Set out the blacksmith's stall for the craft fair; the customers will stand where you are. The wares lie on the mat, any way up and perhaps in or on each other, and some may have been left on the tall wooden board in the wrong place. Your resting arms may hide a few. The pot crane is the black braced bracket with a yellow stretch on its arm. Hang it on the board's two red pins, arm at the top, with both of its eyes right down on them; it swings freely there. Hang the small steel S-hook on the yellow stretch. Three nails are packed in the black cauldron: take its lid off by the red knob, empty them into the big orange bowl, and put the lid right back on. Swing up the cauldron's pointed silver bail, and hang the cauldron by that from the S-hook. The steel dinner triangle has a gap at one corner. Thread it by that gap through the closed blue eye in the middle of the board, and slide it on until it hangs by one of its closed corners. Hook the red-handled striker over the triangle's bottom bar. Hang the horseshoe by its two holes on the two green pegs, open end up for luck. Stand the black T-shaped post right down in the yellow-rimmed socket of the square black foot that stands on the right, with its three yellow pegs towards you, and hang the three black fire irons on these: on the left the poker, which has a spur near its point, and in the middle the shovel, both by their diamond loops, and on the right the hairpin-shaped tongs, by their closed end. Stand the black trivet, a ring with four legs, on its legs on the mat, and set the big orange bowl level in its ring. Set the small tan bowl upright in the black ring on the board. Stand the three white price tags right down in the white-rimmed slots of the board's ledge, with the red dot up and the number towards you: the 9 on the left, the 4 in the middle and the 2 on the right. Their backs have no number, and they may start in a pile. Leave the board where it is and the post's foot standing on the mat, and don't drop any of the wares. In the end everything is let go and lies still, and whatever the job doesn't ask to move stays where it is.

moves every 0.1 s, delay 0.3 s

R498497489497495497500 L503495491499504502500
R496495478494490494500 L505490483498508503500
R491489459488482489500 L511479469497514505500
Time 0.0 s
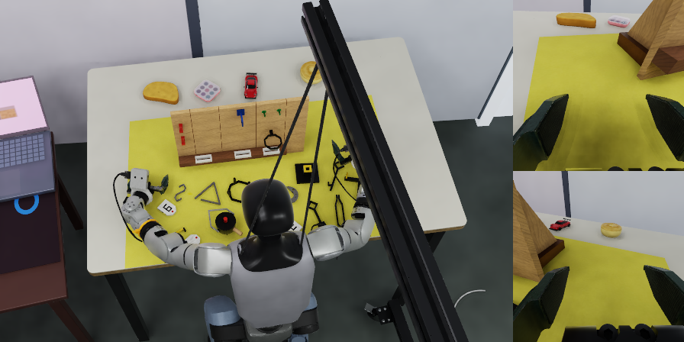C559 R568903522463515592592489538080e571895436 L424918498524532592597491478080e442891423

R488482447484477486500 L515469461497517507500
R484477434480473482500 L521463452495519509500
R481475427478472481500 L524458450494520510500
R481473426477472480500 L525455448492520510500
R481474427475474481500 L526456447490520510500
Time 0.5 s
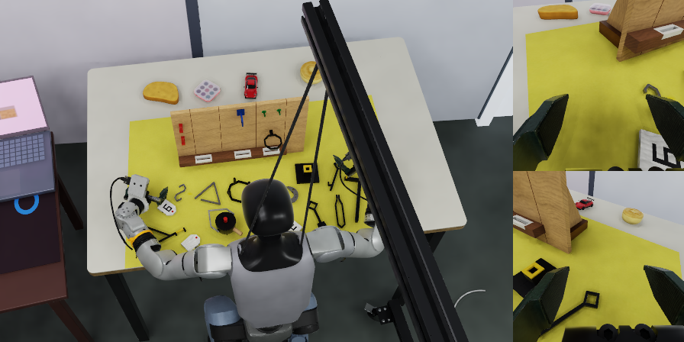C559 R566900506449537578578483560080e579889428 L426914485535541584593498462080e438891411

R485476441478479483500 L526457449487519510500
R489477453482483485500 L524455452487519512500
R494485470487490491500 L520463460486516509500
R497490481492495495500 L516468467488513508500
R500493493496499499500 L509476479492507505500e498470493
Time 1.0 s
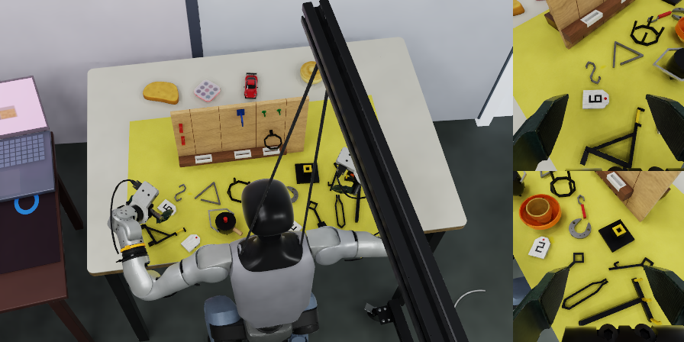C559 R558890476444576532542493590080e589870420 L436898460549563560576504435080e431880394

R501495498e500488497 L505484486495504503500e500475493
R502496501e500490496 L502489495
R502496503502502501500 L500490501
R501493506503502502500 L498494502
R503496505502502501500 L497495501
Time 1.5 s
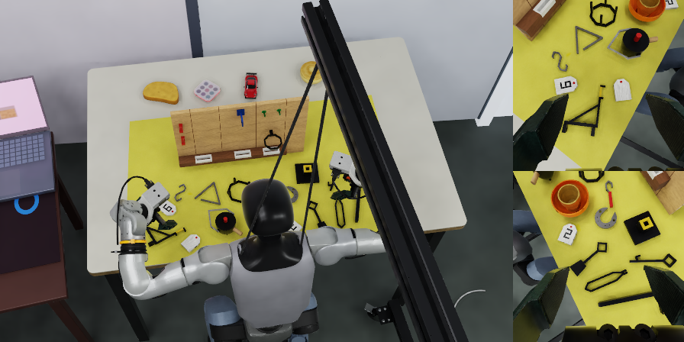C559 R556888469448583517533501594080e589862421 L441889448550577539563499422080e430866389

R503498503 L497496501
R501499501 L496496501
L497497501
L498498500
hold
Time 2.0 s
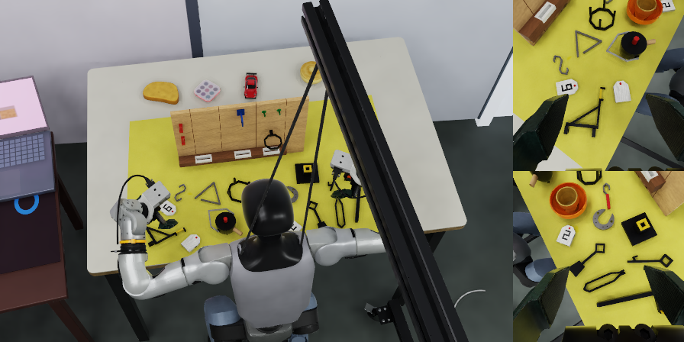C559 R556887470447583520534500594080e589861420 L442887448550577540562500422080e430866389

hold
hold
hold
L501512503502498499490
L502523507504496499490
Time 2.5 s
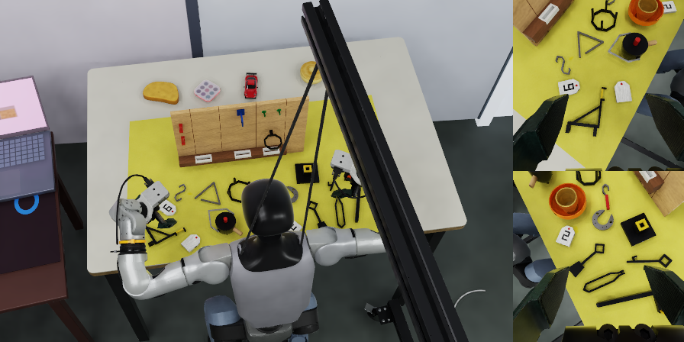C559 R556887470447582520534499594080e589861420 L441886448550576541563501422080e430866389

L506538513503495499484
L508544518502496500489
L510545521497497502484
L510543522492497504488
L509536517486498507483
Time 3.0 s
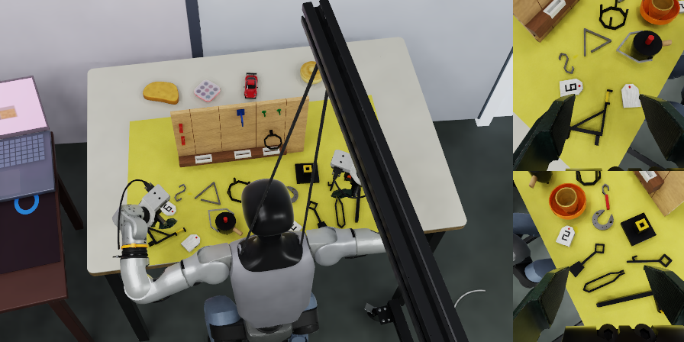C559 R556887470447582520534499594080e589861420 L441895451548574547568503427063e430869389

L506532512482497510489e494484536
L502525504478497514484e496485539
L501525495473496517489
L495520486471498523484
L490517479470500528488
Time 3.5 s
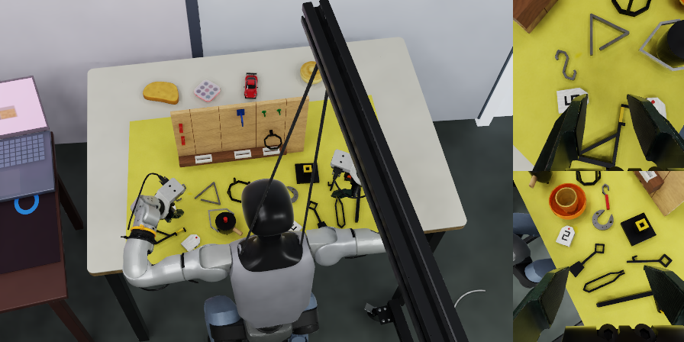C559 R556887470447582520534499594080e589861420 L446907462538583540569503428038e429868400

L481515470470504530494
L476513466472507531500
L472514462476511528500
L473513463480513525500
L479510472486511517500
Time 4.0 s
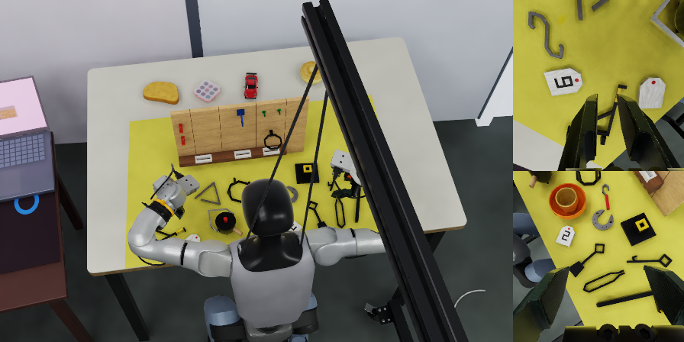C559 R556887470447582520534499594080e589861420 L445911458506600506567501426019e430863417

L484505483492509512500
L490502492497505506500
L495500499500504504500
L498499503501503502500
L498499503
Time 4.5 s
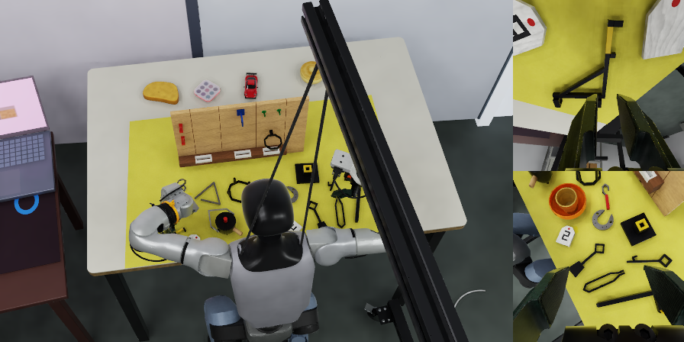C559 R556887470447582520534499594080e589861420 L436916445478596483556499417019e431860419

L499499503
L499499503
L499499502
L500499502
Le501495502
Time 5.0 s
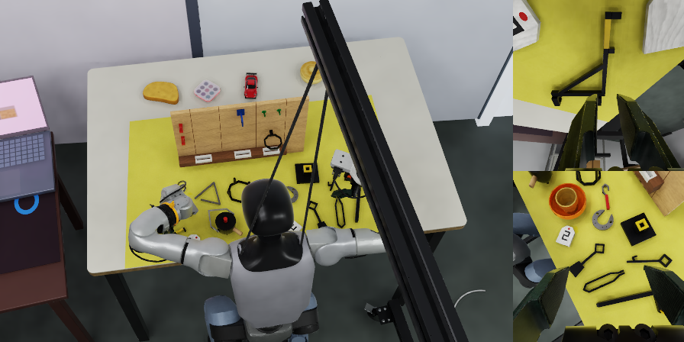C559 R556887470447582520534499594080e589861420 L435916445476596483554499416019e431859418

hold
L501501497
L500502496
hold
hold
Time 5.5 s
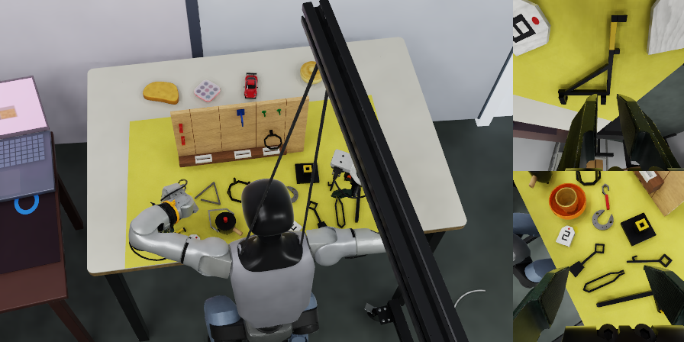C559 R556887470447582520534499594080e589861420 L435915446475596485553501415019e431858419

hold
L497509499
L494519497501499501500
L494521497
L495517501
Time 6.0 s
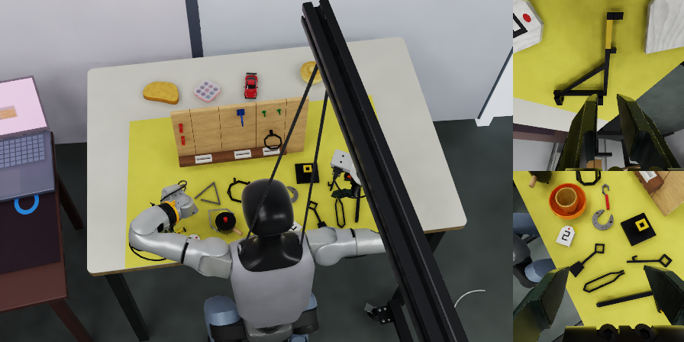C559 R556887470447582520534499594080e589861420 L435916445475596484553500416019e431859419

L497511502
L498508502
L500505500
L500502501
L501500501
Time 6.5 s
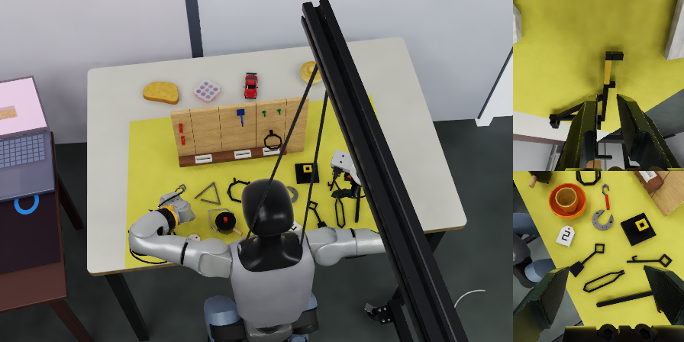C559 R556887470447582520534499594080e589861420 L432923444474595485554501416019e431862418

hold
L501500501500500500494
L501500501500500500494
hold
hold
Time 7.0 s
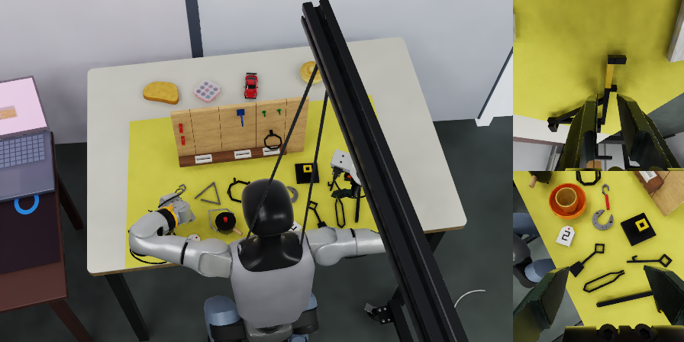C559 R556887470447582520534499594080e589861420 L432924444474595485554501416018e431863418

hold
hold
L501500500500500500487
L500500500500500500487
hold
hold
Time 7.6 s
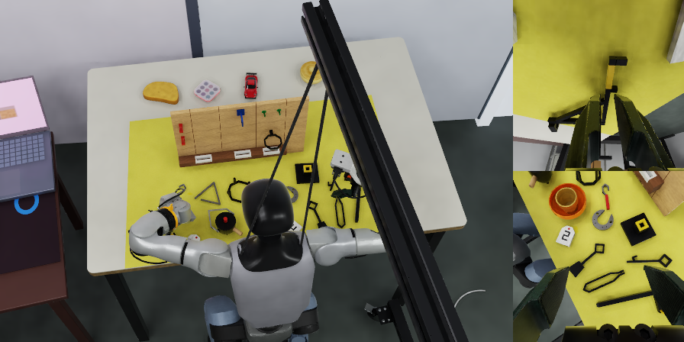C559 R556887470447582520534499594080e589861420 L432924444474595485554502416009e431863418

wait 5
L500489500
L500477500
L501474507502497498496
L503478513504494496496
L506480528509486488496
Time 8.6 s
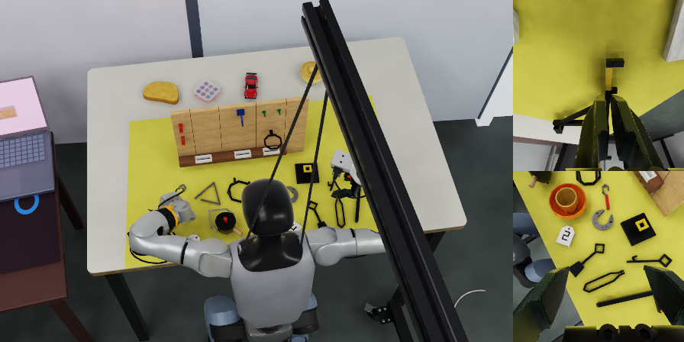C559 R556887470447582520534499594080e589861420 L433922444475596484555501416005e431862418

L509477542515479482496
L511476550520475475496
L511474552524474471496
L510475549528475469496
L510475546530476469496
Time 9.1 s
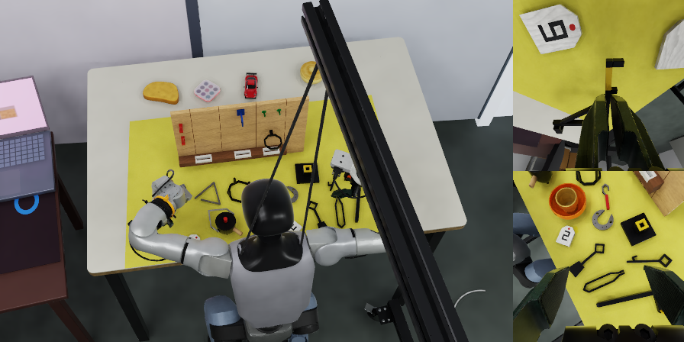C559 R556887470447582520534499594080e589861420 L435913454492599492569500427005e431859419

L510474542532477470496
L509470540533476470496
L509466537534476471496
L508461535534475472496
L509457532535474473496
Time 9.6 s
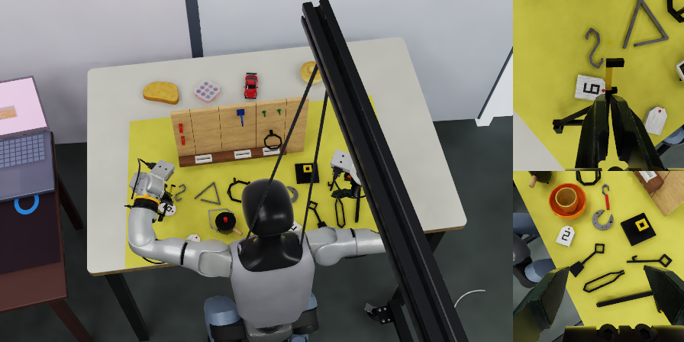C559 R556887470447582520534499594080e589861420 L438907471530590531589485456005e430864416

L509452530535473474496e501522473
L507447526534471474496e505528475
L506445523533470475496
L506447518531469474496
L503447513528468475496
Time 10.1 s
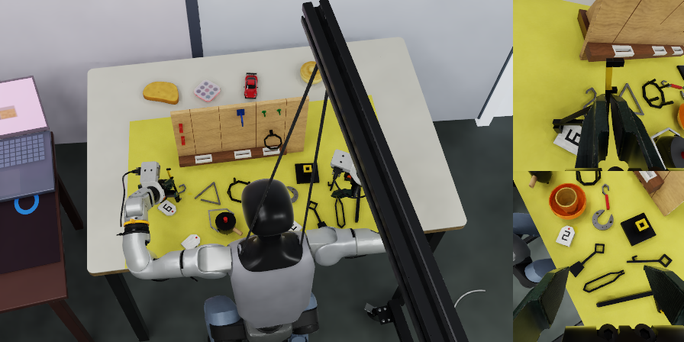C559 R556887470447582520534499594080e589861420 L441898482535553577591461485005e430875406

L502449509525468473496
L501452505522468472496e536544525
L503454503519469470496e541538538
L502456502517469471496
L501459502516470472496
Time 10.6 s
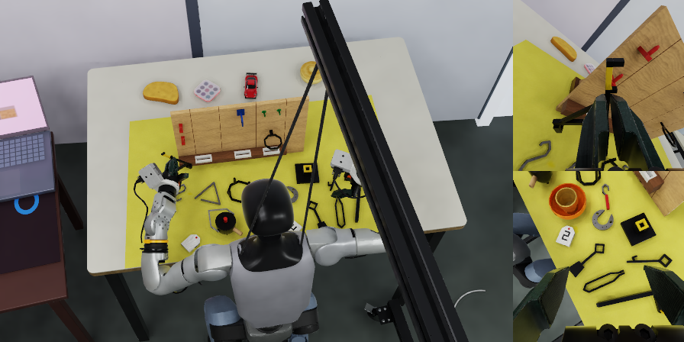C559 R556887470447582520534499594080e589861420 L443881489502510600569428505005e439893404

L503463503515471471496
L504470505514473474496
L503475506512475477496
L501485508507482485496
L501488511505489493496
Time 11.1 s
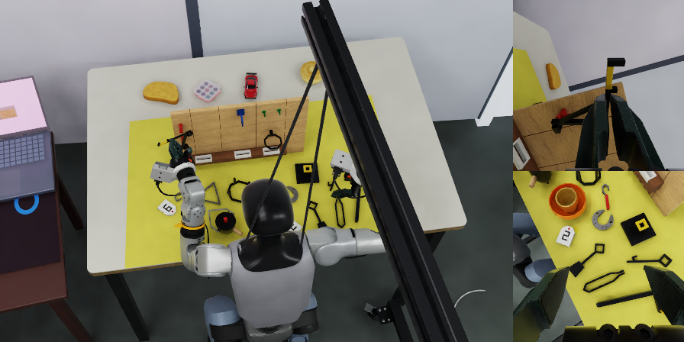C559 R556887470447582520534499594080e589861420 L443863492457497590523403507005e459902425

L502497511503495499496
L504500511503499501496
L507497507503502503496
L508495505502503503496
L510493503503503502496
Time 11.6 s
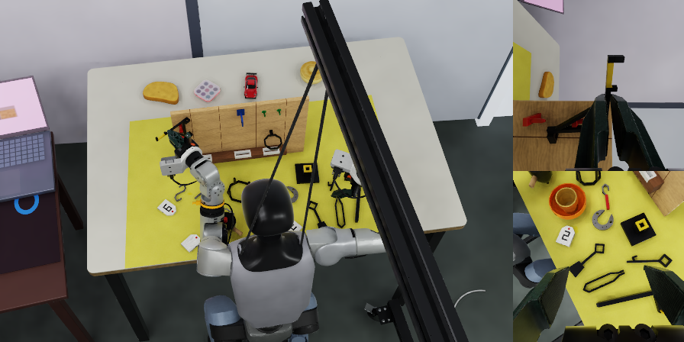C559 R556887470447582520534499594080e589861420 L441860496436503577500400503005e471897436

L509493503502503502496
L509492503502503502496
L510492503502503502496
L508493502502503502496
L508493502502503502496
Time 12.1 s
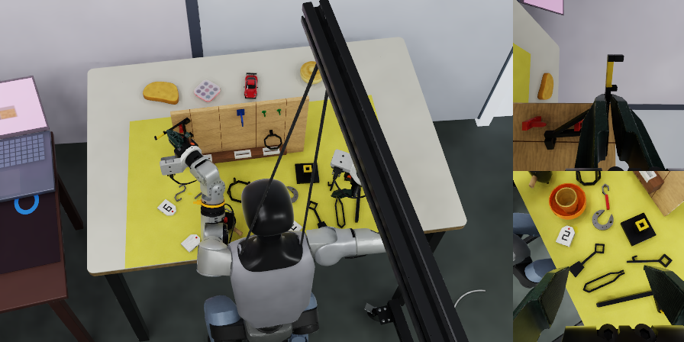C559 R556887470447582520534499594080e589861420 L440861497436502577500400502005e471897436

L509494497502503502496
L510495492502502501496
L510496488
L503503484
L500503483
L500502483
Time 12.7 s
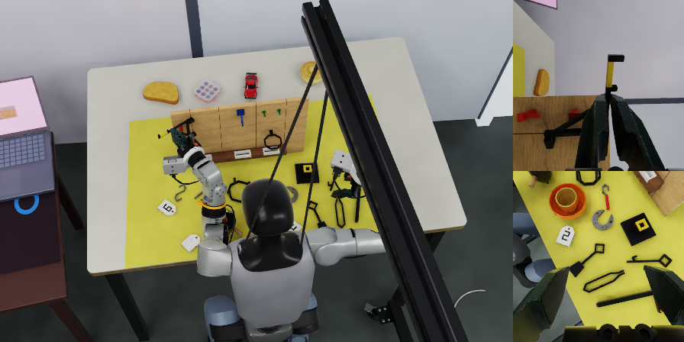C559 R556887470447582520534499594080e589861420 L443859496439499579502400500005e472898435

L494501485500495500496
L488500488499493500496
L486500491499492500496
L486500493499493499496
L486500494500493499496
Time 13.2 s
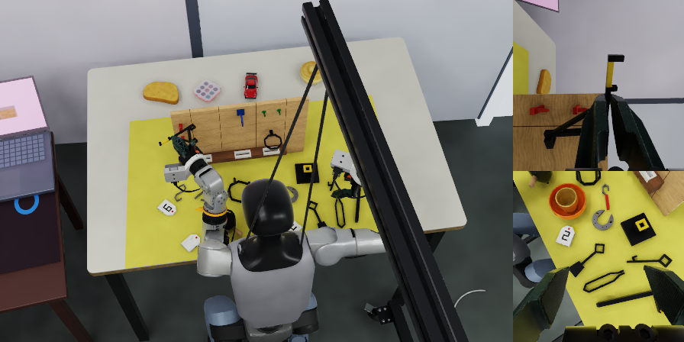C559 R556887470447582520534499594080e589861420 L444859490437498578502400500005e472900433

L486500495499493499496
L487501496499493499496
L487500496499493499496
L489502496499494499496
L492502496500496499496
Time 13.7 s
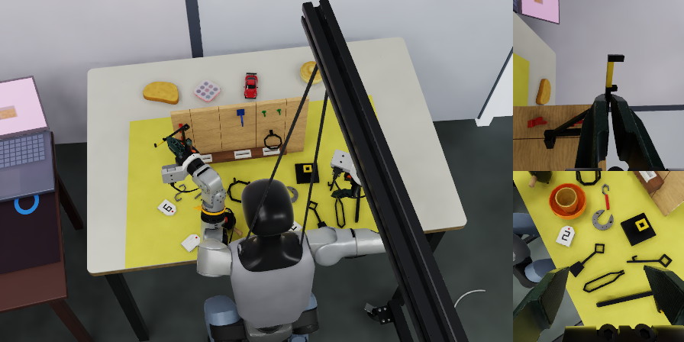C559 R556887470447582520534499594080e589861420 L441858489432498574503400500005e471899434

L494503497e504501499
L495503497
L495503497
L495502497
L496502498
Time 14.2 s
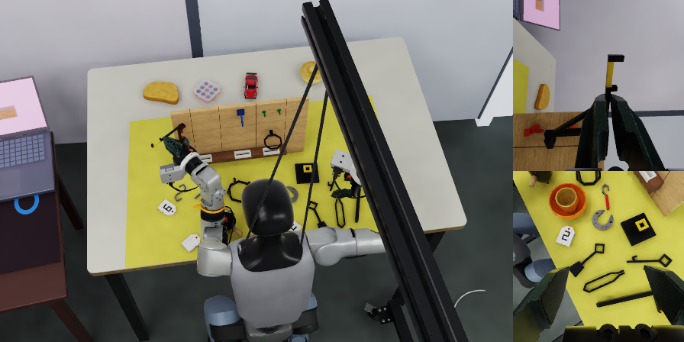C559 R556887470447582520534499594080e589861420 L439857488430498571503400500005e471898435

L497502498
L499502499
hold
hold
hold
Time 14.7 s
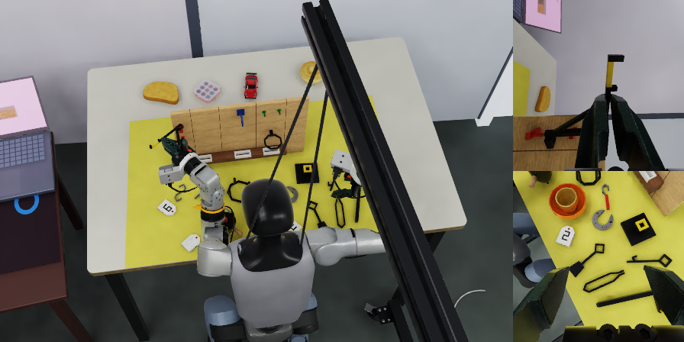C559 R556887470447582520534499594080e589861420 L438858488429498570503400500005e472898434

R491500502503501506500 L500501505503501502496
R481501504505502513500 L499502510506502504496
R461500506506503523500 L499505513505503503496
R447500509506503528500 L500507513503503501496
R434498511503503530500 L501505508
R428498513499504530500 L501503505
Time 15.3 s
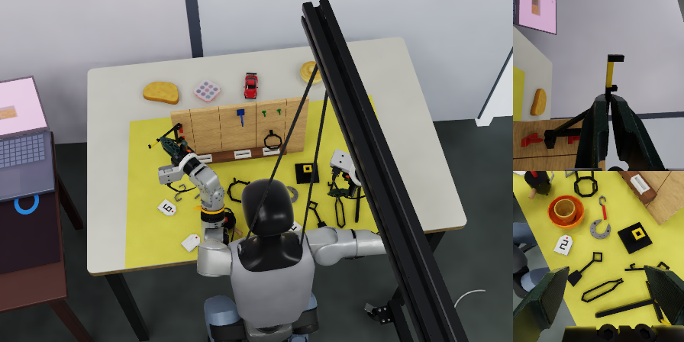C559 R552886472440575526537497593080e589865421 L437858489428493570506400496005e472899434

R425498513496504528500 L501501503
R425500512494504527500 L501501502
R425501512493504525500 L501501502
R426500513493504524500 L501500502
R426496515494505523500
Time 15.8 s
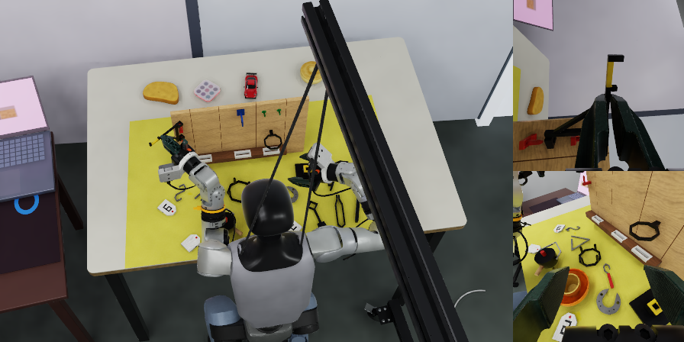C559 R524882481416538538544507590080e583880430 L437859491430491570507400494005e472900433

R427494517495507523500
R428494517497509521500
R429492517498509521500
R438492514499509518500
R445492509500507515500
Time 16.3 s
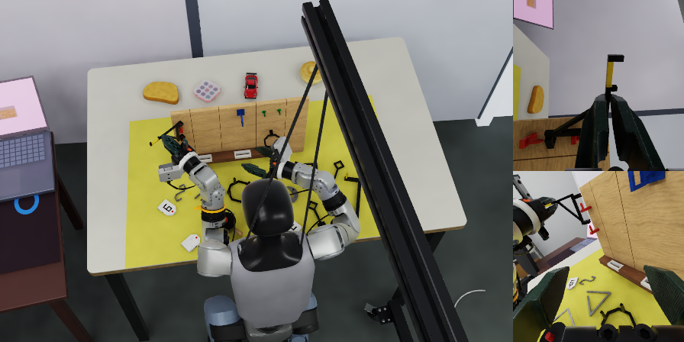C559 R492881490411507545544533583080e561896442 L437859491430491571506400494005e472900433

R461492503502504510500
R473491500503502507500
R483490495504500504500
R487489491504498503500
R490488490504496502500
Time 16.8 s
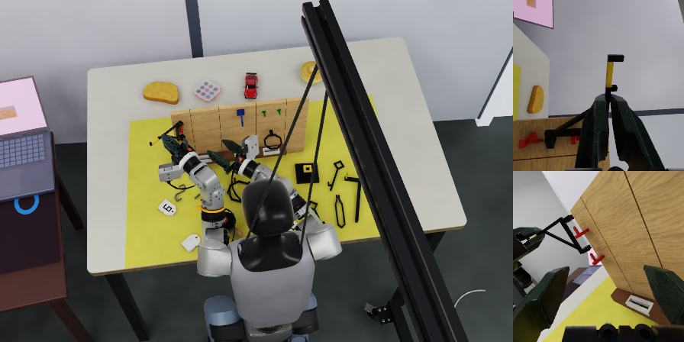C559 R471881498419490558547548574080e539901443 L437859492430491571506400494005e472900433

R490488489503496502500
R490489489503496502500
R491489489503496501500
R493490491503497501500
R495493494502498501500
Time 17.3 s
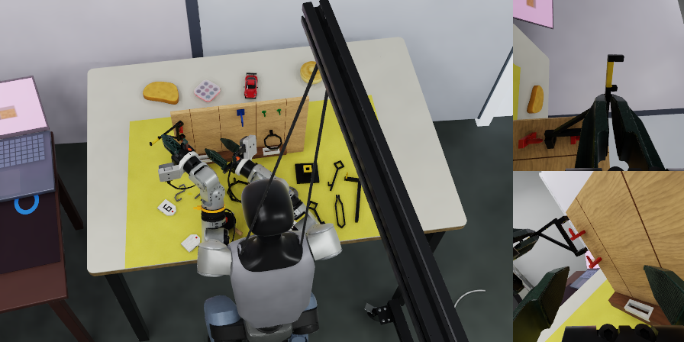C559 R470881499420488559548548574080e537901442 L437859492430491571506400494005e472900433

R497498497
R499498499
hold
hold
hold
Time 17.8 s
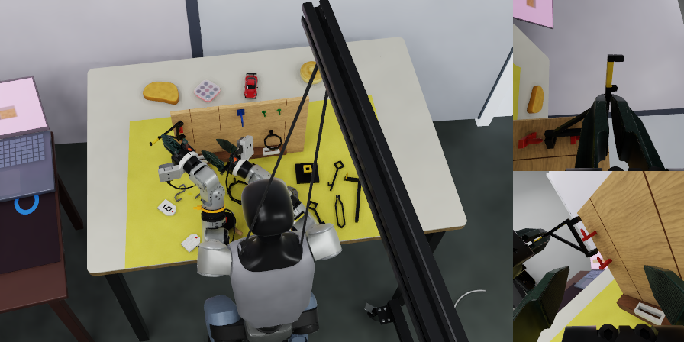C559 R468878497419486556545547576080e536901443 L437859492430491571506400494005e472900433

hold
L500503500
L500506501
L500508501
L500509501
L500508500
L501508500
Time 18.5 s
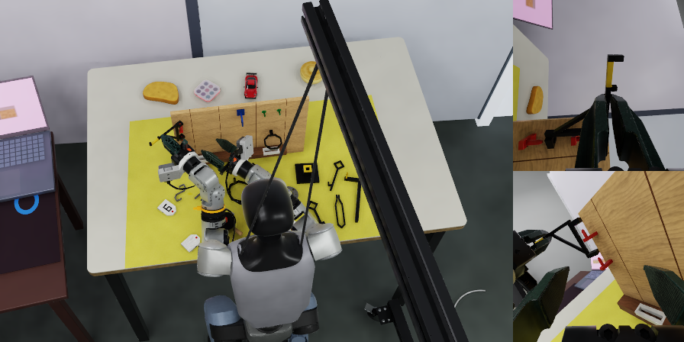C559 R467878497419486556545546577080e536901443 L437860492430491571507400494005e472900433

L501509500
L501511501
L501513501499500499496
L501514500
L501512500500500498496
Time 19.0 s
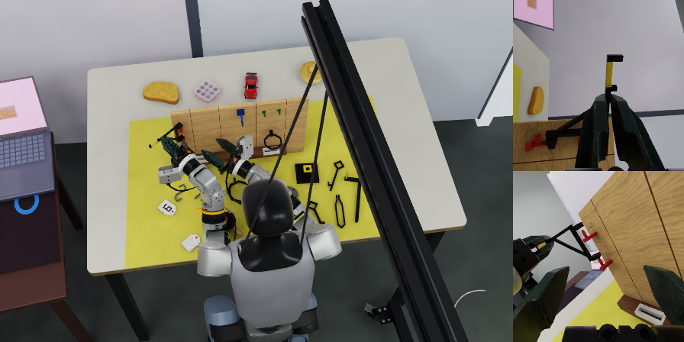C559 R468878497419486556545546577080e536901443 L436862491430490570506400492005e473901431

L501507500
L500505500
L500504499
L500504499
L501504499
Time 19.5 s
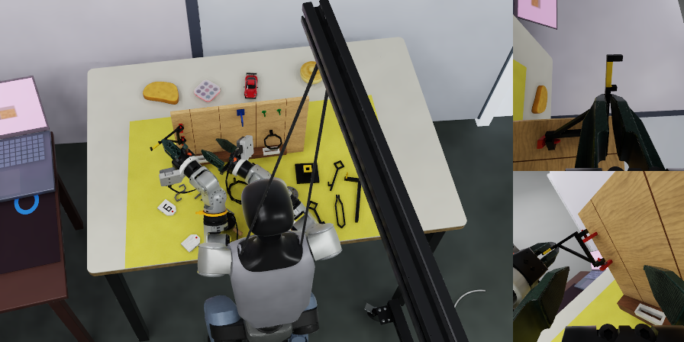C559 R468878497419486556545546576080e536901443 L437865492430491570505400493005e474902430

L501504499
L500504499
L500503500
L500502500
hold
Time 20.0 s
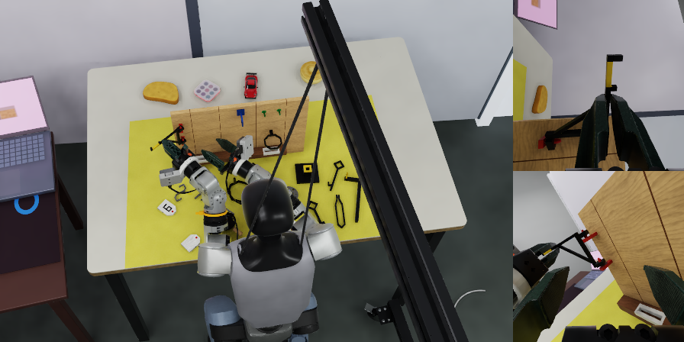C559 R468878497419486556545546576080e537901443 L437866492430491570505400493005e474903429

hold
R510507500499500498500 L500501500500500500514
R520514501497501497500 L500501500500500500511
R536525500494502495500 L505500496500506501507
R546532500492503494500 L512499493500513502500
R554532500492505493500 L517498489500520502500
R555528500493506493500 L520497488501522501500
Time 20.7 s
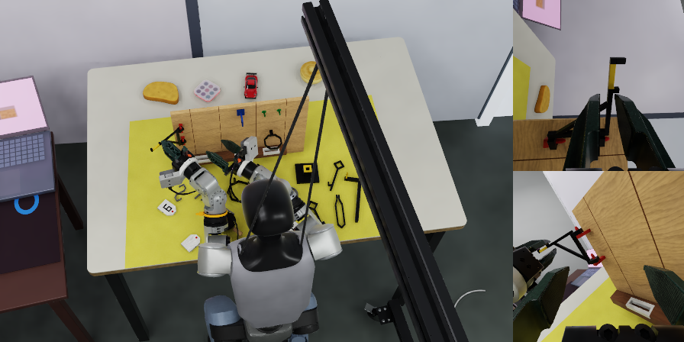C559 R472881497419489558548546575080e540902441 L436867491429493570503400493015e473903428

R557519503495508492500 L519499490500522502500
R557512504496509492500 L517500492499520503500
R563504508499512490500 L510507496495518510500
R569499510500514488500 L505513499492516516500
R572493511501516486500 L501521502487517525506
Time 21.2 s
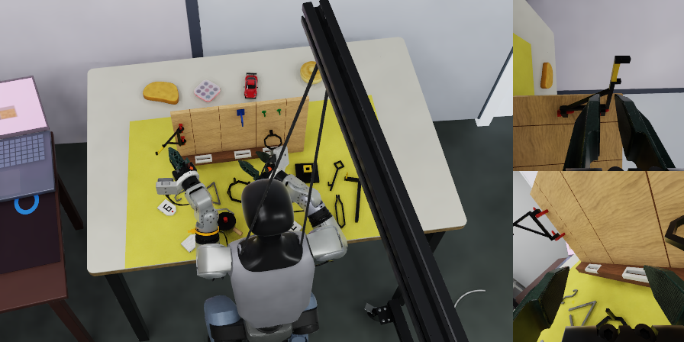C559 R497895498426506567561546564080e556905433 L442869486451493587504400494015e467907418

R571491511502516486500 L500526503484520529506
R562491510502514488500 L497531503482521531506
R554492508501512490500 L497532503482522530500
R538494506500509494500 L496531502481522529508
R528496504500507496500 L494530500480522529507
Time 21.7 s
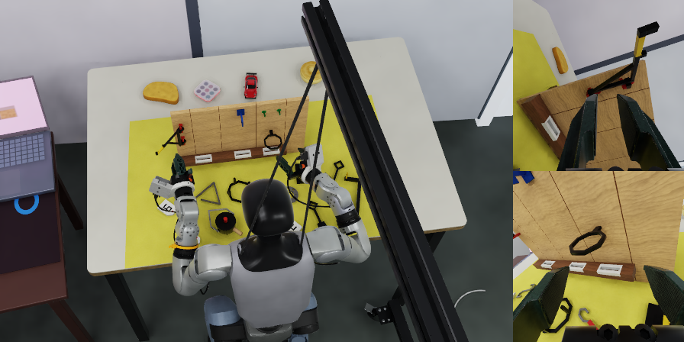C559 R526893501444519581582529550080e571900428 L445878486479499598537407507020e452905406

R516499502500504498500 L493529498479523527507
R511501501499503499500 L491528497477523526500e477468508
R506502500 L492527496475523524505e482469517
R506502500 L491526494474522524500
R505502500 L488527490472521524500
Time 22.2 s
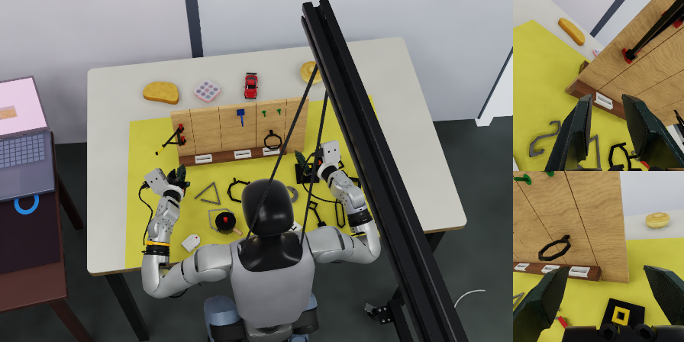C559 R538891503454521586588521542080e575896426 L445893487510527596578438509031e436891401

R505503500 L489528488470521523500
R504502501 L489528485469520523500
R503501501 L487528483468518523500
R502501501 L485528480468516523500
L484528479468515523500
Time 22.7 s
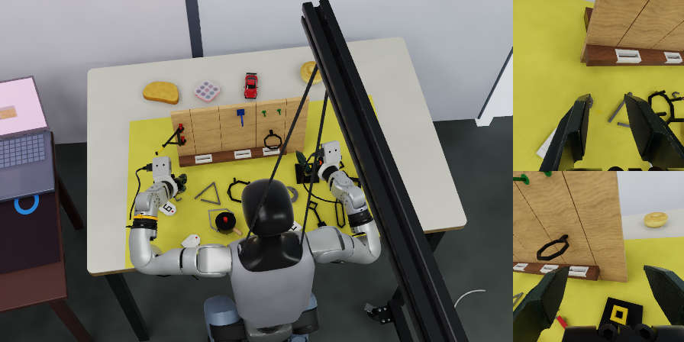C559 R539891503455522586589521541080e576896426 L446903485525567570596472492035e431876413

L486520483475510518500
L485515486481505514500
L488505493491501507500
L491498499498499503500
L494494503502497501500
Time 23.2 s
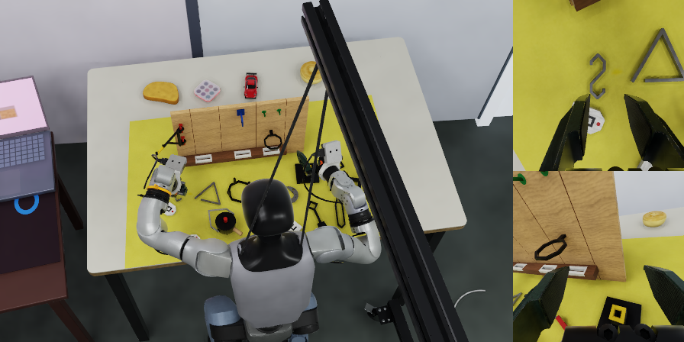C559 R540891503455522587589522540080e576896426 L444914479512595529595497470035e435867427

L495492505503497500500
L496492505503497499500
L498492505503498499500
L497492505503498500500
L497494504
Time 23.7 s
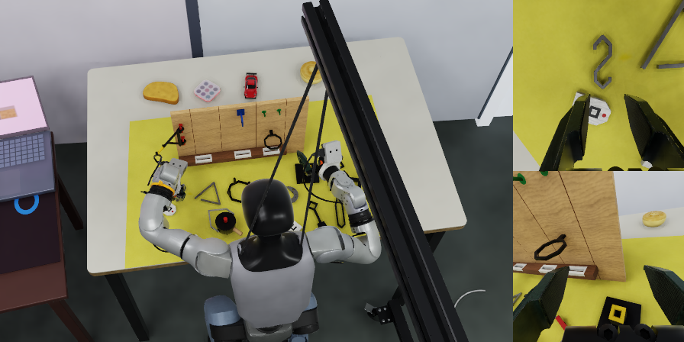C559 R540891503455522587589522540080e576896426 L442917476508597522595500469035e436866429

L498497502
L498499501
hold
hold
hold
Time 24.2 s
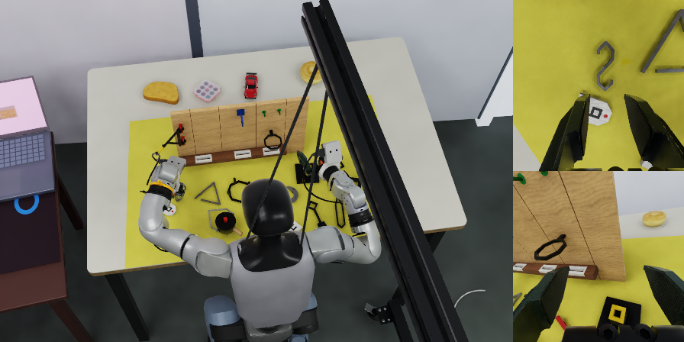C559 R540891503455522587589522540080e576896426 L442915478508597525596500470035e436866429

hold
L501511502
L501523504
L501526505
L501522505
L501515504
L500511502
L500507500
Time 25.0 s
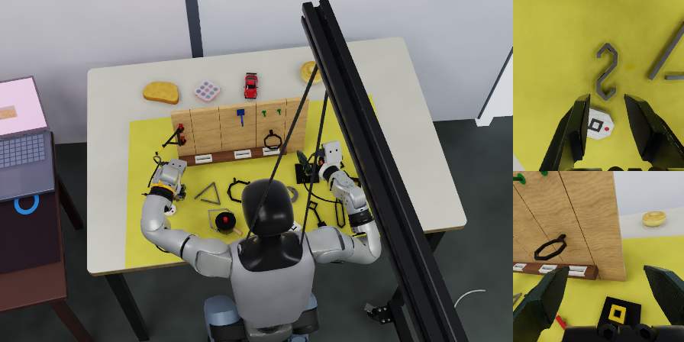C559 R540891503455522587589522540080e576896426 L442921479508596525596500471035e437869430

L501505498
L501503498
L502502498
L502502498499500500495
L502502498499500500495
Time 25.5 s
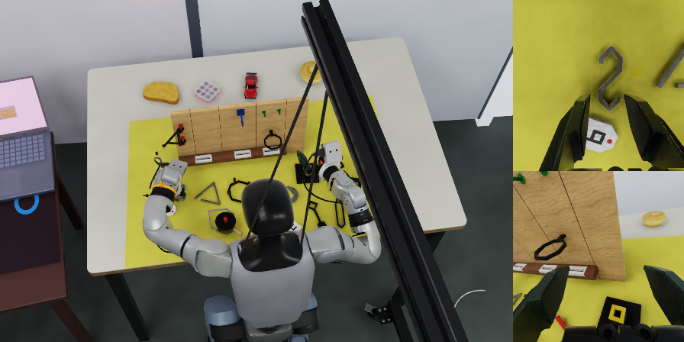C559 R540891503455522587589522540080e576896426 L442924480508596526596500471035e438871431

L502502498
L503501500
L502501500
hold
L502501500500501499470
L501500500500501499470
L501500499500500499480
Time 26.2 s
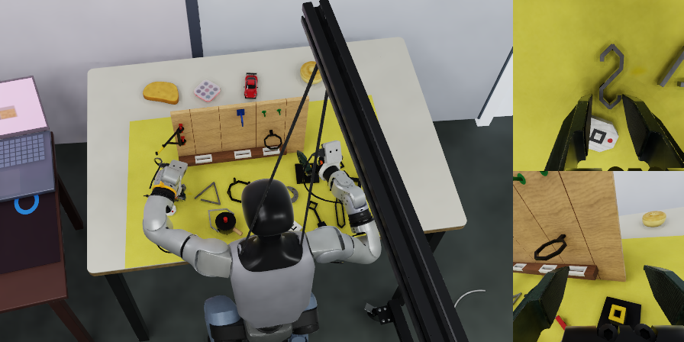C559 R540891503455522587589522540080e576896426 L442924480507597525596501471030e438871431

L499501499500500500480
L499501499500500500480
hold
hold
hold
hold
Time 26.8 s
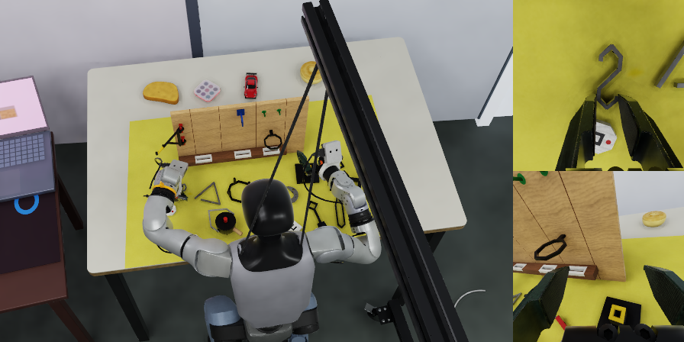C559 R540891503455522587589522540080e576896426 L442924480508596525595500470021e438871431

L500489499
L501478500
L503472502506500497490
L505471504512499495490
L508468506524497490490
L513463509533496486490
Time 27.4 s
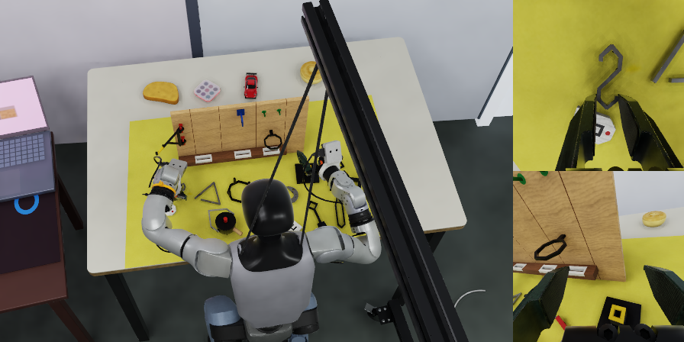C559 R540891503455522587589522540080e576896426 L442921479508597525596499471021e436870429

L516454511542495483490
L519442517547495482490e489495443
L517431518550495481490e495492446
L516425518551494481490
L511421515551494480490
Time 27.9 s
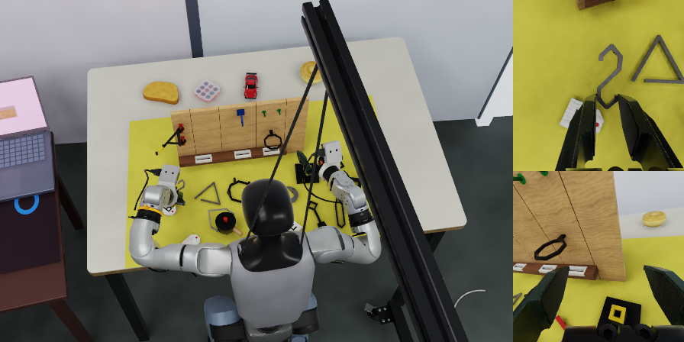C559 R540891503455522587589522540080e576896426 L444913477520581555597491477021e430872412

L504416513552493482490
L495420509548492484490
L491427504544492485490
L489445502533493488490
L489460501524495491490
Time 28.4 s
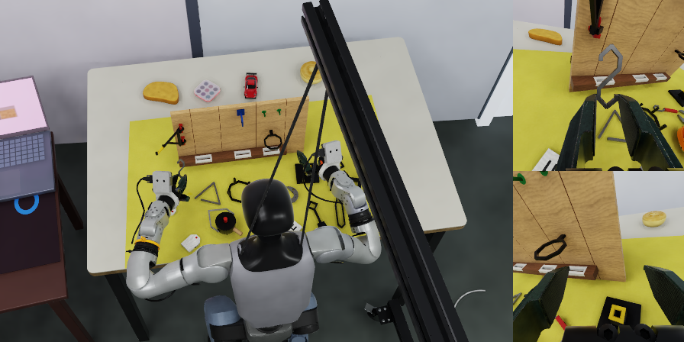C559 R540891503455522587589522540080e576896426 L448888481528521594594473478021e431877394

L488476502515496496490
L485489502509497498490
L490496502505499499490
L495498501
L499497500
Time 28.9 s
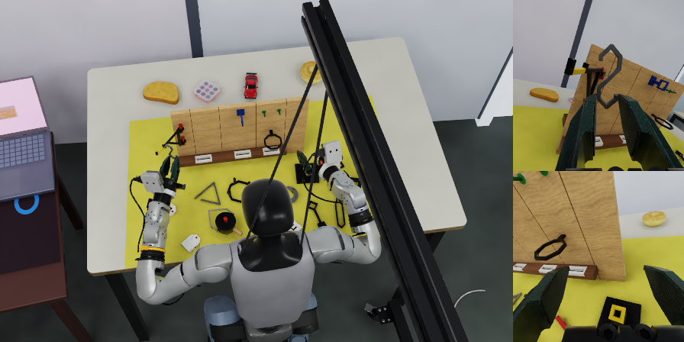C559 R540891503455522587589522540080e576896426 L444870482520478596590465473021e435888394

L500497499
L500496499
L500496499
L500497499
L500497499
L500498500
hold
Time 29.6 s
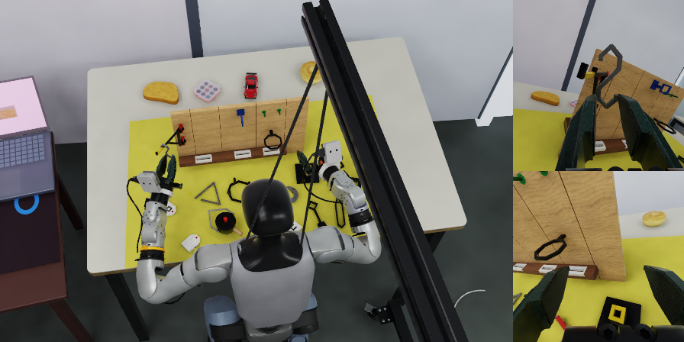C559 R540891503455522587589522540080e576896426 L442870483519475595590465473021e435889395

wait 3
L498501500499499498490
L497503499498499495490
L494505500498499496490
L493506501498500497490
L493507502
L494507501499499499490
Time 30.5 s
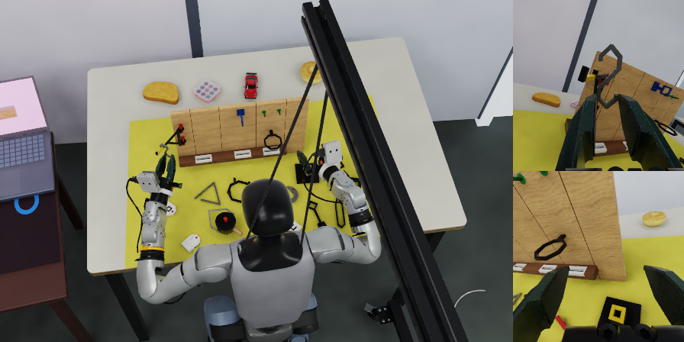C559 R540891503455522587589522540080e576896426 L442870483518475595590464474021e435889395

L496507501500500500490
L497507501
L496508502500500503490
L496508501500500505490
L495509502501499509490
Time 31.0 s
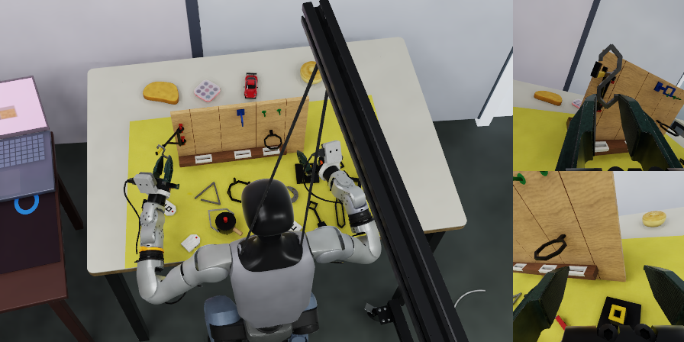C559 R540891503455522587589522540080e576896426 L439872483517475595589463474021e436890395

L495508502502499512490
L495507502503499515490
L494508502503500516490
L494508502503500516490
L494508502503500515490
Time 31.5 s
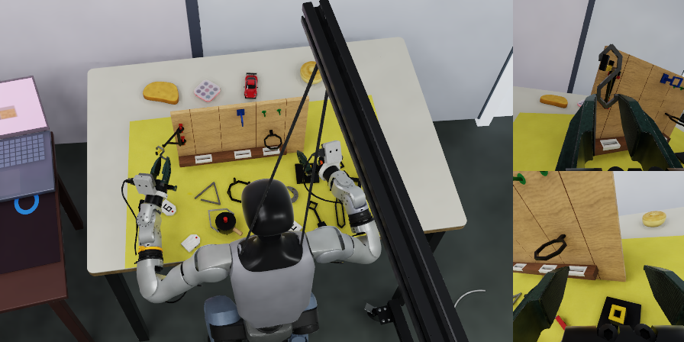C559 R540891503455522587589522540080e576896426 L438874484520474594593475473021e436890396

L497507501501499510490
L498505500500499504490
L500503500
L500503500
L500503500
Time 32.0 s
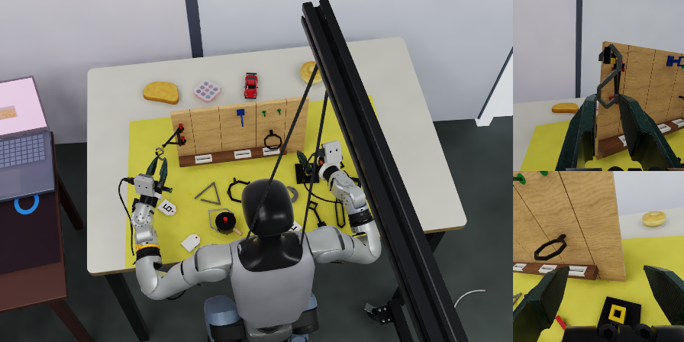C559 R540891503455522587589522540080e576896426 L436876484525473593596495473021e436891398

L500503500
L500503500
hold
hold
hold
hold
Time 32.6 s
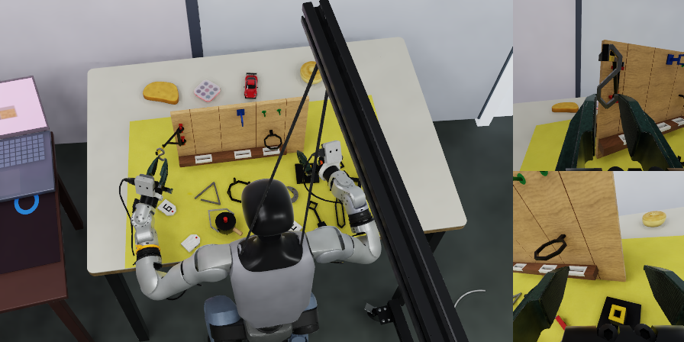C559 R540891503455522587589522540080e576896426 L436876484525473593596495473021e436891398

hold
L499500500500500500514
L499500500500500500511
L500499500500500500508
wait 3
L498502490
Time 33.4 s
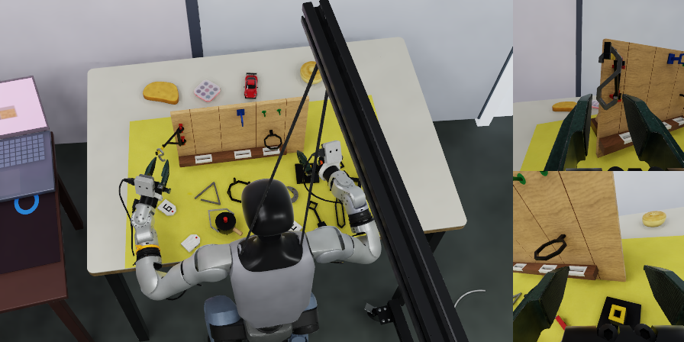C559 R540891503455522587589522540080e576896426 L436877484525474593596495473031e436891397

L495506480
L494505475500501502500
L495501477501502503500
L499503487497506510500
L501506495494509517500
L502514500489512527507
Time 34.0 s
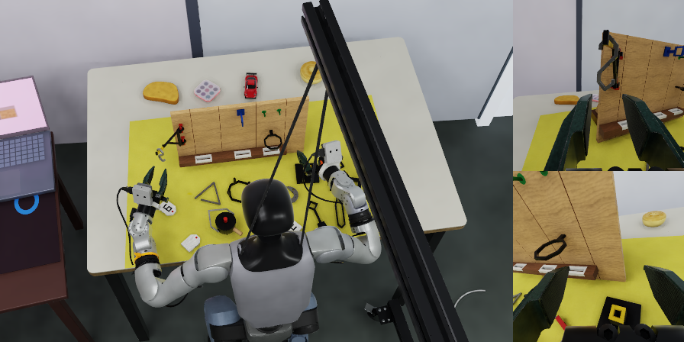C559 R540891503455522587589522540080e576896426 L434880478526477594596496472031e436890393

L503521502485515533507
L504526502482517537507
L502528501481517537500
L502530499482517537505
L501530498482517537500
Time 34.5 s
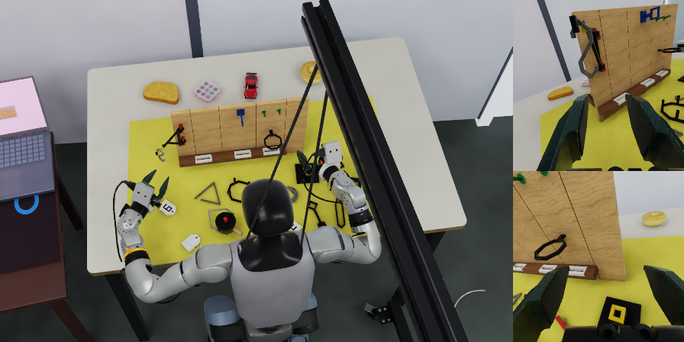C559 R540891503455522587589522540080e576896426 L436884476548501588585524454038e432883394

L500532496482518537505
L499530495482518537500
L497531493482519538505
L496530491483520538500
L495531489483521537505
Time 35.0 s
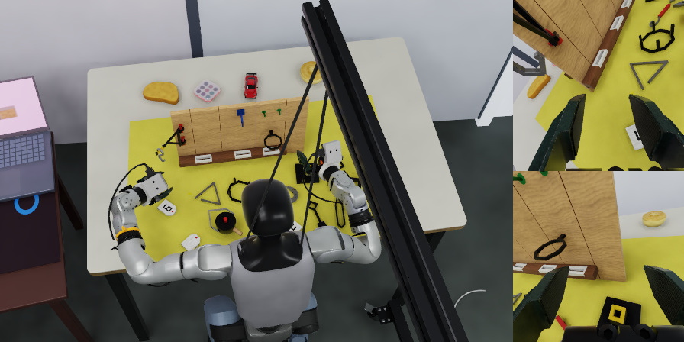C559 R540891503455522587589522540080e576896426 L439894476556550566544549425045e429874404

L494529489483522537500
L494527490484524536500
L494526489484525535500
L492525489482526533500
L492522490482526531500
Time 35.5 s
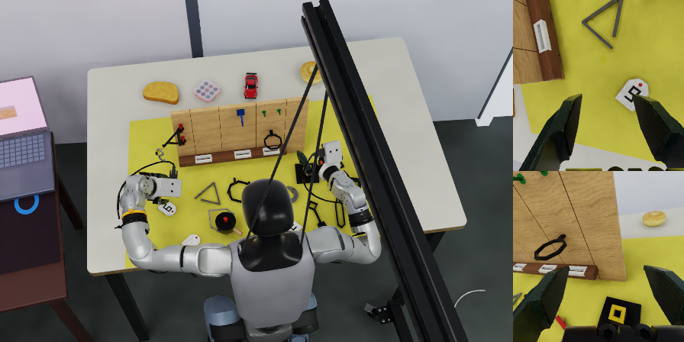C559 R540891503455522587589522540080e576896426 L438905474533587536488541410052e430870413

L493518493485521524500
L491513493489514518500e504492513
L494506497494507510500e502491507
L497504497496502505500
L499503499
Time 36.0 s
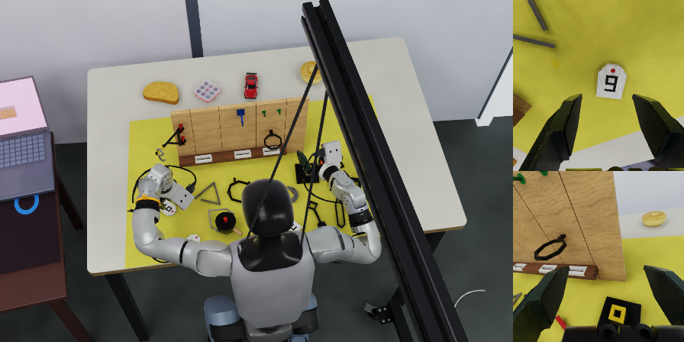C559 R540891503455522587589522540080e576896426 L437914470499600509443507418052e433871422

L500499502
L500498503
L500498503
L500499502
hold
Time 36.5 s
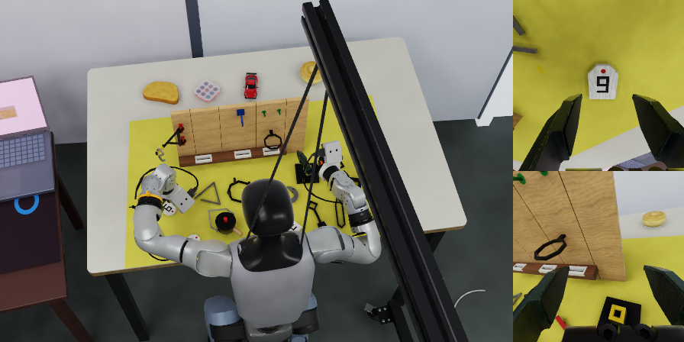C559 R540891503455522587589522540080e576896426 L436915469492600505439499421052e433869423

hold
L498511502
L497523503
L497526502
L496522500
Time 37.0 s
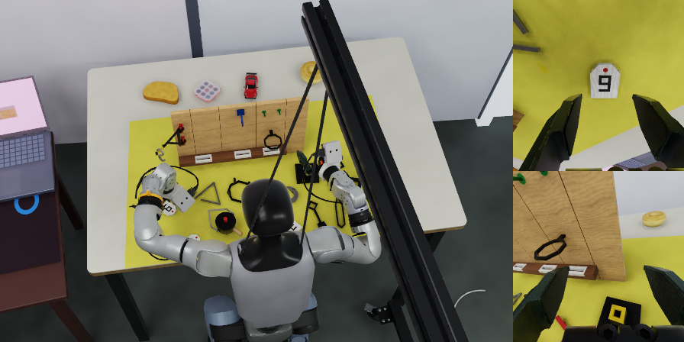C559 R540891503455522587589522540080e576896426 L436915470492600505440500420052e433869423

L497515499
L498511499
L499506498e499496500
L499504498e499495500
L500502497
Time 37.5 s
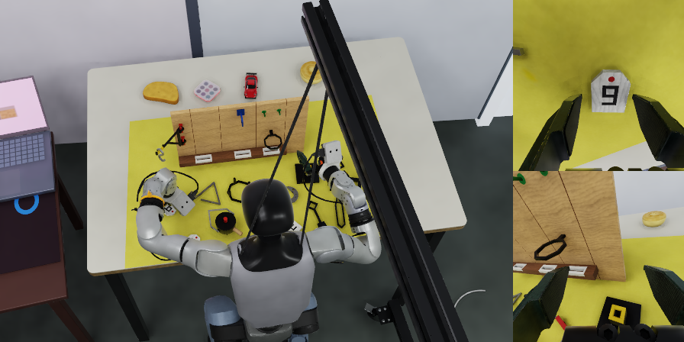C559 R540891503455522587589522540080e576896426 L435923471492600506440500420052e434872425

L503501498
L502501498500501498494
L502501498500501498494
L501501498
hold
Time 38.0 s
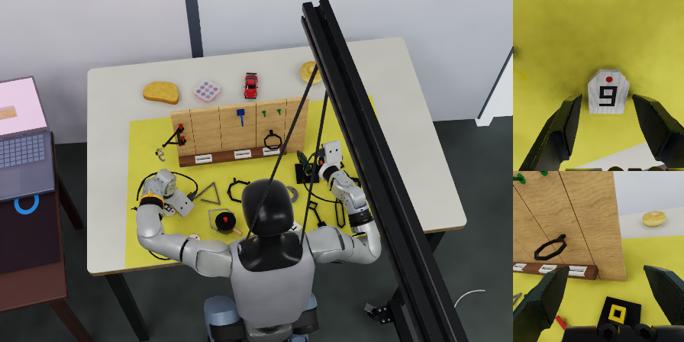C559 R540891503455522587589522540080e576896426 L434924471491599506440499420051e434871425

hold
hold
L500500500500500500460
L500500500500500500460
L500500500500500500464
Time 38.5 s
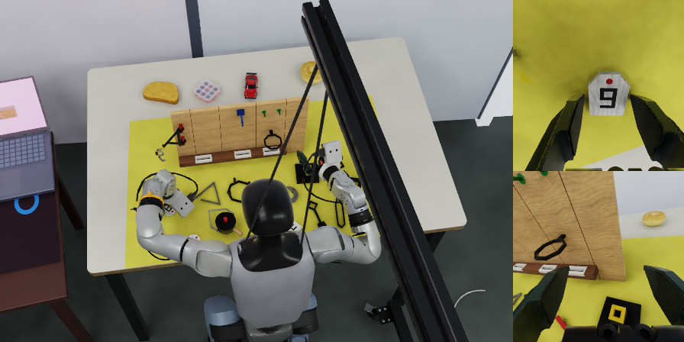C559 R540891503455522587589522540080e576896426 L435924470492600506439500420047e434871425

L500500500500500500464
L500500500500500500464
hold
hold
hold
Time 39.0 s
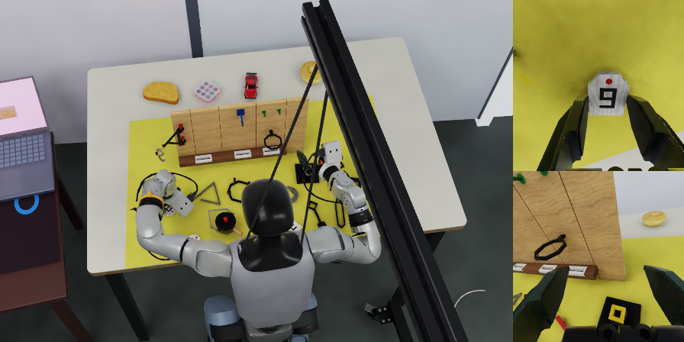C559 R540891503455522587589522540080e576896426 L435924470493600506439500420037e434871424

hold
L500490500
L500479500
L504474502502498496490
L507473506505496493490
L515474510510491484490
L522473514514486476490
L528475518517481469490
L530476520517479467490e495494484
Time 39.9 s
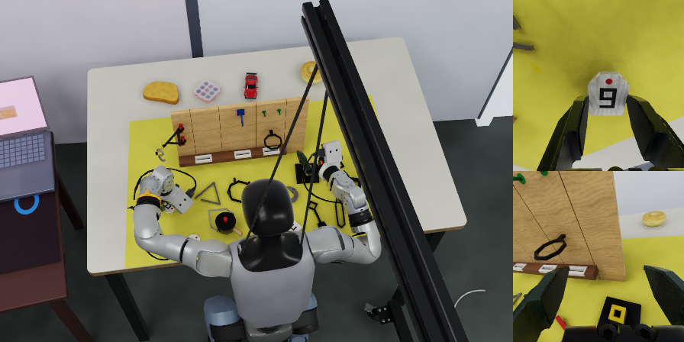C559 R540891503455522587589522540080e576896426 L435917470497600507442504418037e433868423

L529479522518477466490e495496484
L527484522517476465490
L525490521515475465490
L521484524516474467490
L516483525516472468490
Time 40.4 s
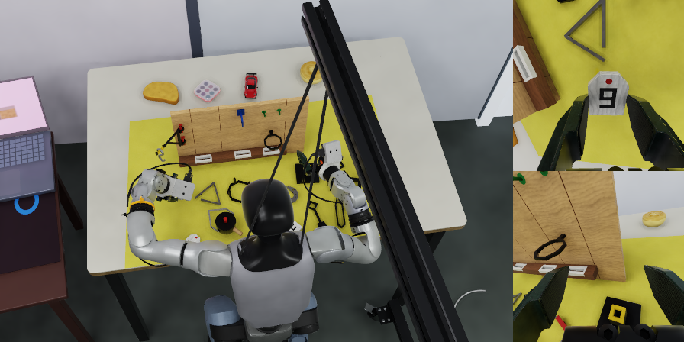C559 R540891503455522587589522540080e576896426 L446910475535588532479540411037e430867416

L513483525515471469490
L510482525514470470490
L510482525514469471490
L509484524513468471490
L508485524512468472490
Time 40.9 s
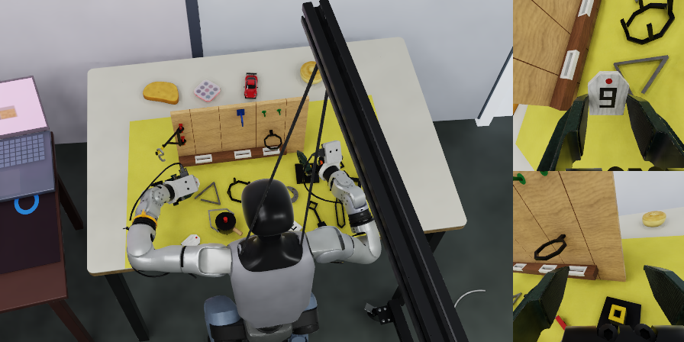C559 R540891503455523587589522540080e576896426 L455908483551557565539552424037e429871410

L506486524511467473490
L504487524511467474490
L504490523510466475490
L503492523510465476490
L502493522508470481490e530535523
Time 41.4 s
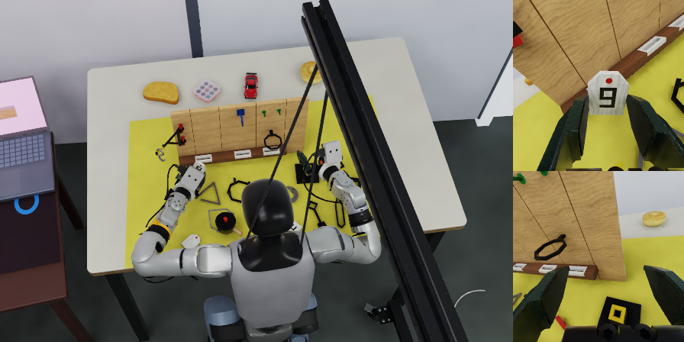C559 R540891503455523587589522540080e576896426 L459903494529526592587532463037e432880410

L501496520506476485490
L493498518504484493490
L494497517504491498490
L495496511503496501490
L499494506503498502490
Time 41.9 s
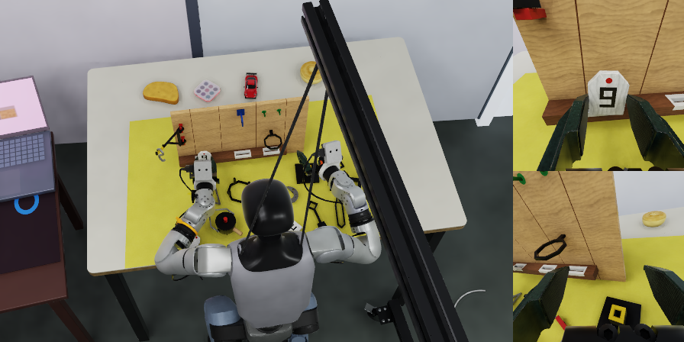C559 R540891503455523587589522540080e576896426 L463903503492514599600501508037e443895418

L502492503503500502490
L503491503503501501490
L504491502503501501490
L504492502503501501490
L503493502
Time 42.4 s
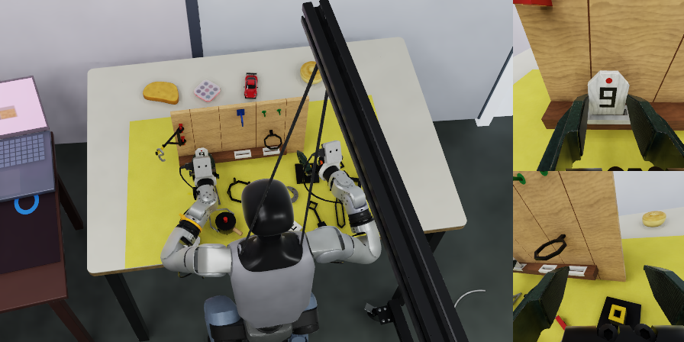C559 R540891503455523587589522540080e576896426 L461904506486514598599500514037e446897421

L503495501
L502497500
L501499500
hold
hold
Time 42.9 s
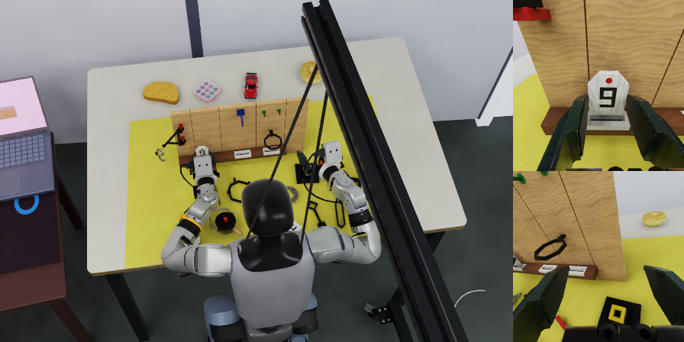C559 R540891503455523587589522540080e576896426 L461902507486511598599500514037e447896422

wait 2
L500502499498500500490
L500503499496500499490
L500503499497500499490
hold
L499501500
L499502500
L499504499
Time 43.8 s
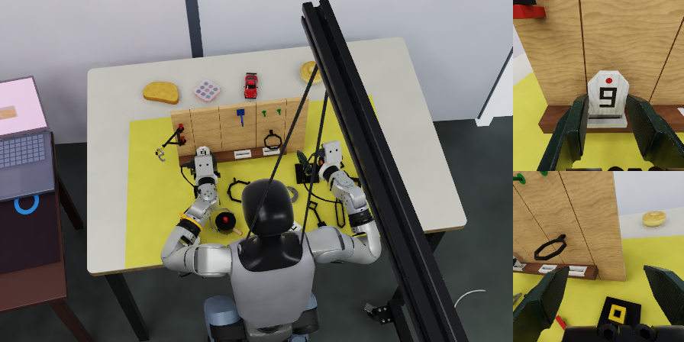C559 R540891503455523587589522540080e576896426 L462903507487513598599501513037e446896422

L499507499
L500508499
L500509498
L500509498
L500509498500500501490
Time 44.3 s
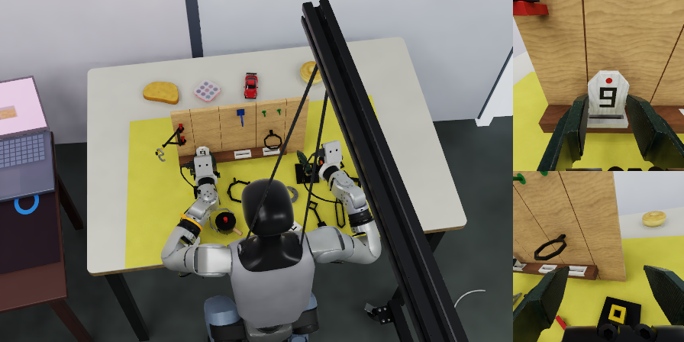C559 R540891503455523587589522540080e576896426 L461903507486513598599500514037e447897421

L500509499
L500510500501500501490
L500510499
L500507499
L500504499
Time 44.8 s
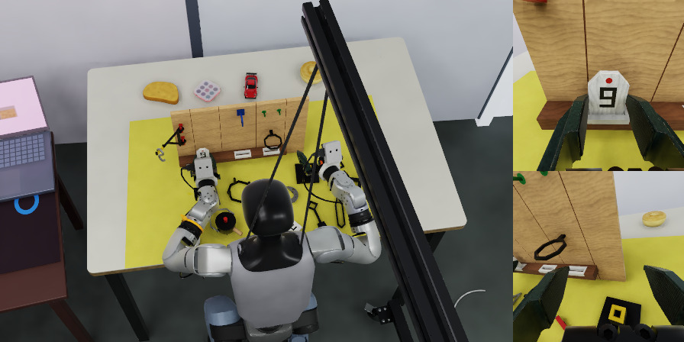C559 R540891503455523587589522540080e576896426 L461905507486511598599500514037e448898421

L500504499
L501503499
L501503499
L501503499
L500502499
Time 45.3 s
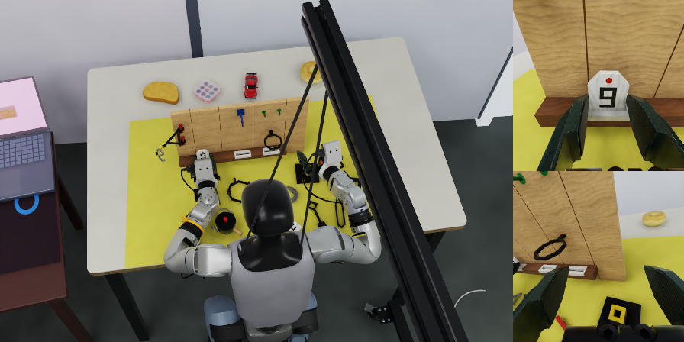C559 R540891503455523587589522540080e576896426 L461907507486511598599500514037e448898421

L500502499
L500502499
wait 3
L500501500500500500514
L500501500500500500511
L501500494500500500508
L502496489
L505493479
L506491473501500500500
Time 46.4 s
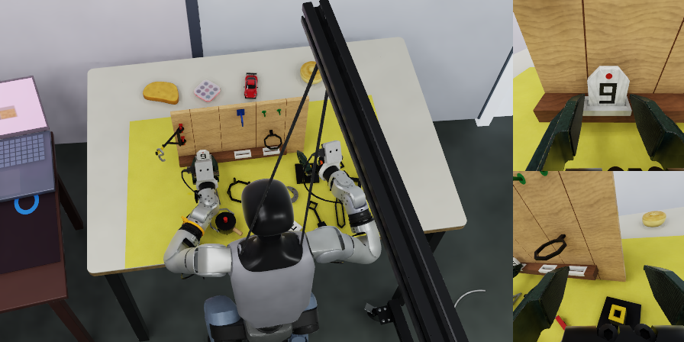C559 R540891503455523587589522540080e576896426 L461908506486512598599500514046e448898420

L504490469493502497500
L501488468485504494500
L497489460478509490500
L496491453475512488500
L497495445478518489500
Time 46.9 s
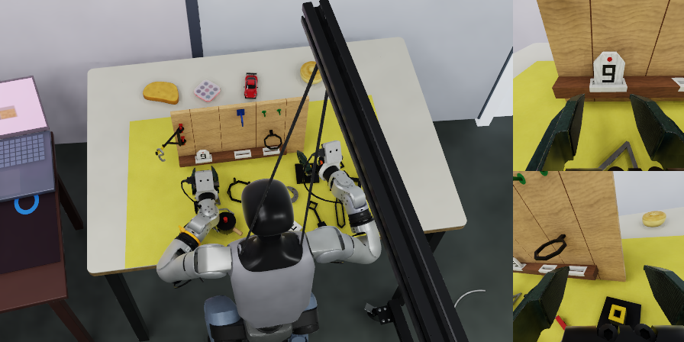C559 R540891503455523587589522540080e576896426 L461908495487518598599501513046e443896411

L500495444483523490500
L497499440488530496506
L496498441493536500506
L491496447498541507500e515477454
L482496452501541513500e516493464
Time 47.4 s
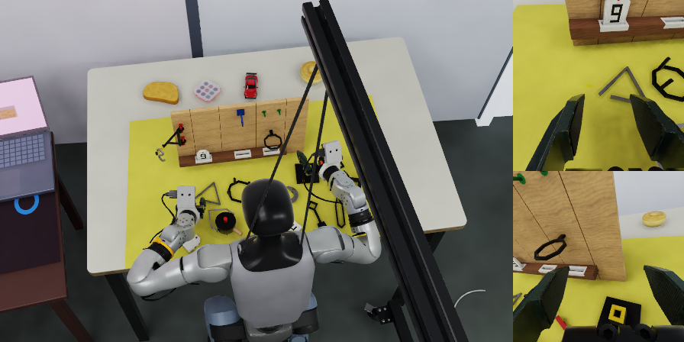C559 R540891503455523587589522540080e576896426 L455911469511556582599493492048e431876394

L480506455498535515500
L482514457495529514500
L488510472497520509500
L491508480498512506500
L494504490499505503500
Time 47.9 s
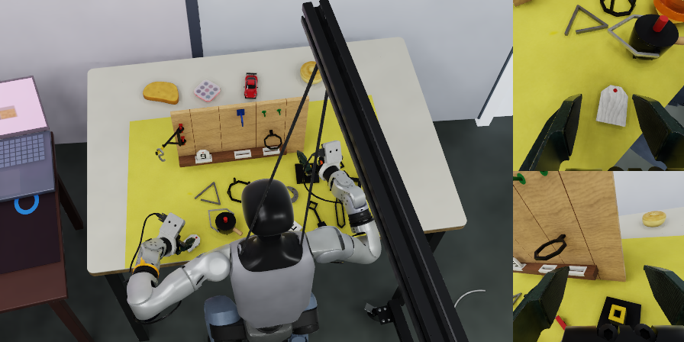C559 R540891503455523587589522540080e576896426 L451915443546566559581496441052e435864376

L495502495
L496501498
L496501499
L497500499
L497501499
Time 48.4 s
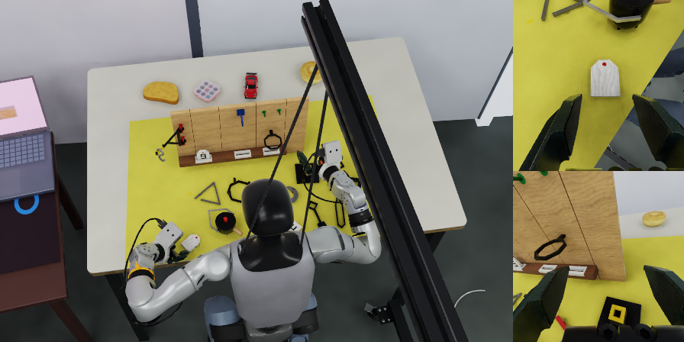C559 R540891503455523587589522540080e576896426 L449917437550570550571501429052e435863375

L498500500
L498499500
hold
hold
hold
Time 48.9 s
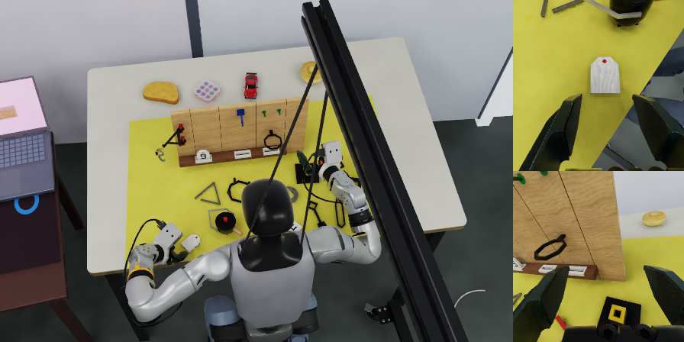C559 R540891503455523587589522540080e576896426 L449918436550571550571500430052e436863375

hold
L505508506
L511516512
L513520511
L511520506
L508515501497499500500
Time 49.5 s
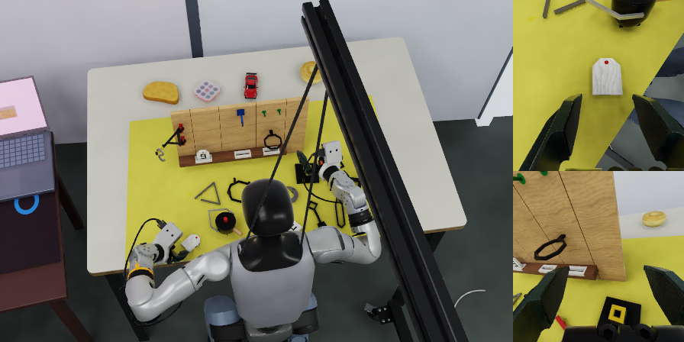C559 R540891503455523587589522540080e576896426 L449918438549570551571502429052e435864375

L505511500
L503507499
L503503500
L502502498
L501501498
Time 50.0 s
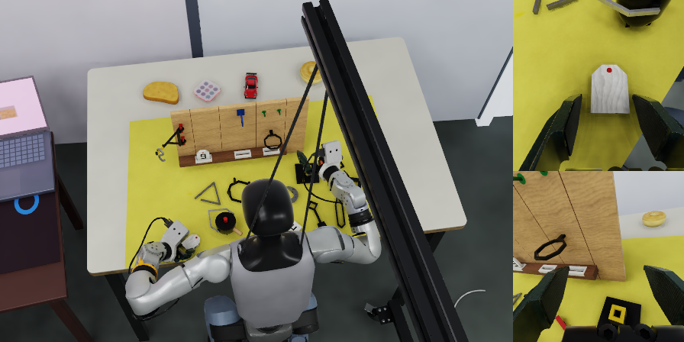C559 R540891503455523587589522540080e576896426 L453924441549570552572500431052e433866380

L501501498499501500495
L501501499499501500495
hold
hold
hold
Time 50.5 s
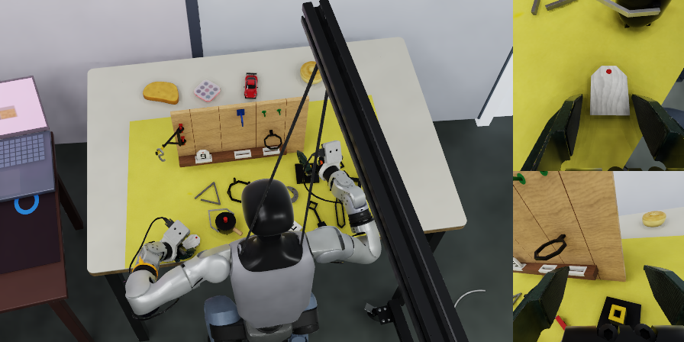C559 R540891503455523587589522540080e576896426 L453924441549570551572500431049e433867380

hold
L501501499500501500460
L500501499500500500460
L500501499500500500464
L500501499500500500464
L500501499500500500464
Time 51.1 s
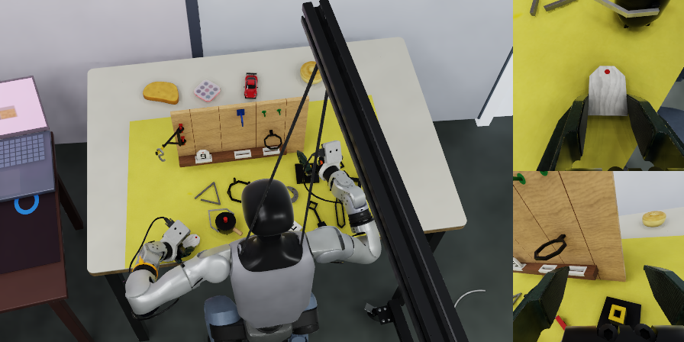C559 R540891503455523587589522540080e576896426 L453924442549570551571501430037e433867380

hold
hold
hold
hold
hold
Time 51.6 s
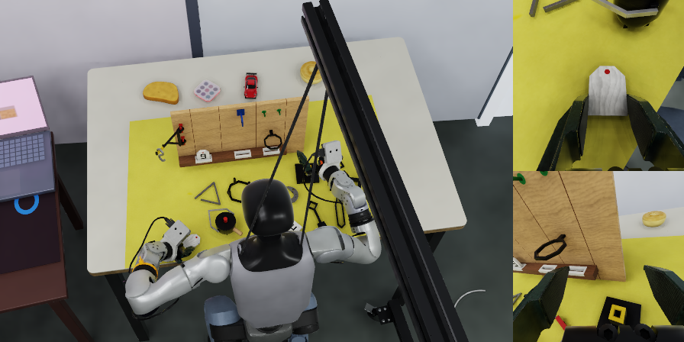C559 R540891503455523587589522540080e576896426 L453924442550570551571501430037e433866380

hold
R492500495498495503500 L499490499
R483500490497490507500 L500479500
R468499481493482514491 L503472505502500496490
R459498476491477518491 L507468515507500491490
R450498470488472522485 L514469523508499479490
R446498467486470524490 L520469527508497469490
R445498465485469525485 L526468533505498461490
R444498464485468524490 L529469534500499456490
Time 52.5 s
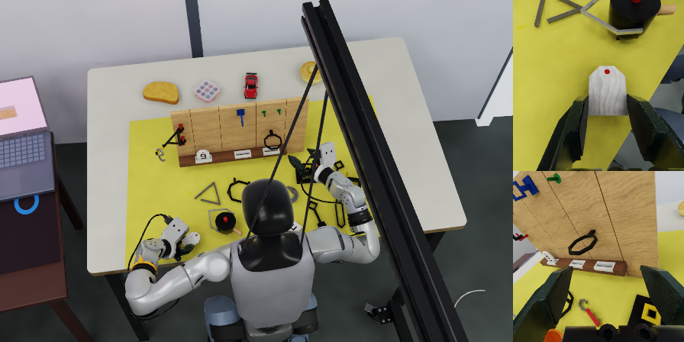C559 R529890497435519574574538556070e574897427 L454917441554568550571496430037e433864380

R445497463484469524494 L531468536494502455490
R446496463484469523500 L532469535489503454490
R454497467485473520500 L533468535486505455490
R462498472487477517500 L532467535484506457490
R473498479491484512500 L527469531485506464490
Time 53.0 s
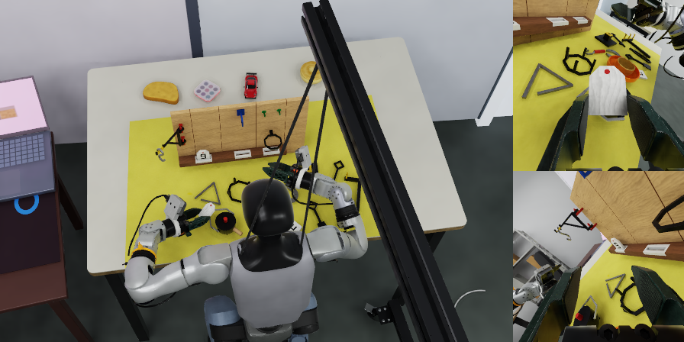C559 R505888484406499535525569568053e567900432 L467902457582526551557460428037e431874392

R481498484494488508500 L522472526487505469490
R490499490497493504500 L513479518491503479490
R494499494498496502500 L508483514495501485490
R496499495 L502487508499500493490e505507508
R496498496 L501489505502500496490e504506504
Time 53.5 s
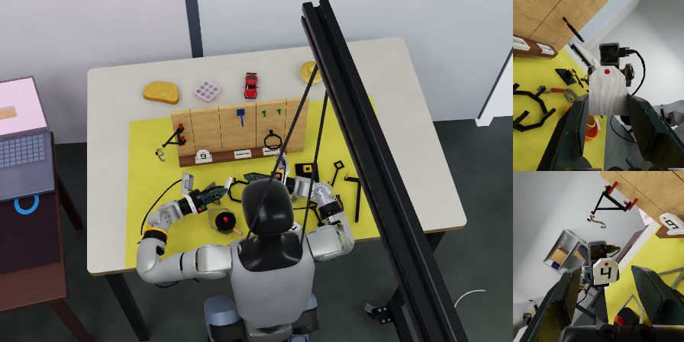C559 R492887476402483512493580560053e560902435 L481891470590488541518423439037e434886408

R497498496 L498489504504499499490
R497498496 L497491504504499500490
R498498497 L498490503503499499490
R498498498 L498490503503499499490
R499498499 L499491503503499499490
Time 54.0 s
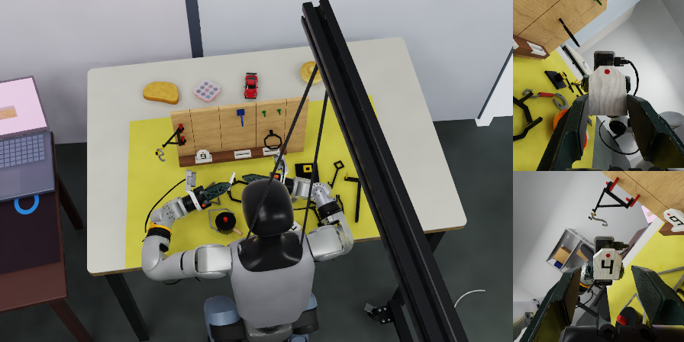C559 R491888475402482510492580559053e559902436 L483890472590483541510418443037e436889411

L500493502
L500495501
L500497500
hold
hold
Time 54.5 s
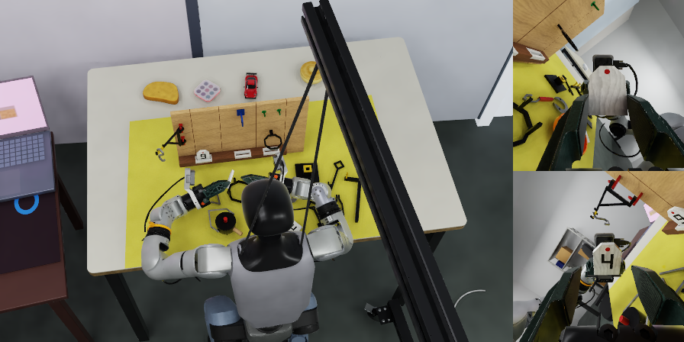C559 R491887475402481509490580559053e559902436 L482888473589481541510420441037e436889412

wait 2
R488498501
R477496501500501501500
R475496502
R480501503
R487502503
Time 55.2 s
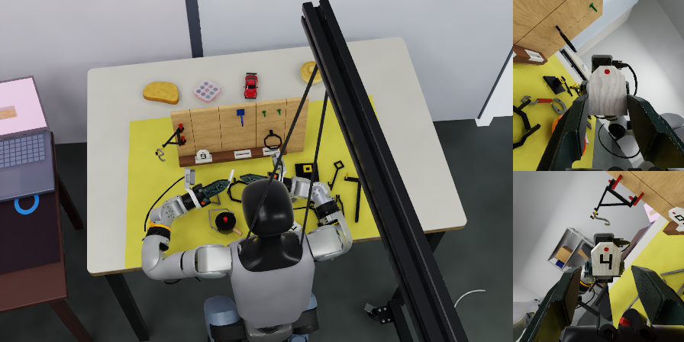C559 R489886475402481509489580559053e558903436 L482888473589481541510420441037e436889412

R491502502
R495502502
R497502501
R499503501500501499494
R500503501500501499494
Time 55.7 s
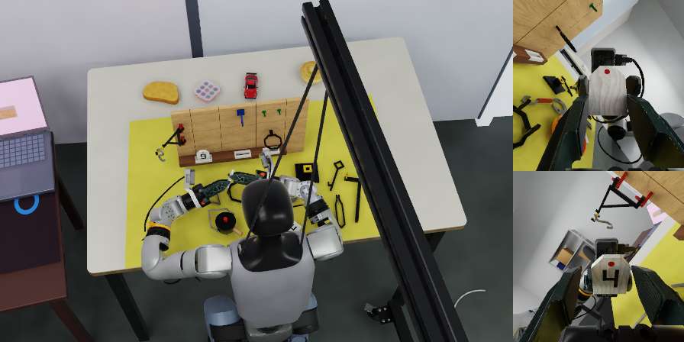C559 R482885476403480510489580559053e552903438 L482888473589481541510420441037e436889412

R500503500501500499460
R500503500501500499460
R500502499500500500464
R500502499500500499464
R500501499500500499464
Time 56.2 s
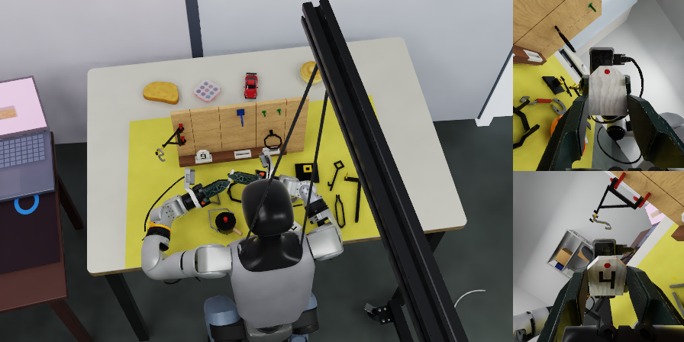C559 R481885476402481510490580559037e552903438 L482887473589480541510420441037e436889412

hold
hold
hold
hold
L500501501500500500514
L500501501500500500510
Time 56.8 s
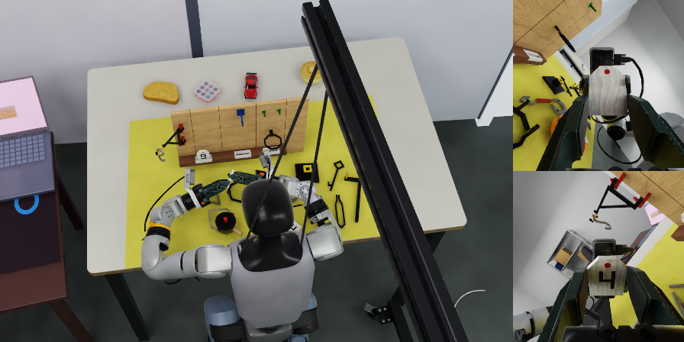C559 R481885476402481511491580559037e552903438 L482887473589480541510420441037e436889411

L490503495500500500508
R501499502 L481505489
R501499502 L473507485500500501500
R501499502 L470506486500499502500
R501501507501505495490 L466504487502496512500
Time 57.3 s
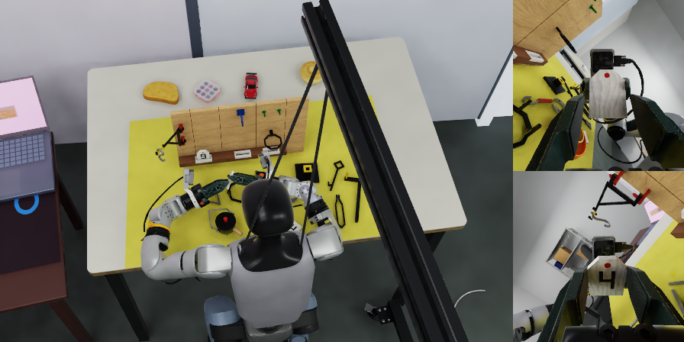C559 R481886475402482510491580559037e552903438 L480888472589480541510420441046e435888411

R502503512502509489490 L462503489504492521500e490480480
R504504521505518480490 L460501490505490527500e491477478
R506505528507523473490 L463499491506491526500
R507506532509527470490 L473498494505494520500
R508508533510529469490 L482498496504496514500
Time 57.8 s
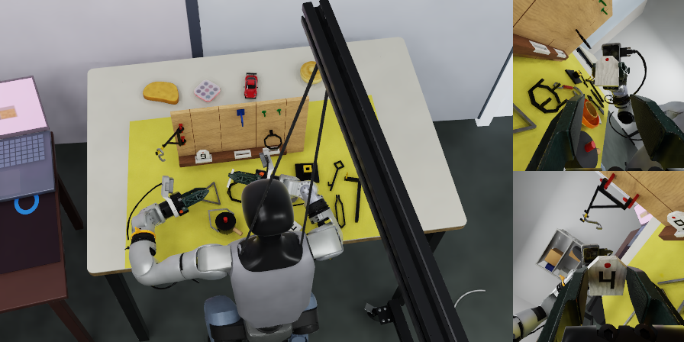C559 R482887478402491518503580560037e552903439 L465891467588495548527424441046e431881404

R508511534512531470490 L492498498502498507500
R508512534515531471490 L496499499501499503500
R509513534518532472490
R510513534520532473490
R511513534523532475490
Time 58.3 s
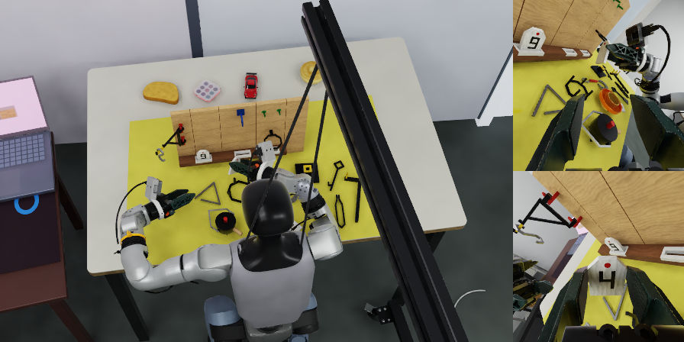C559 R485891492422527556560558556037e548901442 L456890465583511555548436440046e429875399

R512514533525532476490
R511511528524528481490
R508507523522523485490
R504503520515515490490
R501501519510508494490
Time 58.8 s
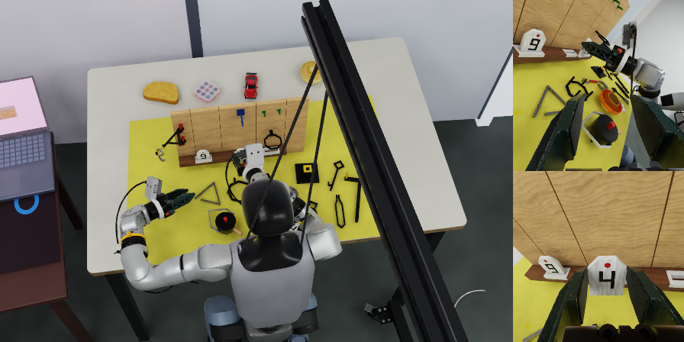C559 R489899505467529590594515529037e540901443 L456890465583511555549437440046e429875399

R500498512506504497490
R499497505504501498490
R498495501503500499490
R498494500503500499490
R498494500503500499490
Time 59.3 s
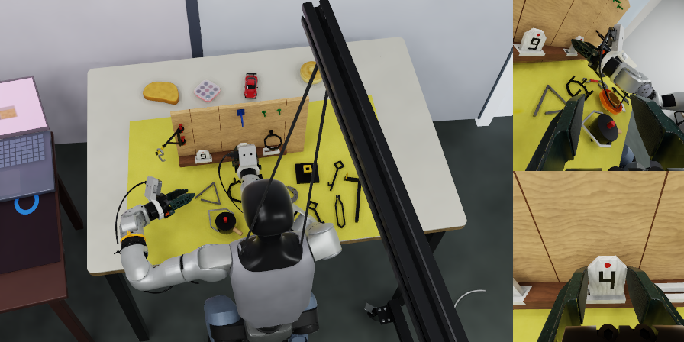C559 R491902512487518597599500513037e535900443 L456890465583512555549437440046e429875399

R498494500
R498495500
R499497500
hold
hold
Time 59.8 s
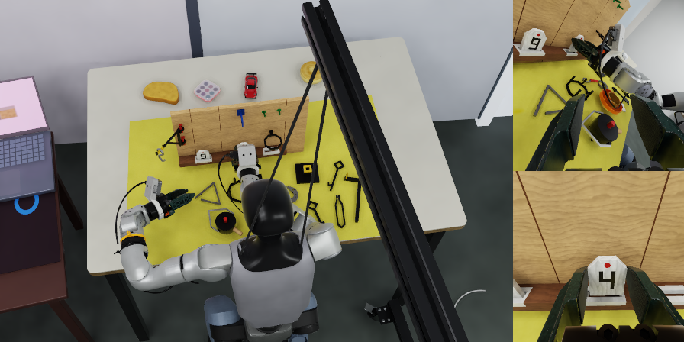C559 R490901512487517598599499513037e535900443 L455890465583512555549437440046e429875399

hold
R499499500
R498499500
R499501500
R500504501
R500505500
R500507500
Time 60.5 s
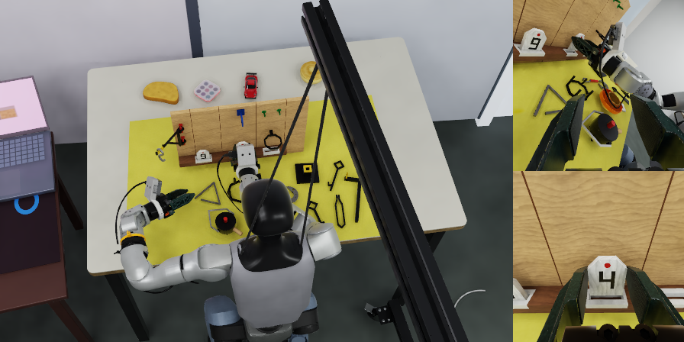C559 R490900512487516598599499514037e534900443 L455890465583512555549437440046e429875399

R500507499
R501508499
R501508498500499501490
R501507498
R500507499501500501490
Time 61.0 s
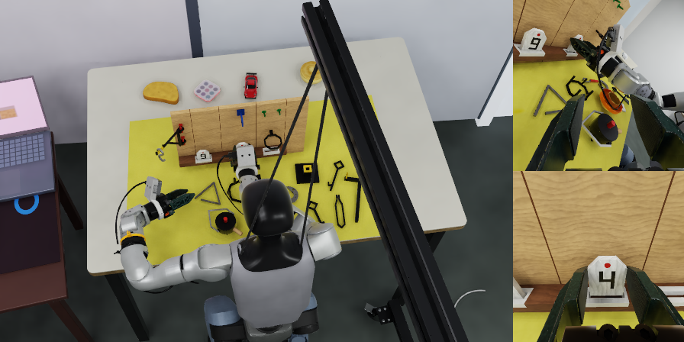C559 R490902513487515598599499513037e534900443 L455890465583512555549437440046e429875399

R500510500501500500490
R501509500
R501508499
R501504499
R500504499
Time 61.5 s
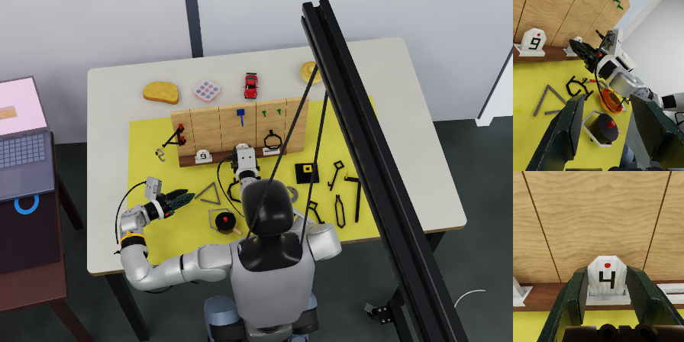C559 R490904512487513598599500514037e534900442 L455890465583512555549437440046e429875399

R500504499
R501504499
R500503499
R500503499
R500503500
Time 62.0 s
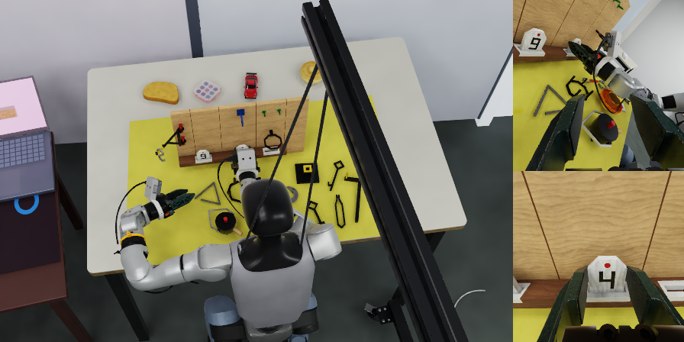C559 R490904512486513598599500514037e534901442 L455890465583512555549437440046e429875399

R500502500
R500502500
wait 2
R500501500500500500514
R501501500500500500511
R502500492500500500509
R503494485
R505491478 L509503499502506504500
R506489476 L519506498504512507500
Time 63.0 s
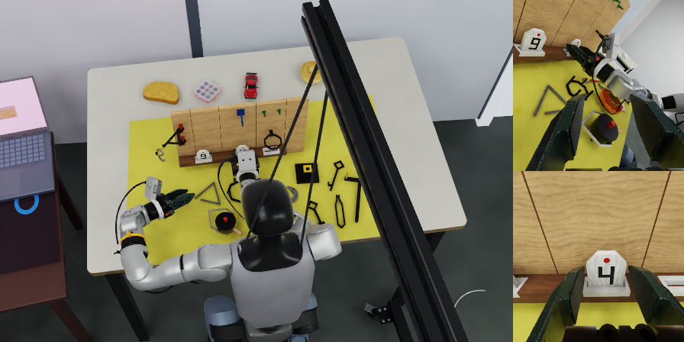C559 R490906512486515598599499514047e535901441 L455890465583512555549437440046e429875399

R513488484502499500500 L536512496508522513500
R520489493501499499500 L548518494511528517500
R536489502499498499500 L555521493513534520500
R549491507497498499500 L558523492513536522500
R564489509497498500500 L558524492513536523500
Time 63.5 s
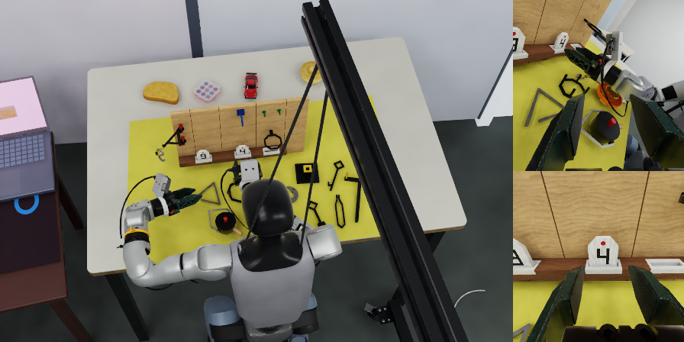C559 R493905503485515598599499515047e540905436 L463891465589516542544447427046e430876403

R570488507497498502500 L558526490513536523500
R575486506497499503500 L557526490514536523505
R575484506497500503500 L556525490514537523505
R576484506497501503500 L555525491515536524500
R578484506497501503500 L553526491515536524500
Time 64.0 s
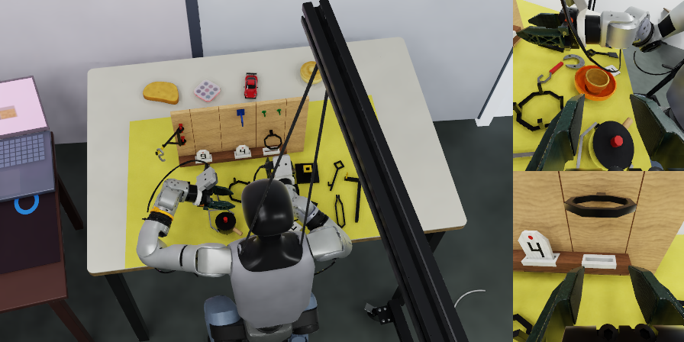C559 R519905504484523596598496517047e559903432 L488899463592540499510477403047e435880420

R571483506498502502500 L550529492516534524500
R565482507499503502500 L548530494517534524500
R547484506501503502500 L539528496516529522500
R535486505502502501500 L531526498514525519500
R520488504503502501500 L518520500510516514500
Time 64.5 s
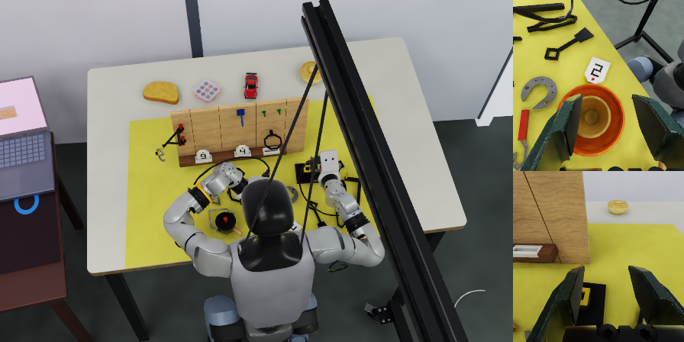C559 R550903504484532593598499518047e578895423 L513907458565570469460497409051e451879440

R513489504503502500500 L512513501508511509500e522487509
R508490503503502500500 L505506502505505505500e510488505
R508491503502502500500 L504502499502504502500
R507491503502502500500 L504501496
R507492503502502499500 L504499497
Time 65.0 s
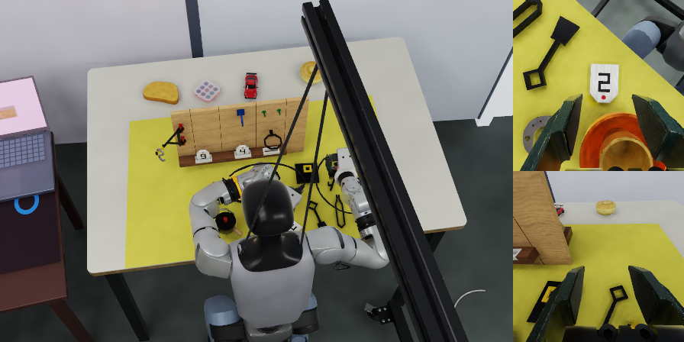C559 R560902505484532593599500517047e581891420 L524916458539586467435500424051e467876448

R506493502 L504499498
R504496501 L504498498
R503497501 L503499498
hold
hold
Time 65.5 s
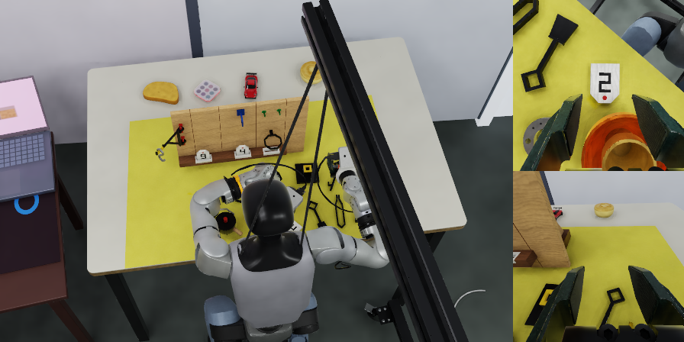C559 R561900505485531594599500516047e582890420 L524916457537587467434500425051e468874449

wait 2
L505510496
L510520492
L510523492
L506521496
L503515499
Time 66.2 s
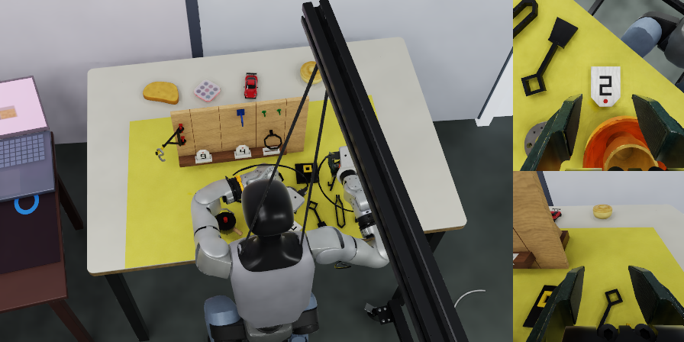C559 R561899505485531594599500516047e582890420 L526917456537587466433500426051e469875449

L501511499
L499507501
L499504501
L499502501
L499502501
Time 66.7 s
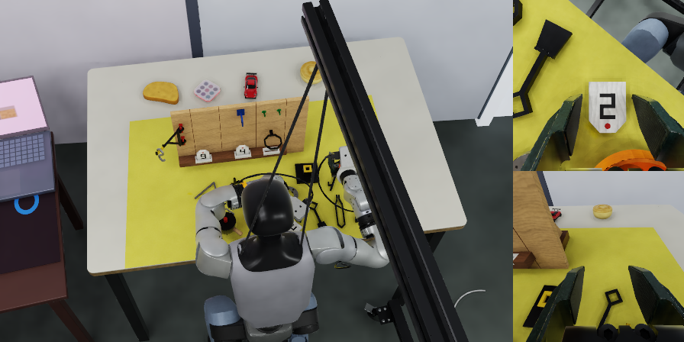C559 R561899505485531594599500516047e582890420 L529924453537587466433500426051e472878448

L499502501500500501496
hold
hold
hold
hold
hold
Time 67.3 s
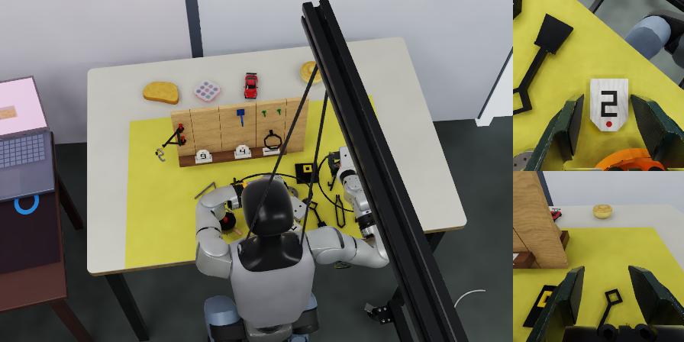C559 R561899505485531594599500516047e582890420 L529924454537587467433500425048e472878448

L499500500500499500460
L499500500500499500460
L500500499500500500464
L500500499500500500464
L500500499500500500464
hold
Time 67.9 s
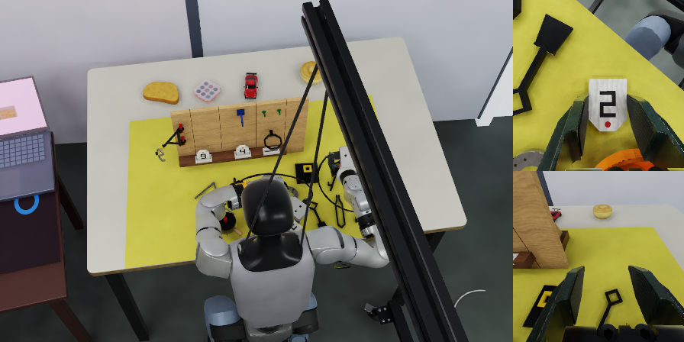C559 R561899505485531594599500516047e582890420 L529924454537587467433500425037e472878448

hold
hold
hold
L500489500
L499478500
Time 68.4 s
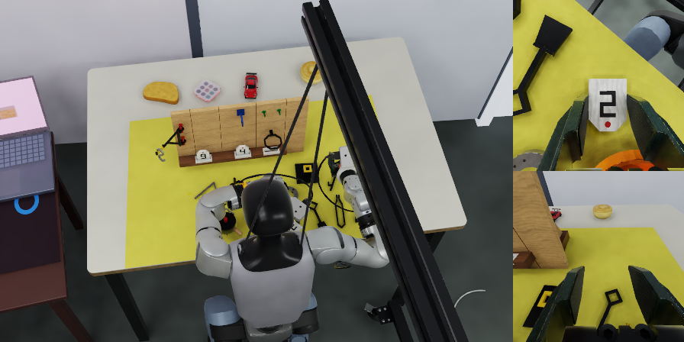C559 R561899505485531594599500516047e582890420 L529924454537587467433500425037e472878448

L503472501498496497490
L507471502495492493490
L511472505491481488490
L512471510489472485490
L512477511490467488490
L511482511493467493490
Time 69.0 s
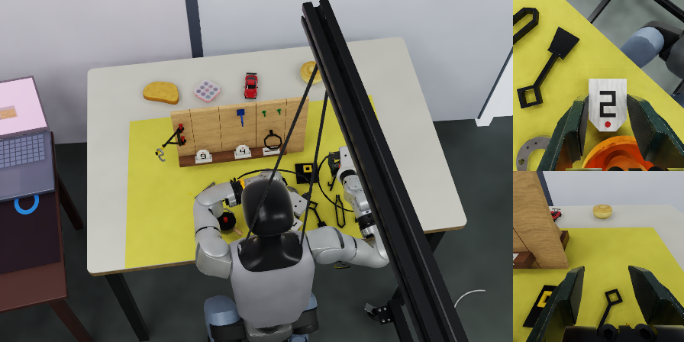C559 R561899505485531594599500516047e582890420 L529917454541585467439499421037e470876448

L509494510498465501490
L508504510500463508490
L505510508503468513490
L500513510504472516490
L497514507503482512490
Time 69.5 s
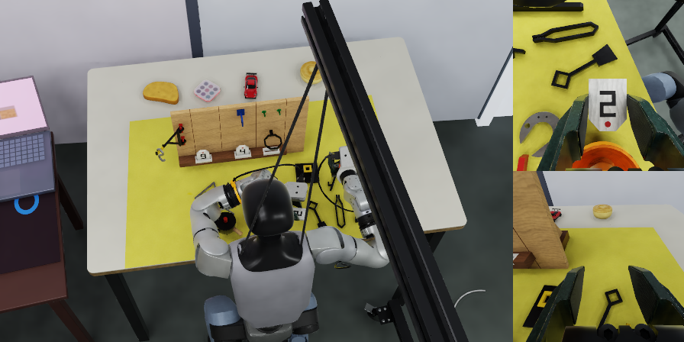C559 R561899505485531594599500516047e582890420 L533912459561578486484495401037e468880447

L496515507503488508490
L496510507503494504490
L500504504502498501490
L501501502
hold
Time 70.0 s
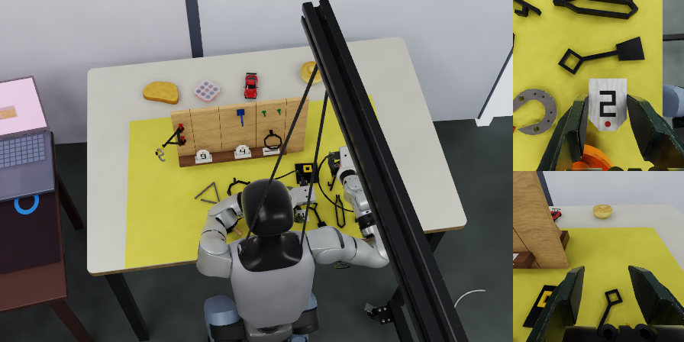C559 R561899505485531594599500516047e582890420 L534917460549587507516499401037e478885445

hold
hold
hold
hold
hold
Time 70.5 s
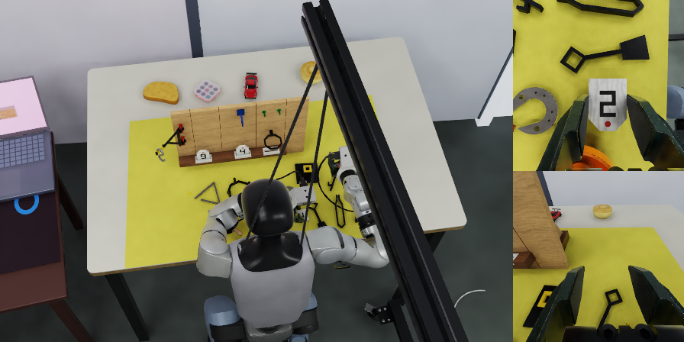C559 R561899505485531594599500516047e582890420 L534918461549587508517499401037e479886444

L500502500
L500505500
L500507500
L500507501
L500507501
L499507501
L499507501
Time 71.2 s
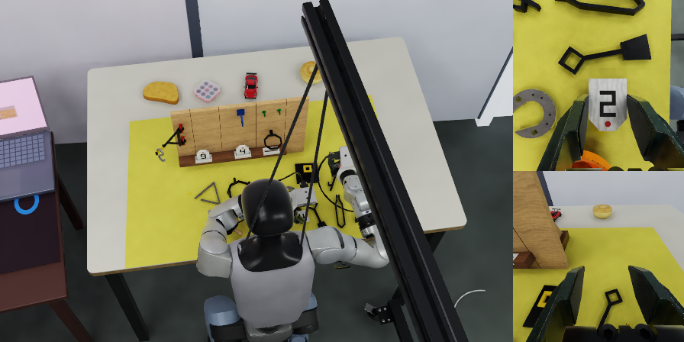C559 R561899505485531594599500516047e582890420 L535920461549587508516500401037e479887444

L499506501
L499506501
L499506500
L499505500e496497502
L499503500e496496502
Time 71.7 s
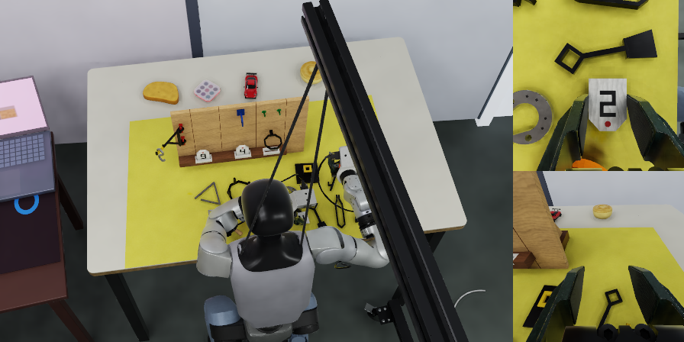C559 R561899505485531594599500516047e582890420 L535922461549587508516500401037e478888443

L500501496
L501499497
hold
hold
hold
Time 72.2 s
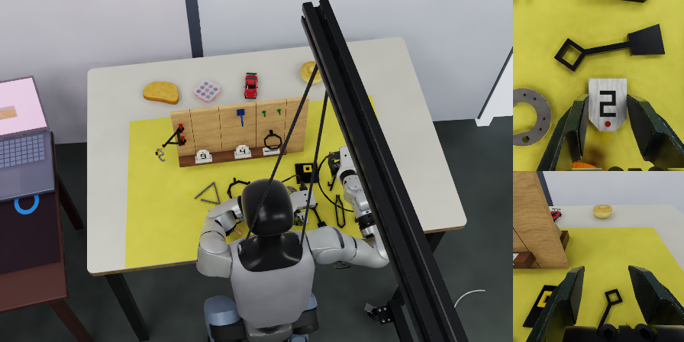C559 R561899505485531594599500516047e582890420 L535924462548587509517501401037e477887443

hold
hold
L500500500500500500514
L500500500500500500511
L500500500500500500509
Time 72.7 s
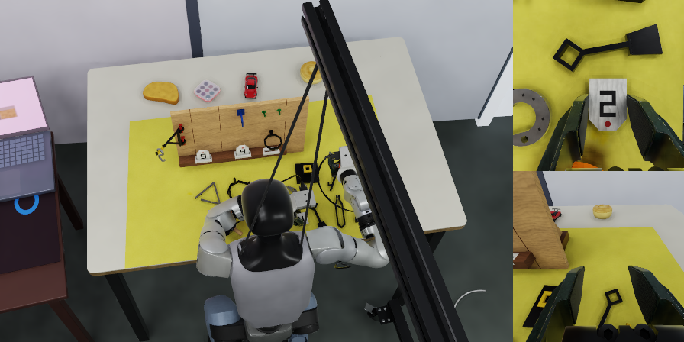C559 R561899505485531594599500516047e582890420 L534924461548587508517500401037e477887444

hold
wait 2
L495490499
L490481498
R493503495496495495500 L485474497501500499500
R487505491492490489500 L483474498500500498500
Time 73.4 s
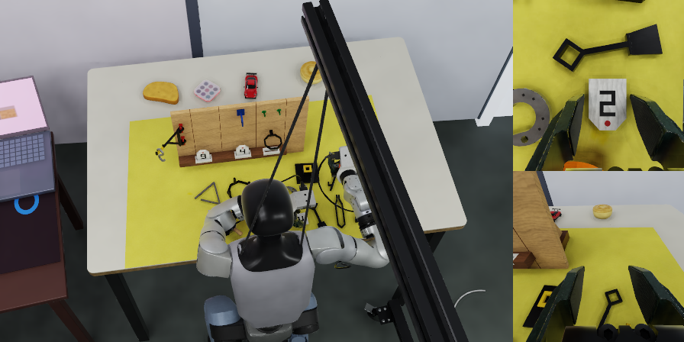C559 R561899505485531594599500516047e582890420 L534924461548587508517500401047e476887444

R476510483485482482500 L474476502502499492500
R469514478480477477500 L465479508504498488500
R466516473478475475500 L453480509508492485500
R467519469477474474500 L448479508510488484500
R470522466477473474500 L437481507511480486500e439504452
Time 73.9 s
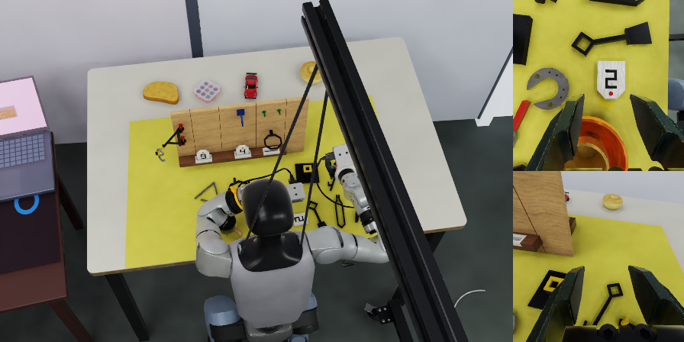C559 R557900503479543588595487529047e584884423 L525915463551585511519502402047e468885443

R473523464477473473500 L433482508513475489500e446500444
R478527459476472473505 L434483505513472491500
R481524458477471473505 L432487506512467494500
R488526456478471473500 L440486508512470497500
R489524456479470474500 L447487507510473499500
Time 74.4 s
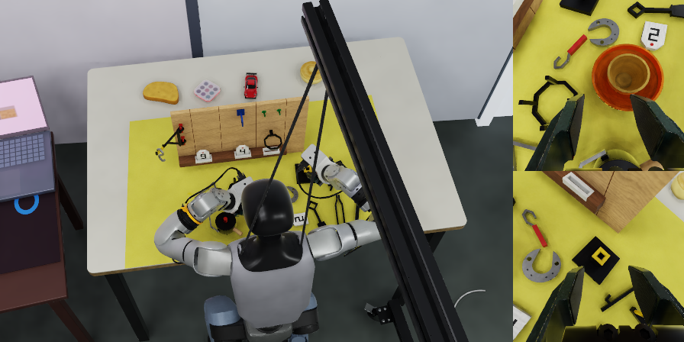C559 R541903492469574559564470571048e583870436 L496910467557573538548507413047e442887427

R491523454480469475500 L463491505507481500500
R493522452481469475500 L475494503505487500500e495495483
R496520457484473477500 L487497501502493501500e494492490
R499518463487478479500e472488520 L495500499
R501514475491486485500e478489514 L497501500
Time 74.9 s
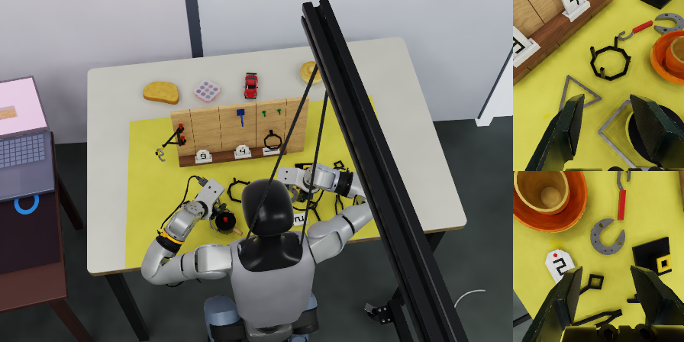C559 R531909473480596520513482598051e575863448 L474907469539564565578514439047e436889408

R503510482493492489500 L497502500
R503507491495497494500 L497503499
R501503498498499497500 L497502499
L498502499
L498502499
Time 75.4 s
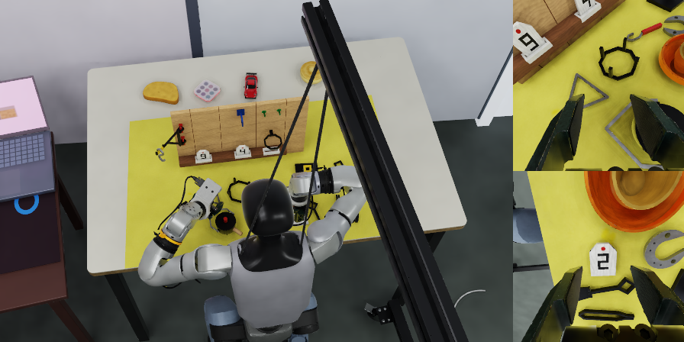C559 R529915460499600501482498598051e566859455 L472906470537563568580515442047e434888407

L499501499
R500499502 L499501500
hold
hold
hold
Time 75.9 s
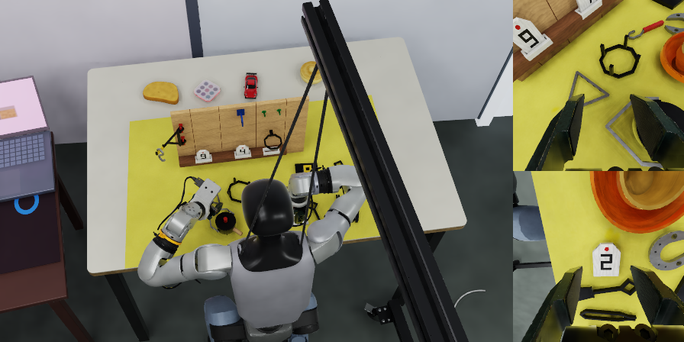C559 R530915460500600500482500598051e565859456 L471907469536564568581515443047e434887406

hold
R500511500
R500523501
R500526501
R499521503
R499513502
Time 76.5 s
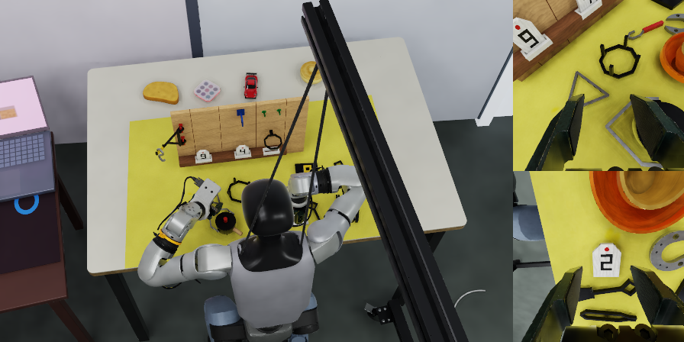C559 R530917460501600499482501598051e565860456 L471907469536564568581515443047e434887406

R499509501e498497501
R500505501e498495501
R500503497
R501502497
R501501498
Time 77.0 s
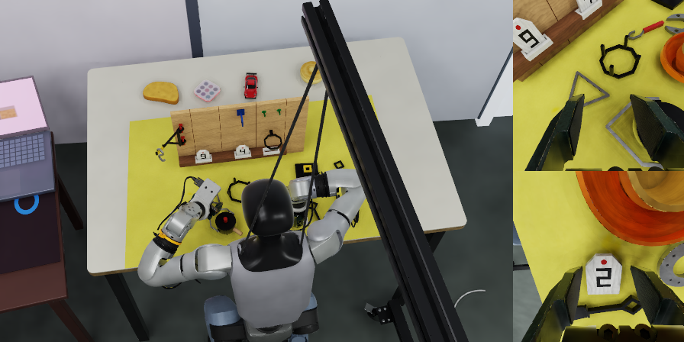C559 R529924461501600501482499598051e564864456 L471907470536564568581515443047e434887406

R501501498500501500496
R501501498
R501501498e500497500
Re499496500
hold
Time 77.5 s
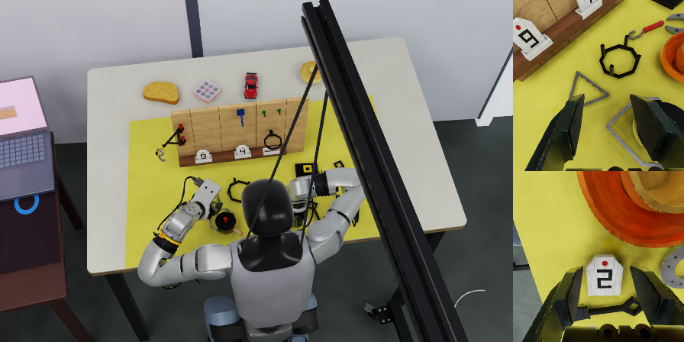C559 R529925461501600501482499598050e564863457 L471907470536564568581515443047e434887406

hold
R501501499499500500460
R501501499499500500460
R501501500500500500464
R501500500500500500464
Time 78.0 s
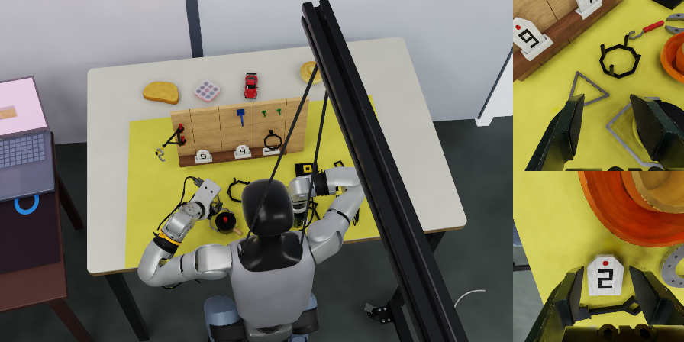C559 R529925460501600501482499598043e564862457 L471907470536564568581515443047e434887406

R501500500500500500464
hold
hold
hold
hold
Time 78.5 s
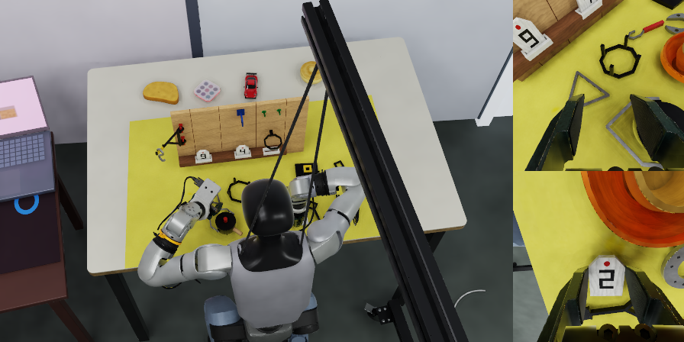C559 R529925460500600500482500598037e564862457 L471907470536564568581515443047e434887406

R501490500 L491499501502497499500
R500480500 L482497502503494498500
R498474503502502503490 L466492506506488497500
R495475505503504506490 L457488509509485496500
R492476515508510513490 L457488509509485496500
R487475524513514519490e519488486 L461485509510486497500
R483475534517519526490e523492482 L473488506508491498500
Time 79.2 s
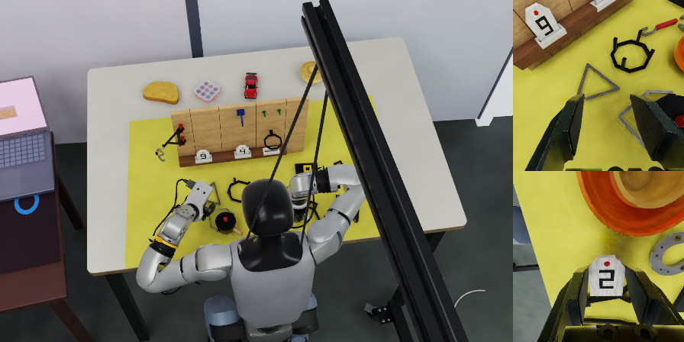C559 R530919462499600503485497599037e566858455 L464907470532562572586513450047e434887401

R478475537519521530490 L482491504505494498500
R478479539520523532490 L491494503503497499500
R477479540521523533490 L496496502
R479480542522525533490 L499497501
R479480542522525533490 L499497501
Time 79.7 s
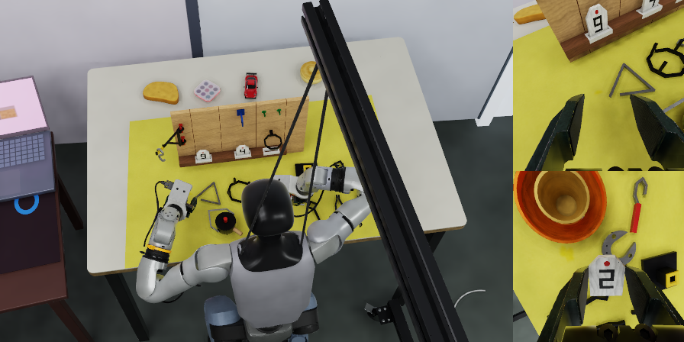C559 R526910474474592528515475596037e574856449 L451905472522555581593513466047e434887395

R480479541523526533490 L499497501
R483480541523526532490 L499497501
R484478541524526533490 L500498501
R488478540523527532490
R490477538523527532490
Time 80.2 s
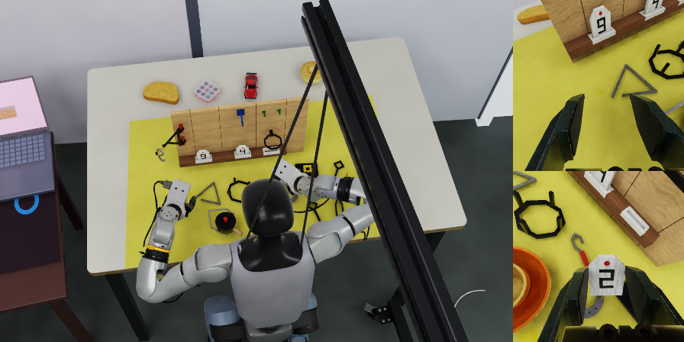C559 R519907490458562566561466571037e577865445 L451904472522554581593513466047e434887395

R492477538522528531490
R496479534520525527490
R499481530517522522490e467533499
R502485526513515514490
R501490523509510509490
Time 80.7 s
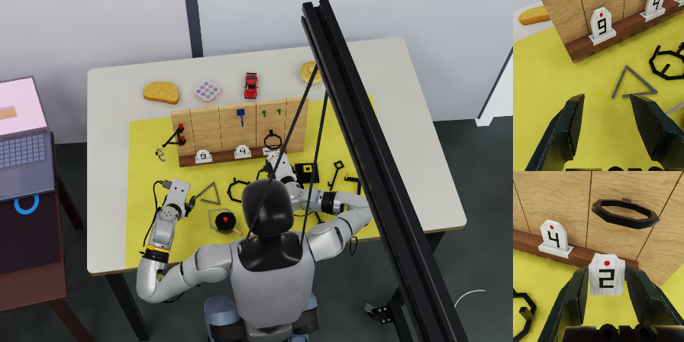C559 R512904505471521593594486532037e569884448 L451904473522554582593513467047e434887395

R502491516506505505490
R500492508503502503490
R500491504
R499491503
R499491502
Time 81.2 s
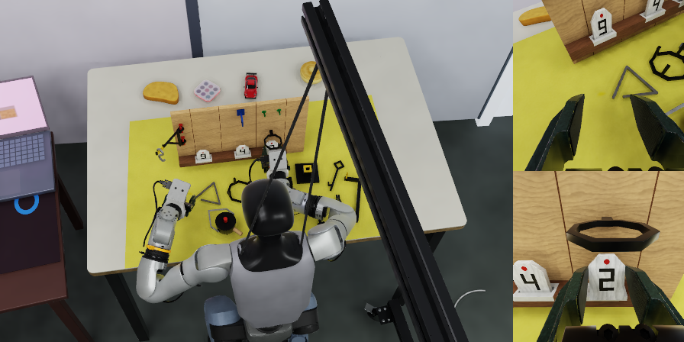C559 R512902513486505599599499514038e559892448 L451904473522553582593513467047e434887395

R499491502
R499493501
R499496500
R499498500
hold
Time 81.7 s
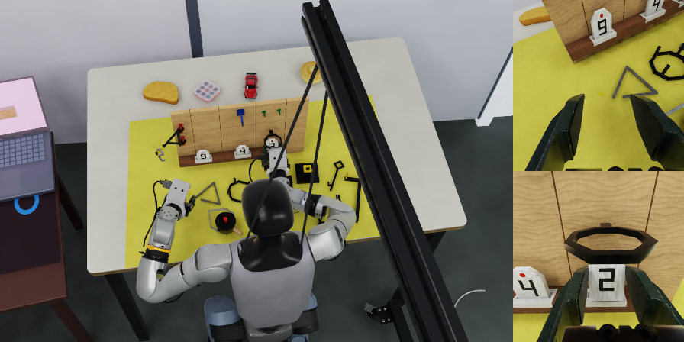C559 R512901514487504599599499513037e559892448 L451904473522553582593513467047e434887395

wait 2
R499501503
R499502505
R500502505
R499503505
R498504505
R499503504
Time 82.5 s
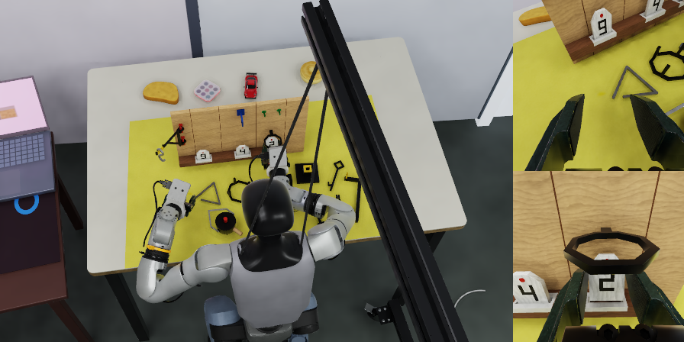C559 R512900515487503599599499513037e558892449 L451904473522553582593513467047e434887395

R500502502
hold
hold
R499502500
R499504500
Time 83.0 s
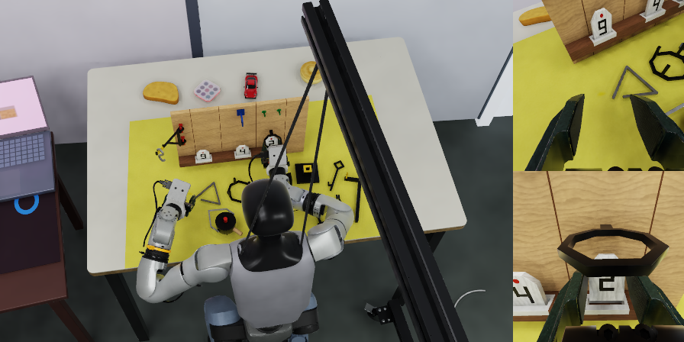C559 R512901516487503599599499513037e557892449 L451904473522553582593513467047e434887395

R499506500
R499506500
R499507500
R499507500
R499507498
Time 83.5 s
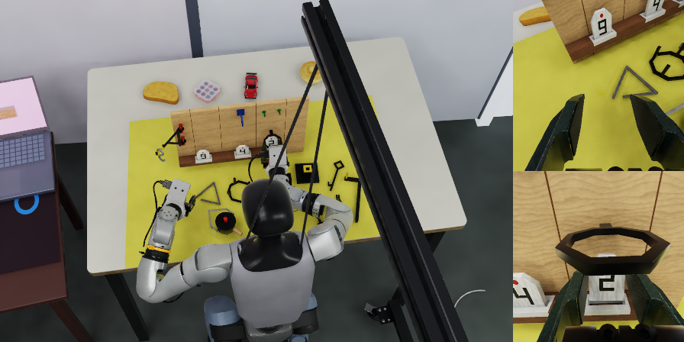C559 R512901517488502599599501512037e557893449 L451904473522553582593513467047e434887395

R500507497
R500507496
R500506495
R500507494
R500507493
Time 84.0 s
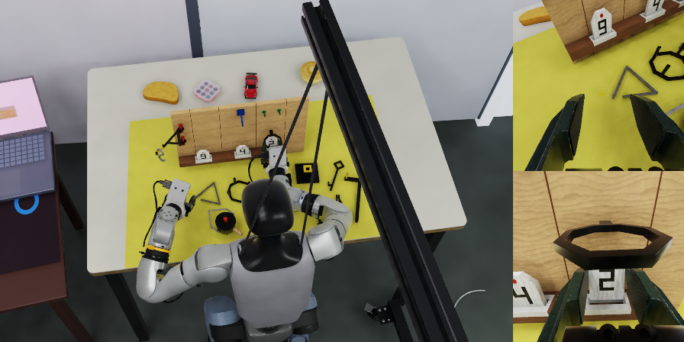C559 R512902517488502599599501512037e556893448 L451904473522553582593513467047e434887395

R500506494
R500505493
R500506494
R500507494
R500508495
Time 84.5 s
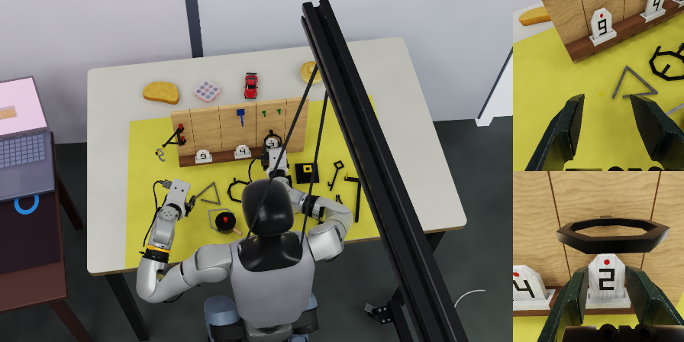C559 R512903516487502599599501513037e557893448 L451904473522553582593513467047e434887395

R500508495
R500507496
R499508496
R500508496
R500508496
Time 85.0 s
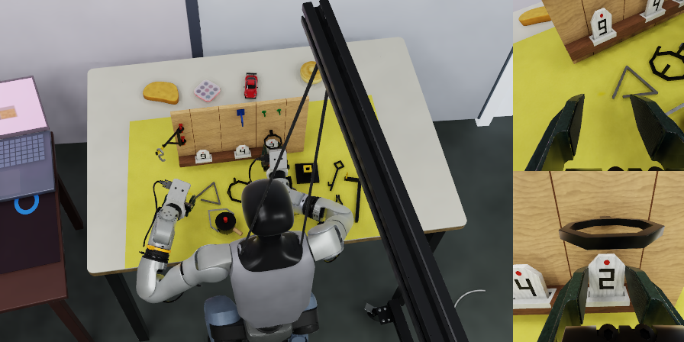C559 R512903515487501599599501513037e557894448 L451904473522553582593513467047e434887395

R499507496
R499504498
R499503498
R499503499
R499503499
R499502499499499500514
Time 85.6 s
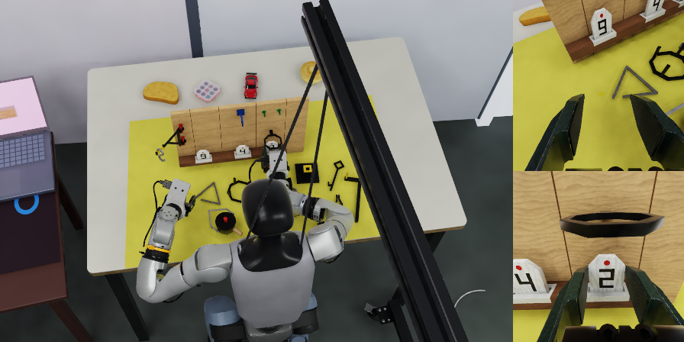C559 R512904514487502599599500513037e557894447 L451904473522553582593513467047e434887395

R499501499500500500511
R500501494500500500509
R502495491
R503494482
R504493476
R503494477498495497500
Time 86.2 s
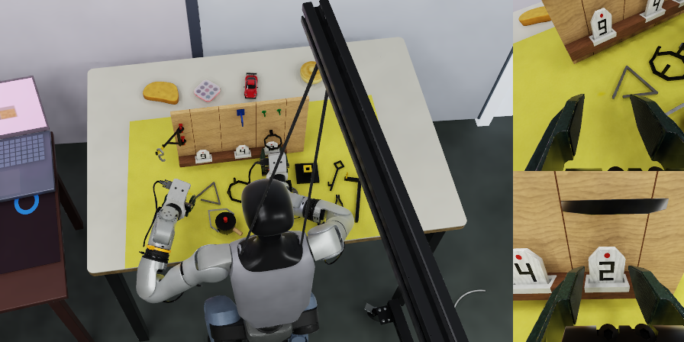C559 R512906512487504599599499513047e558894446 L451904473522553582593513467047e434887395

R503494481495491494500
R504499483487482487494
R505504482482476482494
R504505479477471479491
R504506477476470478494
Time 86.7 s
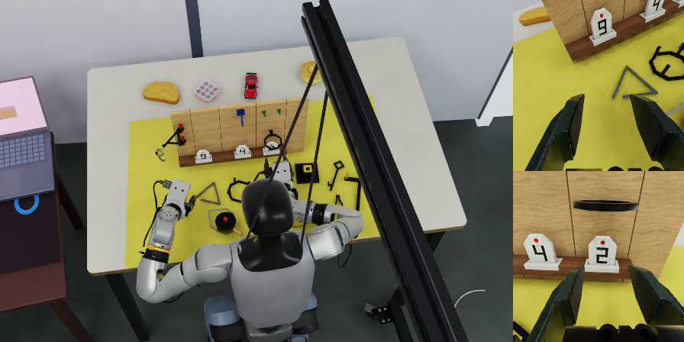C559 R515906503481510598598493519046e566891444 L451904473522553582593513467047e434887395

R504508474474470478493
R508507475475471477495
R509508473474471477493
R514509472474472475495
R519512472474474473500
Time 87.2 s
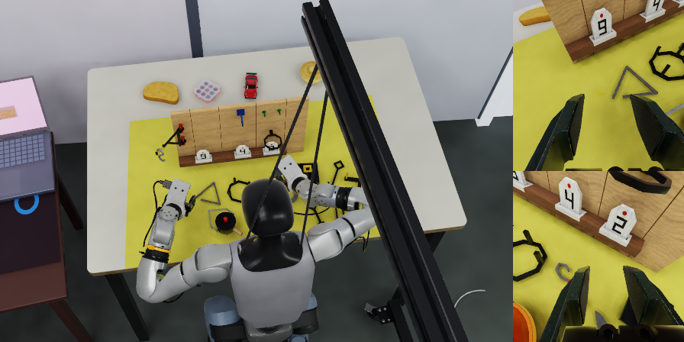C559 R518908494454551573574477563034e578871444 L451904473522553582593513467047e434887395

R521512473475475472500
R521512479480480474500
R519512483483484477500
R514509490489490484500
R509505496494494490500
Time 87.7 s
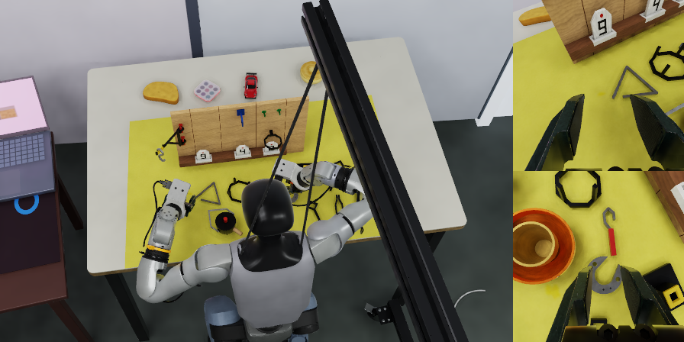C559 R522912480459588523530489595029e575860448 L451904473522553582593513467047e434887395

R505500501498499495500
R501497504
R498495506
R497495506
R497495506
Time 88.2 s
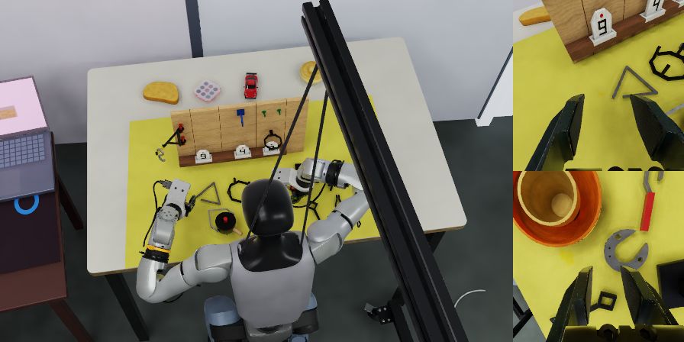C559 R527917474476597503515500599029e571858452 L451904473522553582593513467047e434887395

R497495506
R497495505
R497496503
R498498502
hold
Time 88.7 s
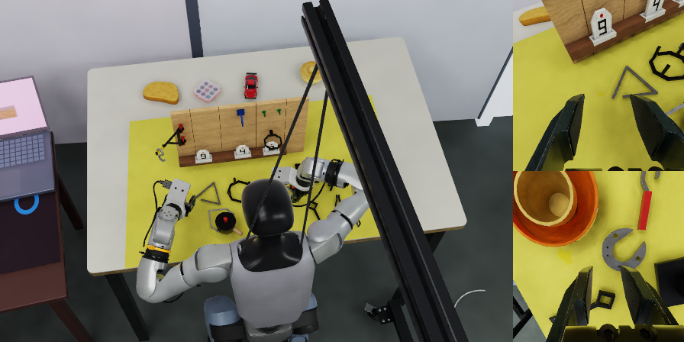C559 R527916475477597504516500599029e570858452 L451904473522553582593513467047e434887395

hold
hold
hold
R497511501
R494522501
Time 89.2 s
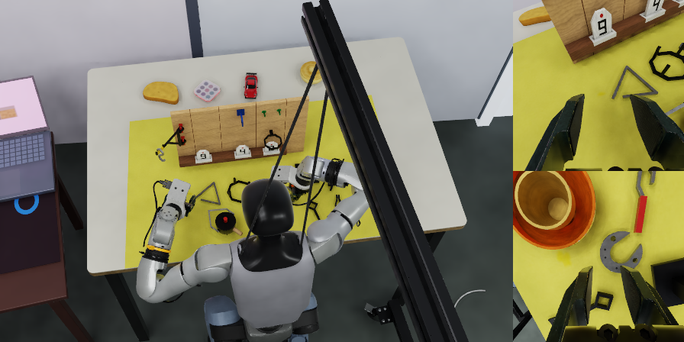C559 R527915476475597504516500599029e570858453 L451904473522553582593513467047e434887395

R494525501
R496521502
R499514502
R500510501
R502506500
R502504499
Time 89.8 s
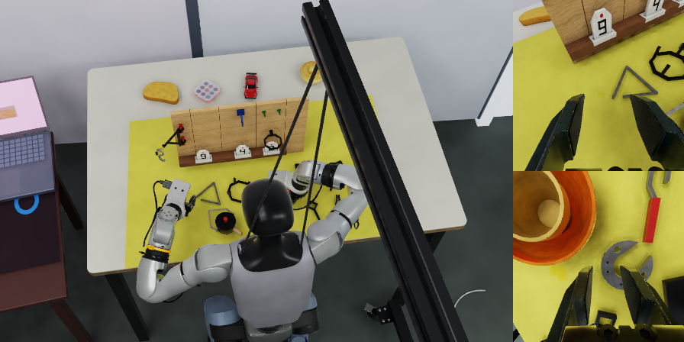C559 R524923476475597504516500599029e568862454 L451904473522553582593513467047e434887395

R502503499
R502502498
R502502498500499499494
R502502498500499500494
R502502499
hold
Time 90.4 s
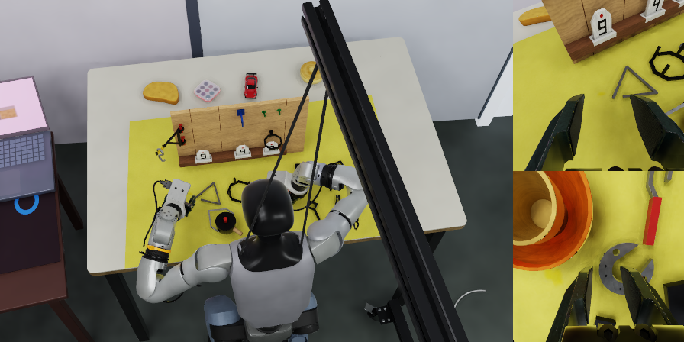C559 R524924477475597505516499599028e568863454 L451904473522553582593513467047e434887395

hold
hold
R501501499499500499477
R501501499499500499477
R501501500500501499486
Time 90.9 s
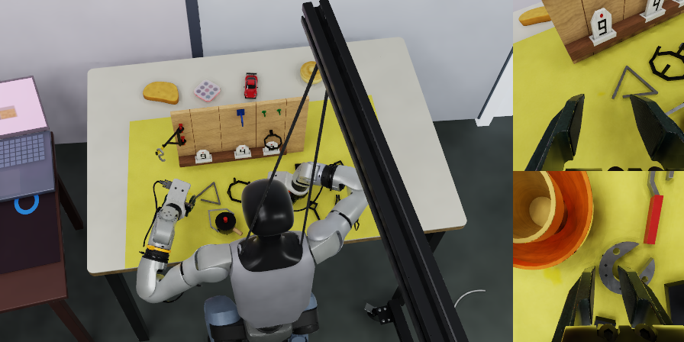C559 R524924477475597505515499599024e568864454 L451904473522553582593513467047e434887395

R500501500500500500487
R500500500500500500487
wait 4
R501489500
R501477500
R499469501504495501490
R495468503508489502490
R495464509518480500490
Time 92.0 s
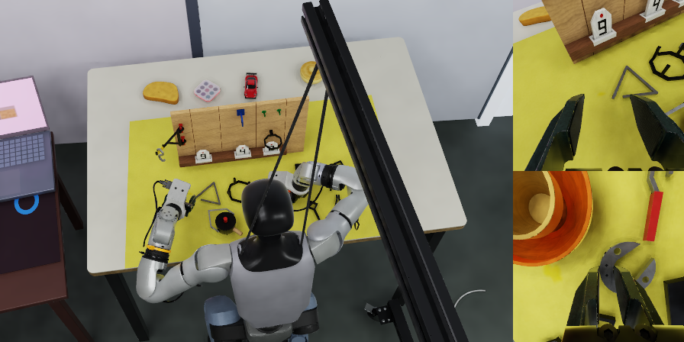C559 R525923477476597505516499599015e568862454 L451904473522553582593513467047e434887395

R495460515527473498490
R492457517532472493490
R488457519535474489490
R484459521535483490490
R483463521534490493490
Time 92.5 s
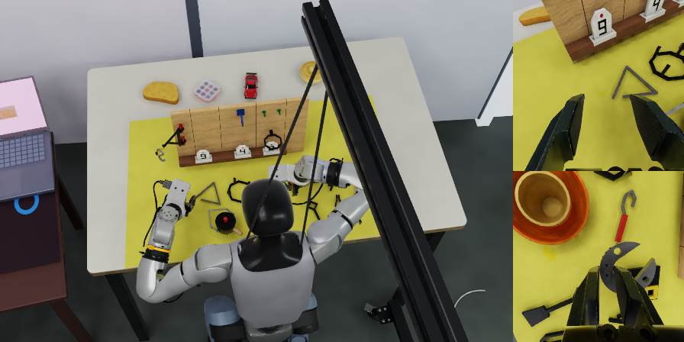C559 R525908480476595522493476597015e570854451 L451904473522553582593513467047e434887395

R481467523532498502490
R481467526532503510490
R480467528530507524490
R480465527528508533490
R482462525525509540490
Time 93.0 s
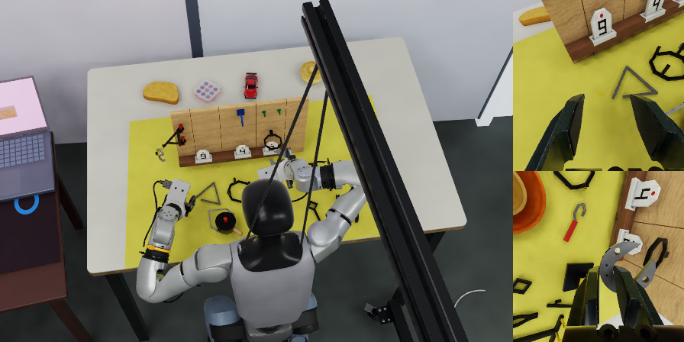C559 R518893489478577560471436571015e567850453 L451904473522553582593513467047e434887395

R482457523525509543490
R486457521522511545490
R490456520522512546490
R496457519520512543490
R499460517518510538490
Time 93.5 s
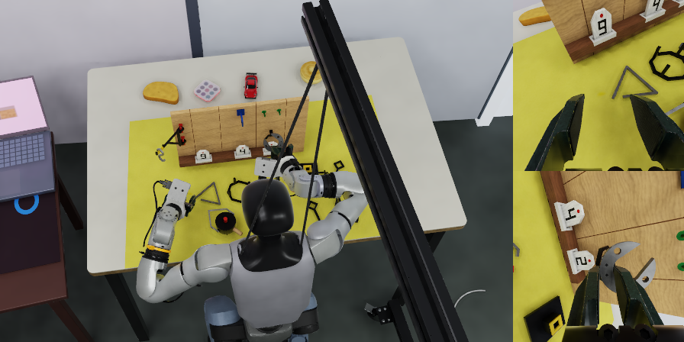C559 R511886499463537585517413546015e567868454 L451904473522553582593513467047e434887395

R499469517514506527490
R499477517510504517490
R499484511507502509490
R498489504504500505490
R498489500504499503490
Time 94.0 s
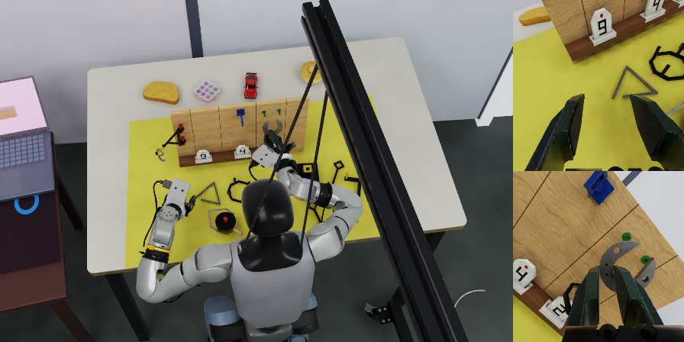C559 R509875507467499595564426521015e563884452 L451904473522553582593513467047e434887395

R498491499503499502490
R498491499503499502490
R498491499503499502490
R498492499
R499495499
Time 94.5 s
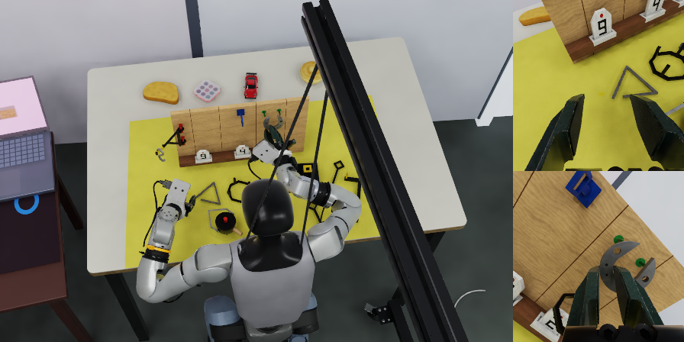C559 R509874509469495595568429518015e562884452 L451904473522553582593513467047e434887395

R500497499
R500498500
R500498500
hold
hold
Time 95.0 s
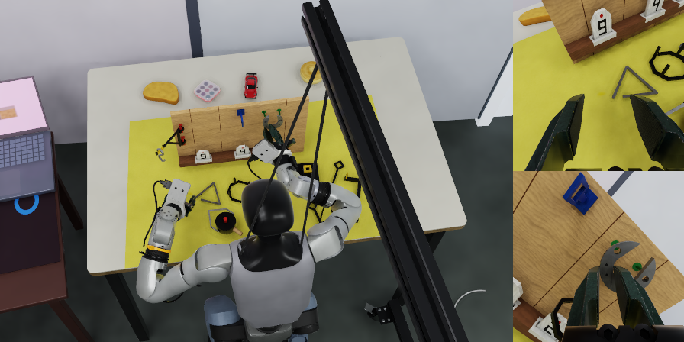C559 R508872509468492595569429517015e562884452 L451904473522553582593513467047e434887395

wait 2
R500500502
R500500505500500499490
R500500507
R500501507501500498490
R499502506
R499503505
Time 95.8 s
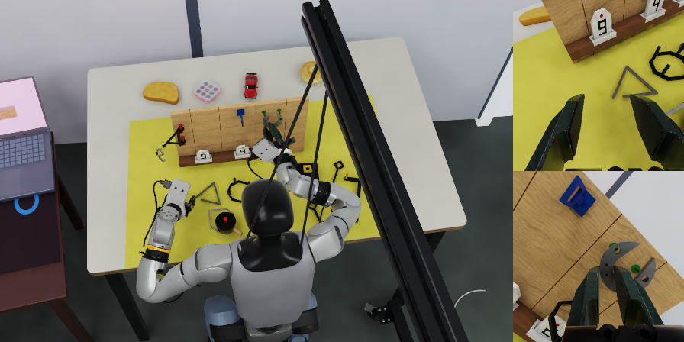C559 R508871510468492595569430517015e562884452 L451904473522553582593513467047e434887395

R499502505
R499503505
R499502505
R498502505
R498502505
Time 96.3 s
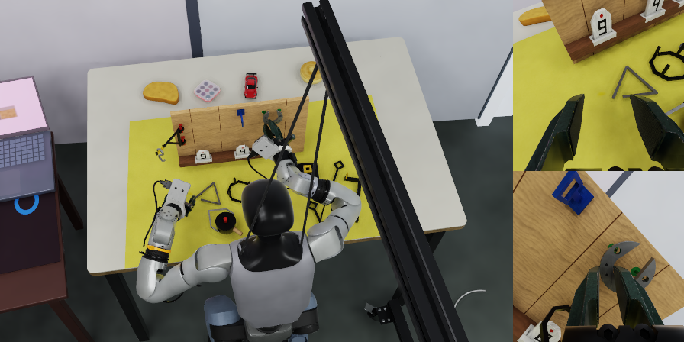C559 R508871512469491595568429516015e562883453 L451904473522553582593513467047e434887395

R498502506
R498502505
R498502505
R499502503
R499502502
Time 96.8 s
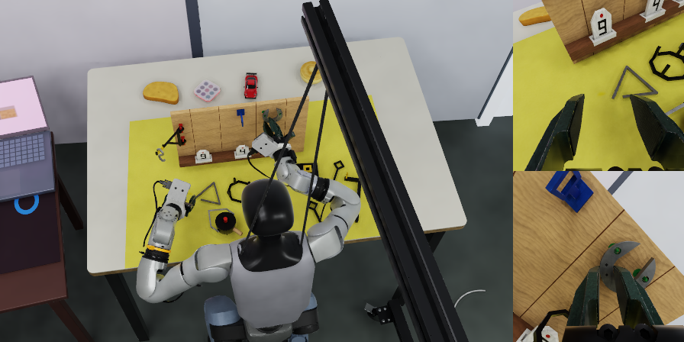C559 R508872514469491595568428516015e561883453 L451904473522553582593513467047e434887395

R499501501
hold
hold
hold
hold
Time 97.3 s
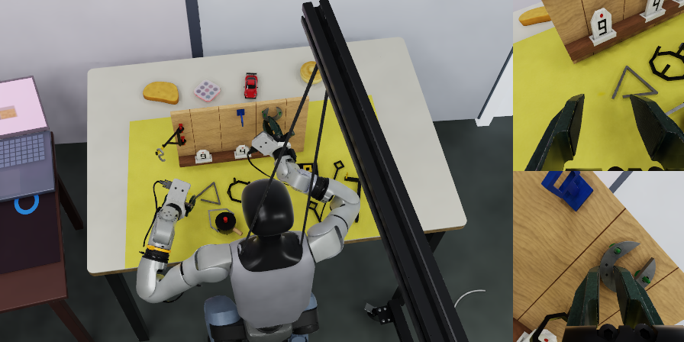C559 R508872515469491595568428516015e561882453 L451904473522553582593513467047e434887395

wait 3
R500501499500500500514
R499501499500500500511
R503502491500500500508
R506503484
R508505476
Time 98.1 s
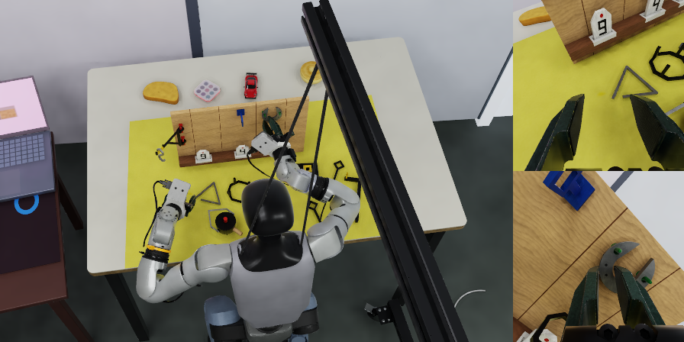C559 R508872515468491594568428516020e561883453 L451904473522553582593513467047e434887395

R511505474498500500500
R507511475493493497500
R504516478488487494500
R501526476480478490517
R497532471474471488517
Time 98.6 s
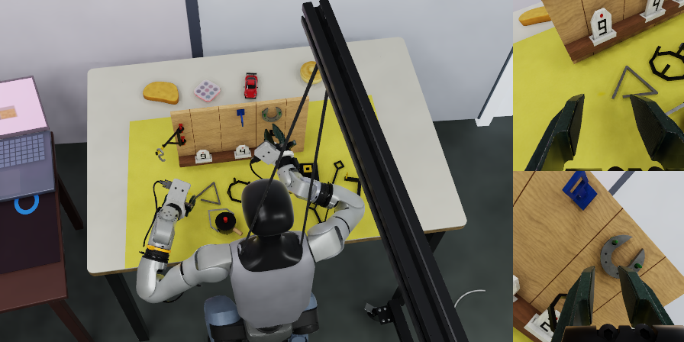C559 R510873507467492594567428517025e566883450 L451904473522553582593513467047e434887395

R497536467471468486518
R494535463470467487510
R498536463470468487513
R501536464470468486509
R504537463470468486514
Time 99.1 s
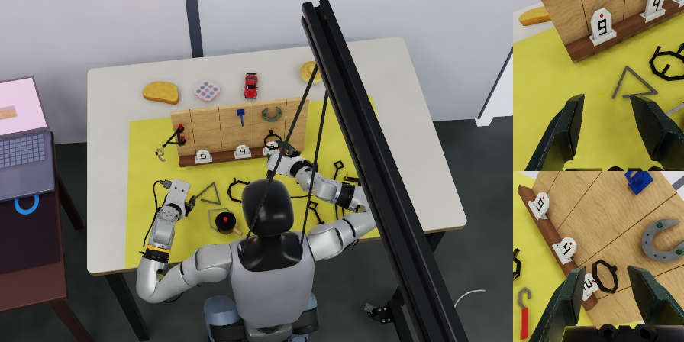C559 R511884496438528574540430560047e578874443 L451904473522553582593513467047e434887395

R506538463470468485510
R509538464470469485505
R510537464470469485500
R511532469474474486500
R511526474478479488500
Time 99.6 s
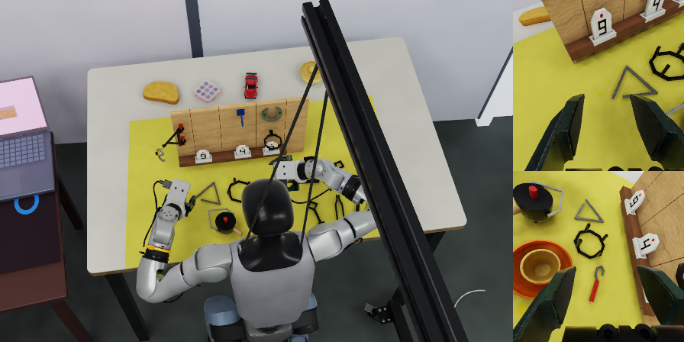C559 R511898480424563517488461591066e580869443 L451904473522553582593513467047e434887395

R508518482484487492500
R506512488489492495500
R504506493494497498500
R502503496496499499500
R501501498
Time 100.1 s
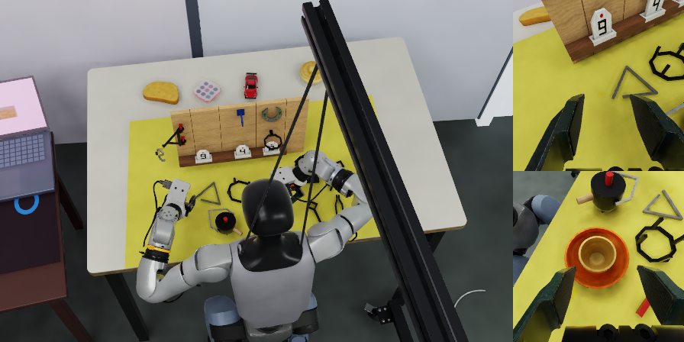C559 R513909469437572470452495588066e573873449 L451904473522553582593513467047e434887395

hold
hold
hold
R499499498
R499499498
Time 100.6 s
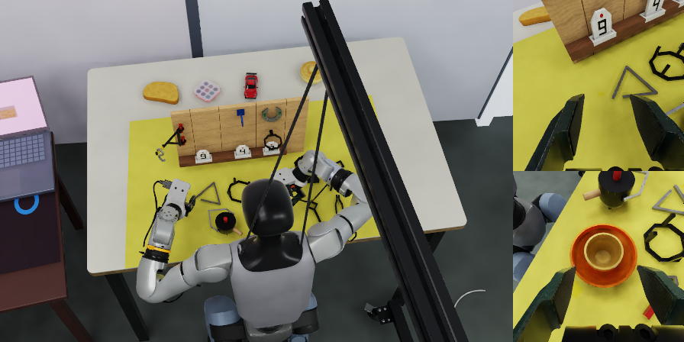C559 R514910468440572467450498587066e572873450 L451904473522553582593513467047e434887395

hold
hold
hold
R493509495
R486517491
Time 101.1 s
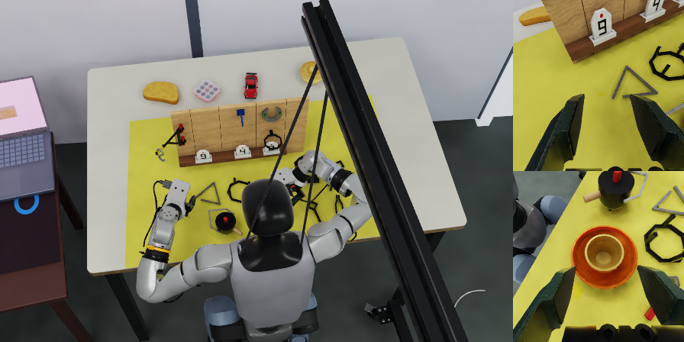C559 R514910468439572466451499587066e572873450 L451904473522553582593513467047e434887395

R485519490
R488516493
R493511496
R496508498
R499504499
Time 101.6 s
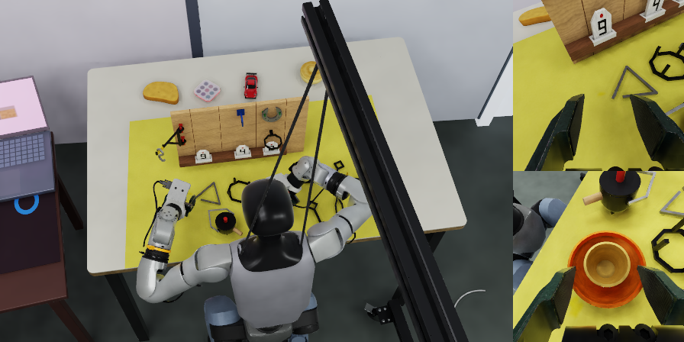C559 R509915465438571465451500587066e571876450 L451904473522553582593513467047e434887395

R499502500
R500501500501500500495
R501500501501500500495
R501500501501500500460
R501500501501500500460
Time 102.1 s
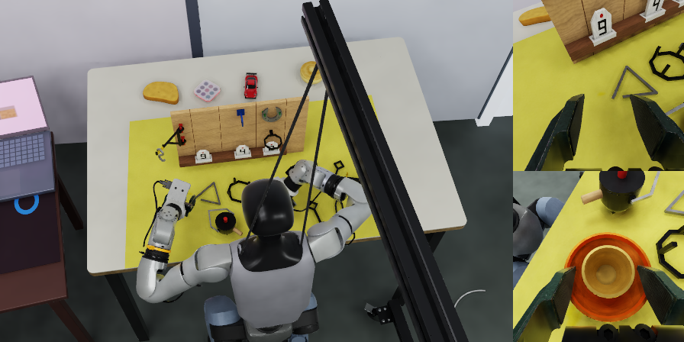C559 R508917464439571465451500587065e570877450 L451904473522553582593513467047e434887395

R501500501501500500460
R501500501501500500460
R501500501501500500460
hold
hold
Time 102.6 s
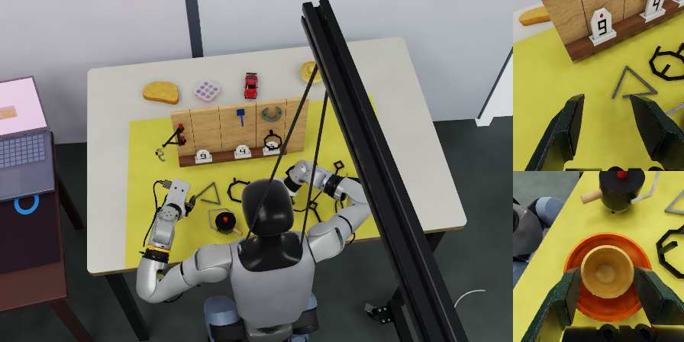C559 R508917464439571465451500587052e570877450 L451904473522553582593513467047e434887395

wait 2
R500489500
R500478500
R499469501
R497466500499501502490
R498467508498507502490
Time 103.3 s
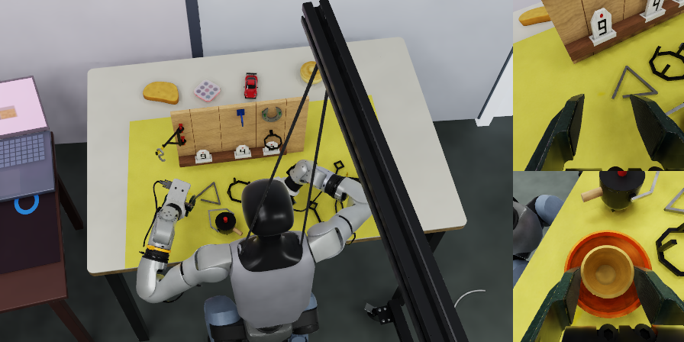C559 R508916464439572467451499587052e570876450 L451904473522553582593513467047e434887395

R498467515498513502490
R499459528497523503490
R500452537498530503490
R501447546498537504490
R502446552497540504490
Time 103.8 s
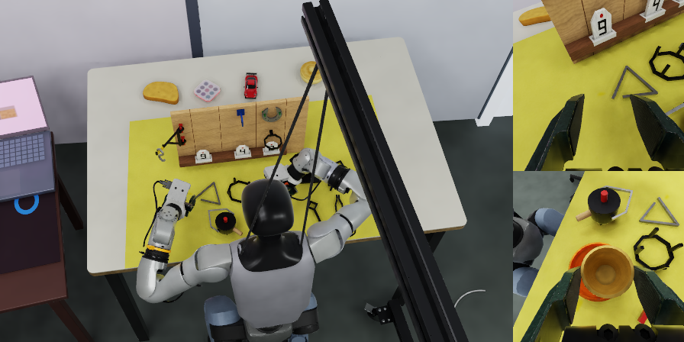C559 R509903469436572474461499592052e572869451 L451904473522553582593513467047e434887395

R504455551497539503490
R505463549497536502490
R505478544498531500490
R505487543498528500490e478496512
R505497536499523499490e480501510
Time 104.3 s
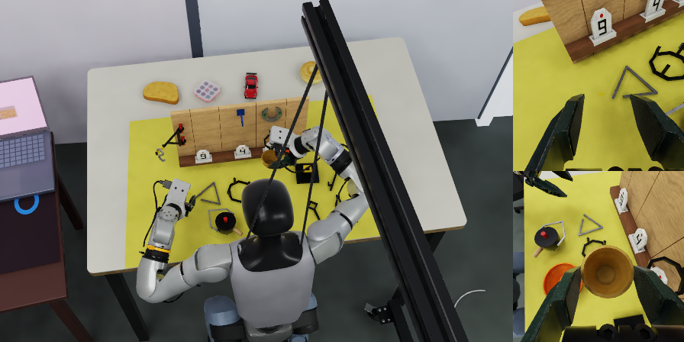C559 R510881489429570511514498599052e569860453 L451904473522553582593513467047e434887395

R505500532500520499490
R505504523501514499490
R501507514501508500490
R500504508502503500490
R499500504
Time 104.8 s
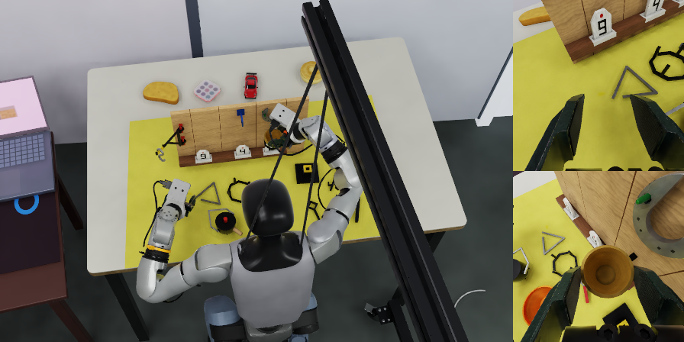C559 R512880505439572533549501587052e562858458 L451904473522553582593513467047e434887395

R498496502
R498496501
R497496501
R497496501
R498496501
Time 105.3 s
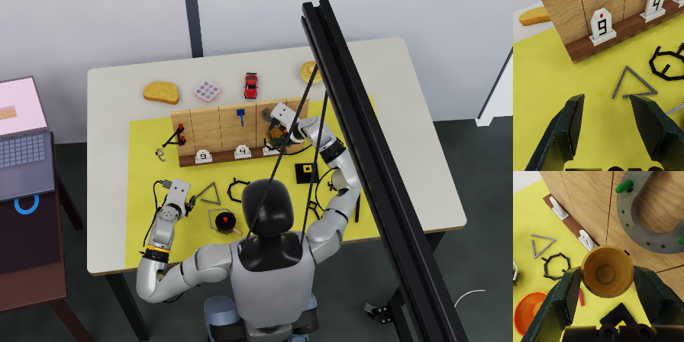C559 R513882507441572537553500585052e561860458 L451904473522553582593513467047e434887395

R498497501
R498498500
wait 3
R499503500499499501490
R499506500498498502490
R499508501
R501511500
R501511500
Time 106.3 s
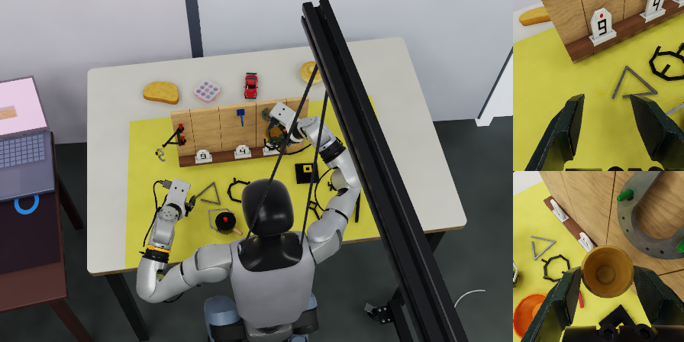C559 R512881508440571537552500585052e561860458 L451904473522553582593513467047e434887395

R501511499
R500510500
R500509499
R499504499
R499502499
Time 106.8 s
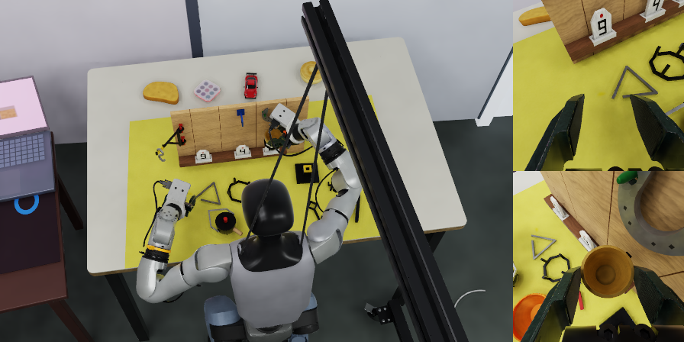C559 R512885508439571536552501586052e561862458 L451904473522553582593513467047e434887395

hold
R499502499
R500502499
hold
hold
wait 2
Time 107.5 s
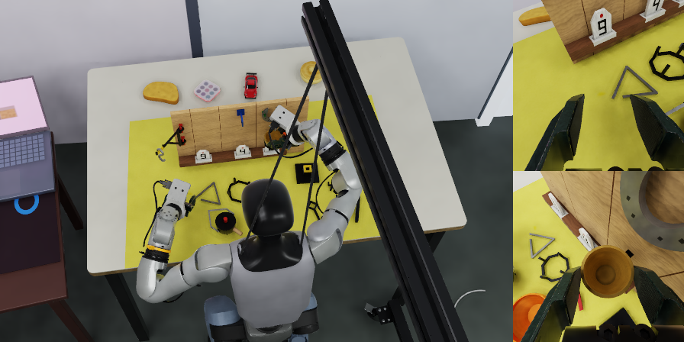C559 R512886508439571536551501586052e561863458 L451904473522553582593513467047e434887395

R501500500500500499514 L503501502496506505500
R501500500500500499511 L506503504491512511500
R505495497500501499509 L509508505485519518491
R510491494 L510514504480523521491
R515485491 L511519502477525523486
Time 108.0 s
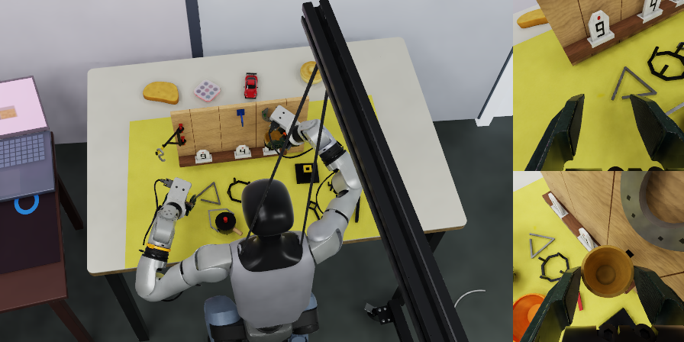C559 R512886508439571536551501586057e562863458 L452903473524555580591516462047e434885397

R516481490 L509520500477525524490
R519489492500502502500 L507522498477526524489
R523497496502505503500 L504522497478526524493
R534508499504511505500 L502520498479528523492
R545511503508517507500 L502518498480529523495
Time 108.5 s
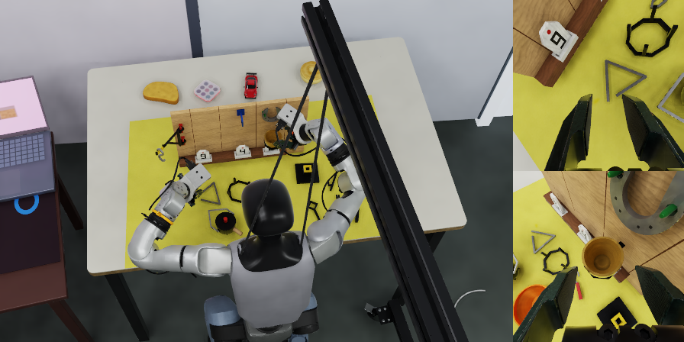C559 R518881506440571537553500585062e566861455 L459903477528579554560529426029e430871414

R556513504512522509500 L499516499482531522500
R560507506516525511500 L498516500483532521500
R555503506516525510500 L497515501485530518500
R548495507517523509500 L497513502487528516500
R533490507514516506500 L496509502491519512500
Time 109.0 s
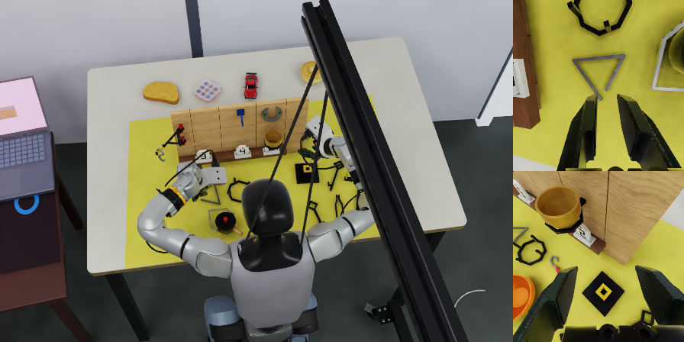C559 R539891504448565555572499569062e579868443 L463910476516597518510517402020e436865429

R523489506511511505500 L496505503495513508500
R512493504506506502500 L496501503499506504500e504492505
R507498502502503501500 L497498504501503502500e502492503
R504499501 L499497503
R504501500 L500499502
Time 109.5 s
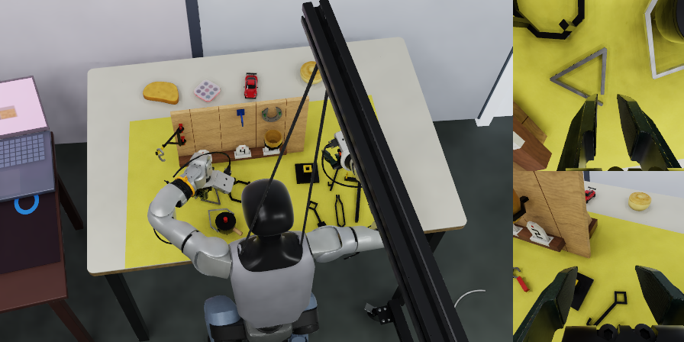C559 R556892505461550577588497547062e586875429 L463915476501600500475500403020e441865436

R504502500 L499497503
R504502500 L500497503
R503502500 L500497503
R502502500 L500498502
hold
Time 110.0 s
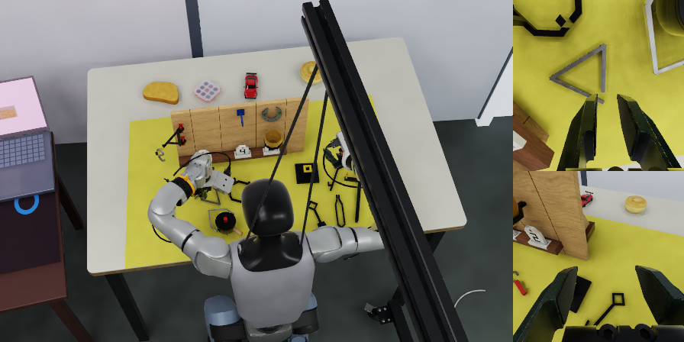C559 R557891506461548579589497546062e586876429 L463915476500600500474500404020e442863437

hold
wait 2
L501511500
L501523500
L500526500
L497523500
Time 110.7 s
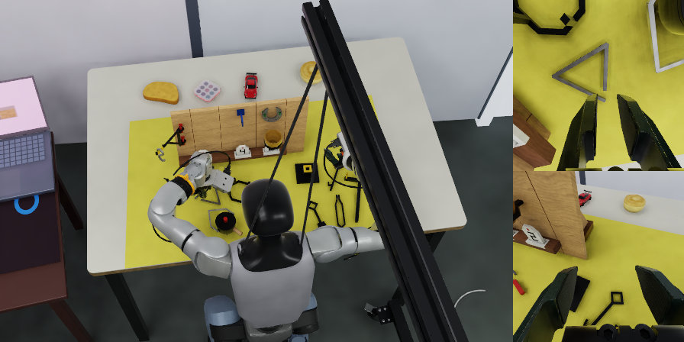C559 R558891506462549579589496545062e586876429 L463915477500600501474501403020e442863437

L496515501
L497511500
L498506500
L498504499
L498503499
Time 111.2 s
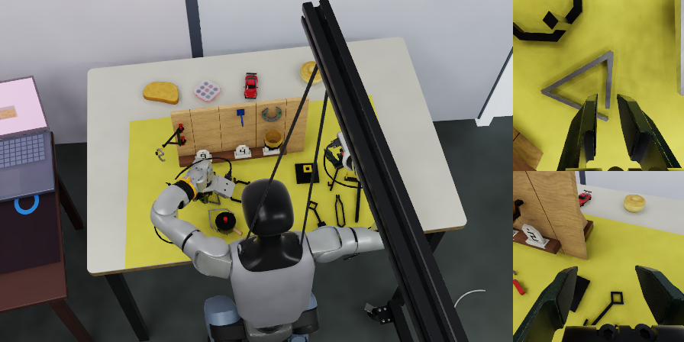C559 R558891506462549579589496545062e586876429 L464923477501600501474501403020e443867437

L497502499
L497502499499500501494
L498502499499500501494e501496501
L498502499e501496501
hold
hold
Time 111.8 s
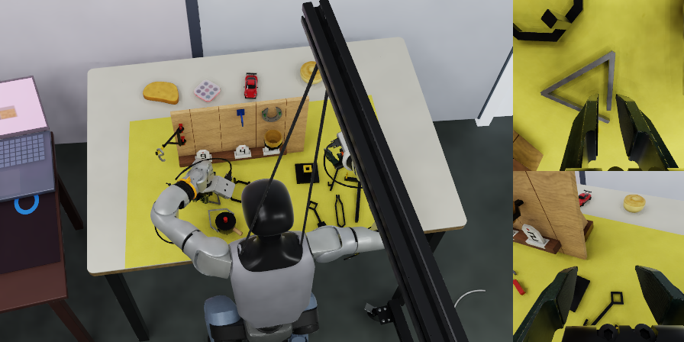C559 R558891506462549579589496545062e586876429 L463924477500600501474501403016e443867437

hold
L500500499500500500486
L500500499500500500486
hold
hold
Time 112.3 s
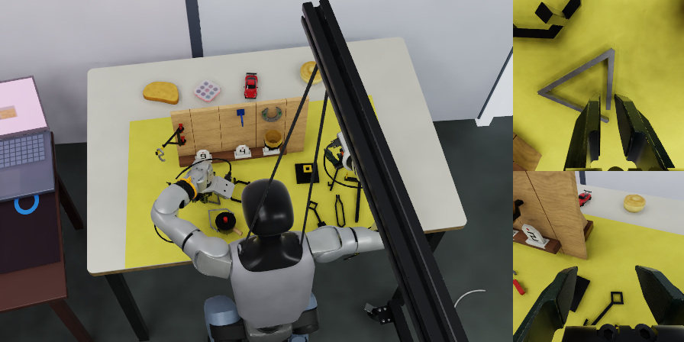C559 R558891506462549579589496545062e586876429 L463924477500600501474500403009e443867438

hold
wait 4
R494494499499495505500 L500490500
R487489499499489510500 L500479500
R477479498497480519500 L503473503504503501497
R470472498497474525500 L507473507508506501497
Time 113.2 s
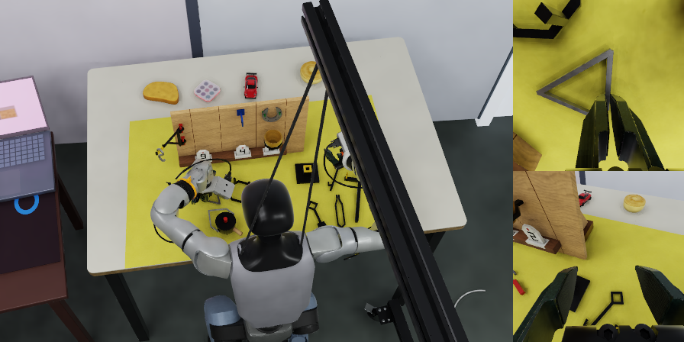C559 R557891506461548578589497546062e586875429 L463924477500600500474500403004e443866438

R468470496495471529500 L513472512517513502497
R467470495495469530500 L516470517524518504497
R473478494495474526500 L522465522532522507497
R479485495495479520500 L527462525536524508497
R486493495496485513500 L531458526540522509497
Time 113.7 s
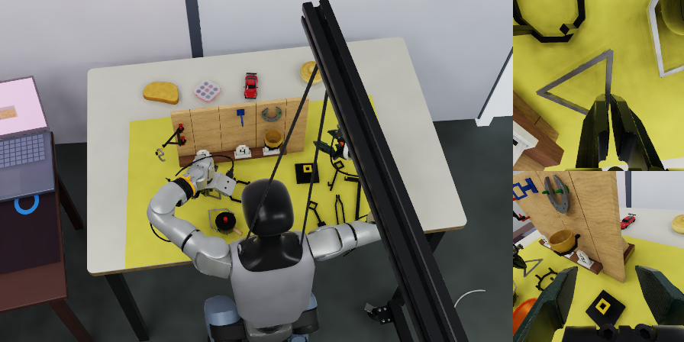C559 R546879505424530558564524573062e583873436 L465914478498599510465509407004e441861436

R490493497498490509500 L534457525541520509497
R495497498499495504500 L538454525543515509497
R497498498500497502500 L542451525545512507497
R497498499 L547446527546505502497
R497497499 L547442527547499498497
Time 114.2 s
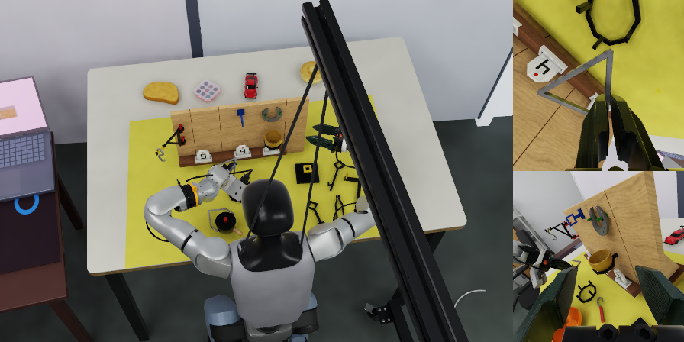C559 R538873504407510535536541584062e577873445 L477900486499581559437545437004e442857435

R497497499 L542444528542493493497
R497497499 L533448529537490490497
R497497499 L518455532530487488497
R498498499 L511459533527486488497
L501467528521487490497
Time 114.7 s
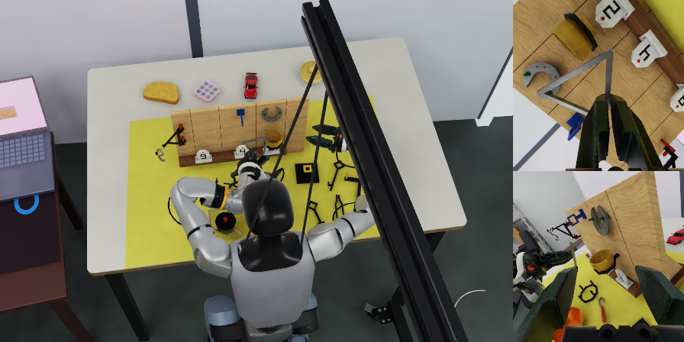C559 R538873504407510534535541584062e577873445 L499880496502533594434572476004e458858447

L498473522517490492497
L491484514511493494497e503516500
L490491508508496496497e497517499
L494492503506498499497
L498489501505500500497
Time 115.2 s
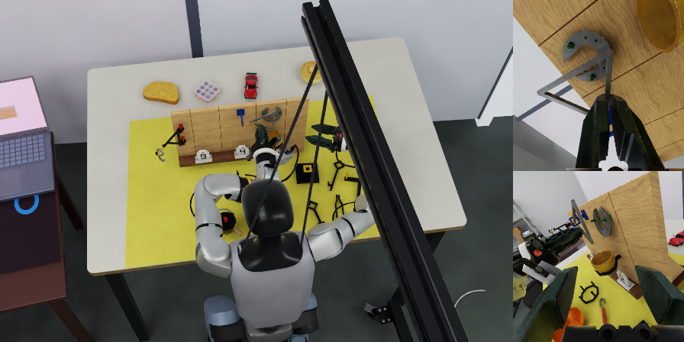C559 R538873504406509533534541585062e577873445 L504869507488505599448585489004e473861451

L500492501504500500497
L502493500503501500497
L503493500503501499497
L502493500503501499497
L502495500
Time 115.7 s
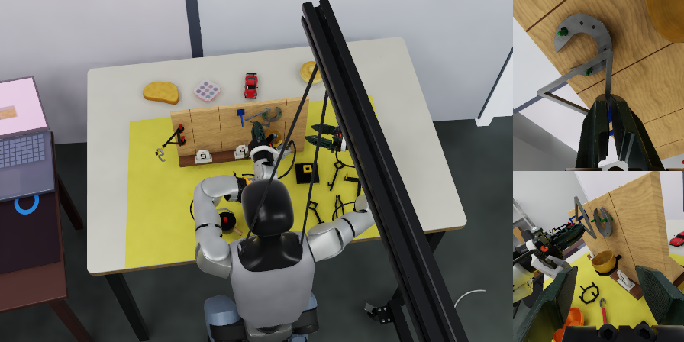C559 R538873504406509533534541585062e577873445 L501868509485502599450586490004e472865450

L501497500
hold
hold
hold
hold
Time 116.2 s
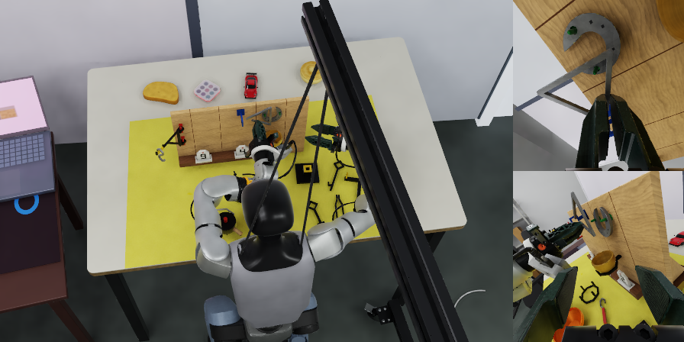C559 R538873504406509533534541585062e577873445 L502867509486500599451587493004e472865450

L497502499
L494504499
L493505498500500501497
L493506498
L494506498e490510498
L493506498e490512497
L494504498500501501497
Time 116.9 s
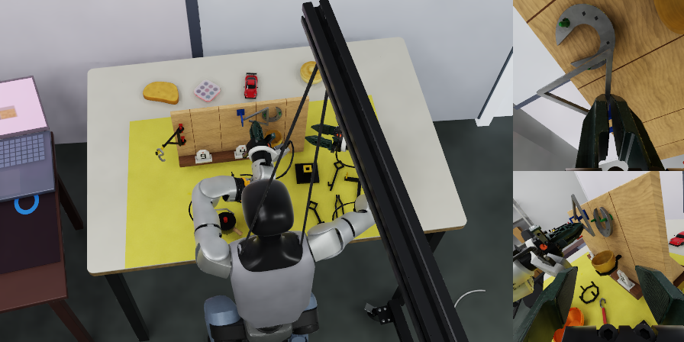C559 R538873504406509533534541585062e577873445 L499867509485500599451587493004e470866450

L495501497
L495503497
L494504498500501501497
L493506498
L493507497e490510495
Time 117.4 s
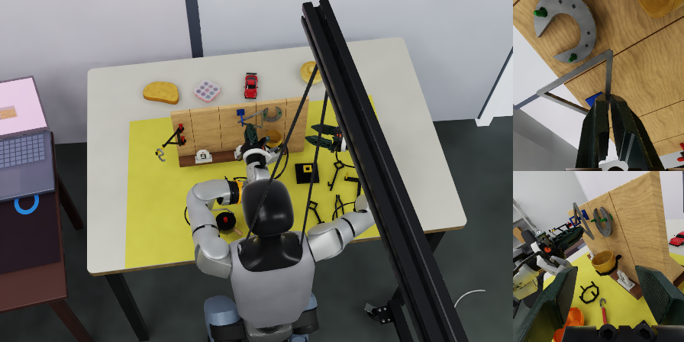C559 R538873504406509533534541585062e577873445 L496870508485500599450586493004e466869449

L493507497e489512495
L493503497
L493501498
L493503498
L494506497
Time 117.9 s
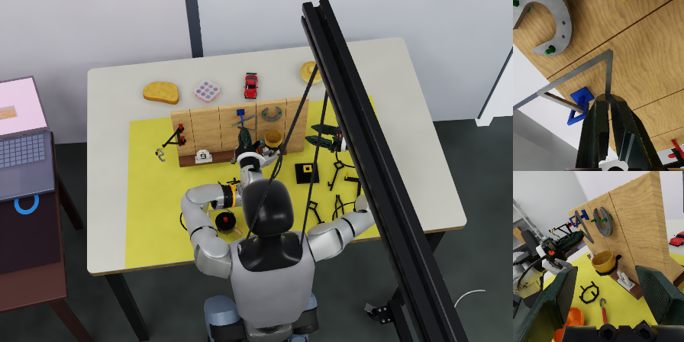C559 R538873504406509533534541585062e577873445 L491873508485500599449586492005e462872448

L493506497500501499496
L495507498501501493496
L499507498502502488496
L500508499502501484496e503522494
L501507500502501484496e505523493
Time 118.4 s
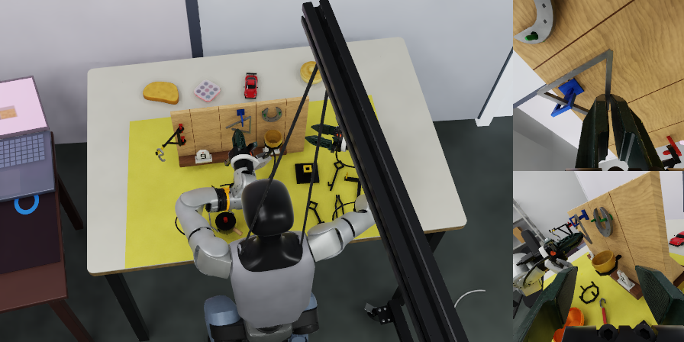C559 R538873504406509533534541585062e577873445 L487875507485499599449586493005e458875446

L504505500503501484496
L505503501503501485497
L505504501502501484497
L505505501502500483497
L506505501502500483496
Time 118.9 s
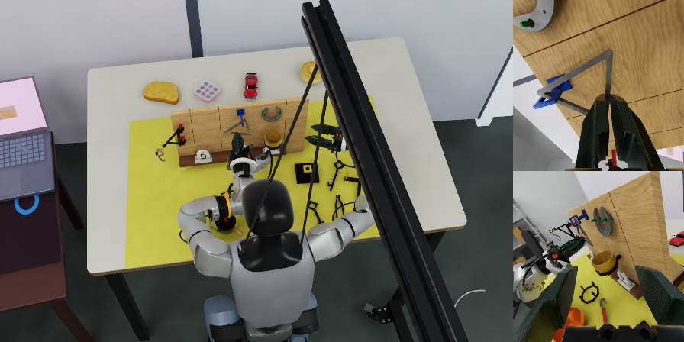C559 R538873504406509533534541585062e577873445 L487878507486498599468595497005e460883443

L506505501502501483496e514519492
L504503500501501489496e509514493
L503500500500501495497
L502499500
L502499499
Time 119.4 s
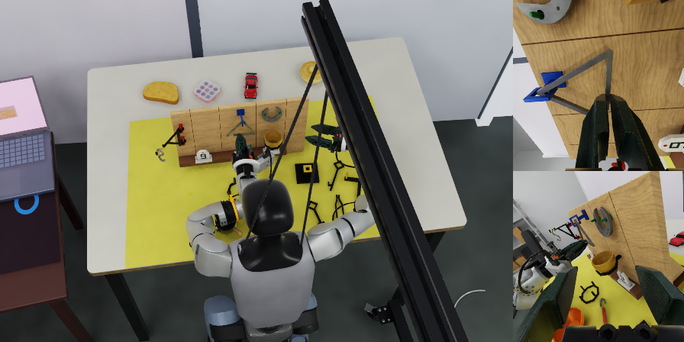C559 R538873504406509533534541585062e577873445 L489881507486499599492600500005e464889441

L503500499
L503500499
L502499499
L502500499
L502499499
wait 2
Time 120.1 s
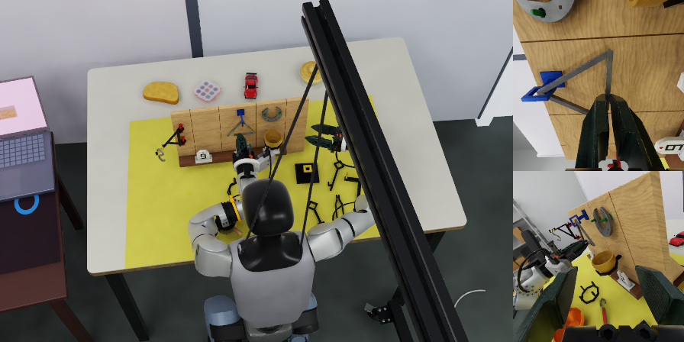C559 R538873504406509533534541585062e577873445 L489881507485500599494600500005e465891440

L501500500501501501514
L501500500501501501511
L501500500500500501507
L500502500
L500502500
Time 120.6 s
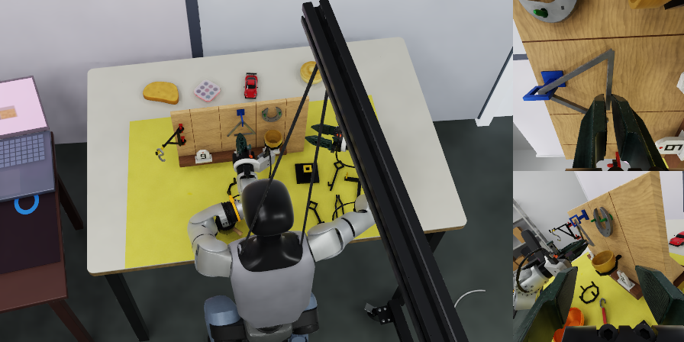C559 R538873504406509533534541585062e577873445 L489880507486499599495600501011e465891440

hold
R496507496500499493494 L502500489
R492514493500498486494 L504500478
R485527486500496474489 L505498473501501498500
R483536482500495465492 L504497474501502497500e498512490
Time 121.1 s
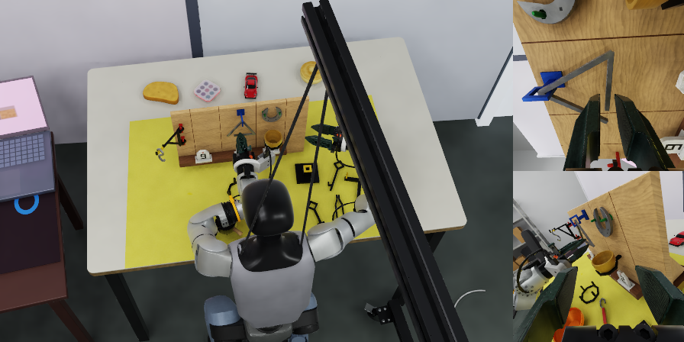C559 R538873504406510533534541585061e577873445 L489881507485500599494600499014e465891440

R480543478501493459482 L495497480499503491500e492514486
R480546477501493457486 L484495485497504485500
R482547478502492457479 L473489484498505474500
R485550479502492457486 L465494479496506464500
R487553482500490457492 L467496477498504464500e484518468
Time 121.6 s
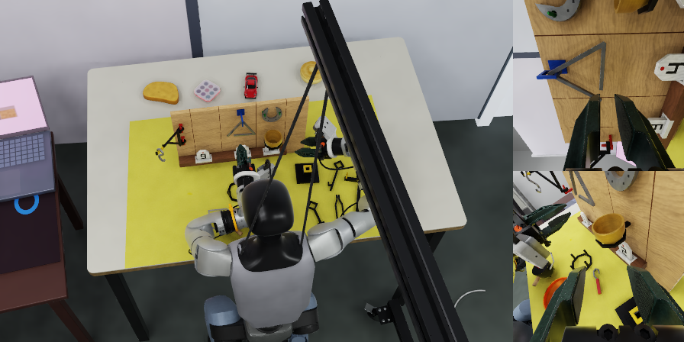C559 R529885497416548525541525588040e577870445 L489881497487502599500600498014e462894436

R490552485500490457500 L474496478500503470500e494522467
R497549493497493461500 L483492485503501481500
R501542499496495466500 L489492490503501488500
R505529504497498476500 L496498495501501494500
R507520506498500484500 L499502498499501497500e506508492
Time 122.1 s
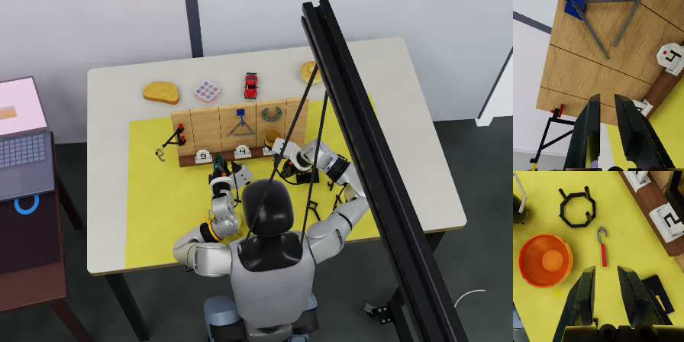C559 R519905488455588512530503595023e568867454 L475879489494510599542590494014e454899426

R507509506500502492500 L500503499e506507494
R504502506502502496500 L500503499
R502498505502501498500 L499502500
R501498505 L500504500
R500498505 L500504500
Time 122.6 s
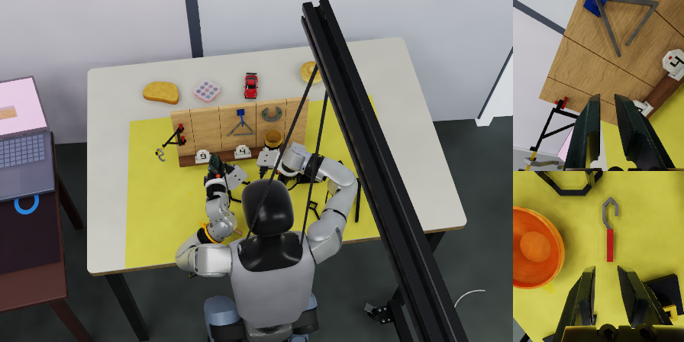C559 R518916486480598504526501597023e557866460 L473877487495508600550587496014e455902423

R500498506 L501503500
R501498504
R500499503
R500499501
hold
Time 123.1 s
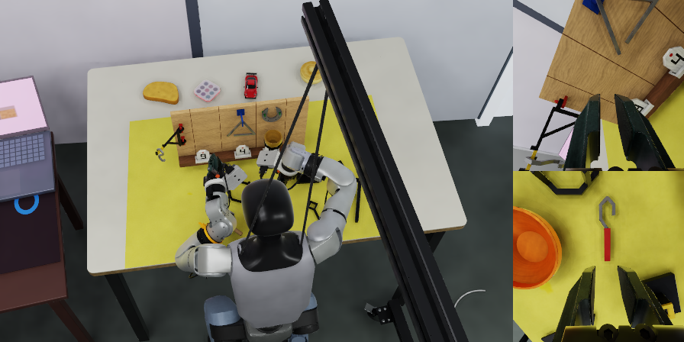C559 R519915487481598505527500596023e557866460 L473877487495508600549587495014e455902423

hold
hold
R498511501
R495522502501499500500
R495525503
R496520503
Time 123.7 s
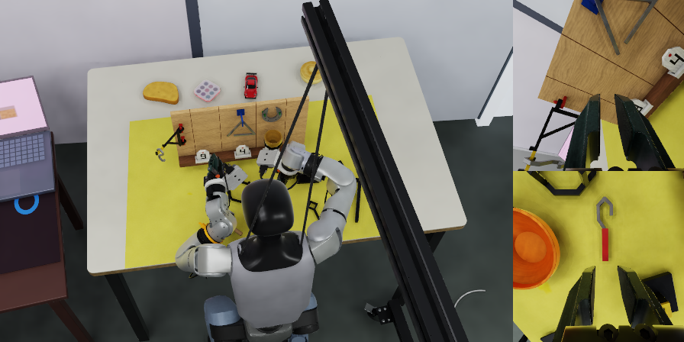C559 R519916488482598506527499596023e556867460 L473878487495509600549587495014e455902423

R498513503
R498510501
R499505501
R500503500
hold
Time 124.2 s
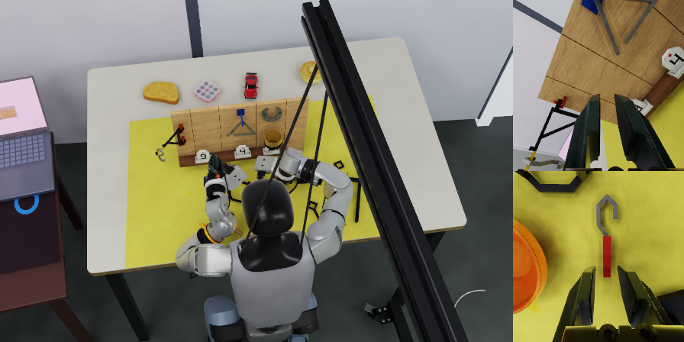C559 R517924488482598506526499597023e555871460 L473878487495509600549587495014e455902423

hold
R501501499499500500494
R501501499499500500494
hold
hold
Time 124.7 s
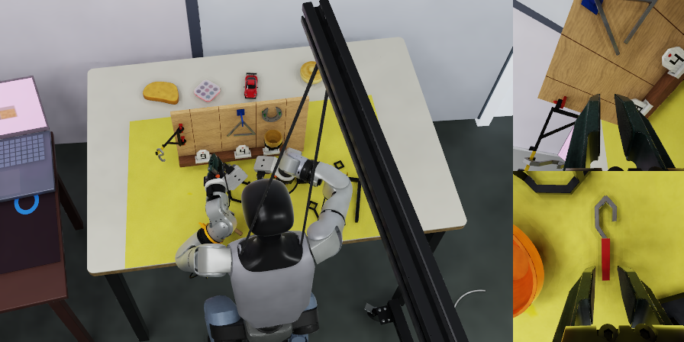C559 R517924489481598507526498597022e554872460 L473878487495509600549587495014e455902423

hold
hold
R500500500500500500482
R500500500500500500482
R500500500500500500494
R500500500500500500494
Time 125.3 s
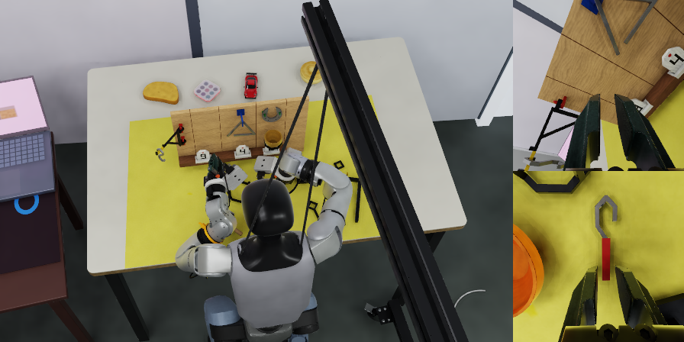C559 R517924489481598506526499597013e554872460 L473878487495509600549587495014e455902422

R500500500500500500494
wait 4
R500489500 L504505502501510494500
R500478499 L509509504501519487500
R495472494498499507494 L516511502501531478500
R490474489495498513494 L518504500503535472500
R482471485492498525494 L516500497499536468500
R474466481490497534494 L514495495496534466500
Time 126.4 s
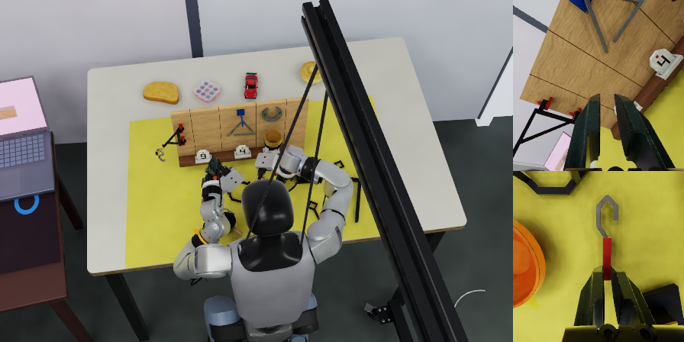C559 R518920489482598507526498596007e556870459 L474882488508511599556582486014e454904417

R471462480487499541494 L512495492489532466506
R469457482486500545494 L512496491484531466506
R471454487484502547494 L512494490479529468505
R473453490484504547494 L512495490475528469500
R475452492483505546494 L513495490471526470500
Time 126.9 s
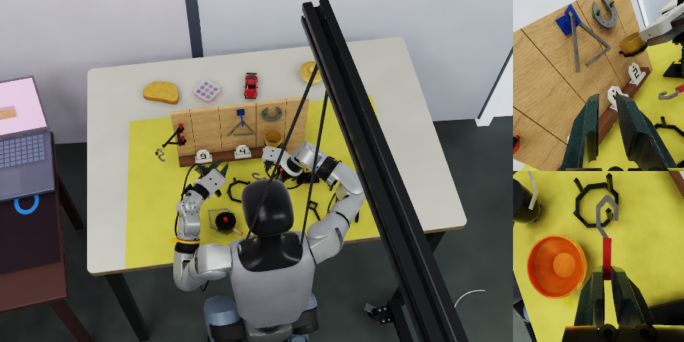C559 R512909483445583495524521595007e564871456 L480884486557505582571547447018e454905411

R475452492483505546494 L513495490469525471500
R478452495484506544494 L513495489466525473500
R481455495483506541494 L513494489466525474500
R487464497488504531494 L513493490466523476500
R492472498492503523494 L512493490467522477500
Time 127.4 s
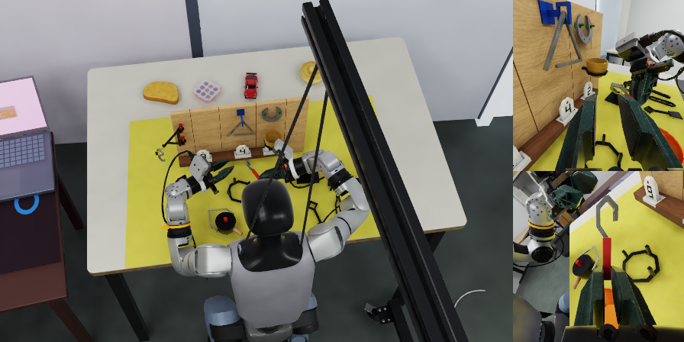C559 R501894479405530488506555583007e568882450 L484882483585501553553489416021e452901420

R497483499497502512494 L509494491475517483500
R499488498498500507494 L507496493482512489500
R500491497500499504494 L504496495492507495500
R499493497500498503494 L503495497498504497500
R499493497500499503494 L502495497501503499500
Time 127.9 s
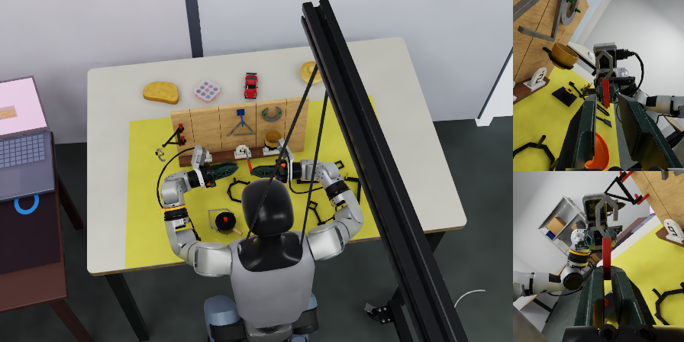C559 R497885479400494493491566575007e565891446 L488881481595492529518439423021e451895429

R499494497500499503494 L502495497
R500495496500499503494 L502495498
R500497498 L502495498
R500498499 L502496499
L501497499
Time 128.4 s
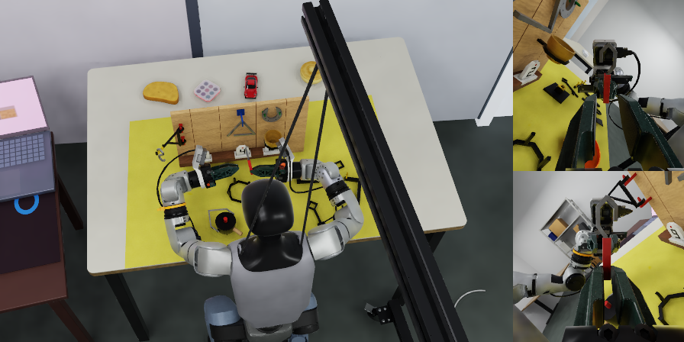C559 R497884479401492493490566575008e565891446 L489881480596491526514434426021e451894430

L501498499
hold
hold
hold
L511499503499500501500
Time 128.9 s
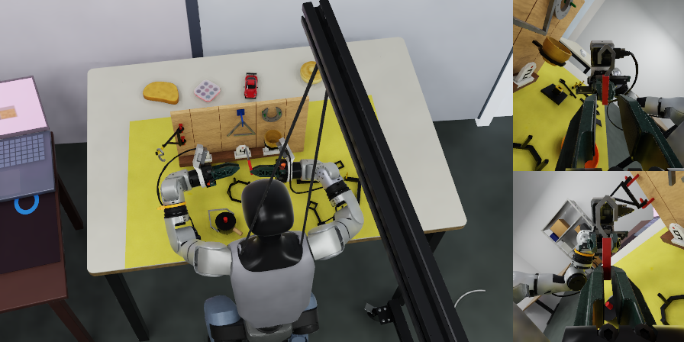C559 R497883478401491493488565575008e565891446 L489880480596490524512435425021e452894431

L522498506
L524498507
L519499506
L511500505
L507501504
L503501503
L502501502
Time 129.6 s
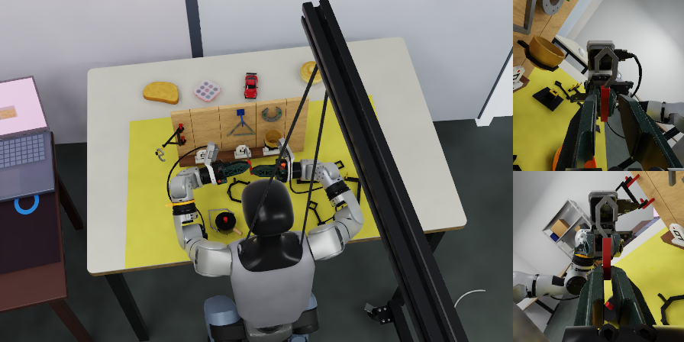C559 R497883478401491492488565575008e565891446 L497879481597490523511434425021e456895433

L500501502499499501495
L499501502499499501495
L499501501499499501481
L499501501500499501483e495499498
L499500500500500500494e495499498
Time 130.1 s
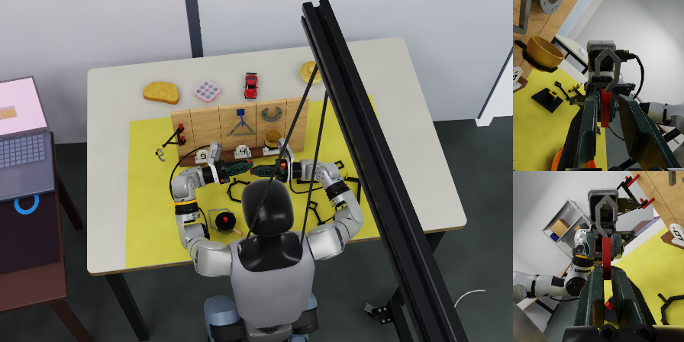C559 R497883478401491492488565575008e565891446 L499878481597491524512434426019e457895433

L500500500500500500494
L500501500499500499494
hold
hold
hold
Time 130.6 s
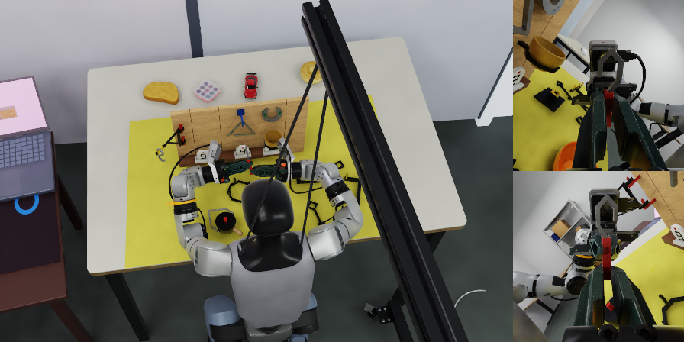C559 R497883478401490492488565575008e565891446 L498879482597492524513434426007e456895433

hold
hold
hold
R500501500500500499514
R500501500500500499510
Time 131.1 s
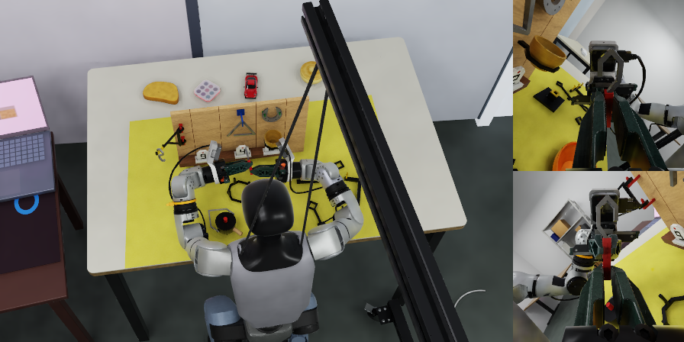C559 R497883478401490492488565575007e565891446 L498879482597492525513434426007e456895433

R512502501500500500507
R525502502
R536503504502501499500
R539503505503503497500
R546504506507508491500 L500502505505497504494
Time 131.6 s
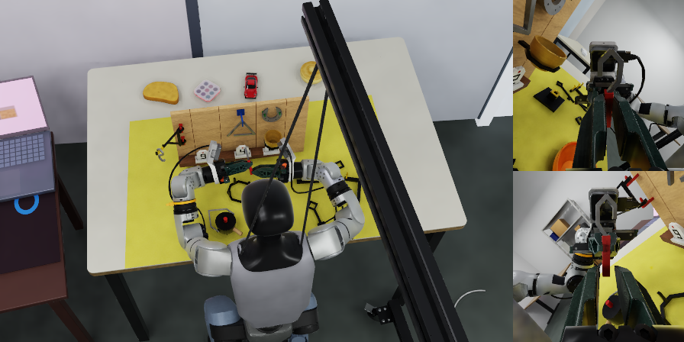C559 R499883478401491492489566575017e567890445 L498879482597492525513434426007e456895433

R554504507510513485500 L499504511510494507494
R551502505512514483500 L498508523521488513494
R544500504512512485500 L498511532528484518494
R529498504510508490500 L498511537533481521494
R519497504507505494500 L498512538534479522494
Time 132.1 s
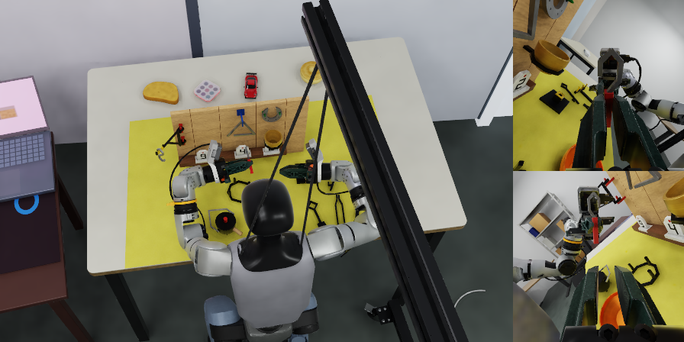C559 R520887480400507504508561579017e578884438 L498880484596494528518440422007e456895433

R508496502504502498500 L497510533530482519494
R505499501 L497507527525485516494
R503499501 L495503521516491511494
R502500501 L494502517510494506494
R502500501 L495501511504497503494
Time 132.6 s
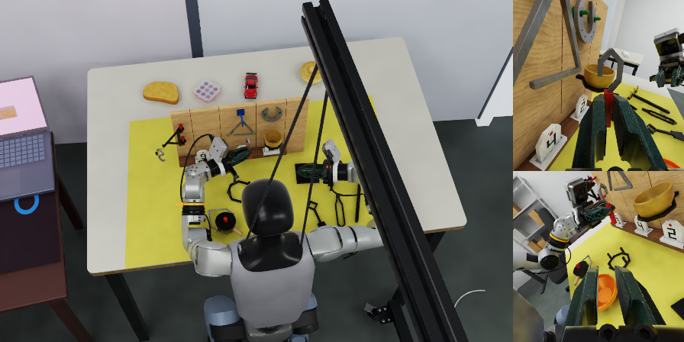C559 R530887481403519515523551583017e584879432 L498885498586500551550486415008e459897432

R502500501 L498498506503499502494
R502500501 L500496503
L501496502
L500497501
L500497501
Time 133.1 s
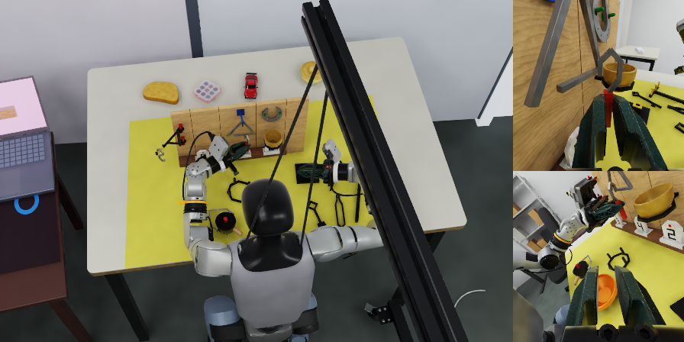C559 R530887481403519515523551583017e584879432 L496886503583500556556498417008e460897433

L501497501
L501497501
hold
hold
hold
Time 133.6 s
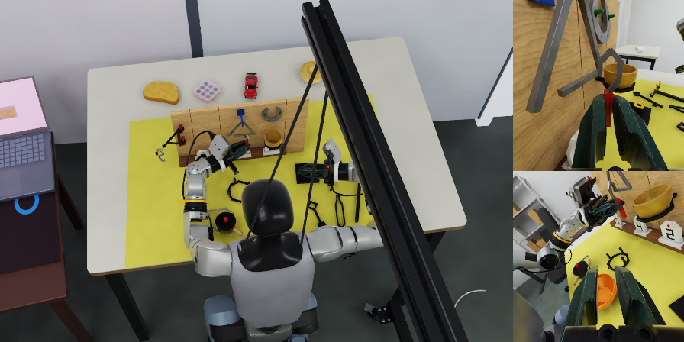C559 R531887481403519515523550583017e584879431 L496886503583500556556500417008e460896434

hold
L498500502
L496500504
L495501506
L494502507
L493502507500499500494
L493502507
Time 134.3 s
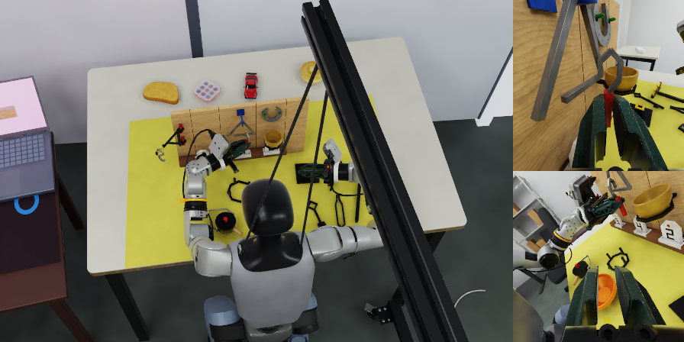C559 R531887481403519515523550583017e584879431 L496885504583499556556501417008e460895435

L493503506
L494503505
L495504504
L496504503500500500494
L497505502
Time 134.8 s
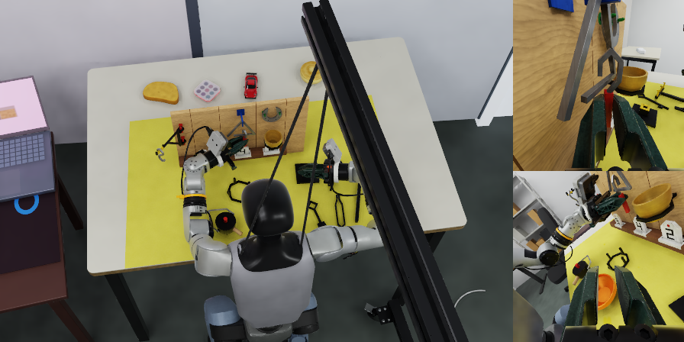C559 R531887481403519515523550583017e584879431 L494885507583499556556501417008e460893437

L497506501
L499508501
L499509500
L500507500
L500505500
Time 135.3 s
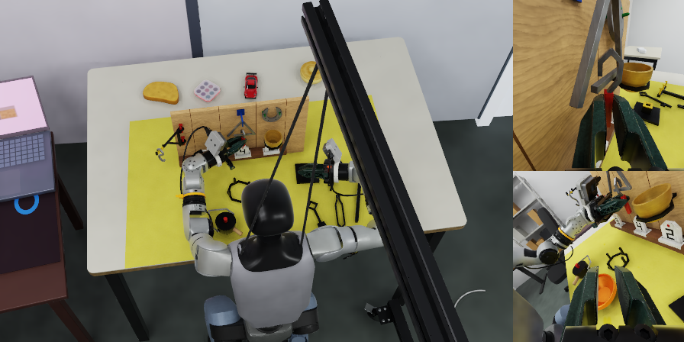C559 R531887481403519515523550583017e584879431 L493887508583498556556501417008e460893437

L499505500
L499504499
L500503499
L500502499
hold
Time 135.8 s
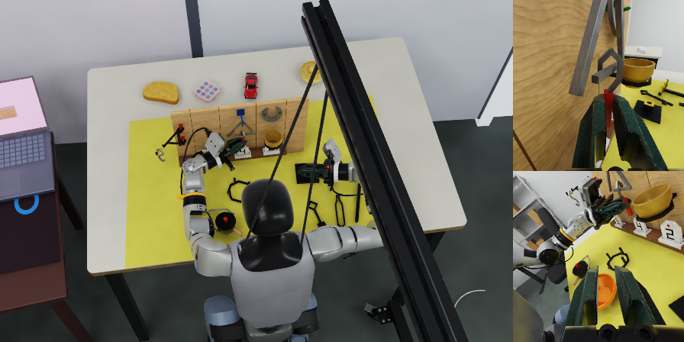C559 R531887481403519515523550583017e584879431 L493889508583498556556501417008e461893437

hold
R509505506496503496500 L500501500500500500514
R518510513491505492500 L500501500500500500511
R533520523483509484500 L495501497500500500507
R543529529476513479500 L491501493
R553538532471520474500 L484499488
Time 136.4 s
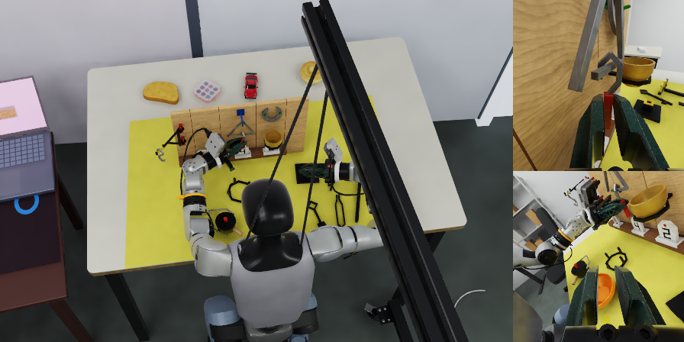C559 R532887482404521517526551582017e584877433 L493889508583499556556501417013e460893437

R556542531469524472500 L481497486
R556544525468528469506 L482496488
R554541520470529468506 L486495490
R549537509472529467506 L492496494
R547531503476528466500 L496497497
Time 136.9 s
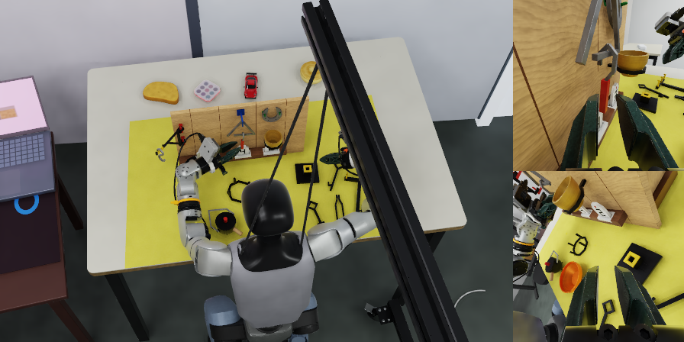C559 R550895496420555526559560554018e578868444 L488890504583500556556501417017e458895434

R545527490477525465500 L498497499
R545522482477523463500 L498498500
R541520473478517465500 L498498500
R536518470479512468500
R528515474485506476500
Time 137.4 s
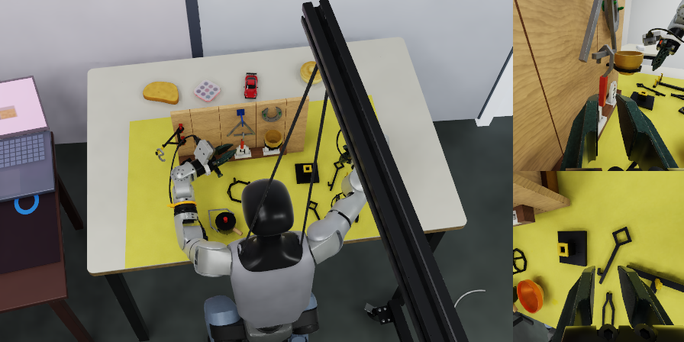C559 R568907500463590522593537504024e566862455 L485890502583499556556501417017e456895432

R519511481489503482500
R510506490495500490500
R505502495498500494500
R502499498499499496500
R502499499499499496500
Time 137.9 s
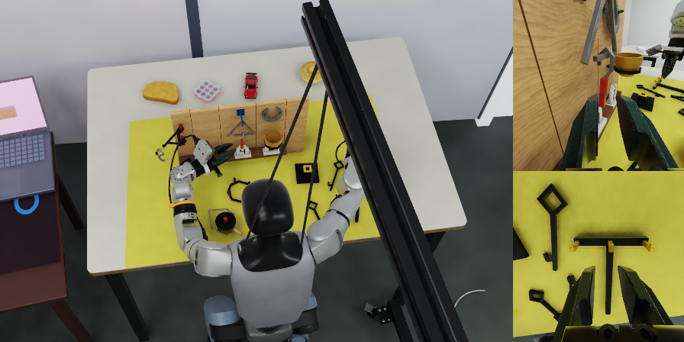C559 R578915490496600501599504485024e563863457 L485889502583498556556501417017e456895432

R503498499500499497500
R503498499500500497500
R502498500e497501502
Re496503502
R502500499
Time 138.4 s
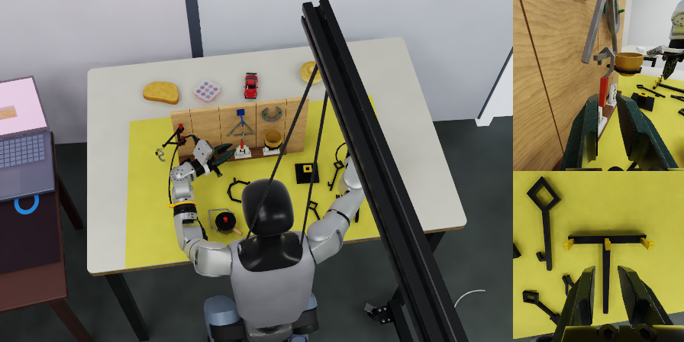C559 R579915489499600500599501485024e564863457 L485889502583499556556501417017e456895432

hold
hold
Re498503501
Re497503501
Re497504502
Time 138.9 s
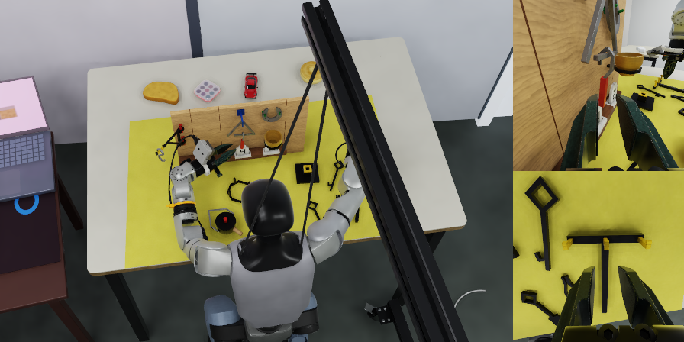C559 R579915489500600499599499485024e564863457 L485889502583499556556501417017e456895432

Re497504502
R500511500
R500523500
R498526501
R497521502
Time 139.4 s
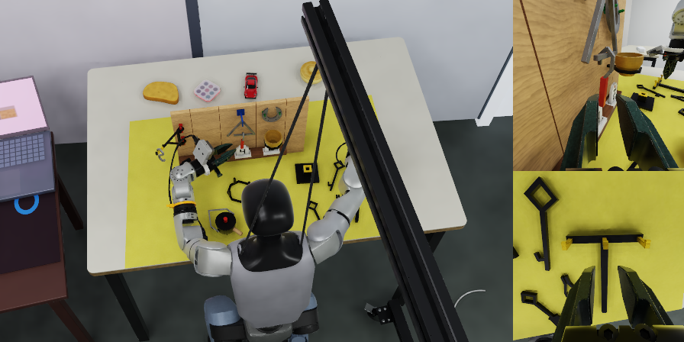C559 R580915489501600499599499485024e564863457 L485889502583499556556501417017e456895432

R498514501
R498510501
R498506501
R499504500
R499502500
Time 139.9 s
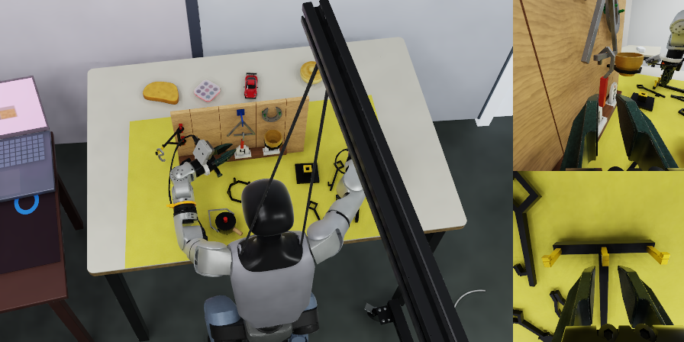C559 R580924489501600499599499485024e564867457 L485889502583499556556501417017e456895432

R500501499
R500501499499499500495
R499501499499499500495
R501500499
hold
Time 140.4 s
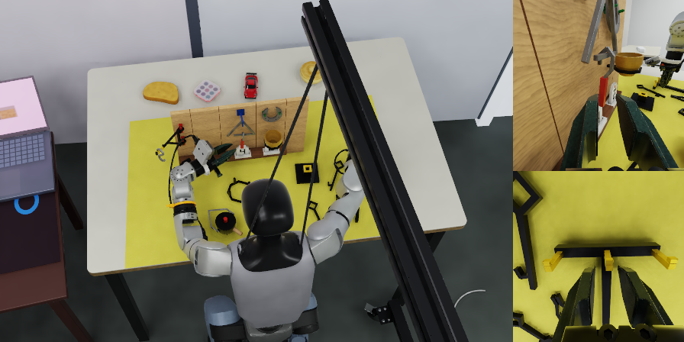C559 R579925489500600500599500485024e563867457 L485889502583499556556501417017e456895432

hold
hold
R500500500500500500481
R500500500500500500481
R500500500500500500492
R500500500500500500491
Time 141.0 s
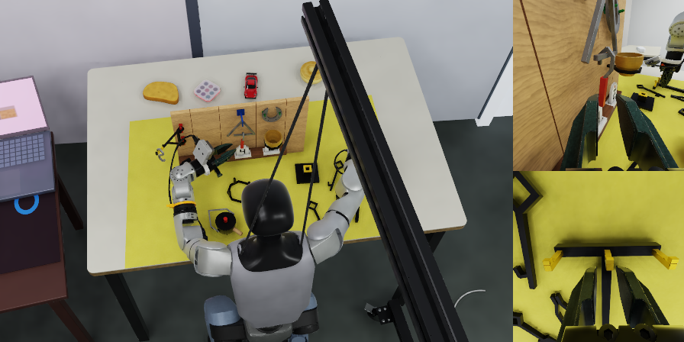C559 R579925489500600499599499486015e563867457 L485889502583499556556501417017e456895432

R500500500500500500491
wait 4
R500489500 L508505494501504504500
R500478500 L517510489503507507500
R497472505503496502491 L533519482506514515500
R497473510506494503491 L545524479508519520500
R491469521514487506491 L557529479510523524500
R484464531521481509491 L562532481511524525500
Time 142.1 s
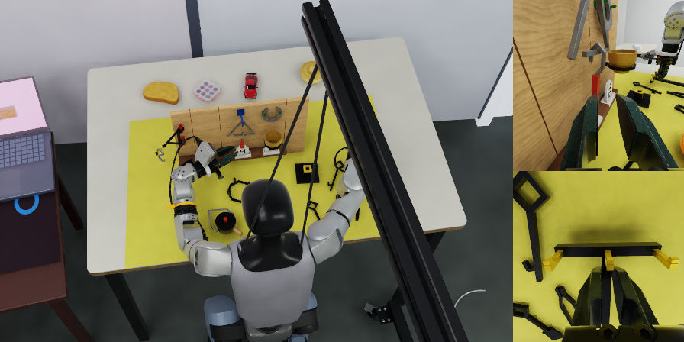C559 R579920489500600500599500486010e564865456 L488891500586501552552505415017e456896432

R473458538529478510491 L556529486510521523500
R461455541534478509491 L547527489508518520500
R451454539539482506491 L532520493505513515500
R446450537544487504491e520519481 L522514495503509510500
R446448528547494505491e519527479 L511509497502504506500
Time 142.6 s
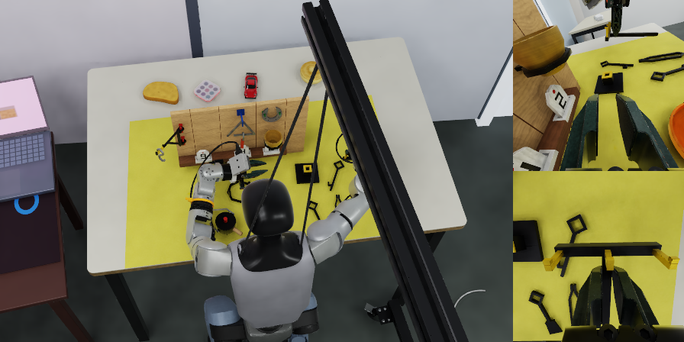C559 R576907499492597524600506508010e571861452 L511902492594523524517530406017e462896435

R446446521548498506491 L506504498501502503500
R447448509549502509491 L503501499
R455449498548507509491 L503500499
R462453486548509512491 L503500500
R467456479548509513491 L503501500
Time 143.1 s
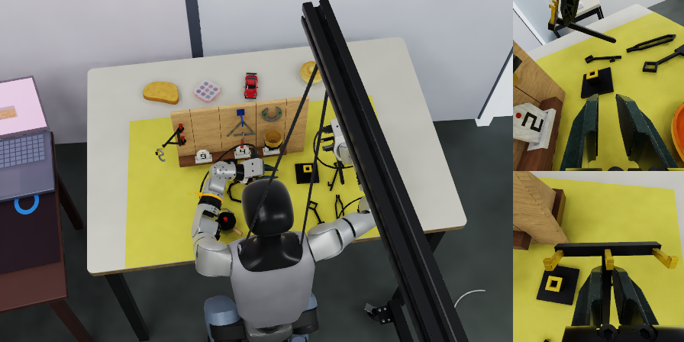C559 R557896510489570570597494522010e578873442 L517906490593533516504535406017e465894438

R482463480541509511491 L502500500
R488468483534507509491
R493483488521504506492
R497494492514502503492
R500495496508501501492
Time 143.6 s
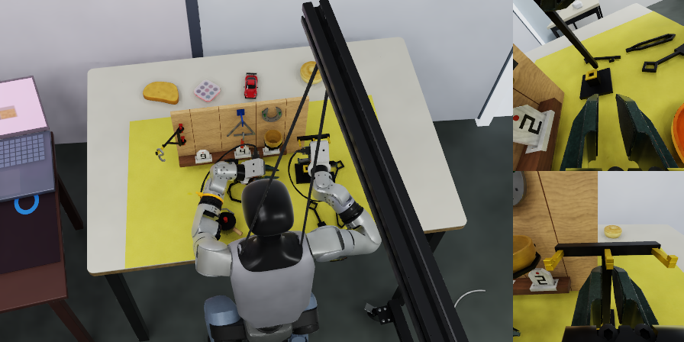C559 R541886504493517598600497508010e576893431 L518907490593533516504535406017e466894438

R501495498505501501492
R502494499
R503495499
R503494499
R503495499
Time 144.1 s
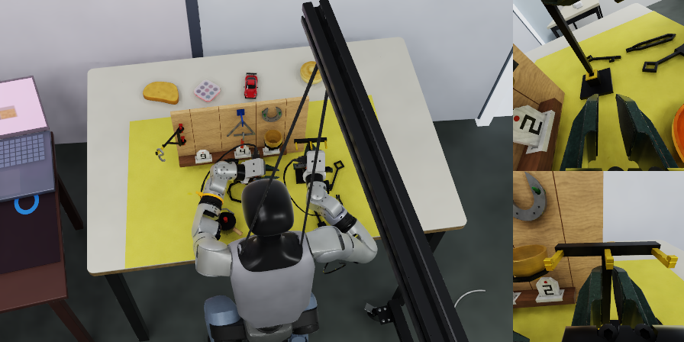C559 R539886502495503600600499505010e573898427 L518907490593533516503535406017e466894438

R503495499
R502496499
R501497499
hold
hold
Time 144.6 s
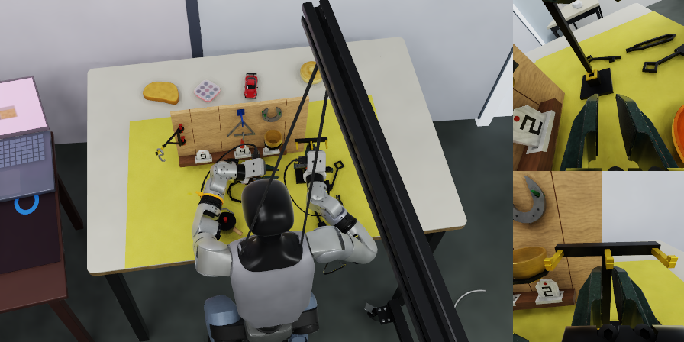C559 R540885502495502600600499505010e573898426 L518906490593533516503535406017e466894438

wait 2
R499499500500501501492
R499498499500503501492
R499498499
R498500499
R498503500
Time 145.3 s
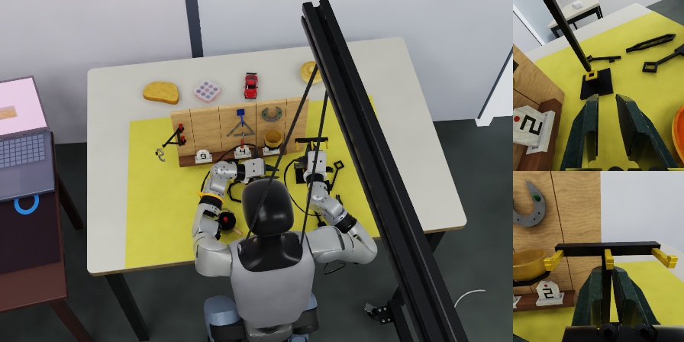C559 R540884502496500600600500504010e573898426 L518906490593533516503535406017e466894438

R497505500
R498507500
R499509501
R499510501
R498509501
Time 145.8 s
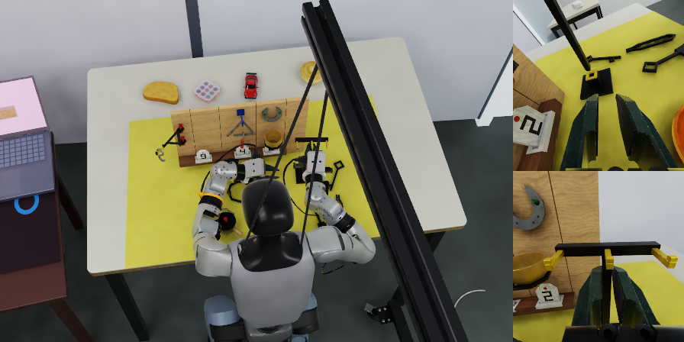C559 R540884501498500600600501502010e572899427 L518906490593533516503535406017e466894438

R498510500
R498510500
R498511500
R498511501
R498510501
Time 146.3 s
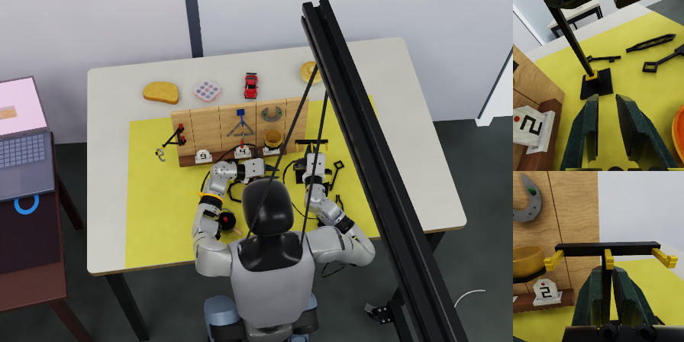C559 R540887501499500600600501501010e572900425 L518906490593533516503535406017e466894438

R499510501
R499510500
R499511500
R498509500
R498507500
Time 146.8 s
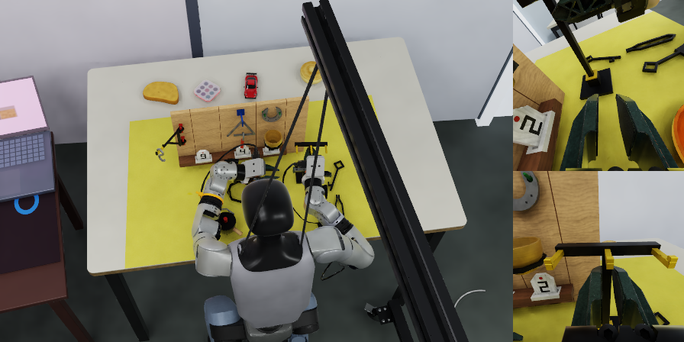C559 R540890502498500600600501502010e571900424 L518906490593533516503535406017e466894438

R498504500
R499503500
R499503500
R499503500
R499502500
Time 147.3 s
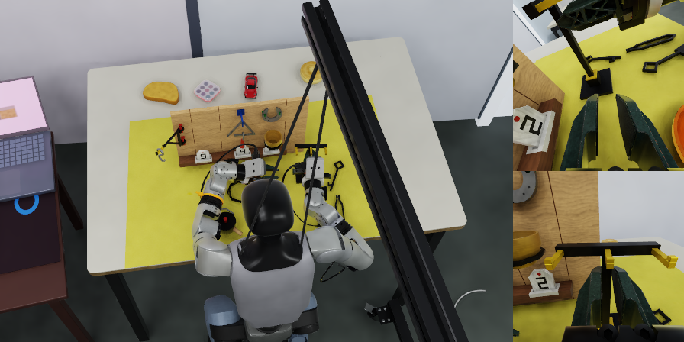C559 R540892502498500600600501502010e571901423 L518906490593533516503535406017e466894438

R499502500
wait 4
R499500500500499500514
R499500500500499500511
R500500500500500500508
hold
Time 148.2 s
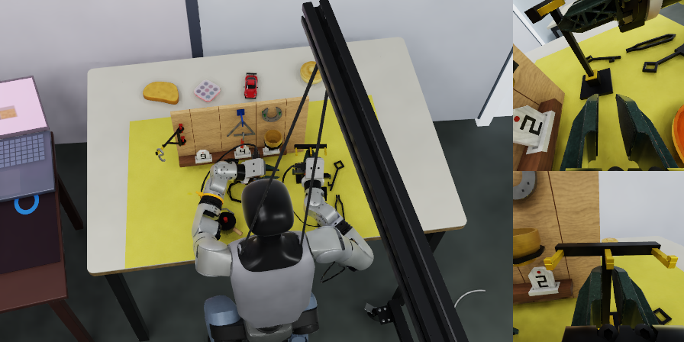C559 R540893502498500600600500502011e571901423 L518906490593533516503535406017e466894438

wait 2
R501500489
R502501478
R501498474
R500495476501499500500
R503499487497494498500
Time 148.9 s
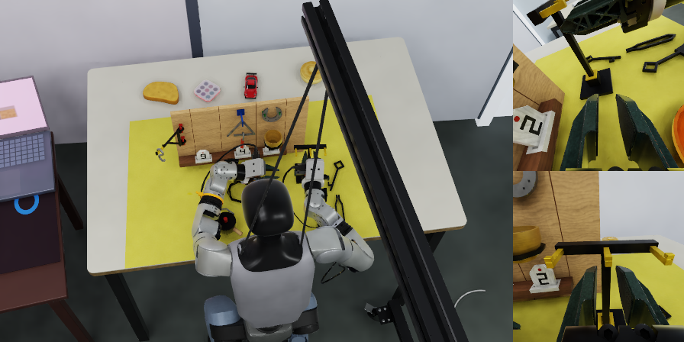C559 R540894500498502600600500502020e572901421 L518906490593533516503535406017e466894438

R506504496492490496500
R514511506483482494507
R519517510476477492507
R528522517471473491509
R534522521470472493505
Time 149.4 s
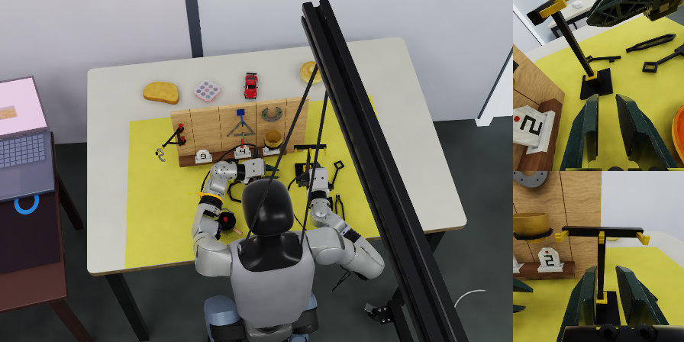C559 R542895493490509599599495511021e578895416 L518906490593533516503535406017e466894438

R540519525469475493509
R543517526467479493507
R542521519465488490506
R542524512464496487500
R537532503462505483500
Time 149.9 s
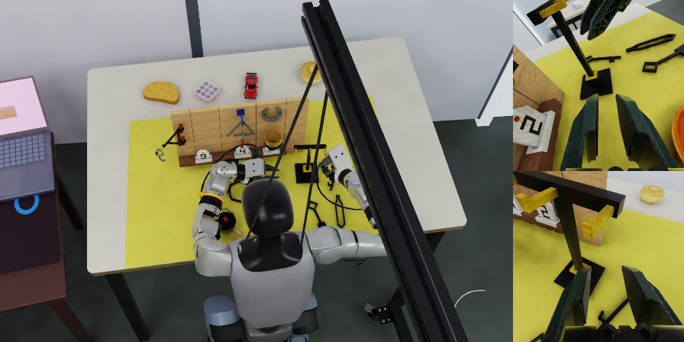C559 R552903501455550574584495555034e586875425 L518906490593533516503535406017e466894438

R530526503466511481500
R523528497470515478500
R520527493474518475500
R514519493482515480500
R511512494489511485500
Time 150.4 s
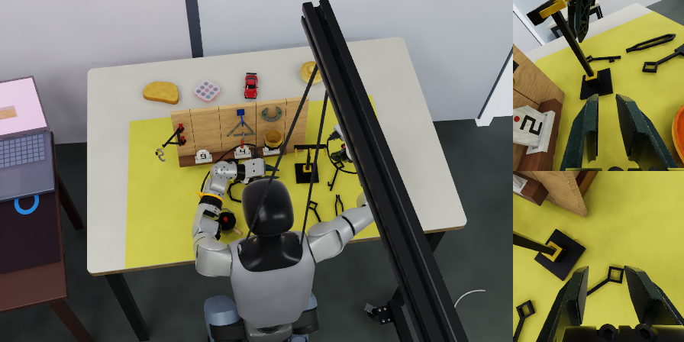C559 R562909509463584539580508559038e575868448 L518906490593533516503535406017e466894438

R510505496495507492500
R506499500499504496500
R502496502
R501496502
R500496502
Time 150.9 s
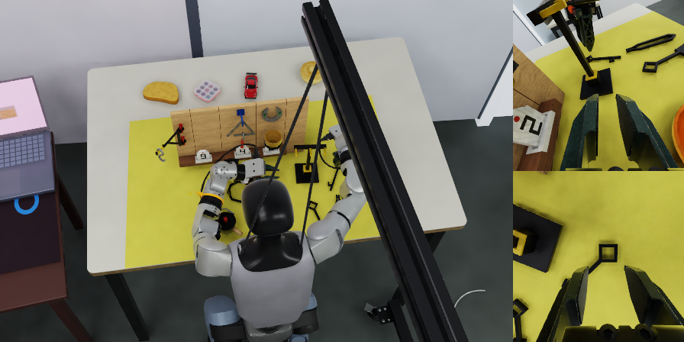C559 R565916506488597522589501545038e565866456 L518906490593533516503535406017e466894438

R500496503
R500497502
R501498501
hold
hold
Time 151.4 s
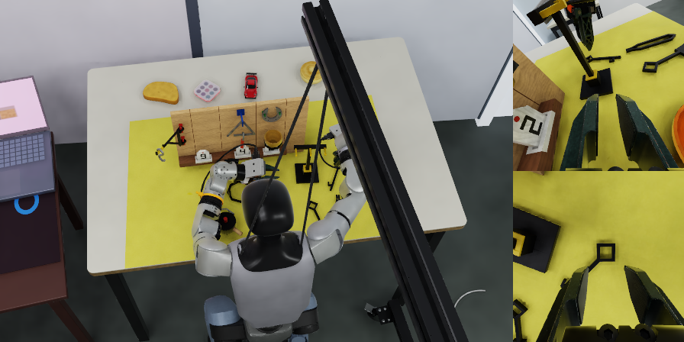C559 R566916506489597523590500544038e565866456 L518906490593533516503535406017e466894438

R498511503
R497522506
R499524507
R502521505
R502514503
R503509502
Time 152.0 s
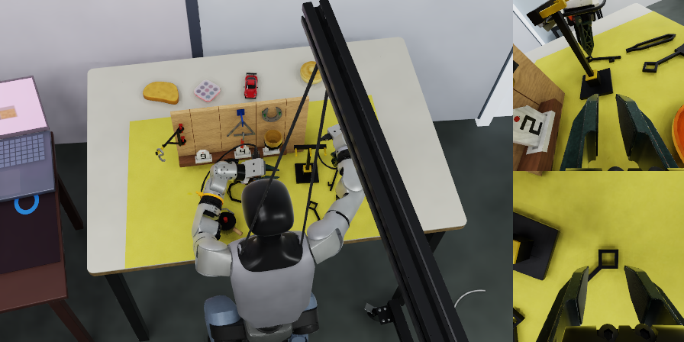C559 R564920508489597523590500544038e563868457 L518906490593533516503535406017e466894438

R503505501
R500502501
hold
R500500499
R500500499499499499495
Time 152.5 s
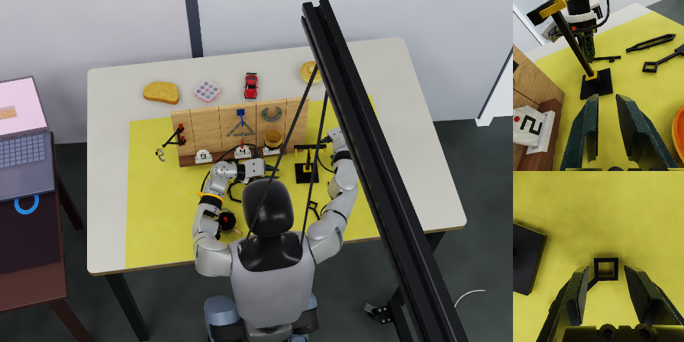C559 R565924509490597523590499543038e558870459 L518906490593533516503535406017e466894438

R499500499499499499495
hold
hold
hold
hold
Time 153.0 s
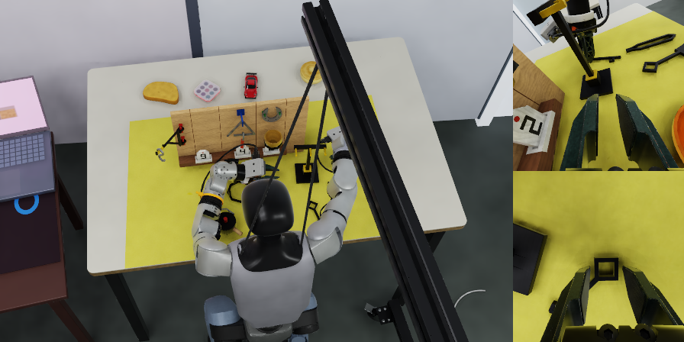C559 R565924509490597523590499544034e558870459 L518906490593533516503535406017e466894438

R500500500500500500467
R500500500500500500467
R500500500500500500477
R500500500500500500477
R500500500500500500477
hold
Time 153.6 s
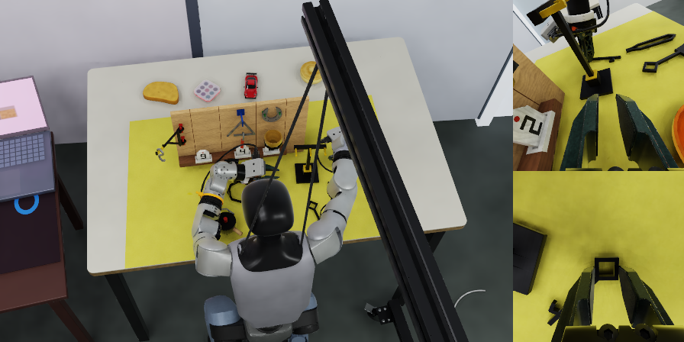C559 R565924509490597523590499544025e559869459 L518906490593533516503535406017e465894437

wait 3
R500489500 L491499499500496499500
R500478500 L481497498499492497500
R498470497504499504490 L466492495498486495500
R497470494508499508490 L456487494498481492500
R487467488517496514490 L448484492498477492500
R475464485524493517490 L446481492498475492500
R460455480535488518490 L452482493498477494500
R453449478543486518490 L460485494498480495500
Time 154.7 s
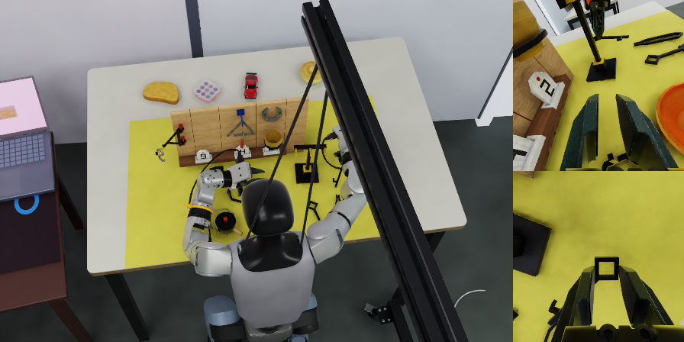C559 R568916507488595528590499543025e568868453 L505906488590530532522532408017e458899429

R453443478550486516490 L471490496499486496500
R456438482554488513490 L479494497499490498500
R461438485557491509490 L488498498499495499500
R468444485557495503490e489536443 L493501499
R472452488555500496490 L496502499
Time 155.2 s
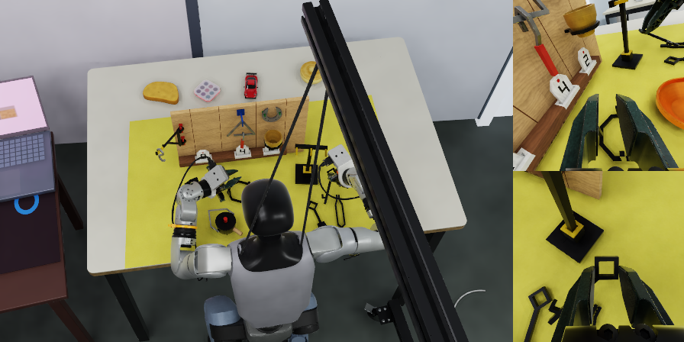C559 R555909492465571561584494555025e585878426 L488900486579525556550527417017e452902417

R472460489551503491490 L496503499
R468471492545508486490 L496503499
R465479493540512483490 L496502499
R468486495529513484490 L497502499
R476493495519513486490 L498502499
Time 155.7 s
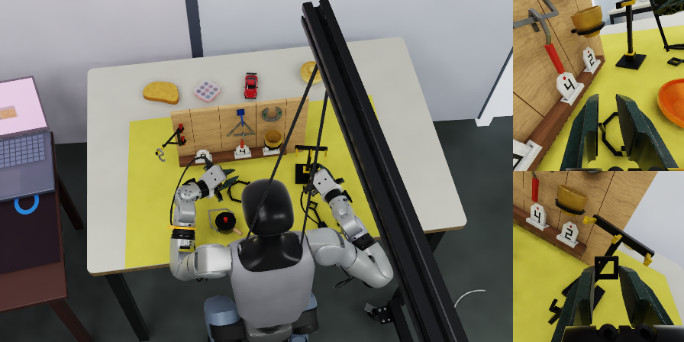C559 R541892488464511593581454537025e580893407 L487899486578525557552526419017e451902417

R488499501510511490490
R495499506506507494490
R500502505502504497490
R503502502
R503501499
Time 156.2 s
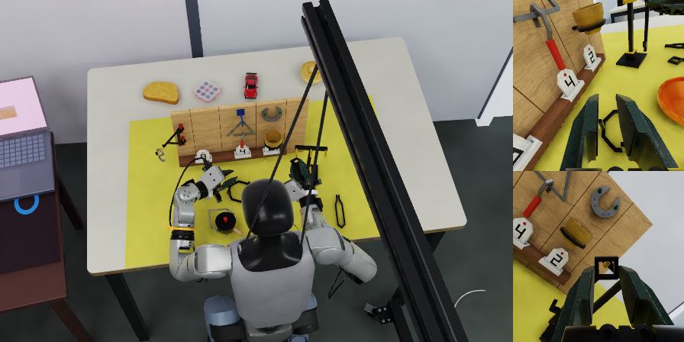C559 R529887489477483596572430504025e572901414 L486900486578525558552525419017e451902416

R503499499
R503499498
R503499498
R503499499
R502497499
R501498499
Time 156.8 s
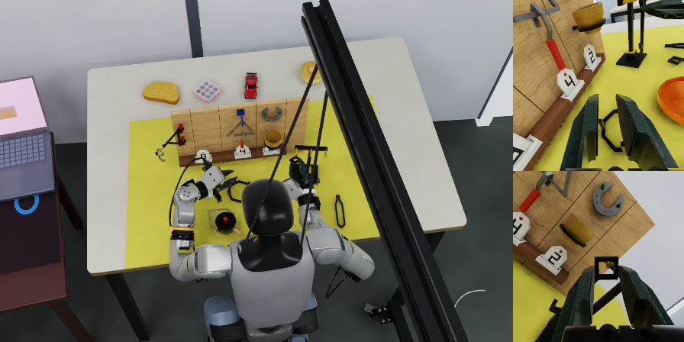C559 R529888490479483596570429502025e571902416 L486900486577525558552525419017e451902416

hold
hold
hold
hold
R502499502500504501490
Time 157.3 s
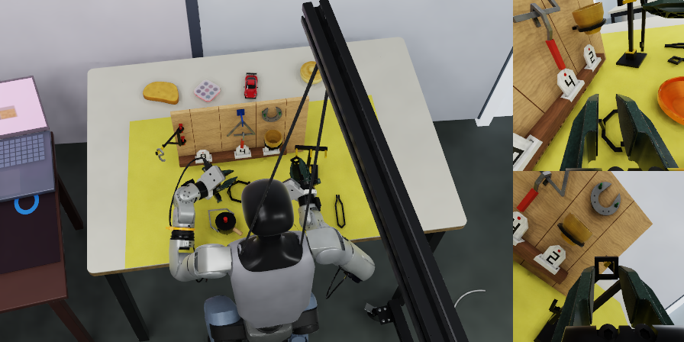C559 R529887489480482596570429502025e571902416 L486900486577525558552525419017e451902416

R504498504499508503490
R503499507499507502490
R501501509499503500490
R500502511
R500504512
R499504509
R499504508
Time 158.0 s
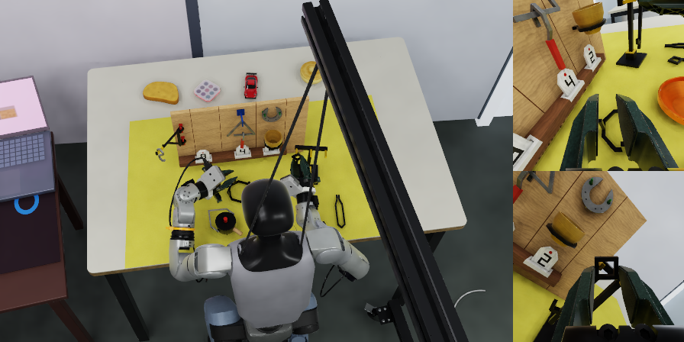C559 R530886492487481597572431496025e568904418 L486900486577525558552525419017e451902416

R499503509
R499503509
R499505507
R500508506
R500508505
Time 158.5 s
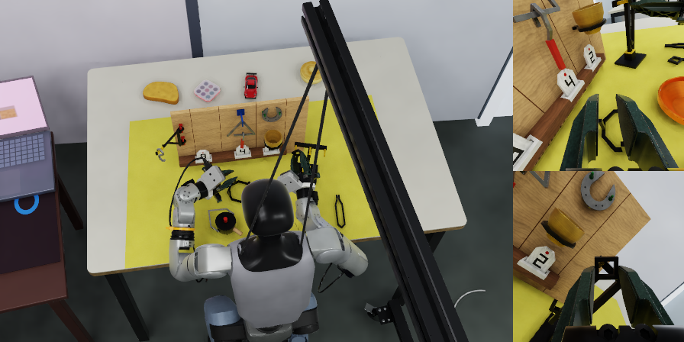C559 R530886495487481597572431496025e567904420 L486900486577525558552525419017e451902416

R500505504
R500503503
R500502502
R500502502
R500502502
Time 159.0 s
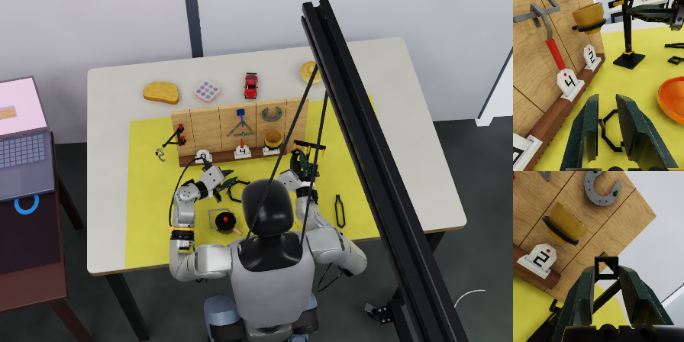C559 R530888497487482597572431497025e567904421 L486900486577525558552525419017e451902416

hold
hold
hold
hold
R499499496499501500490
R497498493
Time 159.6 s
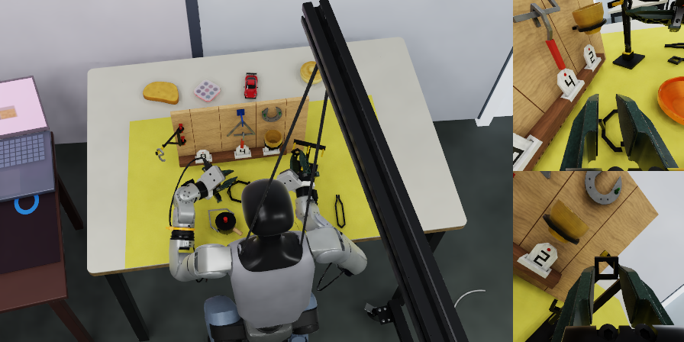C559 R530889497487482598572431497025e566904421 L486900486577525558552525419017e451902416

R496497493499501500490
R494496494
R493496495499500500490
R494496496
R493496497
R492495498
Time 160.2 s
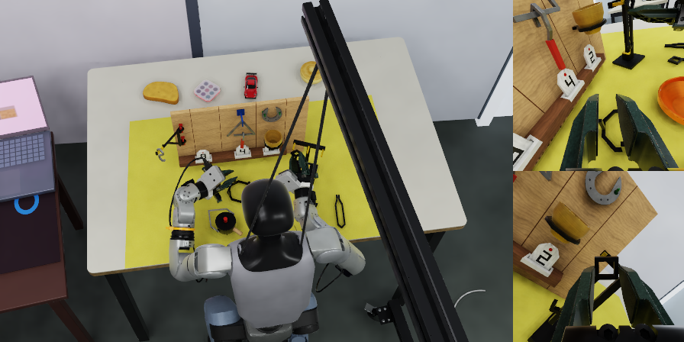C559 R529888496489484598572431497025e565905421 L486900486577525558552525419017e451902416

R493496498
R495498498
R497500498
R497499498
R498499499
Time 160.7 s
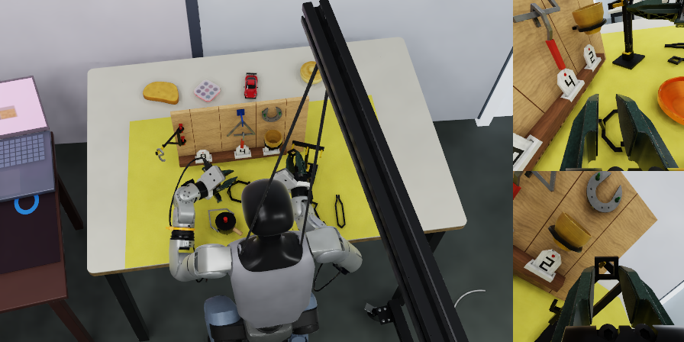C559 R527887495489485598573431497025e563906423 L486900486577525558552525419017e451902416

R498499499
R498499499
R499499499
hold
hold
hold
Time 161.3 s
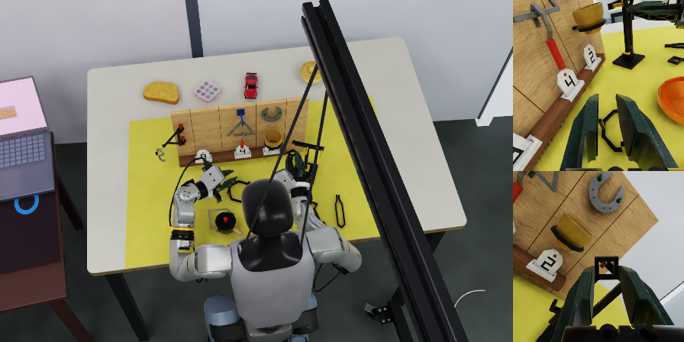C559 R526887495489485598572431498025e563906423 L486900486577525558552525419017e451902416

hold
R498501501501500499490
R497502502502500497490
R497503502502500497490
R499502502
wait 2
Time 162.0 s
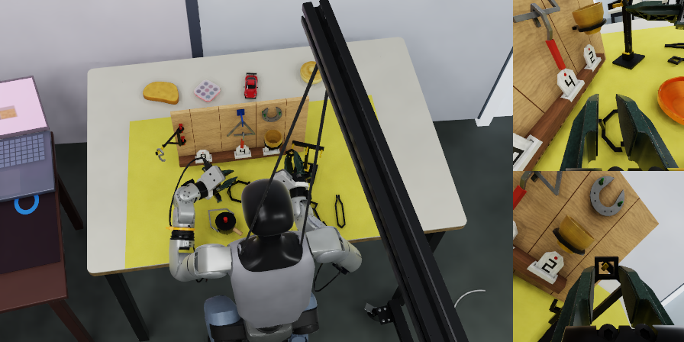C559 R525887495488484598571430497025e563906423 L486900486577525558552525419017e451902416

R501501503
R501501505
R502500507
R503500509
R503501507
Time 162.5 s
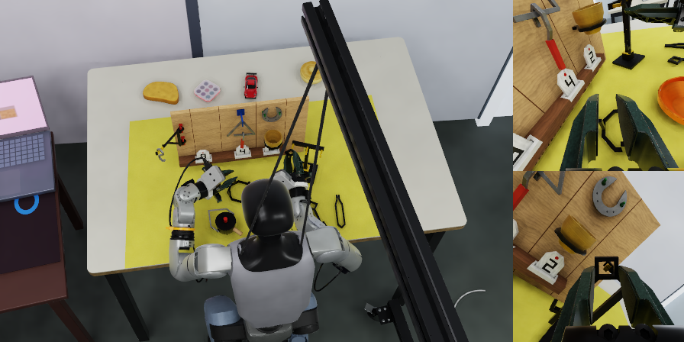C559 R525887496487483598571429497025e563905424 L486900486577525558552525419017e451902416

R503502507
R503501508
R502501507
R502502506
R502504506
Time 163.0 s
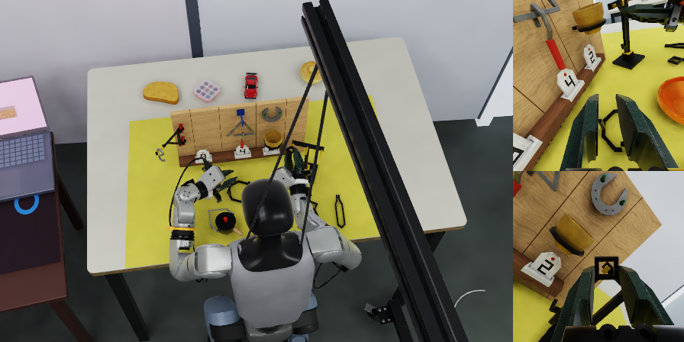C559 R526887498487482598570429496025e563905425 L486900486577525558552525419017e451902416

R502503505
R502502503
R502500502
R502500502
R502500502
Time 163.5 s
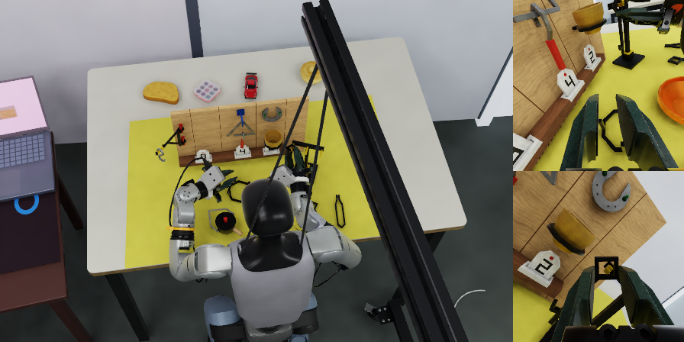C559 R526888500487483598570429497025e563905426 L486900486577525558552525419017e451902416

R502500502
R502500501
hold
hold
hold
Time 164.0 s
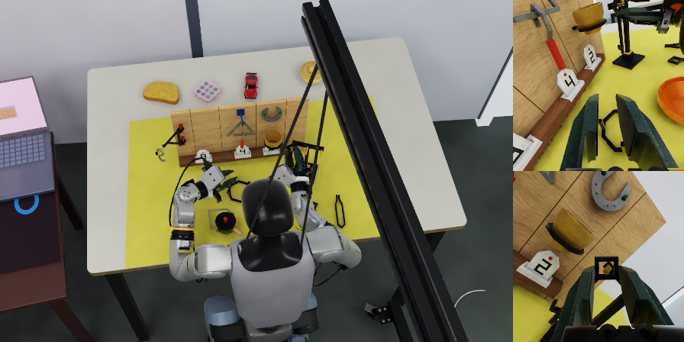C559 R526888500487483598571429497025e563905426 L486900486577525558552525419017e451902416

hold
R500503500500501499490
R500505500
R499506499
R498505496
R498503494
R499502493
R500502493
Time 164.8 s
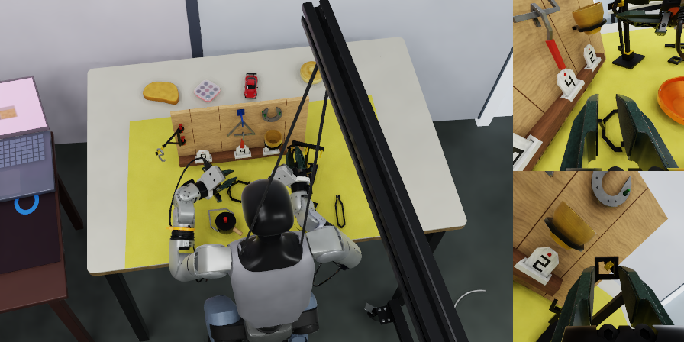C559 R527889501489483598570429496025e563905426 L486900486577525558552525419017e451902416

R501501493
R501502493
R502502492
R502502492
R503503493
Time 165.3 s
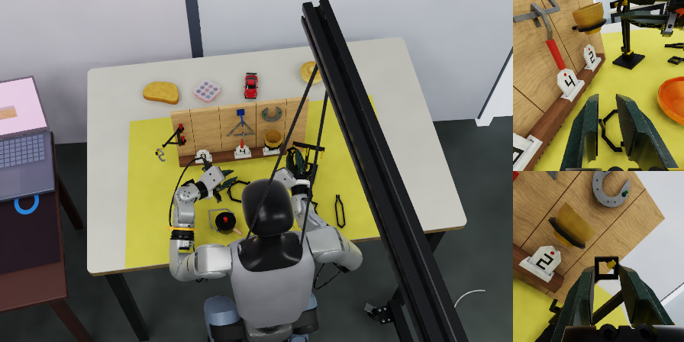C559 R527889499488482598570429496025e564905424 L486900486577525558552525419017e451902416

R503503493
R503503493
R504503493
R504503494
R503502496
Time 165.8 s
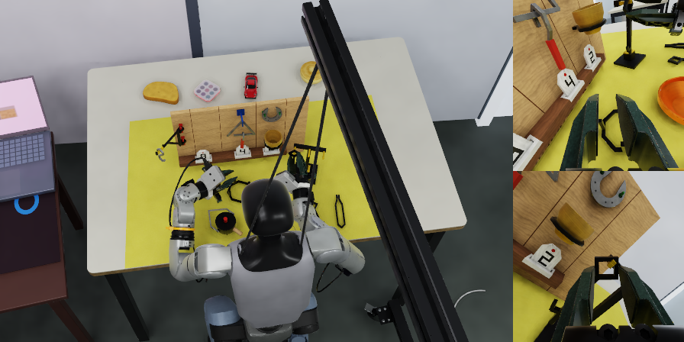C559 R528889496488482598570429496025e565905421 L486900486577525558552525419017e451902416

R502502498
R501502499
R501503499
R501503499
R501502499
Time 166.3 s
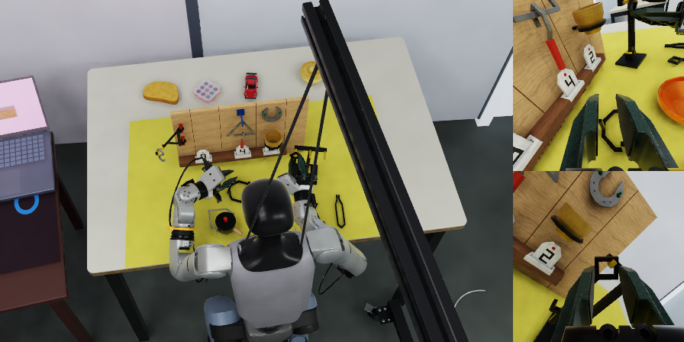C559 R529889494488482598570429496025e566905420 L486900486577525558552525419017e451902416

R501502499
R501502499
hold
hold
hold
hold
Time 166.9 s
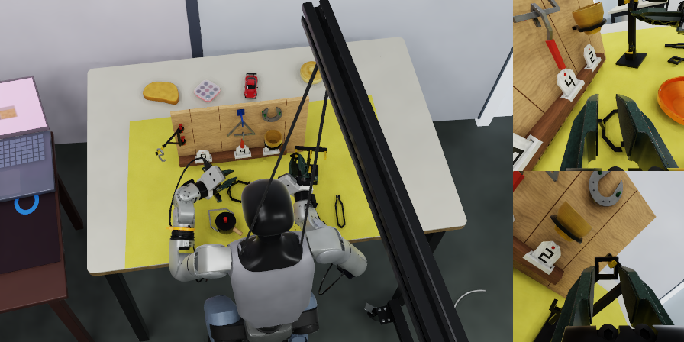C559 R529889494488482598570429496025e566905420 L486900486577525558552525419017e451902416

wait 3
R499500503
R499498505
R499498505501500500514
R499498504501500501511
R501500495501500501508
R501497486
R501496478503499502500
R500494475504498502500
R501498482499495502500
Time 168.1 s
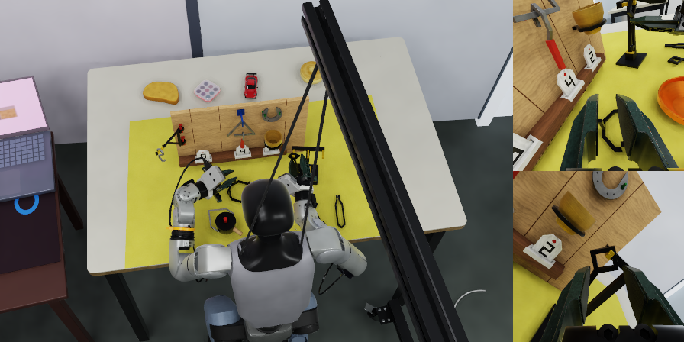C559 R530892494489485598569427496035e567904419 L486900486577525558552525419017e451902416

R500501491495492502500
R503512501483487501500
R507521507474483501500
R511523505467481500500
R512521501463481501500
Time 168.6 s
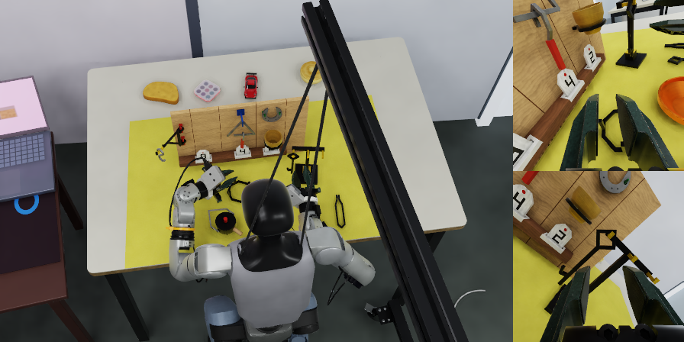C559 R532896487485493599568427505035e572901412 L486900486577525558552526419017e451902416

R514515492461483500500e519475512
R515513486460485499500
R516511478459487498505
R517511475459489497505
R518512473460491497500
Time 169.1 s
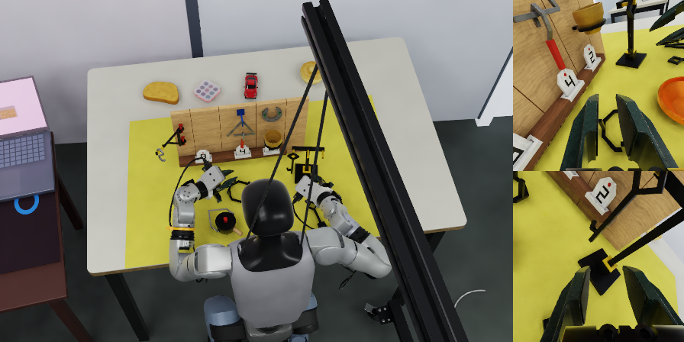C559 R538908485461546580557444560035e582890414 L486900486577525558552526419017e451902416

R517513473463493497500
R512510480473496499500
R507508486481497500500
R502502495492498501500
R500497501
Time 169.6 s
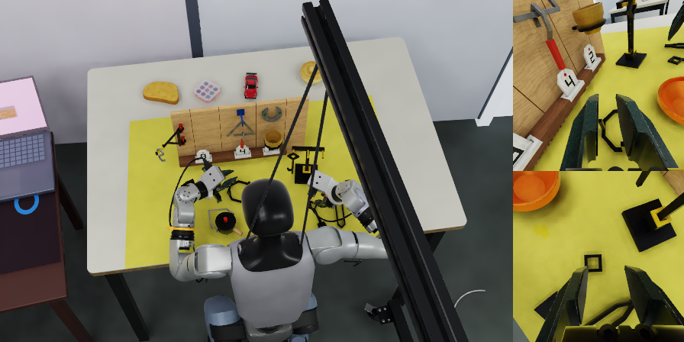C559 R546915473457584532543488589039e587877422 L486900486577525558552526419017e451902416

R498495504
R498494505
R498494506502500502500
R498494506
R498495505
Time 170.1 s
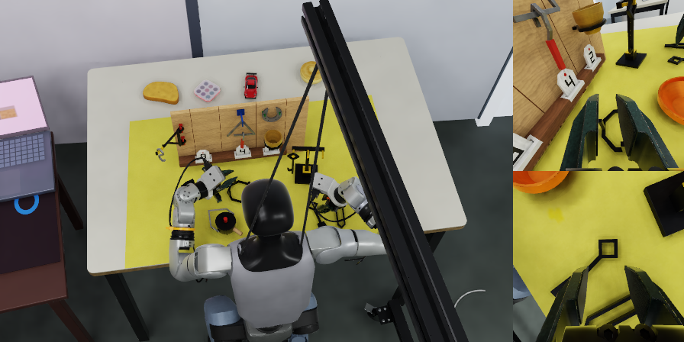C559 R548918469457588519542500591039e588875424 L486900486577525558552526419017e451902416

R499497503
R500497503
R500498502
hold
hold
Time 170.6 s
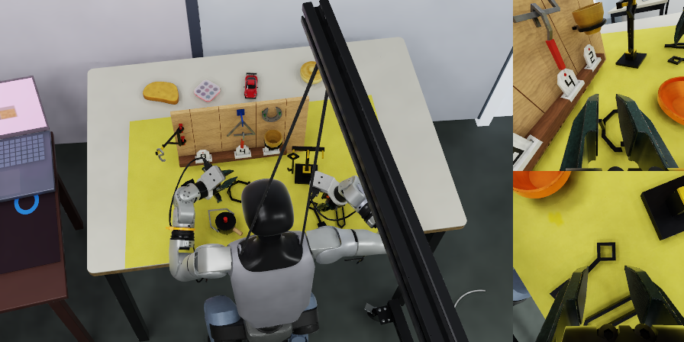C559 R547917470456587520542500591039e587874424 L486900486577525558552526419017e451902416

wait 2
R494510502
R489520505
R489524504
R493524502
R496517501
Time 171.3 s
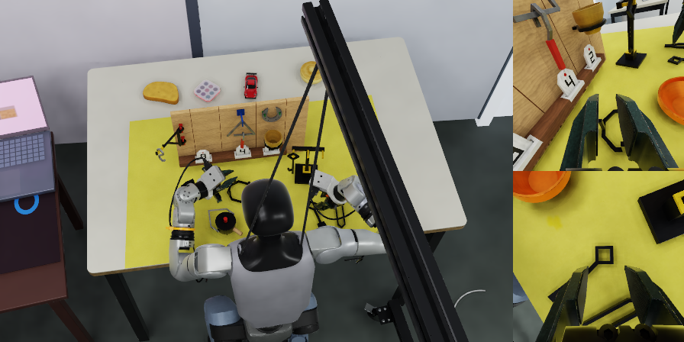C559 R545917471454586521541499591039e587875425 L486900486577525558552526419017e451902416

R498511501
R500507500
R500504500
hold
R500501500
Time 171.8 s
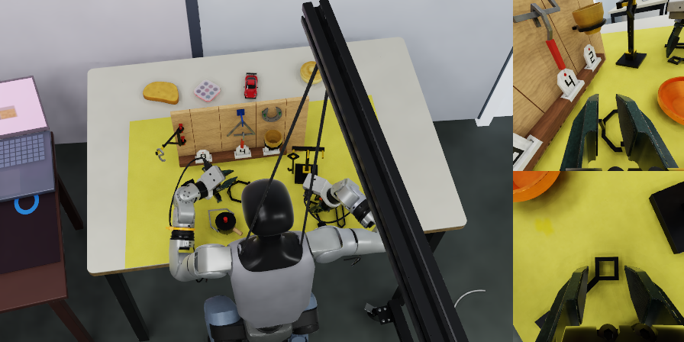C559 R543924473455587520542500591039e585880427 L486900486577525558552526419017e451902416

R500501500501500499495
R500501500501500499495
hold
hold
hold
hold
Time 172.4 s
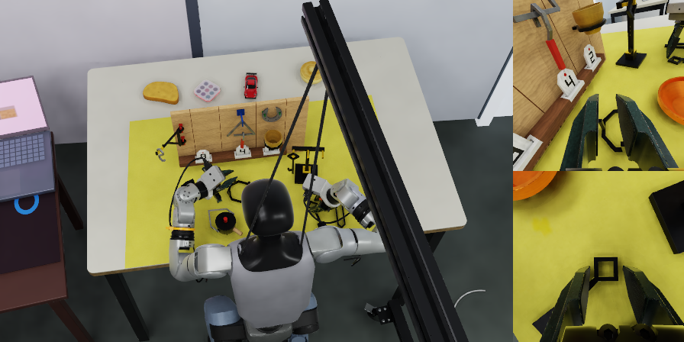C559 R543924473455587521542499591035e585880427 L486900486577525558552526419017e451902416

R500501499500500500466
R500501499500500500466
R501500500500500500477
R501500500499500500477
R501501500499500500477
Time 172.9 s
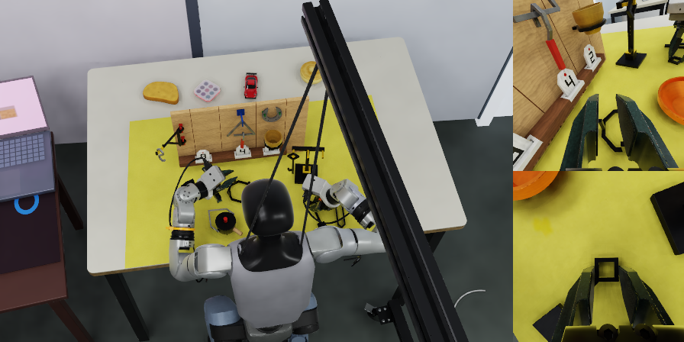C559 R542924473455587521541499591025e585880427 L486900486577525558552526419017e451902416

hold
hold
hold
hold
R500489500
R500478500
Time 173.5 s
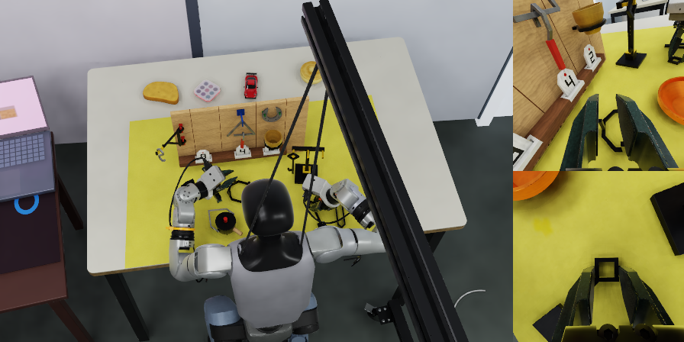C559 R542924473455587521541499591025e585880427 L486900486577525558552526419017e451902416

R498468503506500502490
R495464507512499505490
R494457514523500508490
R494449521533500510490
R492447523542501512490
R493447525547503512490
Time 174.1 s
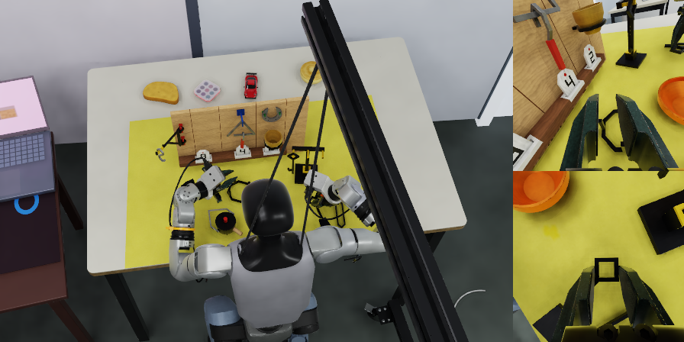C559 R543916473455585527542494590025e586878425 L486900486577525558552526419017e451902416

R493451523549505511490
R494456519549506509490
R494464512547509508490
R491469506546510508490
R489475502544511508490
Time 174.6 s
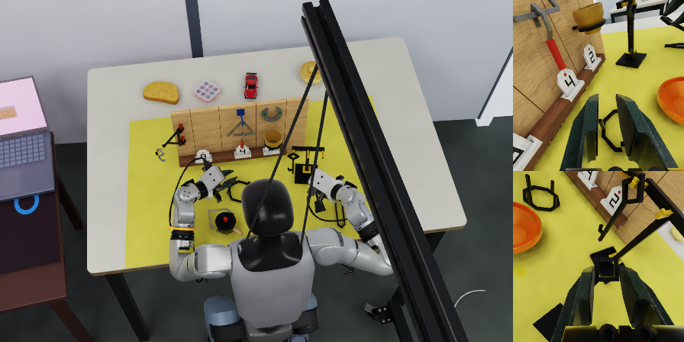C559 R542899482448548570553453571025e584887412 L486900486577525558552526419017e451902416

R490480500543512508490
R489487499537510507490
R488490498532508506490
R490493502521504504490
R492496506513501503490
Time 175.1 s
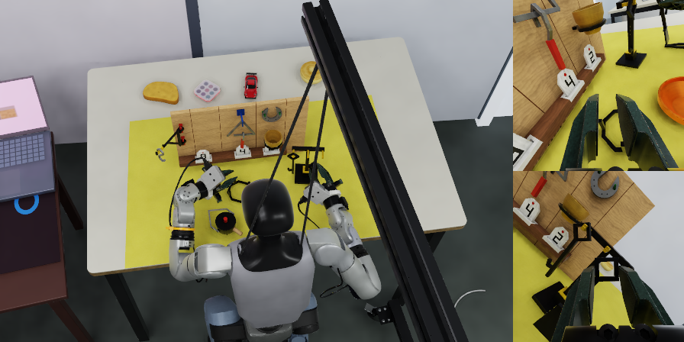C559 R541889486465488593568429516025e573899401 L486900486577525558552526419017e451902416

R494496504506499502490
R496497501503499502490
R496497497502499502490
R496496497502499503490
R495496497501498503490
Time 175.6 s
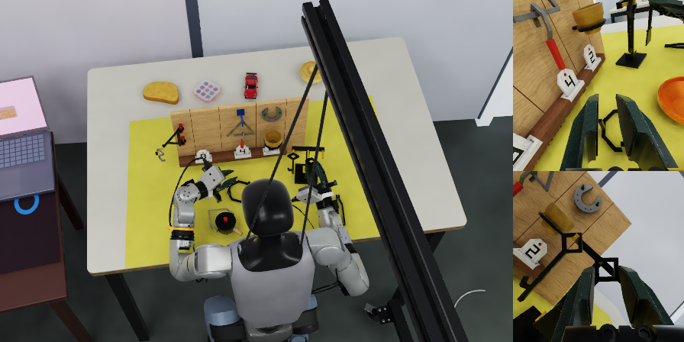C559 R540888489472464589570429493025e567904405 L486900486577525558552526419017e451902416

R495496497501498502490
R496496498
R497496498
R498498499
hold
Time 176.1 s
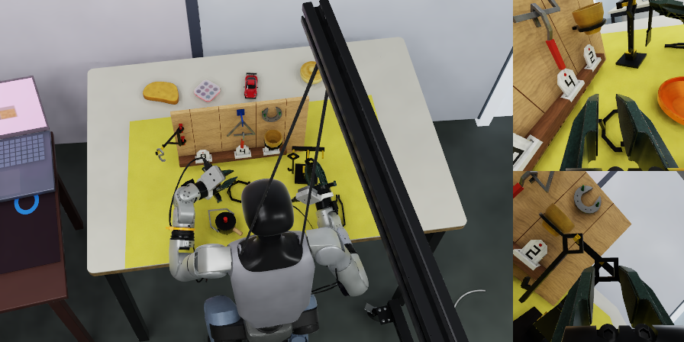C559 R539888489473463589571430493025e567904405 L486900486577525558552526419017e451902416

hold
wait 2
R498500502499504498490
R495500503498507496490
R496500503498506496490
R498501501499503497490
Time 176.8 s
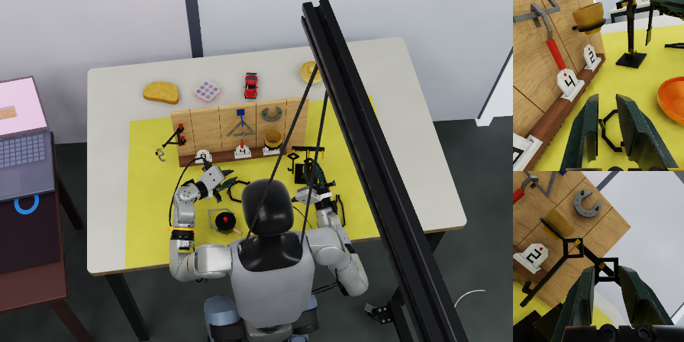C559 R538887488473463589571430493025e567905405 L486900486577525558552526419017e451902416

hold
hold
R500500503
R500500506
R500501509
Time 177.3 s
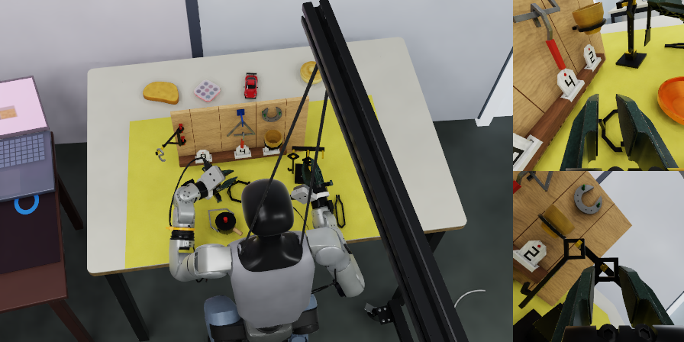C559 R537887489476465591569429490025e564906405 L486900486577525558552526419017e451902416

R501503510
R502503510
R503503510
R503503508
R503504507
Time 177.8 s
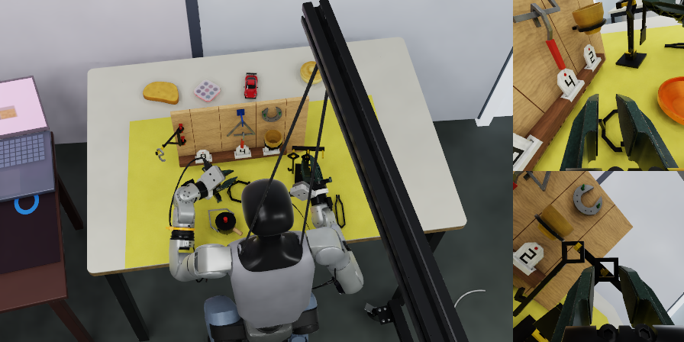C559 R537886492476464590569428490025e564906408 L486900486577525558552526419017e451902416

R503504507
R503505506
R503506504
R503504502
R502502501
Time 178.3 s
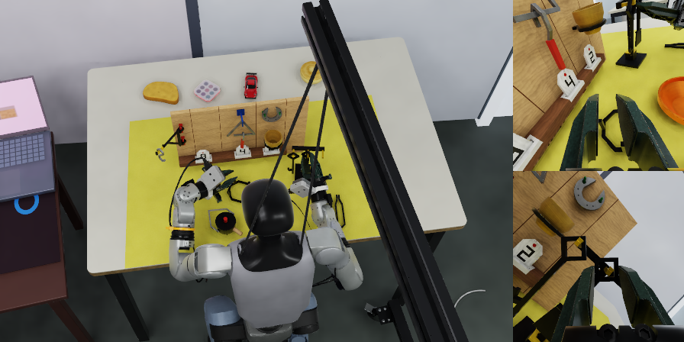C559 R537888495476465591569428491025e564906410 L486900486577525558552526419017e451902416

hold
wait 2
R501500501500500499514
R501500500500500500511
R504504490500500500509
R507509480
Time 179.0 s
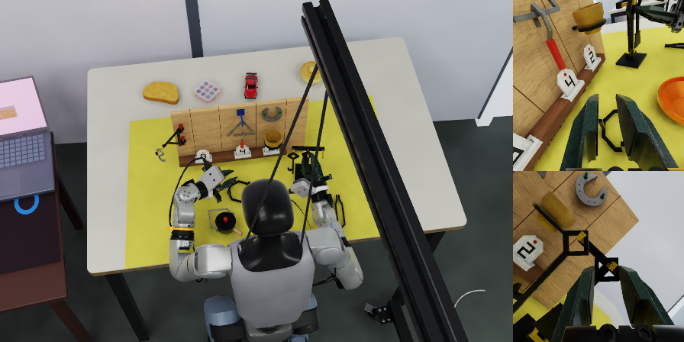C559 R537889495476465591569428490025e564906410 L486900486577525558552526419017e451902416

R508510476500499498500
R506506478500497497500
R505506487498490489500
R505507495495485482500
R506511500491479474500
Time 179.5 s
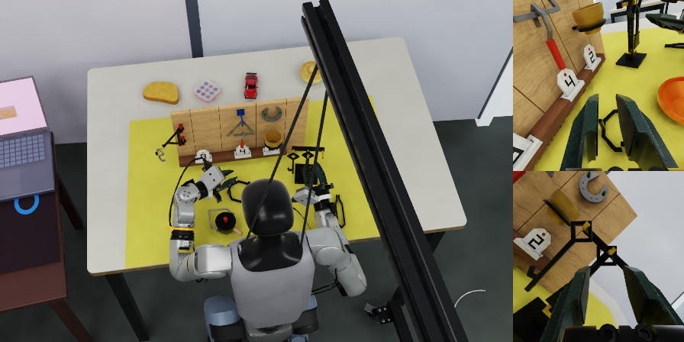C559 R540893489476467591568427492035e567904406 L486900486577525558552526419017e451902416

R509515502487476470500
R510515501486475468500
R513514501487476468500
R514512500489476467500
R516513500489476467500
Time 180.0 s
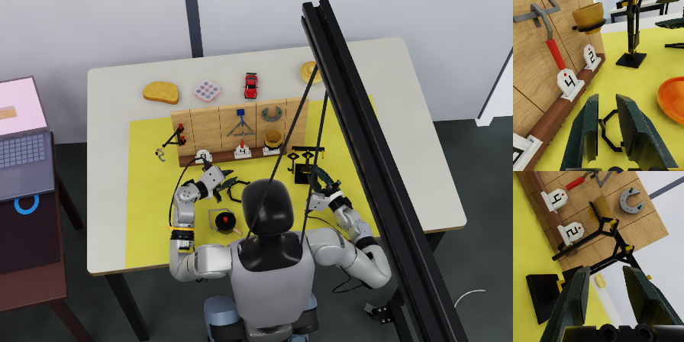C559 R541897486441493581536409519035e580892408 L486900486577525558552526419017e451902416

R517515497490477466500
R519517495490478465500
R521518492491478464500
R522519489491478463500
R525519486493478462500
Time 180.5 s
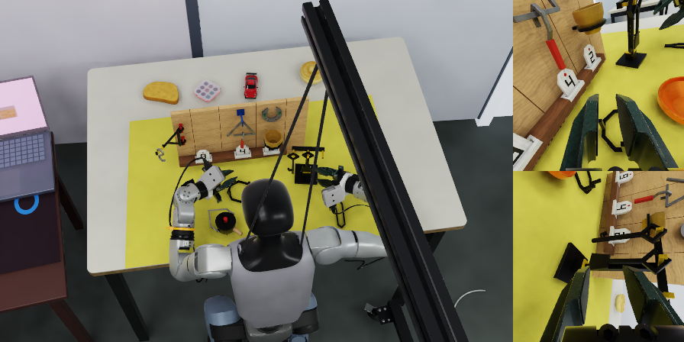C559 R545902486423542549474410536035e587875423 L486900486577525558552526419017e451902416

R528520484494478460500
R531519482495479459500
R531517482496479459500
R531516481496480461500
R528516480497481463500
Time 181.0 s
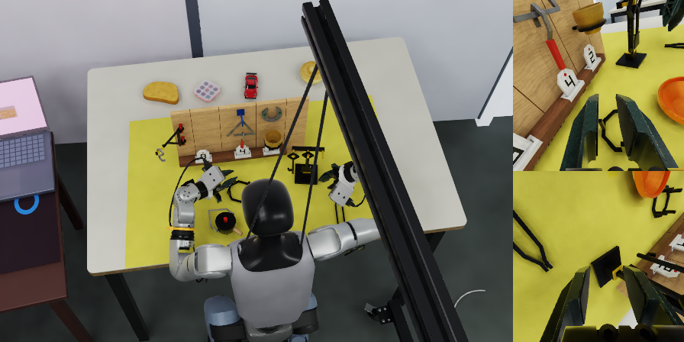C559 R551908480447583516420444522035e584868435 L486900486577525558552526419017e451902416

R524512485498487471500
R517508491500492480500
R510502499501498490500
R507499502501500495500
R506498503501502498500
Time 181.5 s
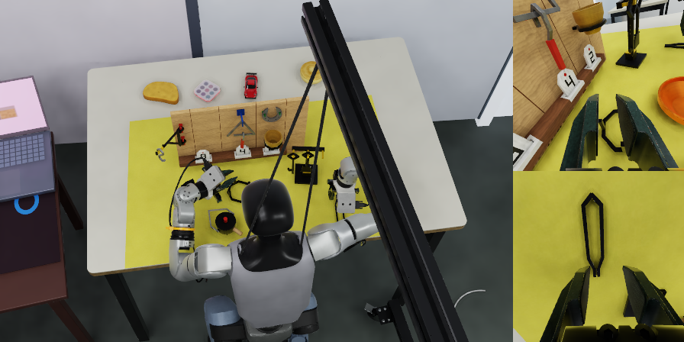C559 R561915471492600500400492496035e583865438 L486900486577525558552526419017e451902416

R504497504502502499500
R503497504502503500500
R503497505502503499500
R502498504
R501498502
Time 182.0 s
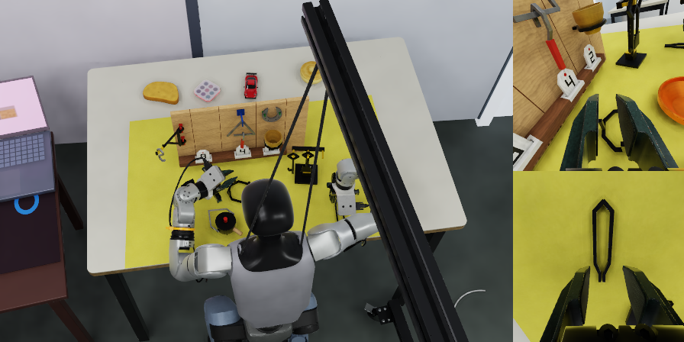C559 R563916470499600499400499493035e583865438 L486900486577525558552526419017e451902416

R500499501
hold
hold
hold
hold
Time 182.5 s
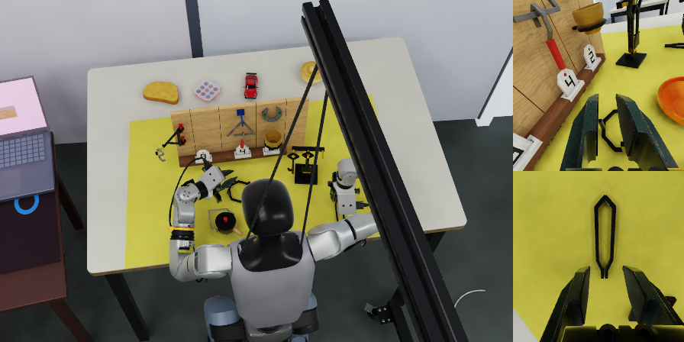C559 R563915471499600501400499495035e583865438 L486900486577525558552526419017e451902416

R500511500
R500523500
R501525502
R501521503
R501513504
R501509502
R500504502
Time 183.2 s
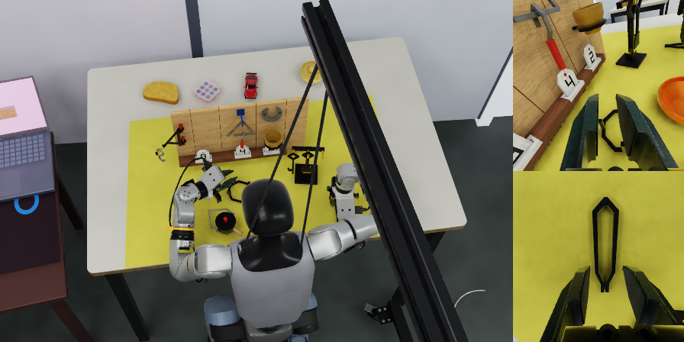C559 R563922471499600500400499495035e583868438 L486900486577525558552526419017e451902416

R500502501
hold
hold
hold
hold
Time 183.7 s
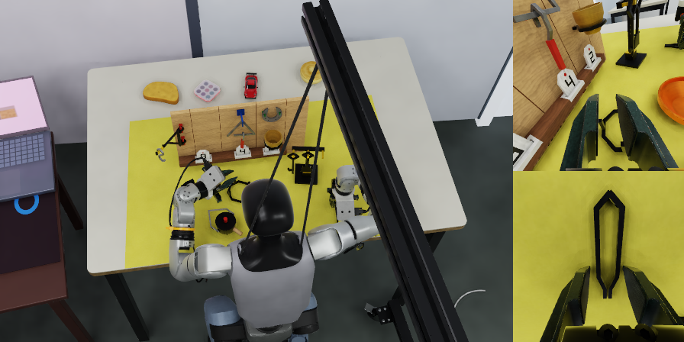C559 R564925471500600501400500496035e582870438 L486900486577525558552526419017e451902416

hold
hold
hold
R500500499500500500466
R500500499500500500466
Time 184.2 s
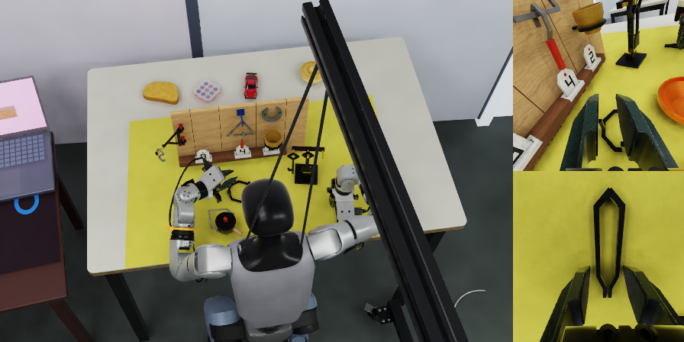C559 R563925471500600501400500495035e582871438 L486900486577525558552526419017e451902416

R500500499500500500477
R500500499500500500477
R500500499500500500477
hold
hold
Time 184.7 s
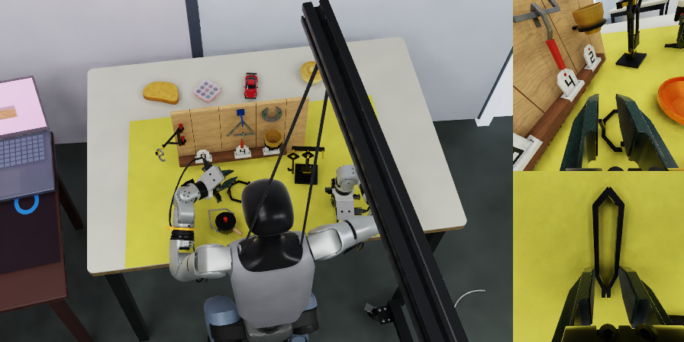C559 R563925472499600501400499495024e582871438 L486900486577525558552526419017e451902416

hold
hold
R500490500
R500479500
R497475502499502504490
R495478503498504508490
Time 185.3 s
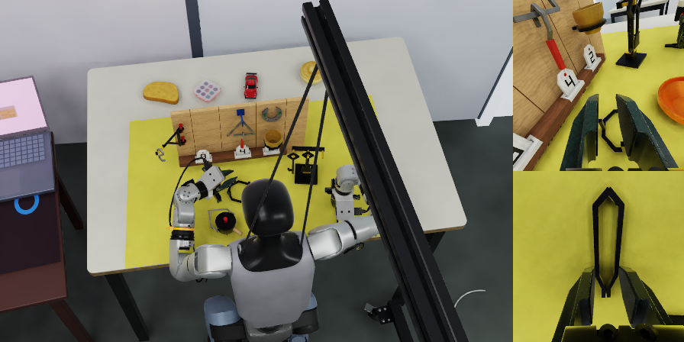C559 R563924472499600501400500496024e582870438 L486900486577525558552526419017e451902416

R491481508497512517490
R488480514496518523490
R485482517496523531490
R484483518496525535490
R485486516496526536490
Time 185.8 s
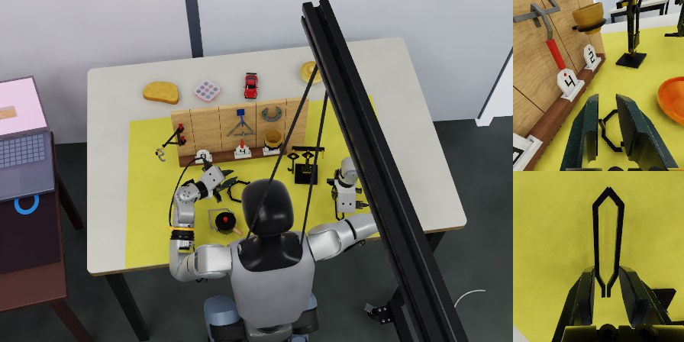C559 R562915473488599500401488504024e583866439 L486900486577525558552526419017e451902416

R485486517497527537490
R487488515497528537490
R487487516498528537490
R489485516499528536490
R490483516499529537490
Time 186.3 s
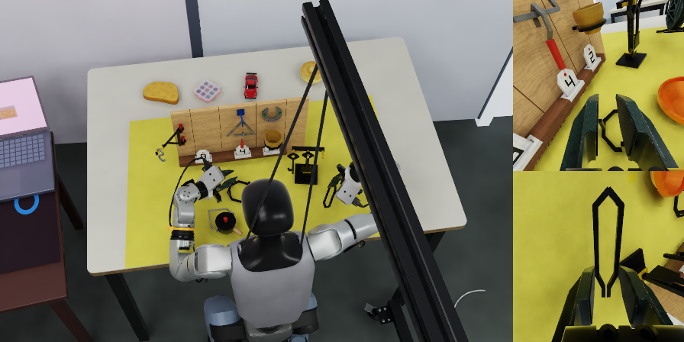C559 R556912479443582508427446541024e583869438 L486900486577525558552526419017e451902416

R492483515499529536490
R491481515500529536490
R492481514499530535490
R493482512499530535490
R493482511498531534490
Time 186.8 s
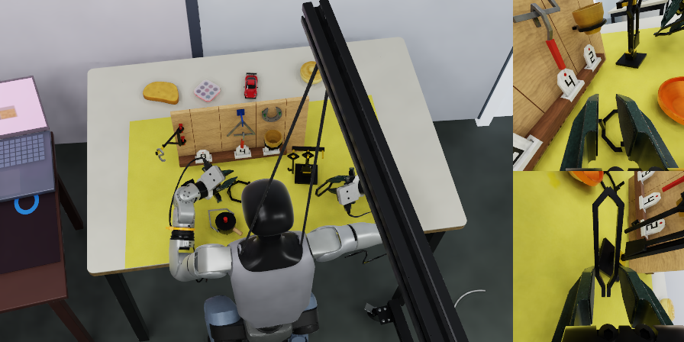C559 R553910482419546536486425565024e586874430 L486900486577525558552526419017e451902416

R495482510498532533490
R495484508496532531490
R496485506496533531490
R496487504495533530490
R496489502494533530490
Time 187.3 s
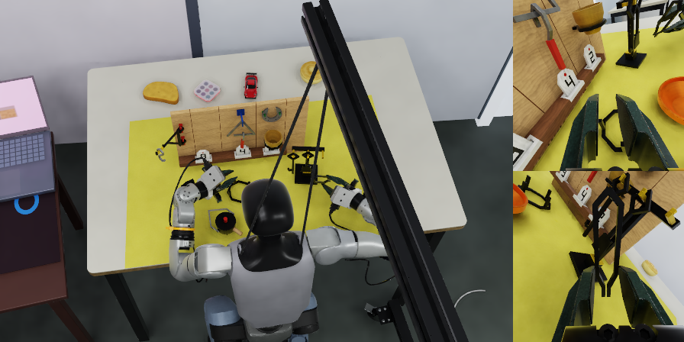C559 R550906485432511572552437558024e588876419 L486900486577525558552526419017e451902416

R496489500493533528490
R497491498492533527490
R496494497492528523490
R495495497494522519490
R496497502496514512490
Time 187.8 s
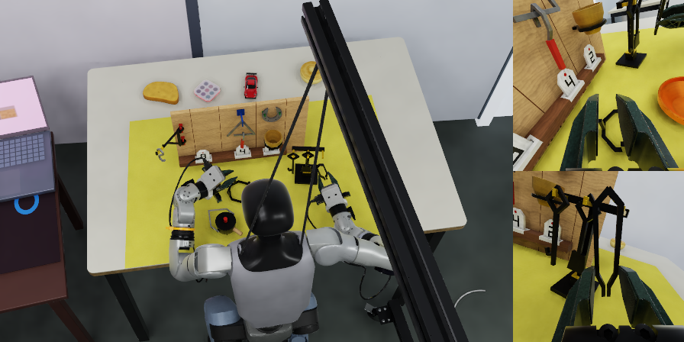C559 R550901487477495597594474521024e586883413 L486900486577525558552526419017e451902416

R496498507497508508490
R497499506499503504490
R496500502
R497499499
R497498499
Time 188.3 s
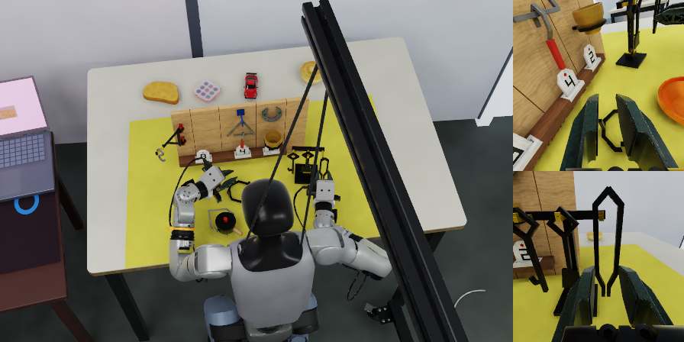C559 R549900489506500600600497494024e581892414 L486900486577525558552526419017e451902416

R496497499
R496497499
R496498499
R497498499
R498498499
R499498500
hold
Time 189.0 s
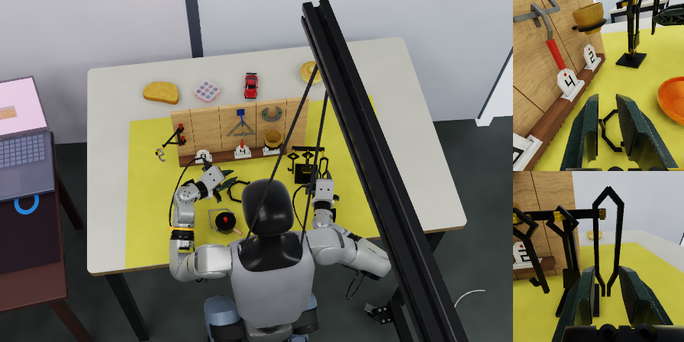C559 R549900489507501600600498493024e580893414 L486900486577525558552526419017e451902416

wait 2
R500500501500500499490
R499501502500499498490
R499501504
R500502506
R501502508
R502503510
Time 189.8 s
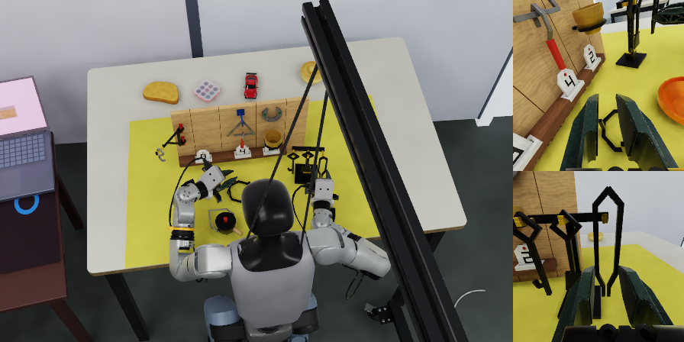C559 R548899489506500600600498494024e580893414 L486900486577525558552526419017e451902416

R503502511
R503502511
R503502508
R503504506
R503504506
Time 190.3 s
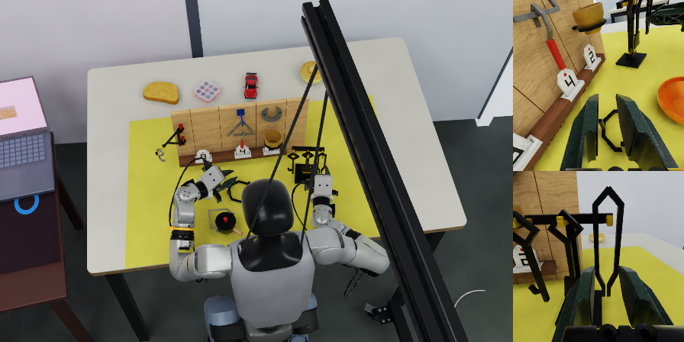C559 R548899493505499600600497495024e580893417 L486900486577525558552526419017e451902416

R503506505
R502507504
R502507502
R501506502
R501504501
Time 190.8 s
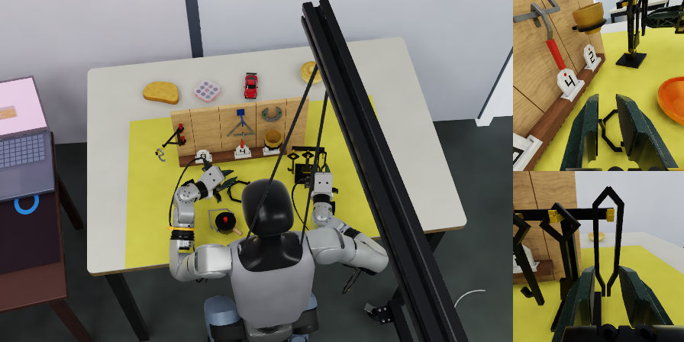C559 R548901495505500600600497495024e579894418 L486900486577525558552526419017e451902416

R501503501
hold
hold
hold
hold
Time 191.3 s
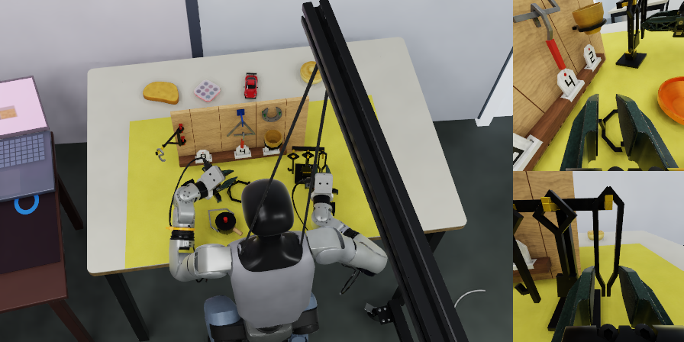C559 R549902495506500600600497494024e578895418 L486900486577525558552526419017e451902416

R501500500500501500514 L490499499499495499500
R501500500500501500511 L480499498499491498500
R500500493500500500509 L462498496498483496500
R500501485 L451496495498478495500
R499500476 L441494493497474494500
R498498473500499499500 L436493492497472494500
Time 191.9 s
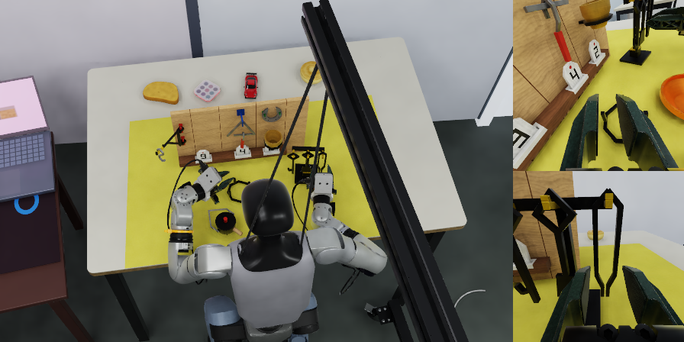C559 R549903495506500600600497494034e578895417 L481901485573526563558523422017e450903413

R493497480502494493500 L443494492497474495500
R488496488504490487500 L450495493497477496500
R481496494506482476500 L465496495498484497500
R477498496507477469500 L475497496498489498500
R474501498508474464500 L488499498499495499500
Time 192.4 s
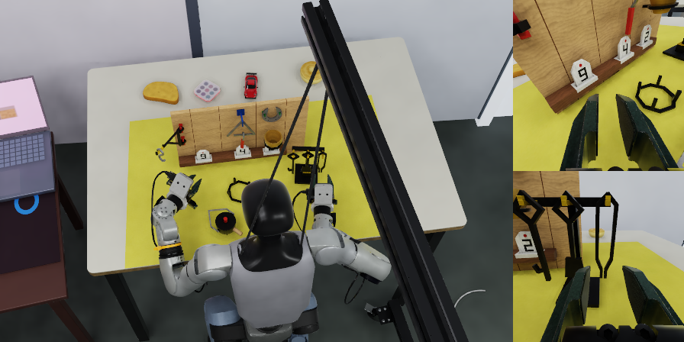C559 R548903487503499600600492497034e580893412 L457900483547525585585514449017e449903405

R474502499508474464500 L494500498
R473503499509474463494 L498500499
R475504499509474463494
R475506499509475462494
R477507500510476462500
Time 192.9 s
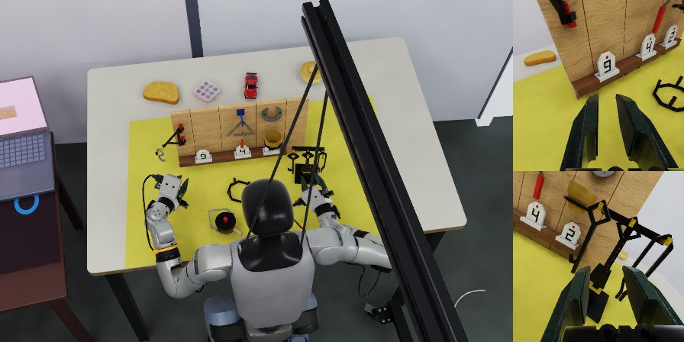C559 R537900486464495593580446528033e585884417 L450899482537526589591512459017e448903403

R477509500511476462500
R478511501511476462500
R480513501512477462500
R481514501512478462500
R482514501513479461494
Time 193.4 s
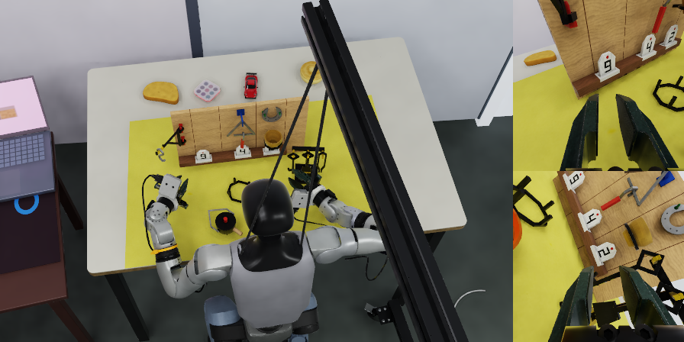C559 R524901486431512571523410538027e586876426 L449899482537526589591512459017e448903403

R482514501513479461494
R482514501513480461500
R483515501513480461500
R484514500514481461500
R485514501514481461500
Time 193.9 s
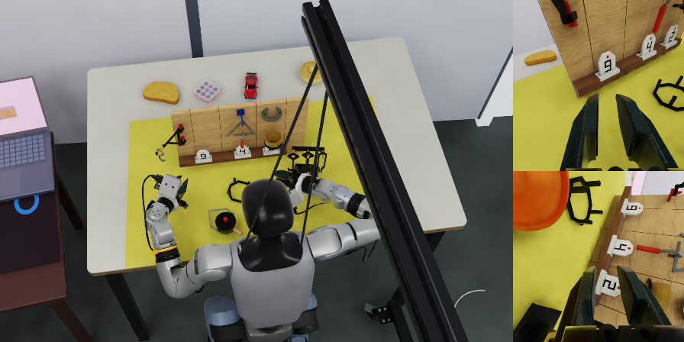C559 R513905486425544549458411516022e582874436 L449899482537526589591512460017e448903403

R485514500514481461500
R486513502515482461500
R487513502515483461500
R486513501515483462500
R491510502512488470500
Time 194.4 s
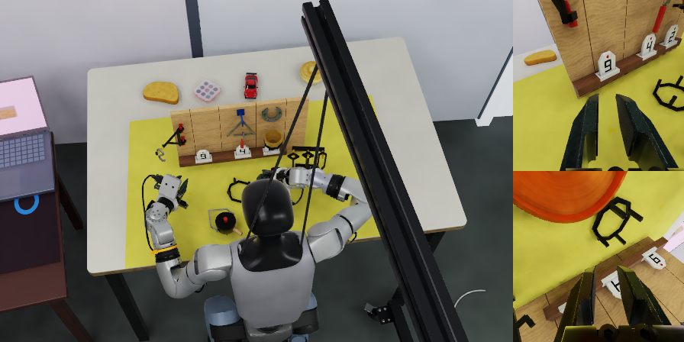C559 R503909485445574539416450477022e570873451 L449899482537526589591512460017e448903403

R497507504509492478500
R501503504505497489500
R501499504502500496500
R501497504
R499497504
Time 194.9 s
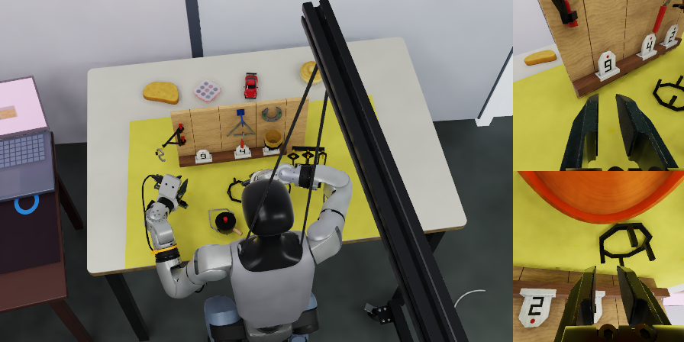C559 R498913484473586543413497451022e554870460 L449899482537526589591512460017e448903403

R499496503
R499496503
R498496502
R499497502
R499498501
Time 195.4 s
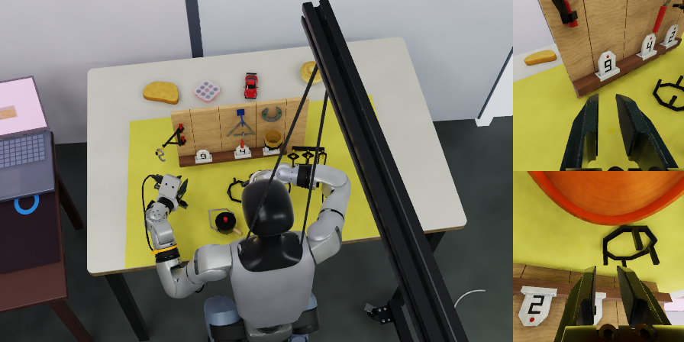C559 R498914485476586544413500451022e553870460 L449899482537526589591512460017e448903403

hold
hold
hold
hold
R496509505
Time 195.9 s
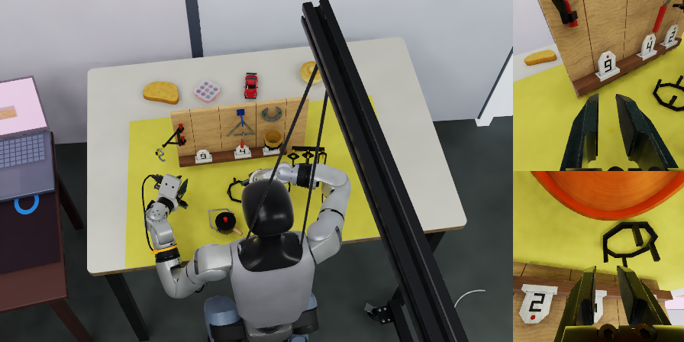C559 R498913486475586544412500452022e553870460 L449899482537526589591512460017e448903403

R493519510
R495523513
R499523512
R500516507
R500512504
R501507501
R501505500
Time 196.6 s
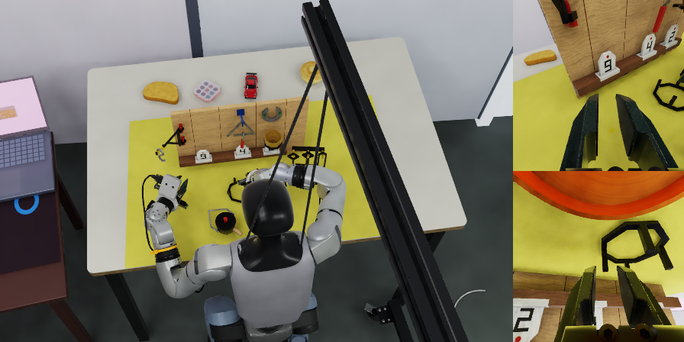C559 R495919489474586544412498453022e550872460 L449899482537526589591512460017e448903403

R501503498500499499493
R501503498500499499493
R501503498500499498482
R501503498500499498485
R501503498500499499495
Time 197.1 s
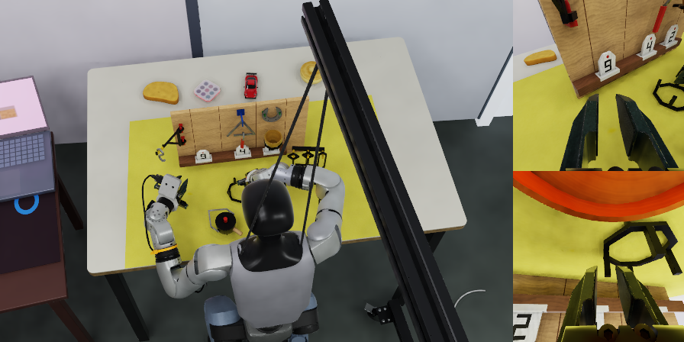C559 R495920490475586545412498453018e549873460 L449899482537526589591511460017e448903403

R501503498500499499495
R501502498500499499495
R501502498
R501502498
R501502499
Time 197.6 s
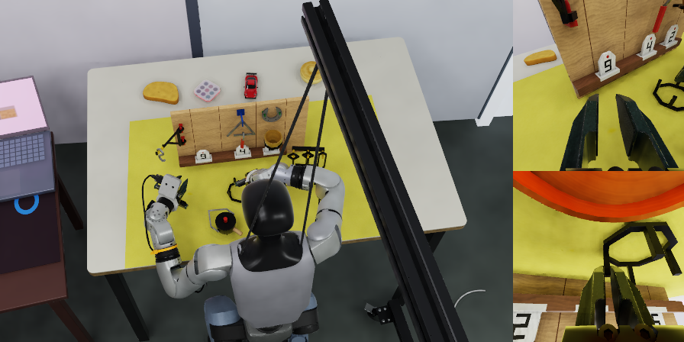C559 R495920490475586545412499453006e549873461 L449899482537526589591511460017e448903403

R501502499
R501502499
hold
R501502499
hold
R501491499 L508496497500507496500
R500481499 L516492494500514493500
R498476498496502503495 L528484489501525487500
R495472500494504508495 L537478485502532483500
R493474497487509516495 L542474482501536480500
R491475495481512521495 L544473480500537479500
R488476493475516527495 L541476481499534481500
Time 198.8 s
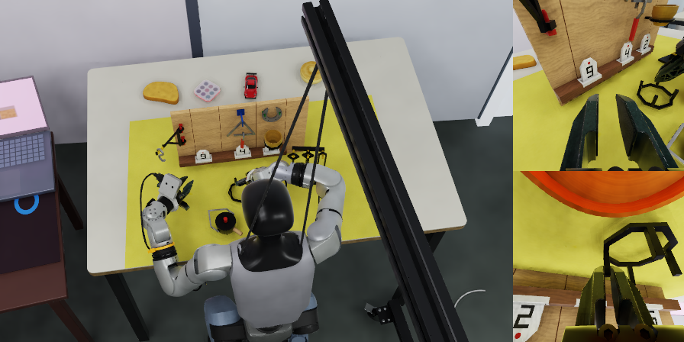C559 R496917489476587542412499452006e550871461 L455896479556522580582502443017e446902405

R487474492472517530495 L536480483498531482500
R487474492470518531495 L525487488498522487500
R487473493470518531495 L516491492498515491500e493492505
R486474493469517531495 L509496495499508495500e492493498
R487474494469517531495 L506496498500504497500
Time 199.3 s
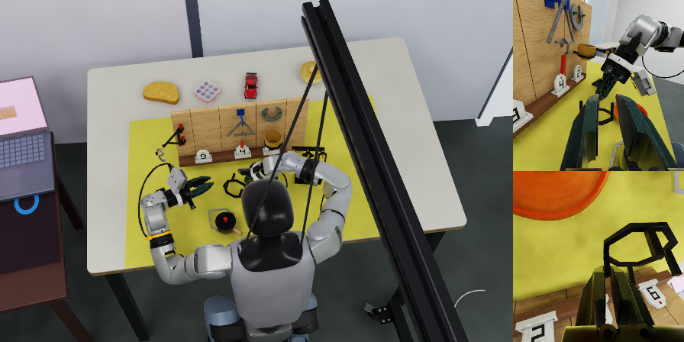C559 R494910485455587520412460476006e555872459 L471885472590502544543485411017e444899412

R487473494469517530495 L504498500
R488473495470517530495
R488473495469516530495
R488472495469515530495 Le494495497
R488472496469514530495 Le493494496
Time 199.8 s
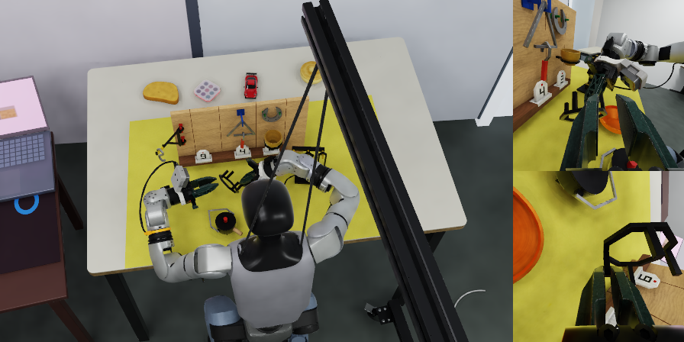C559 R489905479425566499436427524006e560879455 L474884470594497535534481408017e442897413

R487472495469513530495
R488473496469513530495
R489473497469513529495
R492477498476510524495
R495480500483507518495
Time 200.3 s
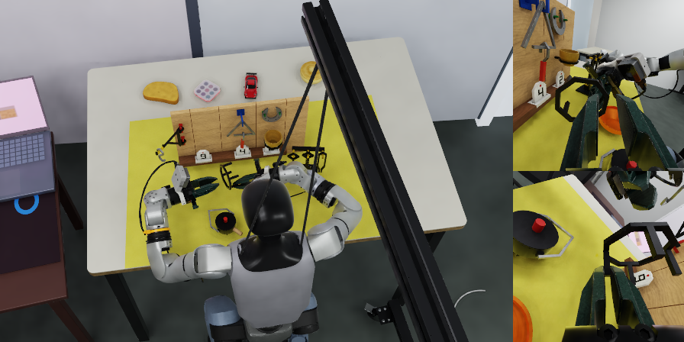C559 R484899475404527496478432569006e563888449 L475884470594497534533481408017e441895412

R498485501492504511495
R499489502496502506495 Le496496497
R500491502499501503495 Le496496497
R500492502
R500492501
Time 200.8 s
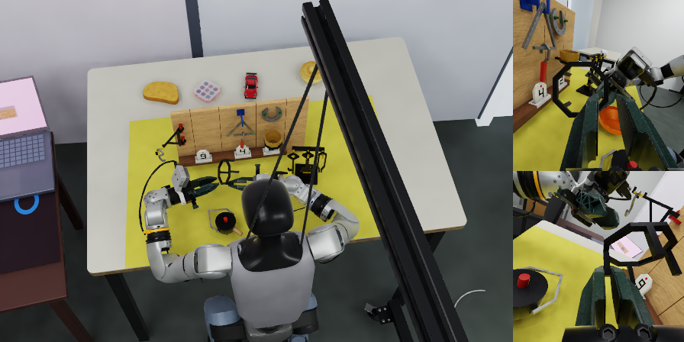C559 R481894474400501504503452587006e562895444 L474884470594497535533481408017e441895412

R500492501
R500494501
R500497501
R500498501
hold
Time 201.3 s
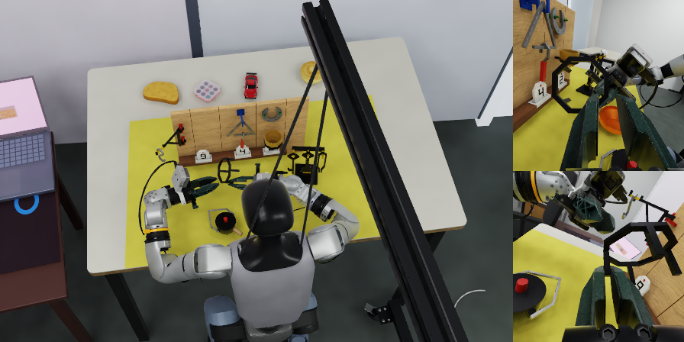C559 R481893474400499504504452588006e562895444 L474884470594497535533481408017e440894411

hold
hold
hold
L510500504
L521499508
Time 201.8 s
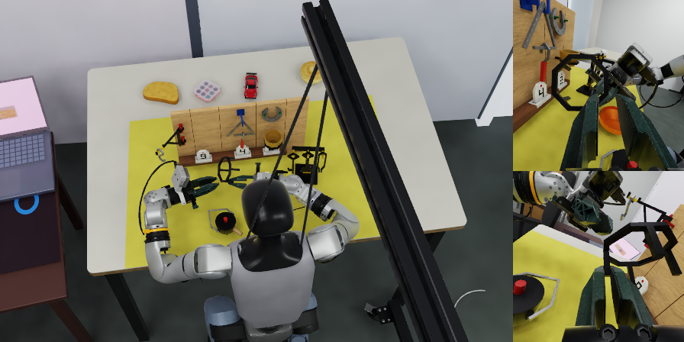C559 R481892474400499505505452588006e562895444 L474884470594497535533481408017e440894411

L525498508
L522498507
L515499505
L511499503
L506499501
L504499500
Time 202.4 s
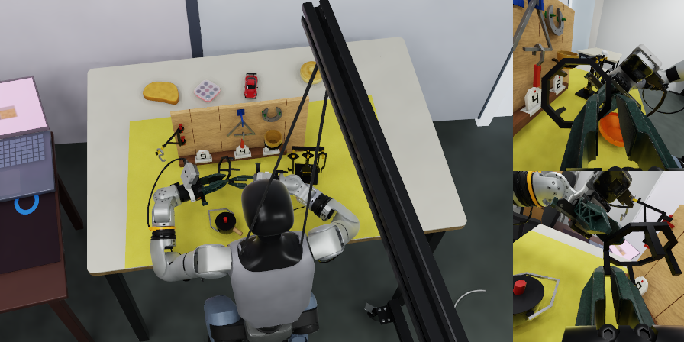C559 R481892474400499505505452588006e562895444 L481884473594496535534480408017e442896413

L502499500
hold
L501499500501501501483
L501499500501501501483
L501499500501501501494
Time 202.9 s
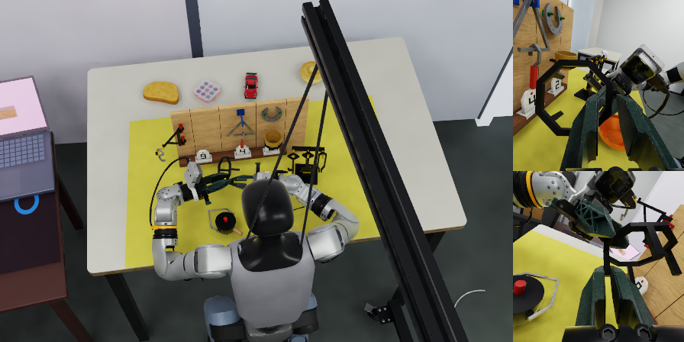C559 R481892474400499505505452588006e562895444 L483884473594497535534480408017e442896414

L501500500500501501495
L501500500500500500495
hold
hold
hold
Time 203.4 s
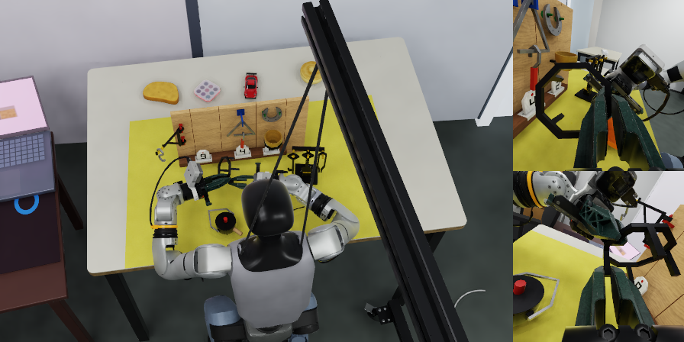C559 R481892475400499505505452588006e562895444 L483883473594497535534481408006e442896414

hold
R500500500500500500514
R500500500500500500510
R499500499500500500507
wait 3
R509502499
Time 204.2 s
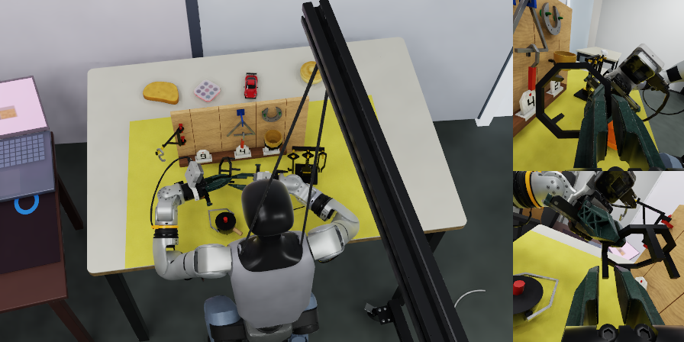C559 R481892475400498505505452588016e562895444 L483883473594497535533480408006e443896414

R519502499
R529500500
R533497501
R535493503498505502500 L494505498498499506495
R536489506495510503500 L489510495495498512495
R542483509492517504500 L479522490490496524495
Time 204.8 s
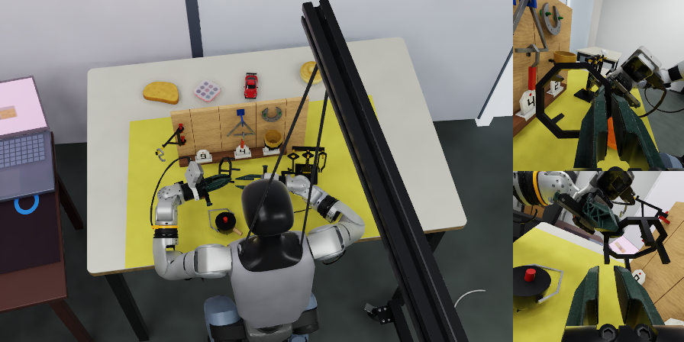C559 R488893474400500505505452588016e567894441 L483883473594497535533481408006e442896414

R547479513489521505500 L473530487487494532495
R541480511491519505500 L467536485485492538495
R534481510493516504500 L464537485484491539495
R522486508496511503500 L463539484483490540495
R516490506497508502500 L462540483483490540495
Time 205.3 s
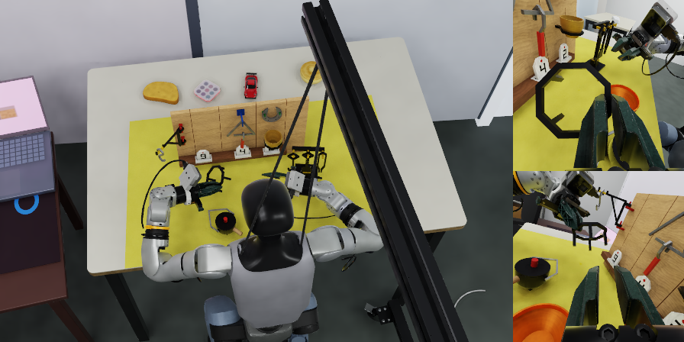C559 R506890477403498526525463589016e579889431 L475891469588530537544483412006e436888410

R508495504499504501500 L466534485486491534495
R505499502 L470529488489492528495
R503500502 L479523494494494518495
R503501502 L484521497496496512495
R503502502 L490513500499497507495
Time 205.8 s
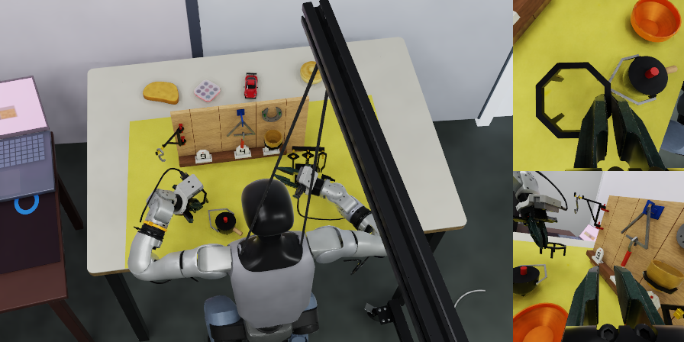C559 R514885479408496538538469587016e584884426 L461906462552579533560494420006e430876406

R503502502 L493507501500497504495
R502502501 L494503502501498502495
R502501501 L494501502
L494500503
L494500503501497502495
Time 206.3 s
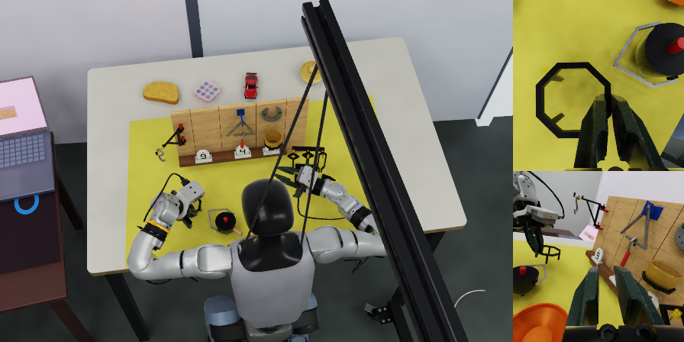C559 R514885479408496539538468587016e584884426 L458912460541586530562498422006e430875406

L495500503
L497499502
L498499501
L499499501
hold
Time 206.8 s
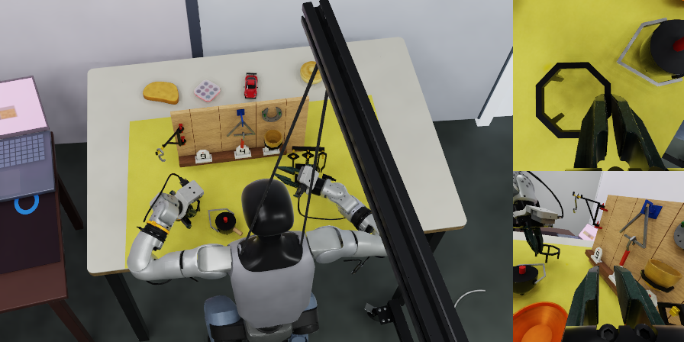C559 R514885479408496539538468587016e584883426 L457913461539587531564499423006e430875406

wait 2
L500504500500501501495
L500508500
L500508500
L500509499500502501495
L500509499
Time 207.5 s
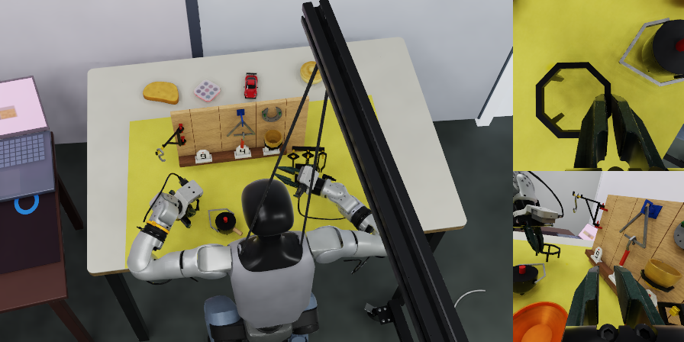C559 R514885479408497539538468587016e584883426 L456913461538587532564501423006e430875406

L501509499
L501509499
L500509499
L500509498
L501506499
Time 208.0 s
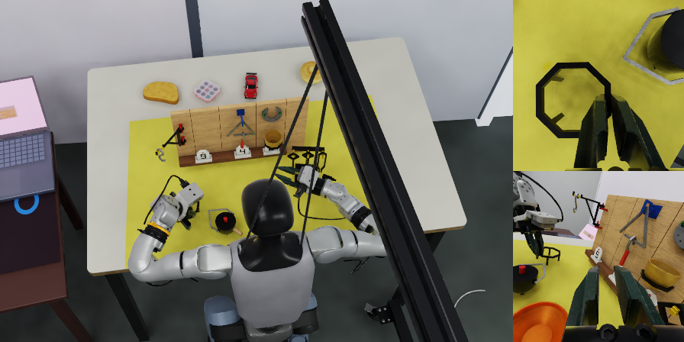C559 R514885479408497539538468587016e584883426 L456916461538587532563502422006e430877405

L501504499
L501502499
L501501499
L501501499
L501501499
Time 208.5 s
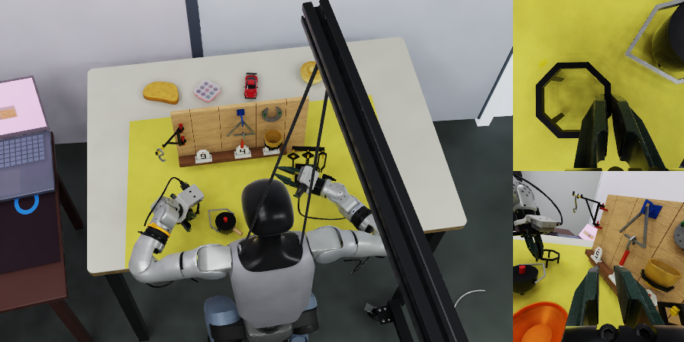C559 R514885479408497539538468587016e584883425 L456918461538587532563502422006e430878405

L501501499
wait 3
R510497503497505501500 L501500499500501500514
R520494505495509502500 L501500499500501500511
R530488507493514503500 L499496498500500501507
R534482509493516504500 L496492496
R526482507496513504500 L493484493
R517482506499509505500 L492477492
R508487503501504503500 L498478495500502498500
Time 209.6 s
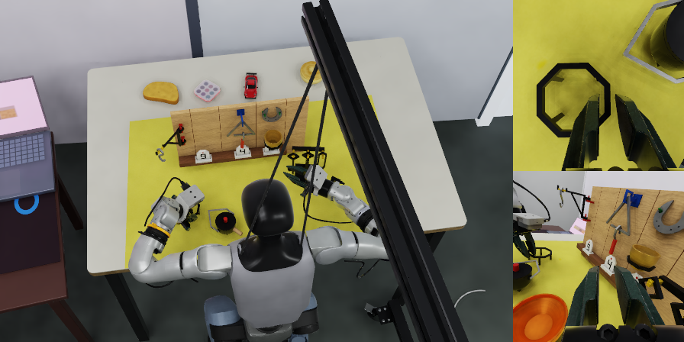C559 R523885481414501551549476584016e587879421 L456918461537587532562503421016e430877405

R503493501 L504481499501504497500
R500496500 L516488506502509495500
L524493511502513494500
L541497518501520491500
L550502521499524490500
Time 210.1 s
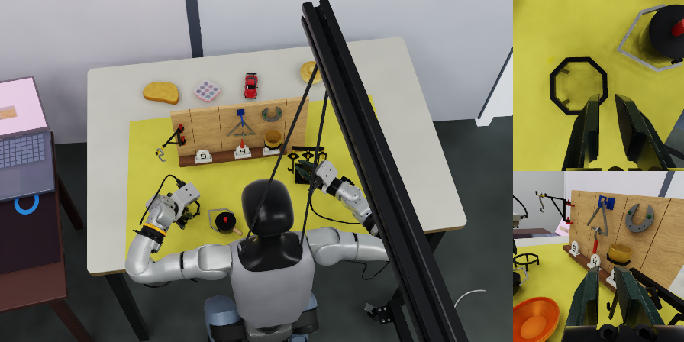C559 R529881482420500560559480579016e589873417 L454911459538587531560503420016e429873404

L559506523499529491500
L561510522498531492500
L562510522499532493500
L561510521500531493500
L551510517500526495500
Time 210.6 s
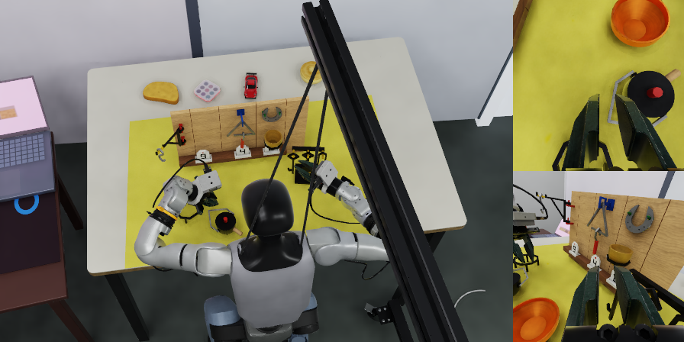C559 R529880482420499560559480578016e589873417 L476908468560578517528500404016e434878420

L541509515501521497500
L526506510501513499500
L518503507501509499500
L508500504501505500500e506491508
L505498502e502491505
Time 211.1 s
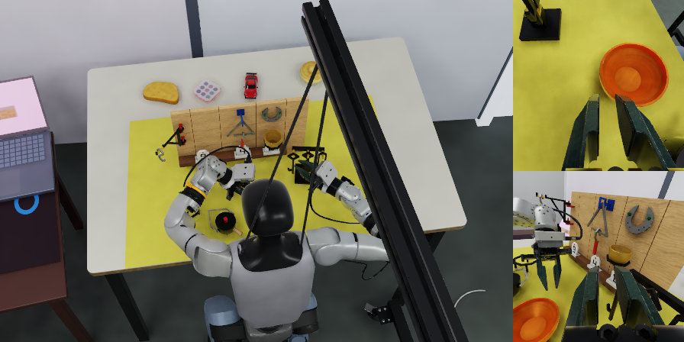C559 R529880482420499560559480578016e589873417 L501911476570571490487499401016e450882438

L503496500
L504496499
L503495501
L504494501
L503496500
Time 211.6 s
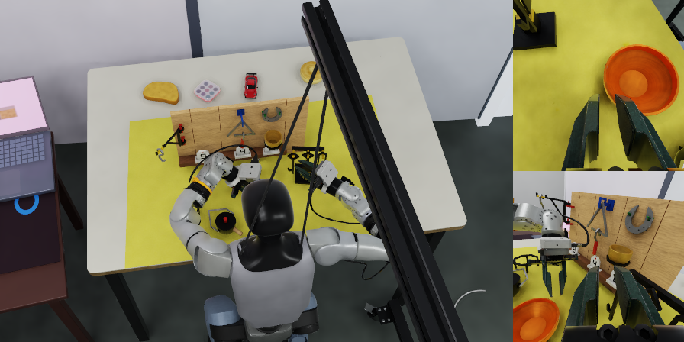C559 R529880482420499560559480578016e589873417 L504913477568572486481499402016e453881441

L502498500
L502499500
hold
hold
hold
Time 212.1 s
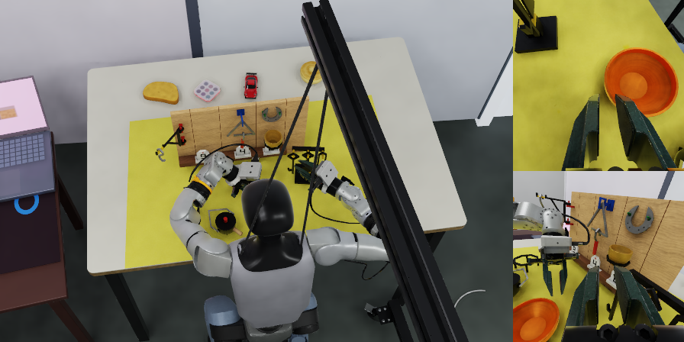C559 R529880482420499560559480578016e589873417 L504912477569571486481500402016e454880442

hold
L508508499
L516516497
L517519497
L511519498
L506514500
L503511500
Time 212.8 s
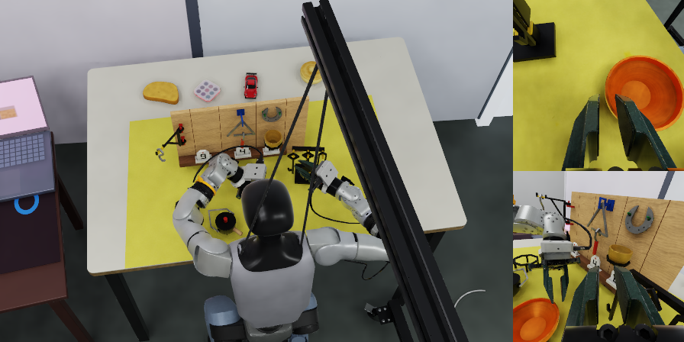C559 R529880482420499560559480578016e589873417 L509914476570570485479500402016e455881442

L500507499
L499505499
L498503499
L497502499
L497503499500500501484
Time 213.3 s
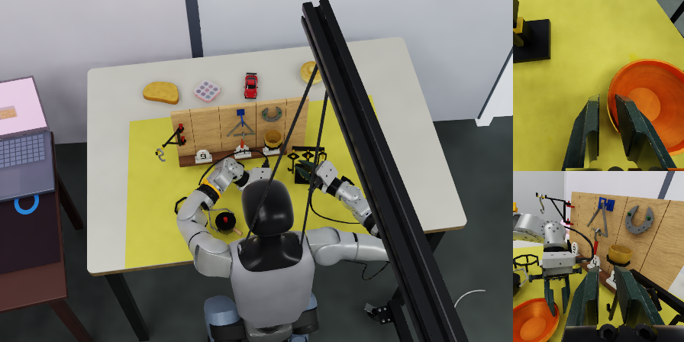C559 R529880482420499560559480578016e589873417 L512918476570570486480500402016e458883442

L497503500500499501484
L498503500
L498503500
L498503500
L498503499
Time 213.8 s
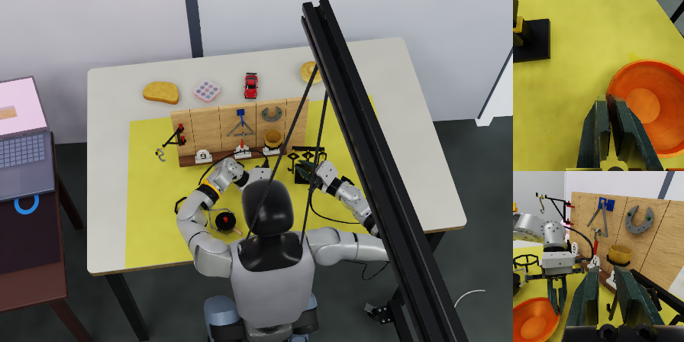C559 R529880482420499560559480578016e589873417 L512918476570570486480500402003e458883442

L498502500
L498502500
L498502500
L499502500
L499502500
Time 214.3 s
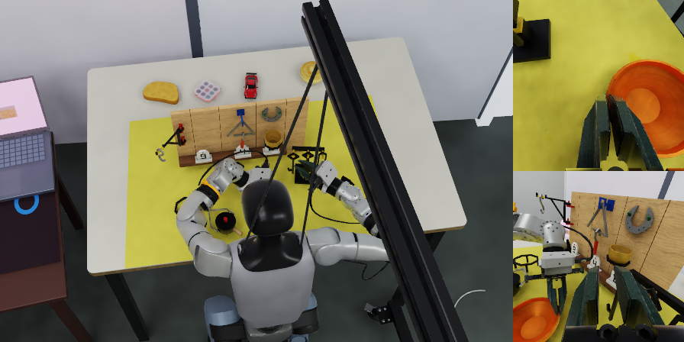C559 R529880482420499560559480578016e589873417 L512918476570571487480501402003e457883442

L499502500
L499502500
L499502500
L499490500
L499479500
L499469499
L502462499501500497498
L493466498500495496498
L483470497500490496498
L468470495500482495498
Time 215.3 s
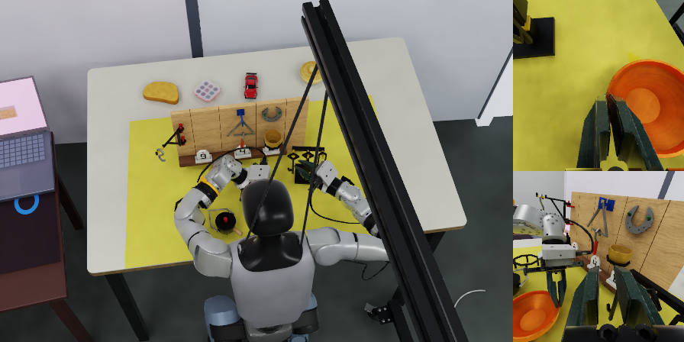C559 R529880482420499560559480578016e589873417 L510913476567573488483499401003e455881442

L458469493500477494498
L450469492500473494498
L449469492502473494498
L447475492503473495498
L445479492505473496498
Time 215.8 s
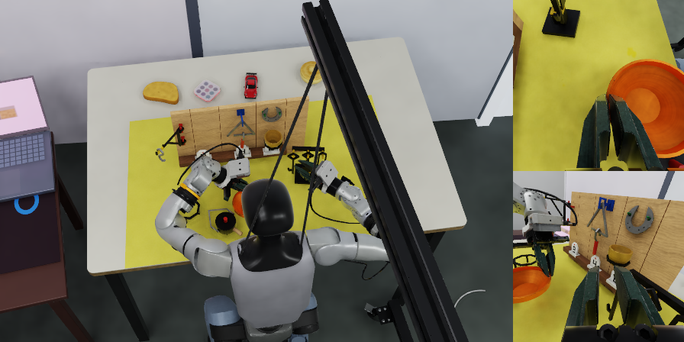C559 R529880482420499560559480578016e589873417 L494904475570571505510497401003e443878434

L443488493506474498498e482488451
L442493495508475499498e487488453
L444497501507478501498
L445498507506479501498
L451497513503482502498
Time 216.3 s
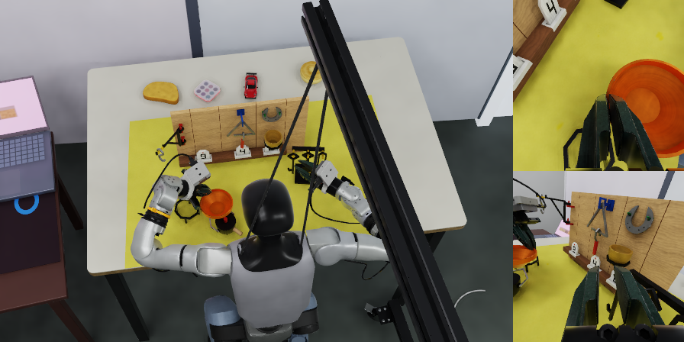C559 R529880482420499560559480578016e589873417 L466901471560571536554498416003e431874414

L459500513499486503498
L472504511499491503498
L482513505497495501498
L492509502
L496501502
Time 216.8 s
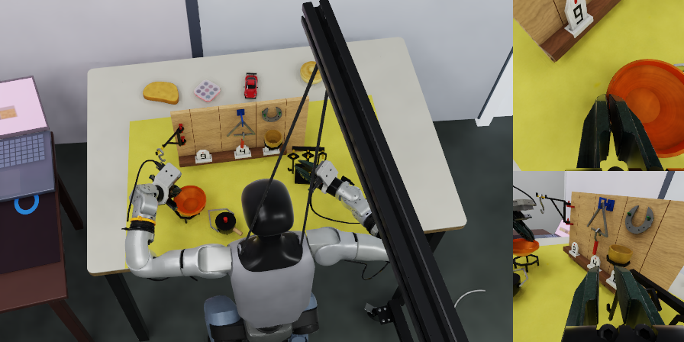C559 R529880482420499560559480578016e589873417 L445902475545572553575502434003e429872407

L499496502
L500496502
L500495502
L500495503
L500495502
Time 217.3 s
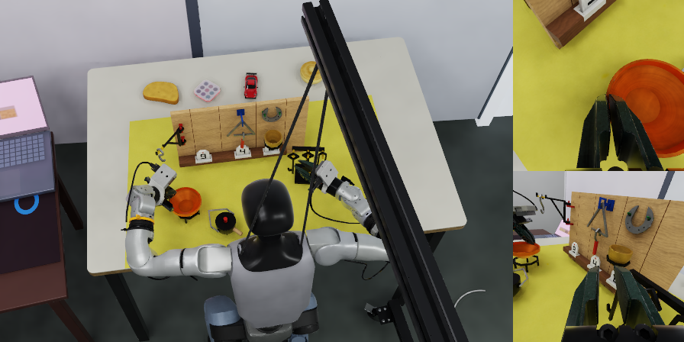C559 R529880482420499560559480578016e589873417 L442906475543574552577500436003e429873408

L499497502
L500498500
hold
hold
hold
hold
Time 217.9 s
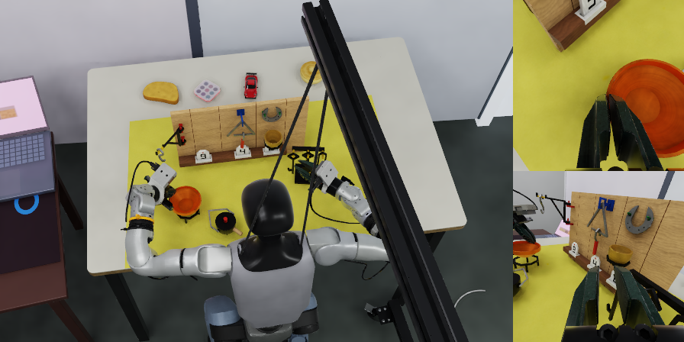C559 R529880482420499560559480578016e589873417 L442905475543573553577501436003e429873408

hold
L501504500502501500498
L502506500503501499498
L502507501504501499498
L503507502
L502504502
L501505502
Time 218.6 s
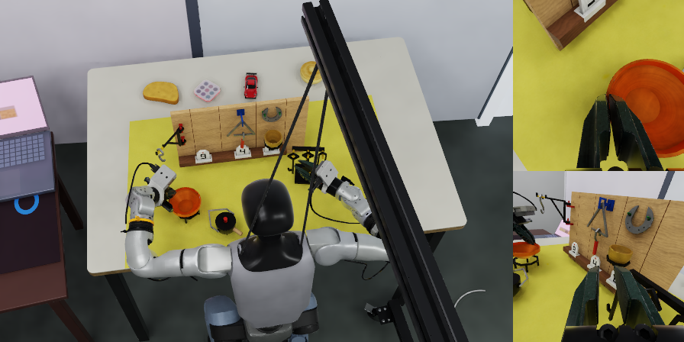C559 R529880482420499560559480578016e589873417 L442907475544572553576502435003e429874407

L500508501
L500508501
L499509500
L499510500
L499509499
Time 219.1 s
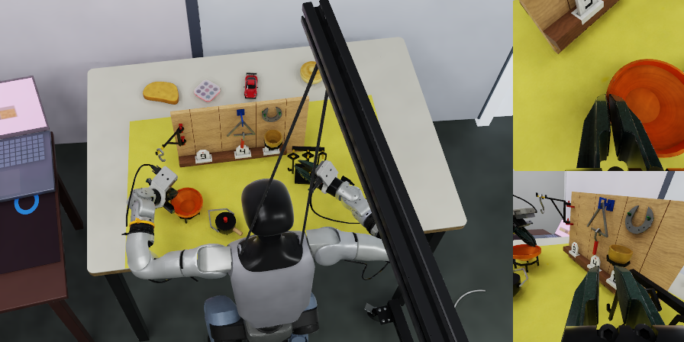C559 R529880482420499560559480578016e589873417 L443908476545570555576502435003e430876407

L499507499
L499505499
L499503500
L499504500
L500503500
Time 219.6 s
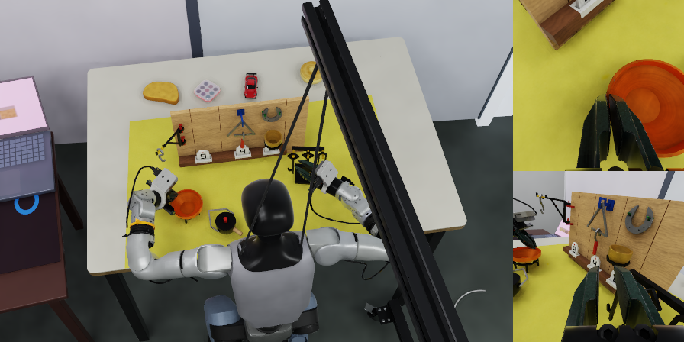C559 R529880482420499560559480578016e589873417 L443910475545570555576502435003e430877407

hold
hold
hold
R493505496499495498500 L500501500499500500514
R486510492499490496500 L500501500499500500511
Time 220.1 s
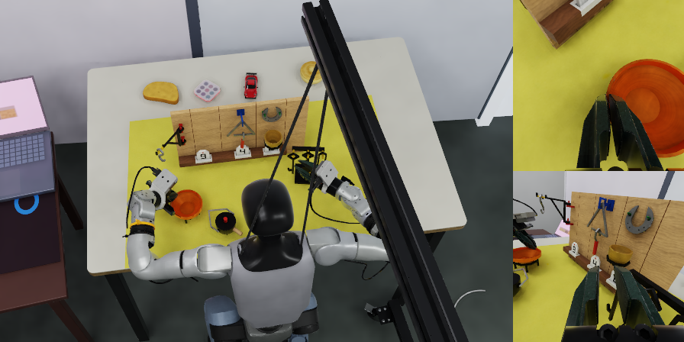C559 R529880482420499560559480578016e589873418 L443911476545571555576502435003e430877407

R474520485497481491500 L497496496500500500507
R468529481495476487500 L495491494
R460536475494471483508 L492484490
R456542471492468481508 L492478488
R453545468491466478507 L494480489
R454549467489466476500 L496481493
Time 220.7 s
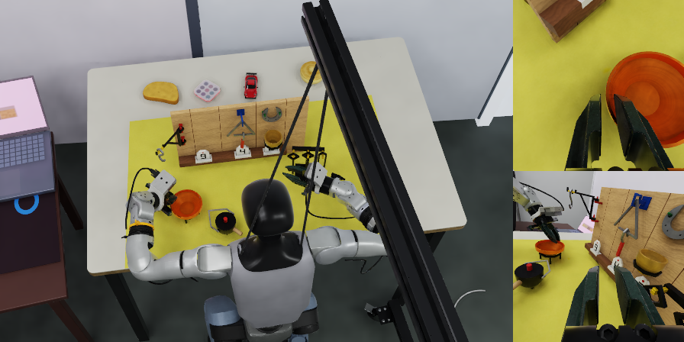C559 R518884477408507538536476590017e587876424 L441911474543572554576503435013e430876406

R456545468489469476500 L499487497
R459544469489471475500 L500491499
R467535474491477478500 L501494501
R474529480493482481500 L501496500
R485521487495489486500 L501496500
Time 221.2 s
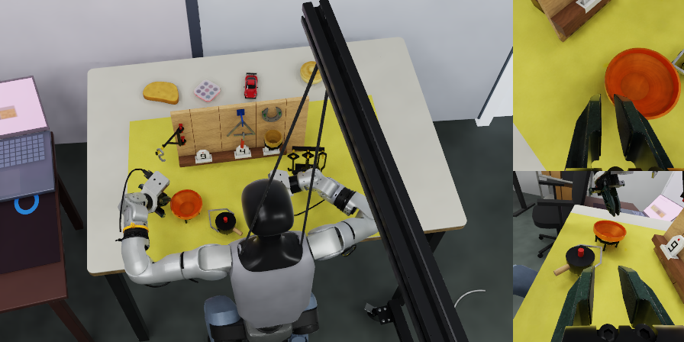C559 R495898465407534486480483596025e575883442 L438905470544572554576503435013e429872402

R489513492497493491500 L501496501
R497508498498497494500 L501497500
R498502499
hold
hold
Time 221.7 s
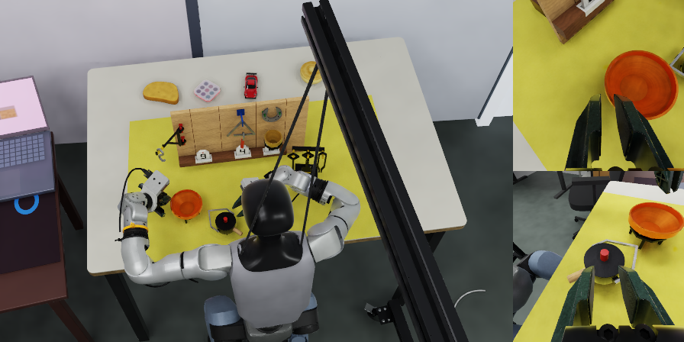C559 R485907457421549463456499590025e561884452 L438905470544571555576503435013e429872402

R499498500
R499498500
hold
hold
hold
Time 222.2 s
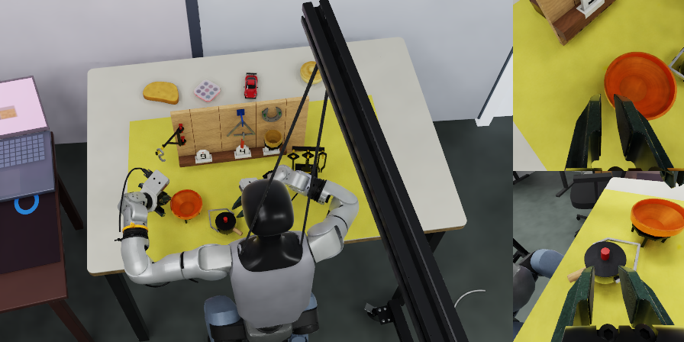C559 R485908457423550462456500590025e560884453 L438904470544571555576503435013e429871402

hold
R491506495
R482512491501500501500
R480513491
R485513493
R491509496
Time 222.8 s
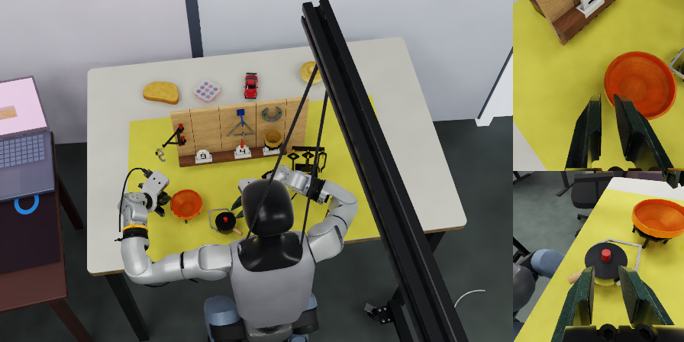C559 R483908456423550461455500589025e559884453 L438904470544571555576503435013e429871402

R494507497
R498504499
R499503500
R500501500500501500496
R501501500
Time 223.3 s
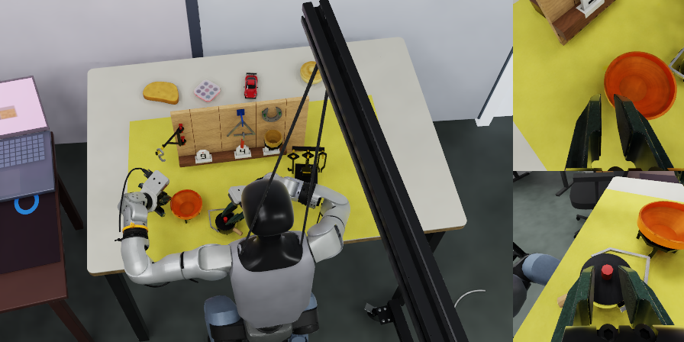C559 R478912454423550461455499589025e554887453 L438904470544571555576503435013e429871402

R501501500499501500477
R501500499500500500479
R501500500500500500490
R501500500500500500490
R500500500500500500490
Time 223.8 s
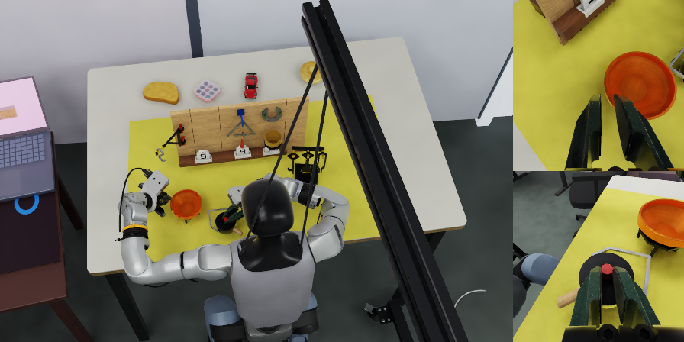C559 R478912454423551462455499590012e554888453 L438904470544571555576503435013e429871402

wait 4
R500489500 L510502499498506503500
R500479500 L519503498496511505500
R504475503500502501490 L535505495493520511500
R507477504499505502490 L545508491491526515500
R519483512500511504490 L552509485490531520507
R529486517500516506490 L553512480489533523507
R545486527501525507490 L550513476491534525507
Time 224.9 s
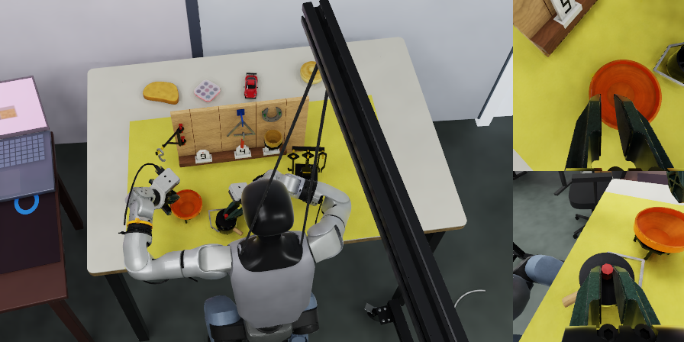C559 R479907454422552464457499590012e557885453 L447903470548575545563506423013e429870405

R554481533502531508490 L547514473492534526500
R559477536503533509490 L541514472494534525500
R560474539505534510490 L538513474496535524500
R551472537506531509490 L532515474496536523500
R543474531506527508490 L529514476498536522500
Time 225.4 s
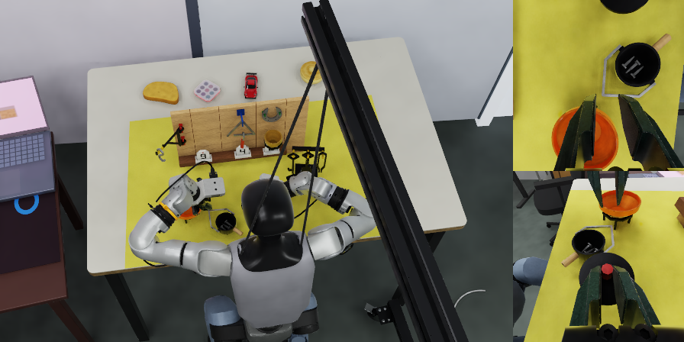C559 R499905464413549494492498600012e574883442 L471904461535592515512512401022e432867419

R528478523505518507490 L523514478498533520500e526484536
R520485517504512505490 L520513481499531517500e528482532
R509488511503506503490 L512512486498522513500
R506495507502504501490 L507511488497514509500
R502497503 L502506495499506505500
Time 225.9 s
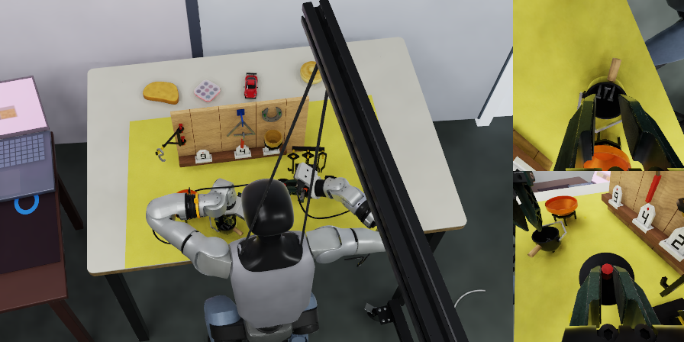C559 R520898476414541531532495595012e587876426 L485907451509600503455507411023e441863436

R502499502 L501503499501503502500
R501499502 L500501502
R501499502 L500501503e502495501
R502499502 L500501503
R501499501
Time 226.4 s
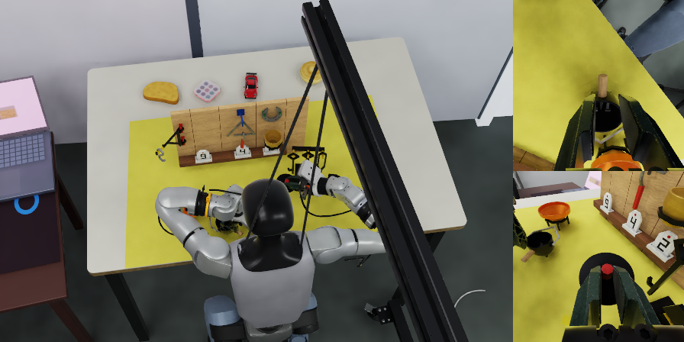C559 R521897477415539536536493593012e587875425 L488910447500600498441499420023e447860441

hold
hold
hold
hold
hold
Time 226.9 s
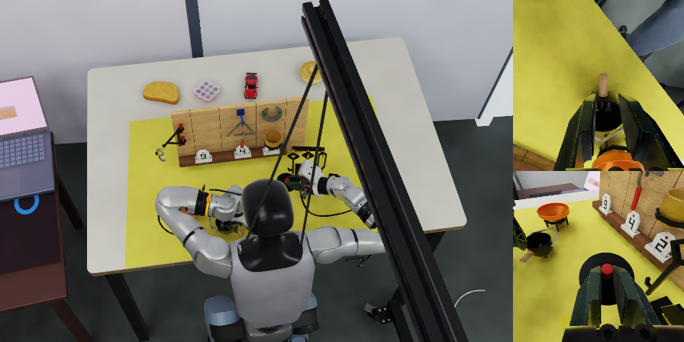C559 R521896478415538536537493593012e587875425 L488911447500600500440500420023e447860441

hold
hold
L500511501
L501523501
L500526501
L499522503
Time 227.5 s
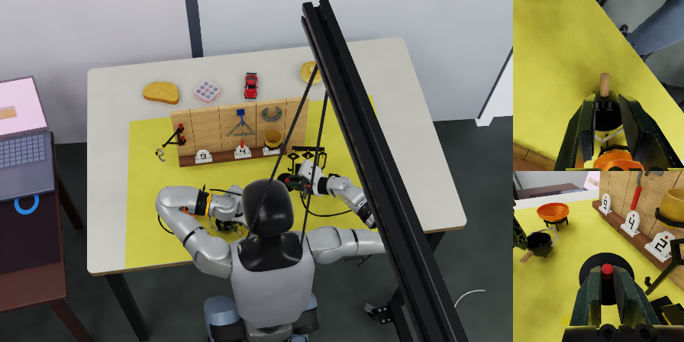C559 R521896478415539536537493593012e587875425 L488911447500600500440500420023e447860441

L499514503
L500509502
L500504501
L500503500
L500501500
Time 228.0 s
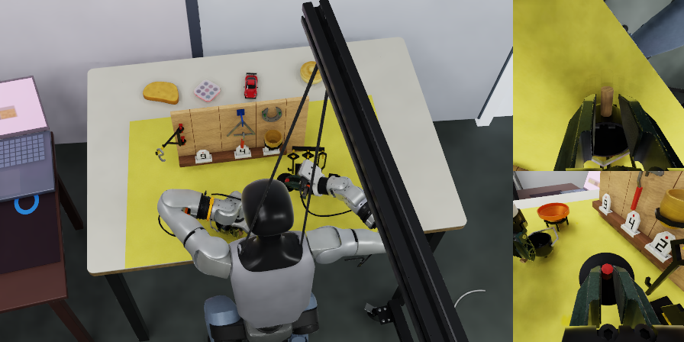C559 R521896478415539536537493593012e587875425 L488919447499600500440499420023e448864442

L500500500
L500499500500500500477
L500499500500500500478
L500499501500500500490
L501499501501500500490
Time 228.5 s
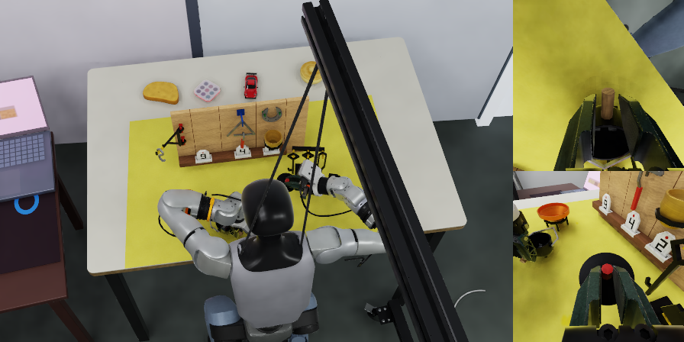C559 R521896478415539536537493593012e587875425 L488920448499600500440500420017e448865442

L501499501501500500490
hold
hold
hold
hold
hold
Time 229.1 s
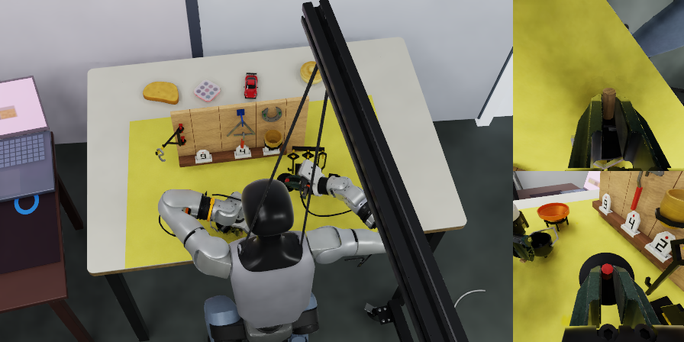C559 R521896478415539536537493593012e587875425 L488920448499600500440500420011e448864442

hold
L500489500
L500479500
L499472499
L498472498498498500490
L495476505499491501490
L492480512499485501490
L487482521500477501490e499479496
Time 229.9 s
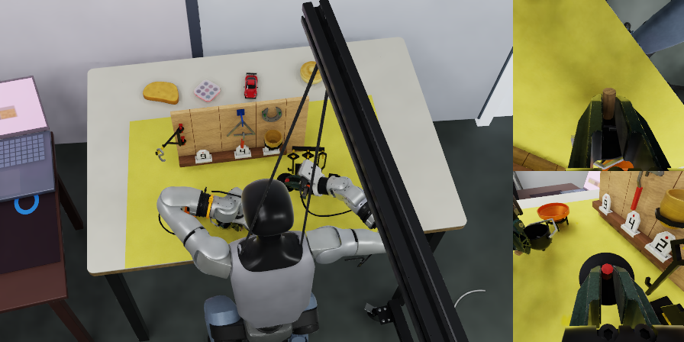C559 R521896478415539536537493593012e587875425 L488913448499600502440502420011e448860442

L483482527501472501490e500478495
L480484529500469501490
L478487528499468501490
L476488530500467500490
L474490531500467500490
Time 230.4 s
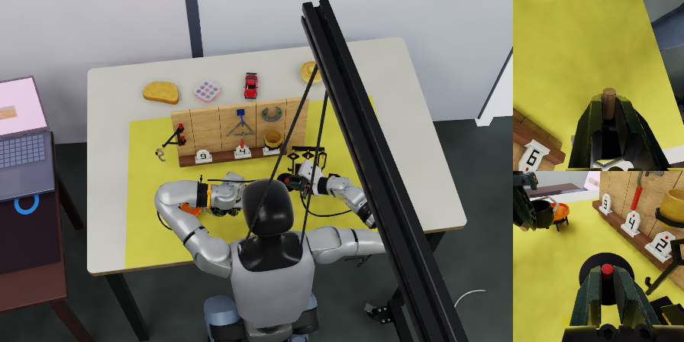C559 R521896478415539536537493593012e587875425 L484903456497600505462503408011e447852440

L472494532500467499490
L471495533500468498490e505493502
L471499533500468497490e507495504
L472502532499468496490
L473508529499470496490
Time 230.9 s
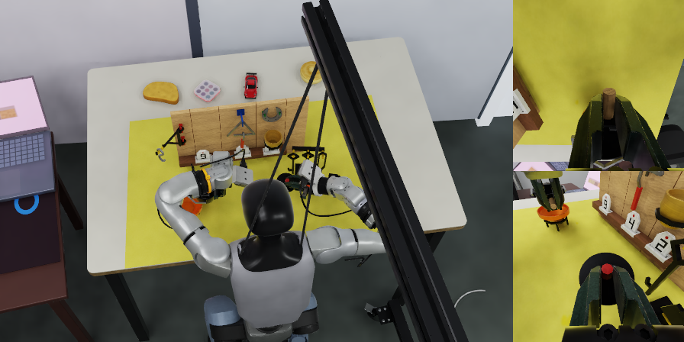C559 R521896478415539536537493593012e587875425 L475899470495600503508503400011e448850440

L473509528499471496490
L478508520499478497490
L483504515500484498490
L488501507500492500490
L492500504500496500490
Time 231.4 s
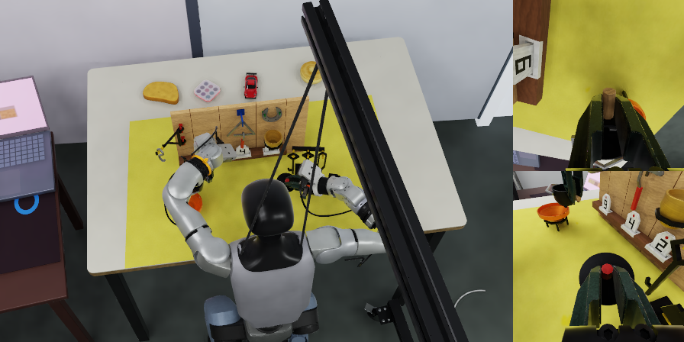C559 R521896478415539536537493593012e587875425 L465902483499600500548501412011e453852444

L494499501
L495499501
L496500501
L496500501
L496499500
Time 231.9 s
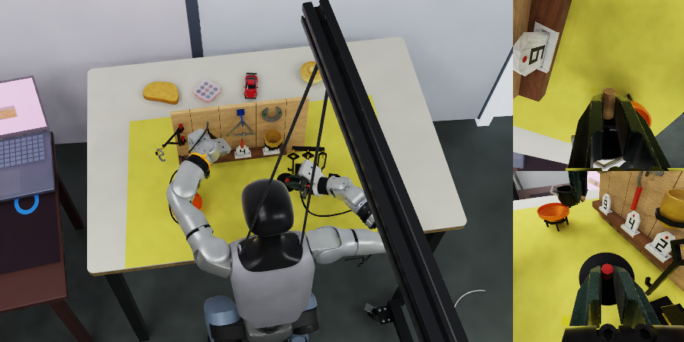C559 R521896478415539536537493593012e587875425 L463902486501600499555499417011e455853445

L498499500
hold
hold
hold
L500496501511499499490
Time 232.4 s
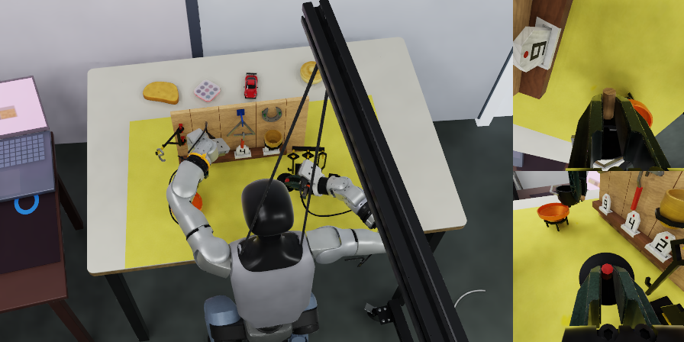C559 R521896478415539536537493593012e587875425 L462902486500600499556499417011e454853445

L500493502521499497490
L505491500528501495490
L512489501530503494490
L512485501532503494490
L511482500534503494490
L509480499535503494490
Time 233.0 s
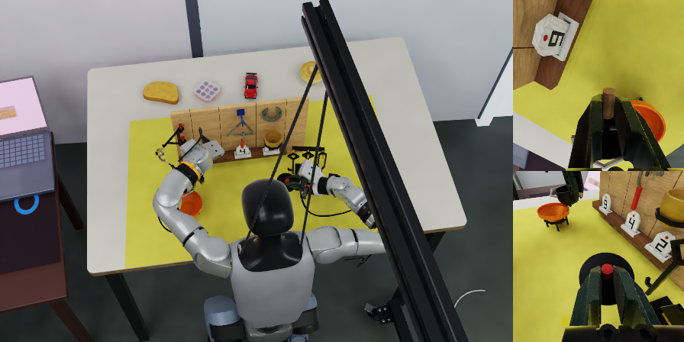C559 R521896478415539536537493593012e587875425 L459902486502597522559517421011e445856438

L508476499536503494490
L507473498536503494490
L507472497537503495490
L507469496538503495490e490511450
L506470494538503495490e493505448
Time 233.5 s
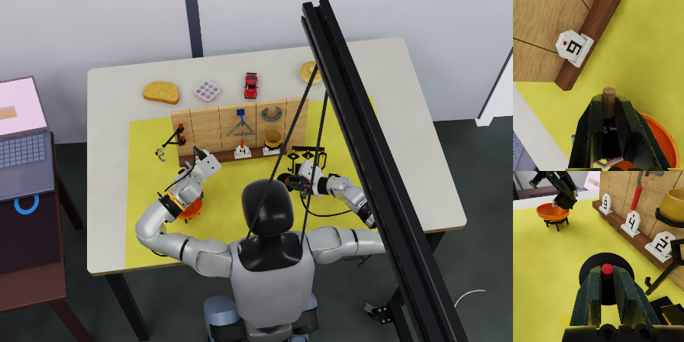C559 R521896478415539536537493593012e587875425 L460900483509578562562544435011e433868423

L507472494533503496490
L509473496528504496490
L505474497525503498490
L504480495522502498490
L504484494521502498490
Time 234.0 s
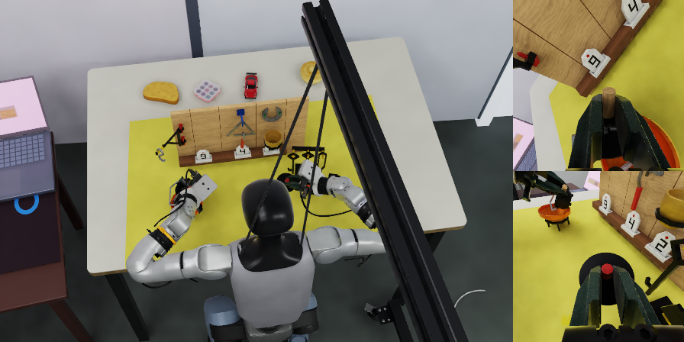C559 R521896478415539536537493593012e587875425 L459896479515544589566562458011e429875403

L503485493520502499490
L502487492519501499490
L502489491519501498490
L503491490518502498490
L502495488517502498490
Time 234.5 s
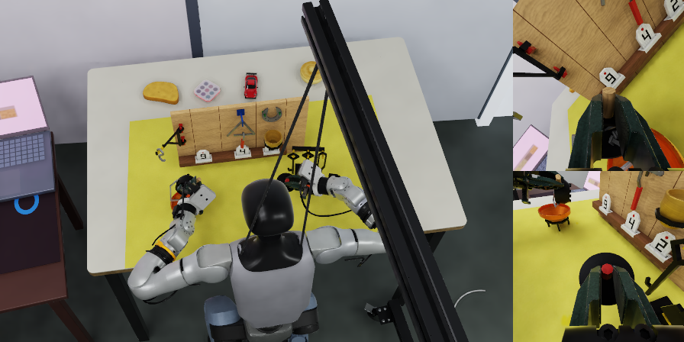C559 R521896478415539536537493593012e587875425 L459891477517516597569569477011e431879393

L503495488517502498490
L503496488517501497490
L503497487516502497490
L503498487516502497490
L503499486516502497490
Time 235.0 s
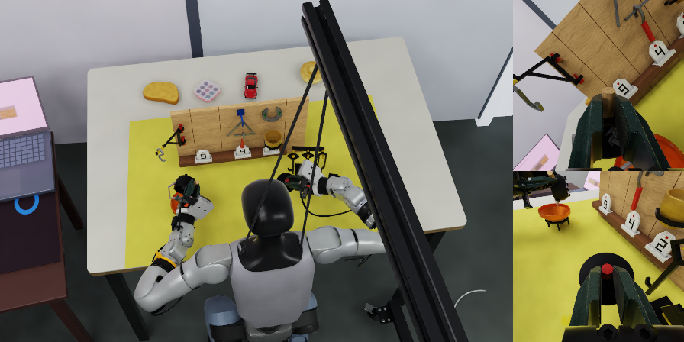C559 R521896478415539536537493593012e587875425 L458889474517490598571570495011e435884388

L502499487516501497490
L502498487516502497490
L502499487516502496490
L502500487514502496490
L502501487513501496490
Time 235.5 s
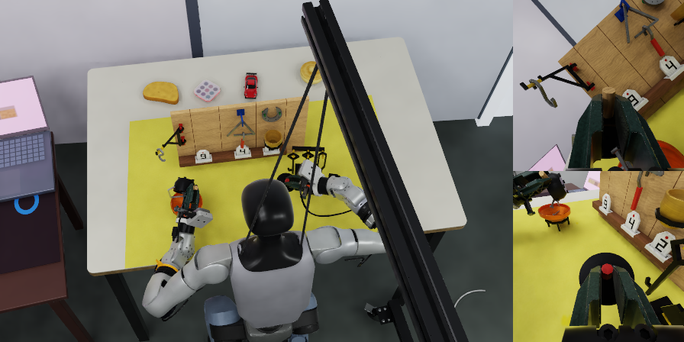C559 R521896478415539536537493593012e587875425 L458889470516466593573567512011e439891387

L501500490508501497490
L501499493504501498490
L501499495
L501498496
L501498497
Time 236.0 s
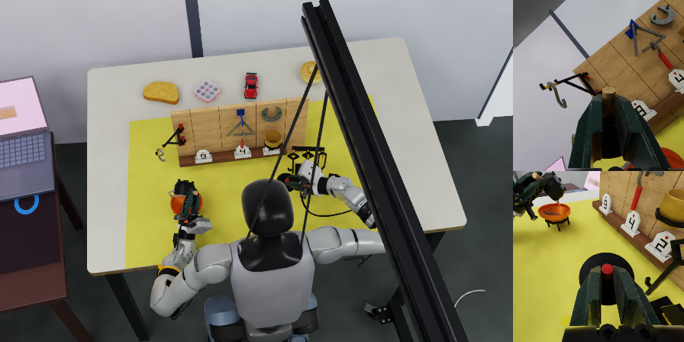C559 R521896478415539536537493593012e587875425 L458889467516449585575562523011e442896389

L501498497
L501499497
L501499498
hold
hold
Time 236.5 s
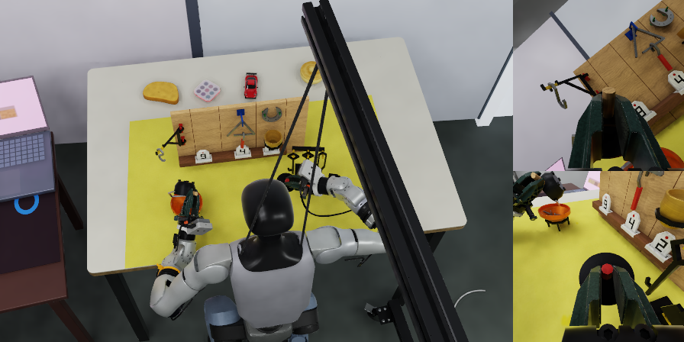C559 R521896478415539536537493593012e587875425 L458889466516448584576561523011e442896388

hold
hold
R512501501499504500490 L500499506489500501490
R523503502499508501490 L502498513478500503490
R540501505499515502490 L503495519470499504490
R550496509501520503490 L502493522467498504490
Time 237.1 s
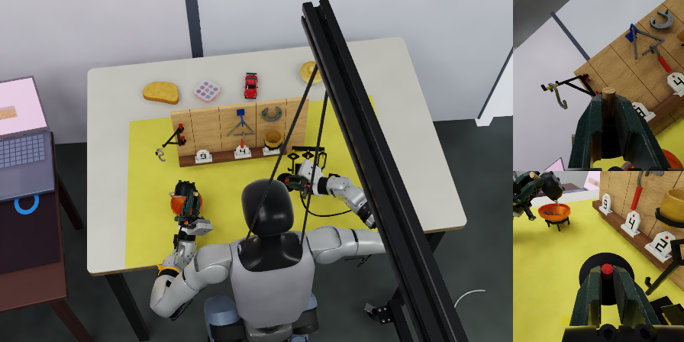C559 R522897478416539537537494593012e587875423 L458889466516450585576561522011e441894388

R558493514503524503490 L501494523465498505490
R561491516504526503490 L502496522463499505490
R556492520503525502490 L501497517470499505490
R549494522503522501490 L501499512475499504490
R540496530502522501490 L502502508487502507490
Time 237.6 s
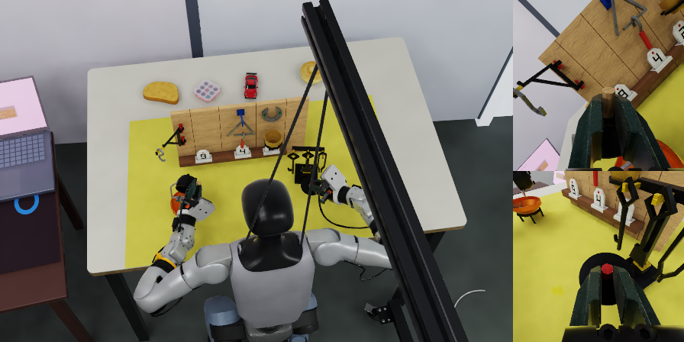C559 R542900478428540556561499579012e589873411 L460887474519495598570571490011e434882388

R537499535501523502490 L505501506496506510490
R530499538501522502490 L510503502507512514490
R525503538499521502490 L512499502515516518490
R518504529498516501490 L515499501519519520490
R513506520498512500490 L516499500519520521490
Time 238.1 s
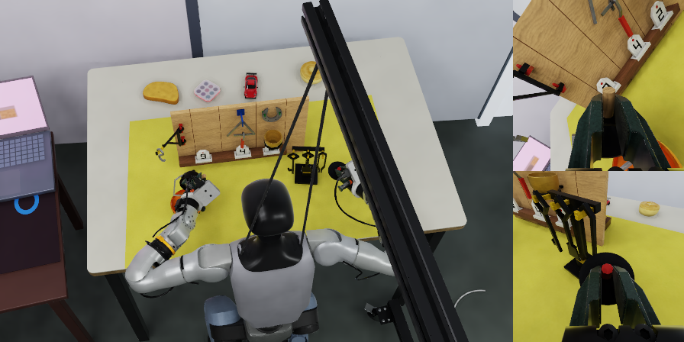C559 R561897490451535580584496554012e589875409 L464888478524523594561572467011e429874397

R508507509498507500490 L516501498519520521490
R503504504499503500490 L516502497518520521490
R502502500 L515503496517521521490
R501501500 L513504495516521521490
L512505494515521521490
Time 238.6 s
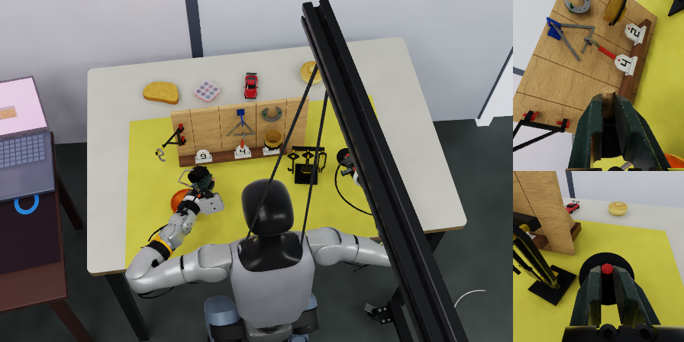C559 R567897500466535588593497537012e588877416 L471889477547509588531591474011e430875397

L510506493515521521490
L509506492513521521490
L507507492512521521490
L506507491511521521490
L505507491510521522490
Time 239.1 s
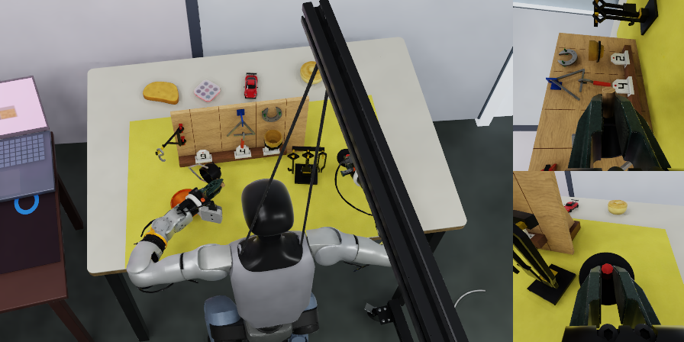C559 R567898500467535587593498536012e588877416 L478890473572507569498600492011e430876402

L504508491509520522490
L503508491509519522490
L502509490508519523490
L501509491508519524490
L500510490507519524490
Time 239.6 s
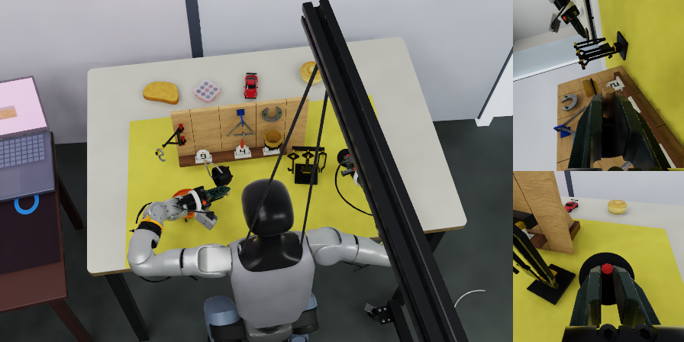C559 R567898500467535587593498536012e588877416 L482893468587522543469594515011e430874409

L499511490506518524490
L498511491506517525490
L498511491506517525490
L497513492506517526490
L496514493506517526490
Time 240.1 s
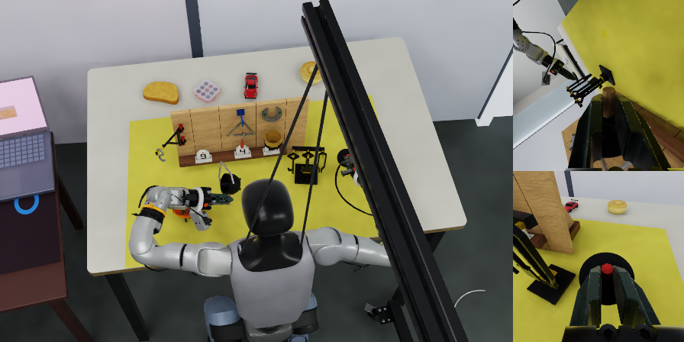C559 R567898500467535587593498536012e588877416 L484897462585550520447576538011e430870416

L496514494507517526490
L495514495507516526490
L495513496508516525490
L496512496508517525490e509483518
L495511497508517525490e510481519
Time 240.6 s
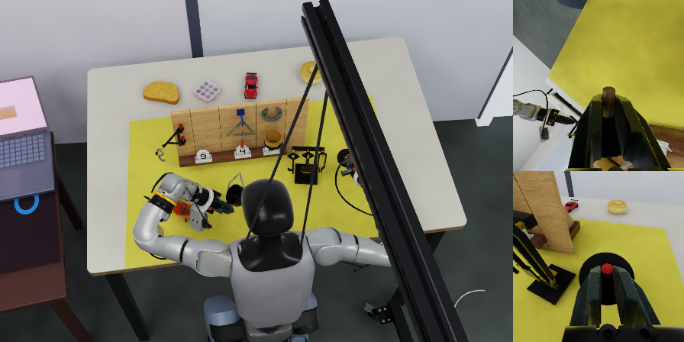C559 R567898500467535587593498536012e588877416 L484903456564577503438549561011e433867424

L495511497508518524490
L496511494505518522490
L495509495506519522490
L493507497506518522490e517481518
L493506498505518520490e518479516
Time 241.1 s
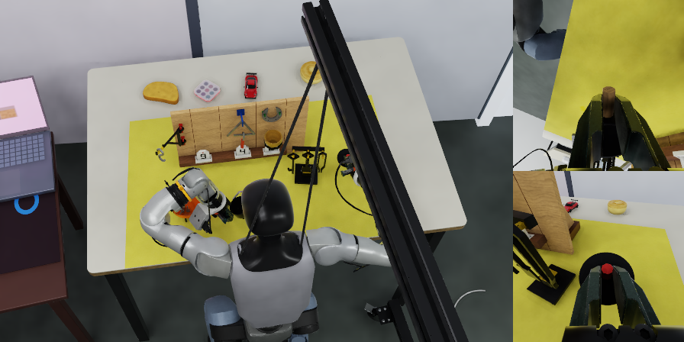C559 R567898500467535587593498536012e588877416 L482908453531595499447518583011e438861432

L494510500504512514490
L496514501502507509490
L498509507504502504490
L501503508504501502490
L501499509504499500490
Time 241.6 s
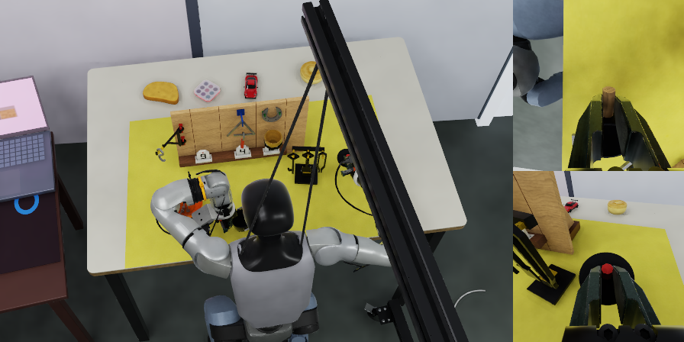C559 R567898500467535587593498536012e588877416 L480912449504600499469502595011e444856439

L501498508503499500490
L502497508503499500490
L502497508503499500490
L502497508503499499490
L501498504
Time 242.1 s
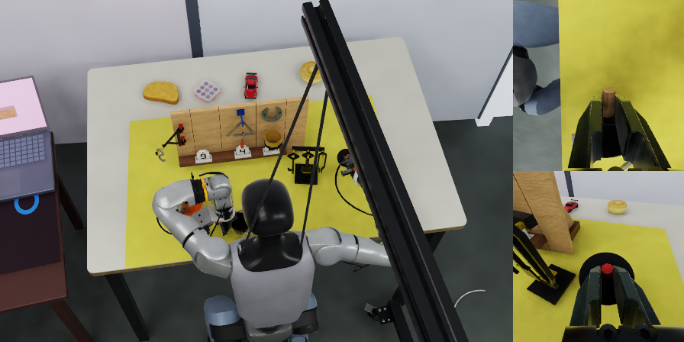C559 R567898500467535587593498536012e588877416 L479914449501600500471501596011e445857440

L501499503
L500499502
hold
hold
hold
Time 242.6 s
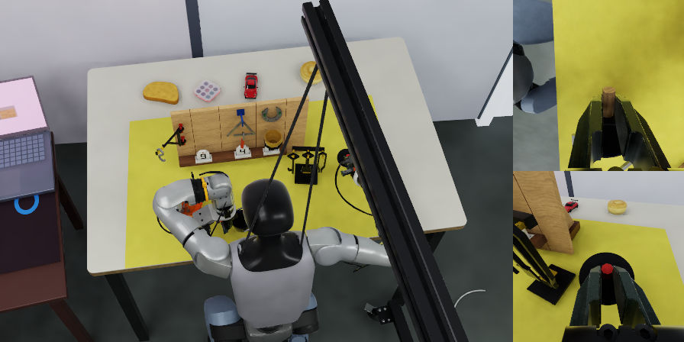C559 R567898500467535587593498536012e588877416 L480914451502600502470499596011e446857440

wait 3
L500503500
L500507500499500501490
L500509500
L500510500499501501490e503496502
L499507500e502491500
L500507499
L499509496
L499507497
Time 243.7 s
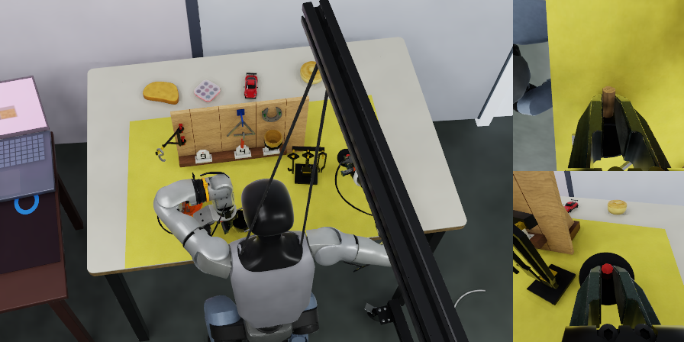C559 R567898500467535587593498536012e588877416 L480916452501600502470498595011e446857440

L500508497e503495502
L500509498e504494502
L500507498
L500505496
L500502497
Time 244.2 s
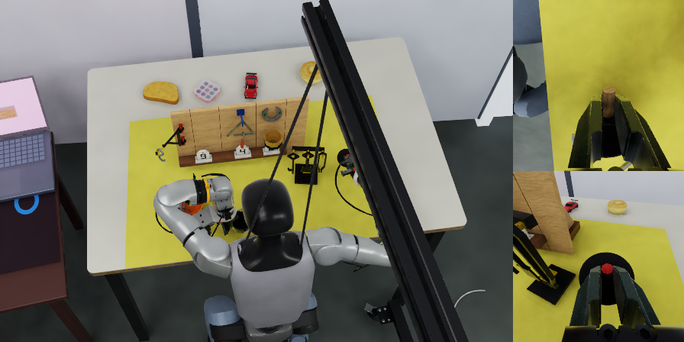C559 R567898500467535587593498536012e588877416 L480918452501600503470498595011e446856440

L500501498
L500501497
L500501497
L500501498
L500501498
L500501498
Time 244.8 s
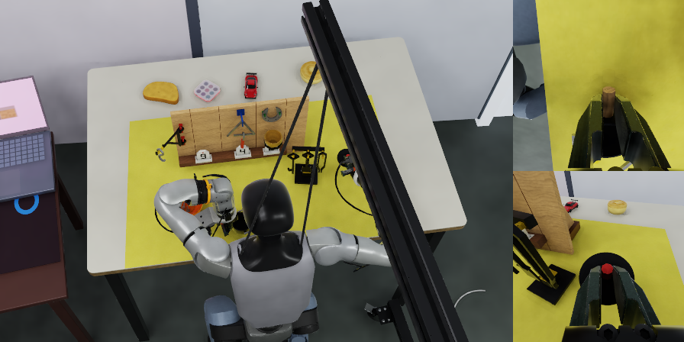C559 R567898500467535587593498536012e588877415 L480920452501600502470498595011e447855440

R496502490499494500490 L500501498499501500514
R492504480498488499490 L500501498499501500511
R484505466498479498490 L500491499500500500508
R476502459500473498490 L499480501
R467503458500469498490 L500472500500500501500
R460503460501467499490 L500471499500501502500e506472495
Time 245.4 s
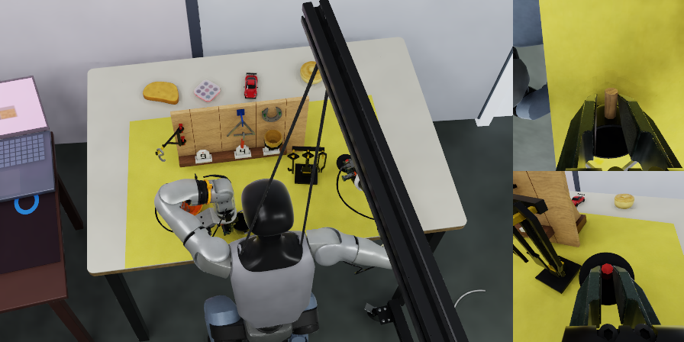C559 R566900495460538583590500544012e589876413 L480920451501600501472499596021e447854440

R448504462501464498490 L498475498501505511500e520468502
R438508461499461498490 L495480497502507519500
R431510462498460497490 L490485495505509527500
R430511462498460497490 L485485499510508530500
R431513461497461496490 L482489501514509525500
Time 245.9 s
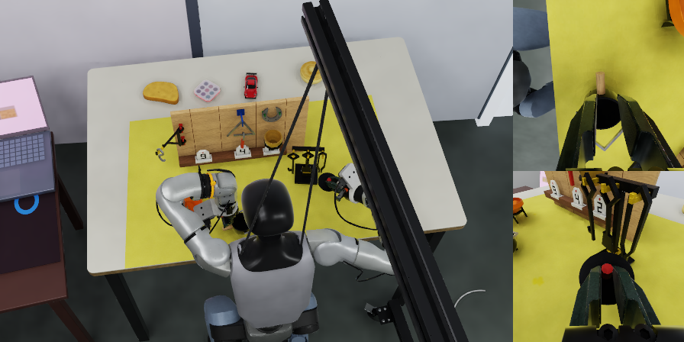C559 R549901480427539556560497580012e589875411 L480908452493600506478492597021e451843439

R432517459495462494490 L479494502515509519500
R433518458494463492490 L476496505514513511500
R434517458495463491490 L476495508513517506500e486495492
R443517461495467490490 L476490511508520502500
R451517465496471489490 L478485512505523502500
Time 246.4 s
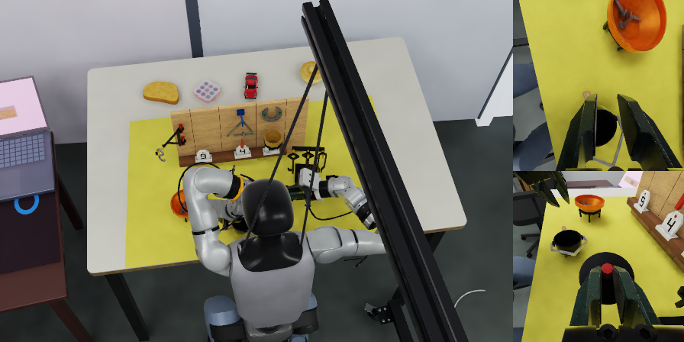C559 R517900468409541507504492600012e584879428 L475903453462587530503468595021e467833440

R465515475497480491490 L484483511502520503500
R475513482498485492490 L491483511502517504500
R487515488499491494490 L497487509503510503500e495486482
R491516491500494497490 L499492507503505501500e504481485
R496513495500497498490
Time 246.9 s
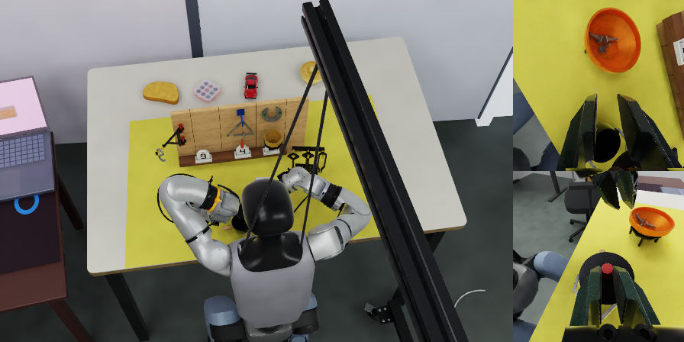C559 R492903456419548467461497592012e568886447 L465899455470584544528464589021e453834435

R497506496 L498506496
R499502497 L499503498
R499501496
R499500496
R499500496
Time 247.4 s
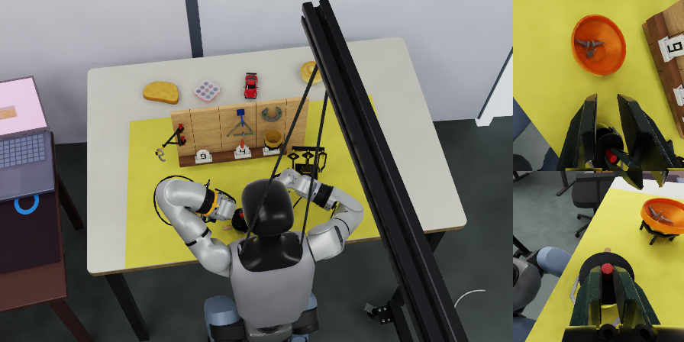C559 R490907454422551462456499590012e564887449 L465896457472583548533461586021e453830430

R499500497
R499500498
hold
hold
hold
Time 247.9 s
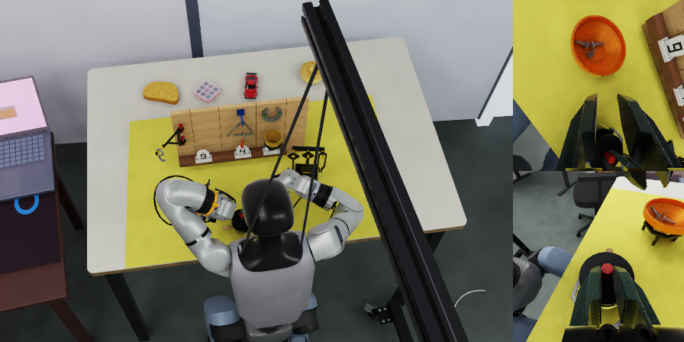C559 R489907453423551461455500589012e564887449 L465896458472583548533461586021e453830430

hold
R500503500
R500506500500499500490
R500506500
R501508501
R501509500500500499490
R501507500
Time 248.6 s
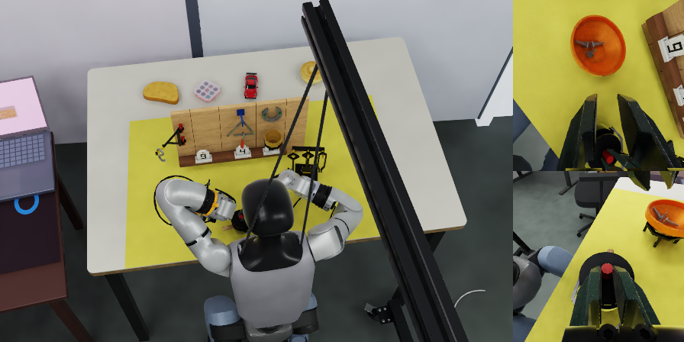C559 R489908453423551461453498588012e563888449 L465896458472583548534461586021e453830430

R501507501
R501509501
R501508501
R500505500
R500502500
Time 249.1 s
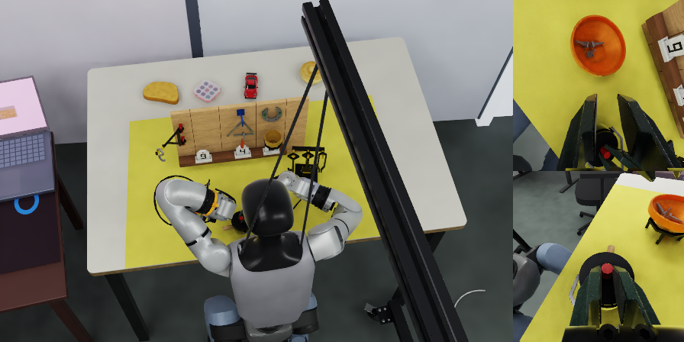C559 R489910453424551460453498588012e563888449 L465896458472583548534461586021e453830430

R501502500
R501502501
R501502501
hold
hold
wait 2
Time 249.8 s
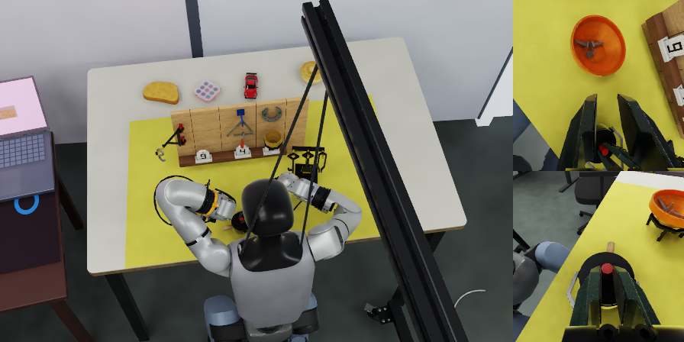C559 R489912453424552460453498588012e563889448 L465896458472583549534461586021e453830430

R500500500500500500514 L505505501500493495500
R500500500500500500511 L511509503501485489500
R508495504500500500508 L519514505502472481500
R516490509 L526511515507460474500
R522484513499501501500 L530508515508452474494
R523481514499503502500 L531506513508449475494
R530483520500513503500 L533501512505448480494
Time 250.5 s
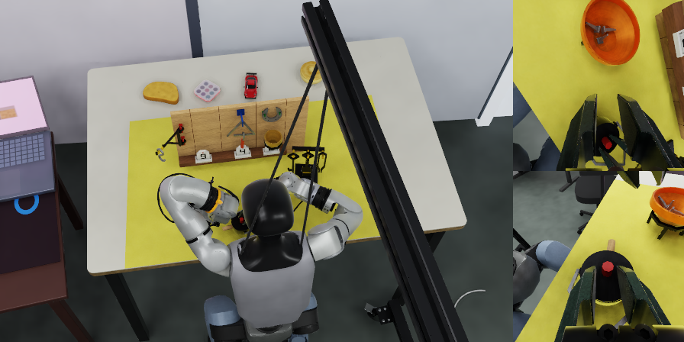C559 R491912454425552461453499588022e564888448 L469901455475586544521460589021e456831434

R535485524500521504500 L534498512502447482500
R544486531502531506500 L538495512494449484500
R549485537503536507500 L540494513489451483500
R545485534504533507500 L542494515481457483500e515514514
R536484531505528506500 L543494516476462481500
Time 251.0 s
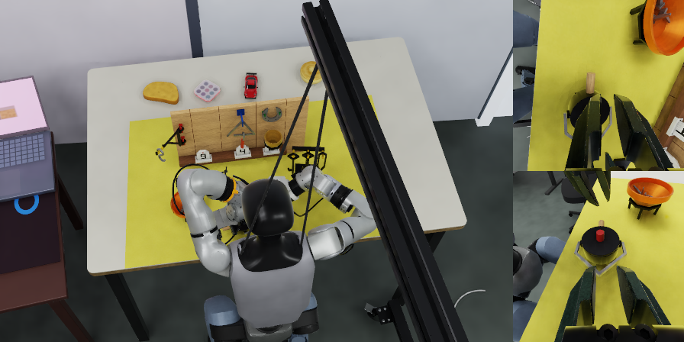C559 R506908462418552474470500595022e575884442 L481905451473593527458464583013e466831438

R523486524505519505500 L541496518475471480500
R516489517504513503500 L538496521477477480500
R508492511503507502500 L528496523486483484500
R505496506501504501500 L521493525494486487500
R502497504 L513492524502489491500
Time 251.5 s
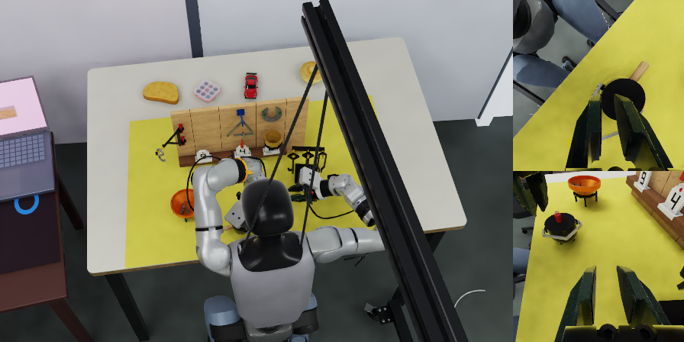C559 R523905472413547512512497599022e585878428 L494907447483596476421502562013e474838445

R502498503 L511493523505491493500
R502498502 L510493522506491494500
R502498502 L510494522506491494500
R502499501 L510494522507491495500
L510494522507491495500
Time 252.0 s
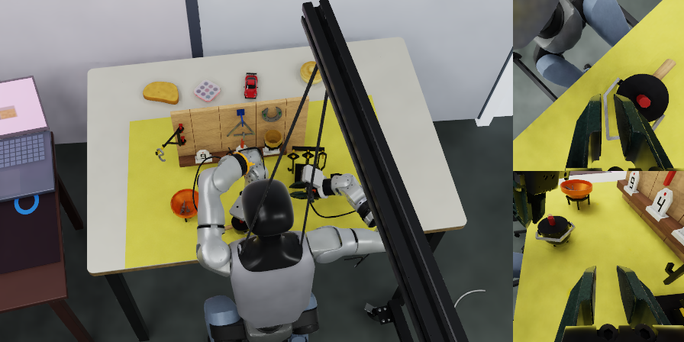C559 R524904474413546516516495599022e586878427 L497908448492591460418517555013e476846448

L508495520506492496500
L506496517505494497500
L503497512504496498500
L501499507503498499500
L500499504
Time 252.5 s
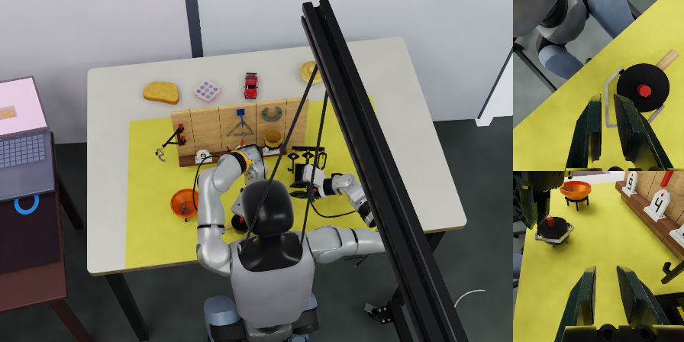C559 R525904474413546517517495598022e586878426 L499907451497593462416518551013e476846448

L500500502
hold
hold
hold
hold
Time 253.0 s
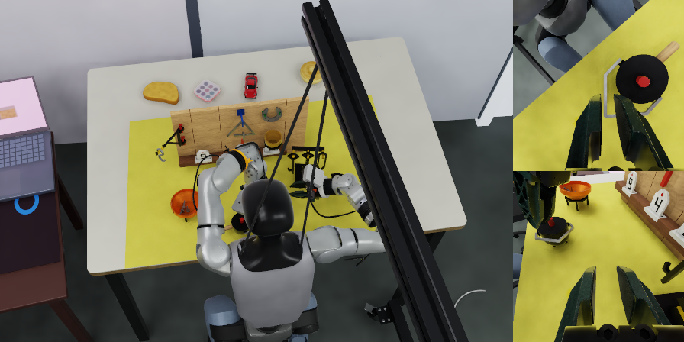C559 R525904474413546517517495598022e586878426 L500907453500593465415519549013e476846448

hold
hold
hold
L501510497
L502521493499499501500
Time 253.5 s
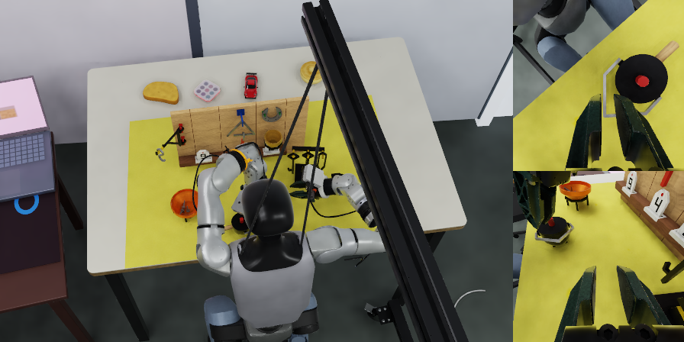C559 R525904474413546517517495598022e586878426 L500907453500594465415518549013e476846448

L502524491
L501521492
L501514494
L500510496
L500505498
L500503498
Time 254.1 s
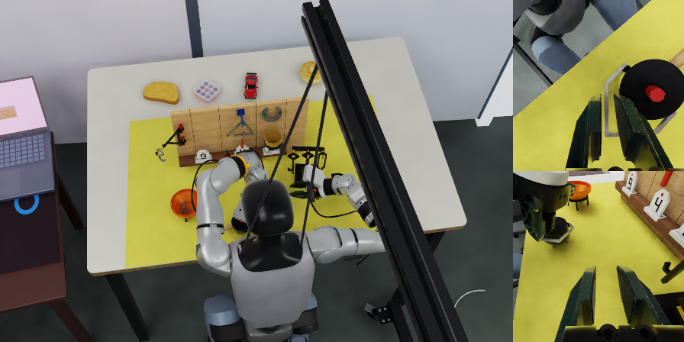C559 R525904474413546517517495598022e586878426 L500914451499594465414517549013e475849449

L500501498
L501500499
L501500499499500500488
L500500499499500500488
L500501498
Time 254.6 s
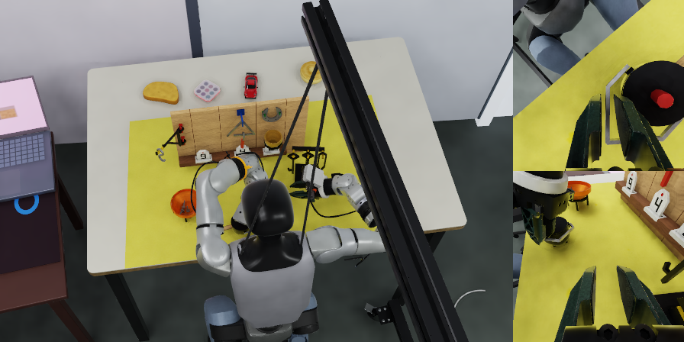C559 R525904474413546517517495598022e586878426 L500915450499594465414517549013e474850449

L501501498
L501500498
hold
hold
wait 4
R491492500501499499500 L499498500503500492498
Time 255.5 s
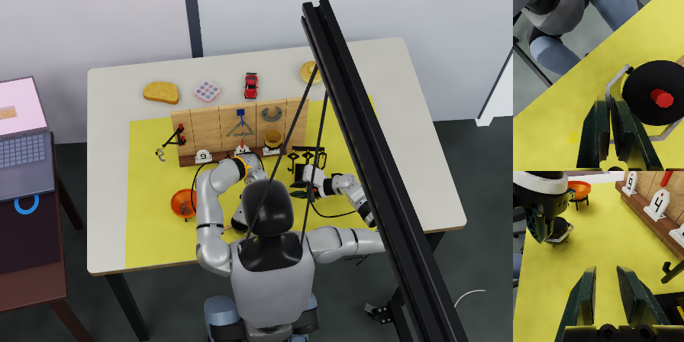C559 R525904474413546517517495598022e586877427 L500915450499594465414517549004e473850449

R483483500502497499500 L498496500506500485498
R469470499503494498500 L497495501509502480498
R461465497502493498500 L500495500510504479498
R455460495502492497500 L500495500511504479498
R453461493501492496500 L500494500511504479498
R452460493501492495500 L500495500511504480498
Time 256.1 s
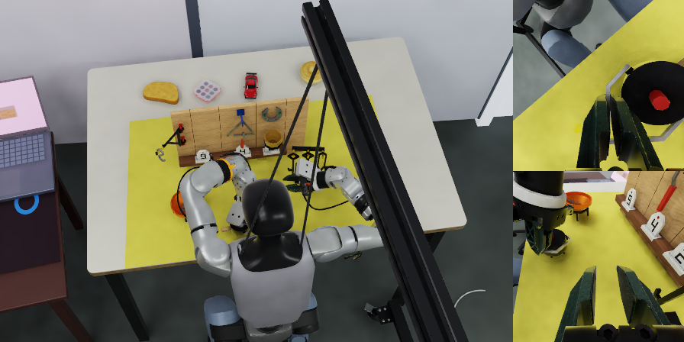C559 R518895476412545516513489599022e584875433 L499914450517593468417531547004e462851447

R453462494501493493500 L499495500511503480498
R454463497501495492500 L498495500512503480498
R454461499502497492500 L498495500512503479498
R453461499503497492500 L497496500512503480498
R455461502504499491500 L497496500512503480498
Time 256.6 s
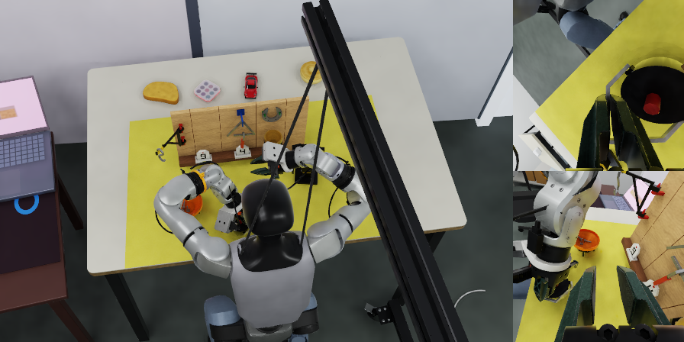C559 R495871474412547508497479598022e569867452 L498911449547585479431551551003e445857439

R461466505504501492500 L496497499512503480498e483519473
R467473507503503493500 L496497500512503480498e486517473
R478483506502503496500 L494497500512503481498
R485488506502503497500 L494498500512503482497
R493494505502502498500 L494499500512502482497
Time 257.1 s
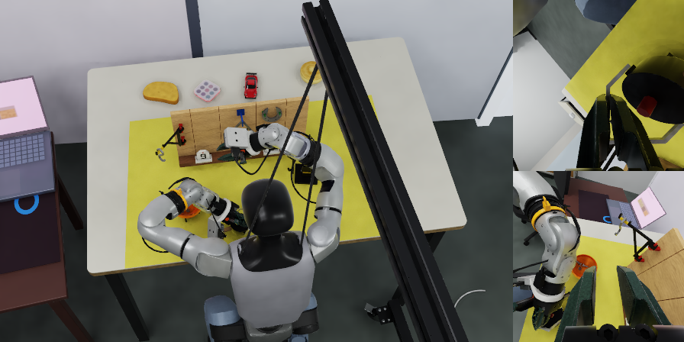C559 R474852472416554504488474596022e547849460 L497909449574566488451566558004e435864427

R496497503502501498500 L494499499511501483498
R499500503 L494496499509501487497
R498500502 L495493500507501492497
R498499501 L497488500505501496497
R498499501 L499483501504501498497
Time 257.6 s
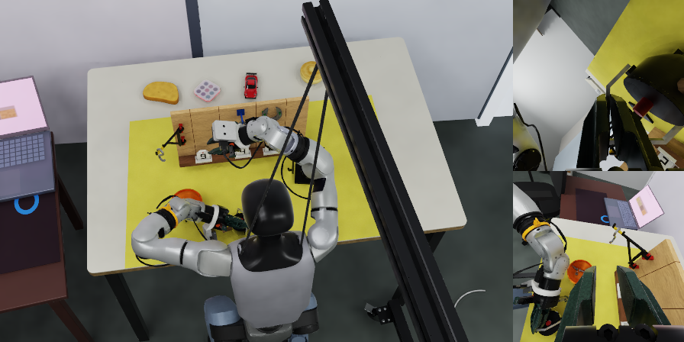C559 R469848473418557506489474596022e540843458 L495908448591541493473570566004e431869418

L501479504504499498498
L503477506504498496498
L501479519507491493498
L500480530511485490498
L497480540514478488498
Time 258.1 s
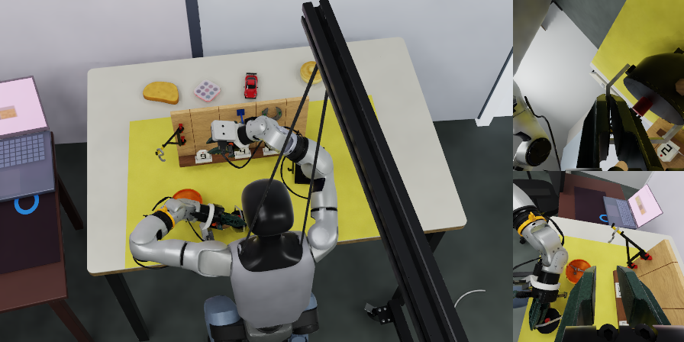C559 R469848474418557507489473596022e539842458 L493904449593537496475569568004e430868416

L495481542515475488498
L492480540514473488498
L490480537514472489497
L488480532512470491497
L487480529511470493497
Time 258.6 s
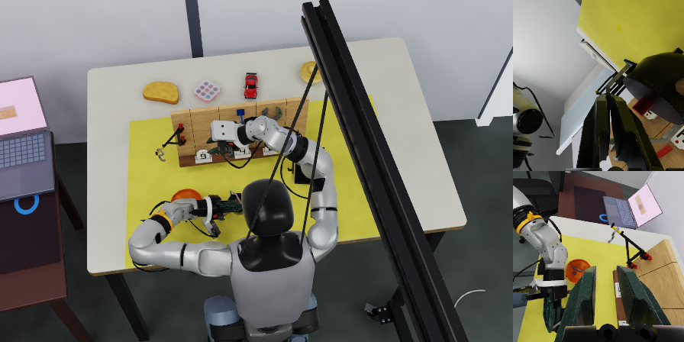C559 R469848474418557507489473596022e539842458 L492899461594524525465565568004e430870414

L484480525508470494497
L481480522507470495497
L479480517504469496497
L476480515503469496497
L474479513501470496497
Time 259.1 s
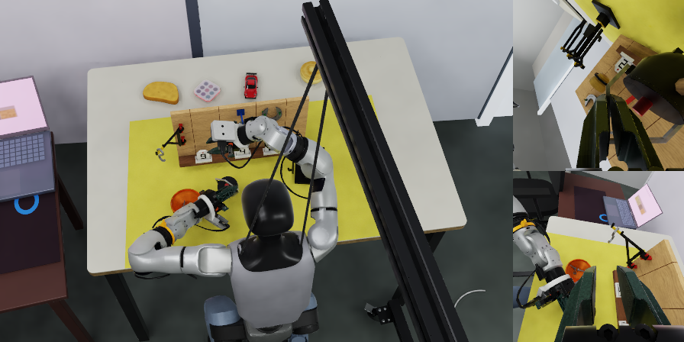C559 R469848474418557507489473596022e539842458 L486896474574512567443563553004e430873409

L472479511500470497497
L471478509498470497497
L470478507498471497497
L468477505497471497497
L467475505496472496497
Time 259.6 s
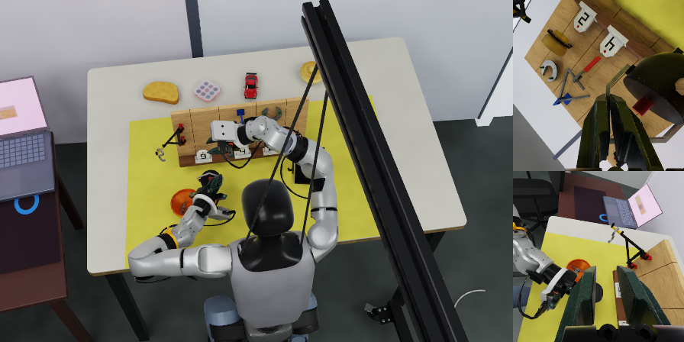C559 R469848474418557507489473596022e539842458 L474893481534514593427566517004e430875407

L465474504495472496497
L463476503494472494497e502501512
L464479502493474494497e502499512
L465479502493476494497
L469482504496483497497
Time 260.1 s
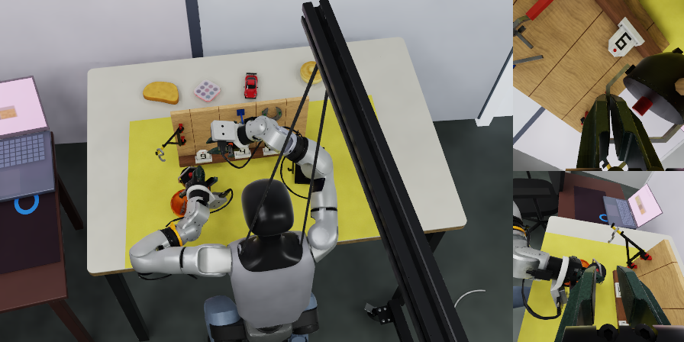C559 R469848474418557507489473596022e539842458 L459887485491526596431568475004e430875411

L475488505499490498497
L485491504501496499497
L493488503504499500497
L498488502505500501497
L498487501505500502497
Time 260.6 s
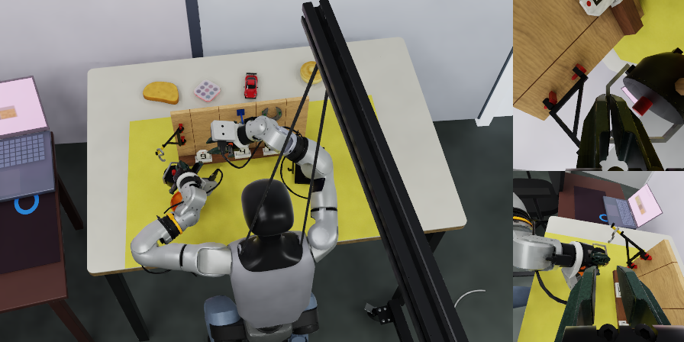C559 R469848474418557507489473596022e539842458 L446884486468539586446567449004e431874415

L498488501505499502497
L499488500504500502497
L499489500504500501497
L500492500503500501497
L501496501
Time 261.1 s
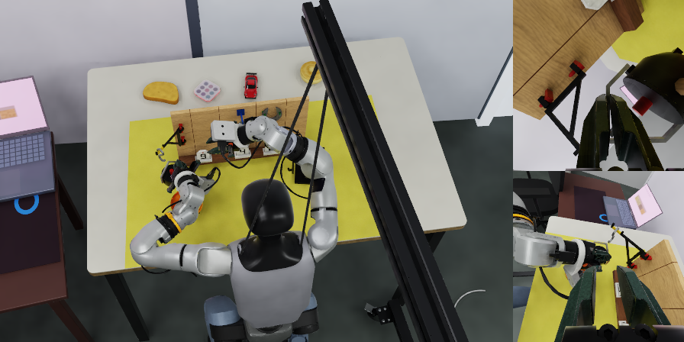C559 R469848474418557507489473596022e539842458 L445884487468539586447568449004e431873415

hold
hold
hold
hold
L500501500503502503497
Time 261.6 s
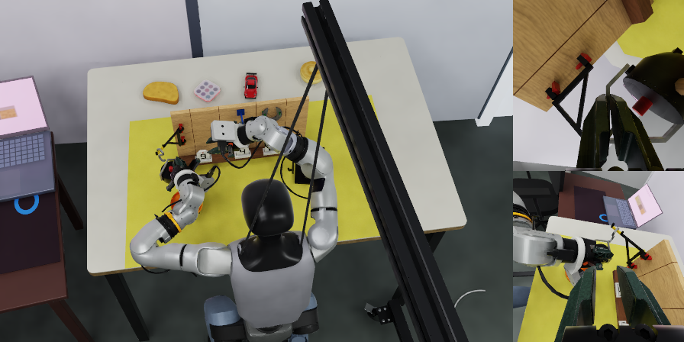C559 R469848474418557507489473596022e539842458 L445881487467536588446569452004e431873415

L499501499507504506497
L497500500506504505497
L496499502504502503497
L495498504
L493501504
L493503503
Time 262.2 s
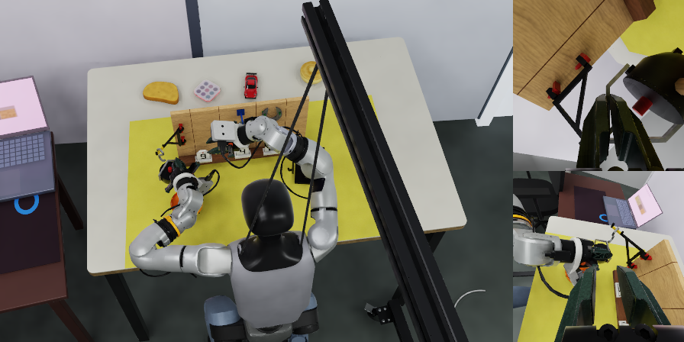C559 R469848474418557507489473596022e539842458 L444881487469529590441569458004e430873412

L492502503
L493502503
L494503502
L494503501
L495504501
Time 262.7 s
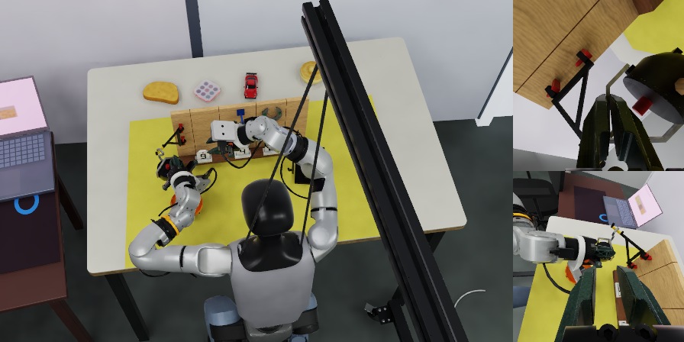C559 R469848474418557507489473596022e539842458 L443881489469527591441569459004e430873412

L495504501
L495505501
L496507501
L497508501
L498509501
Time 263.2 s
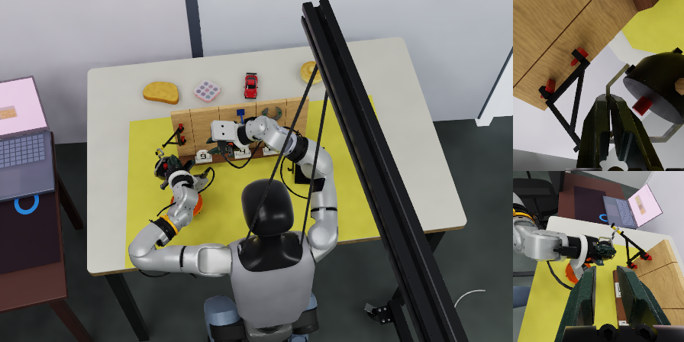C559 R469848474418557507489473596022e539842458 L441882490469527591441569459004e430873412

L498510500
L498507500
L498503500
L499502500
L499502500
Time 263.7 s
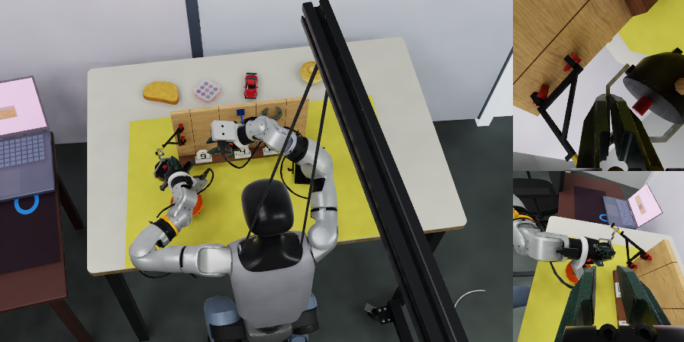C559 R469848474418557507489473596022e539842458 L440885490469528591441569459004e430874412

hold
L498501499
hold
hold
hold
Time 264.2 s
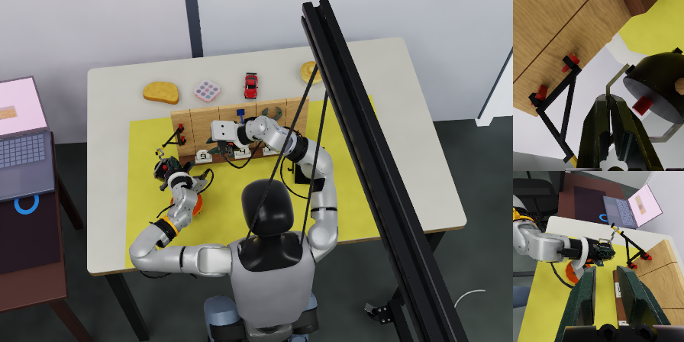C559 R469848474418557507489473596022e539842458 L440885490469528591441569459004e430874412

hold
R513505503500501504511 L500501500499500500514
R525510505500503507511 L500501500499500500511
R544516505499505513522 L504498491499500500507
R555518503500506517517 L507495482
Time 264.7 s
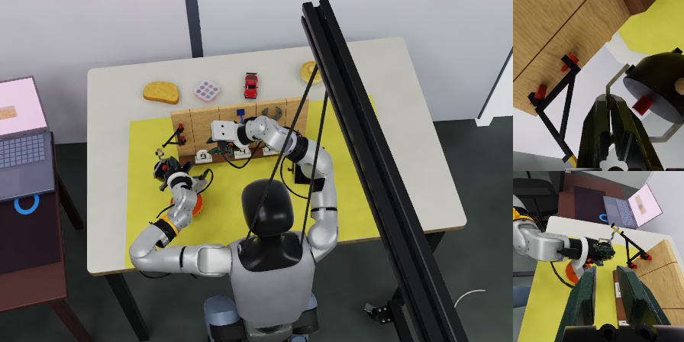C559 R469848474418557508490472596024e541844458 L440885490469528591441569459005e430874411

R565520502501509520522 L511492477501501499500
R567516500503512522514 L511489478502501498500
R559510496504512520507 L510488486503499490505
R552504496505512518500 L508487493503498482505
R536496497506509513500 L505491496501498469514
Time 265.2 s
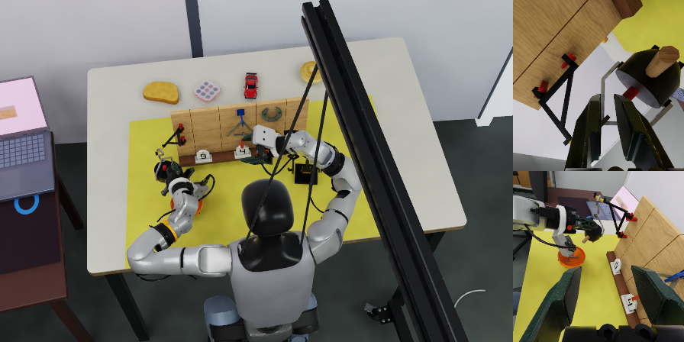C559 R494861480411542519511478597056e563864456 L441884484469530590441569457013e429872408

R525494498505507509500 L503492496501498462512
R512491498505503505500 L502493493501500457517e500507482
R505496498503501502500 L502493490502502455512e503520478
R501497498 L501490486503504455517
L499484484505504457512
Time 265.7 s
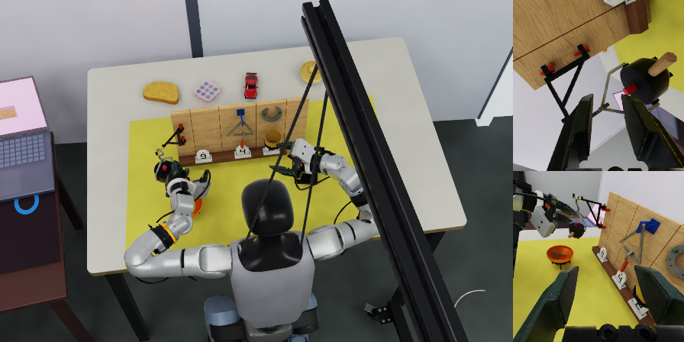C559 R513866479409523536531480593060e580878439 L443881480478539589472585456031e429870404

L498486479504505457515
R500502499 L498488477504506458510
L498491475502506457506
L499492474501507457500
L499492474500506458500
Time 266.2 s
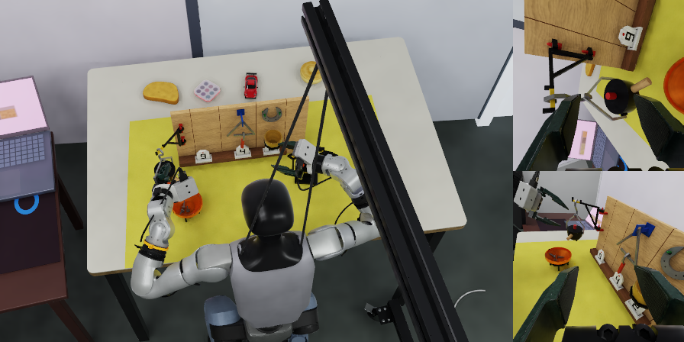C559 R513865479409521536532478592060e580879438 L443878473511542590531585457056e432883395

L500494474500506459500
L501496480499505468500
L502498485499504476500
L503500492498503488500
L503502496498503494500
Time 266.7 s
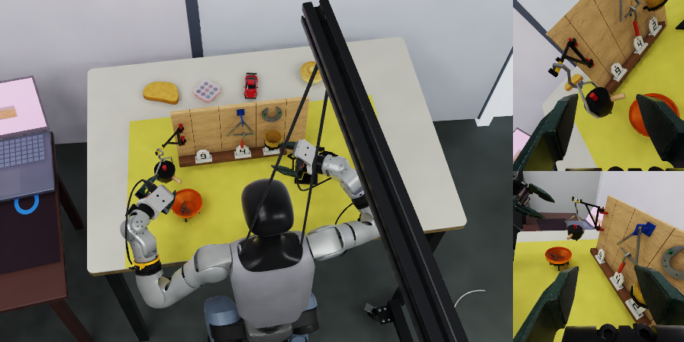C559 R513865479409521536532478592060e580879438 L441874462538526589572552454060e438892392

L503503499498502498500
L504504500499502498500
L504503500
L504503500
L504503500
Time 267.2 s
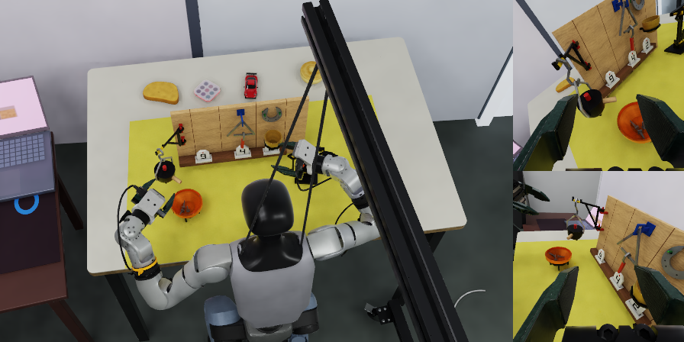C559 R513865479409521536532478592060e580879438 L440873460543520588578541453060e439893391

L503503500
L502501500
hold
hold
hold
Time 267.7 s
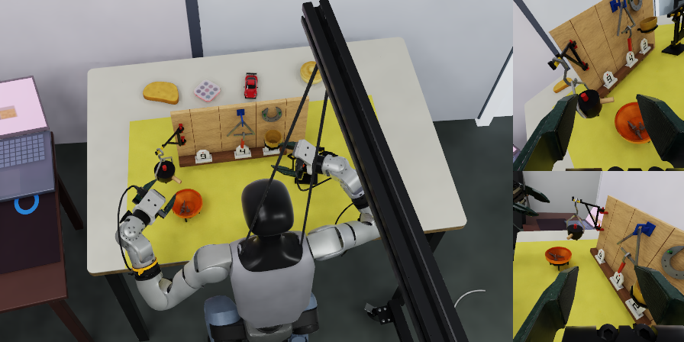C559 R513865479409521536532478592060e580879438 L441874459544520587578540451060e439894391

hold
hold
hold
hold
hold
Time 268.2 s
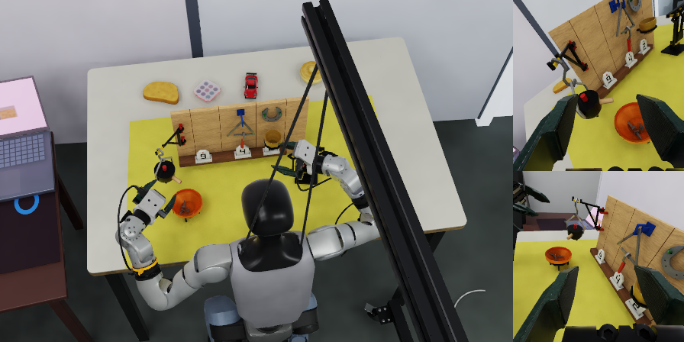C559 R513865479409521536532478592060e580879438 L441874459544520587578540451060e439894391

hold
hold
hold
hold
hold
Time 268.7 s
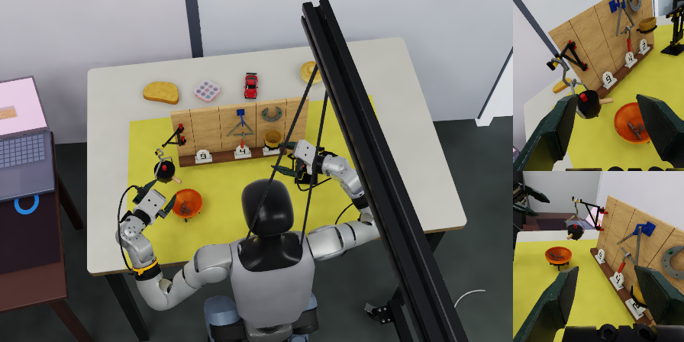C559 R513865479409521536532478592060e580879438 L441874459544520587578539451060e439894391

hold
hold
hold
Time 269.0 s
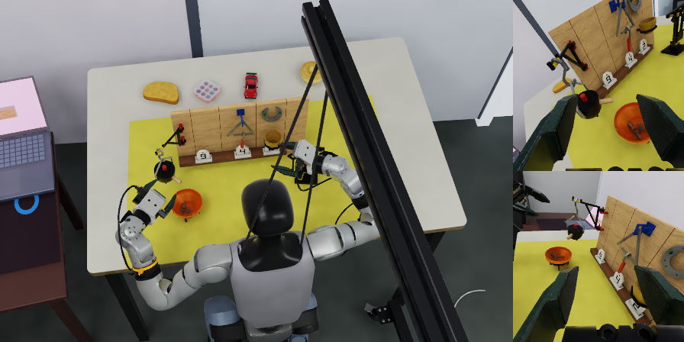C559 R513865479409521536532478592060e580879438 L441874459544520587578539451060e439894391

hold
hold
hold
hold
hold
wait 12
done
